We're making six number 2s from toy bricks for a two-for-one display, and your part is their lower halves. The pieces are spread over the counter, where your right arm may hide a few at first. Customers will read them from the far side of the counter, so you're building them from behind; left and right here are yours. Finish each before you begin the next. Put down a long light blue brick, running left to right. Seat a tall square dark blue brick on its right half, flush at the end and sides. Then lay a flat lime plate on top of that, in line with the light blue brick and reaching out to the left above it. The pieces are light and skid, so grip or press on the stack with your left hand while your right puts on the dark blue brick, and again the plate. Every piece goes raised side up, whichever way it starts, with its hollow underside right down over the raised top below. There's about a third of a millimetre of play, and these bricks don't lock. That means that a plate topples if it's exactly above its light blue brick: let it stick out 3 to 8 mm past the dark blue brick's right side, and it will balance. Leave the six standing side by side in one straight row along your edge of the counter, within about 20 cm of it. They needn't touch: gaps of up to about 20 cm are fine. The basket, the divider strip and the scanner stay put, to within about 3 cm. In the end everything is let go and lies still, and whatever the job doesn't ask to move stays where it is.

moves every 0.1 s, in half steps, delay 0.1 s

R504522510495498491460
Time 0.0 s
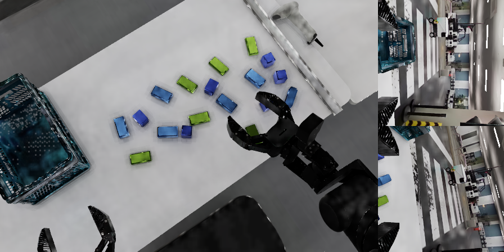C576 R531705321432522571574521564097e616671205 L436689256455507589589499545097e504669124

R508542523489494485460
R511552535486492477460e552504583
R512558538485490470469e558500600
R510554533484488467485
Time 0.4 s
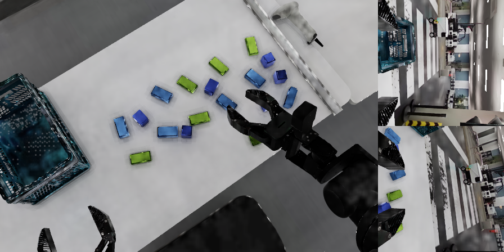C576 R533714325433537565573517566059e621672214 L436689256455507589589499545097e504669124

R509546530483490469493
R507536529485490470500
R505532530485488470500
R505530528483488469500
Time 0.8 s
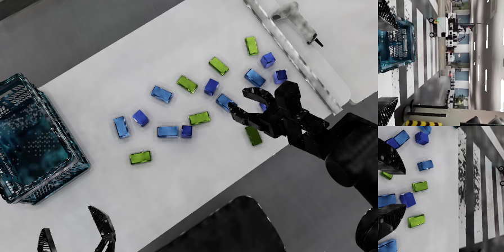C576 R535726330440560553571510570048e625673233 L436689256455507589589499545097e504669124

R504530526484490467500
R502526525485490470500
R500524522484488471500
R499512517491494481500
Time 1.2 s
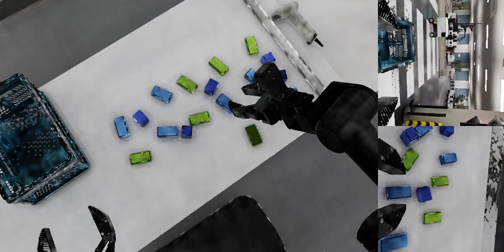C576 R537733333453579539567504574048e621675252 L436689256455507589589499545097e504669124

R497510516492494483500
R501518507488492482500
R501514513489494480500
R497506507494496489500e489486547
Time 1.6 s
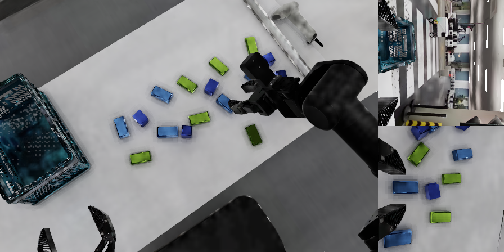C576 R538736335463588530564501577048e616674264 L436689256455507589589499545097e504669124

R494504508e505482530
R505512509500500496500
R503516503496498494500
R500514504e501486524
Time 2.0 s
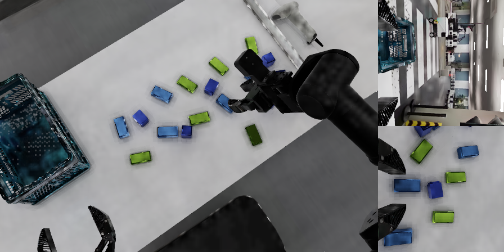C576 R537738336466590527563500578048e615672270 L436689256455507589589499545097e504669124

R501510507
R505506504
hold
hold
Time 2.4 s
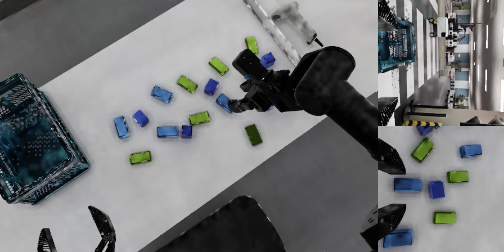C576 R537740337467591526562500578048e615671273 L436689256455507589589499545097e504669124

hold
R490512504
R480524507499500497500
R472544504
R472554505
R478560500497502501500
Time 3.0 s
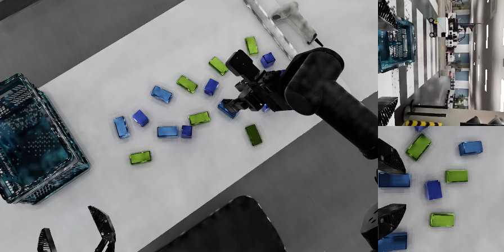C576 R534746339468591527562499578048e611672274 L436689256455507589589499545097e504669124

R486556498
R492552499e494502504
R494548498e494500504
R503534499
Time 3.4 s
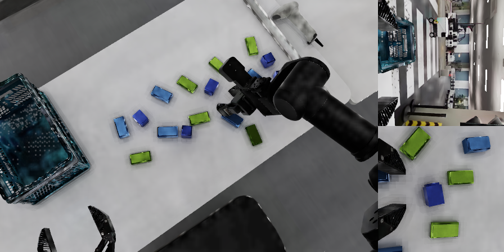C576 R531757339467591526563500578048e609674274 L436689256455507589589499545097e504669124

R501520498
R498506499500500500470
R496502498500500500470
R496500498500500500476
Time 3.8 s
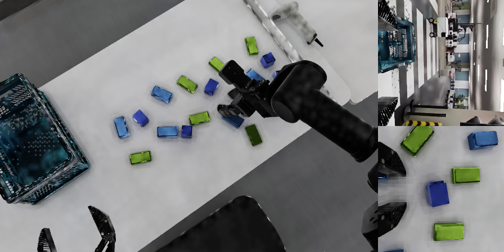C576 R531760339468591526563500578035e608674274 L436689256455507589589499545097e504669124

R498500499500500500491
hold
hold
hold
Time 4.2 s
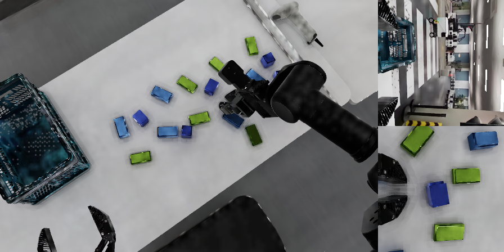C576 R531760339468591526563500578019e608674274 L436689256455507589589499545097e504669124

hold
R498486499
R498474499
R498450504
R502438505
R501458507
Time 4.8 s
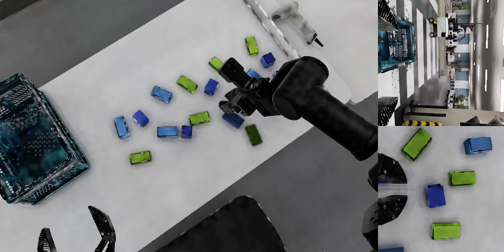C576 R531754338468591526563500578019e608673275 L436689256455507589589499545097e504669124

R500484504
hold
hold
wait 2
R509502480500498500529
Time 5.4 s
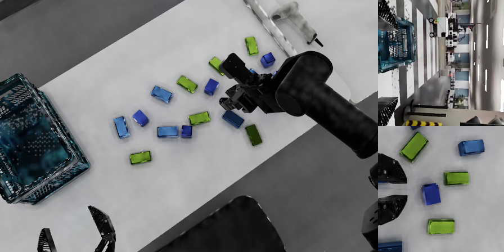C576 R531750339468591526563500578019e609673275 L436689256455507589589499545097e504669124

R516504463500498500529
R511506470500498500523
R508504475500496500509
R509502478
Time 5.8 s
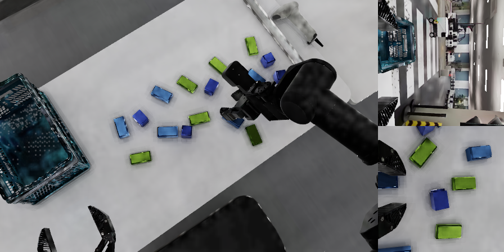C576 R533751334468591526562500579046e612673272 L436689256455507589589499545097e504669124

R508504475
R507502479500496500500e520488498
R503500488e516488503
R507502490
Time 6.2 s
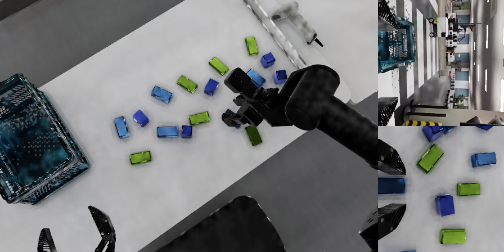C576 R534751330467591525560500580047e616672270 L436689256455507589589499545097e504669124

R504504486
R504502484
R506502485
R505502489
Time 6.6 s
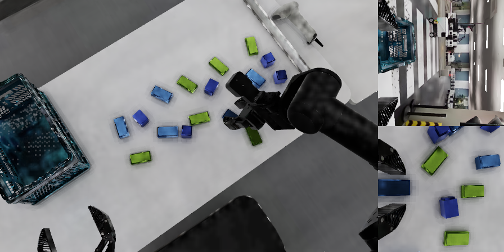C576 R535751327467591525560499580047e617671269 L436689256455507589589499545097e504669124

R502502494
hold
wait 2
R500514500
R500528500
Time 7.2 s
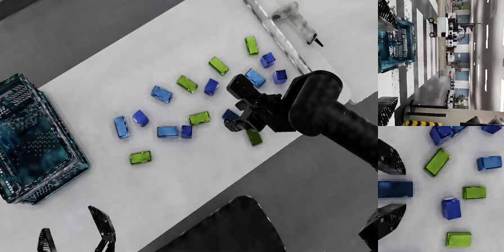C576 R535752326467591525560499580047e618671268 L436689256455507589589499545097e504669124

R503542497
R502544496
R500530496
R500518496
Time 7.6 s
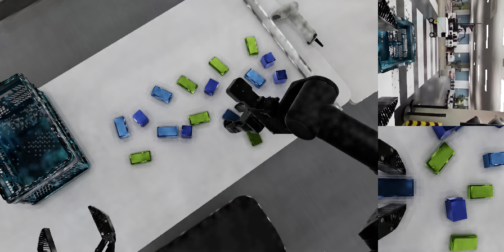C576 R536759326467591525560499580047e617672268 L436689256455507589589499545097e504669124

R498506499500498500471
R498502499500498500471
R499500502500500500477
R499500502500500500488
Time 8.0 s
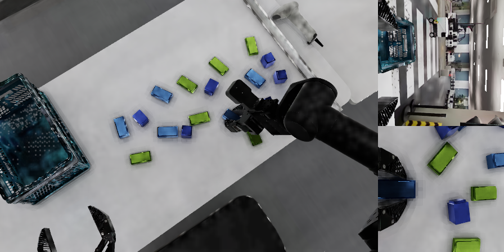C576 R536760326467591525559499581031e617672268 L436689256455507589589499545097e504669124

R499500502500500500488
R498500499500500500488
R498488499
R500476500
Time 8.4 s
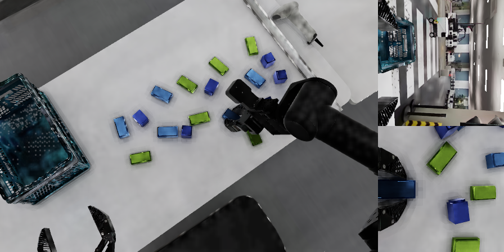C576 R536760326467591525559499581031e617672268 L436689256455507589589499545097e504669124

R498452504
R501438503
R500456504
R500482504
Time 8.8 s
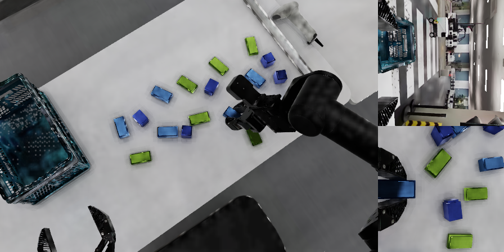C576 R535751326467591525559500581031e618671269 L436689256455507589589499545097e504669124

hold
hold
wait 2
R504498484500490500490 L521514507497506501500
R508496471500482500490 L543528512495512502500
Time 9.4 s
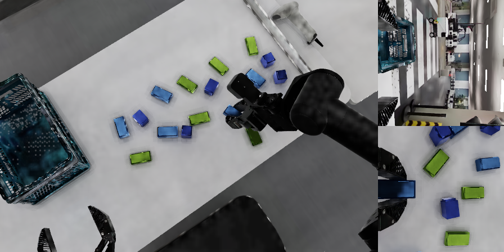C576 R536750326466591525558499581031e619670269 L437690257455507589589499545097e503669124

R510498467500478500490 L558540516494516500500e448494478
R509500469500480500490 L562542518494516500500e438496478
R509502473500482500490 L558538518495516502500
R506504474498482499490 L558538518496514500460
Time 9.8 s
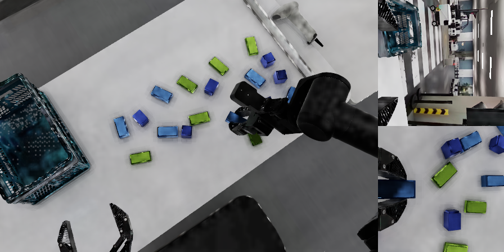C576 R537749320463591520547499588031e625664271 L447697259465510593594502535097e496669121

R506504474501482498490 L560540517496516500460
R506502476500482500490 L562542518495516502460e471508503
R504502480498488499490 L538528512496510500471e470504500
R506504485501488498490 L542526513496510500486
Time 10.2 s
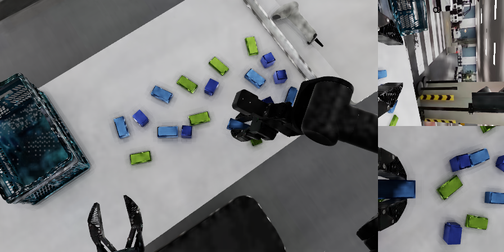C576 R538749316461591515536500593031e628659272 L458704263474513596597504526057e492670122

R503502482500484500490 L552534515495514502493
R505504478500482500490 L562544518493516501500
R504504484500488500490 L538526512496510500500
R504504484498488499490 L540526513496512500500
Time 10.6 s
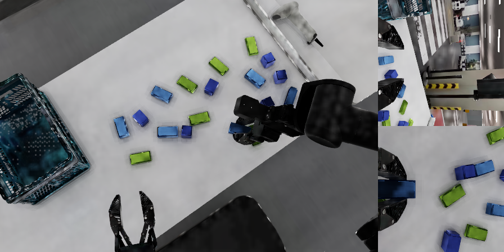C576 R539750313460591512526499596031e630656274 L468710265482516597598506517047e490672123

R504504484500484500490 L552534515495516502500
R504502484500482500490 L558542516493518501500
R506504481500480500490 L558542516493518501500e480516517
R504504480500480500490 L559542519492520503500
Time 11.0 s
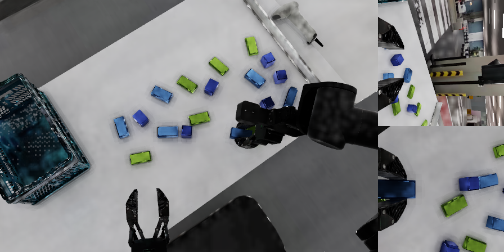C576 R540750310459591507515499599031e631652276 L478717268493520598600507506047e489674126

R503504482500482500490 L554538516493518501500
R503504484500482500490 L554538516493520501500
R505504483500478500490 L558542516490522502500
R505504487498482499490 L548534514492518503500
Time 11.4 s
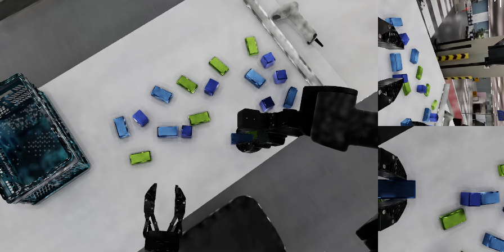C576 R541751306458591501501499600031e632649278 L490725272506525597599508492047e485677130

R507506488499482497490 L548532516493518501500
R505506487501478498490 L556538517491522501500
R505504487500484500490 L542528513495518502500
R505504487500484500490 L542528513494520504500
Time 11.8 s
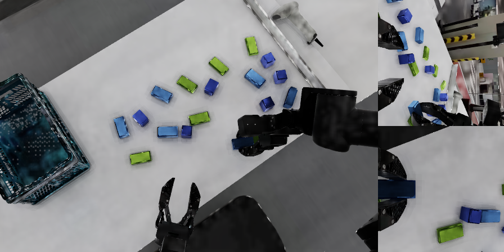C576 R542752303459591495488500599031e632647279 L500732275519531593597508477047e483680135

R506506485500476500490 L554536516490524502500
R505506489500484500490 L536524513493516501500
R506506492500484500490 L536524513495516502500
R505506487500476500490 L547534513490524502500
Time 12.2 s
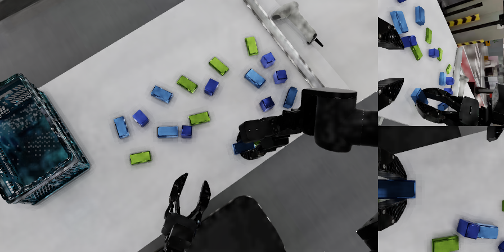C576 R542753300459591490475500597031e632646280 L508737277531535588593509464047e481683141

R509510484501474498490 L553536518490528502500
R509510484501474498490 L548532520490528504500
R507510483500474500490 L545534517490526504500
R505510487500474500490 L541528515492526503500
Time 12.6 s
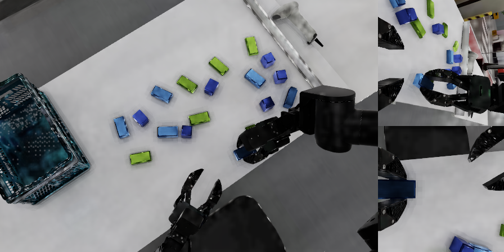C576 R544754297462591483457499590030e632646281 L519744280546542578584507446047e478687150

R504514484500478500490 L538530512490526502500e472510556
R504516484500484500490 L535528515490524504500e471510559
R504518484498490499490 L531524513491524505500
R504520486498494499490 L532522511492524503500
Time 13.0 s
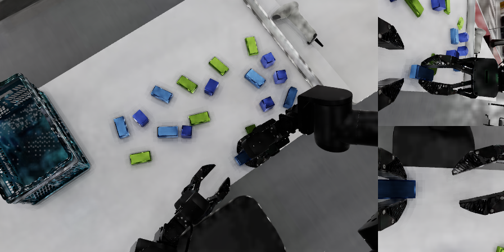C576 R545757294465591478445499583030e630648281 L526750282558548565573504432047e473689161

R501518492 L526522511492522503500
R502518494 L522520509492520503500
R501510498500498500518 L518516508493518501500
R501504498500498500518 L516514509495516502500e481496546
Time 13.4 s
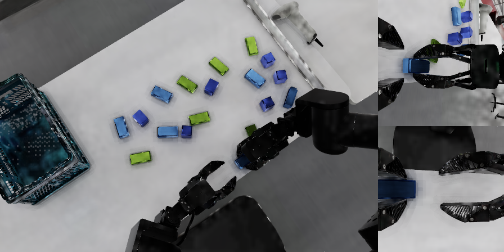C576 R545760292465591476443500582031e630650280 L532754284567553553561501421047e471689171

R502492501500500500515 L510510507497508501500e480496533
R502482501500500500507 L505508504
R501480503 L503508499
R500484500 L502504501
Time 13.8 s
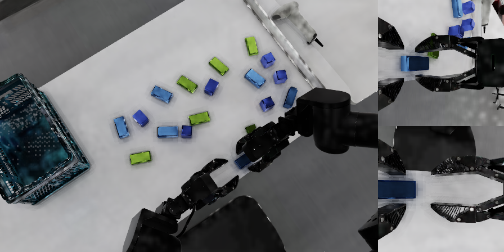C576 R545758292466591476443500582047e630649281 L534756285569554548557500418047e469689176

R500486500 L503500503
R500484500 L504502502
R500488500 L503500503e485496509
R501494498 L504502502e482496512
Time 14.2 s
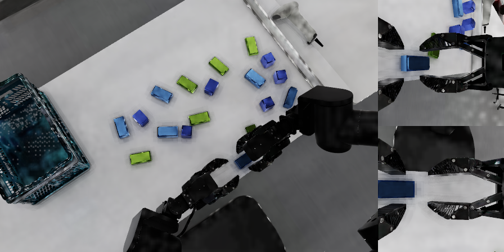C576 R545755292465591476443500582048e631647281 L535756285569554548557500418047e469689177

L501506503
L503506499
hold
hold
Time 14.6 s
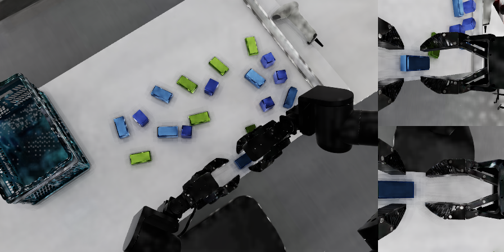C576 R545755292466591476443500582048e631646282 L535757285569554548557500418047e467689178

hold
R509490519500512500500
R517480537500524500500
R526480557503528499500
R528484562502530501500
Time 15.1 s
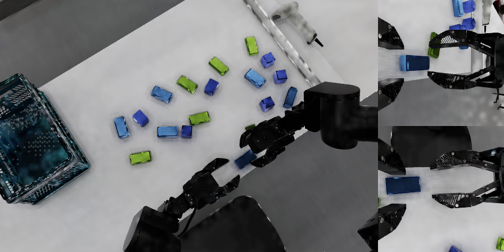C576 R547752297463591480452500588048e633643282 L535756285569554548557500418047e467689178

R524492547501522498500
R525494548501524498500
R526490557500532500500
R536492569501536498500
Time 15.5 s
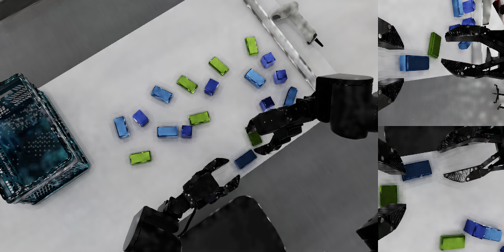C576 R551750307459590488471500596048e634637283 L535756285569554548557500418047e467689178

R531492565501536498500
R530494558501536498500
R529494556501536498500
R528496553501538498500
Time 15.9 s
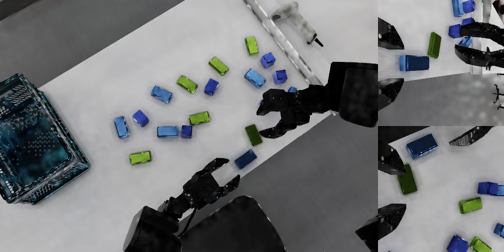C576 R557748319458591499497500600048e635633284 L535756285569554548557500418047e467689178

R526496552503538499500
R525496548500536500500
R524496545500536500500
R524496547501536498500
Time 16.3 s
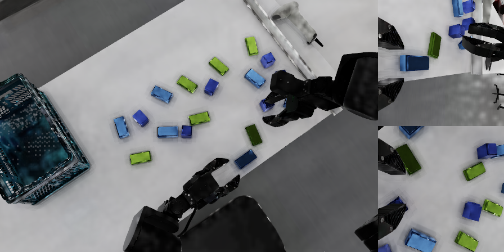C576 R561747329459591510524500597048e636631284 L535756285569554548557500418047e467689178

R521496542501536498500
R519496543502536501500
R519498538500536500500
R519500536500536500500
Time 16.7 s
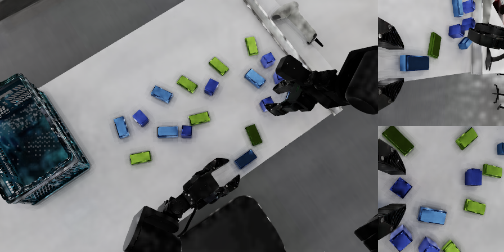C576 R565746337464591521549500587048e636631284 L535756285569554548557500418047e467689178

R515498537500536500500
R518498536500536500500e501528487
R513496536502538501500e500532485
R514498534502538501500
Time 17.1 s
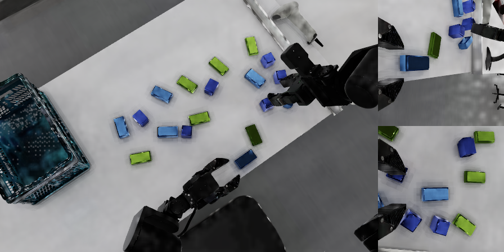C576 R568746344471591530570499571048e635635283 L535756285569554548557500418047e467689178

R513500531500536500500
R513498531500536500500
R509496534501538503500
R511498531501538503500
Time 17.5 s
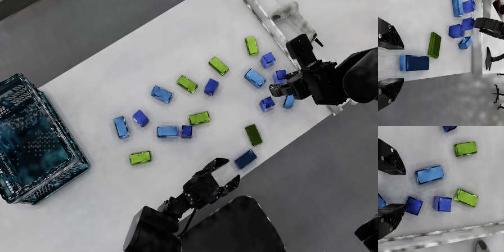C576 R571746350480591536587499550048e635641281 L535756285569554548557500418047e467689178

R509498530502536501500
R504498521502522501500
R501498518501520503500
R507498518499526502500
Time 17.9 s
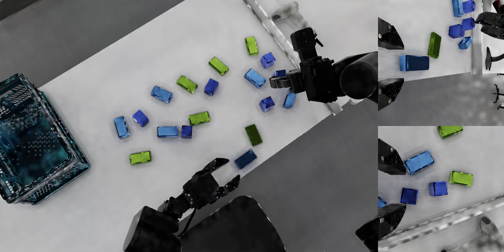C576 R573746354488591540595499531048e633647279 L535756285569554548557500418047e467689178

R504500517499524502500
R503500519502514501500
R504502517502506501500
R506504516502506501500
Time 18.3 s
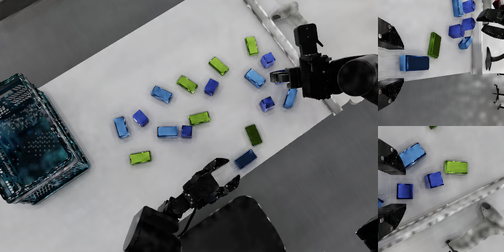C576 R575746357493591541598499518048e631650278 L535756285569554548557500418047e467689178

R505506513
R501504507
R500502504
hold
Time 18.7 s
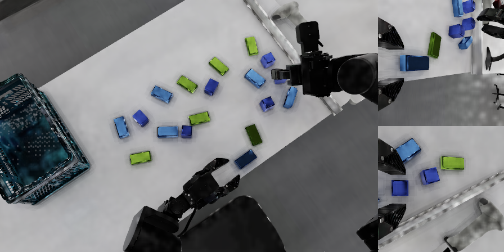C576 R576746359494591542599499516048e630651278 L535756285569554548557500418047e467689178

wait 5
R498516499
R498532499
R499544497
R498546499
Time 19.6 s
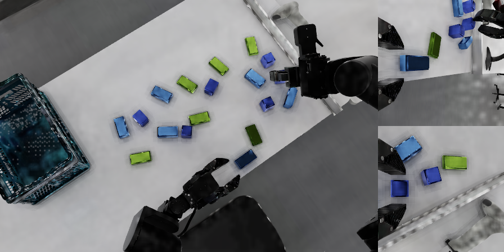C576 R575751359494591542599499516048e629653278 L535756285569554548557500418047e467689178

R498532499
R498518499
R500504504500500500470
R499500502500500500470
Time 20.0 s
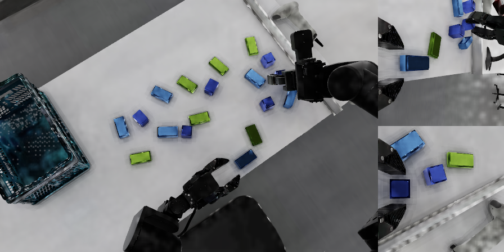C576 R575757359494591541599500516045e627657278 L535756285569554548557500418047e467689178

R499498502500500500477
R500500500500500500488
R500500500500500500488
R502500501500500500488
R502486501
R502474501
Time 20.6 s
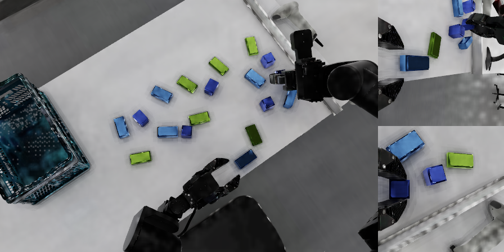C576 R575756359494591541599500516030e627656278 L535756285569554548557500418047e467689178

R501452503
R500438500
R501458503
R499486502
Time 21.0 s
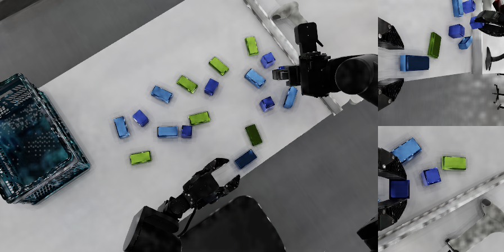C576 R575747360494591541599500516030e630652279 L535756285569554548557500418047e467689178

hold
hold
hold
R491488479500486500490 L509504508
R483478458500474500490 L518506514
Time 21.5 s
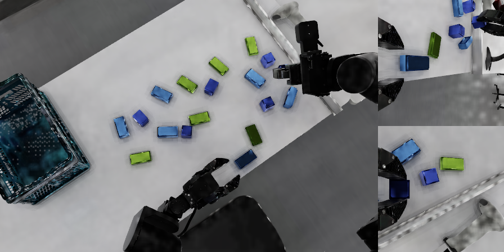C576 R575746359493591541598500518030e631650279 L535757286569554548557500418047e467689179

R478474445501466498490 L522506516
R474476437500464500490 L517508511
R484484456498476499490 L510506507
R486486455499474497490 L508506506497498501500e491496516
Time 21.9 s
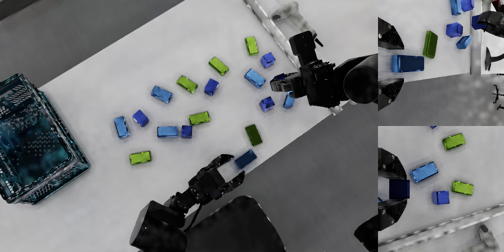C576 R570742349484591539592500538030e636640279 L539758288569554548557500418047e470689182

R478484445500466500490 L509506508e490496519
R474484437500462500490 L508508506
R477488436498462499490 L509508504
R477488441498460499490 L507504503500500500472
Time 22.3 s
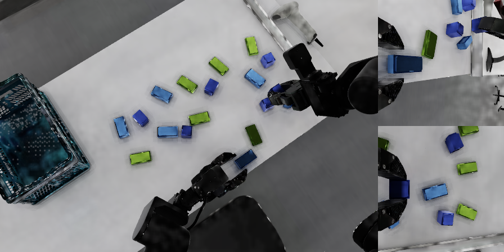C576 R566738338475591534581500559030e639631280 L541759290569554548558499419047e469688185

R480490444500460500490e513498479 L505502504502500501472
R481490448500462500490 L501502503500500500478e487496510
R479492448500464500490 L500502500500502500489e485494511
R478490454499462502490 L496504498501502503489
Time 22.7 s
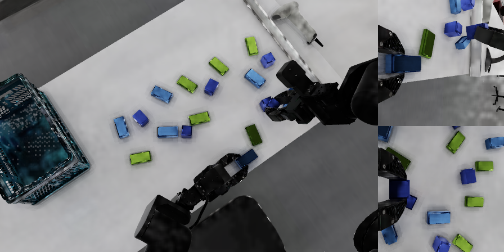C576 R562737327467591526561499580030e641629278 L542758291569554549558499419030e469688186

R479494452497462501490 L499502497499500502489
R481496457500462500490
R482498455500462500490
R484500456500462500490 Le486496507
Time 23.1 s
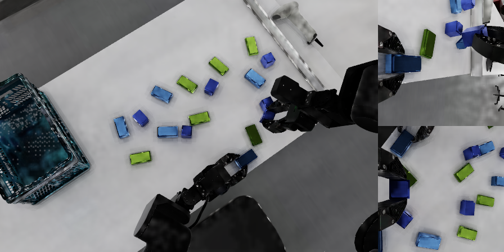C576 R558736318461591516536499593030e641628277 L542759291569554548558500418030e468688187

R483500458500462500490 Le483494508
R482502460498462499490
R484504461497462501490
R485506463500462500490
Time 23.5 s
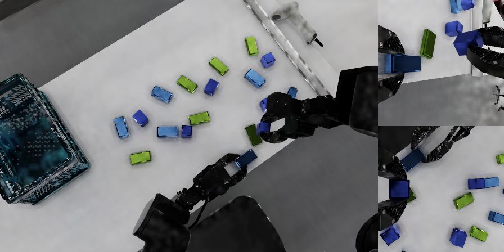C576 R555736310458591504509499600030e640625279 L542759291569555548558500418030e467687188

R490510463498462499490
R489512465498460499490
R492516468500462500490
R494518469498462499490 Le485494509
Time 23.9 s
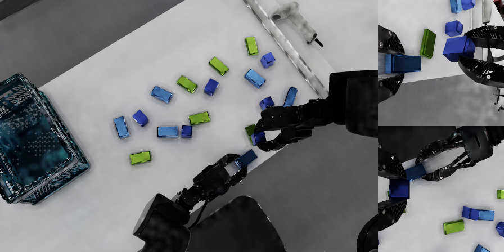C576 R552737304458591493481499598030e637622285 L542759291569555548558500418030e466687188

R495520470499462497490 Le485494511
R497524477501462498490
R499526478498462499490
R503528484499472497490
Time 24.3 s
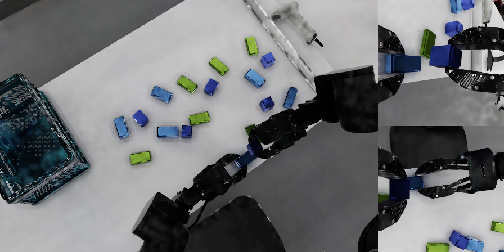C576 R550741298462591482455499589030e629619294 L542759291569555548558500418030e465686189

R504528491499482497490
R501522492500486500490
R501516498500490500490
R499514497
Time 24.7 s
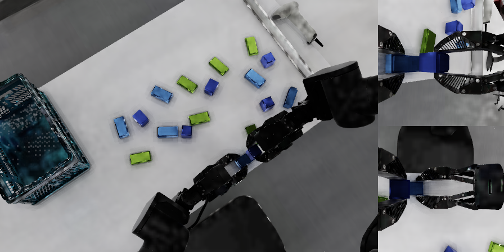C576 R550745296465591476443500582030e621618300 L542759291569555548558500418030e465686189

R498514499 Le488494508
R499514497 Le487494510
R501514498
R500510500
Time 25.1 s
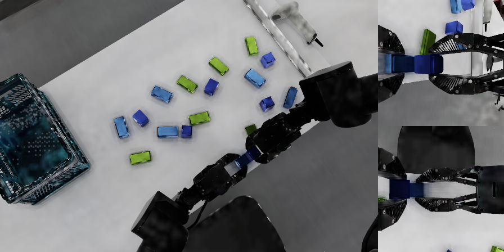C576 R550748296465591476442500582030e619619302 L542759291569555548558500418030e463686190

R500504500
hold
hold
hold
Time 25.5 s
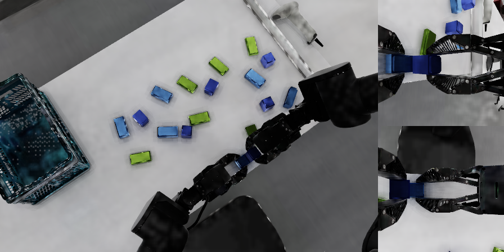C576 R550749296466591476442500582030e618619302 L542759291569555548558500418030e463686190

hold
hold
R500506500
R500510500502502501490
R502510501
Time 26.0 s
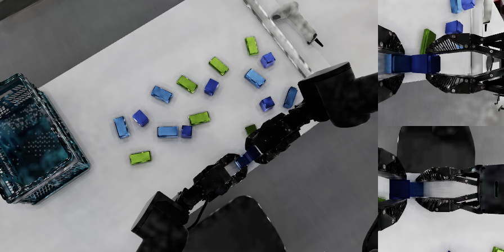C576 R550750296465591476443499582030e617619302 L542759291569555548558500418030e463686190

R503508499
R500506500
R500506500
R500506500
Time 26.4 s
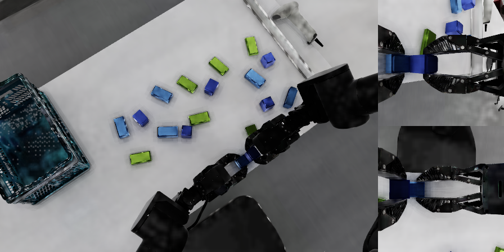C576 R550751296465591477443499582030e617620303 L542759291569555548558500418030e463686190

R500506500
R500506500
R500504500
hold
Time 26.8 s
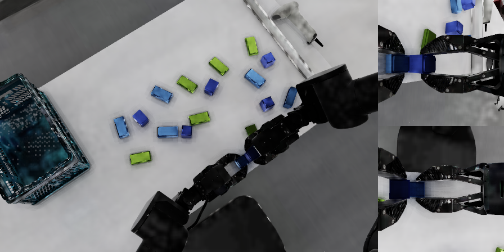C576 R550752296465591477443499582030e616621303 L542759291569555548558500418030e463686190

hold
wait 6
R502502501501500498518
R502502501501500498518
R501502498500500500515
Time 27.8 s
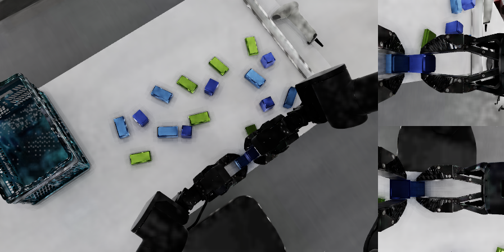C576 R550752296465591477443499582037e615621304 L542759291569555548558500418030e463686190

R501500498500500500507
hold
hold
hold
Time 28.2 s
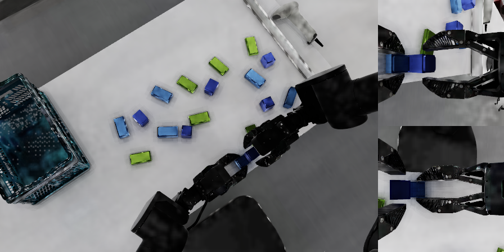C576 R550752296465591477443499582048e616620303 L542759291569555548558500418030e463686190

hold
R500476500
R500452500
R494442504498514499500
R493444506499530497500
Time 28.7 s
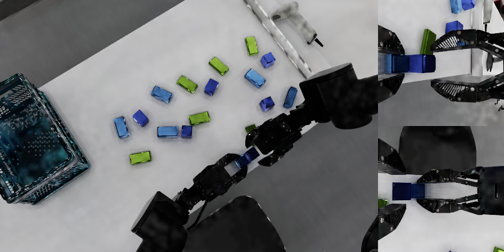C576 R551747296466591477445500583048e621619300 L542759291569555548558500418030e463686190

R494448508500536496500
R494448508497536497500
R493454517497536497500
R495460522500538496500
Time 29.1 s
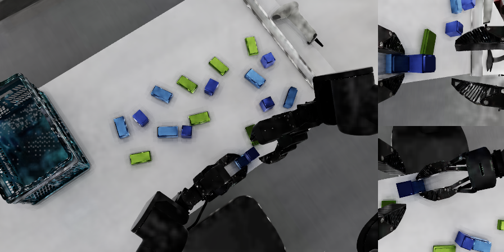C576 R551737297466593484468504595048e631619291 L542759291569555548558500418030e463686190

R498472532502538496500
R499480534500536496500
R502498536499536493500
R503508538500536494500
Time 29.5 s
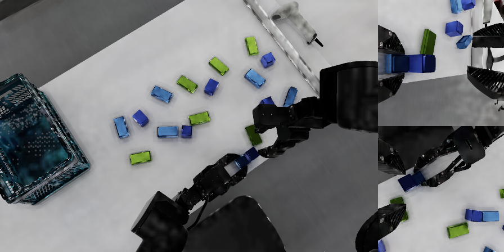C576 R551733302466594492495507600048e634620288 L542759291569555548558500418030e463686190

R507518529500536494500
R507524520499538493500
R506526516498538490500
R506526516498536490500
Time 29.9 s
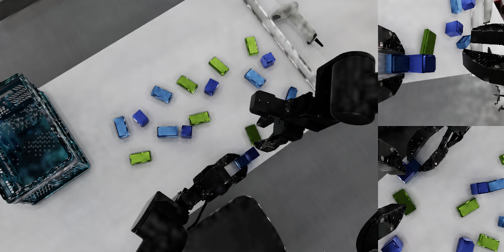C576 R551736307469595500523507597048e629617294 L542759291569555548558500418030e463686190

R505526513499536493500
R506526511499536493500
R506526507499536493500
R503524508499536493500
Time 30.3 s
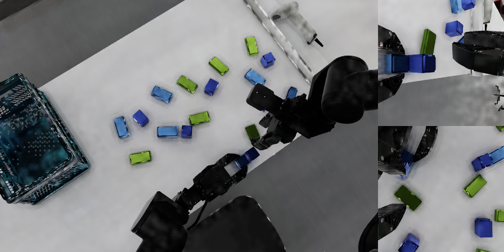C576 R552741309475597506549507587048e624616298 L542759291569555548558500418030e463686190

R505524504497538492500
R504522506499538493500
R504522506499536493500
R503522503497536492500
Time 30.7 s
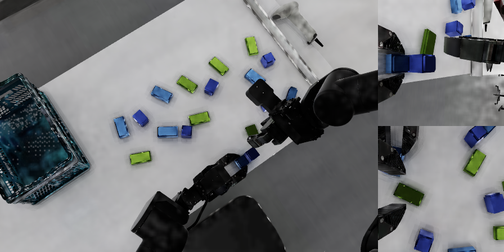C576 R552745310482598511571505570048e619618301 L542759291569555548558500418030e463686190

R501522503499536493500
R501522503499536493500
R503520499497538492500
R501518503499536493500
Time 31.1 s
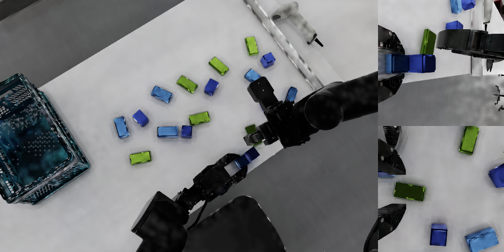C576 R553749311491599513588502548048e615621304 L542759291569555548558500418030e463686190

R500512500500520496500
R503512499499508497500
R501514503501506498500
R501516503501506498500
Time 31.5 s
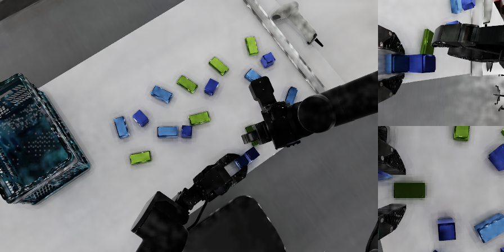C576 R553752311495599513594500535048e612623305 L542759291569555548558500418030e463686190

R500516500499506497500
R501510503
R499504502
hold
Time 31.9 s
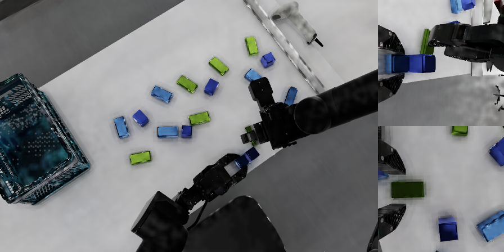C576 R553754311497599513595499532048e610624306 L542759291569555548558500418030e463686190

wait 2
R500514500500498500500
R500526500499496502500
R503532499
R506532500501498498500
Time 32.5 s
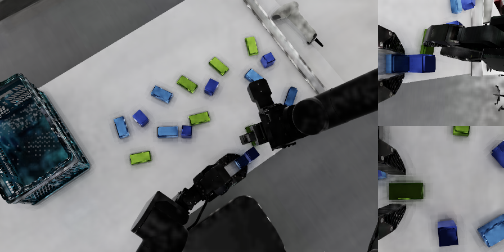C576 R552757311495599513594500534048e608625306 L542759291569555548558500418030e463686190

R505524498
R503516499
R502510501
R501506503
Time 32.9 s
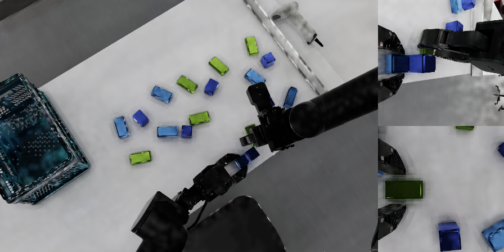C576 R553761311496599513594499535048e606628307 L542759291569555548558500418030e463686190

R499502502500500500470
R500500500500500500470
R500500500500500500477
R500500500500500500489
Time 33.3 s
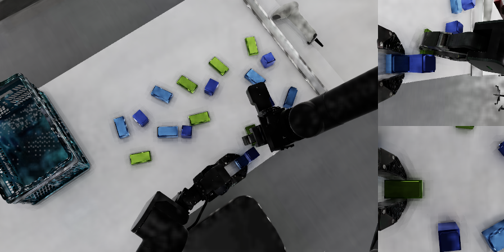C576 R553762311496599513594499535030e606628307 L542759291569555548558500418030e463686190

R500500500500500500489
R500500500500500500488
R500488500
R500474500
R499452502
R497438501
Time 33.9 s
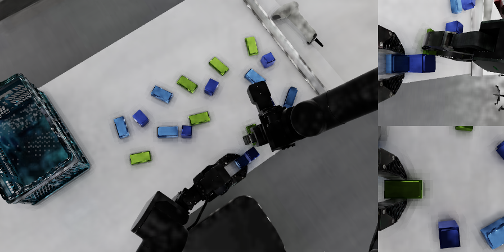C576 R553758311497599513594499535030e608626307 L542759291569555548558500418030e463686190

R496458500
R496484500
hold
hold
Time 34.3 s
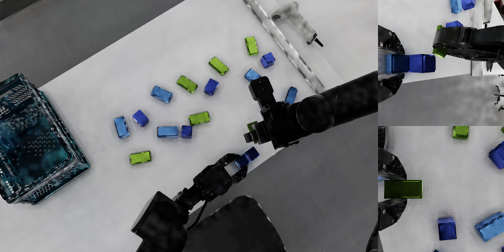C576 R553752311496599513594499535030e612623305 L542759291569555548558500418030e463686190

hold
R500484496500486500490
R497468492500474500490
R493458491499468502490
R492458488501464503490
R492460488502464501490
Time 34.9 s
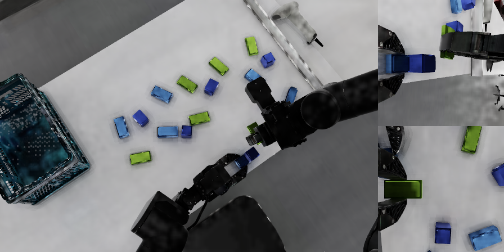C576 R553746309494599512585499552030e615619304 L542759291569555548558500418030e463686190

R493464486500464500490
R492466488499464502490
R494468489500464500490
R492470488500464500490
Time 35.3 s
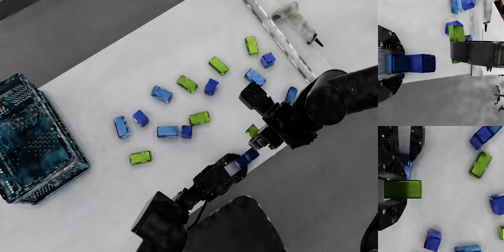C576 R552739306491599510568499573030e617615303 L542759291569555548558500418030e463686190

R490472487499462502490
R492474488500462500490
R495474487500464500490
R493476486500464500490
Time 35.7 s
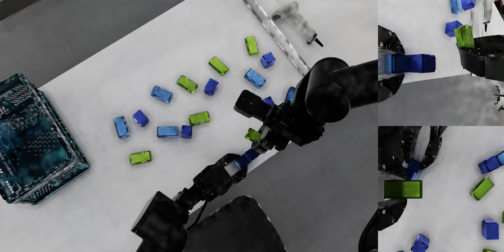C576 R551734303489599507546499589030e617612303 L542759291569555548558500418030e463686190

R494478484500464500490
R493482482500462500490
R491486479500462500490
R491498479500462500490
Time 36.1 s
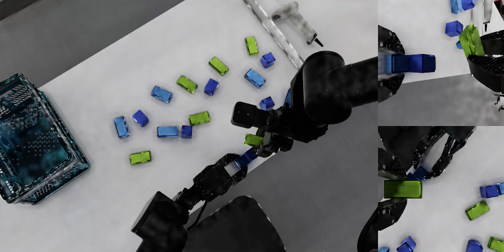C576 R550730300487599504521499598030e616609303 L542759291569555548558500418030e463686190

R493508480500464500490
R499516482498464499490
R503522484498462499490
R501522487498464499490
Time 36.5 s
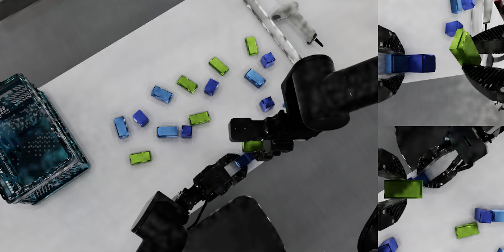C576 R549731297486599501494498600030e612608305 L542759291569555548558500418030e463686190

R501522487498464499490
R501522492498464499490
R504522491499464497490
R505522493499464497490
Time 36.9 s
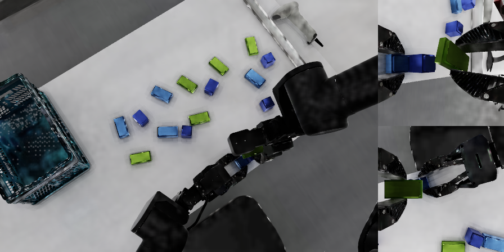C576 R548735296486599497467499594030e607607307 L542759291569555548558500418030e463686190

R505522493498464499490
R506524496498474499490
R506524496499484497490
R503522497499488497490
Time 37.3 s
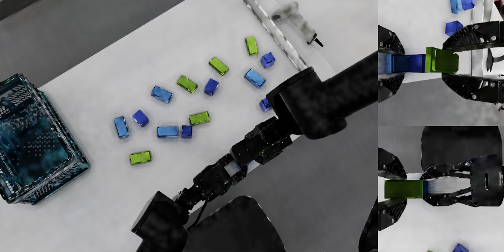C576 R548740295488599494447499585030e603607309 L542759291569555548558500418030e463686190

R503514497498492499490
R503512497
R503516499
R500518500
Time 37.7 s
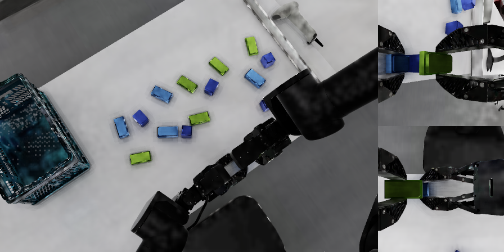C576 R549742295488599493443500582030e600608310 L542759291569555548558500418030e463686190

R500514500
R498508499
hold
hold
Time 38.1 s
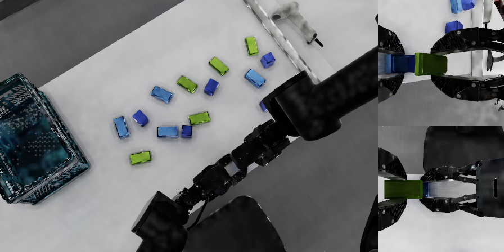C576 R549745295489599493443500582030e599609311 L542759291569555548558500418030e463686190

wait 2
R500506500
R502510501501500498490
R504510502
R501506503
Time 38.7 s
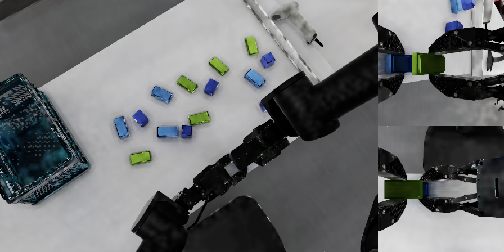C576 R549746295489599493443500582030e598610311 L542759291569555548558500418030e463686190

R500506500
R498506499
R500506500
R500504500
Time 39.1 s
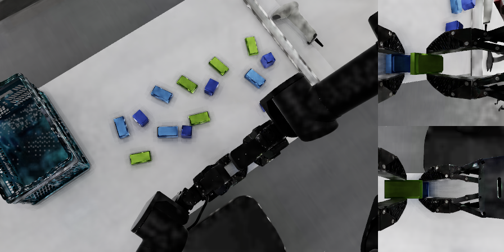C576 R549747295489599493443500582030e597611311 L542759291569555548558500418030e463686190

R500504500
hold
hold
hold
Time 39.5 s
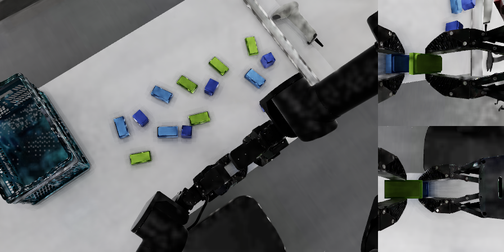C576 R549748295489599493443500582030e597611311 L542759291569555548558500418030e463686190

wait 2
R500502500500500500518
R500502500500500500518
R500500500500500500516
R499500502502500501507
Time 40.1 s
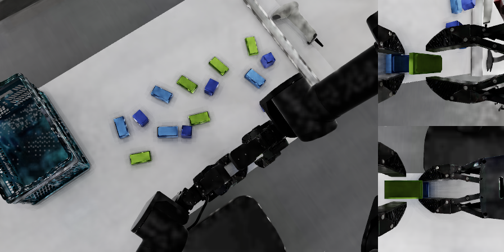C576 R549748295489599493443500582043e597612311 L542759291569555548558500418030e463686190

hold
hold
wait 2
R501482498
R501464498
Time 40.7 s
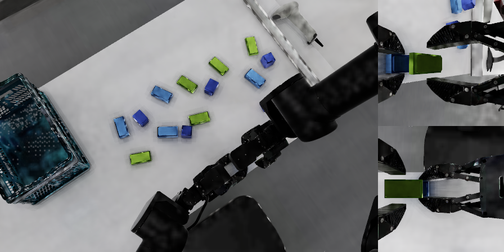C576 R549747295489599493443499582047e598611311 L542759291569555548558500418030e463686190

R500466530500512504495 L500500500500500500517
R504480562500522506495 L500500500500500500517
R506492552501518503500 L500500500500500500514
R503500554503518503500 L500500500500500500506
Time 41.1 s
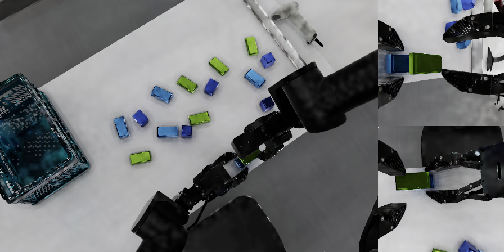C576 R550742301487599494451499587044e604608309 L542759291569555548558500418043e463686190

R504504562501522507500
R507506570501524507500
R506506572502526505500 Le491496507
R507508575501530507500 Le490494509
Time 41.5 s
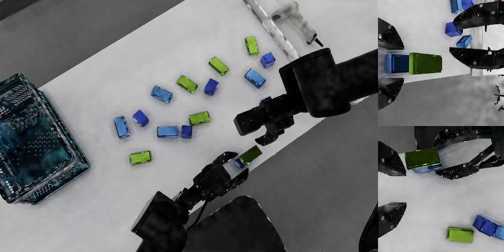C576 R550743312482598496464497593043e608610307 L542759291569554548558499418046e463685190

R506506557502524505500
R509508556500526504500 L492500494
R503510564501532509500 L483498489
R508512573502536510500 L475494483
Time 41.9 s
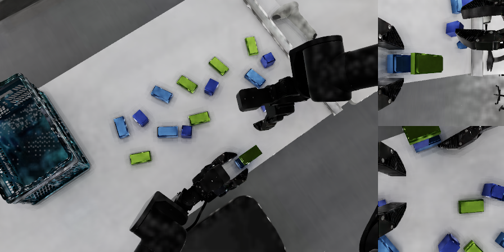C576 R551744324477597500483496598043e610612306 L541759290568555548558500418046e461685190

R511512567503536508500 L474490480
R508512564501536507500 L469490476
R507512561501536509500 L466490473
R506510557502536510500 L466490473
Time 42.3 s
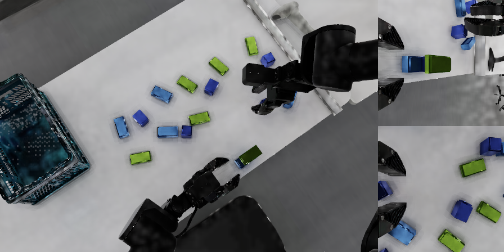C576 R552747337472596507510495599043e612616306 L534758285568555548558500418046e456684185

R508510553503536508500 L466492473
R508512549501536507500 L467492475
R506510548501536509500 L467494475
R505510545501536509500 L472494479
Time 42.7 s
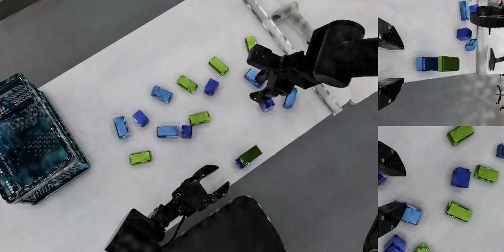C576 R553749347469594516536496593043e611619306 L526757280568555548558500418046e450682180

R506510542501534507500 L477496482
R504508526503520503500 L489494489
R504506521503518503500 L492496492
R502506520500522506500 L492496492
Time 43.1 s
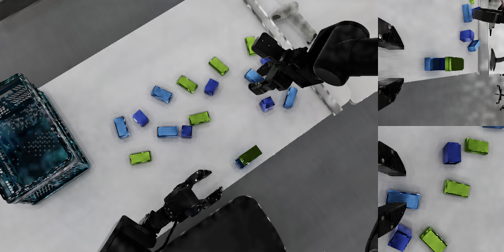C576 R554750354469592523554497584043e611622306 L522757277568555548558500418046e447681176

R503506523500520504500 L491498492
R502504516501512503500 L496496494
R499506513502506501500 L499496497
R503508514502506501500 L497496497501500498500
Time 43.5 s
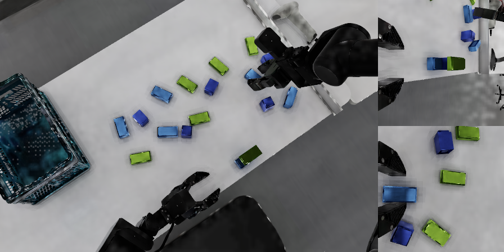C576 R554751357469591526563499578043e610623306 L520757276568555548558500418046e446680175

R503508514 L497498497
R503508514500504500500 L495500496
R500506511
R500502506
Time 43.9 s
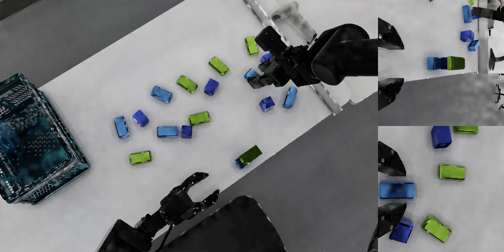C576 R554753359469591527565499576043e609625306 L519756275569555548557500418046e445680175

hold
hold
hold
hold
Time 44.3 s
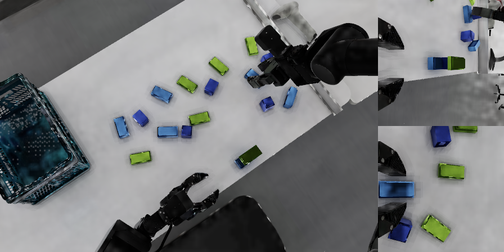C576 R554753359469591527565499576043e609625307 L519756275569554548557500418046e445680175

hold
hold
R499512502
R499524502502502501500
R500532500
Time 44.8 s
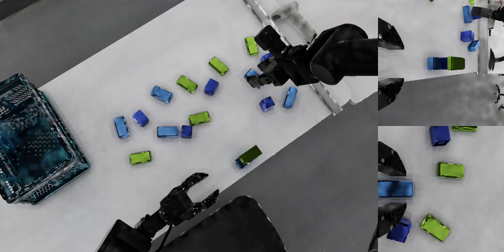C576 R554754360469591528566499575043e608626307 L519756275569554548558500418046e445679175

R503536499
R500524500
R503514499
R500504500500500500475
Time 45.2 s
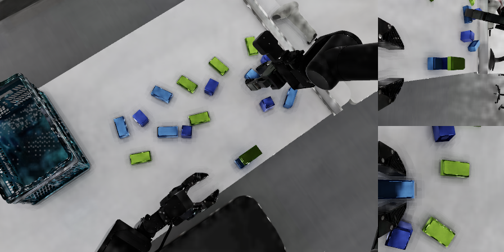C576 R554760360469591529566499575043e605629307 L519756275569554548558500418046e445679175

R500502500500500500475
R500500500499500502480
R500500500500500500488
R500500500498500499488
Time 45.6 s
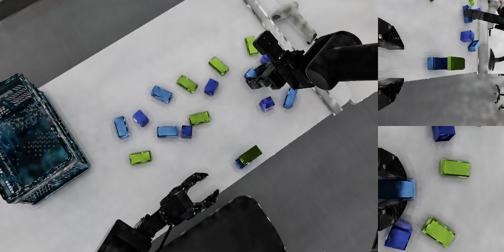C576 R554760360469591529566499575030e605630307 L519756275569554548558500418046e445679175

R501500498498500499488
R499488497
R501474498
R500452504
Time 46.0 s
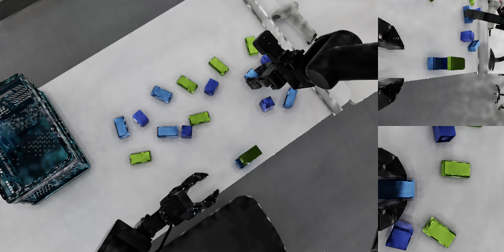C576 R554759359469591528566500575030e605628307 L519756275569554548558500418046e445679175

R498438504
R496456505
R495482502
hold
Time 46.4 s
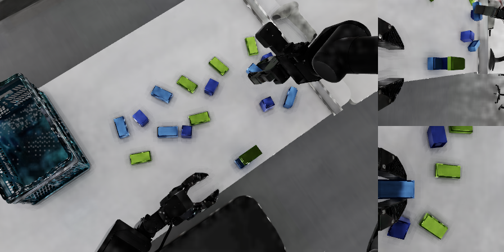C576 R554750360469591528566500575030e610623306 L519756275569554548558500418046e445679175

hold
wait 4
R491488481
R481478462
R470472444499492502490
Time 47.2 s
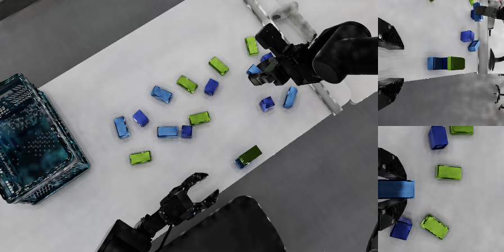C576 R553749358470591528567499575030e611622305 L519756275569554548558500418046e445679175

R466472438499484502490
R471476446499486502490
R471476446499484502490
R469476439500482500490
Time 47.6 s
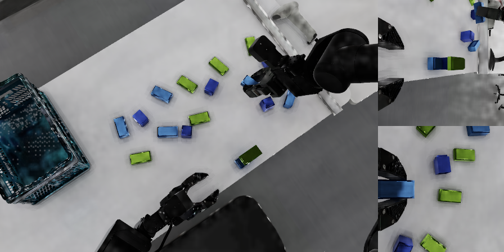C576 R548744347467591525559499580030e616620303 L519756275569554548558500418046e445679175

R464474435500480500490
R464474435499476502490
R466476436499474502490
R469478435499476502490
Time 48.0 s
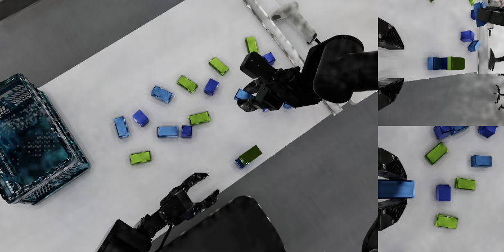C576 R542739334463591520546499589030e619618302 L519756275569554548558500418046e445679175

R467478434499474502490
R468480432500472500490
R473484445500476500490
R472486443498474499490
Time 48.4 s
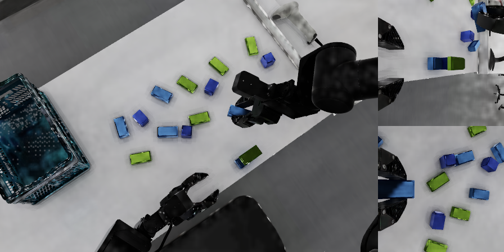C576 R536735321460591513529499596030e619616301 L519756275569554548558500418046e445679175

R471486436498470499490
R476488449499476502490
R480492450499474502490
R476494438500468500490
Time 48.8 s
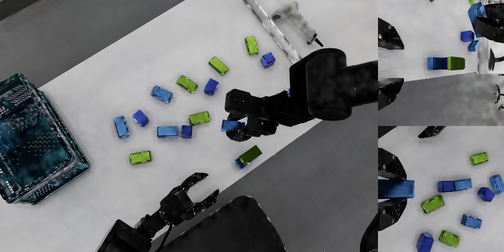C576 R531733311458591506511499599030e618615302 L519756275569554548558500418046e445679175

R481496453498478499490
R485504454498476499490
R484510445500468500490
R483522432498462499490
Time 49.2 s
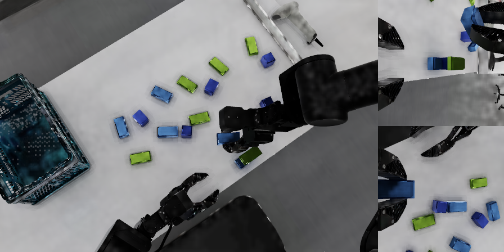C576 R527733301458591498491498600031e614614305 L519756275569554548558500418046e445679175

R490532435498462499490
R498544447498462499490
R505552457499462497490
R510558465499464497490
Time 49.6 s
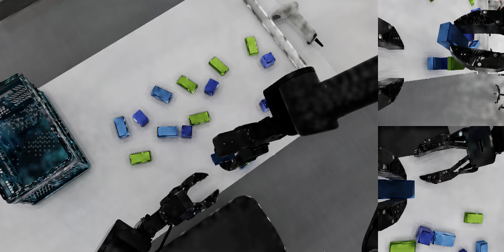C576 R525739290460591486464498593031e605616309 L519756275569554548558500418046e445679175

R512560471499464497490
R517564475499474497490
R514564478499482497490
R513540486499492497490
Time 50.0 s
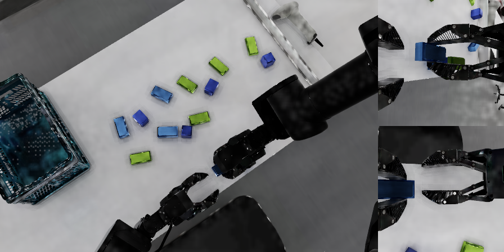C576 R527750285464591478444498583031e596621311 L519756275569554548558500418046e445679175

R509532489e494526498
R507536490
R507528490
R503520493
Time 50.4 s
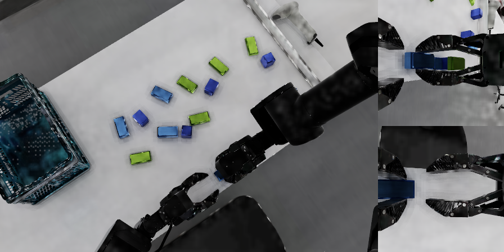C576 R529757282466591477443499582031e594626311 L519756275569554548558500418046e445679175

R500520494
R502516494500500500518
R502506496500500500518
R501502498500500500515
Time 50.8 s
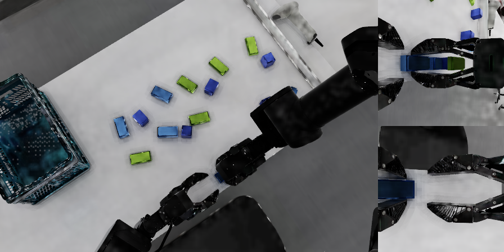C576 R529760281466591477443499582037e593628311 L519756275569554548558500418046e445679175

R500502500500500500507
hold
hold
hold
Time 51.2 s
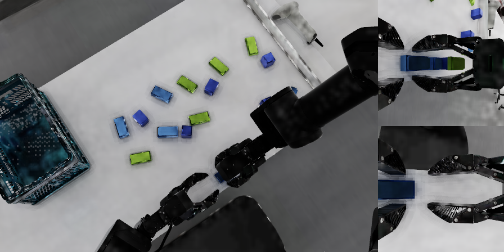C576 R529760281466591477443499582048e593628311 L519756275569554548558500418046e445679175

hold
R498478499
R498456499
R498464499
R500486500
hold
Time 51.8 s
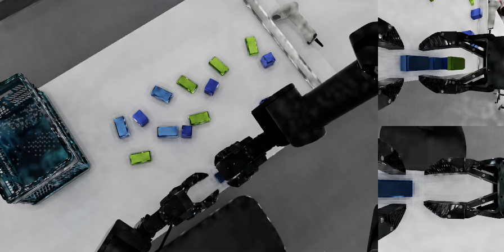C576 R529755281465591477443499582048e595625311 L519756275569554548558500418046e445679175

hold
hold
R502476501498508499500
R502452501498516499500
R505432524501522503500
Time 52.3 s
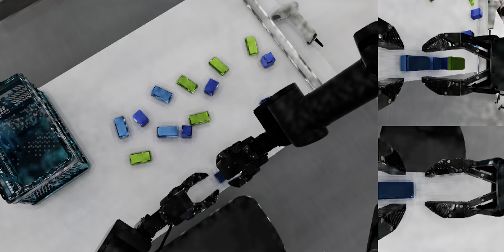C576 R530752281465591478446500584048e598623310 L519756275569554548558500418046e445679175

R513424542501524503500
R521448559500524500500
R520472565502520501500
R526486572502520501500
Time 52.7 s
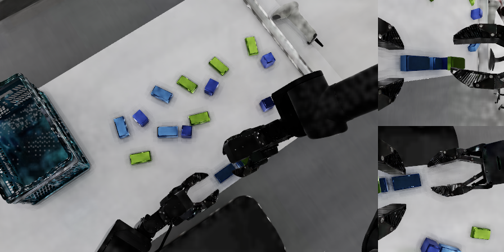C576 R533741290462591484460500592048e610616306 L519756275569554548558500418046e445679175

R518492549500514500500
R518498551500516500500
R523500559500520500500
R529500575502524501500
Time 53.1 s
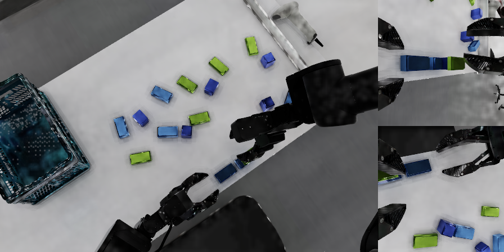C576 R537739300460591488471500596048e617616303 L519756275569554548558500418046e445679175

R517498548502514501500
R518502549500516500500
R523504559500522500500
R529504575502528501500
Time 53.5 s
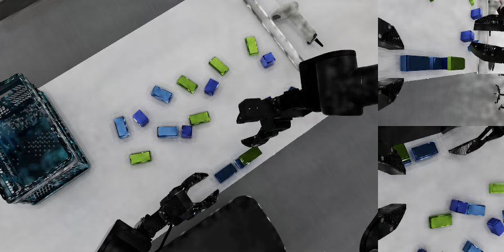C576 R541740311459591493484500599048e621616301 L519756275569554548558500418046e445679175

R516502544502516501500
R518504545500518500500
R523506558500526500500
R527506566503526499500
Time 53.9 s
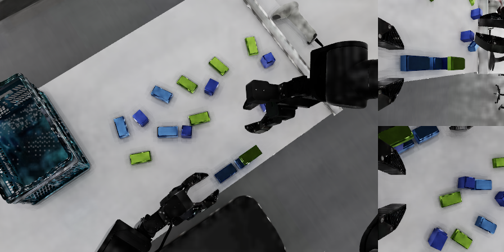C576 R545740322458591500500500600048e622617299 L519756275569554548558500418046e445679175

R526506563501526498500
R526506567500530500500
R522506555502524501500
R522508555502526501500
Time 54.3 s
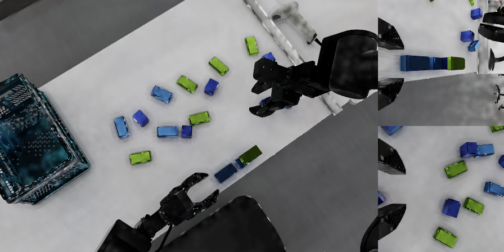C576 R550741334459591508519500598048e622618299 L519756275569554548558500418046e445679175

R526508563500534500500
R521506548501522498500
R520506545501522498500
R524508556500534500500
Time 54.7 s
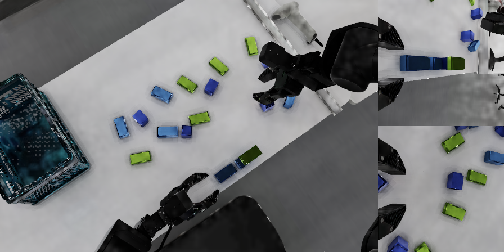C576 R554743344461591516537500593048e621618300 L519756275569554548558500418046e445679175

R528510566503538499500
R526510563503538499500
R523510559500538500500
R524510556500538500500
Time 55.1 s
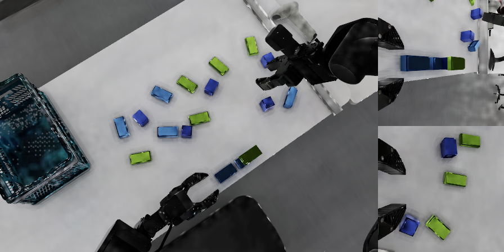C576 R559744356467591526561500579048e618620302 L519756275569554548558500418046e445679175

R523510553501538498500
R520508545501536498500
R509504530503522499500
R510506524500518500500
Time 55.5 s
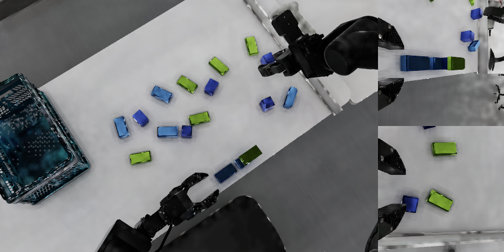C576 R563746366475591533579500561048e614621304 L519756275569554548558500418046e445679175

R510506522500522500500
R511504526503522499500
R505504515500514500500
R503506512500508500500
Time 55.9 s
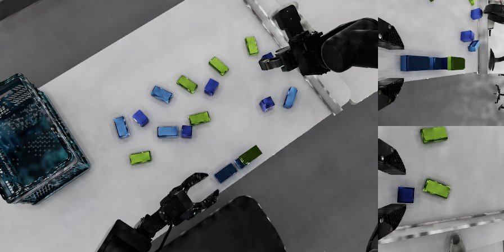C576 R565747370480591537587500549048e613623305 L519756275569554548558500418046e445679175

R505506513500506500500
R507506514
R506506516500504500500
R505506513501506498500
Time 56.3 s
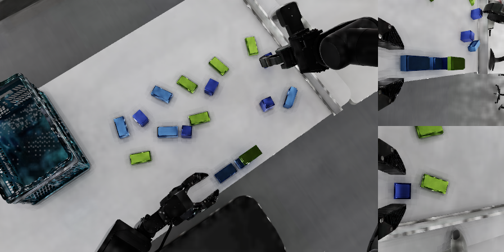C576 R566748373481591537589500546048e611624306 L519756275569554548558500418046e445679175

R502504505
hold
hold
hold
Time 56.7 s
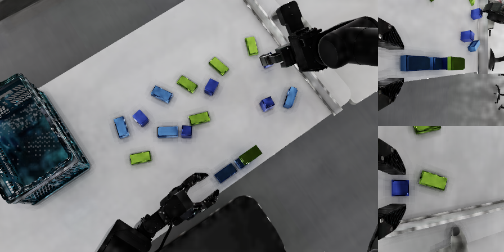C576 R566748374482591538590499544048e610624306 L519756275569554548558500418046e445679175

R497514501
R497528501
R498536499
R501538498
R500528500
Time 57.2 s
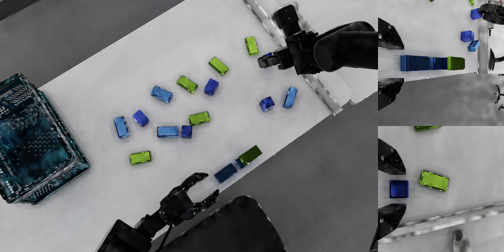C576 R566753374482591538590499544048e607627307 L519756275569554548558500418046e445679175

R503516499
R501506503500498500470
R499502502499498502470
R502500501500500500476
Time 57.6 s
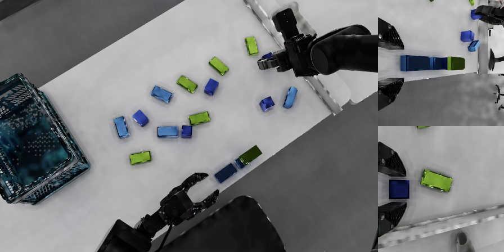C576 R566756374482591538590500544036e605629307 L519756275569554548558500418046e445679175

R503502499500500500488
R501500498500500500488
R503500499500500500488
R503488499
R501476498
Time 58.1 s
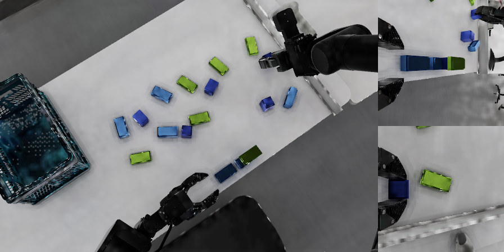C576 R566756374482591538590500544031e606629307 L519756275569554548558500418046e445679175

R497452503
R497436503
R495454507
R494480504
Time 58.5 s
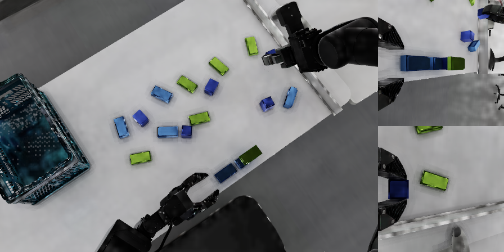C576 R566748374482591538590499544031e610624306 L519756275569554548558500418046e445679175

R496498498
hold
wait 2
R491490481500492500490 L510502507
R483480458500482500490 L518506514
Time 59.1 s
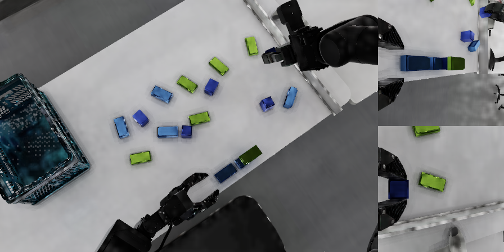C576 R566746373482591538589499545031e612623305 L519757275569554548558500418046e445680175

R477476441499478502490 L522506516
R473478434499480502490 L517508511
R475482442499484502490 L511506509
R472482443499482502490 L510504507
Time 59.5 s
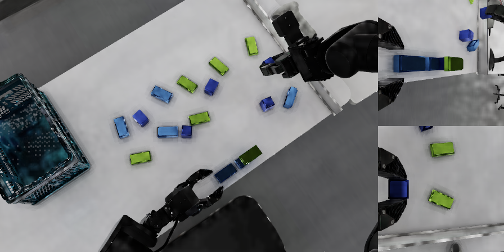C576 R562742362477591535582499557031e618620302 L523757278569554548558500418046e448681177

R474480437500480500490 L508504508
R472480432500478500490 L510504507
R470480431499478502490 L508504506
R470480431499476502490 L508504506
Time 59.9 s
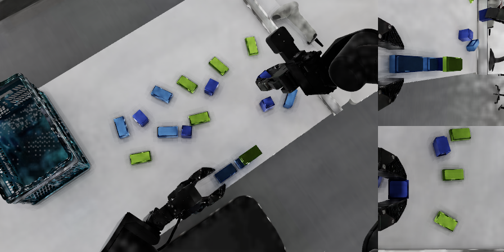C576 R557739349472591531573499569031e624619298 L525758279569554548558500418046e449682179

R472480432499476502490 L507504505
R470480431499474502490 L507502505500500500472
R470482431499474502490 L506502502500500500472
R474484439497476501490 L506500502500500500478
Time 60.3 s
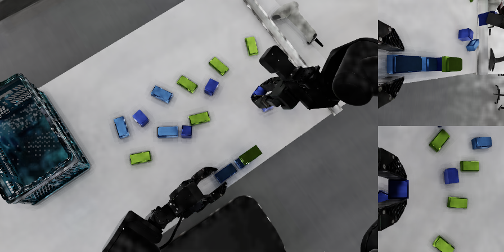C576 R552735335467591525559499581031e629619294 L526759280569554548558500418035e450682180

R476484438498474499490 L502502501500500500489
R473482434500470500490 L502502501500500500489
R475486446499476502490 L502502501500500500489
R477488447499476502490
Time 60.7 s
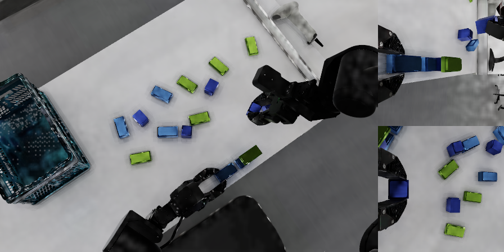C576 R548733323463591518542499591031e631619291 L526759280569554548558500418030e450682180

R476488438500470500490
R482490451500478500490
R482490451499476502490
R478490439500468500490
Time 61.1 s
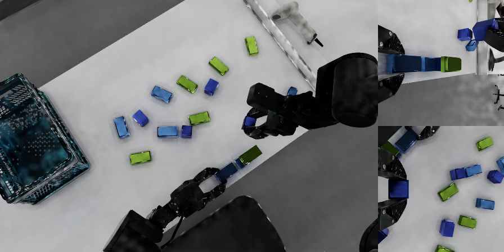C576 R544731313460591511526499597031e632619291 L526759280569554548558500418030e451682180

R476492429498464499490
R474494433499462502490
R477500436500462500490
R478506434498462499490
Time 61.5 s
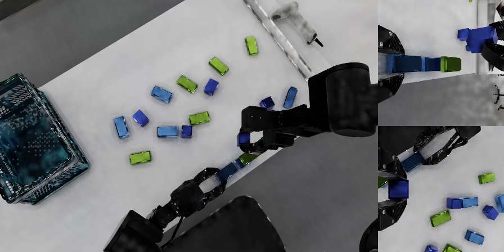C576 R539729300458591501500499600031e630619292 L526759280569554548558500418030e451682180

R480514439498462499490
R484524445498462499490
R491536455498462499490
R496544468498462499490
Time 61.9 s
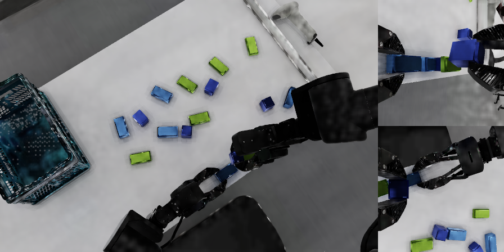C576 R535732289459591489472499596031e624618298 L526759280569554548558500418030e451682180

R502550479499464497490
R503548488499468497490
R504534495499480497490
R504528500501486498490
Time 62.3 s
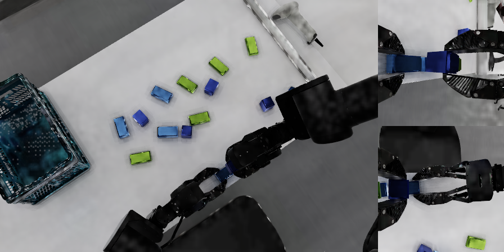C576 R534741285463591480450499587031e614619304 L526759280569554548558500418030e451682180

R503526499500488500490
R505524498498490499490
R504522500499492497490
R502514501
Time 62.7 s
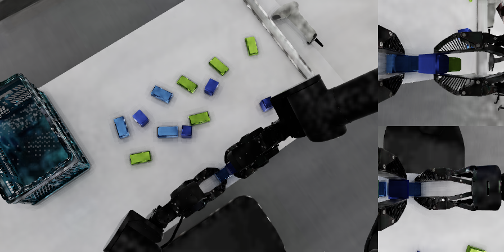C576 R534745285465591477443499582031e610621306 L526759280569554548558500418030e451682180

R500512500
R500512500
R500516500
R499514502
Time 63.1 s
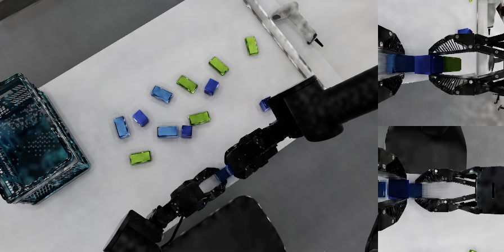C576 R534748285466591476442500582031e608622307 L526759280569554548558500418030e451682180

R499508502
hold
hold
hold
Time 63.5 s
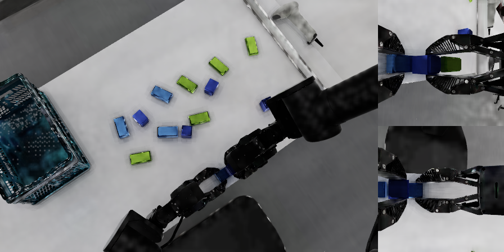C576 R534749285466591476442500582031e607623307 L526759280569554548558500418030e451682180

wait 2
R502504501
R502506501
R502508501
R501506503
R501506503
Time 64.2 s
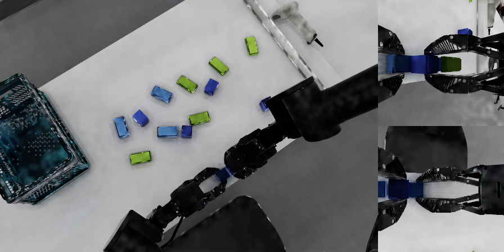C576 R535750285466591476442500582031e607623308 L526759280569554548558500418030e451682180

R500506500
R501506498
R502506501
R502506501
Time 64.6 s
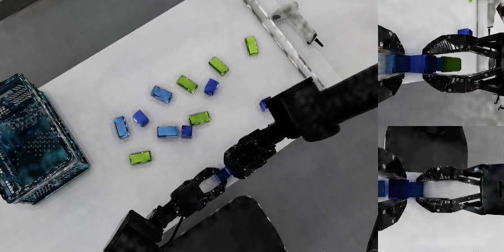C576 R534751285466591476442500582031e606624308 L526759280569554548558500418030e451682180

R502506501
hold
hold
hold
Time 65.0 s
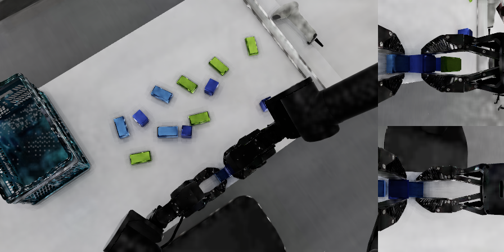C576 R534752285465591476442500582031e606624308 L526759280569554548558500418030e451682180

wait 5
R502502501500502500518
R502502501500502500518
R502502501500500500515
R502500501500500500507
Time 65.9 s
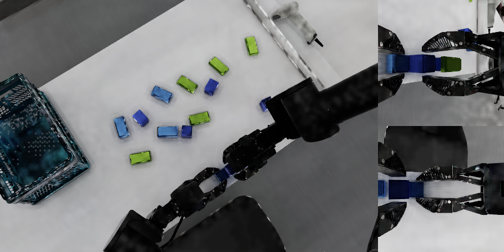C576 R534752285465591476443500582043e606624308 L526759280569554548558500418030e451682180

hold
hold
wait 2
R501476498
R500452500
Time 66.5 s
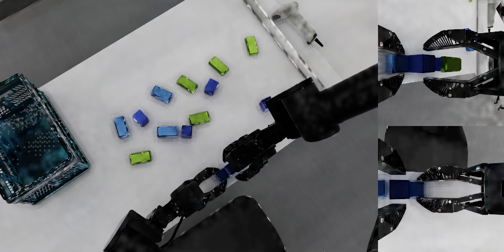C576 R535751285466591476443500582048e607624307 L526759280569554548558500418030e451682180

R500444526502512501500
R502450551502524501500
R509466567502526501500
R508478573502524501500
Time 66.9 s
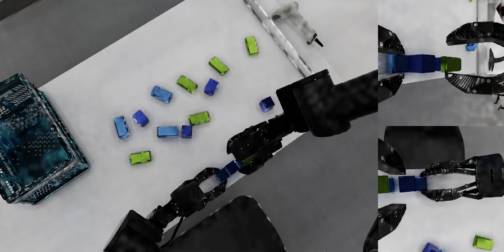C576 R536742291464591480452500588048e614619304 L526759280569554548558500418030e451682180

R511484576502522501500
R510488578502522501500
R510492578500524500500
R510494578501524498500
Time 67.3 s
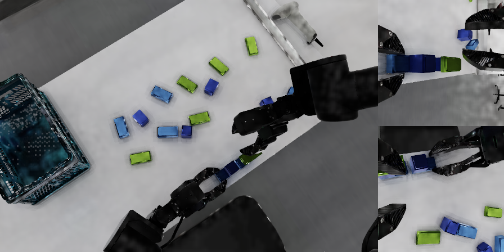C576 R539740304461591485467501594048e619618301 L526759280569554548558500418030e451682180

R511494581503524499500
R513496582502526501500
R514498575502524501500
R515500573503526499500
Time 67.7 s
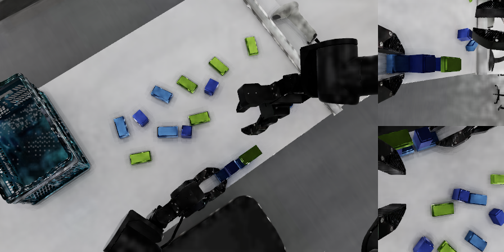C576 R541739319459591492484501599048e620618301 L526759280569554548558500418030e451682180

R514500575501530498500
R510502563501524498500
R511504566503524499500
R514504569501530498500
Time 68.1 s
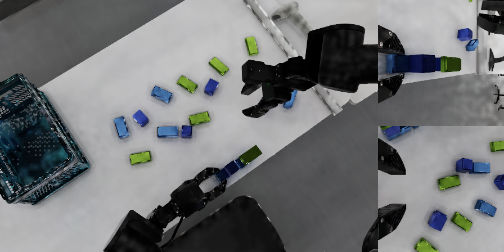C576 R543739332459591500502501600048e619618302 L526759280569554548558500418030e451682180

R512502555501522498500
R509504556503522499500
R511508566500532500500
R510504548501522498500
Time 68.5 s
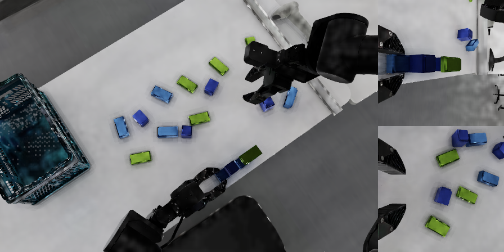C576 R546740344460592507522502598048e616619303 L526759280569554548558500418030e451682180

R510504548503520499500
R510506559500530500500
R513510571501536498500
R513510566502536496500
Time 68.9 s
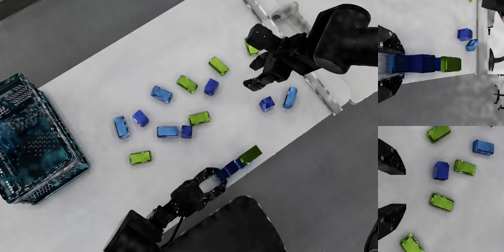C576 R548741354463592515541502591048e613620305 L526759280569554548558500418030e451682180

R513510562501536498500
R514512560501536498500
R513512557501538498500
R512512555501536498500
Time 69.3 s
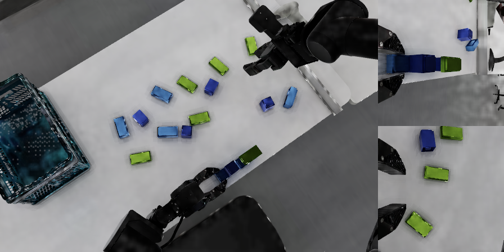C576 R550743366469592524564502577048e607622307 L526759280569554548558500418030e451682180

R511514552501536498500
R511516550501536498500
R510516543501536498500
R510516543501536498500
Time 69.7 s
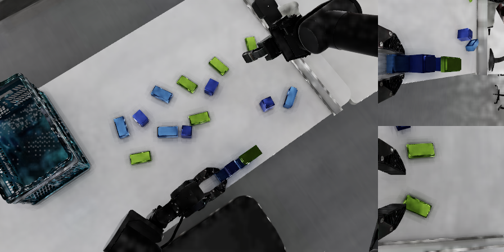C576 R552746376477592531582501557048e601626309 L526759280569554548558500418030e451682180

R507518540501536498500
R509518536501534498500
R506512522501520498500
R506512518501520498500
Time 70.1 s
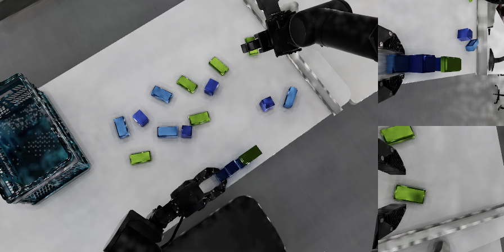C576 R553749383486593535593500536048e594631310 L526759280569554548558500418030e451682180

R504514517500524500500
R500514515500522500500
R502508512501512498500
R501508509501506498500
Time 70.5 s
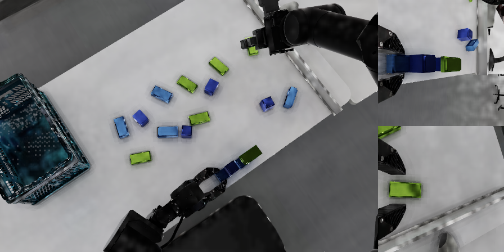C576 R554752386492593536597500523048e591634310 L526759280569554548558500418030e451682180

R501512507
R502516505500504500500
R500516504500506500500
R501510503
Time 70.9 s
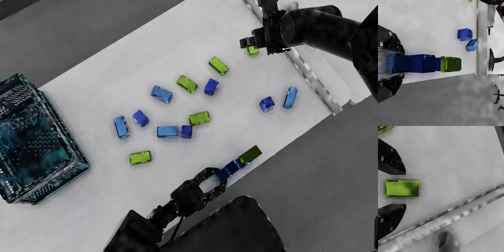C576 R554754387493593536598500520048e588636310 L526759280569554548558500418030e451682180

R499504502
hold
hold
hold
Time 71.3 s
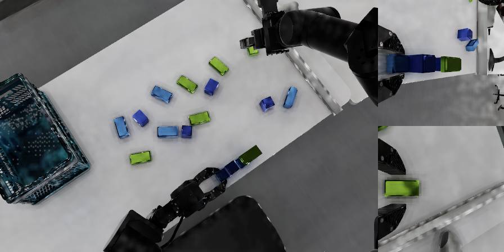C576 R554755388494593537598500518048e587638310 L526759280569554548558500418030e451682180

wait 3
R499514502
R497530501
R499530497
R503520497
R503510499
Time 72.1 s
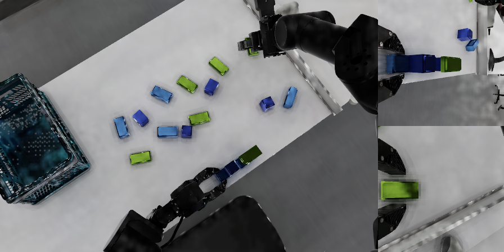C576 R554759388493593537598500518048e583641309 L526759280569554548558500418030e451682180

R501510498
R501508498
R503506499
R501502498500500500470
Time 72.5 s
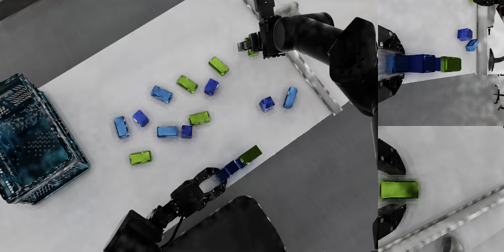C576 R554760388494593537598500518048e582643308 L526759280569554548558500418030e451682180

R501502498500500500470
R501502498498500499476
R501500498498500499489
R500500500500500500489
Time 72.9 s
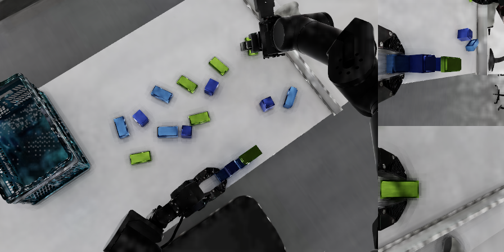C576 R554761388494593537598500518030e581643308 L526759280569554548558500418030e451682180

R501500498500500500489
R501488498
R500474500
R498450504
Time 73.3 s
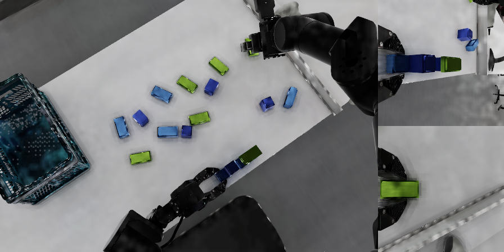C576 R554760387494593536598499518030e583642309 L526759280569554548558500418030e451682180

R494434504
R491454505
R490482504
R496498498
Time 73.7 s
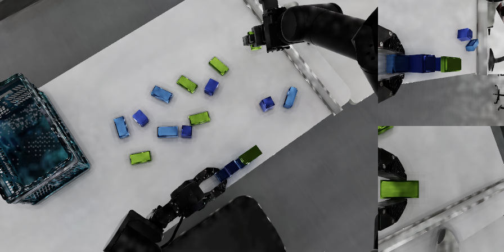C576 R554751388494593537598499518030e589635310 L526759280569554548558500418030e451682180

hold
hold
R498496504
R498496504
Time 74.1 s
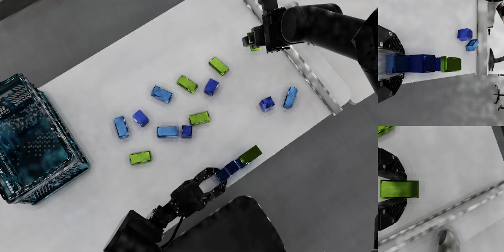C576 R554751387494593536598499518030e589635310 L526759280569554548558500418030e451682180

hold
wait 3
R494490478500488500490
R489480454500478500490
R484478435499476502490
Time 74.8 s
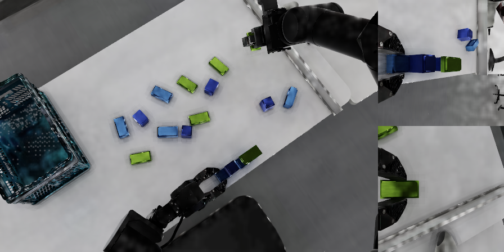C576 R554749385492593537597499523030e592633310 L526759280569554548558500418030e451682180

R479478426497476501490
R481482431497476501490
R481482431499476502490
R484482426499476502490
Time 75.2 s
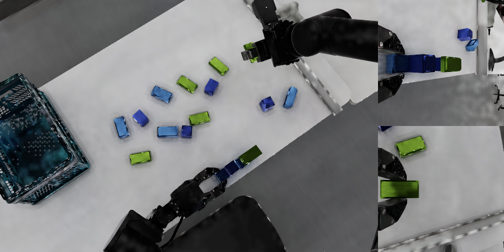C576 R551745373486593535592499539030e603627308 L526759280569554548558500418030e451682180

R481482422497476501490
R485488448497484501490
R487490449497482501490
R488488436500476500490
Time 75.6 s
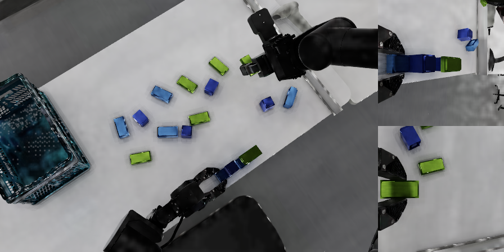C576 R548741361481593532585499552030e611624306 L526759280569554548558500418030e451682180

R484486426498474499490
R482486425497474501490
R481484427497470501490
R486490435497474501490
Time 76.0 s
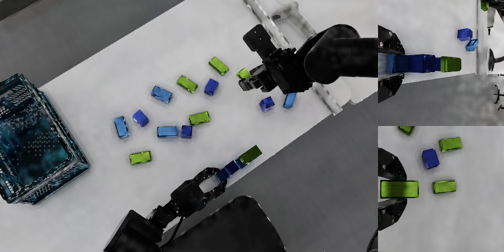C576 R545738348476593528574499567030e616622303 L526759280569554548558500418030e451682180

R484490435500474500490
R485488427498470499490
R488492441497476501490
R487492444499474502490
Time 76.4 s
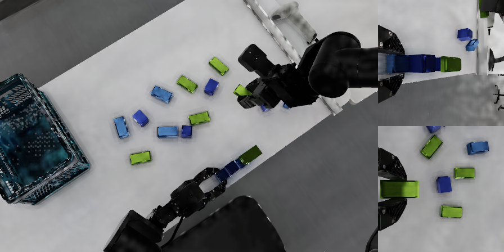C576 R543736336471593523560499580030e620620300 L526759280569554548558500418030e451682180

R488492432498466499490
R490494446496476498490
R489494450497476501490
R487494438499468502490
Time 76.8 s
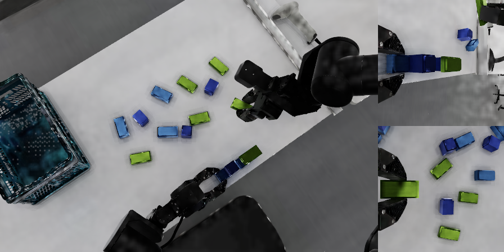C576 R540734326467593517543499590030e622620299 L526759280569554548558500418030e451682180

R486494425498462499490
R485494427498460499490
R486496431498460499490
R488500430498462499490
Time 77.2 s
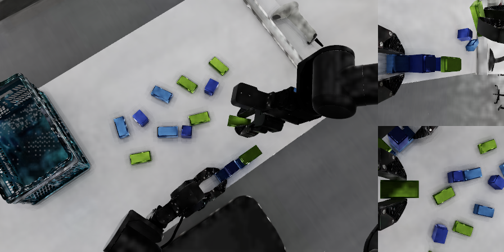C576 R538733313464593508518499598030e623619298 L526759280569554548558500418030e451682180

R489502434498462499490
R489502434497460501490
R491504440498460499490
R491508440498462499490
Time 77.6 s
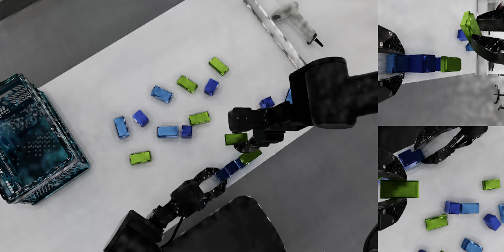C576 R536733302463593498490498599030e622619299 L526759280569554548558500418030e451682180

R490512441498462499490
R492514442496460498490
R494520448496460498490
R497522455498464499490
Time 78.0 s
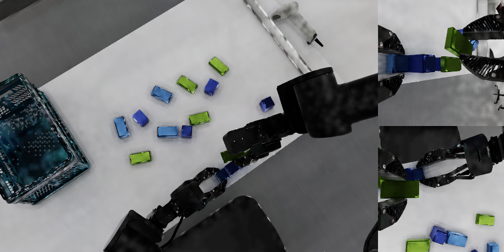C576 R533735292465593487462498593030e618619302 L526759280569554548558500418030e451682180

R504518471498478499490
R503520477498486499490
R503522482499488497490
R504522480499488497490
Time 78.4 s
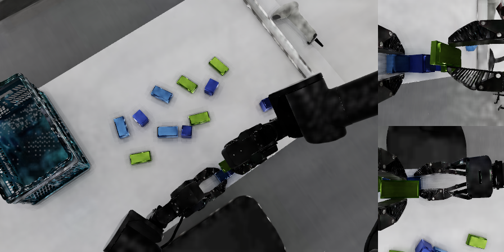C576 R532739287467593482448498585030e614620305 L526759280569554548558500418030e451682180

R503518484498490499490
R504518486498494499490
R504518491
R503518493
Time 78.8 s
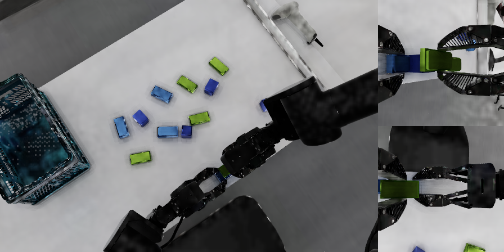C576 R532742285468593480443498582030e611621306 L526759280569554548558500418030e451682180

R503518493
R502510494
R502504494
R502502496
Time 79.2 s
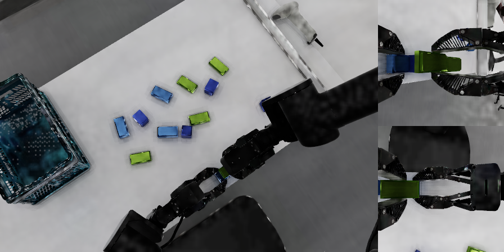C576 R533744285469593480443498582030e609622307 L526759280569554548558500418030e451682180

R502502496
R502502496
R502502494
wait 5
R501504498498500499490
R501506498
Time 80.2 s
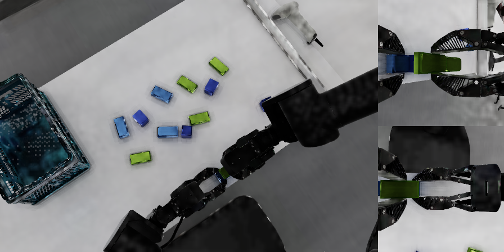C576 R533745284469593479443499582030e609622307 L526759280569554548558500418030e451682180

R501506503
R499504502
R499504502
R498504504
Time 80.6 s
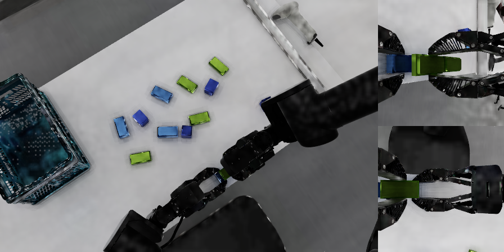C576 R533745284469593479443500582030e608623307 L526759280569554548558500418030e451682180

R500506504
R503508503
R501504503
hold
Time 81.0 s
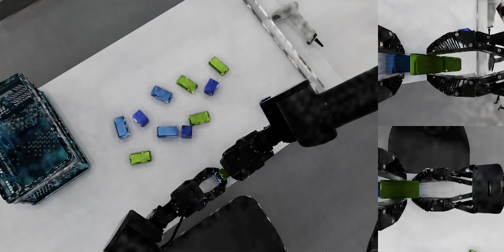C576 R533746284469593479443500582030e608623307 L526759280569554548558500418030e451682180

hold
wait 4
R500502500500500500519
R500502500500500500519
R500500500500500500516
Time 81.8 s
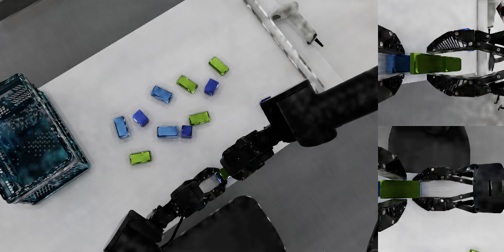C576 R533747284469593479443500582037e608623307 L526759280569554548558500418030e451682180

R500500500500500500506
hold
hold
hold
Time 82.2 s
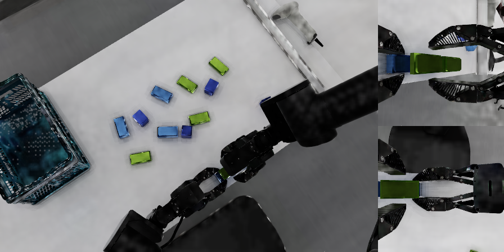C576 R533747284469593479443500582047e608623307 L526759280569554548558500418030e451682180

hold
R500482500
R500464500
R477466523500508500500 L498500499498500499517
R457478545500516500500 L498500499498500499517
R466490540504510502500 L499498502500500500514
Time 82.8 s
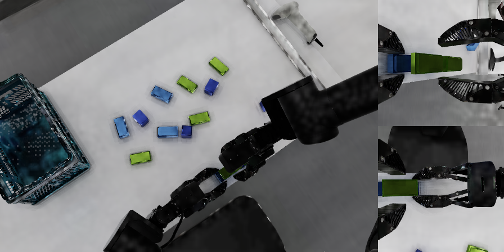C576 R531742286469593479447501585047e609621307 L526759280569555548558499418036e451682180

R468498541504510502500 L504490506503500499506
R463504547500514500500 L504490506
R452502558501514503500 L503492503
R452504558501516503500 L501494503
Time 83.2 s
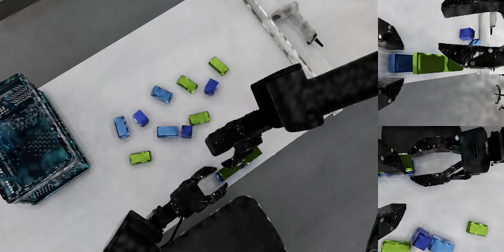C576 R523741295467593483454500589047e603622309 L526759280569555548558499418046e450682180

R452508558500518500500 L501496503
R452508558500518500500
R451508560501520503500 L493498497
R451510560501522503500 L486498492
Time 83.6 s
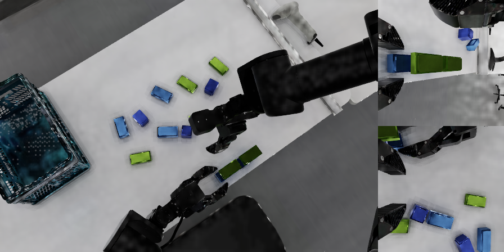C576 R514743306464592487466500594047e596623311 L526759280569554548558499418046e450682180

R452510556502522501500 L483498489
R451510555502524501500 L481496483
R452510558499526502500 L476494479
R458510554499524502500 L474496478
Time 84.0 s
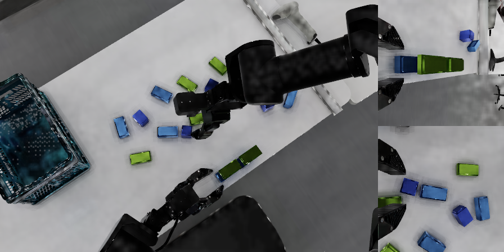C576 R504745317462592494482499598047e588627312 L522758278569554548558500418046e448681178

R458510554502526501500 L473494478
R453512554502530501500 L469494472
R463510541499522502500 L474498478
R467510542499524502500 L473498476
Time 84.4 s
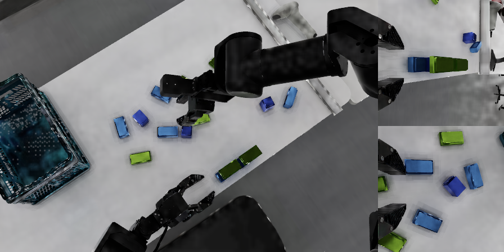C576 R495747327460592501501499600047e580631312 L516757273569555548558500418046e444678173

R461514551499532502500 L467494471
R469508532502522501500 L474500478
R474508530500522500500 L483498484
R473510532499526502500 L482496481
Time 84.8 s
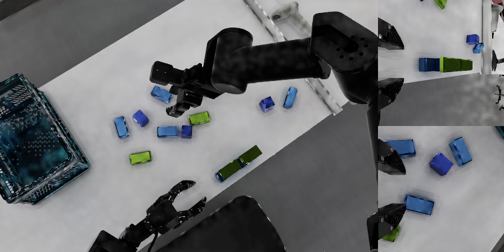C576 R489749335460591509519499598047e574634311 L510756269569554548558500418046e440676169

R474508530501520503500 L477502482
R482508523499520502500 L487500486
R482508523500520500500 L490500487
R481506518500518500500 L489500489
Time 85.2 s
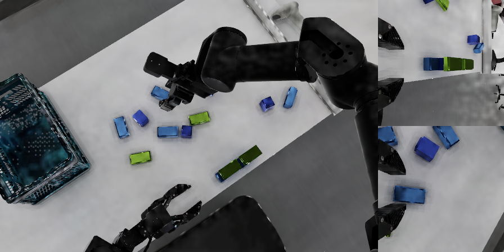C576 R484750341461591515534499594047e569638310 L506756266569554548558500418046e439675167

R485506515499516502500 L493500491
R492504509499510502500 L497500492
R494506508 L499500493
R491506507500504500500 L496500494
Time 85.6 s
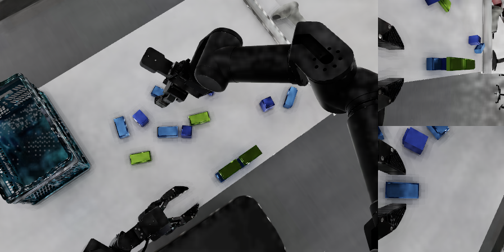C576 R482752344462591518542499591047e565640308 L505756265569554548558500418046e438674166

R490506509 L494500493
R490508509498504499500 L494502493
R494506508 L496502494
R497504503 L498502495
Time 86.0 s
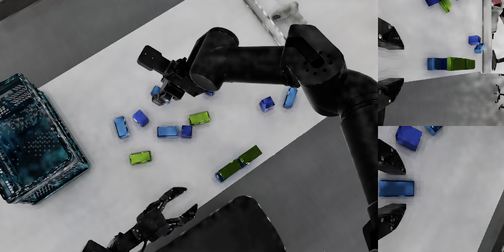C576 R480753346463591519544499590047e562641307 L504756265569554548558500418046e437673165

L500502496
L502502496
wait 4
R501512498
R499524497
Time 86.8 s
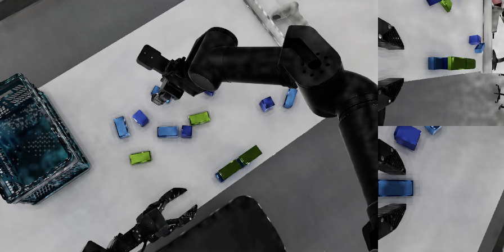C576 R480753346463591519545500589047e561642307 L504756264569554548558499418046e437673165

R501530498
R501530498
R502520501
R503514499
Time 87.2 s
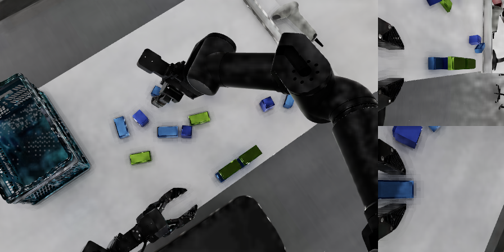C576 R479758345463591518545500589047e559645305 L504756264569554548558499418046e437673165

R501508503
R502506501
R502504501
R502504501
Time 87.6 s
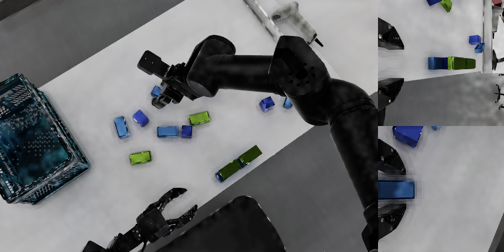C576 R479760345463591518545500589047e558646304 L504756264569554548558499418046e437673165

R502504501502500501471
R500502500502500501471
R502500501500500500477
R502500501500500500488
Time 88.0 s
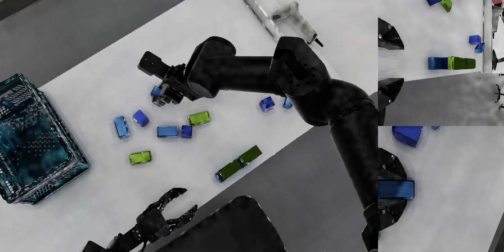C576 R479760345463591519545500589030e559646304 L504756264569554548558499418046e437673165

R502500501500500500488
R502500501500500500488
R502488501
R502474501
R497450503
R493434501
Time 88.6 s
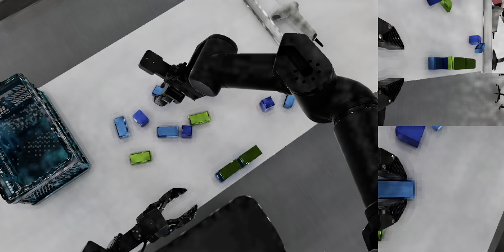C576 R480758345463591519545500589030e560644306 L504756264569554548558499418046e437673165

R492452503
R493480501
R496498498
hold
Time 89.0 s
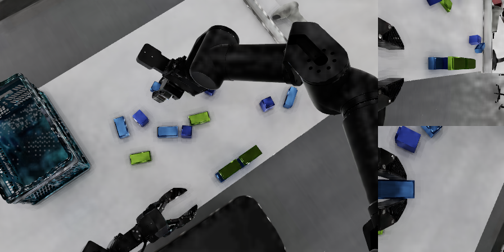C576 R480751345463591519545500589030e564639308 L504756264569554548558499418046e437673165

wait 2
R505484483500494500490
R512470466500488500490
R521470450502484501490
R526480437500482500490
R526490437498484499490
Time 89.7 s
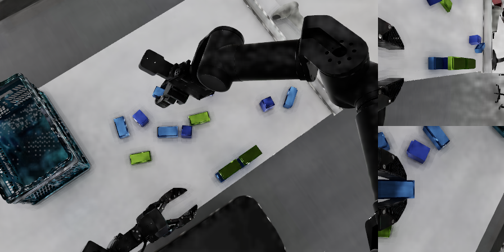C576 R483746338461591516537499593030e570636310 L504756264569554548558499418046e437673165

R525492441500484500490
R529494436502482501490
R532496429500482500490
R519496456500490500490
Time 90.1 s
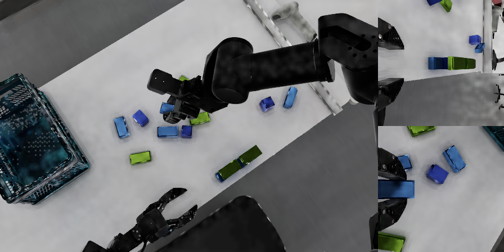C576 R489745326460591512526499597030e578634311 L504756264569554548558499418046e437673165

R515498459499486502490
R523498447499480502490
R534504430498478499490
R519502456500488500490
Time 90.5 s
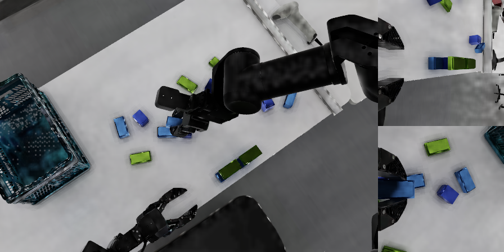C576 R493745315459591507515500599030e584633311 L504756264569554548558499418046e437673165

R519502456500486500490
R523502445500478500490
R532506429498476499490
R531508431500474500490
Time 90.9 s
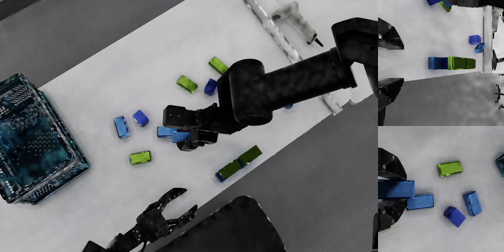C576 R498745305458591501502499600030e587632311 L504756264569554548558499418046e437673165

R531510431500470500490
R525508441498476499490
R527510442498476499490
R528512438500470500490
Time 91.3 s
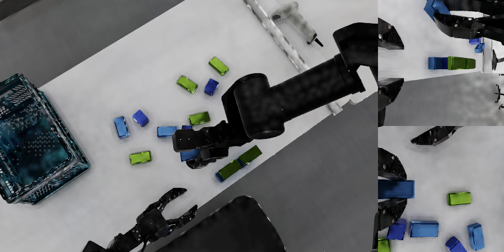C576 R503747293459591494483499599030e590632311 L504756264569554548558499418046e437673165

R524512449498476499490
R521514450498474499490
R524518443499466502490
R529526436500464500490
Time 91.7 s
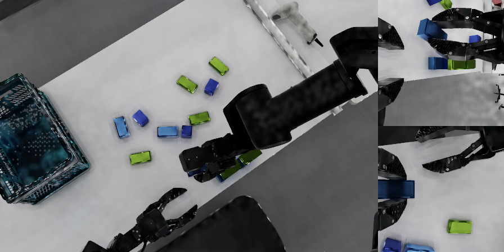C576 R508750282461591485463499593030e589632311 L504756264569554548558499418046e437673165

R529532443500464500490
R516520461498478499490
R515524476499490497490
R510528481500492500490
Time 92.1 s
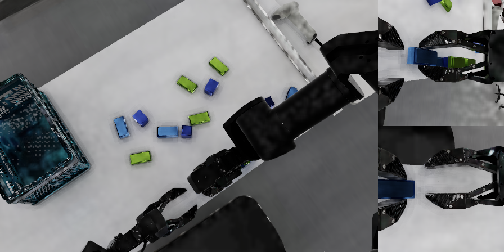C576 R512755273464591478446499584030e587634311 L504756264569554548558499418046e437673165

R510522481498494499490
R509520489
R502520494
R503514497500500500518
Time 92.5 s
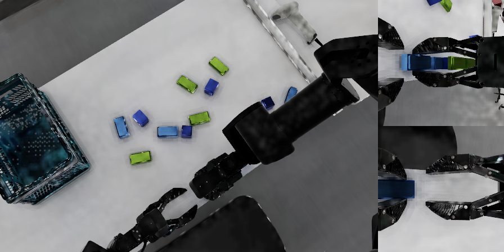C576 R513759271465591476443500582030e585636310 L504756264569554548558499418046e437673165

R503506499500500500518
R500502500500500500516
R501502498500500500507
hold
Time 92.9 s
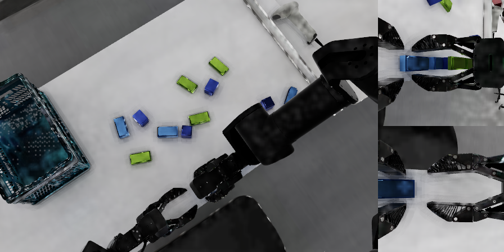C576 R514760271465591476443500582046e585637310 L504756264569554548558499418046e437673165

hold
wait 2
R500478500
R500456500
R497464503
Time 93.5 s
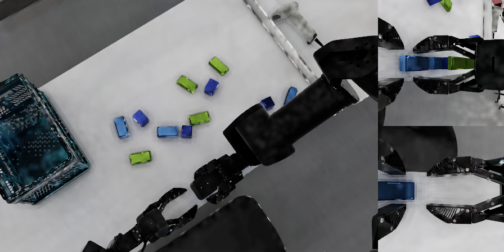C576 R514758270466591476443500582048e586636310 L504756264569554548558499418046e437673165

R497486503
hold
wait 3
R499476502
R499454502
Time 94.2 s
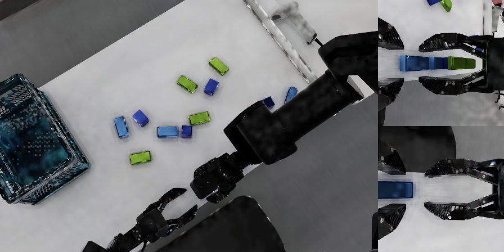C576 R514754270466591476443500582048e588633311 L504756264569554548558499418046e437673165

R505434513501502503500
R515424526
R530444541
R537466552500502500500
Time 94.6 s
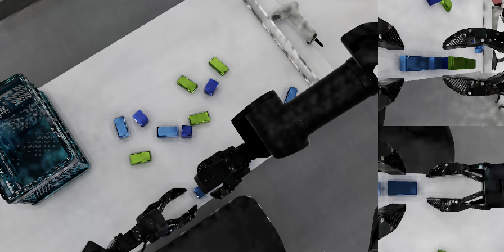C576 R516742274465591477444499583048e595625311 L504756264569554548558499418046e437673165

R542480555
R541486557500504500500
R542492559
R546498561500504500500
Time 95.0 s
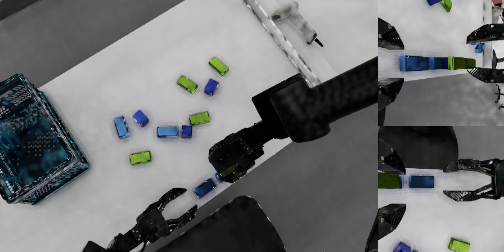C576 R525738284465591477445500583048e607620308 L504756264569554548558499418046e437673165

R544500560502506501500
R546502561503506499500
R544502560
R543504562500504500500
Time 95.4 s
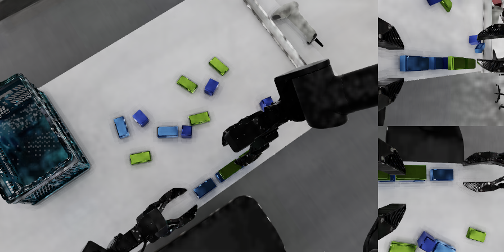C576 R534738296464591478447500585048e616619303 L504756264569554548558499418046e437673165

R545506563
R546508561500506500500
R545508563502506501500
R548510561501506498500
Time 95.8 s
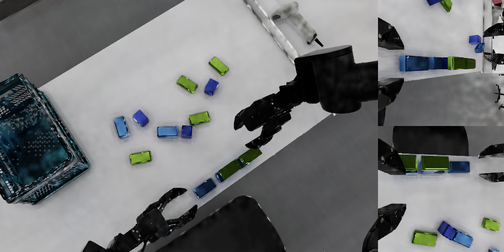C576 R542739307463590478449500586048e621619300 L504756264569554548558499418046e437673165

R546510561501506498500
R546512561
R549516558501506498500
R545516552501506498500
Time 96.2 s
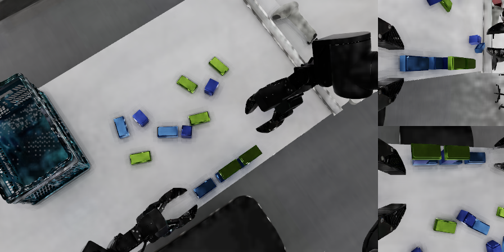C576 R551740319463591480452499587048e622620299 L504756264569554548558499418046e437673165

R541516548500506500500
R537516546
R534514538501504498500
R524514530
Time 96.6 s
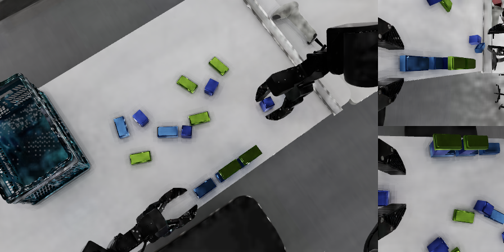C576 R558743329462591482455499589048e621621300 L504756264569554548558499418046e437673165

R520514524498504499500
R517512520
R515510517
R509508510
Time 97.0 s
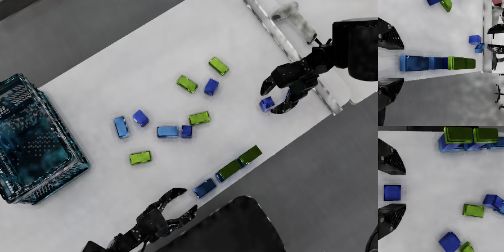C576 R562745334462591482457500590048e619622301 L504756264569554548558499418046e437673165

R508510508
R507512505500502500500
R506512507
R506512507
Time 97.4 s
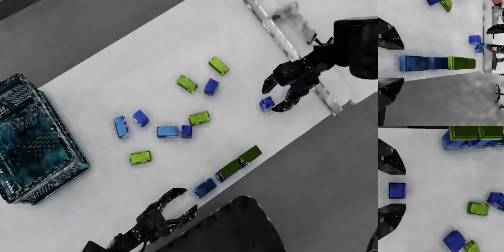C576 R563747335462591482457500590048e617624302 L504756264569554548558499418046e437673165

R504510506
R504506502
hold
hold
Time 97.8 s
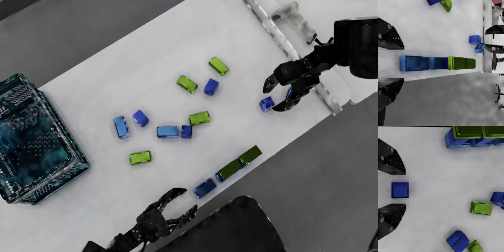C576 R564748336462591482458500591048e616625303 L504756264569554548558499418046e437673165

hold
R497516501
R497530501
R501538498
R503540499
R503528499
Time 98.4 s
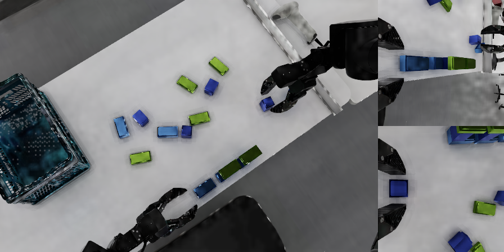C576 R563753336461590482458499591048e612628304 L504756264569554548558499418046e437673165

R503518499
R502506501501500498470
R500502500501500498470
R498500499500500500477
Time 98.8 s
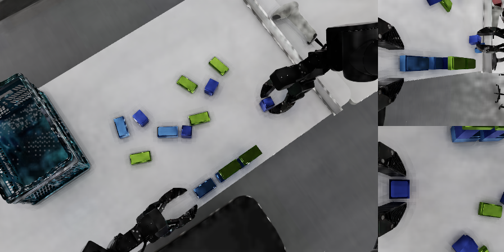C576 R564756336462591483457500591036e610630305 L504756264569554548558499418046e437673165

R500500500500500500488
R502500501500500500488
R502500501500500500488
R503488499
R501474498
R497452501
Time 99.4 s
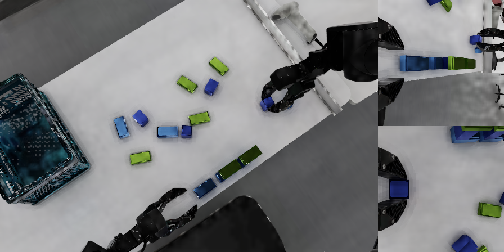C576 R564755336462591483457500591031e611629304 L504756264569554548558499418046e437673165

R495436502
R495456502
R491482501
hold
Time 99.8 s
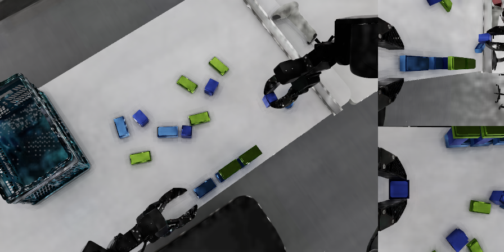C576 R564747337462591483458500591031e617623302 L504756264569554548558499418046e437673165

hold
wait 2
R487490486 L508504506
R473478471 L518508514
R454470459501498503490 L522508516
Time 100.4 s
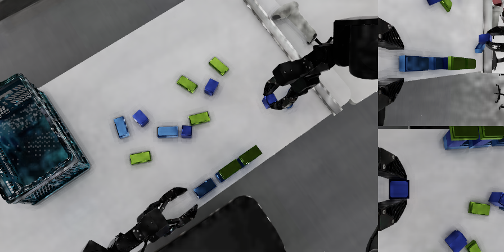C576 R563745334463591483458500591031e618622302 L505757265569554548558499418046e438674166

R446468453501496503490 L516506513
R456474460 L509506510
R456476460 L508504508
R454478455500498500490 L508504508
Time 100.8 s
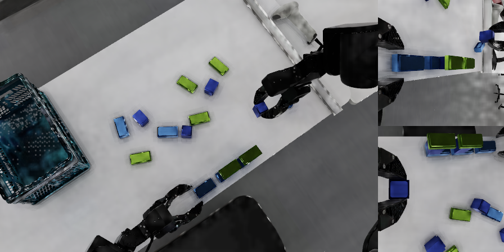C576 R555740326463591482456499590031e622619300 L508758267569554548558499418046e440676168

R448476448 L509504508
R447476450499496502490 L508504508
R448476448499496502490 L504504506
R449478450501494503490 L504504506
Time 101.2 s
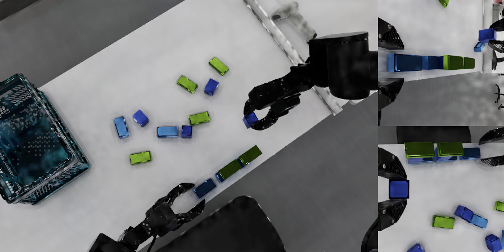C576 R546737317463591482455500589031e622618299 L510758268569554548558499418046e441677169

R448480448501494503490 L504502506500500500472
R450484444 L503502503500500500472
R450484444500494500490 L503502503500500500478
R452486445500494500490 L503502503500500500489
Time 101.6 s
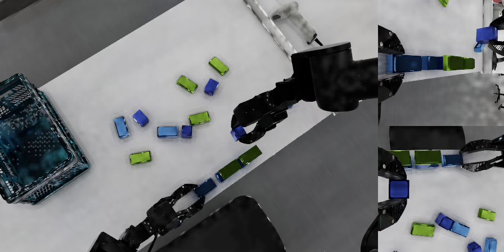C576 R536733306463591481453499588031e620617301 L510759268569554548558499418030e442677170

R450490444499494502490 L501502503500500500489
R455494442499494502490 L499502502500500500489
R458502439500494500490
R457506436498494499490
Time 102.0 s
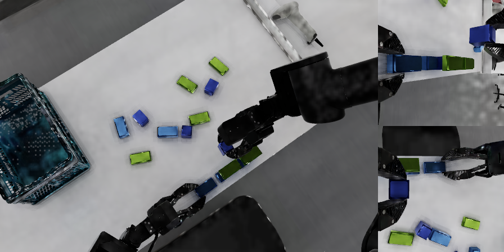C576 R527732296463591480450499587031e613616305 L511759269569554548558499418030e442677170

R459508437498494499490
R466518442500494500490
R470530437500492500490
R482528451498494499490
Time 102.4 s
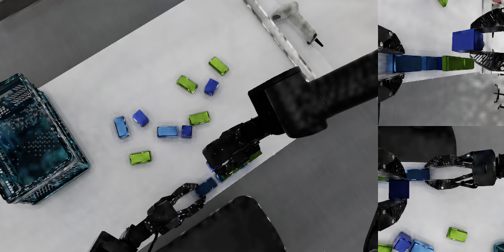C576 R519734284464591479447499585031e603618309 L511759269569554548558499418030e442677170

R490532461498494499490
R494538474
R498536473498496499490
R501532483
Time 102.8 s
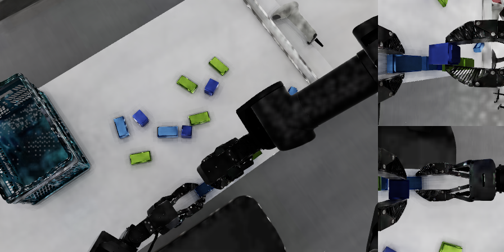C576 R517741277465591477444499583031e596622311 L511759269569554548558499418030e442677170

R502528490
R506524492
R505518493
R504514495
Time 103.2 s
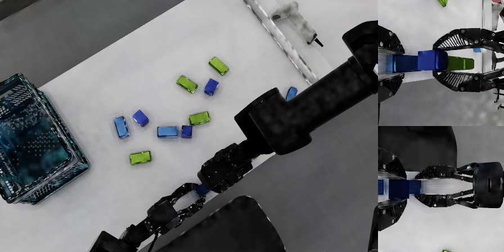C576 R518746275465591477444500583031e594625311 L511759269569554548558499418030e442677170

R503514497
R503516497
R504516495
R504514495
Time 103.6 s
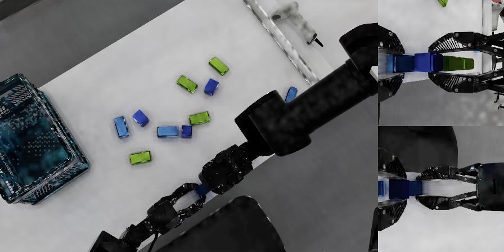C576 R519748274465591477444500583031e593627311 L511759269569554548558499418030e442677170

R502508496
hold
hold
hold
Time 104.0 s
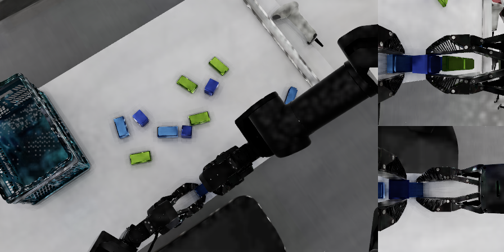C576 R519750274466591477444500583031e593627311 L511759269569554548558499418030e442677170

R499504502500498500490
R499504502500496500490
R502506501
R502506501
R503506499
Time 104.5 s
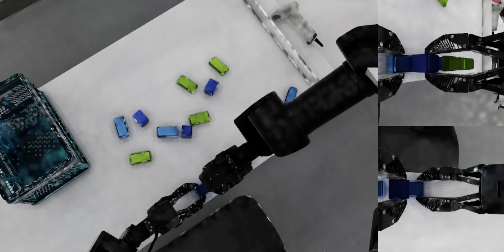C576 R519750274466591476442500582031e592628311 L511759269569554548558499418030e442677170

R501506498
R501506498
R500506500
R500506500
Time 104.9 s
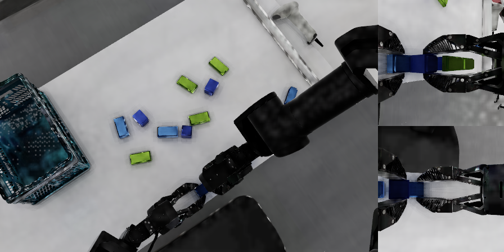C576 R519751274466591476442500582031e592628311 L511759269569554548558499418030e442677170

R500506500
hold
hold
hold
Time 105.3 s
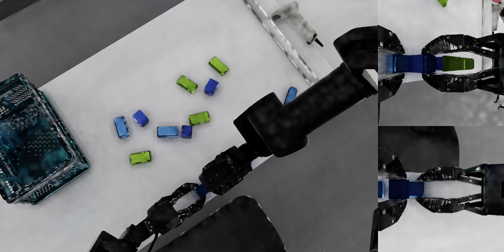C576 R519752274466591476442500582031e591629311 L511759269569554548558499418030e442677170

hold
R500502500500500500518
R500502500500500500518
R500500500500500500515
R500500500502500501507
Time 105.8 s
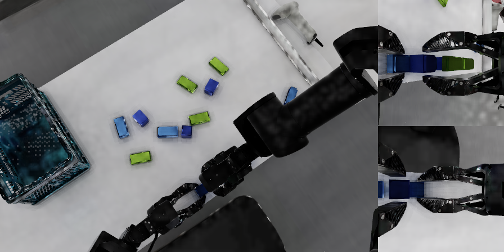C576 R519752274466591476442500582043e591629311 L511759269569554548558499418030e442677170

hold
hold
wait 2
R500476500
R500452500
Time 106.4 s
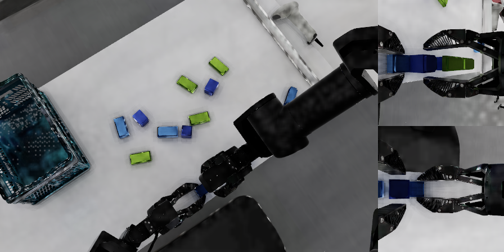C576 R519752274466591477442499582048e592628311 L511759269569554548558499418030e442677170

R497438523499508502500
R499438543499518502500
R501458565502520501500
R497474573502518501500
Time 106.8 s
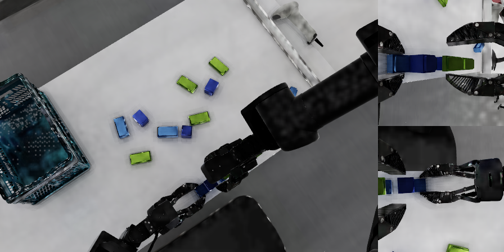C576 R520741279465591478449501586048e598622310 L511759269569554548558499418030e442677170

R501484579502518501500
R501490581502518501500
R503498581502518501500
R502500583502518501500
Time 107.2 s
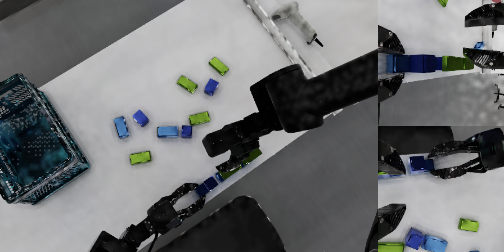C576 R521739293463591483459501591048e604620309 L511759269569554548558499418030e442677170

R501498555502512501500
R501500555502514501500
R503504564500520500500
R504508582503522499500
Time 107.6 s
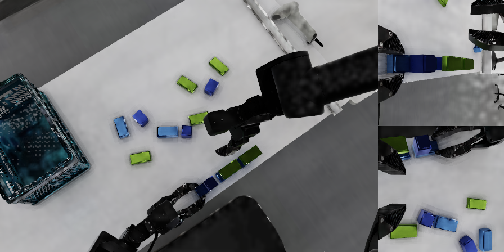C576 R522739304461591487469501595048e605620309 L511759269569554548558499418030e442677170

R502504551503512499500
R501504548500514500500
R502508562500522500500
R505512580503526499500
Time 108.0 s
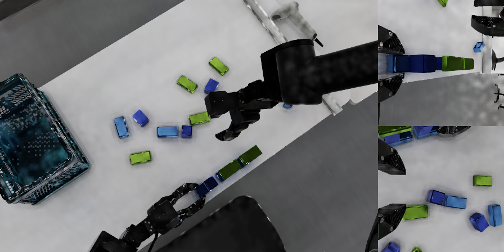C576 R523741316460591492481501598048e605620309 L511759269569554548558499418030e442677170

R504512578503526499500
R506514578500528500500
R504512569500524500500
R505512570503526499500
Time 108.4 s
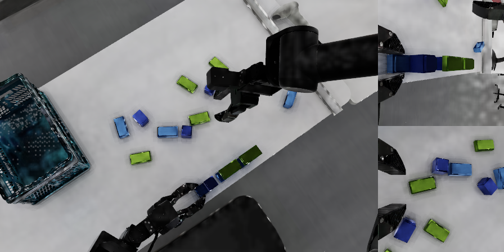C576 R524743330460592499500501600048e602622309 L511759269569554548558499418030e442677170

R504514573503530499500
R506512559501524498500
R506512559501526498500
R504514569501534498500
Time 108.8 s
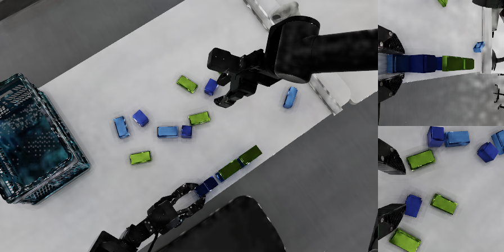C576 R525746342462592506519501598048e599625310 L511759269569554548558499418030e442677170

R504510552503522499500
R504512547503522499500
R506516559501532498500
R505516565501538498500
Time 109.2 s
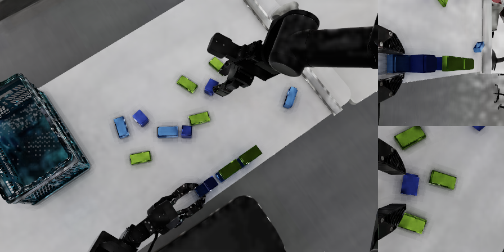C576 R525749353464592514538501593048e595628311 L511759269569554548558499418030e442677170

R506514559503534499500
R503510538503522499500
R505510530501520498500
R503508529500522500500
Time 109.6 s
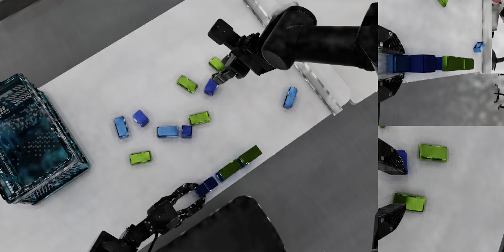C576 R526751362469593521556500583048e590631311 L511759269569554548558499418030e442677170

R504508528500520500500
R501506522501516498500
R500506520501510498500
R499506517
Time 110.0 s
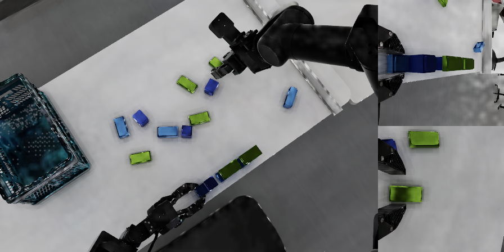C576 R527753367472593525566500575048e587634311 L511759269569554548558499418030e442677170

R502508516500504500500
R503508514500506500500
R502506512
R501502507
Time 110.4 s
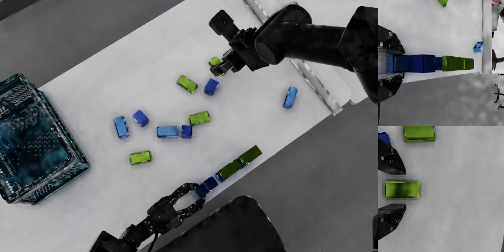C576 R527755369473593525568500573048e585635311 L511759269569554548558499418030e442677170

R498500504
hold
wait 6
R498514499
R496530498502502501500
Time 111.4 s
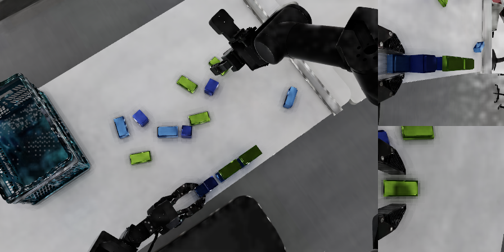C576 R527755370473593526569500573048e584636310 L511759269569554548558499418030e442677170

R500532496
R503524497
R502512501
R500508500
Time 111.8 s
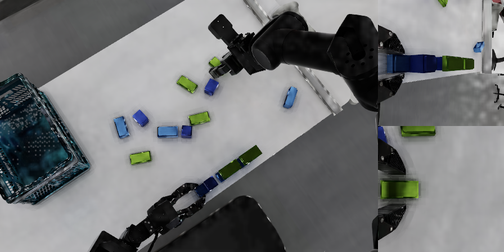C576 R526760370473593526569499572048e582639309 L511759269569554548558499418030e442677170

R500504500500500500470
R500500500500500500470
R502500501500500500477
R503494499500500500489
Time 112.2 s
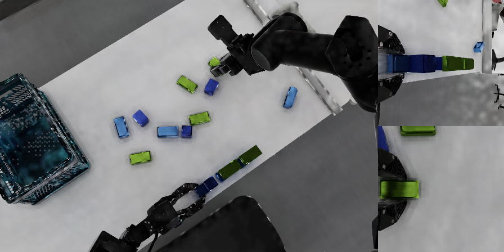C576 R526761369473593526569500572030e582640309 L511759269569554548558499418030e442677170

R502496501500500500489
R502496501500500500489e496502500
R501484503
R501472503
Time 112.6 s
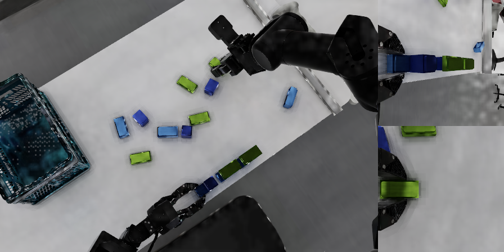C576 R527760369473593526569500572030e583639310 L511759269569554548558499418030e442677170

R501450503
R497436501
R494454504
R494480504
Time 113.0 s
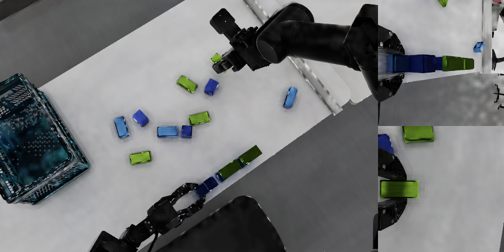C576 R527751369473593526569500572030e587634311 L511759269569554548558499418030e442677170

R501498498
hold
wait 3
R499492478501492498490
R497484455501486498490
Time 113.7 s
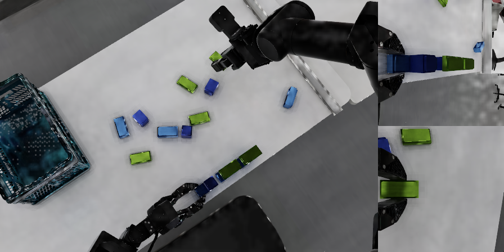C576 R526750369473593526569499573030e588632311 L511759269569554548558499418030e442677170

R492480436498482499490
R489480428497480501490
R489484439499484502490
R491486440500484500490
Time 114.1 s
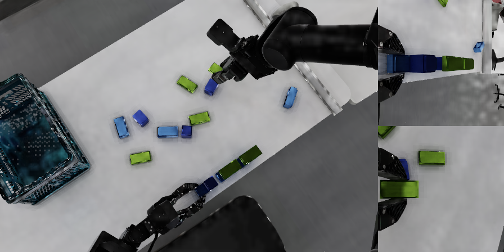C576 R525746357471593523559499580030e595628311 L511759269569554548558499418030e442677170

R491486433500482500490
R490484426499480502490
R491486424499480502490
R491486424500478500490
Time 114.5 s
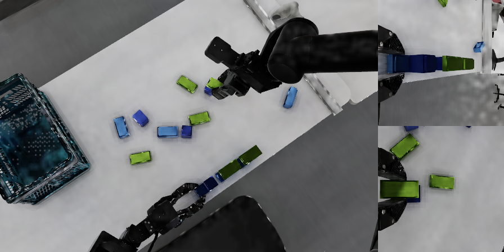C576 R524743344468593519549499587030e600626309 L511759269569554548558499418030e442677170

R490486426500478500490
R490486426498476499490
R493488425498474499490
R491488429499474502490
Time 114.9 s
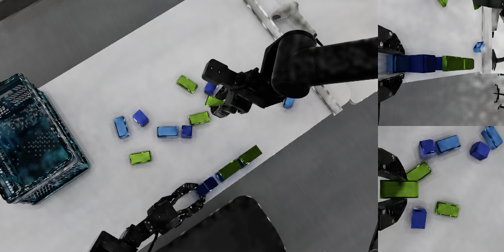C576 R522741329466593513534499594030e604624308 L511759269569554548558499418030e442677170

R492490427499474502490
R491490424498472499490
R492492436498476499490
R492492438500474500490
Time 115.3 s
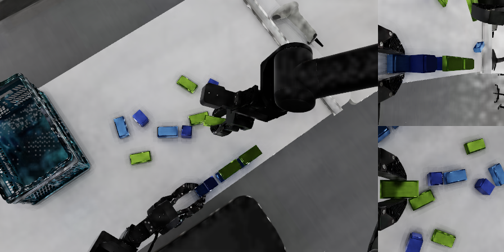C576 R521739315464593506516499599030e606623308 L511759269569554548558499418030e442677170

R493492430500470500490
R494494443498476499490
R494496443498474499490
R492496436500468500490
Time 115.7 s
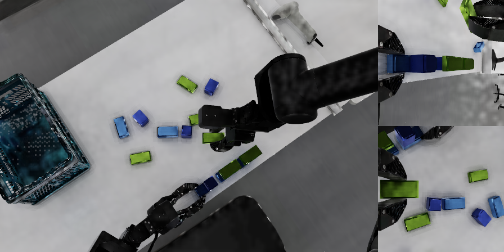C576 R520738304463593500497499600030e605622308 L511759269569554548558499418030e442677170

R493498449499478502490
R494498452500478500490
R494500441500468500490
R491500429498462499490
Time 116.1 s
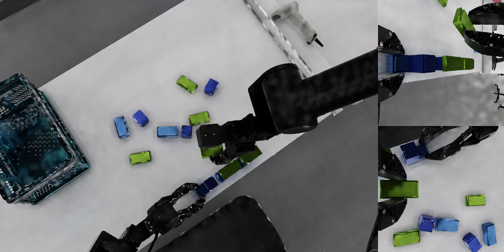C576 R519737293464593493479499598030e603621309 L511759269569554548558499418030e442677170

R494504432498462499490
R495506439500464500490
R497510446498468499490
R497508462498478499490
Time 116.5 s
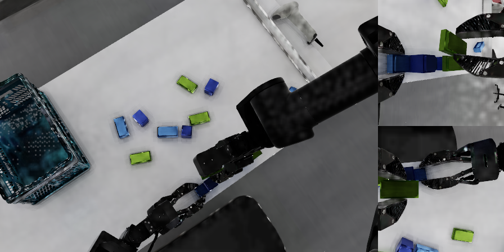C576 R518738281467593484454499589030e597621311 L511759269569554548558499418030e442677170

R498510473500486500490
R499512476500488500490
R500514474498490499490
R500512480498492499490
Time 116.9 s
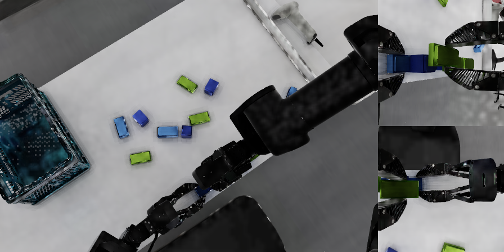C576 R517740276469593481445499584030e593622312 L511759269569554548558499418030e442677170

R501510487
R499510491
R499514493
R500516494
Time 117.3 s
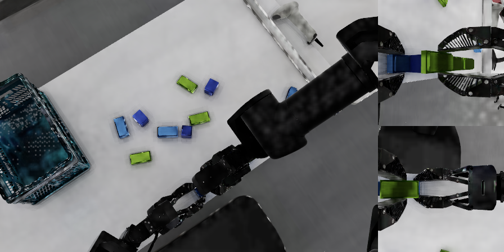C576 R517742274470593479443500582030e591623312 L511759269569554548558499418030e442677170

R500514496
R499508497
R499504497
hold
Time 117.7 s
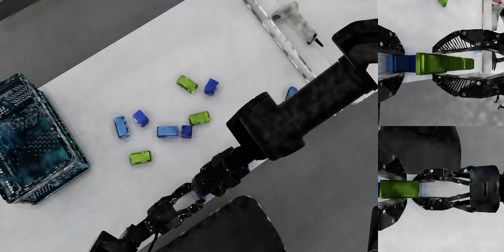C576 R517744273470593479443500582030e590625312 L511759269569554548558499418030e442677170

hold
R500504500
R500508500499498502490
R500510500
R503510497
R503506499
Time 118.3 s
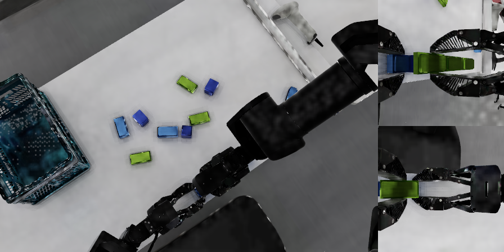C576 R517745273469593479442499582030e590625312 L511759269569554548558499418030e442677170

R501506498
R500506500
R501506498
R500506500
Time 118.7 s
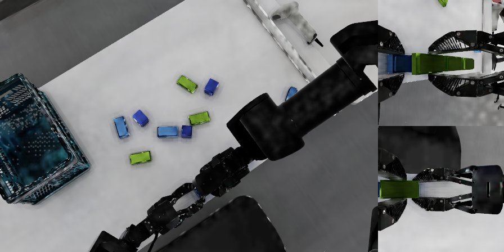C576 R517746273469593479442499582030e589626312 L511759269569554548558499418030e442677170

R501506498
hold
hold
hold
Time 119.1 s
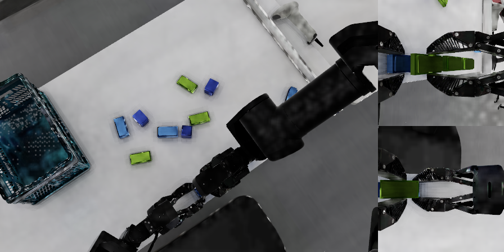C576 R517747273469593479442500582030e589626312 L511759269569554548558499418030e442677170

hold
R500500500500500500518
R500500500500500500518
R500500500500500500516
R500500500500500500507
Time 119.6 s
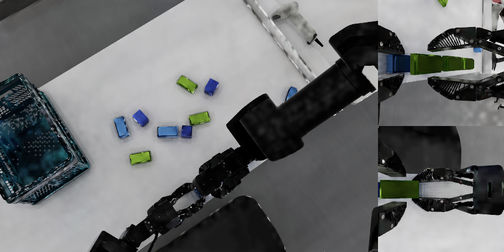C576 R517747273469593479442499582043e589626312 L511759269569554548558499418030e442677170

hold
hold
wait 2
R500482500
R500464500
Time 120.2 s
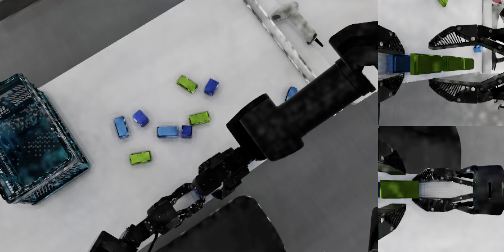C576 R517746273469593479442500582047e590626312 L511759269569554548558499418030e442677170

R517464522500506500532 L499500497500500500517
R536472543500512500532 L499500497500500500517
R550486556501514498525 L500500500500500500514
R549492553500512500510 L505492504503502499506
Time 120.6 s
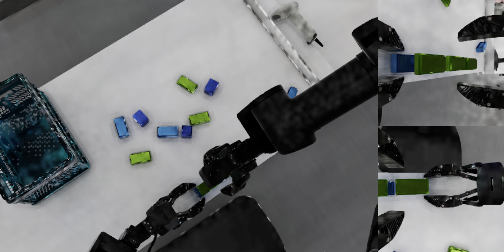C576 R522741278469593480446500584073e598622311 L510760268569555548558499418043e442677170

R544496549500512500500 L505492504
R547498553500514500500 L503494503
R548498555502514501500 L501496503
R548500555502514501500 L501496503
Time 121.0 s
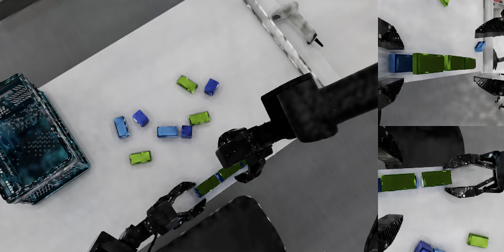C576 R532740288467593483454500589079e610619306 L510759269569554548557499418046e442677170

R547502553500514500500 L496496498
R548502557500516500500 L490496493
R548502557500516500500 L485498489
R548502555500518500500 L481498488
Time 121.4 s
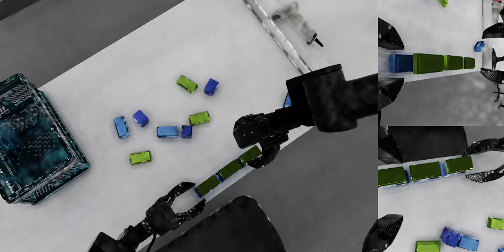C576 R541741299465593486462500593079e621619300 L509759268569554548557500418046e441677169

R549502558500520500500 L481496483
R546504554500518500500 L477496484
R546504556502518501500 L477496482
R548504555502520501500 L474496480
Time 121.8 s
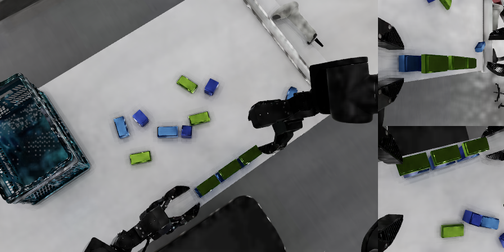C576 R551741309464593490474500597079e628620295 L505758265569554548557500418046e439675167

R549506553500522500500 L474496480
R548506555500522500500 L473498482
R549506558500524500500 L474496480
R548506555500524500500 L474498480
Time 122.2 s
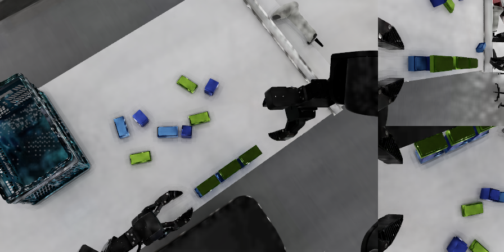C576 R560743320463593496489500599079e632621290 L500757261569554548557500418046e436672164

R549508553501526498500 L474498480
R549510553501528498500 L474498480
R541510546500524500500 L475500483
R539512542500524500500 L477502484
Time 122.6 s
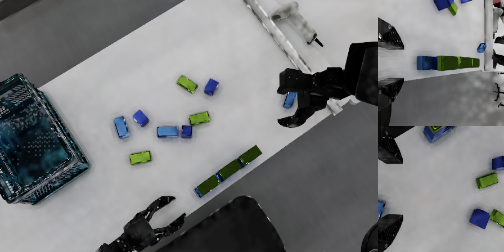C576 R569745330463593503507500600079e633621289 L495756258570554548557500418046e434670161

R537512540500524500500 L478500484
R534512534501520498500 L480502485
R528512527501518498500 L483502489
R521512522500516500500 L487502490
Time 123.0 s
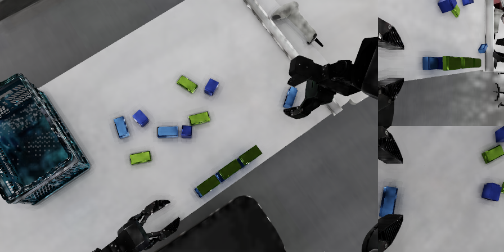C576 R576747337464593509523500597079e633621290 L491756255570554548557500418046e433669159

R519510517500514500500 L487502490
R516510513500512500500 L490502493
R509506508500508500500 L492502494
R508508506 L493502495
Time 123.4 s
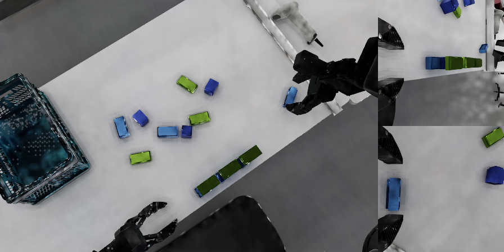C576 R579748341465593512532500595079e632622291 L490756254569554548557500418046e433668159

R508510506500504500500 L493502495
R508512506 L492502494
R509514504 L492502494
R507510505 L493502495
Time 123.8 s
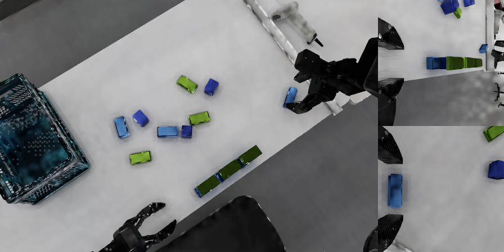C576 R580750342465593513534499594079e631622292 L489756254570554548557500418046e433668158

R506504502 L497502497
L497502497
L497502497
L497502497
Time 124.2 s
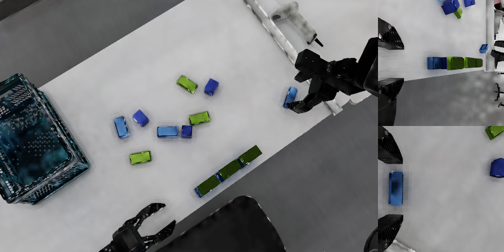C576 R581751343465593514534499594079e630622293 L488756253569554548557500418046e432667158

hold
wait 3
R498514499500502500500
R498530499500504500500
R503542497
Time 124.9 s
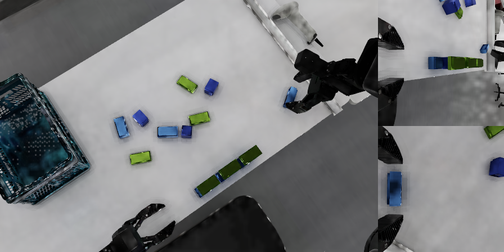C576 R580753343464592514535499594079e629623294 L488756253569554548557500418046e432667158

R509546495499502497500
R508534497
R508520497
R504508500501500498470
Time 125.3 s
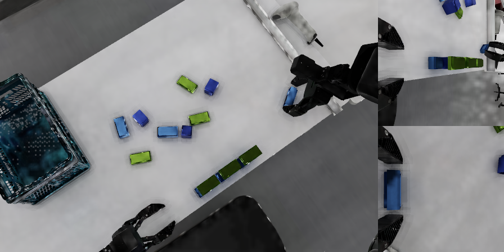C576 R580759342465593514536500593079e624625297 L488756253569554548557500418046e432667158

R502504501501500498470
R501502498498500499475
R501498498498500499488
R501500498500500500488
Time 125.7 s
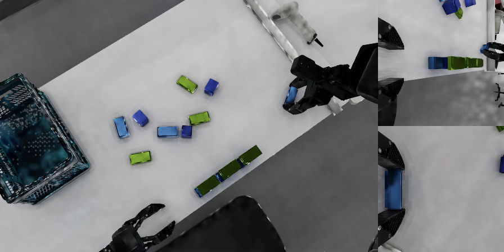C576 R581759342466593514536499593062e624625297 L488756253569554548557500418046e432667158

R502500501500500500488
R502488501
R501474503
R497452501
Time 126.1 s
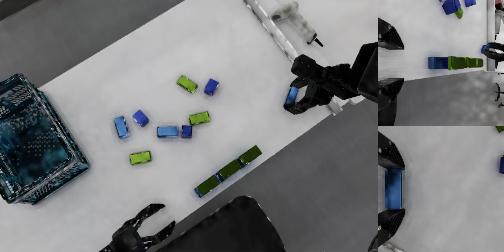C576 R581758342466593514536500593062e625624296 L488756253569554548557500418046e432667158

R496438500
R490456504
R487480505
R496496500
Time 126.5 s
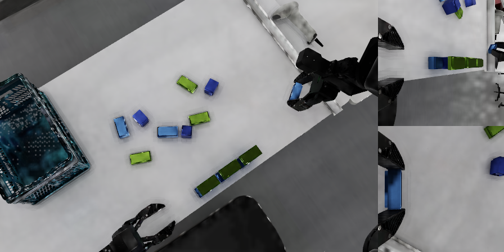C576 R581750342466593514537500593062e631622291 L488756253569554548557500418046e432667158

hold
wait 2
R478498491 L502488510502500505500
R455496479 L505478519504502510500
R434494470 L509468530505504513500
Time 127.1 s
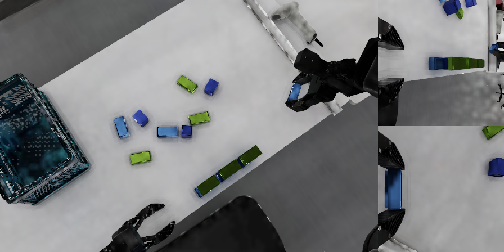C576 R579749341466593514537499593062e631622291 L488756254568556548557501418046e432667158

R431492469 L508466532505504513500
R441494471 L509470525506502511500
R441494471494504498490 L509470525506502511500
R438494467489510495490 L508470527505504513500
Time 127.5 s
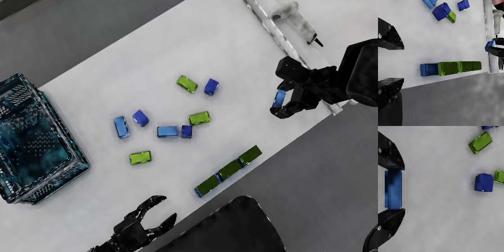C576 R567748335467593514538500592062e628621294 L489750259564560549555509417046e430664158

R428492465489508495490 L510466533506504516500
R432494465487510495490 L509468530506504516500
R433496463484514491490 L512468527506504516500
R440496468484514491490 L509472525506504516500
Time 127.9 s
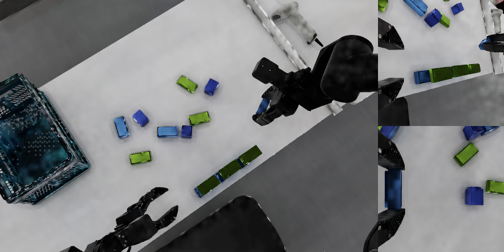C576 R553747328471596507547507588062e619620301 L490745264558565549552518416046e428663160

R440494472482514490490 L512468527506506516500
R443496471481518490490 L512468529507504518500
R451496482486514492490 L511474524508504512500
R454498481484516491490 L512474523507504514500
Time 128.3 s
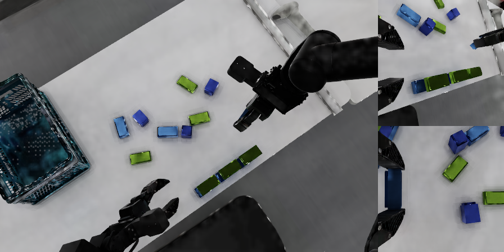C576 R541745322478597497558515580062e607620308 L491740269551569551547527416046e427663163

R448498474479520489490 L509476525507504520500
R461498485488512493490 L516474520506504511500
R464500487488514493490 L512478518505504513500
R457500473479520489490 L505480524507504520500
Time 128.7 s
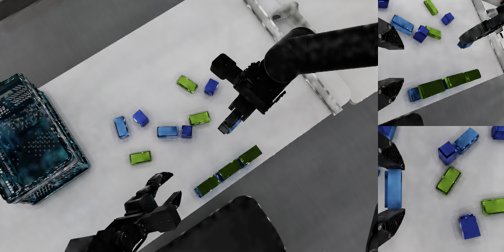C576 R532744317482598488568521571062e595620311 L492736273544573553542535416046e427664167

R440496472475522487490e415508512 L516470529510508522500
R444496478478524486490 L511474524508506523500
R451500482478522486490 L511476524508506523500e510512533
R453500478476522485490 L513474525509506521500e511512535
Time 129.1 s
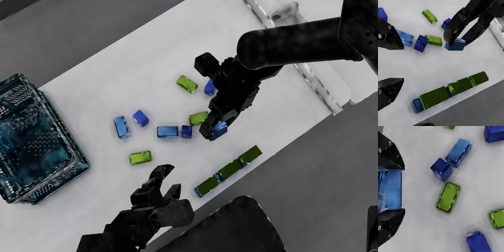C576 R520743311487595472580526554062e581623313 L493732278533576555532546417046e428665173

R450498479478524486490 L513478521509506521500
R450498479478524486490 L510478522508506523500
R454498476476524485490 L511482520508506523500
R451498477476524485490 L510482522508506523500
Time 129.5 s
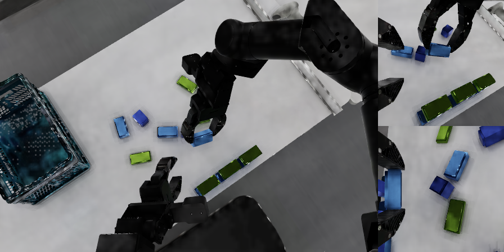C576 R509740305489590457590527534062e568629312 L494728283522578559521555419046e430666181

R451496477488514493490e518602473 L509488519507506520500
R439488470491512501490e520574478 L510488517507504518500
R440482472494506504490 L503494512505504515500
R457480478 L506496511503504512500
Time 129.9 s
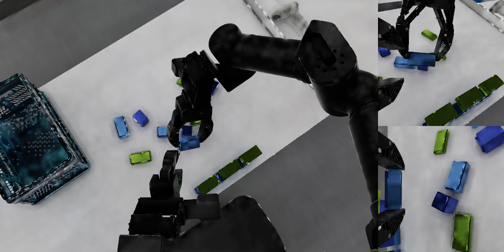C576 R500739301491587452594523525062e567642308 L495725287513577562510561422046e431666189

R474482485 L501496513505502513500
R479484487 L504496510504502510500
R483488489 L503498508503502508500
R491492492 L501496507
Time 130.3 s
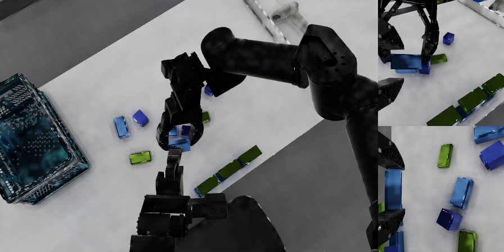C576 R494736299490587451594524524062e567644307 L496725289508576564504564423046e433666194

R496492494 L502500505
R500490496e518518494 L501500509
R499488497e518520493 L502500510
R496486494 L502498512
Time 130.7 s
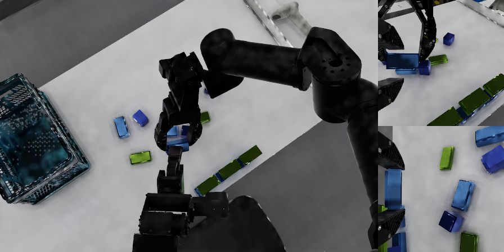C576 R493733298491587451594524525062e568646306 L496725290508576564503564423046e433666195

R497486497 L502498510
R501494498 L501498507
Re506510496 L502498505
Re506510496 L501498503
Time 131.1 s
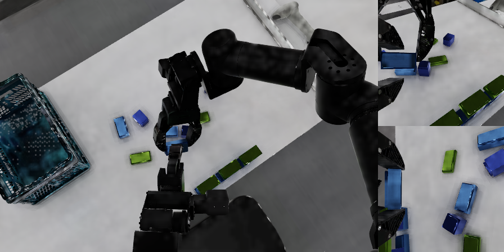C576 R493731298490587451594524524062e570647306 L496725291508576564503564423046e434666196

R500502496 L501496503
L501496503
L501496503
L501498503
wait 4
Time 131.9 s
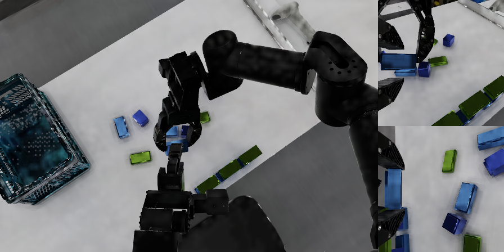C576 R493732297490586451594524524062e570648306 L496725291508576564503564424046e434666196

L502508510
L504514517
L501514513
L498514510
L500512511
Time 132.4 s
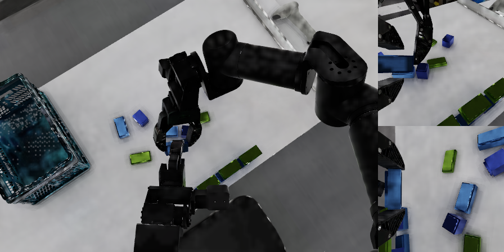C576 R493732297490587451594524524062e570648306 L497727294508576565502565424046e435667197

L500512511
L501512509498498499500
L501512507
L501512509
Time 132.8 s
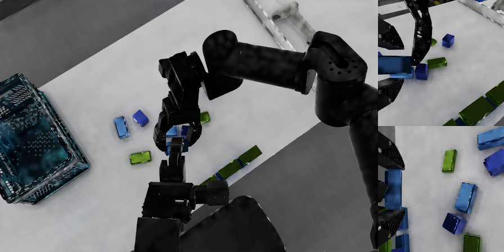C576 R493732297490587451594524524062e570648306 L497729296508576564503564424046e436667199

L500510506
L499506502497498501472
L500502500497500501472
L498502499500500500478
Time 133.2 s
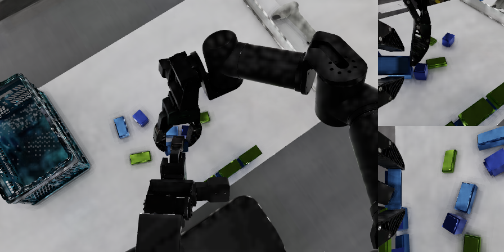C576 R493732297490587451594524524062e570648306 L497730297507577563503563423035e437668200

L497500503502500501489
L497500501502498501489
L497498501502498501489
hold
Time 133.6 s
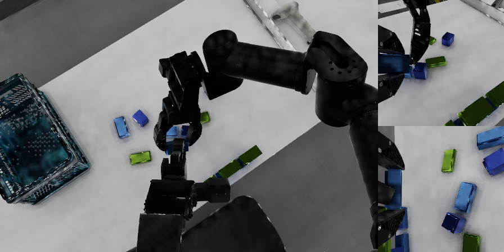C576 R493732298490587451594524524062e570648306 L497730297507577564503564423030e437668200

hold
hold
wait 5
R498498499499500502517
R498498499499500502517
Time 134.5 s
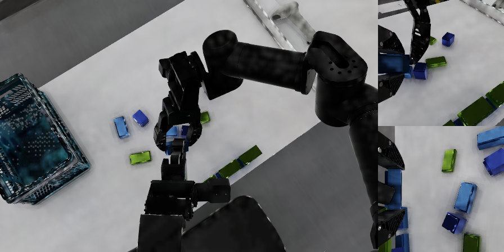C576 R493732297490586451594524524063e570648306 L497730297507576564504564423030e437668199

R501500503500500500514
R502502505503500499506 L505506493
R503502503 L504506495
L503504497
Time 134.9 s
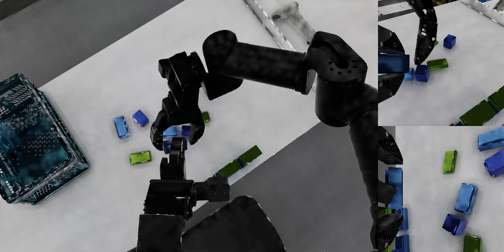C576 R493731297490586451594525524078e570648306 L497730298506576565504565424030e437668199

L502504496
L503502499
R501488509
R502476516
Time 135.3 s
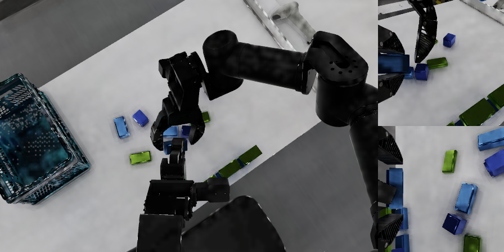C576 R493731297490587451594525524078e570648306 L497730298507576564504564423030e437668199

R501464522 L502502486497500497490
R503460523 L499506471493496495490
R506480526508490508500 L498508458491494492490
R510502528514482513500 L499508450491492490490
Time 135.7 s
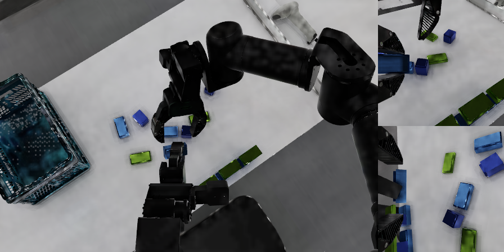C576 R494725302490587452593525526078e572647306 L497731294508578562506561421030e437668197

R512518527519476512500 L497510440488490488490
R511522526520474515500 L501514431485488485490
R507524520520472515470 L498514432484486482490
R506524516520472515470 L500516433484486482490
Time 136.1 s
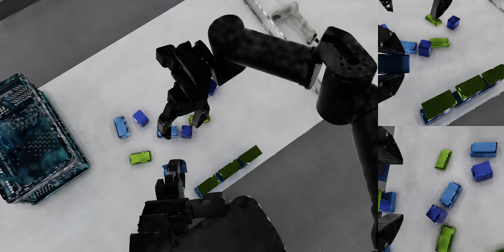C576 R497729307489592463584528546075e572647306 L496734281511583555518552417030e435670190

R503522508520472515476 L499514441483486484490
R504518506519474517490 L501518446483486484490
R502516505519472517500 L500520454484484482490
R504518506520472515500 L501524457484484482490
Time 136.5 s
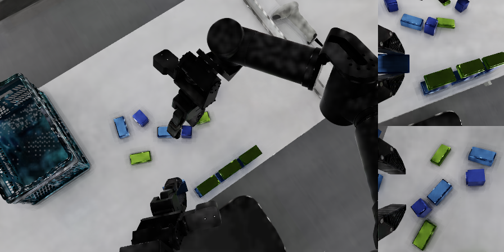C576 R498734310485596475570528566049e575647306 L497738269516588545531538413030e436672181

R501516503522472516500 L501528466483484484490
R504516502522472516500 L503534473483486484490
R501514498519472517500 L503538484483486484490
R500514500519472517500 L504540491483484484490
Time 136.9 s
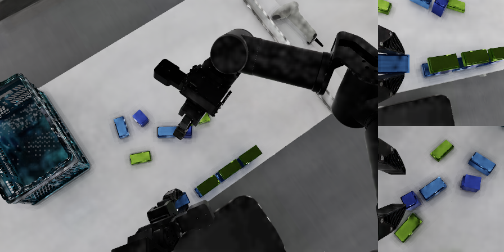C576 R499738312479597487552522582048e581648306 L498744262523591535544522413030e438675175

R502516501520470515500e537490500 L507538499483484484490
R503516497520470515500e537488500 L508540501483484484490
R505516498521470513500 L504538506484486487490
R503516497520472515500 L504538506486488487490
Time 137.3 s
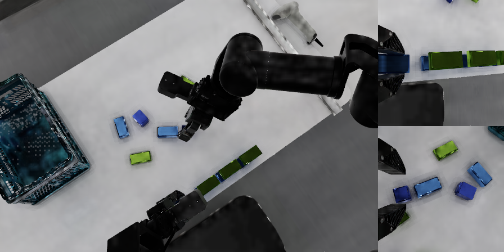C576 R500742314470595497532514594048e589648305 L500752261531591527554506416030e443678175

R503518493520472515500 L503532508492492492490
R506518492521472513500 L503530503
R505522489513478510500 L504522502
R507528490507488505500 L504518502
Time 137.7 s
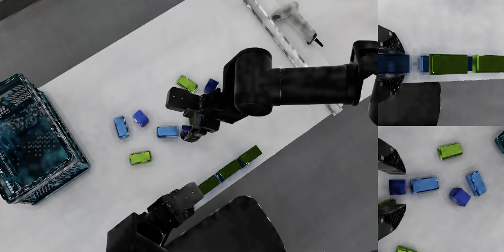C576 R500745315460591504513501599048e596647304 L501758262534591524558500419030e447680176

R507520494 L504510502500500500517
R502510494 L502504501500500500517
L500500500500500500514
L500500500500500500506
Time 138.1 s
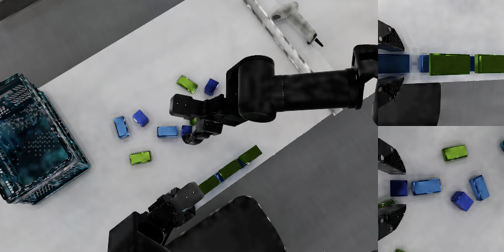C576 R501748314459591505509499600048e597648303 L501760262534591524558499419043e447681176

hold
hold
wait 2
L489494491503500497500
L477486484506500492500
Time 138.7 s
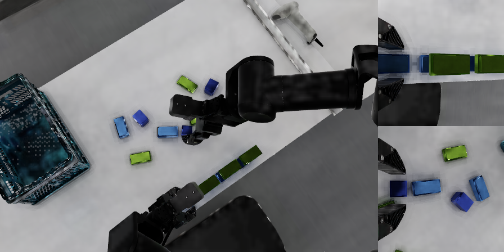C576 R501748314458591505509499600048e597648303 L501760262534591524558500419046e447680175

L463488476511500483500
L460490477516500478500
L465498479511498485500
L471498486511498485500e494484448
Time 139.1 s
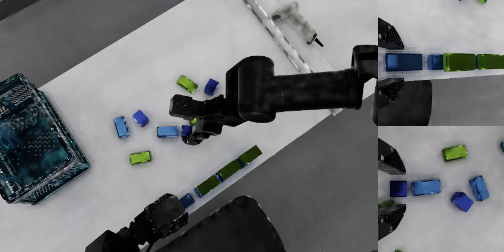C576 R500748314458591505509499600048e597648303 L495758258545584531557499418046e441676163

L478496486514500482500e495484450
L469504480511498483500
L481504490506498492500
L483502493506498492500
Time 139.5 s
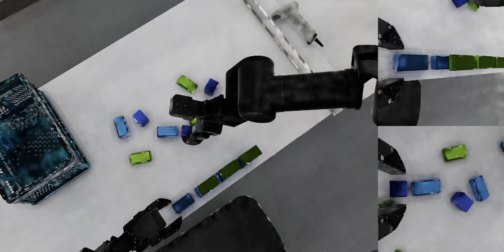C576 R500748314458591505509499600048e597648303 L492757255554575538557500418046e440673154

L490496493511500485500
L479504489511498483500
L482506490507498488500
L483504489511498483500
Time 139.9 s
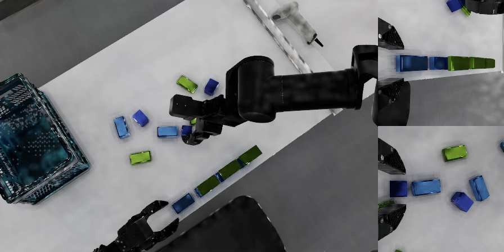C576 R500748314458591505509499600048e597648303 L490756254562566543558500418046e440672152

L486498492517500475500
L485510489509500484500
L489510495
hold
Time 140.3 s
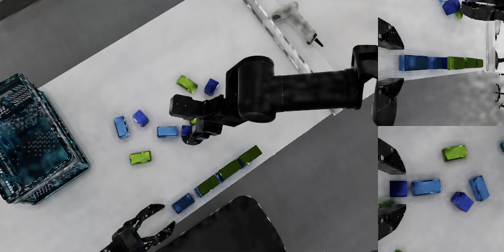C576 R500748314458591505509499600048e597648303 L488756253569554548558499418046e441673151

hold
hold
R502514501
R503528499500498500500
R506538496
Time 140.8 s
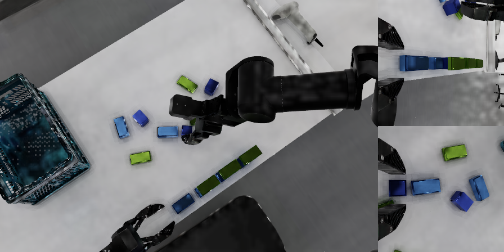C576 R500749314458591505509499600048e596649303 L488756253569554548558499418046e441673151

R503540497
R503528499
R503516499
R502506501499500502470
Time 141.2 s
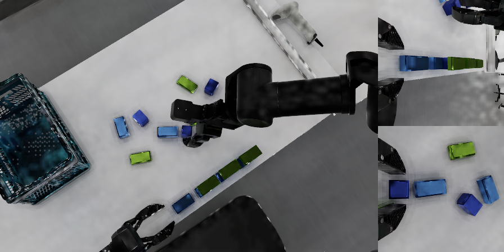C576 R501756314458591504508499600048e595651302 L488756253569554548558499418046e441673151

R500502500497500501470
R504502502498500499476
R503500503501500498488
R503500503501500498488
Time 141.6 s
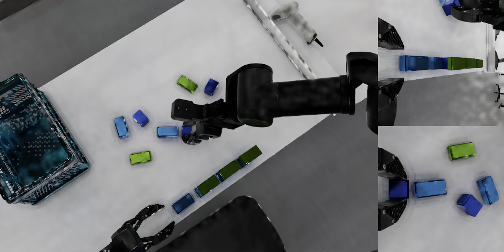C576 R501756313458591503508500600030e595651302 L488756253569554548558499418046e441673151

R503500503501500498488
R502488501
R500474500
R497450503
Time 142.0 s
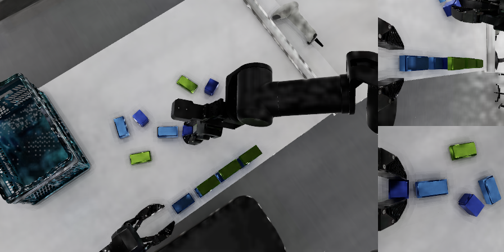C576 R502755313459591503508500600030e595650302 L488756253569554548558499418046e441673151

R493432506
R493452506
R492478503
R498496499
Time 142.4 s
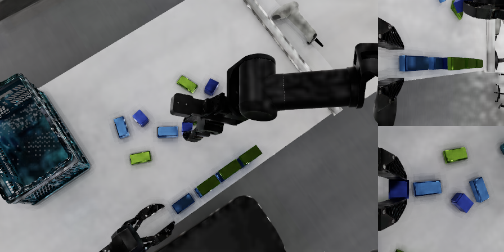C576 R501747314459591503508500600030e597647304 L488756253569554548558499418046e441673152

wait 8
R497486481500496500490 L508504506
R495474461500490500490 L518508514
R489468443501484503490 L521512513
R489468434501482503490 L516512509500498500500
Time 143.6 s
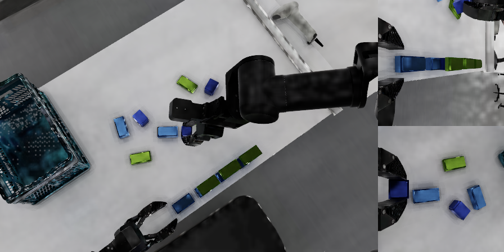C576 R500743309458591502503500600030e598646304 L490756255569554548557500418046e442674153

R493476440500484500490 L508510506
R493480439500484500490 L509508504
R494482432500480500490 L509508504
R491482423498476499490 L509508504
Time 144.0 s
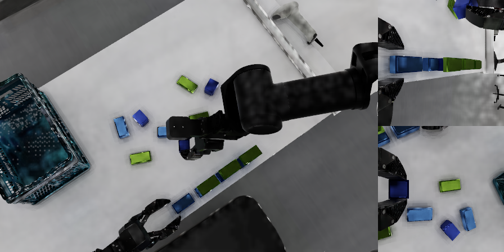C576 R499738297458591498492499600030e598645304 L492757257569553549558500419046e444676154

R493488423500474500490 L507510503
R496492422500472500490 L506508502
R501496426498474499490 L504508502
R501504431500472500490 L504506502497498501472
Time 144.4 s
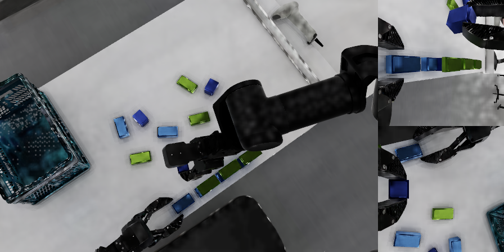C576 R498736282459591490474499597030e595645305 L494758258569553549558500419046e445676155

R504514428500468500490 L504506502497498501472
R507514442498476499490e480496507 L504504500500500500478
R509522454498478499490e482494506 L503504497500500500489
R509530463500476500490 L502504496499500502489
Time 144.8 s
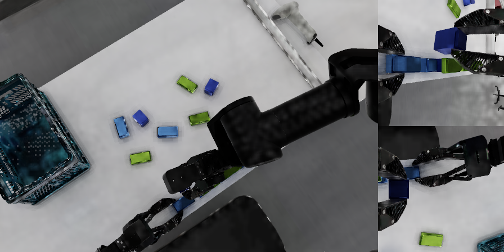C576 R499738271461591483457499590030e592645306 L494758258569553549559500419030e445677155

R514532462498478499490 L502504496499500502489
R513530475499484497490 L500504496
R511528485501490498490 L500504496
R509524489500492500490 L499504497
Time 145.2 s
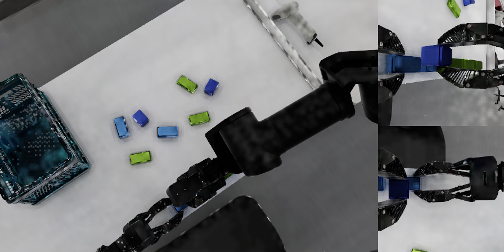C576 R501743265464591478445499584030e590646306 L494758258568554549559500419030e445677155

R509520489498494499490 L499504497
R508516491 L499504497
R506514492 L499504497
R506516492 L499504497
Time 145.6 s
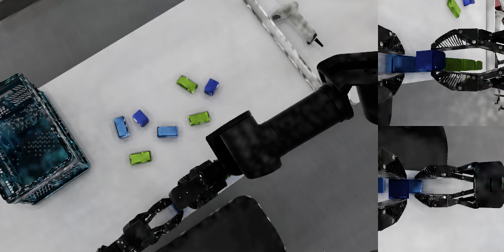C576 R502746264465591477443499582030e589646306 L494758258568554550559500419030e445677155

R508518492 L499504497
R507518494 L499504497
R504512495 L499504497
R503506497 L499504497
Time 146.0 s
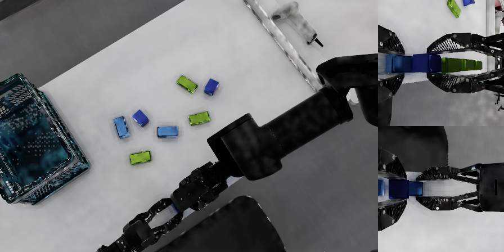C576 R503749263465591477443499582030e590647305 L494758258568554550559500419030e445677155

R502502496 L499504497
R502502496 L499504497
R502502496 L499504497
R502502496 L499504497
L499504497
hold
L499504497
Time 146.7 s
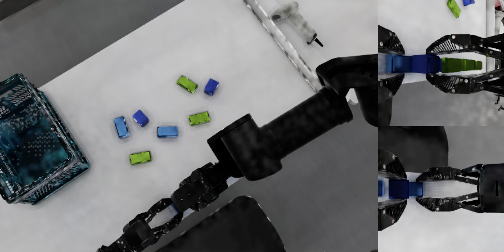C576 R503749263465591476442499582030e589648305 L494758258568554550559500419030e445677155

hold
L499504497
R502504501 L499504497
R501506503499502497490 L499504497
R501506503 L499504497
R499504502
R499504502
R497504501
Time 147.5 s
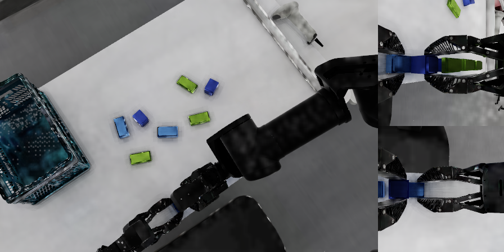C576 R503750263466591476443500582030e589648305 L494758258568554550559500419030e445677155

R498506499
R500508500
R502508501
R501506503
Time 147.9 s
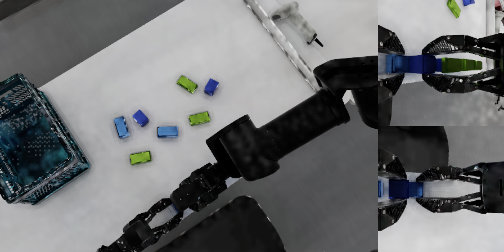C576 R503751263466591476443500582030e589649305 L494758258568554550559500419030e445677155

R501504503 L499504497
hold
hold
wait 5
R502502501502500501518
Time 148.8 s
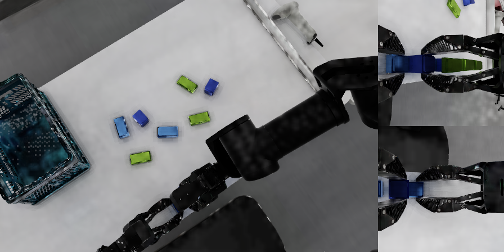C576 R502752263466591476443500582030e588649305 L494758258568554550559500419030e445677155

R502502501502500501518
R502500501500500500515
R498498499499500502507
hold
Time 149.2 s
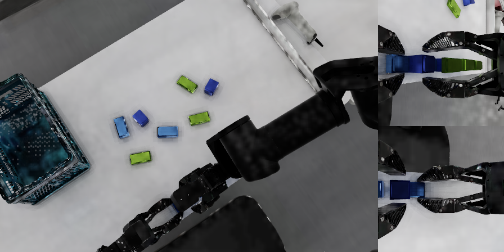C576 R503752263466591476443500582046e589649305 L494758258568554550559500419030e445677155

hold
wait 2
R500474500
R500450500
R495434522502504501500
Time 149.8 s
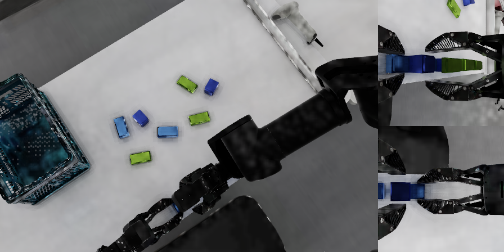C576 R504749263466591476443500582048e590648305 L494758258568554550559500419030e445677155

R497434538502506501500
R500456561502506501500
R505478571502506501500
R508490579503508499500
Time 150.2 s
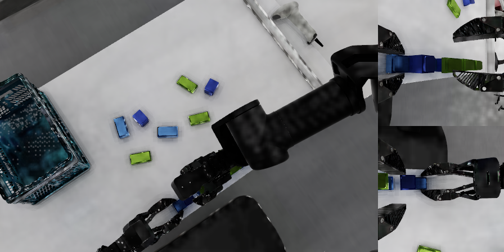C576 R504739270465591477446500584048e594642307 L494758258568554550559500419030e445677155

R509500577501508498500
R508508579503508499500
R512512579503510499500
R508508549500506500500
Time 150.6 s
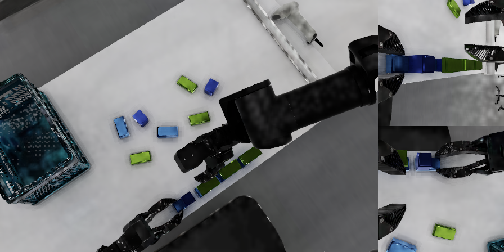C576 R506739285465591480450500587048e598638307 L494758258568554550559500419030e445677155

R508510549501506498500
R507516560501508498500
R510520578503512499500
R507512551501508498500
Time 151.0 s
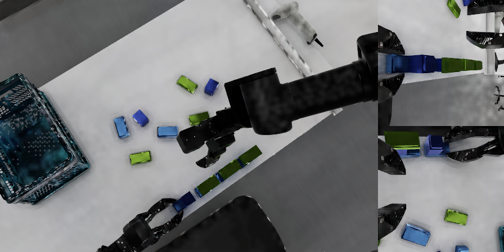C576 R507742296464592482455500589048e599637307 L494758258568554550559500419030e445677155

R508516547501508498500e494494504
R506520557500510500500
R511524572503512497500
R509524567502512496500
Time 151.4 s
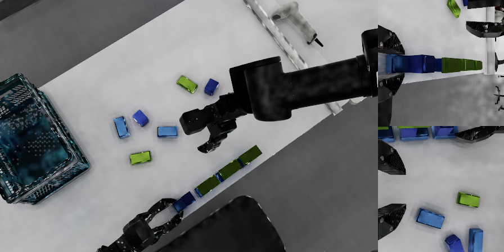C576 R509746307464592485461500592048e599637307 L494758258568554550559500419030e445677155

R506524557501512498500
R507520551501512498500
R505518539501510498500
R502514531500508500500
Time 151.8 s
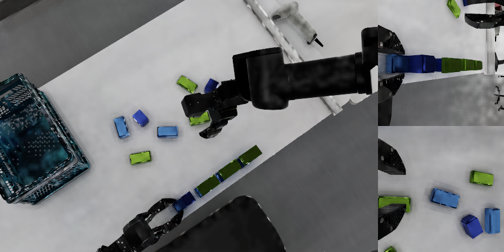C576 R511750318464593488468500595048e597638307 L494758258568554550559500419030e445677155

R502512525500506500500
R502510520500506500500
R499506513
R500508511
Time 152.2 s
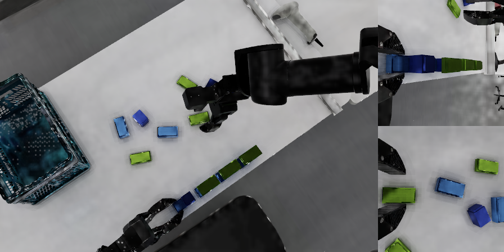C576 R511752323464593490472500596048e596640307 L494758258568554550559500419030e445677155

R500508511
R501510513500502500500
R502510512
R501510509
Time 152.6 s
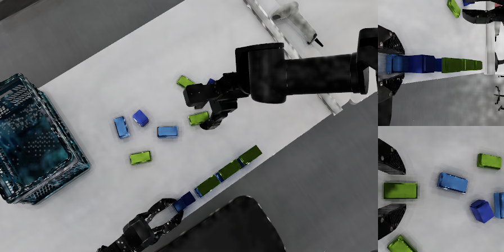C576 R512754325464593491473499596048e595640307 L494758258568554550559500419030e445677155

R498504506
hold
hold
hold
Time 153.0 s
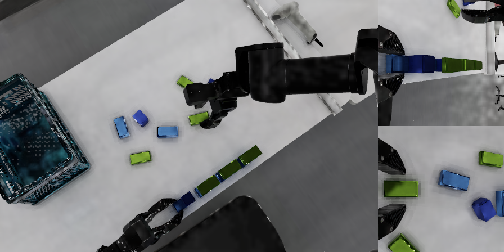C576 R511755326464593491474499596048e594641307 L494758258568554550559500419030e445677155

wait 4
R500516500501502498500
R501530498
R502532494
R505526498
R503516499
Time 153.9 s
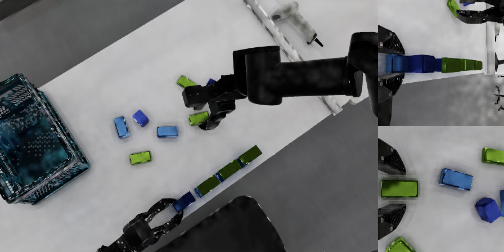C576 R511759326464593491474499597048e592643307 L494758258568554550559500419030e445677155

R503512499
R503506499500500500470
R503504499500500500470
R503502497500500500477
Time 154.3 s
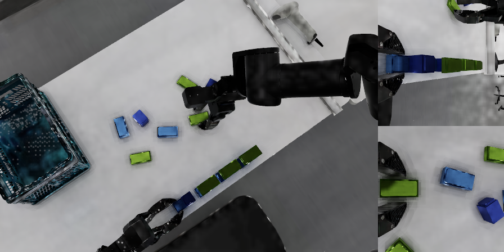C576 R511761326464593491474499597036e592644306 L494758258568554550559500419030e445677155

R505504498500502500489
R505504498500502500489
R503502497498500499489
R503490497
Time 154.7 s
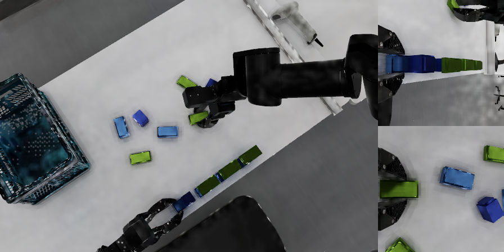C576 R511761326464593491475499597030e592644306 L494758258568554550559500419030e445677155

R503476499
R499452502
R495434502
R492452503
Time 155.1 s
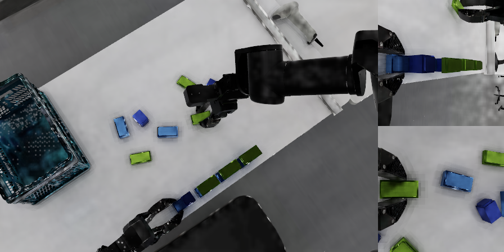C576 R513755325465593491475500597030e594642307 L494758258568554550559500419030e445677155

R490478502
R497496501
R497496501
R497496501
hold
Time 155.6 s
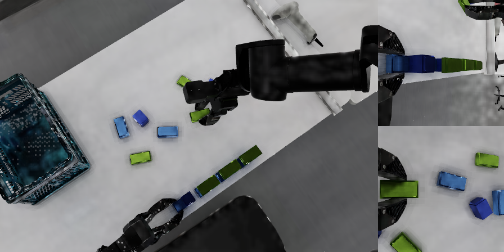C576 R512751325464593491475500597030e596639307 L494758258568554550559500419030e445677155

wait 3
R497490481500498500490
R493480460500496500490
R486474440500492500490
R485472433502492501490
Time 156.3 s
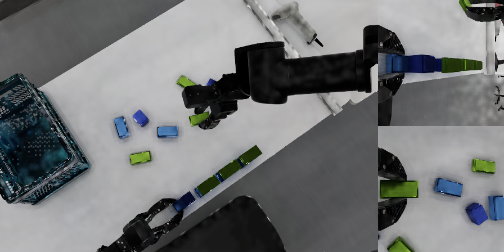C576 R511749320465593490473500596030e597638308 L494758258568554550559500419030e445677155

R488478445500494500490
R490480441499492502490
R487480438500492500490
R487480429500492500490
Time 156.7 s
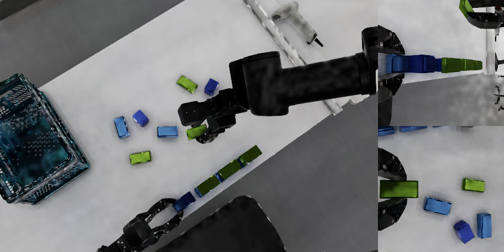C576 R509744309465593489469499595030e598637308 L494758258568554550559500419030e445677155

R484480430499490502490
R485482427499488502490
R487484429500488500490
R485484427500488500490
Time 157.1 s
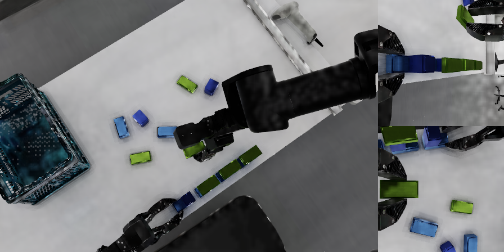C576 R507741295466593487463499593030e597637308 L494758258568554550559500419030e445677155

R485486427500488500490
R485488428499488502490
R487494427497486501490
R489496424498484499490e465506505
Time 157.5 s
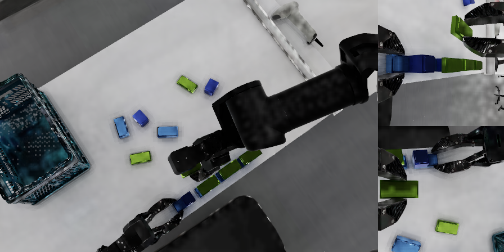C576 R504738282467593485456499590030e593638308 L494758258568554550559500419030e445677155

R491498440500488500490e468504504
R493504449500488500490
R495510455500490500490
R493510454500490500490
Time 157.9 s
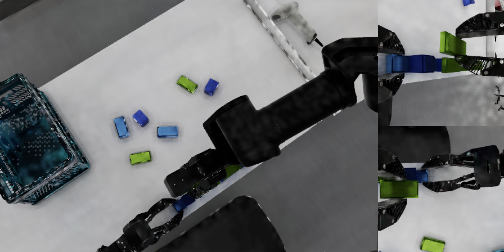C576 R502738271468593482449499586030e588639309 L494758258568554550559500419030e445677155

R498514462499492497490
R499516471
R500518480500498500490
R501516483
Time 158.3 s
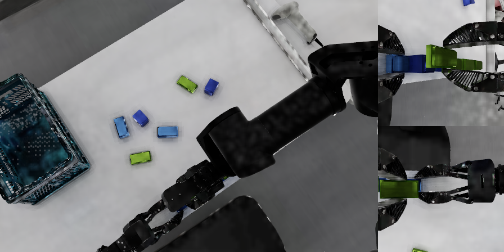C576 R501740264469593481445499583030e584642308 L494758258568554550559500419030e445677155

R501512487498498499490
R501514492
R500516496
R501518492
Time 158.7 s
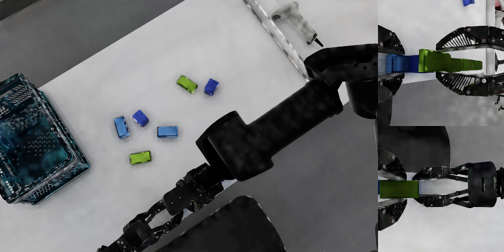C576 R500742263469593480444499583030e583643308 L494758258568554550559500419030e445677155

R501516492
R502510496
R501504498
hold
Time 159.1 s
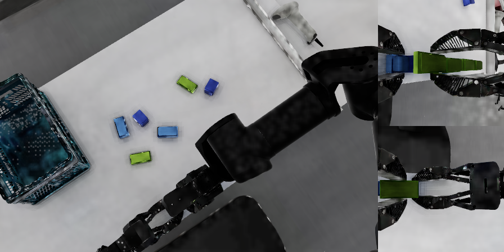C576 R501744262469593480444499583030e582644307 L494758258568554550559500419030e445677155

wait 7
R501502498
R503504499
R502506501
R499506502
R500506500
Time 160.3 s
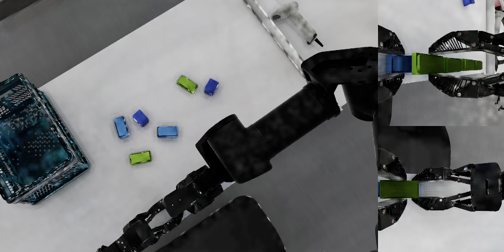C576 R501745262469593480444500583030e582645307 L494758258568554550559500419030e445677155

R501504498
R502504501
R500506500
R500506500
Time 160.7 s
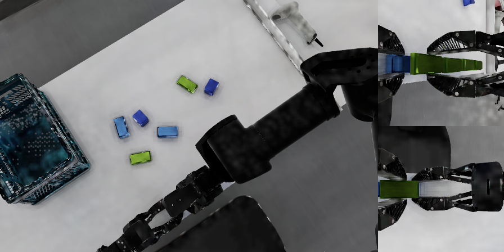C576 R501746262469593480444500583030e582645307 L494758258568554550559500419030e445677155

hold
hold
hold
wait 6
R500500500500500500519
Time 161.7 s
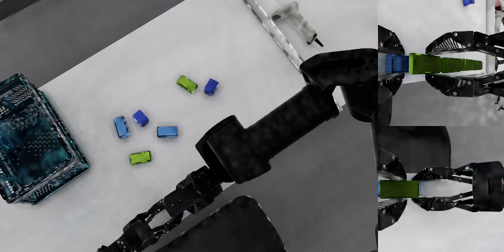C576 R501746262469593480444500583030e582646307 L494758258568554550559500419030e445677155

R500500500500500500519
R500500500500500500516
R500500500500500500506
hold
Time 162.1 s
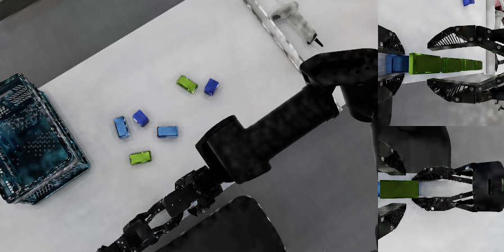C576 R501747262469593480444500583047e582646307 L494758258568554550559500419030e445677155

hold
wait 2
R500482500
R500464500
R486466533501504503500 L499502497498500499517
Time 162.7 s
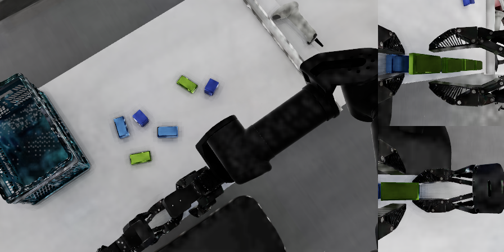C576 R501745261470593479444501583047e582645307 L494758258568554550559500419030e445677155

R478478562501510503500 L499502497498500499517
R477494579502514501500 L498502499498500499514
R475502579501516503500 L502494505503500499506
R477508575501516503500 L501492507
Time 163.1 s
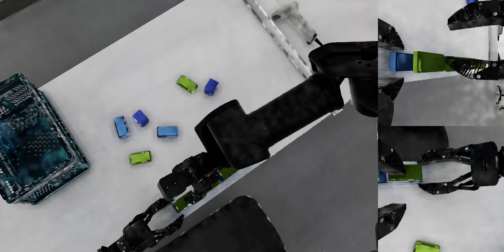C576 R498742271468593481449500586047e584642308 L494759257568555549559499419045e445677155

R480510574502516501500 L502494505
R478512573501518503500 L500496504
R476512572499518502500 L501498503
R479514569499522502500 L491496496
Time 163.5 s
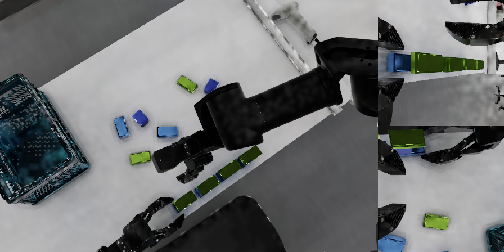C576 R493744286465592485460499591047e584642308 L494759258568554549559499419046e445677155

R476514572501524503500 L483496489
R482514562499522502500 L480498485
R480516563499524502500 L473496478
R478518567498528504500 L460494470
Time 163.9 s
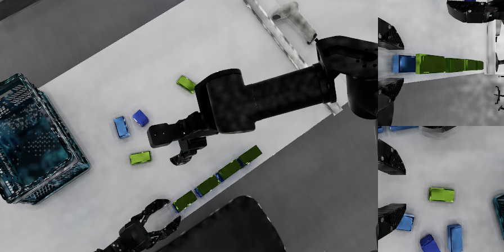C576 R489747299462592491474499597047e583644308 L491758256568554549559500419046e444675154

R485512546499518502500e489502500 L469498476
R490512539499518502500e489502500 L468500473
R486512544501522503500 L461496468
R493510536502516501500 L464502476
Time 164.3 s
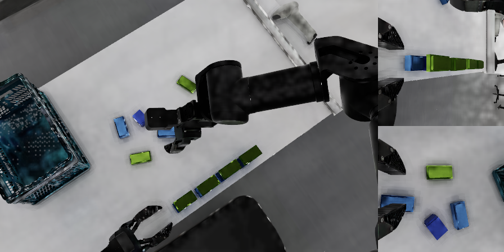C576 R486750308459591496489500599047e580645307 L485757251569553549558500419046e441672151

R494510519500508500500 L474502480
R493510517 L475500476
R493512517499504502500 L469502476499502502500
R495506511 L484502487
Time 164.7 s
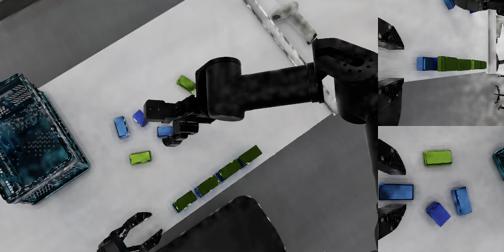C576 R485753313458591499495499600047e579647307 L479756247569554549558500419046e439670149

L487500490
L485500489
L481502488
L486502487
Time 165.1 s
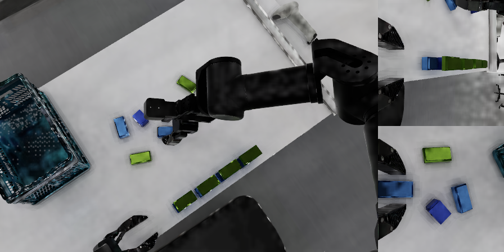C576 R485753314458591499496499600047e578647306 L476756245569554549558500418046e438669148

L489502491
L491502490
L489502489
L488502488
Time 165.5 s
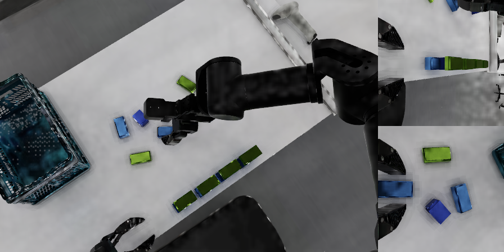C576 R484753314458591499496499600047e578647306 L474756243569554549558500418046e438668148

L492502492
L497502497
hold
hold
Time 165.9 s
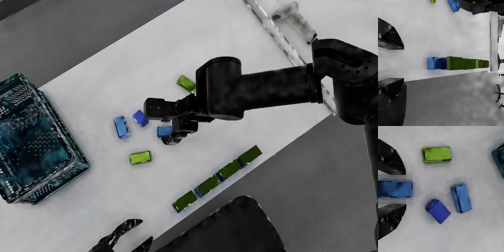C576 R484753314458591499496499600047e578647306 L473756242569554549558500418046e437668147

R500512500
R502524501
R506536496
R506538496
R504528495
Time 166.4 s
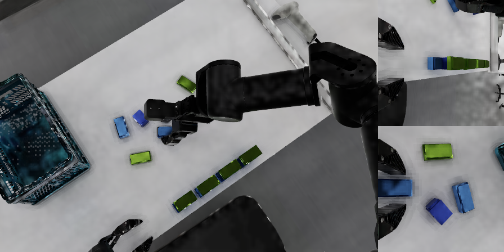C576 R484757314458591499496499600047e577649305 L472756242569554549558500418046e437668147

R505518498
R505508498499500497471
R503504497499500497471
R503502499500500500477
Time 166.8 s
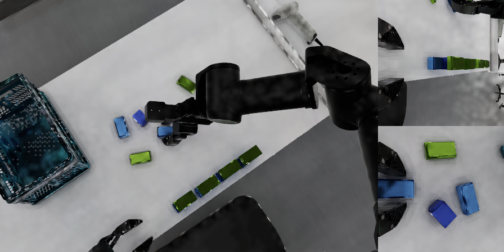C576 R484760314458591499496499600036e576651305 L472756242569554549558500418046e437668147

R502502501500500500488
R504502500500500500488
R503502499500500500488
R501488498
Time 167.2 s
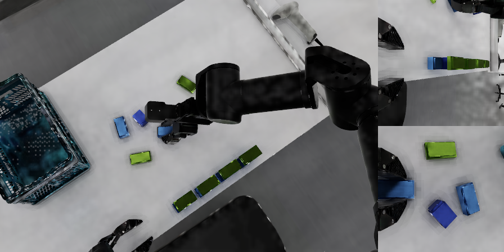C576 R484760314458591499496499600031e576650305 L472756242569554549558500418046e437668147

R501476498
R497450503
R496434505
R493452506
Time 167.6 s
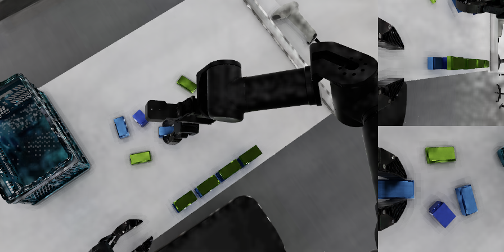C576 R486754313459591499497500600031e578648306 L472756242569554549558500418046e437668147

R494480504
hold
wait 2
R493484482500498500490
R488470462500494500490
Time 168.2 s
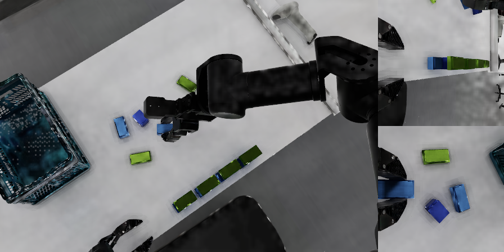C576 R485750313458591499496499600031e579646307 L472756242569554549558500418046e437668147

R480462446500490500490
R479462441500490500490
R480468444499490502490
R481472442499490502490
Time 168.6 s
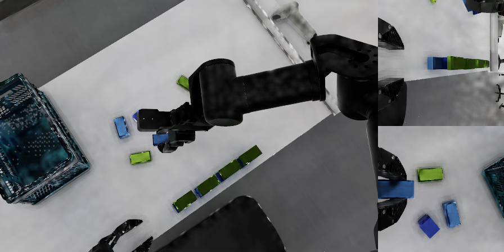C576 R482744303459591497491500600031e578644308 L472756242569554549558500418046e437668147

R483474437500490500490
R478470428499488502490
R481474427501486503490
R483480428502486501490
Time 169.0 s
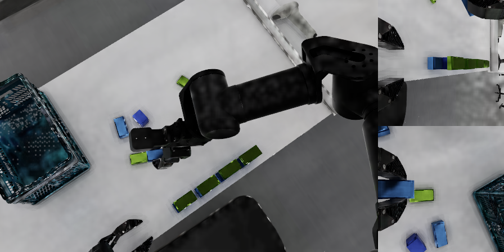C576 R479739291459591494484499599031e576644308 L472756242569554549558500418046e437668147

R484484424500486500490
R484490424497486501490
R490496422497484501490
R494502422500484500490e467504495
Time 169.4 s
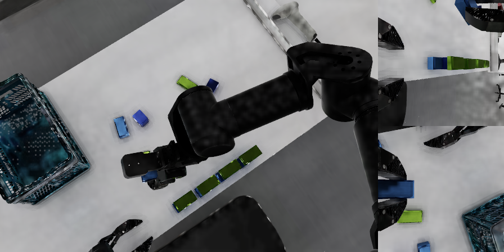C576 R476736277459591490474499597031e571645307 L472756242569554549558500418046e437668147

R500516422500482500490e468506493
R503526427500480500490
R506532429499482497490
R510544435498480499490
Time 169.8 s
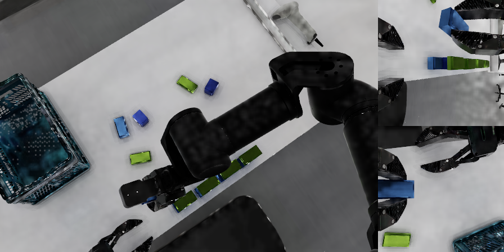C576 R476739262461591486463499593031e566647305 L472756242569554549558500418046e437668147

R514554445498478499490
R519550460499484497490
R518550467499484497490
R520556474500482500490
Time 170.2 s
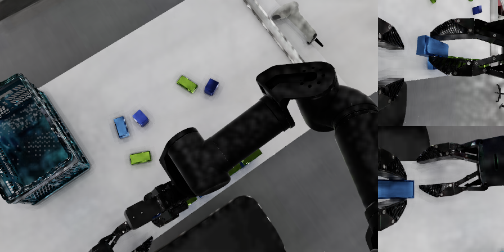C576 R478747253463591480451499587031e562650303 L472756242569554549558500418046e437668147

R519542482499488497490
R517536485499492497490
R508536491500494500490
R514530488
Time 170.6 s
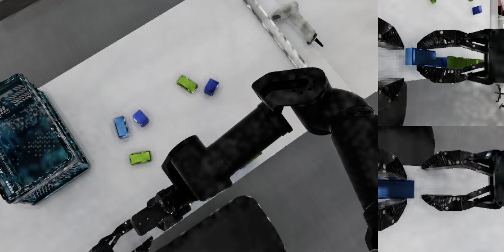C576 R480755250465591477444499583031e561652302 L472756242569554549558500418046e437668147

R510522491
R505520493
R507518494500500500518
R507508494498498499518
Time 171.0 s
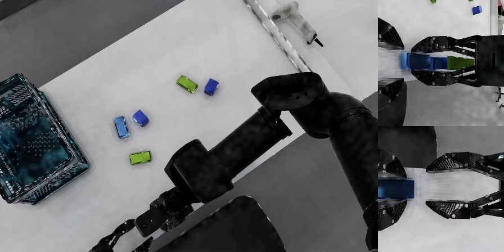C576 R482760249465591477443499582031e561654300 L472756242569554549558500418046e437668147

R501502498500500500515
R500502500500500500507
hold
hold
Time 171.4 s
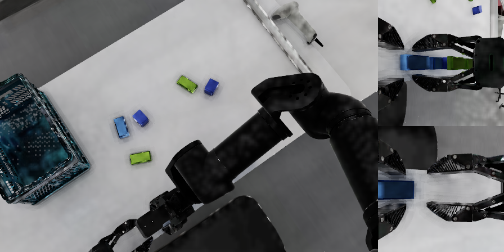C576 R482760249465591477443499582047e561654300 L472756242569554549558500418046e437668147

hold
hold
R501480498
R500456500
R494462504
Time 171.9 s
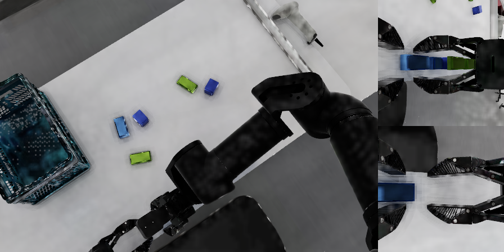C576 R483758248466591476443500582048e562654301 L472756242569554549558500418046e437668147

R493484506
hold
hold
R500476506507492499500
R498454510512484498500
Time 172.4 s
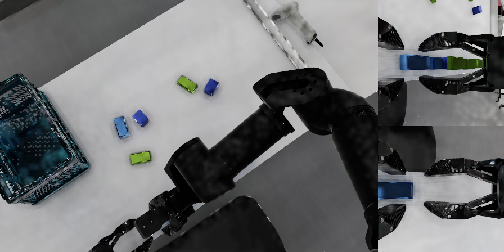C576 R483755249466591477442499581048e561651302 L472756242569554549558500418046e437668147

R485432531517476501500
R485428552520472500500
R480444568520474500500
R481462570520476500500
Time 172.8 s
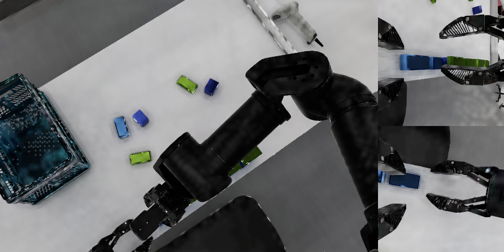C576 R481743256471594482429492570048e557641306 L472756242569554549558500418046e437668147

R487476562515480500500
R485482565516478498500
R487488573520476498500
R487492557515482500500
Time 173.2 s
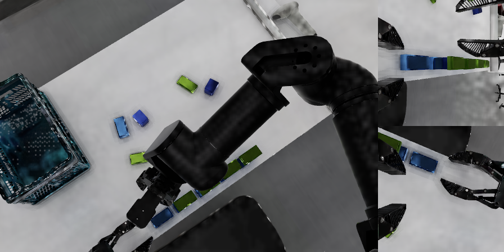C576 R478738268474596488418485556048e553630308 L472756242569554549558500418046e437668147

R489496556516480498500
R486500568520474498500
R490498550513482499500
R495502548514482497500
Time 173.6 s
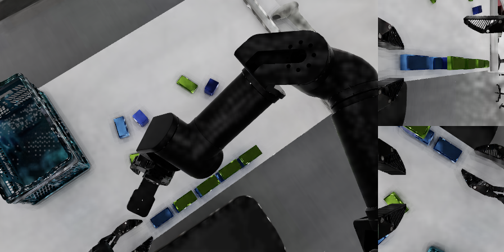C576 R476738280476597496411480540048e550623308 L472756242569554549558500418046e437668147

R489502556520474498500
R486502570525470498500
R489506567523470497500e489490495
R491508563523470497500e493498497
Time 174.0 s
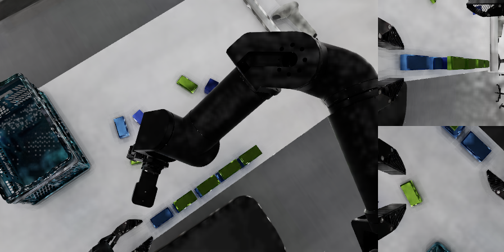C576 R473738291477597505405477519048e546618307 L472756242569554549558500418046e437668147

R491510557520472498500
R491512553521470496500
R491510557523470497500
R491510553523470497500e494508498
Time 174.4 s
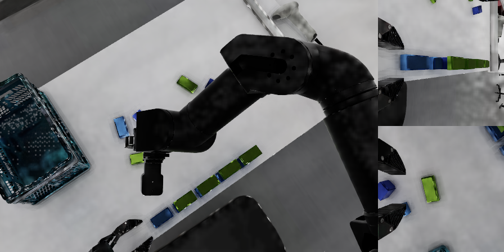C576 R471740302477596515403477494048e544618306 L472756242569554549558500418046e437668147

R492510551523470497500e500514500
R493514543520472498500
R495516542520470498500
R494514539522470499500
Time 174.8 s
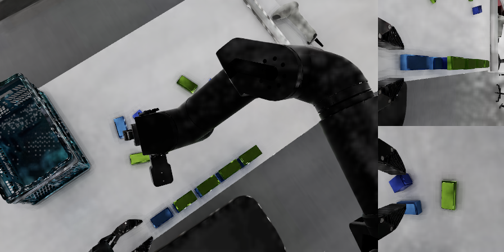C576 R469743311473593524407482469048e542619305 L472756242569554549558500418046e437668147

R494512541523470497500e501518498
R493514536523470497500e506524500
R497518533520474498500
R499512517512484498500
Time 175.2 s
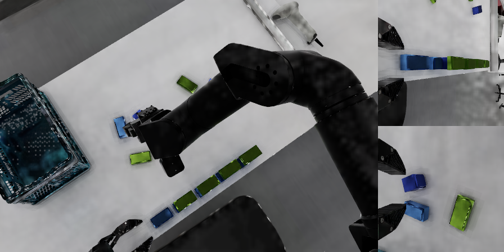C576 R467745319468589533416490446048e542622304 L472756242569554549558500418046e437668147

R501510513512484498500e510518502
R496510516513480499500e514524504
R501516513512484498500
R499508508507492499500
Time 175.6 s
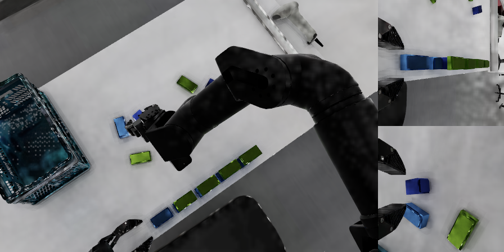C576 R467747323464586537424497435048e542625304 L472756242569554549558500418046e437668147

R500508504503496499500
R498510506503496499500e517524505
R499514508503496499500e522532505
R500516506500498500500
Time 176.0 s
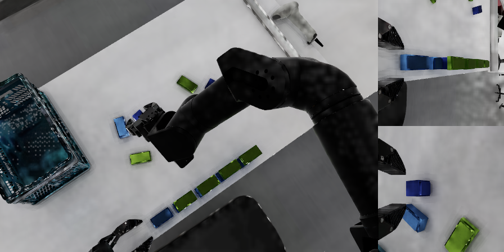C576 R466749324464585538427500431048e543627304 L472756242569554549558500418046e437668147

R497508503
R497504501
Re508508501
Re508508501
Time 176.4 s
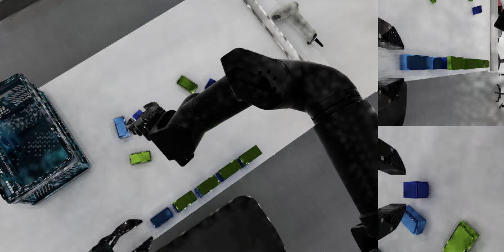C576 R466750325463585538428500430048e544630304 L472756242569554549558500418046e437668147

hold
hold
hold
hold
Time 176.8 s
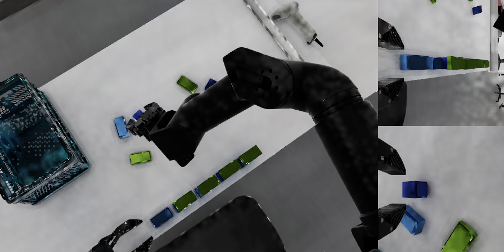C576 R466751325463585538428500431048e545631304 L472756242569554549558500418046e437668147

R499512502
R500528500
R502540494
R504542495e507544490
R505530498e513538495
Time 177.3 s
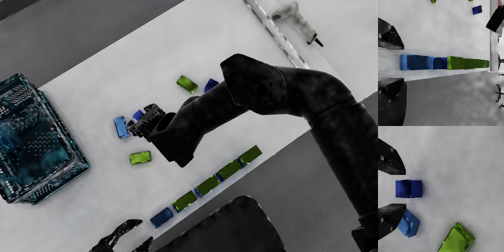C576 R466755325463584538428500430048e544635303 L472756242569554549558500418046e437668147

R505518498
R500506500499502502470
R500504500500502500470
R501502498500500500476
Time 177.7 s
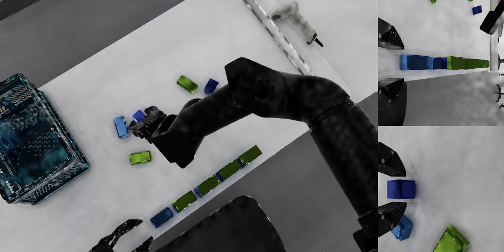C576 R466758325463584539428500431036e545639302 L472756242569554549558500418046e437668147

R501502498500500500488
R502502496500500500488
R503502497500500500488
R503488499
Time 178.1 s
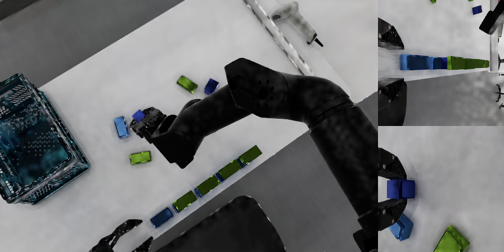C576 R466758325463584539428500431030e546639302 L472756242569554549558500418046e437668147

R503476499
R497450501
R496434500
R493454501e520478515
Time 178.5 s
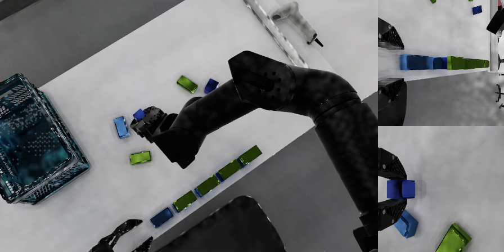C576 R467753324463585539428500431030e547636304 L472756242569554549558500418046e437668147

R495482502e513498505
hold
hold
hold
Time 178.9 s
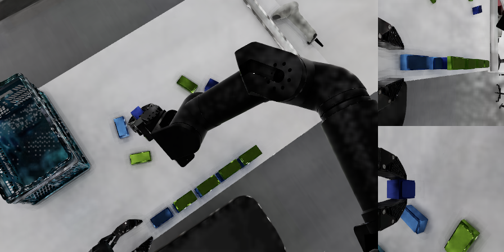C576 R466749325463584539428500431030e550633306 L472756242569554549558500418046e437668147

hold
R509496489489508500490
R517492475478516500490
R520490467473520502490
R518490467471520503490
R518496467471522503490
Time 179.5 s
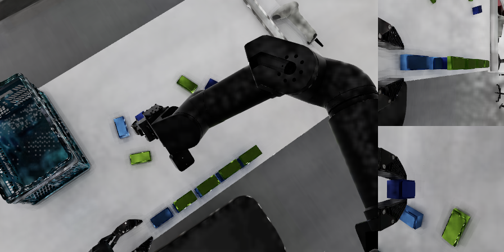C576 R470748320467590529420490441030e554632307 L472756242569554549558500418046e437668147

R516498468471522503490
R518500467469522502490
R517500470469522502490
R514500473471522503490
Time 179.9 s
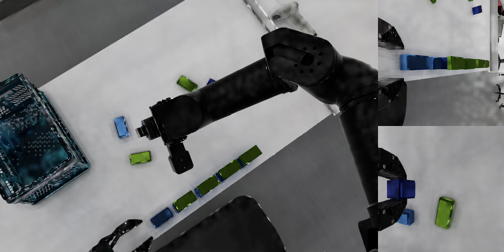C576 R474748313469594514412478458030e559633309 L472756242569554549558500418046e437668147

R515502476471522503490
R516502478471522503490
R515502480471522501490
R513502479470522500490
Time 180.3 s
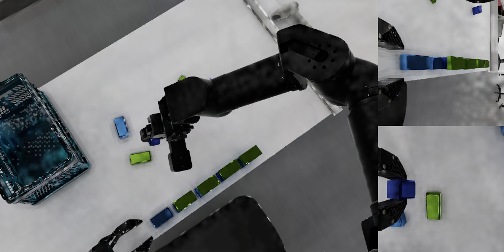C576 R478748308469595498407470479030e565635310 L472756242569554549558500418046e437668147

R512502481469522502490
R513504484471522503490
R513506484471522501490
R511506483471524501490
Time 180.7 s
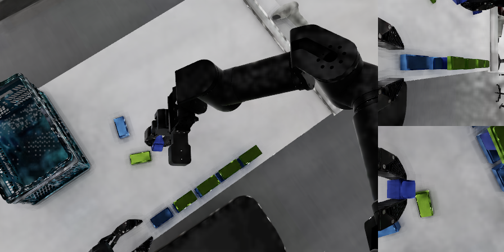C576 R480749303467593482406466501030e569638309 L472756242569554549558500418046e437668147

R513504486471524501490
R513506486471522501490
R513506486471522501490
R513508486470522500490
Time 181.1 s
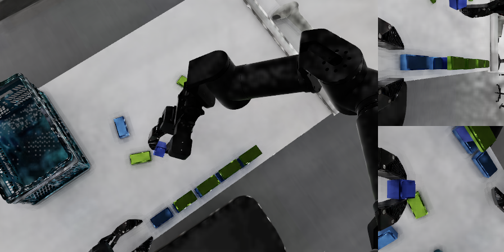C576 R482749299462587468408468523030e572642308 L472756242569554549558500418046e437668147

R513508486470522500490
R512508488471524501490
R513510486471524501490
R513510486470522500490
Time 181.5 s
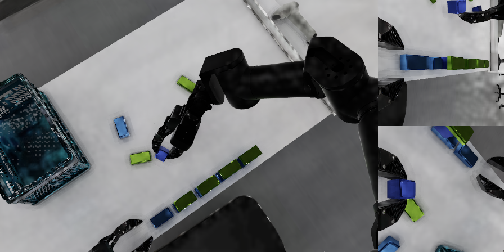C576 R484750296455578457414475545030e575648306 L472756242569554549558500418046e437668147

R513510486470522500490
R512512488470522500490
R513512486470522500490
R510514487471522501490
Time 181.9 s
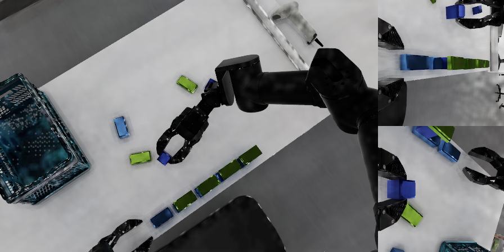C576 R486751293447567449423486562030e578654303 L472756242569554549558500418046e437668147

R508512486471522501490
R511520483478516501490
R512528481485510500490
R508528486494504500490
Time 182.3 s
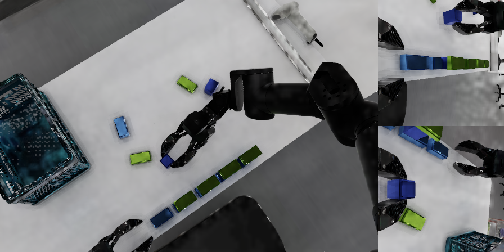C576 R489754291439557445432498573030e579660298 L472756242569554549558500418046e437668147

R503524493
R499512497500500500518
R499506497498500499518
R498500499500500500516
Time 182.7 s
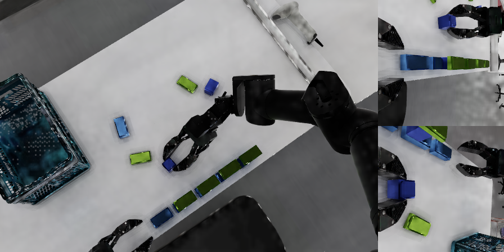C576 R489758289439556445433499574037e578664296 L472756242569554549558500418046e437668147

R498500499500500500507
hold
hold
hold
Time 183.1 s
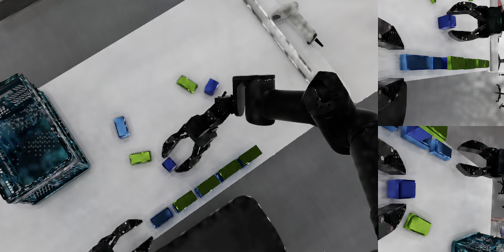C576 R489758289439556445433499574047e578663296 L472756242569554549558500418046e437668147

hold
R499490497508500491500
R497482497519500482500
R492470494523498477500
R491474490524496473500
R494480489524496473500
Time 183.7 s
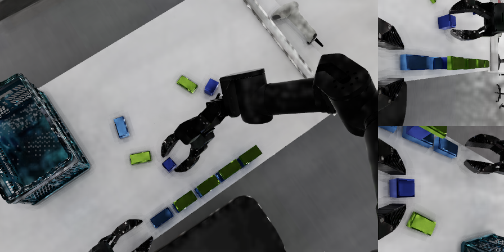C576 R489757290448572454434500575047e582653303 L472756242569554549558500418046e437668147

R495484491526496474500
R497488492526498474500e458450523
R494488493526498474500e443456517
R497494497516496483500
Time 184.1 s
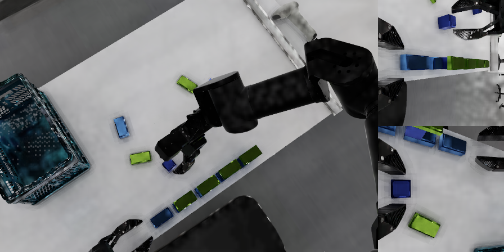C576 R489755289464588469434500575047e577644308 L472756242569554549558500418046e437668147

R496496494504496495500
R504502500
hold
hold
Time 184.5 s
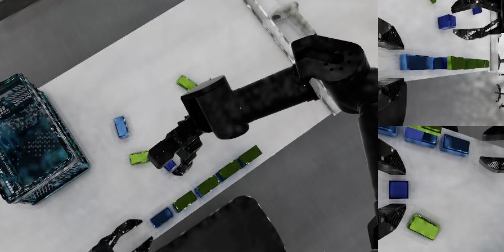C576 R488754288469591472432500574047e573641309 L472756242569554549558500418046e437668147

hold
R501506503
R501512503
R501516498
R502514496
R502508496500500500470
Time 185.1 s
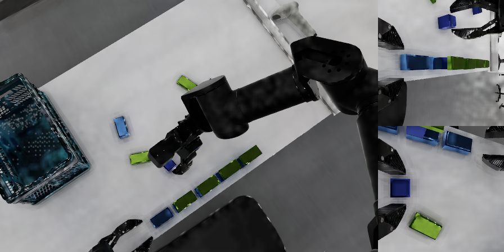C576 R488756289469591472432499574047e572642308 L472756242569554549558500418046e437668147

R502504496500500500470
R500502496500500500477
R500502496500500500488
R500502496500500500488
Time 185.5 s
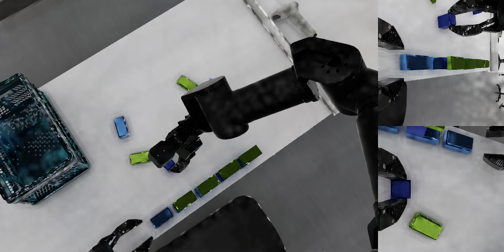C576 R488756289469591473432499574030e572642308 L472756242569554549558500418046e437668147

R502502496498500499488
R502488496
R501476498
R497452501
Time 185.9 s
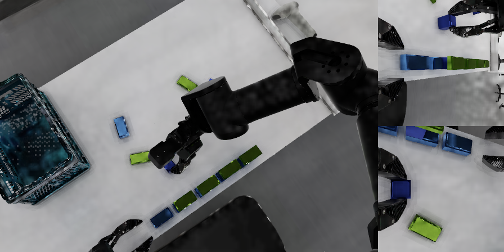C576 R489755288470591472432500574030e573641309 L472756242569554549558500418046e437668147

R496434505
R494452504
R494480504
hold
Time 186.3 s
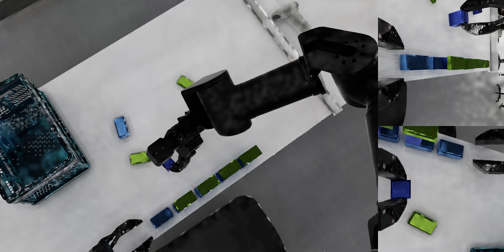C576 R489747288469591472432500574030e575637310 L472756242569554549558500418046e438668147

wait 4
R494484484 L510502507
R490468467502502501490 L518506514
R482458449501504503490 L523506518
R482460440 L517504516
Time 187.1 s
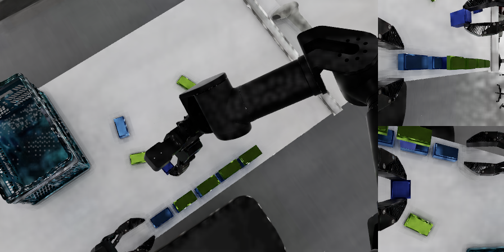C576 R488743284469591473434500575030e575635311 L475757244569554549558500418046e438669148

R486470451499502502490 L511504511
R486476446499502502490 L509504508
R487480438500506500490 L509504510
R488480430 L509504510498500499500
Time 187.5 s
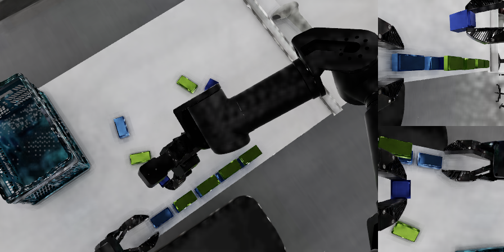C576 R485738274468591474437499577030e573635311 L477758246569554549558500418046e439670149

R493494430499504502490 L508502508
R497510429499506502490 L508500508
R502514440 L508500508
R505522457498504499490 L506500507500502500472
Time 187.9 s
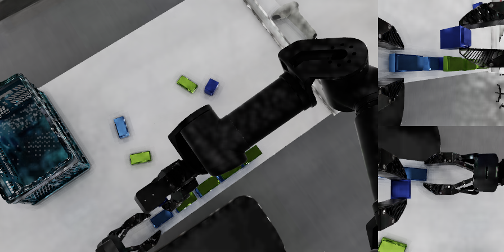C576 R484737261466591475439499580030e570640309 L478759247569554548558499418046e440671150

R506530470500506500490 L505500504500500500472
R511532468498504499490 L503502503500500500478
R509530480 L504502502500500500489
R508526486500502500490 L502502501500500500489
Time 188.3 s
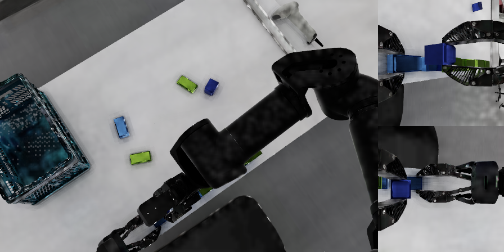C576 R486742255466591476442499581030e569645307 L479759247569554548558499418030e440671151

R508524492 L500502500500500500489
R506518492
R504514495500502500490
R502512494
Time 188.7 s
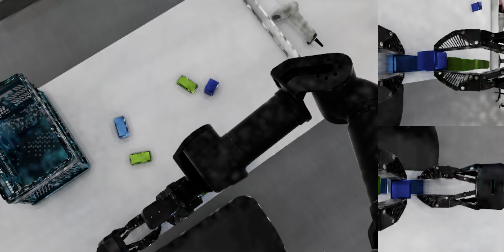C576 R487746254465591477443499582030e569647306 L479759248569554548558499418030e440672151

R504516495
R504516495
R504514495
R502508496
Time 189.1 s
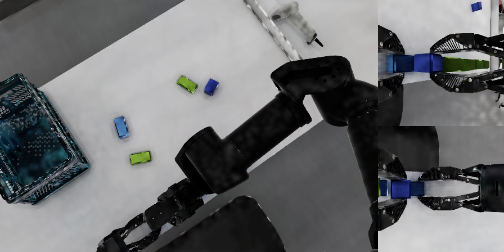C576 R488749253465591477443499582030e569648305 L479759248569554548558499418030e440672151

R501504498
hold
hold
R500504500
R499506502
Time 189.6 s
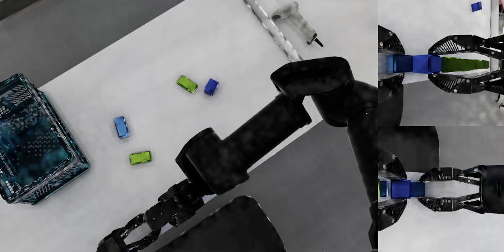C576 R488749253465591477443499582030e569649305 L479759248569554548558499418030e440672151

R500506500
R501506498
R501506498
R500506500
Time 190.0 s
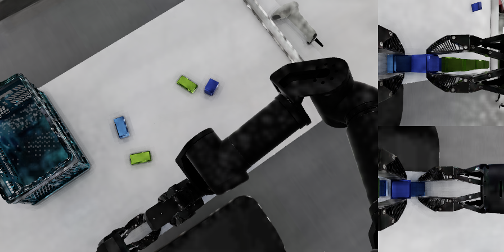C576 R488750253465591477443499582030e569649305 L479759248569554548558499418030e440672151

R500506500
R500506500
R500506500
R500506500
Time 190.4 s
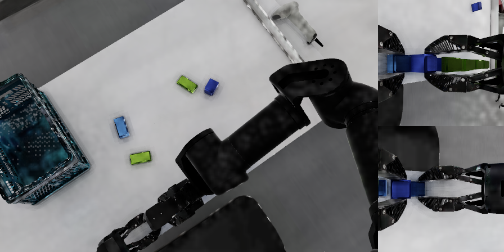C576 R488751253465591477443499582030e569650305 L479759248569554548558499418030e440672151

hold
hold
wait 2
R502502501500500500518
R502502501500500500518
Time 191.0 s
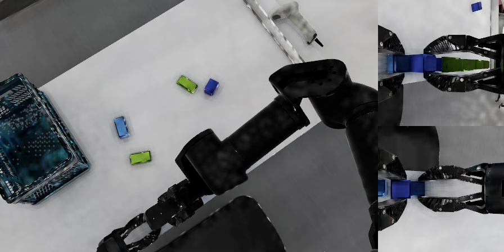C576 R488752253465591477443499582031e569650304 L479759248569554548558499418030e440672151

R502502501498500499516
R500500500500500500507
hold
hold
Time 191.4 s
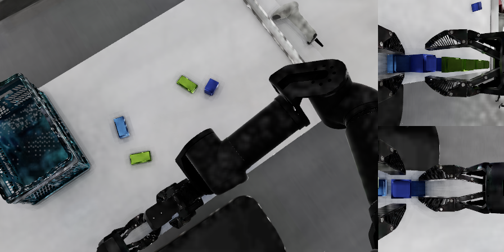C576 R488752253465591477443499582047e569650304 L479759248569554548558499418030e440672151

hold
hold
R501476498
R500452500
R496444531501508503500
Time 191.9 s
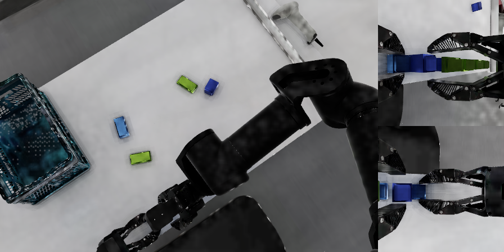C576 R489749252466591476443500582048e570649305 L479759248569554548558499418030e440672151

R498450556501514503500
R504470573502516501500
R505482576502516501500
R506490572501514498500
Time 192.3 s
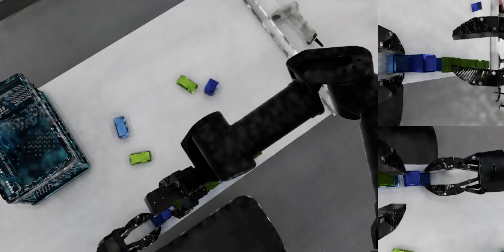C576 R489742262464591479450500587048e576644308 L479759248569554548558499418030e440672151

R507494577501514498500
R503494580502516501500
R507498581502516501500
R506498578502516501500
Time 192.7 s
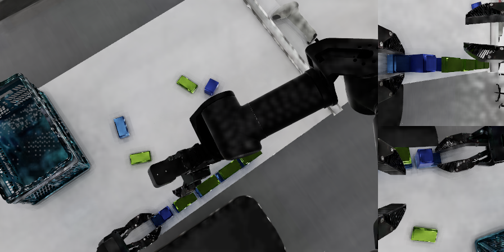C576 R491741276463591483459501591048e582641309 L479759248569554548558499418030e440672151

R507500581502518501500
R508500579502518501500
R508502579501520498500
R508504579501520498500
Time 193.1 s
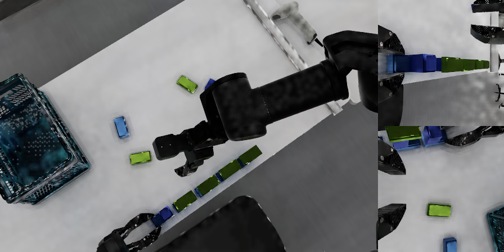C576 R493741291461591487470501595048e586639309 L479759248569554548558499418030e440672151

R505504580502520501500
R508504579502522501500
R510506578501524498500
R511508576501524498500
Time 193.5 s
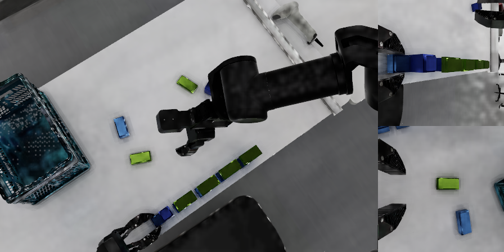C576 R495742305460592493484501599048e589638309 L479759248569554548558499418030e440672151

R510510578503524499500
R510512578503526499500
R510510574500526500500
R508510573500526500500e490498502
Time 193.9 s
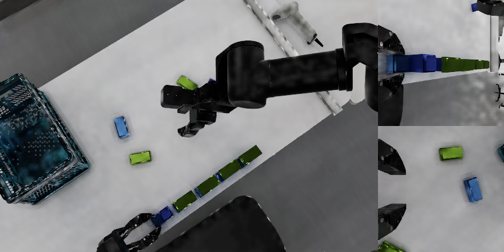C576 R497744320461592500502501600048e589639309 L479759248569554548558499418030e440672151

R509512576501530498500e486498503
R508508564503524499500
R508510564503526499500
R508514569501530498500
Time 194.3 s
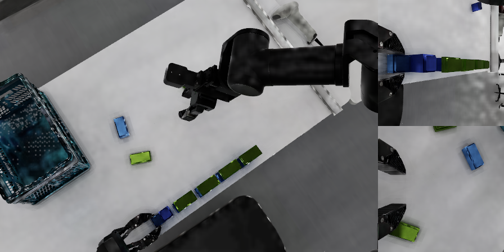C576 R499747333462592507520501598048e587639309 L479759248569554548558499418030e440672151

R507510551501522498500
R507510546501522498500
R507514546501526498500
R507514544501524498500
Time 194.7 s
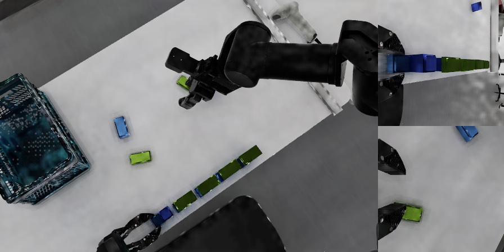C576 R500749343465593514537500593048e584641309 L479759248569554548558499418030e440672151

R505512535500520500500
R504510532500520500500
R504510528501518498500
R501508522501514498500
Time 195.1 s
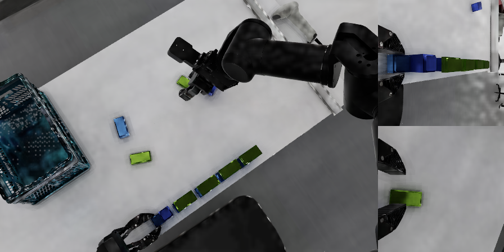C576 R501752349468593519550500586048e581643308 L479759248569554548558499418030e440672151

R501506513500510500500
R503508512502506501500
R502510512502504501500
R502512512
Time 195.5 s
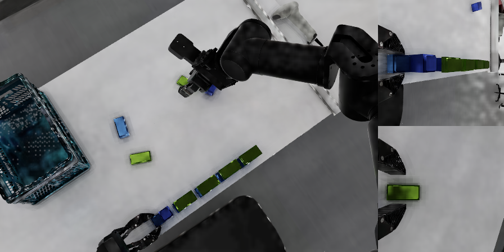C576 R501753352469593521556500583048e579645307 L479759248569554548558499418030e440672151

R502512512500504500500
R502510510
R502506505
hold
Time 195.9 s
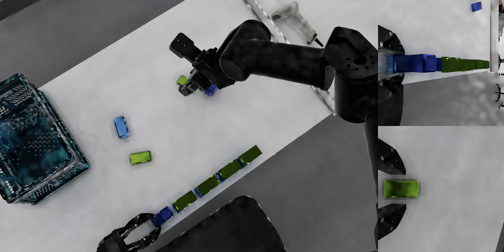C576 R502755354469593521557500582048e578646307 L479759248569554548558499418030e440672151

hold
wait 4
R499516497
R499530497
R502532496
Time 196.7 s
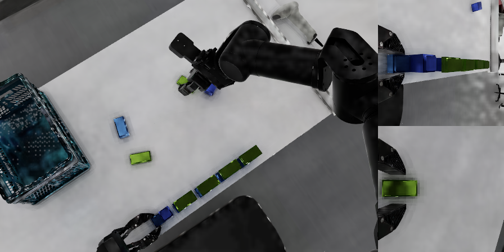C576 R501757354469593522557500582048e577647307 L479759248569554548558499418030e440672151

R503522499
R500512500
R500508500
R500504500501500498470
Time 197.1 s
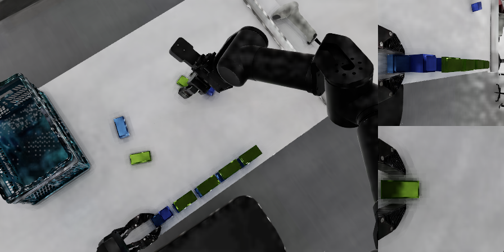C576 R501761354469593521557500582048e575649305 L479759248569554548558499418030e440672151

R502502501501500498470
R500500500500500500477
R502500501500500500489
R502500501500500500489
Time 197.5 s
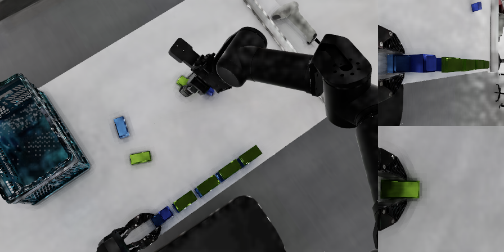C576 R501761354470593522557499582030e575649305 L479759248569554548558499418030e440672151

R502500501500500500489
R502486501
R502474501
R497448503
R492432503
R491452505
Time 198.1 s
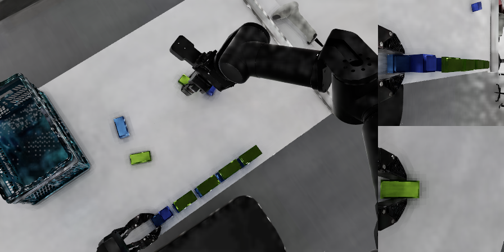C576 R502756353471593521557499582030e578647307 L479759248569554548558499418030e440672151

R492480503
R496496498
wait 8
R495492476500494500490
R490484452500486500490
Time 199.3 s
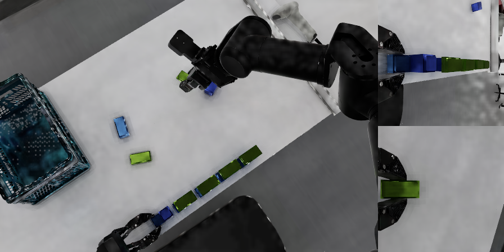C576 R501751353470593522557499582030e580644308 L479759248569554548558499418030e440672151

R484480435500482500490
R486482431500484500490
R487486434498486499490
R489488434498484499490
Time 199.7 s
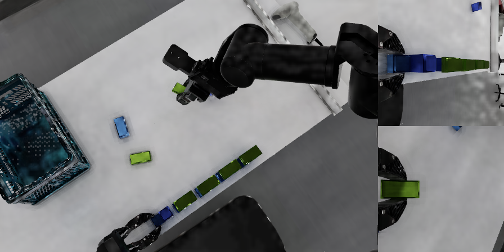C576 R498747341468593518548499588030e584643308 L479759248569554548558499418030e440672151

R488488432500484500490
R487486427500484500490
R491494449498490499490
R493496449500488500490
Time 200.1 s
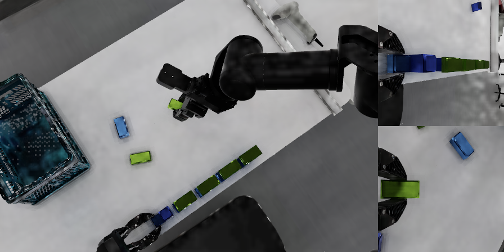C576 R495744328466593515538499592030e586642308 L479759248569554548558499418030e440672151

R491492440500484500490
R488492421498480499490
R494496452500488500490
R491494450500486500490
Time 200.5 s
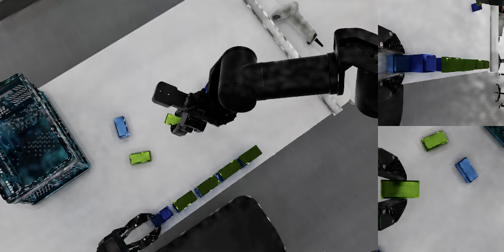C576 R493742317465593511529499596030e586642308 L479759248569554548558499418030e440672151

R491492440500482500490
R486490425498478499490
R490494452500486500490e490492504
R490494452500484500490
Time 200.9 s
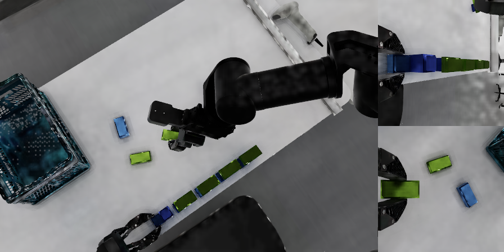C576 R491741305464593507517500598030e585642308 L479759248569554548558499418030e440672151

R491494440500478500490
R485492422500474500490
R492496451500484500490
R492498451500482500490
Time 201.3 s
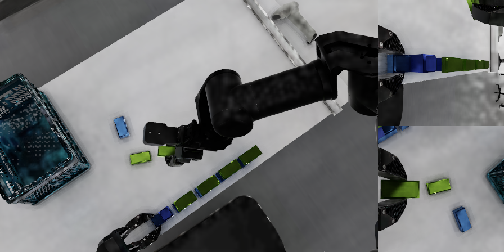C576 R489739294463593502504499600030e582641309 L479759248569554548558499418030e440672151

R493498440500476500490
R488496425498472499490
R491496429498472499490
R489498428500470500490
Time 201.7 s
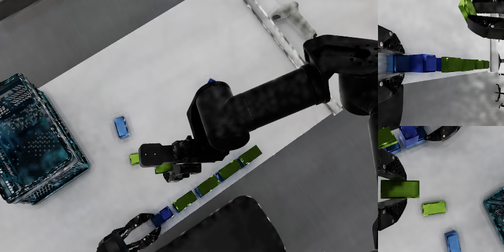C576 R487738282463593496487499599030e578641309 L479759248569554548558499418030e440672151

R493500440500474500490
R493502439500472500490
R494504432500468500490
R497504445498476499490
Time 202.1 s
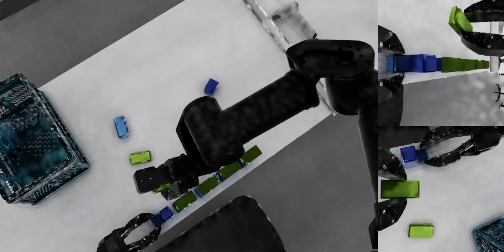C576 R485738270464593489468499595030e572641309 L479759248569554548558499418030e440672151

R498506454501476498490e466490499
R497510455501474498490e462490497
R498510454500476500490
R503514467500482500490
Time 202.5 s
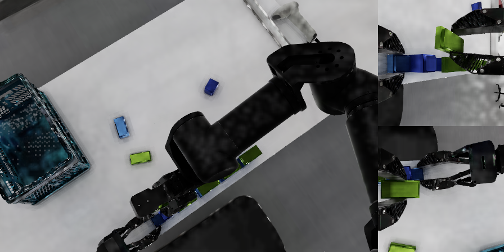C576 R484739260467593483451499587030e565640308 L479759248569554548558499418030e440672151

R504514469500486500490
R504514476500490500490
R503512477498492499490
R505510483499494497490
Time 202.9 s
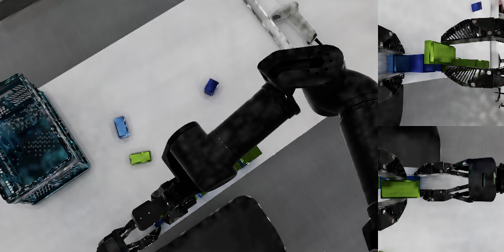C576 R484741255468593480444499583030e562641307 L479759248569554548558499418030e440672151

R505512489
R505516493
R507518494
R506516492
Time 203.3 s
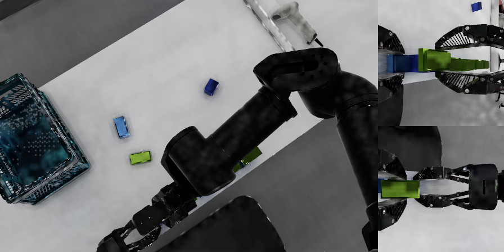C576 R485743253470593479442499581030e560642307 L479759248569554548558499418030e440672151

R505510493
R503506497
hold
hold
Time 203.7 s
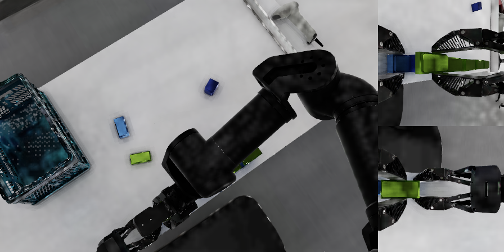C576 R485745252470593479442499581030e560643306 L479759248569554548558499418030e440672151

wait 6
R500504500
R500508500
R501508498
R501506498
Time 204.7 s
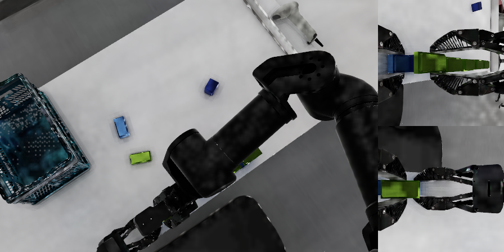C576 R486746252470593479442499582030e561643306 L479759248569554548558499418030e440672151

R499504497
R501504498
R499504497
R498506499
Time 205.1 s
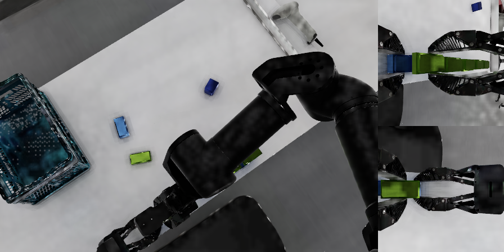C576 R486747252470593479442499582030e560644306 L479759248569554548558499418030e440672151

R498504499
R501504498
hold
hold
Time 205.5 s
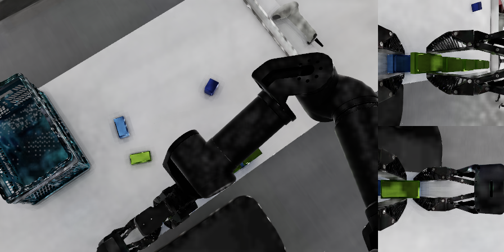C576 R485747252470593479442499582030e560644306 L479759248569554548558499418030e440672151

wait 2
R502502501500502500518
R502502501500502500518
R500500500498500499515
R497498501500500500507
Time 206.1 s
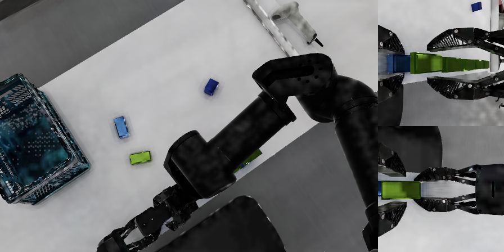C576 R486748252470593479442500582043e561644305 L479759248569554548558499418030e440672151

R497496503
hold
R499496497
R498498499
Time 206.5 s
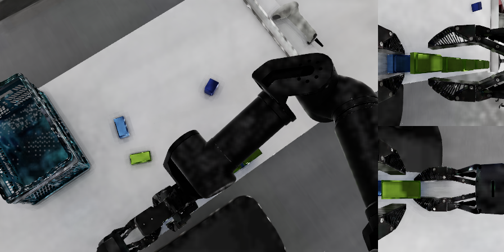C576 R486748252470593479443500582047e560644306 L479759248569554548558499418030e440672151

R500482500
R500464500
R504456526505498498500 L501500498500500500518
R513460551509494493500 L501500498500500500518
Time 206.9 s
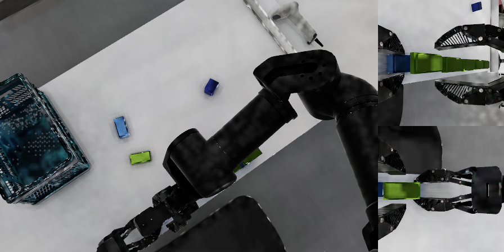C576 R486743252471593479442500582047e561642306 L479759248569554548557499418031e440672151

R510474543506496496500 L500498500500500500515
R511488546506496496500 L500494504502500501506
R523496558507496494500 L500494506
R525496574509496493500 L500496504
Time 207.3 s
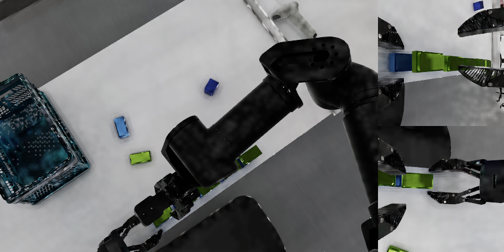C576 R489739261475595482439499579047e562635309 L479759247569555548557499418047e440672151

R528500573510496491500 L499496502
R526502572510496491500 L501498503
R526504576510496491500
R517504548506498496500
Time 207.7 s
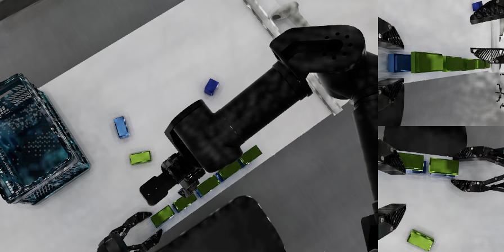C576 R494739275481597488436497577047e565629311 L479759247569554548557499418047e440671151

R517504548507498494500 L496498498
R523506559508496491500 L492498494
R525506576512496492500 L489498491
R517506546507498494500 L492500492
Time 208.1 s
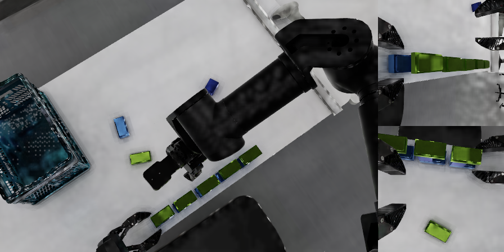C576 R498739287486599493434496575047e566625312 L478758247569554548557500418047e440671150

R520508545508496492500 L484496487
R523508559510494491500 L475490483
R527508574513494490500 L467490480
R517506548508496492500 L481494488
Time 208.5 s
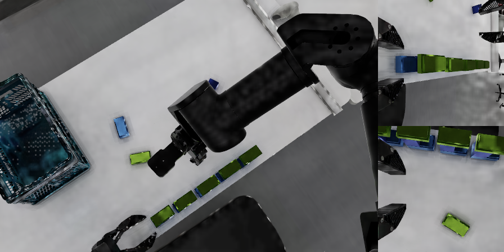C576 R502741298491600499431495572047e565622312 L474757245569554548557500418047e438669149

R517508546508496491500 L475494507500494500500
R521510559511494489500 L465488522500488500500
R528510573514492488500 L453486528499484502500
R517506546510496491500 L472488521499490502500
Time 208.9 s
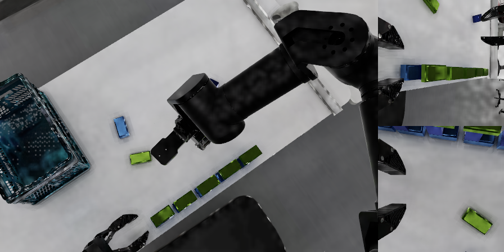C576 R505742309497600505428495569047e564620312 L468755247566554552562500422047e437668148

R517508546510496491500 L484492532500488500500
R521510559514492488500 L483494551498480499500
R530512573517492485500 L482490564498476499500
R518508545511494489500 L491490542500486500500
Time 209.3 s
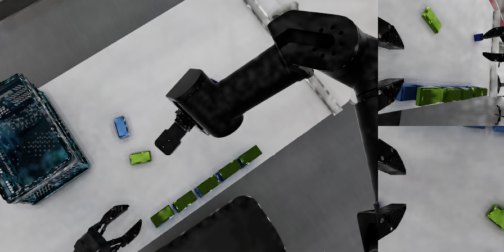C576 R509744320504599514424494565047e560619312 L463754255559555559571499430047e437668149

R518510545511494489500 L494492539500486500500
R521512559517490485500 L488496549500478500500
R526512567518490484500 L492492555500476500500
R527514566519490482500 L492494555498474499500
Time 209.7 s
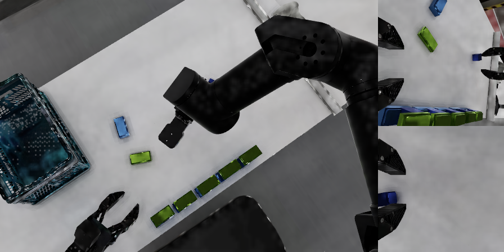C576 R513745330512596524420495559047e555619310 L461752265550555567580499440047e438670150

R530516569522488479500 L492494560498470499500
R524514547515492485500 L497496542500478500500
R523514542515492485500 L498496540500478500500e527522507
R522516551520488483500 L490500550498468499500
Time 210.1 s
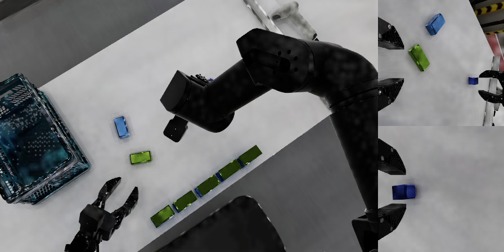C576 R517748342520590537415497553048e549622308 L459752275536556574590500456047e442673153

R520520541515490485500e488540488 L494494560498464499500
R519520532508496491500e506538496 L494496556498464499500
R513514516 L496494555498466499500
R505506504 L495498552498466499500
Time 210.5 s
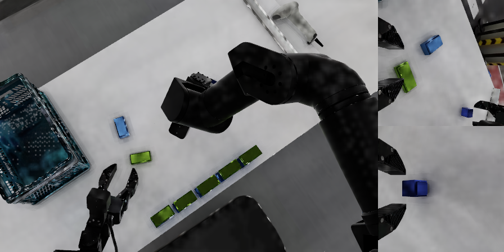C576 R520750350525585547412499548048e547628306 L456751287516557580598499481047e449680157

L493496552498464499500
L492496551498464499500
Re514510504 L492496549500464500500
Re517512505 L493498547500464500500
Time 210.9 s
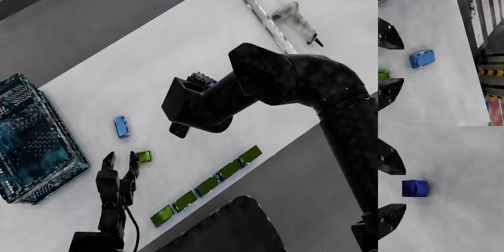C576 R520751350525584547412499548048e547628306 L454750297494558581600500507047e459686164

R504504495 L494504545498464499500
L492504544496466498500
L495504526498480499500
L495504522500494500500
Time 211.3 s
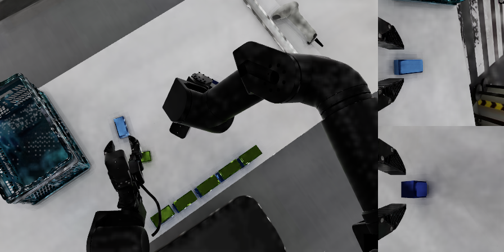C576 R520751350525585547412500548048e549629306 L453750306475559577595500531047e470689175

L493506523e478494527
L495500528e472492531
Re514510504 L495502522499500502500
Re516512504 L499504513
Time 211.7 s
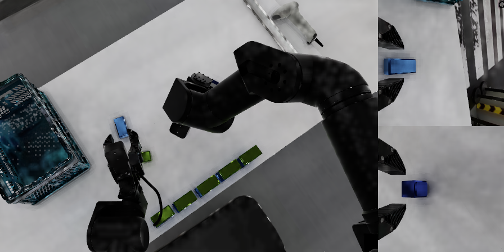C576 R520751350525584547412500548048e549630306 L452751311474559577595500533047e468689180

R502502496 L502504512
L499504513e480492517
R497498503 L501506513e474492520
R498498504 L496506514
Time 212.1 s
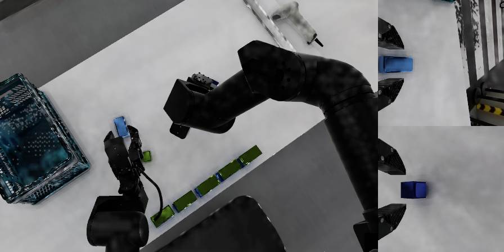C576 R520751350525585547412500548048e551631307 L452751314474559577594499533047e467688183

L500506511
L502504505
hold
hold
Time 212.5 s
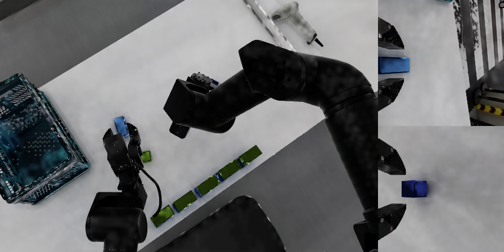C576 R520751350525585547412500548048e551631307 L451752315473559576594500533047e465687185

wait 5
L501512498
L503524499
L503532497
L503530497
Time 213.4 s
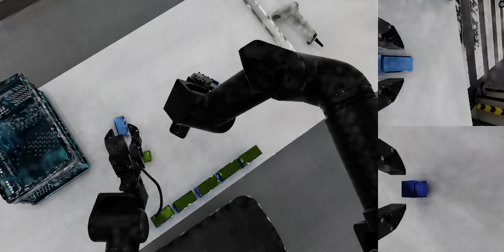C576 R520751350525585547412500548048e551631307 L452755315474559577594500533047e466687186

L501520498e487494510
L498514499e481494509
L496506500
L498506499
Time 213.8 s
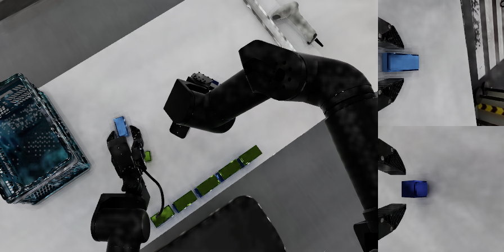C576 R520751350525585547412500548048e551631307 L452759315474559577595499533047e465687187

L496504498499498502471
L497500501499498502471
L499498502502500501478
L498500499500500500489e489496500
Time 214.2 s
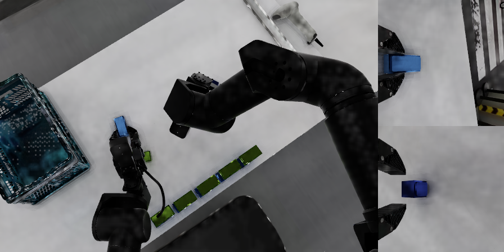C576 R520751350525585547412500548048e551631307 L452759315473559576594500533030e465687188

L498502499500500500489e489496500
L497498501499500502489
L498486499
L500472500
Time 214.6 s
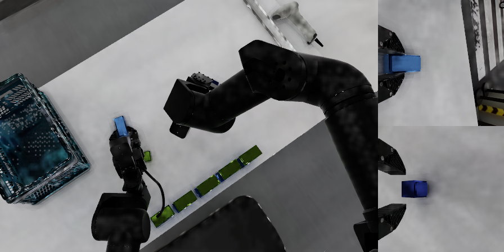C576 R520751350525585547412500548048e551631307 L452759315473559576594501533030e464686188

L499456502
L502450501
L501464503
L502486501e486496498
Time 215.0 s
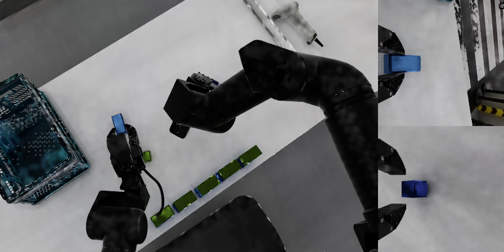C576 R520751350525585547412500548048e551631307 L452751315473559576594501533030e461686186

Le487496499
hold
hold
hold
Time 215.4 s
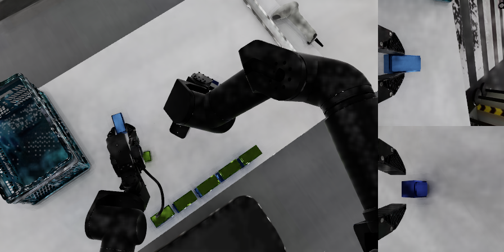C576 R520751350525585547412500548048e551631307 L452750315473559576594501533030e460686185

hold
hold
hold
L499500476500508500490
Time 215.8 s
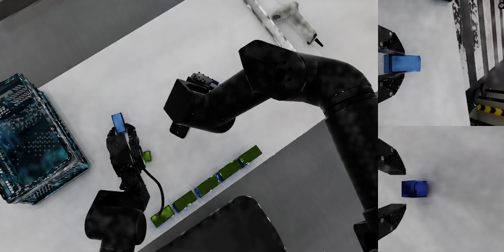C576 R520751350525585547412500548048e551631307 L452750315473559576594500533030e459685184

L501498452501516498490
L503500432500520500490
L511498429500522500490
L510498439501520498490
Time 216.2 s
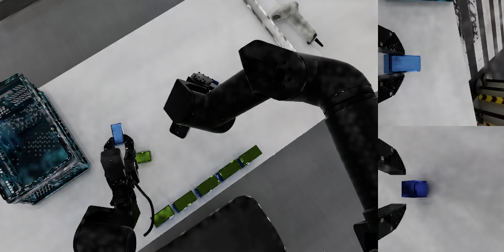C576 R520751350525585547412500548048e551631307 L451750305481559579597501523030e453683175

L508496440501520498490
L509496432500524500490
L507500427500524500490
L511500429500526500490
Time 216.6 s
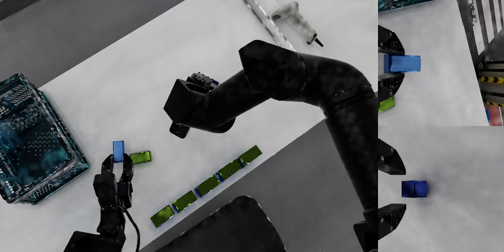C576 R520751350525585547412500548048e551631307 L452750292494559581600500507030e445678162

L511502427500528500490
L509502439500524500490
L509502437498526499490
L512502431499532497490
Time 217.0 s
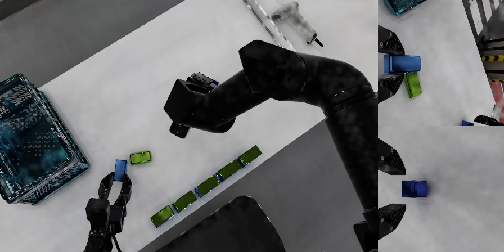C576 R520751350525585547412500548048e551631307 L453750278509558581599500488030e438670152

L505504448500522500490e488476471
L505508448500524500490e491478475
L511504437501532498490
L500510428497534501490
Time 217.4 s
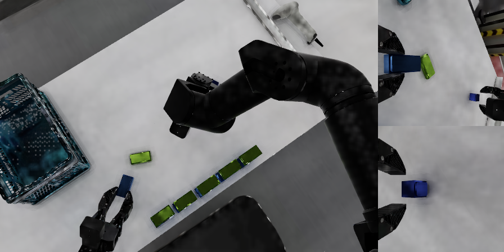C576 R520751350525585547412500548048e551631307 L456750267526558577595499468030e434664146

L508512430497536501490
L509510437500536500490
L506512440500536500490
L507514442499536502490
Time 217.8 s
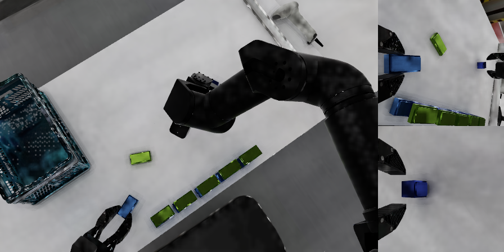C576 R520751350525585547412500548048e551631307 L458751253546558567583499444030e431659144

L505514446499536502490
L509516452500536500490
L512518457500536500490
L517522464500526500490
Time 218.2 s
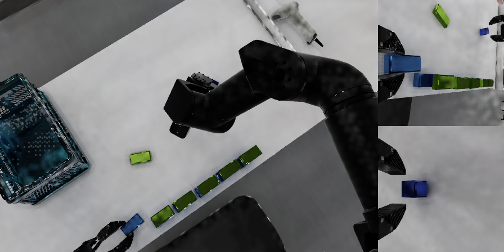C576 R520751350525585547412500548048e551631307 L460754242563558552564499424030e430660146

L516524472500514500490
L521522481498506499490
L517520492
L512512497500500500517
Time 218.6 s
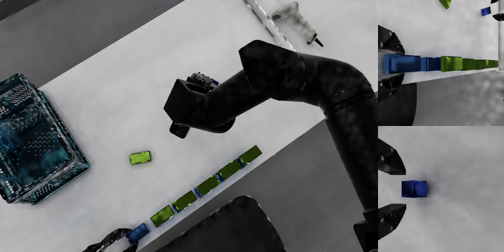C576 R520751350525585547412500548048e551631307 L463758237567558546557500418030e431663149

L506506496500500500517
L503500499500500500514
L503500499498500499506
hold
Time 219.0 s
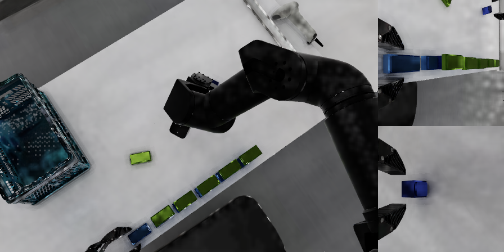C576 R520751350525585547412500548048e551631307 L464759237567558546557500418045e432663149

hold
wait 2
L489496491
L478492484501500498500
L481496490e505502493
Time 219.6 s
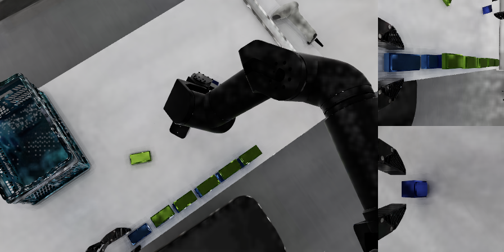C576 R520751350525585547412500548048e551631307 L463758236568558546557499418046e432663148

L482498490
L486494492503498497500
L482494490
L482498490
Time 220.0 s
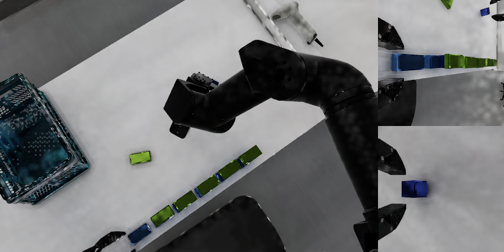C576 R520751350525585547412500548048e551631307 L460757234568556547557499418046e432663147

L489498495
L489496495501498498500
L489494495503498497500
L486498492503500497500
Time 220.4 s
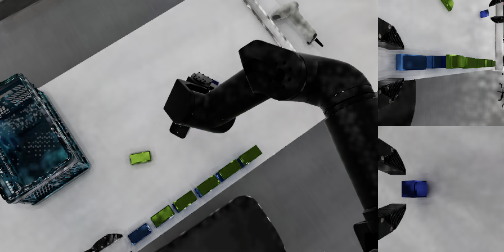C576 R520751350525585547412500548048e551631307 L458756232569555547557499418046e432662147

L489498495
L493500501
L496498505
L497498503
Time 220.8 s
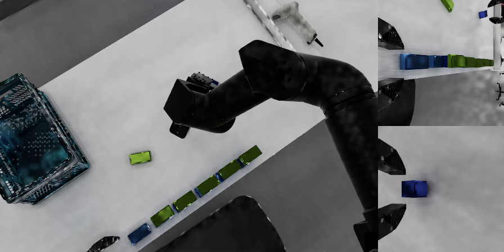C576 R520751350525585547412500548048e551631307 L457756231569554548557499418046e433663147

L498498504
L498498504
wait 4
R500514500
R500528500
R499538497
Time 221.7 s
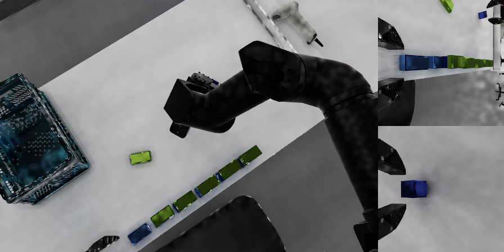C576 R521753350526585547413500549048e551632306 L457756231569554548557499418046e432663147

R499538497
R498526499
R498516499
R496506500500500500470e509512499
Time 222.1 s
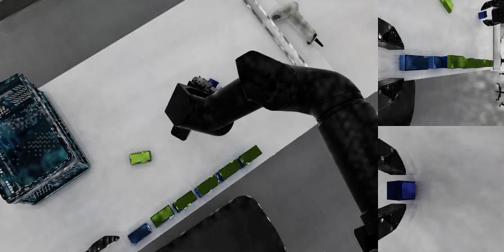C576 R521759350526585547413500549048e550638304 L457756231569554548557499418046e432663147

R496502498500498500470e508508501
R500502496499500502477
R499500497499500502488
R499500497500500500488
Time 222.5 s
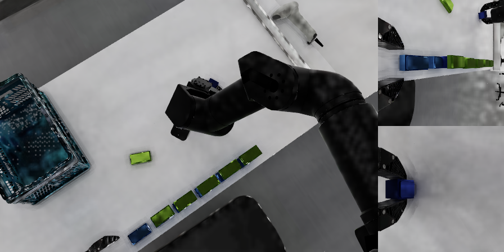C576 R521759351525584547412499548031e551639304 L457756231569554548557499418046e432663147

R499500497500500500488
R499488497
R500474500
R498450504
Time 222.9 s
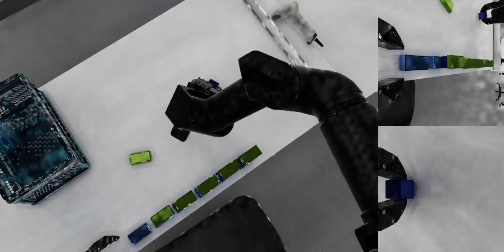C576 R521758350525585547412500548031e551637305 L457756231569554548557499418046e432663147

R498436504
R498456504
R498484504
hold
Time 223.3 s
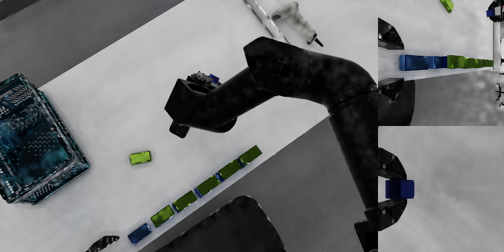C576 R520749350525585547412499548031e553630308 L457756231569554548557499418046e432663147

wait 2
R493498480491504507490
R484494456482506516490
R470494442477508523490
R467498434474508526490
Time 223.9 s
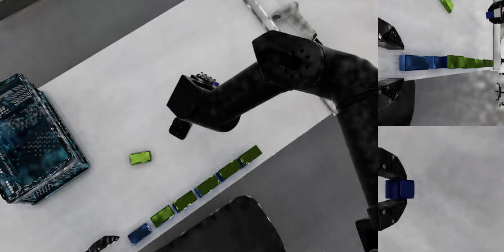C576 R519749344521590539414498551031e557629309 L457756231569554548557499418046e432663147

R466502436474508526490
R471502440476508527490
R472504443474508526490
R478504445472510525490
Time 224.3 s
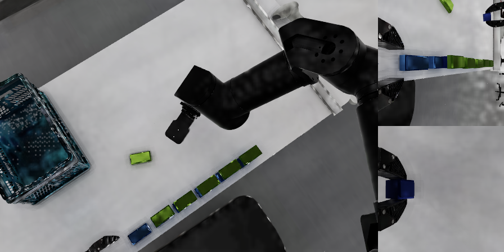C576 R513750332505598521418492557031e567628312 L457756231569554548557499418046e432663147

R476504453474510526490
R480504455476510527490
R482506455475510524490
R484506456475508524490
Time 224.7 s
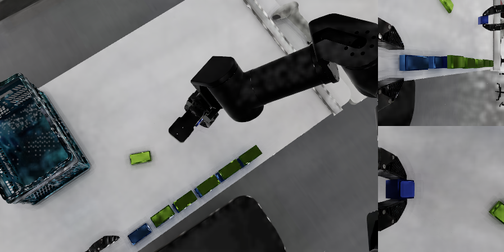C576 R509751322488599502424490564031e578630312 L457756231569554548557499418046e432663147

R481506462474510526490
R486506466475512524490
R487506469475510524490
R487506469475510524490
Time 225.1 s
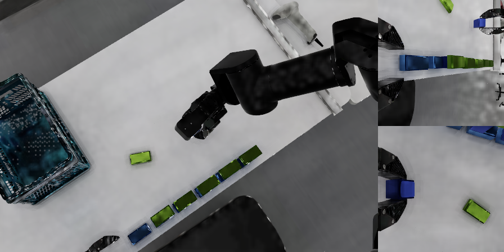C576 R505751313470594485430490571031e587634311 L457756231569554548557499418046e432663147

R489508474475510524490
R488508471476510525490
R491510475476512525490
R492512473475510524490
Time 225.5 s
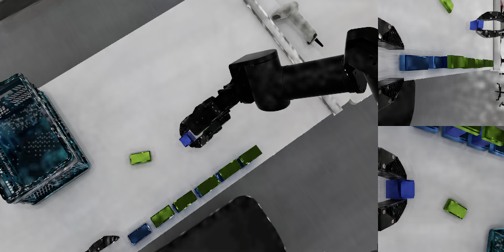C576 R502752306453583471437491577031e592641308 L457756231569554548557499418046e432663147

R492514477475510522490
R491514475474510521490
R492512473474510521490
R495516476475510522490
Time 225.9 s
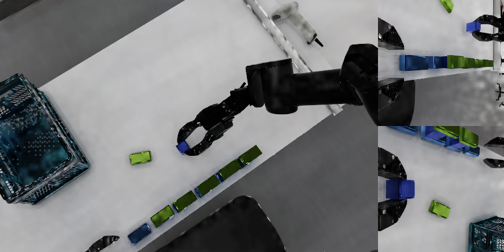C576 R499753300437566460443496582031e592650303 L457756231569554548557499418046e432663147

R493520475482508516490
R494526474490504509490
R494512482
R496512490
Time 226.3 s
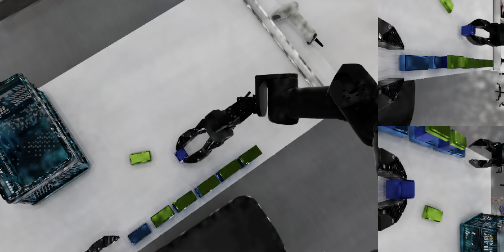C576 R498756295429555456447500585031e589659298 L457756231569554548557499418046e432663147

R495514496
R496512494500502500518
R499504497500502500518
R500500500500500500515
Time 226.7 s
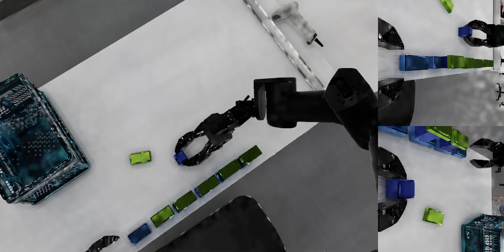C576 R497758294429555456447500585037e588661297 L457756231569554548557499418046e432663147

R500500500500500500507
hold
hold
hold
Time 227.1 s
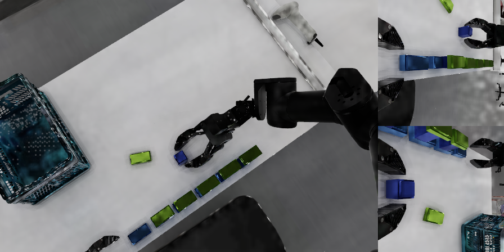C576 R497758294429555456447500585048e589660298 L457756231569554548557499418046e432663147

hold
R498494499506500492500
R498486499512500481500
R494474500516498478500
R493474497516496477500
R493480495515496474500
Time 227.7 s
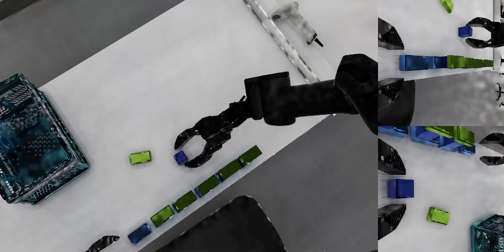C576 R498757294437568462448500585048e592651303 L457756231569554548557499418046e432663147

R493482497517498475500
R494486498517498475500
R497488497515498474500
R494490498517498475500
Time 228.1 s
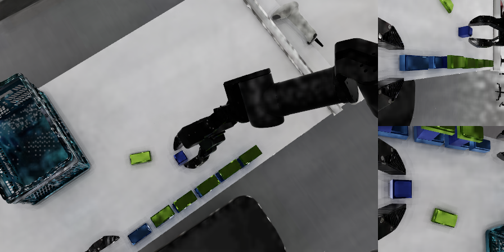C576 R498755294453583471447500585048e589643307 L457756231569554548557499418046e432663147

R493490497517498475500
R495492496510498487500
R494494498
Re492492503
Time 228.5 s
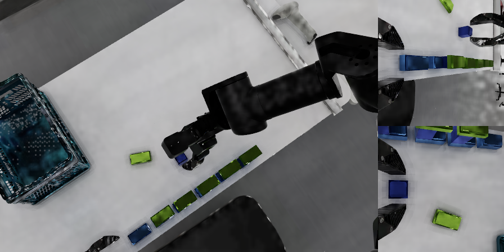C576 R497754293464591478446499584048e583639309 L457756231569554548557499418046e432663147

Re492492503
R500500504
hold
hold
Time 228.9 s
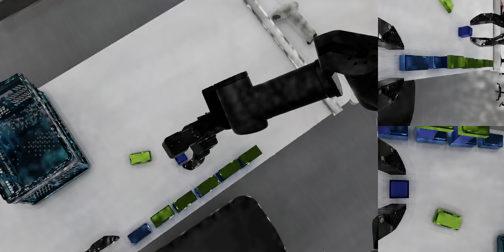C576 R497754294464591478446499584048e582638310 L457756231569554548557499418046e432663147

hold
hold
hold
hold
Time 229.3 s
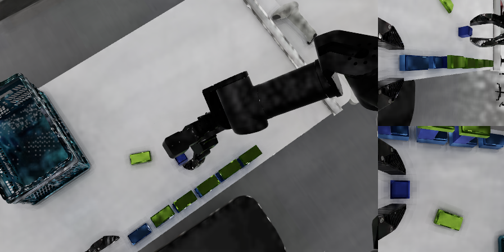C576 R497754294464591478447499585048e582639310 L457756231569554548557499418046e432663147

R498508499
R498518499498502499500
R501518498499502497470
R503508499501500498470
R501500498500500500476
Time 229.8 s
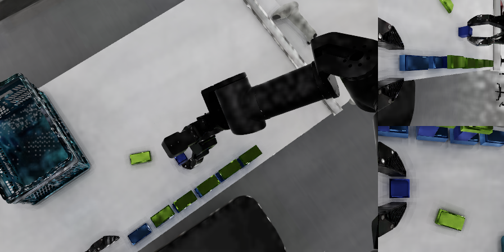C576 R497757294465591478447500585036e581640309 L457756231569554548557499418046e432663147

R501500498500500500488
R501500498500500500488
R501500498500500500488
R501488498
R501474498
R497450501
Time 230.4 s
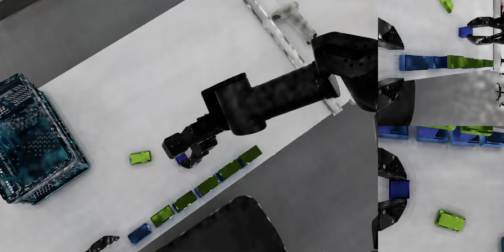C576 R497755293465591478447500585031e581639310 L457756231569554548557499418046e432663147

R497436503
R494456504
R495482502
hold
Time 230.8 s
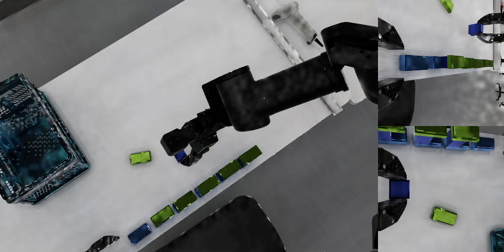C576 R497747294465591479447500585031e584634311 L457756231569554548557499418046e433663147

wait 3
R492484488 L508504508
R485466474 L518508514
R467462456 L520508515
R458468445 L519506512
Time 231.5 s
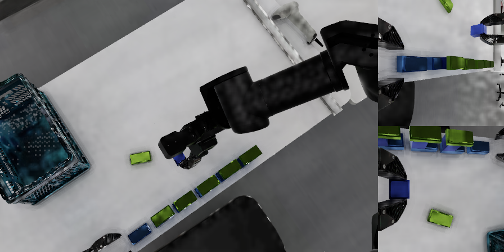C576 R495743290465591479448500585031e583633311 L459757233569554548558499418046e433664148

R465476448499496502490 L512504507
R466480451 L512504507
R462484445 L510506507
R458482435499496502490 L510504507
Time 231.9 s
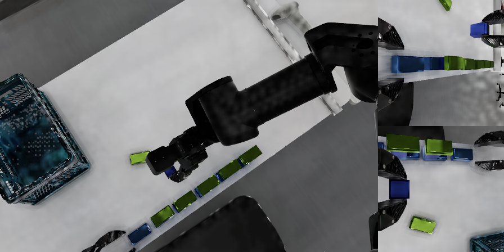C576 R489739280465591478447500585031e577633311 L461758235569554548558499418046e434665149

R463486434 L509504504
R462490436 L509504504
R460490435500496500490 L509502504
R460492435 L506502502500500500472
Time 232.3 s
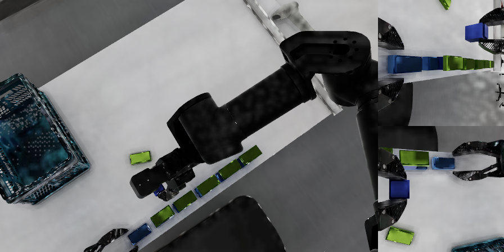C576 R481736268465591478446500584031e568636310 L462759236569554548558499418046e434666149

R459496437 L504502502500500500472
R464500437499498502490 L504502502500500500478
R466506436499496502490 L502502501500500500489
R466512436 L503502499500500500489
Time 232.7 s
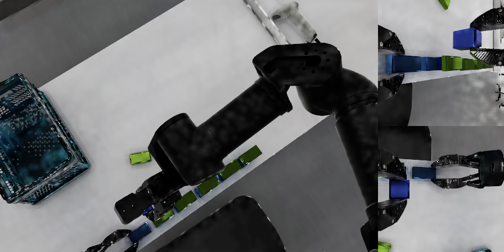C576 R474735255465591477444499583031e558639307 L463759237569554548558500418030e434666150

R474512448 L501502498498500499489
R487524460498498499490
R495536470
R503538473
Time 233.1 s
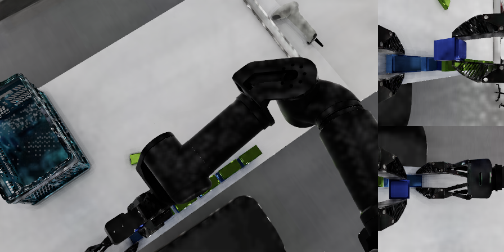C576 R469739246465591476443499582031e551644302 L463759237569554548558499418030e434666150

R505532483500498500490
R507528490
R508526492
R508522492
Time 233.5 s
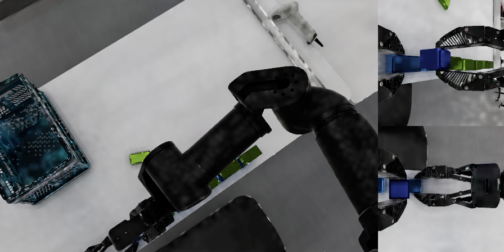C576 R470744243465591476442499581031e550647300 L463759237569554548558499418030e434666150

R504514495
R504514495
R503514497
R505516493
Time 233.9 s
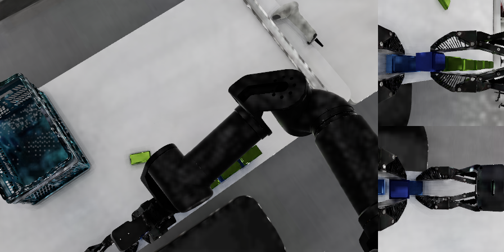C576 R471747242465591476442499581031e550649300 L463759237569554548558499418030e434666150

R504514495
R502510496
R501504498
hold
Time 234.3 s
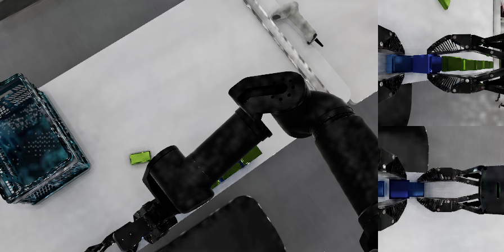C576 R472749242466591476442500582031e550650299 L463759237569554548558499418030e434666150

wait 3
R500504496
R500506496500502500490
R500508500
R500508500
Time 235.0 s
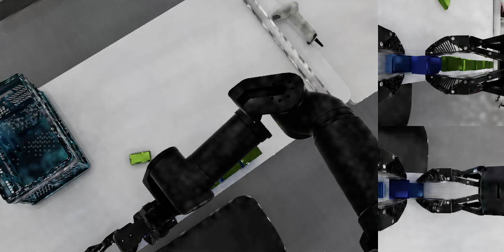C576 R472750241465591476442500582031e550650299 L463759237569554548558499418030e434666150

R499506502
R502506501
R500506500
R500506500
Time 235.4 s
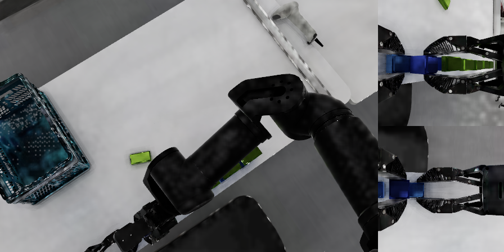C576 R472751242465591476443500582031e550651298 L463759237569554548558499418030e434666150

R500506500e505514493
R500508500e507516494
R501504498
hold
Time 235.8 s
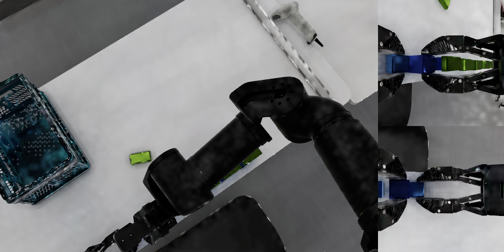C576 R471752241465591476443499582031e551653298 L463759237569554548558499418030e434666150

hold
hold
R502502501500500500518
R502502501500500500518
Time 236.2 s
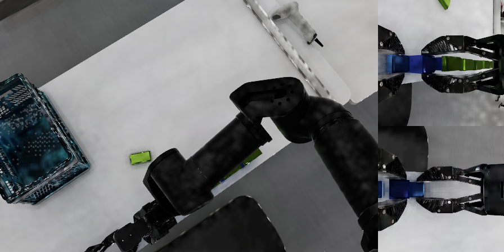C576 R471752241465591476443499582031e551653298 L463759237569554548558499418030e434666150

R502502501500500500516
R500500500500500500507
hold
hold
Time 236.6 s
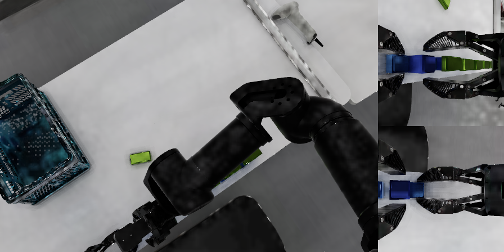C576 R472752241465591476443500582047e551653298 L463759237569554548558499418030e434666150

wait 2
R500476500
R499452502
R490440528502504501500
R487444551502508501500
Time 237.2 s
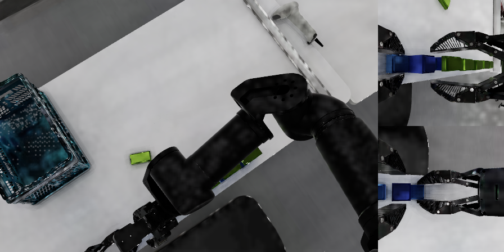C576 R472747242466591476443501582048e552651299 L463759237569554548558499418030e434666150

R487466571502510501500
R488484575502510501500
R489494578502510501500
R489500578502512501500
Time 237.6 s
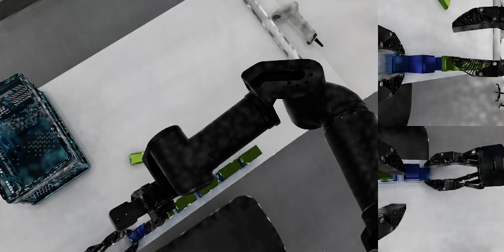C576 R471741254465591478448501586048e555646303 L463759237569554548558499418030e434666150

R488506580503514499500
R491508579501514498500
R491502553500508500500
R493508553503510499500
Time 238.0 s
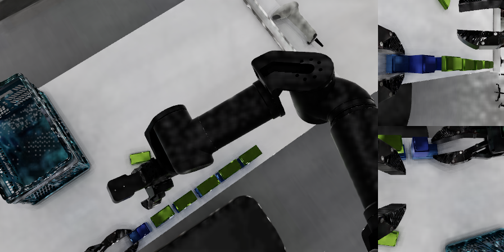C576 R470743268465592482455501589048e558644305 L463759237569554548558499418030e434666150

R491514561503514499500
R490516570503516499500
R493520569501516498500
R493522562501516498500
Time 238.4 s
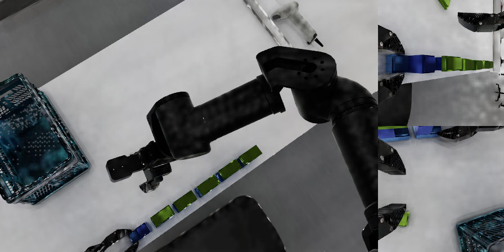C576 R468746280464592486464500593048e558644305 L463759237569554548558499418030e434666150

R494520550501516498500
R494518534500514500500
R492518529500512500500
R496516524501510498500
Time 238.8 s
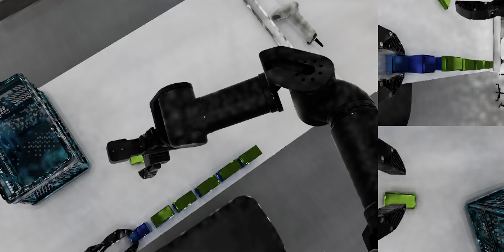C576 R467750289464593490473500596048e558645304 L463759237569554548558499418030e434666150

R495512517500508500500
R497508512
R498510510
R497510507500502500500
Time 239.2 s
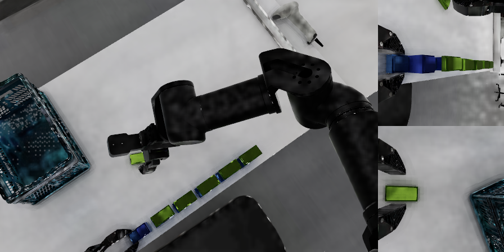C576 R467752292464593491478500597048e558647303 L463759237569554548558499418030e434666150

R500514506
R498514506500502500500
R500514506
R499508502
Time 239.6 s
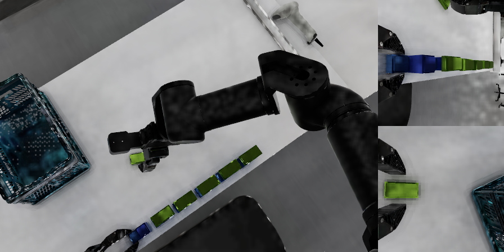C576 R467755294464593492479500598048e557648303 L463759237569554548558499418030e434666150

hold
hold
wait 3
R498514499503502499500
R498530499503504499500
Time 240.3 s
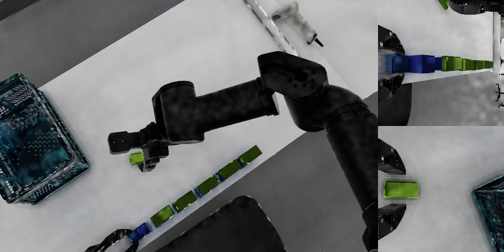C576 R466756294464593493479500598048e557649302 L463759237569554548558499418030e434666150

R501530498
R504524502
R500512500
R501508498
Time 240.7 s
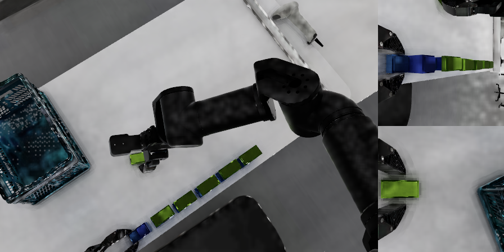C576 R466760294464593494481499598048e555651300 L463759237569554548558499418030e434666150

R500504500500500500470
R502502501500500500470
R500500500500500500477
R500500500500500500489
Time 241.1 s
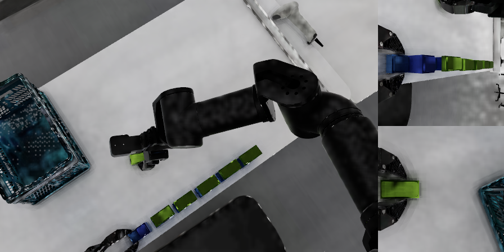C576 R466761294464593494481499598030e555651300 L463759237569554548558499418030e434666150

R500500500500500500489
R500500500500500500489
R500486500
R500474500
R496448505
R496434505
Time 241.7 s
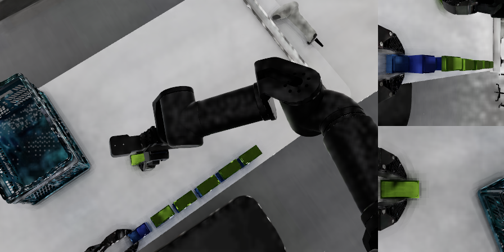C576 R467758293465593493481500598030e556650301 L463759237569554548558499418030e434666150

R493452506
R494480504
hold
hold
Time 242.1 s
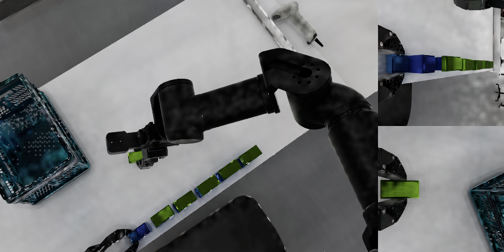C576 R466751294464593494481499598030e557647303 L463759237569554548558499418030e434666150

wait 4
R500488480500498500490
R501476461500494500490
R499468441499490502490
R501468435499490502490
R503476442497492501490
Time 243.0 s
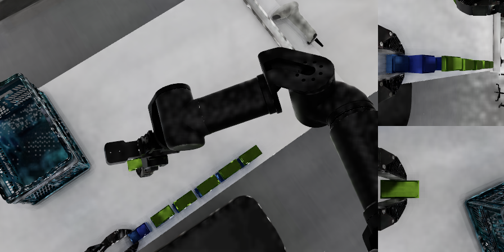C576 R467747286464593492477499597030e558646304 L463759237569554548558499418030e434666150

R500480444500490500490
R502480438500488500490
R501476426499486502490
R502478429500486500490
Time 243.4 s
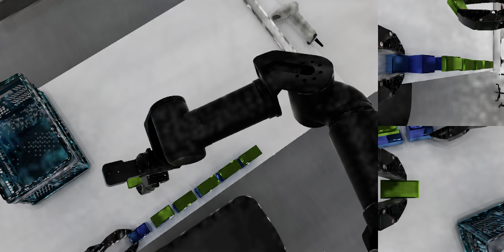C576 R468743274465593490470499595030e557646304 L463759237569554548558499418030e434666150

R501480425500484500490
R500482428499484502490
R502486429499482502490
R503492425498480499490
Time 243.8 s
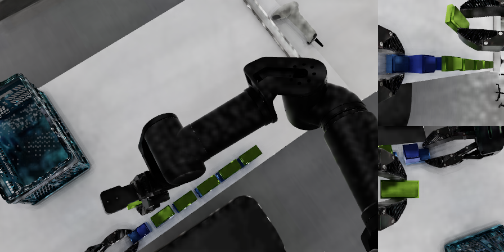C576 R468739260466593486460499592030e554646303 L463759237569554548558499418030e434666150

R504496439498484499490
R502502449500486500490
R504508454502486501490
R505508452500486500490
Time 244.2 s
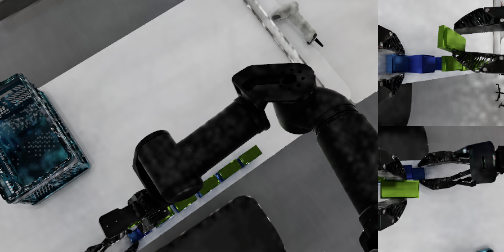C576 R469738249467593482451499587030e550646301 L463759237569554548558499418030e434666150

R507514464499490497490
R503518473499492497490
R504520480
R503516484
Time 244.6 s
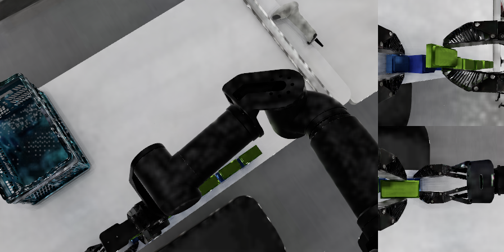C576 R469740243469593480445500583030e546647299 L463759237569554548558499418030e434666150

R501512487500498500490
R501512492
R503516493
R503518493
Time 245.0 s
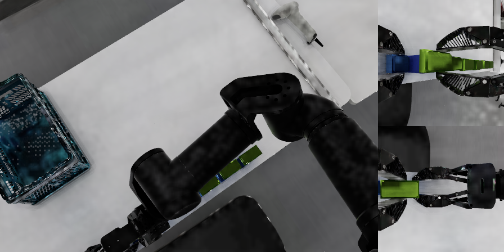C576 R469742241469593480444499583030e546649297 L463759237569554548558499418030e434666150

R502516494
R502510494
R502504496
R500502496
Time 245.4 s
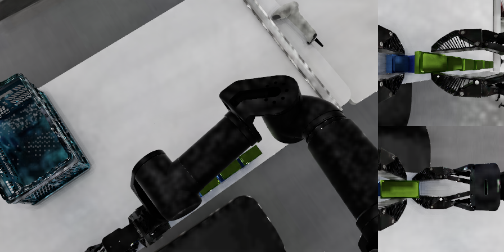C576 R469744241469593480444499583030e546650297 L463759237569554548558499418030e434666150

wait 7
R502500501
R502502501
R502504501
R502506501
R502508501
R501508503
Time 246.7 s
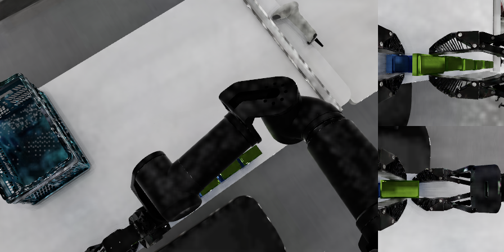C576 R470745240469593480444500583030e546650297 L463759237569554548558499418030e434666150

R501506503
R499504502
R500504500e509514495
R500506500e509516495
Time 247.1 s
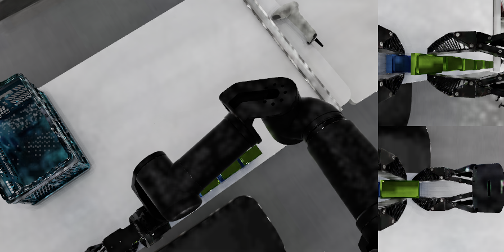C576 R470746240469593480444499583030e546651296 L463759237569554548558499418030e434666150

R501504498
hold
hold
hold
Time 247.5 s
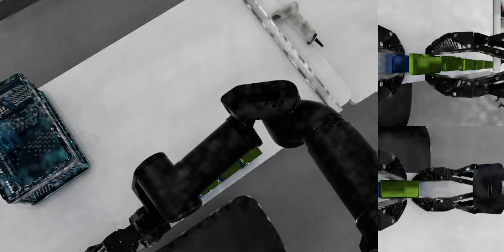C576 R470747240469593480444499583030e547653296 L463759237569554548558499418030e434666150

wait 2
R502502501500500500519
R500502500500500500519
R500500500500500500516
R498500499500500500506
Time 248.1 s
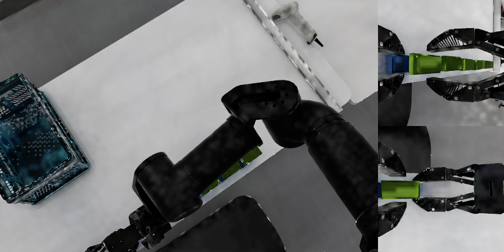C576 R470747240470593480444500583044e547653296 L463759237569554548558499418030e434666150

R498500499
hold
hold
hold
R500482500 L500502500500500500517
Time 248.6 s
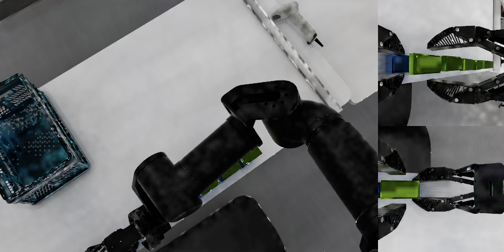C576 R470747240470593480444500583047e547652296 L463759237569554548558499418030e434666150

R500464500 L500502500500500500517
R502442510 L498500499502500501514
R509434515 L498494506502498501506
R511436515 L498496506
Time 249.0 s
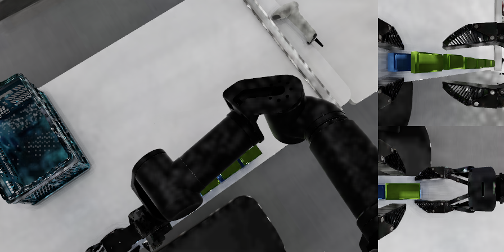C576 R471740240470593479444501583047e547650298 L463759236569554548558499418045e435666150

R510442513 L498496504
R508452512 L493486497
R506460511 L488476493
R504478506 L479466487
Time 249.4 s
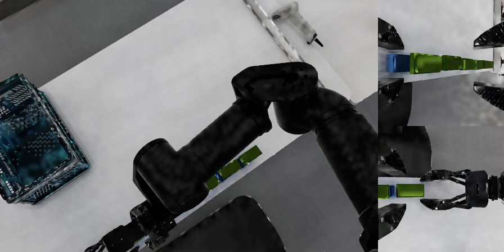C576 R474730242470593479444500583047e550646301 L462757236569554548558499419046e434665148

R498492504 L477460484
L483474489
L485480489
L487480486500502500500
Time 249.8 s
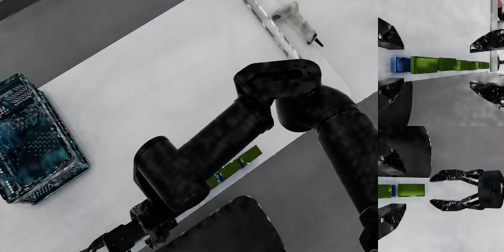C576 R474728243470593479444500583047e550645302 L458751233569554549558499419046e431659145

L480480485
L492488494
L492494492
L491492492
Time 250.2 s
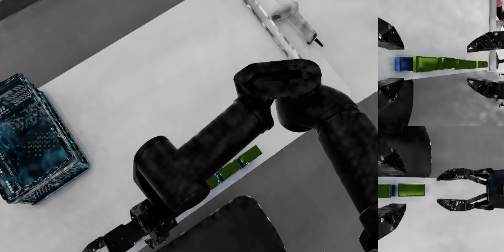C576 R474728243470593479444500583047e550645302 L455748231569554548557499418046e429657144

L487492490
L488494493500502500500
L493498495
L490498498
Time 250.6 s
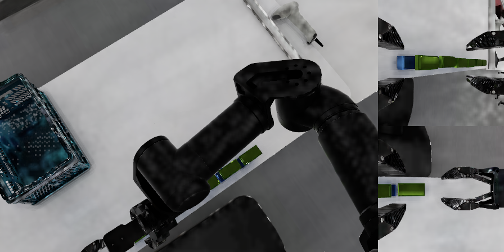C576 R474728243470593480444500583047e550645302 L453747229570554547557499418046e429656143

L489496495
L489498495
L493500497
hold
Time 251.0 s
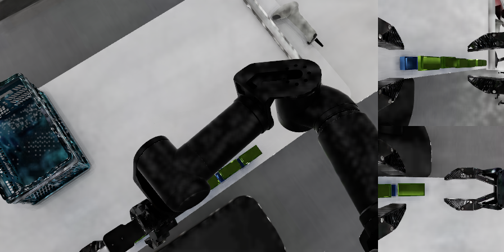C576 R474728243470593480444500583047e550645302 L452747228570554547557499418046e429656143

hold
hold
hold
hold
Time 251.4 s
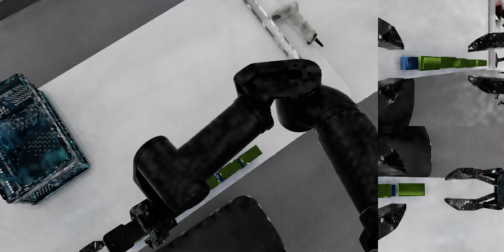C576 R474728243470593480444500583047e550645302 L452747228570554547557499418046e429656143

hold
hold
hold
hold
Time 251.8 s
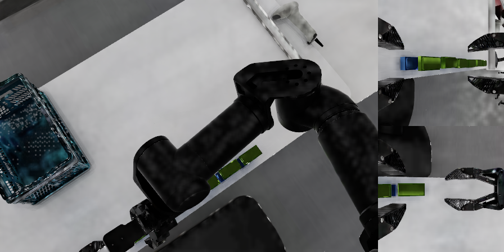C576 R474728243470593480444500583047e550645302 L452747228570554547557499418046e429656143

hold
hold
hold
hold
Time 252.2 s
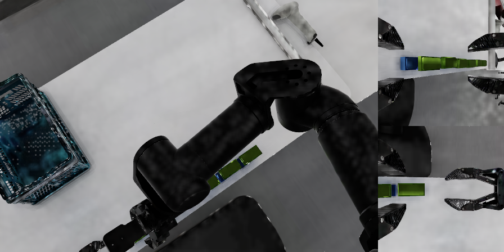C576 R474728243470593480444500583047e550645302 L452747228570554547557499418046e429656143

done
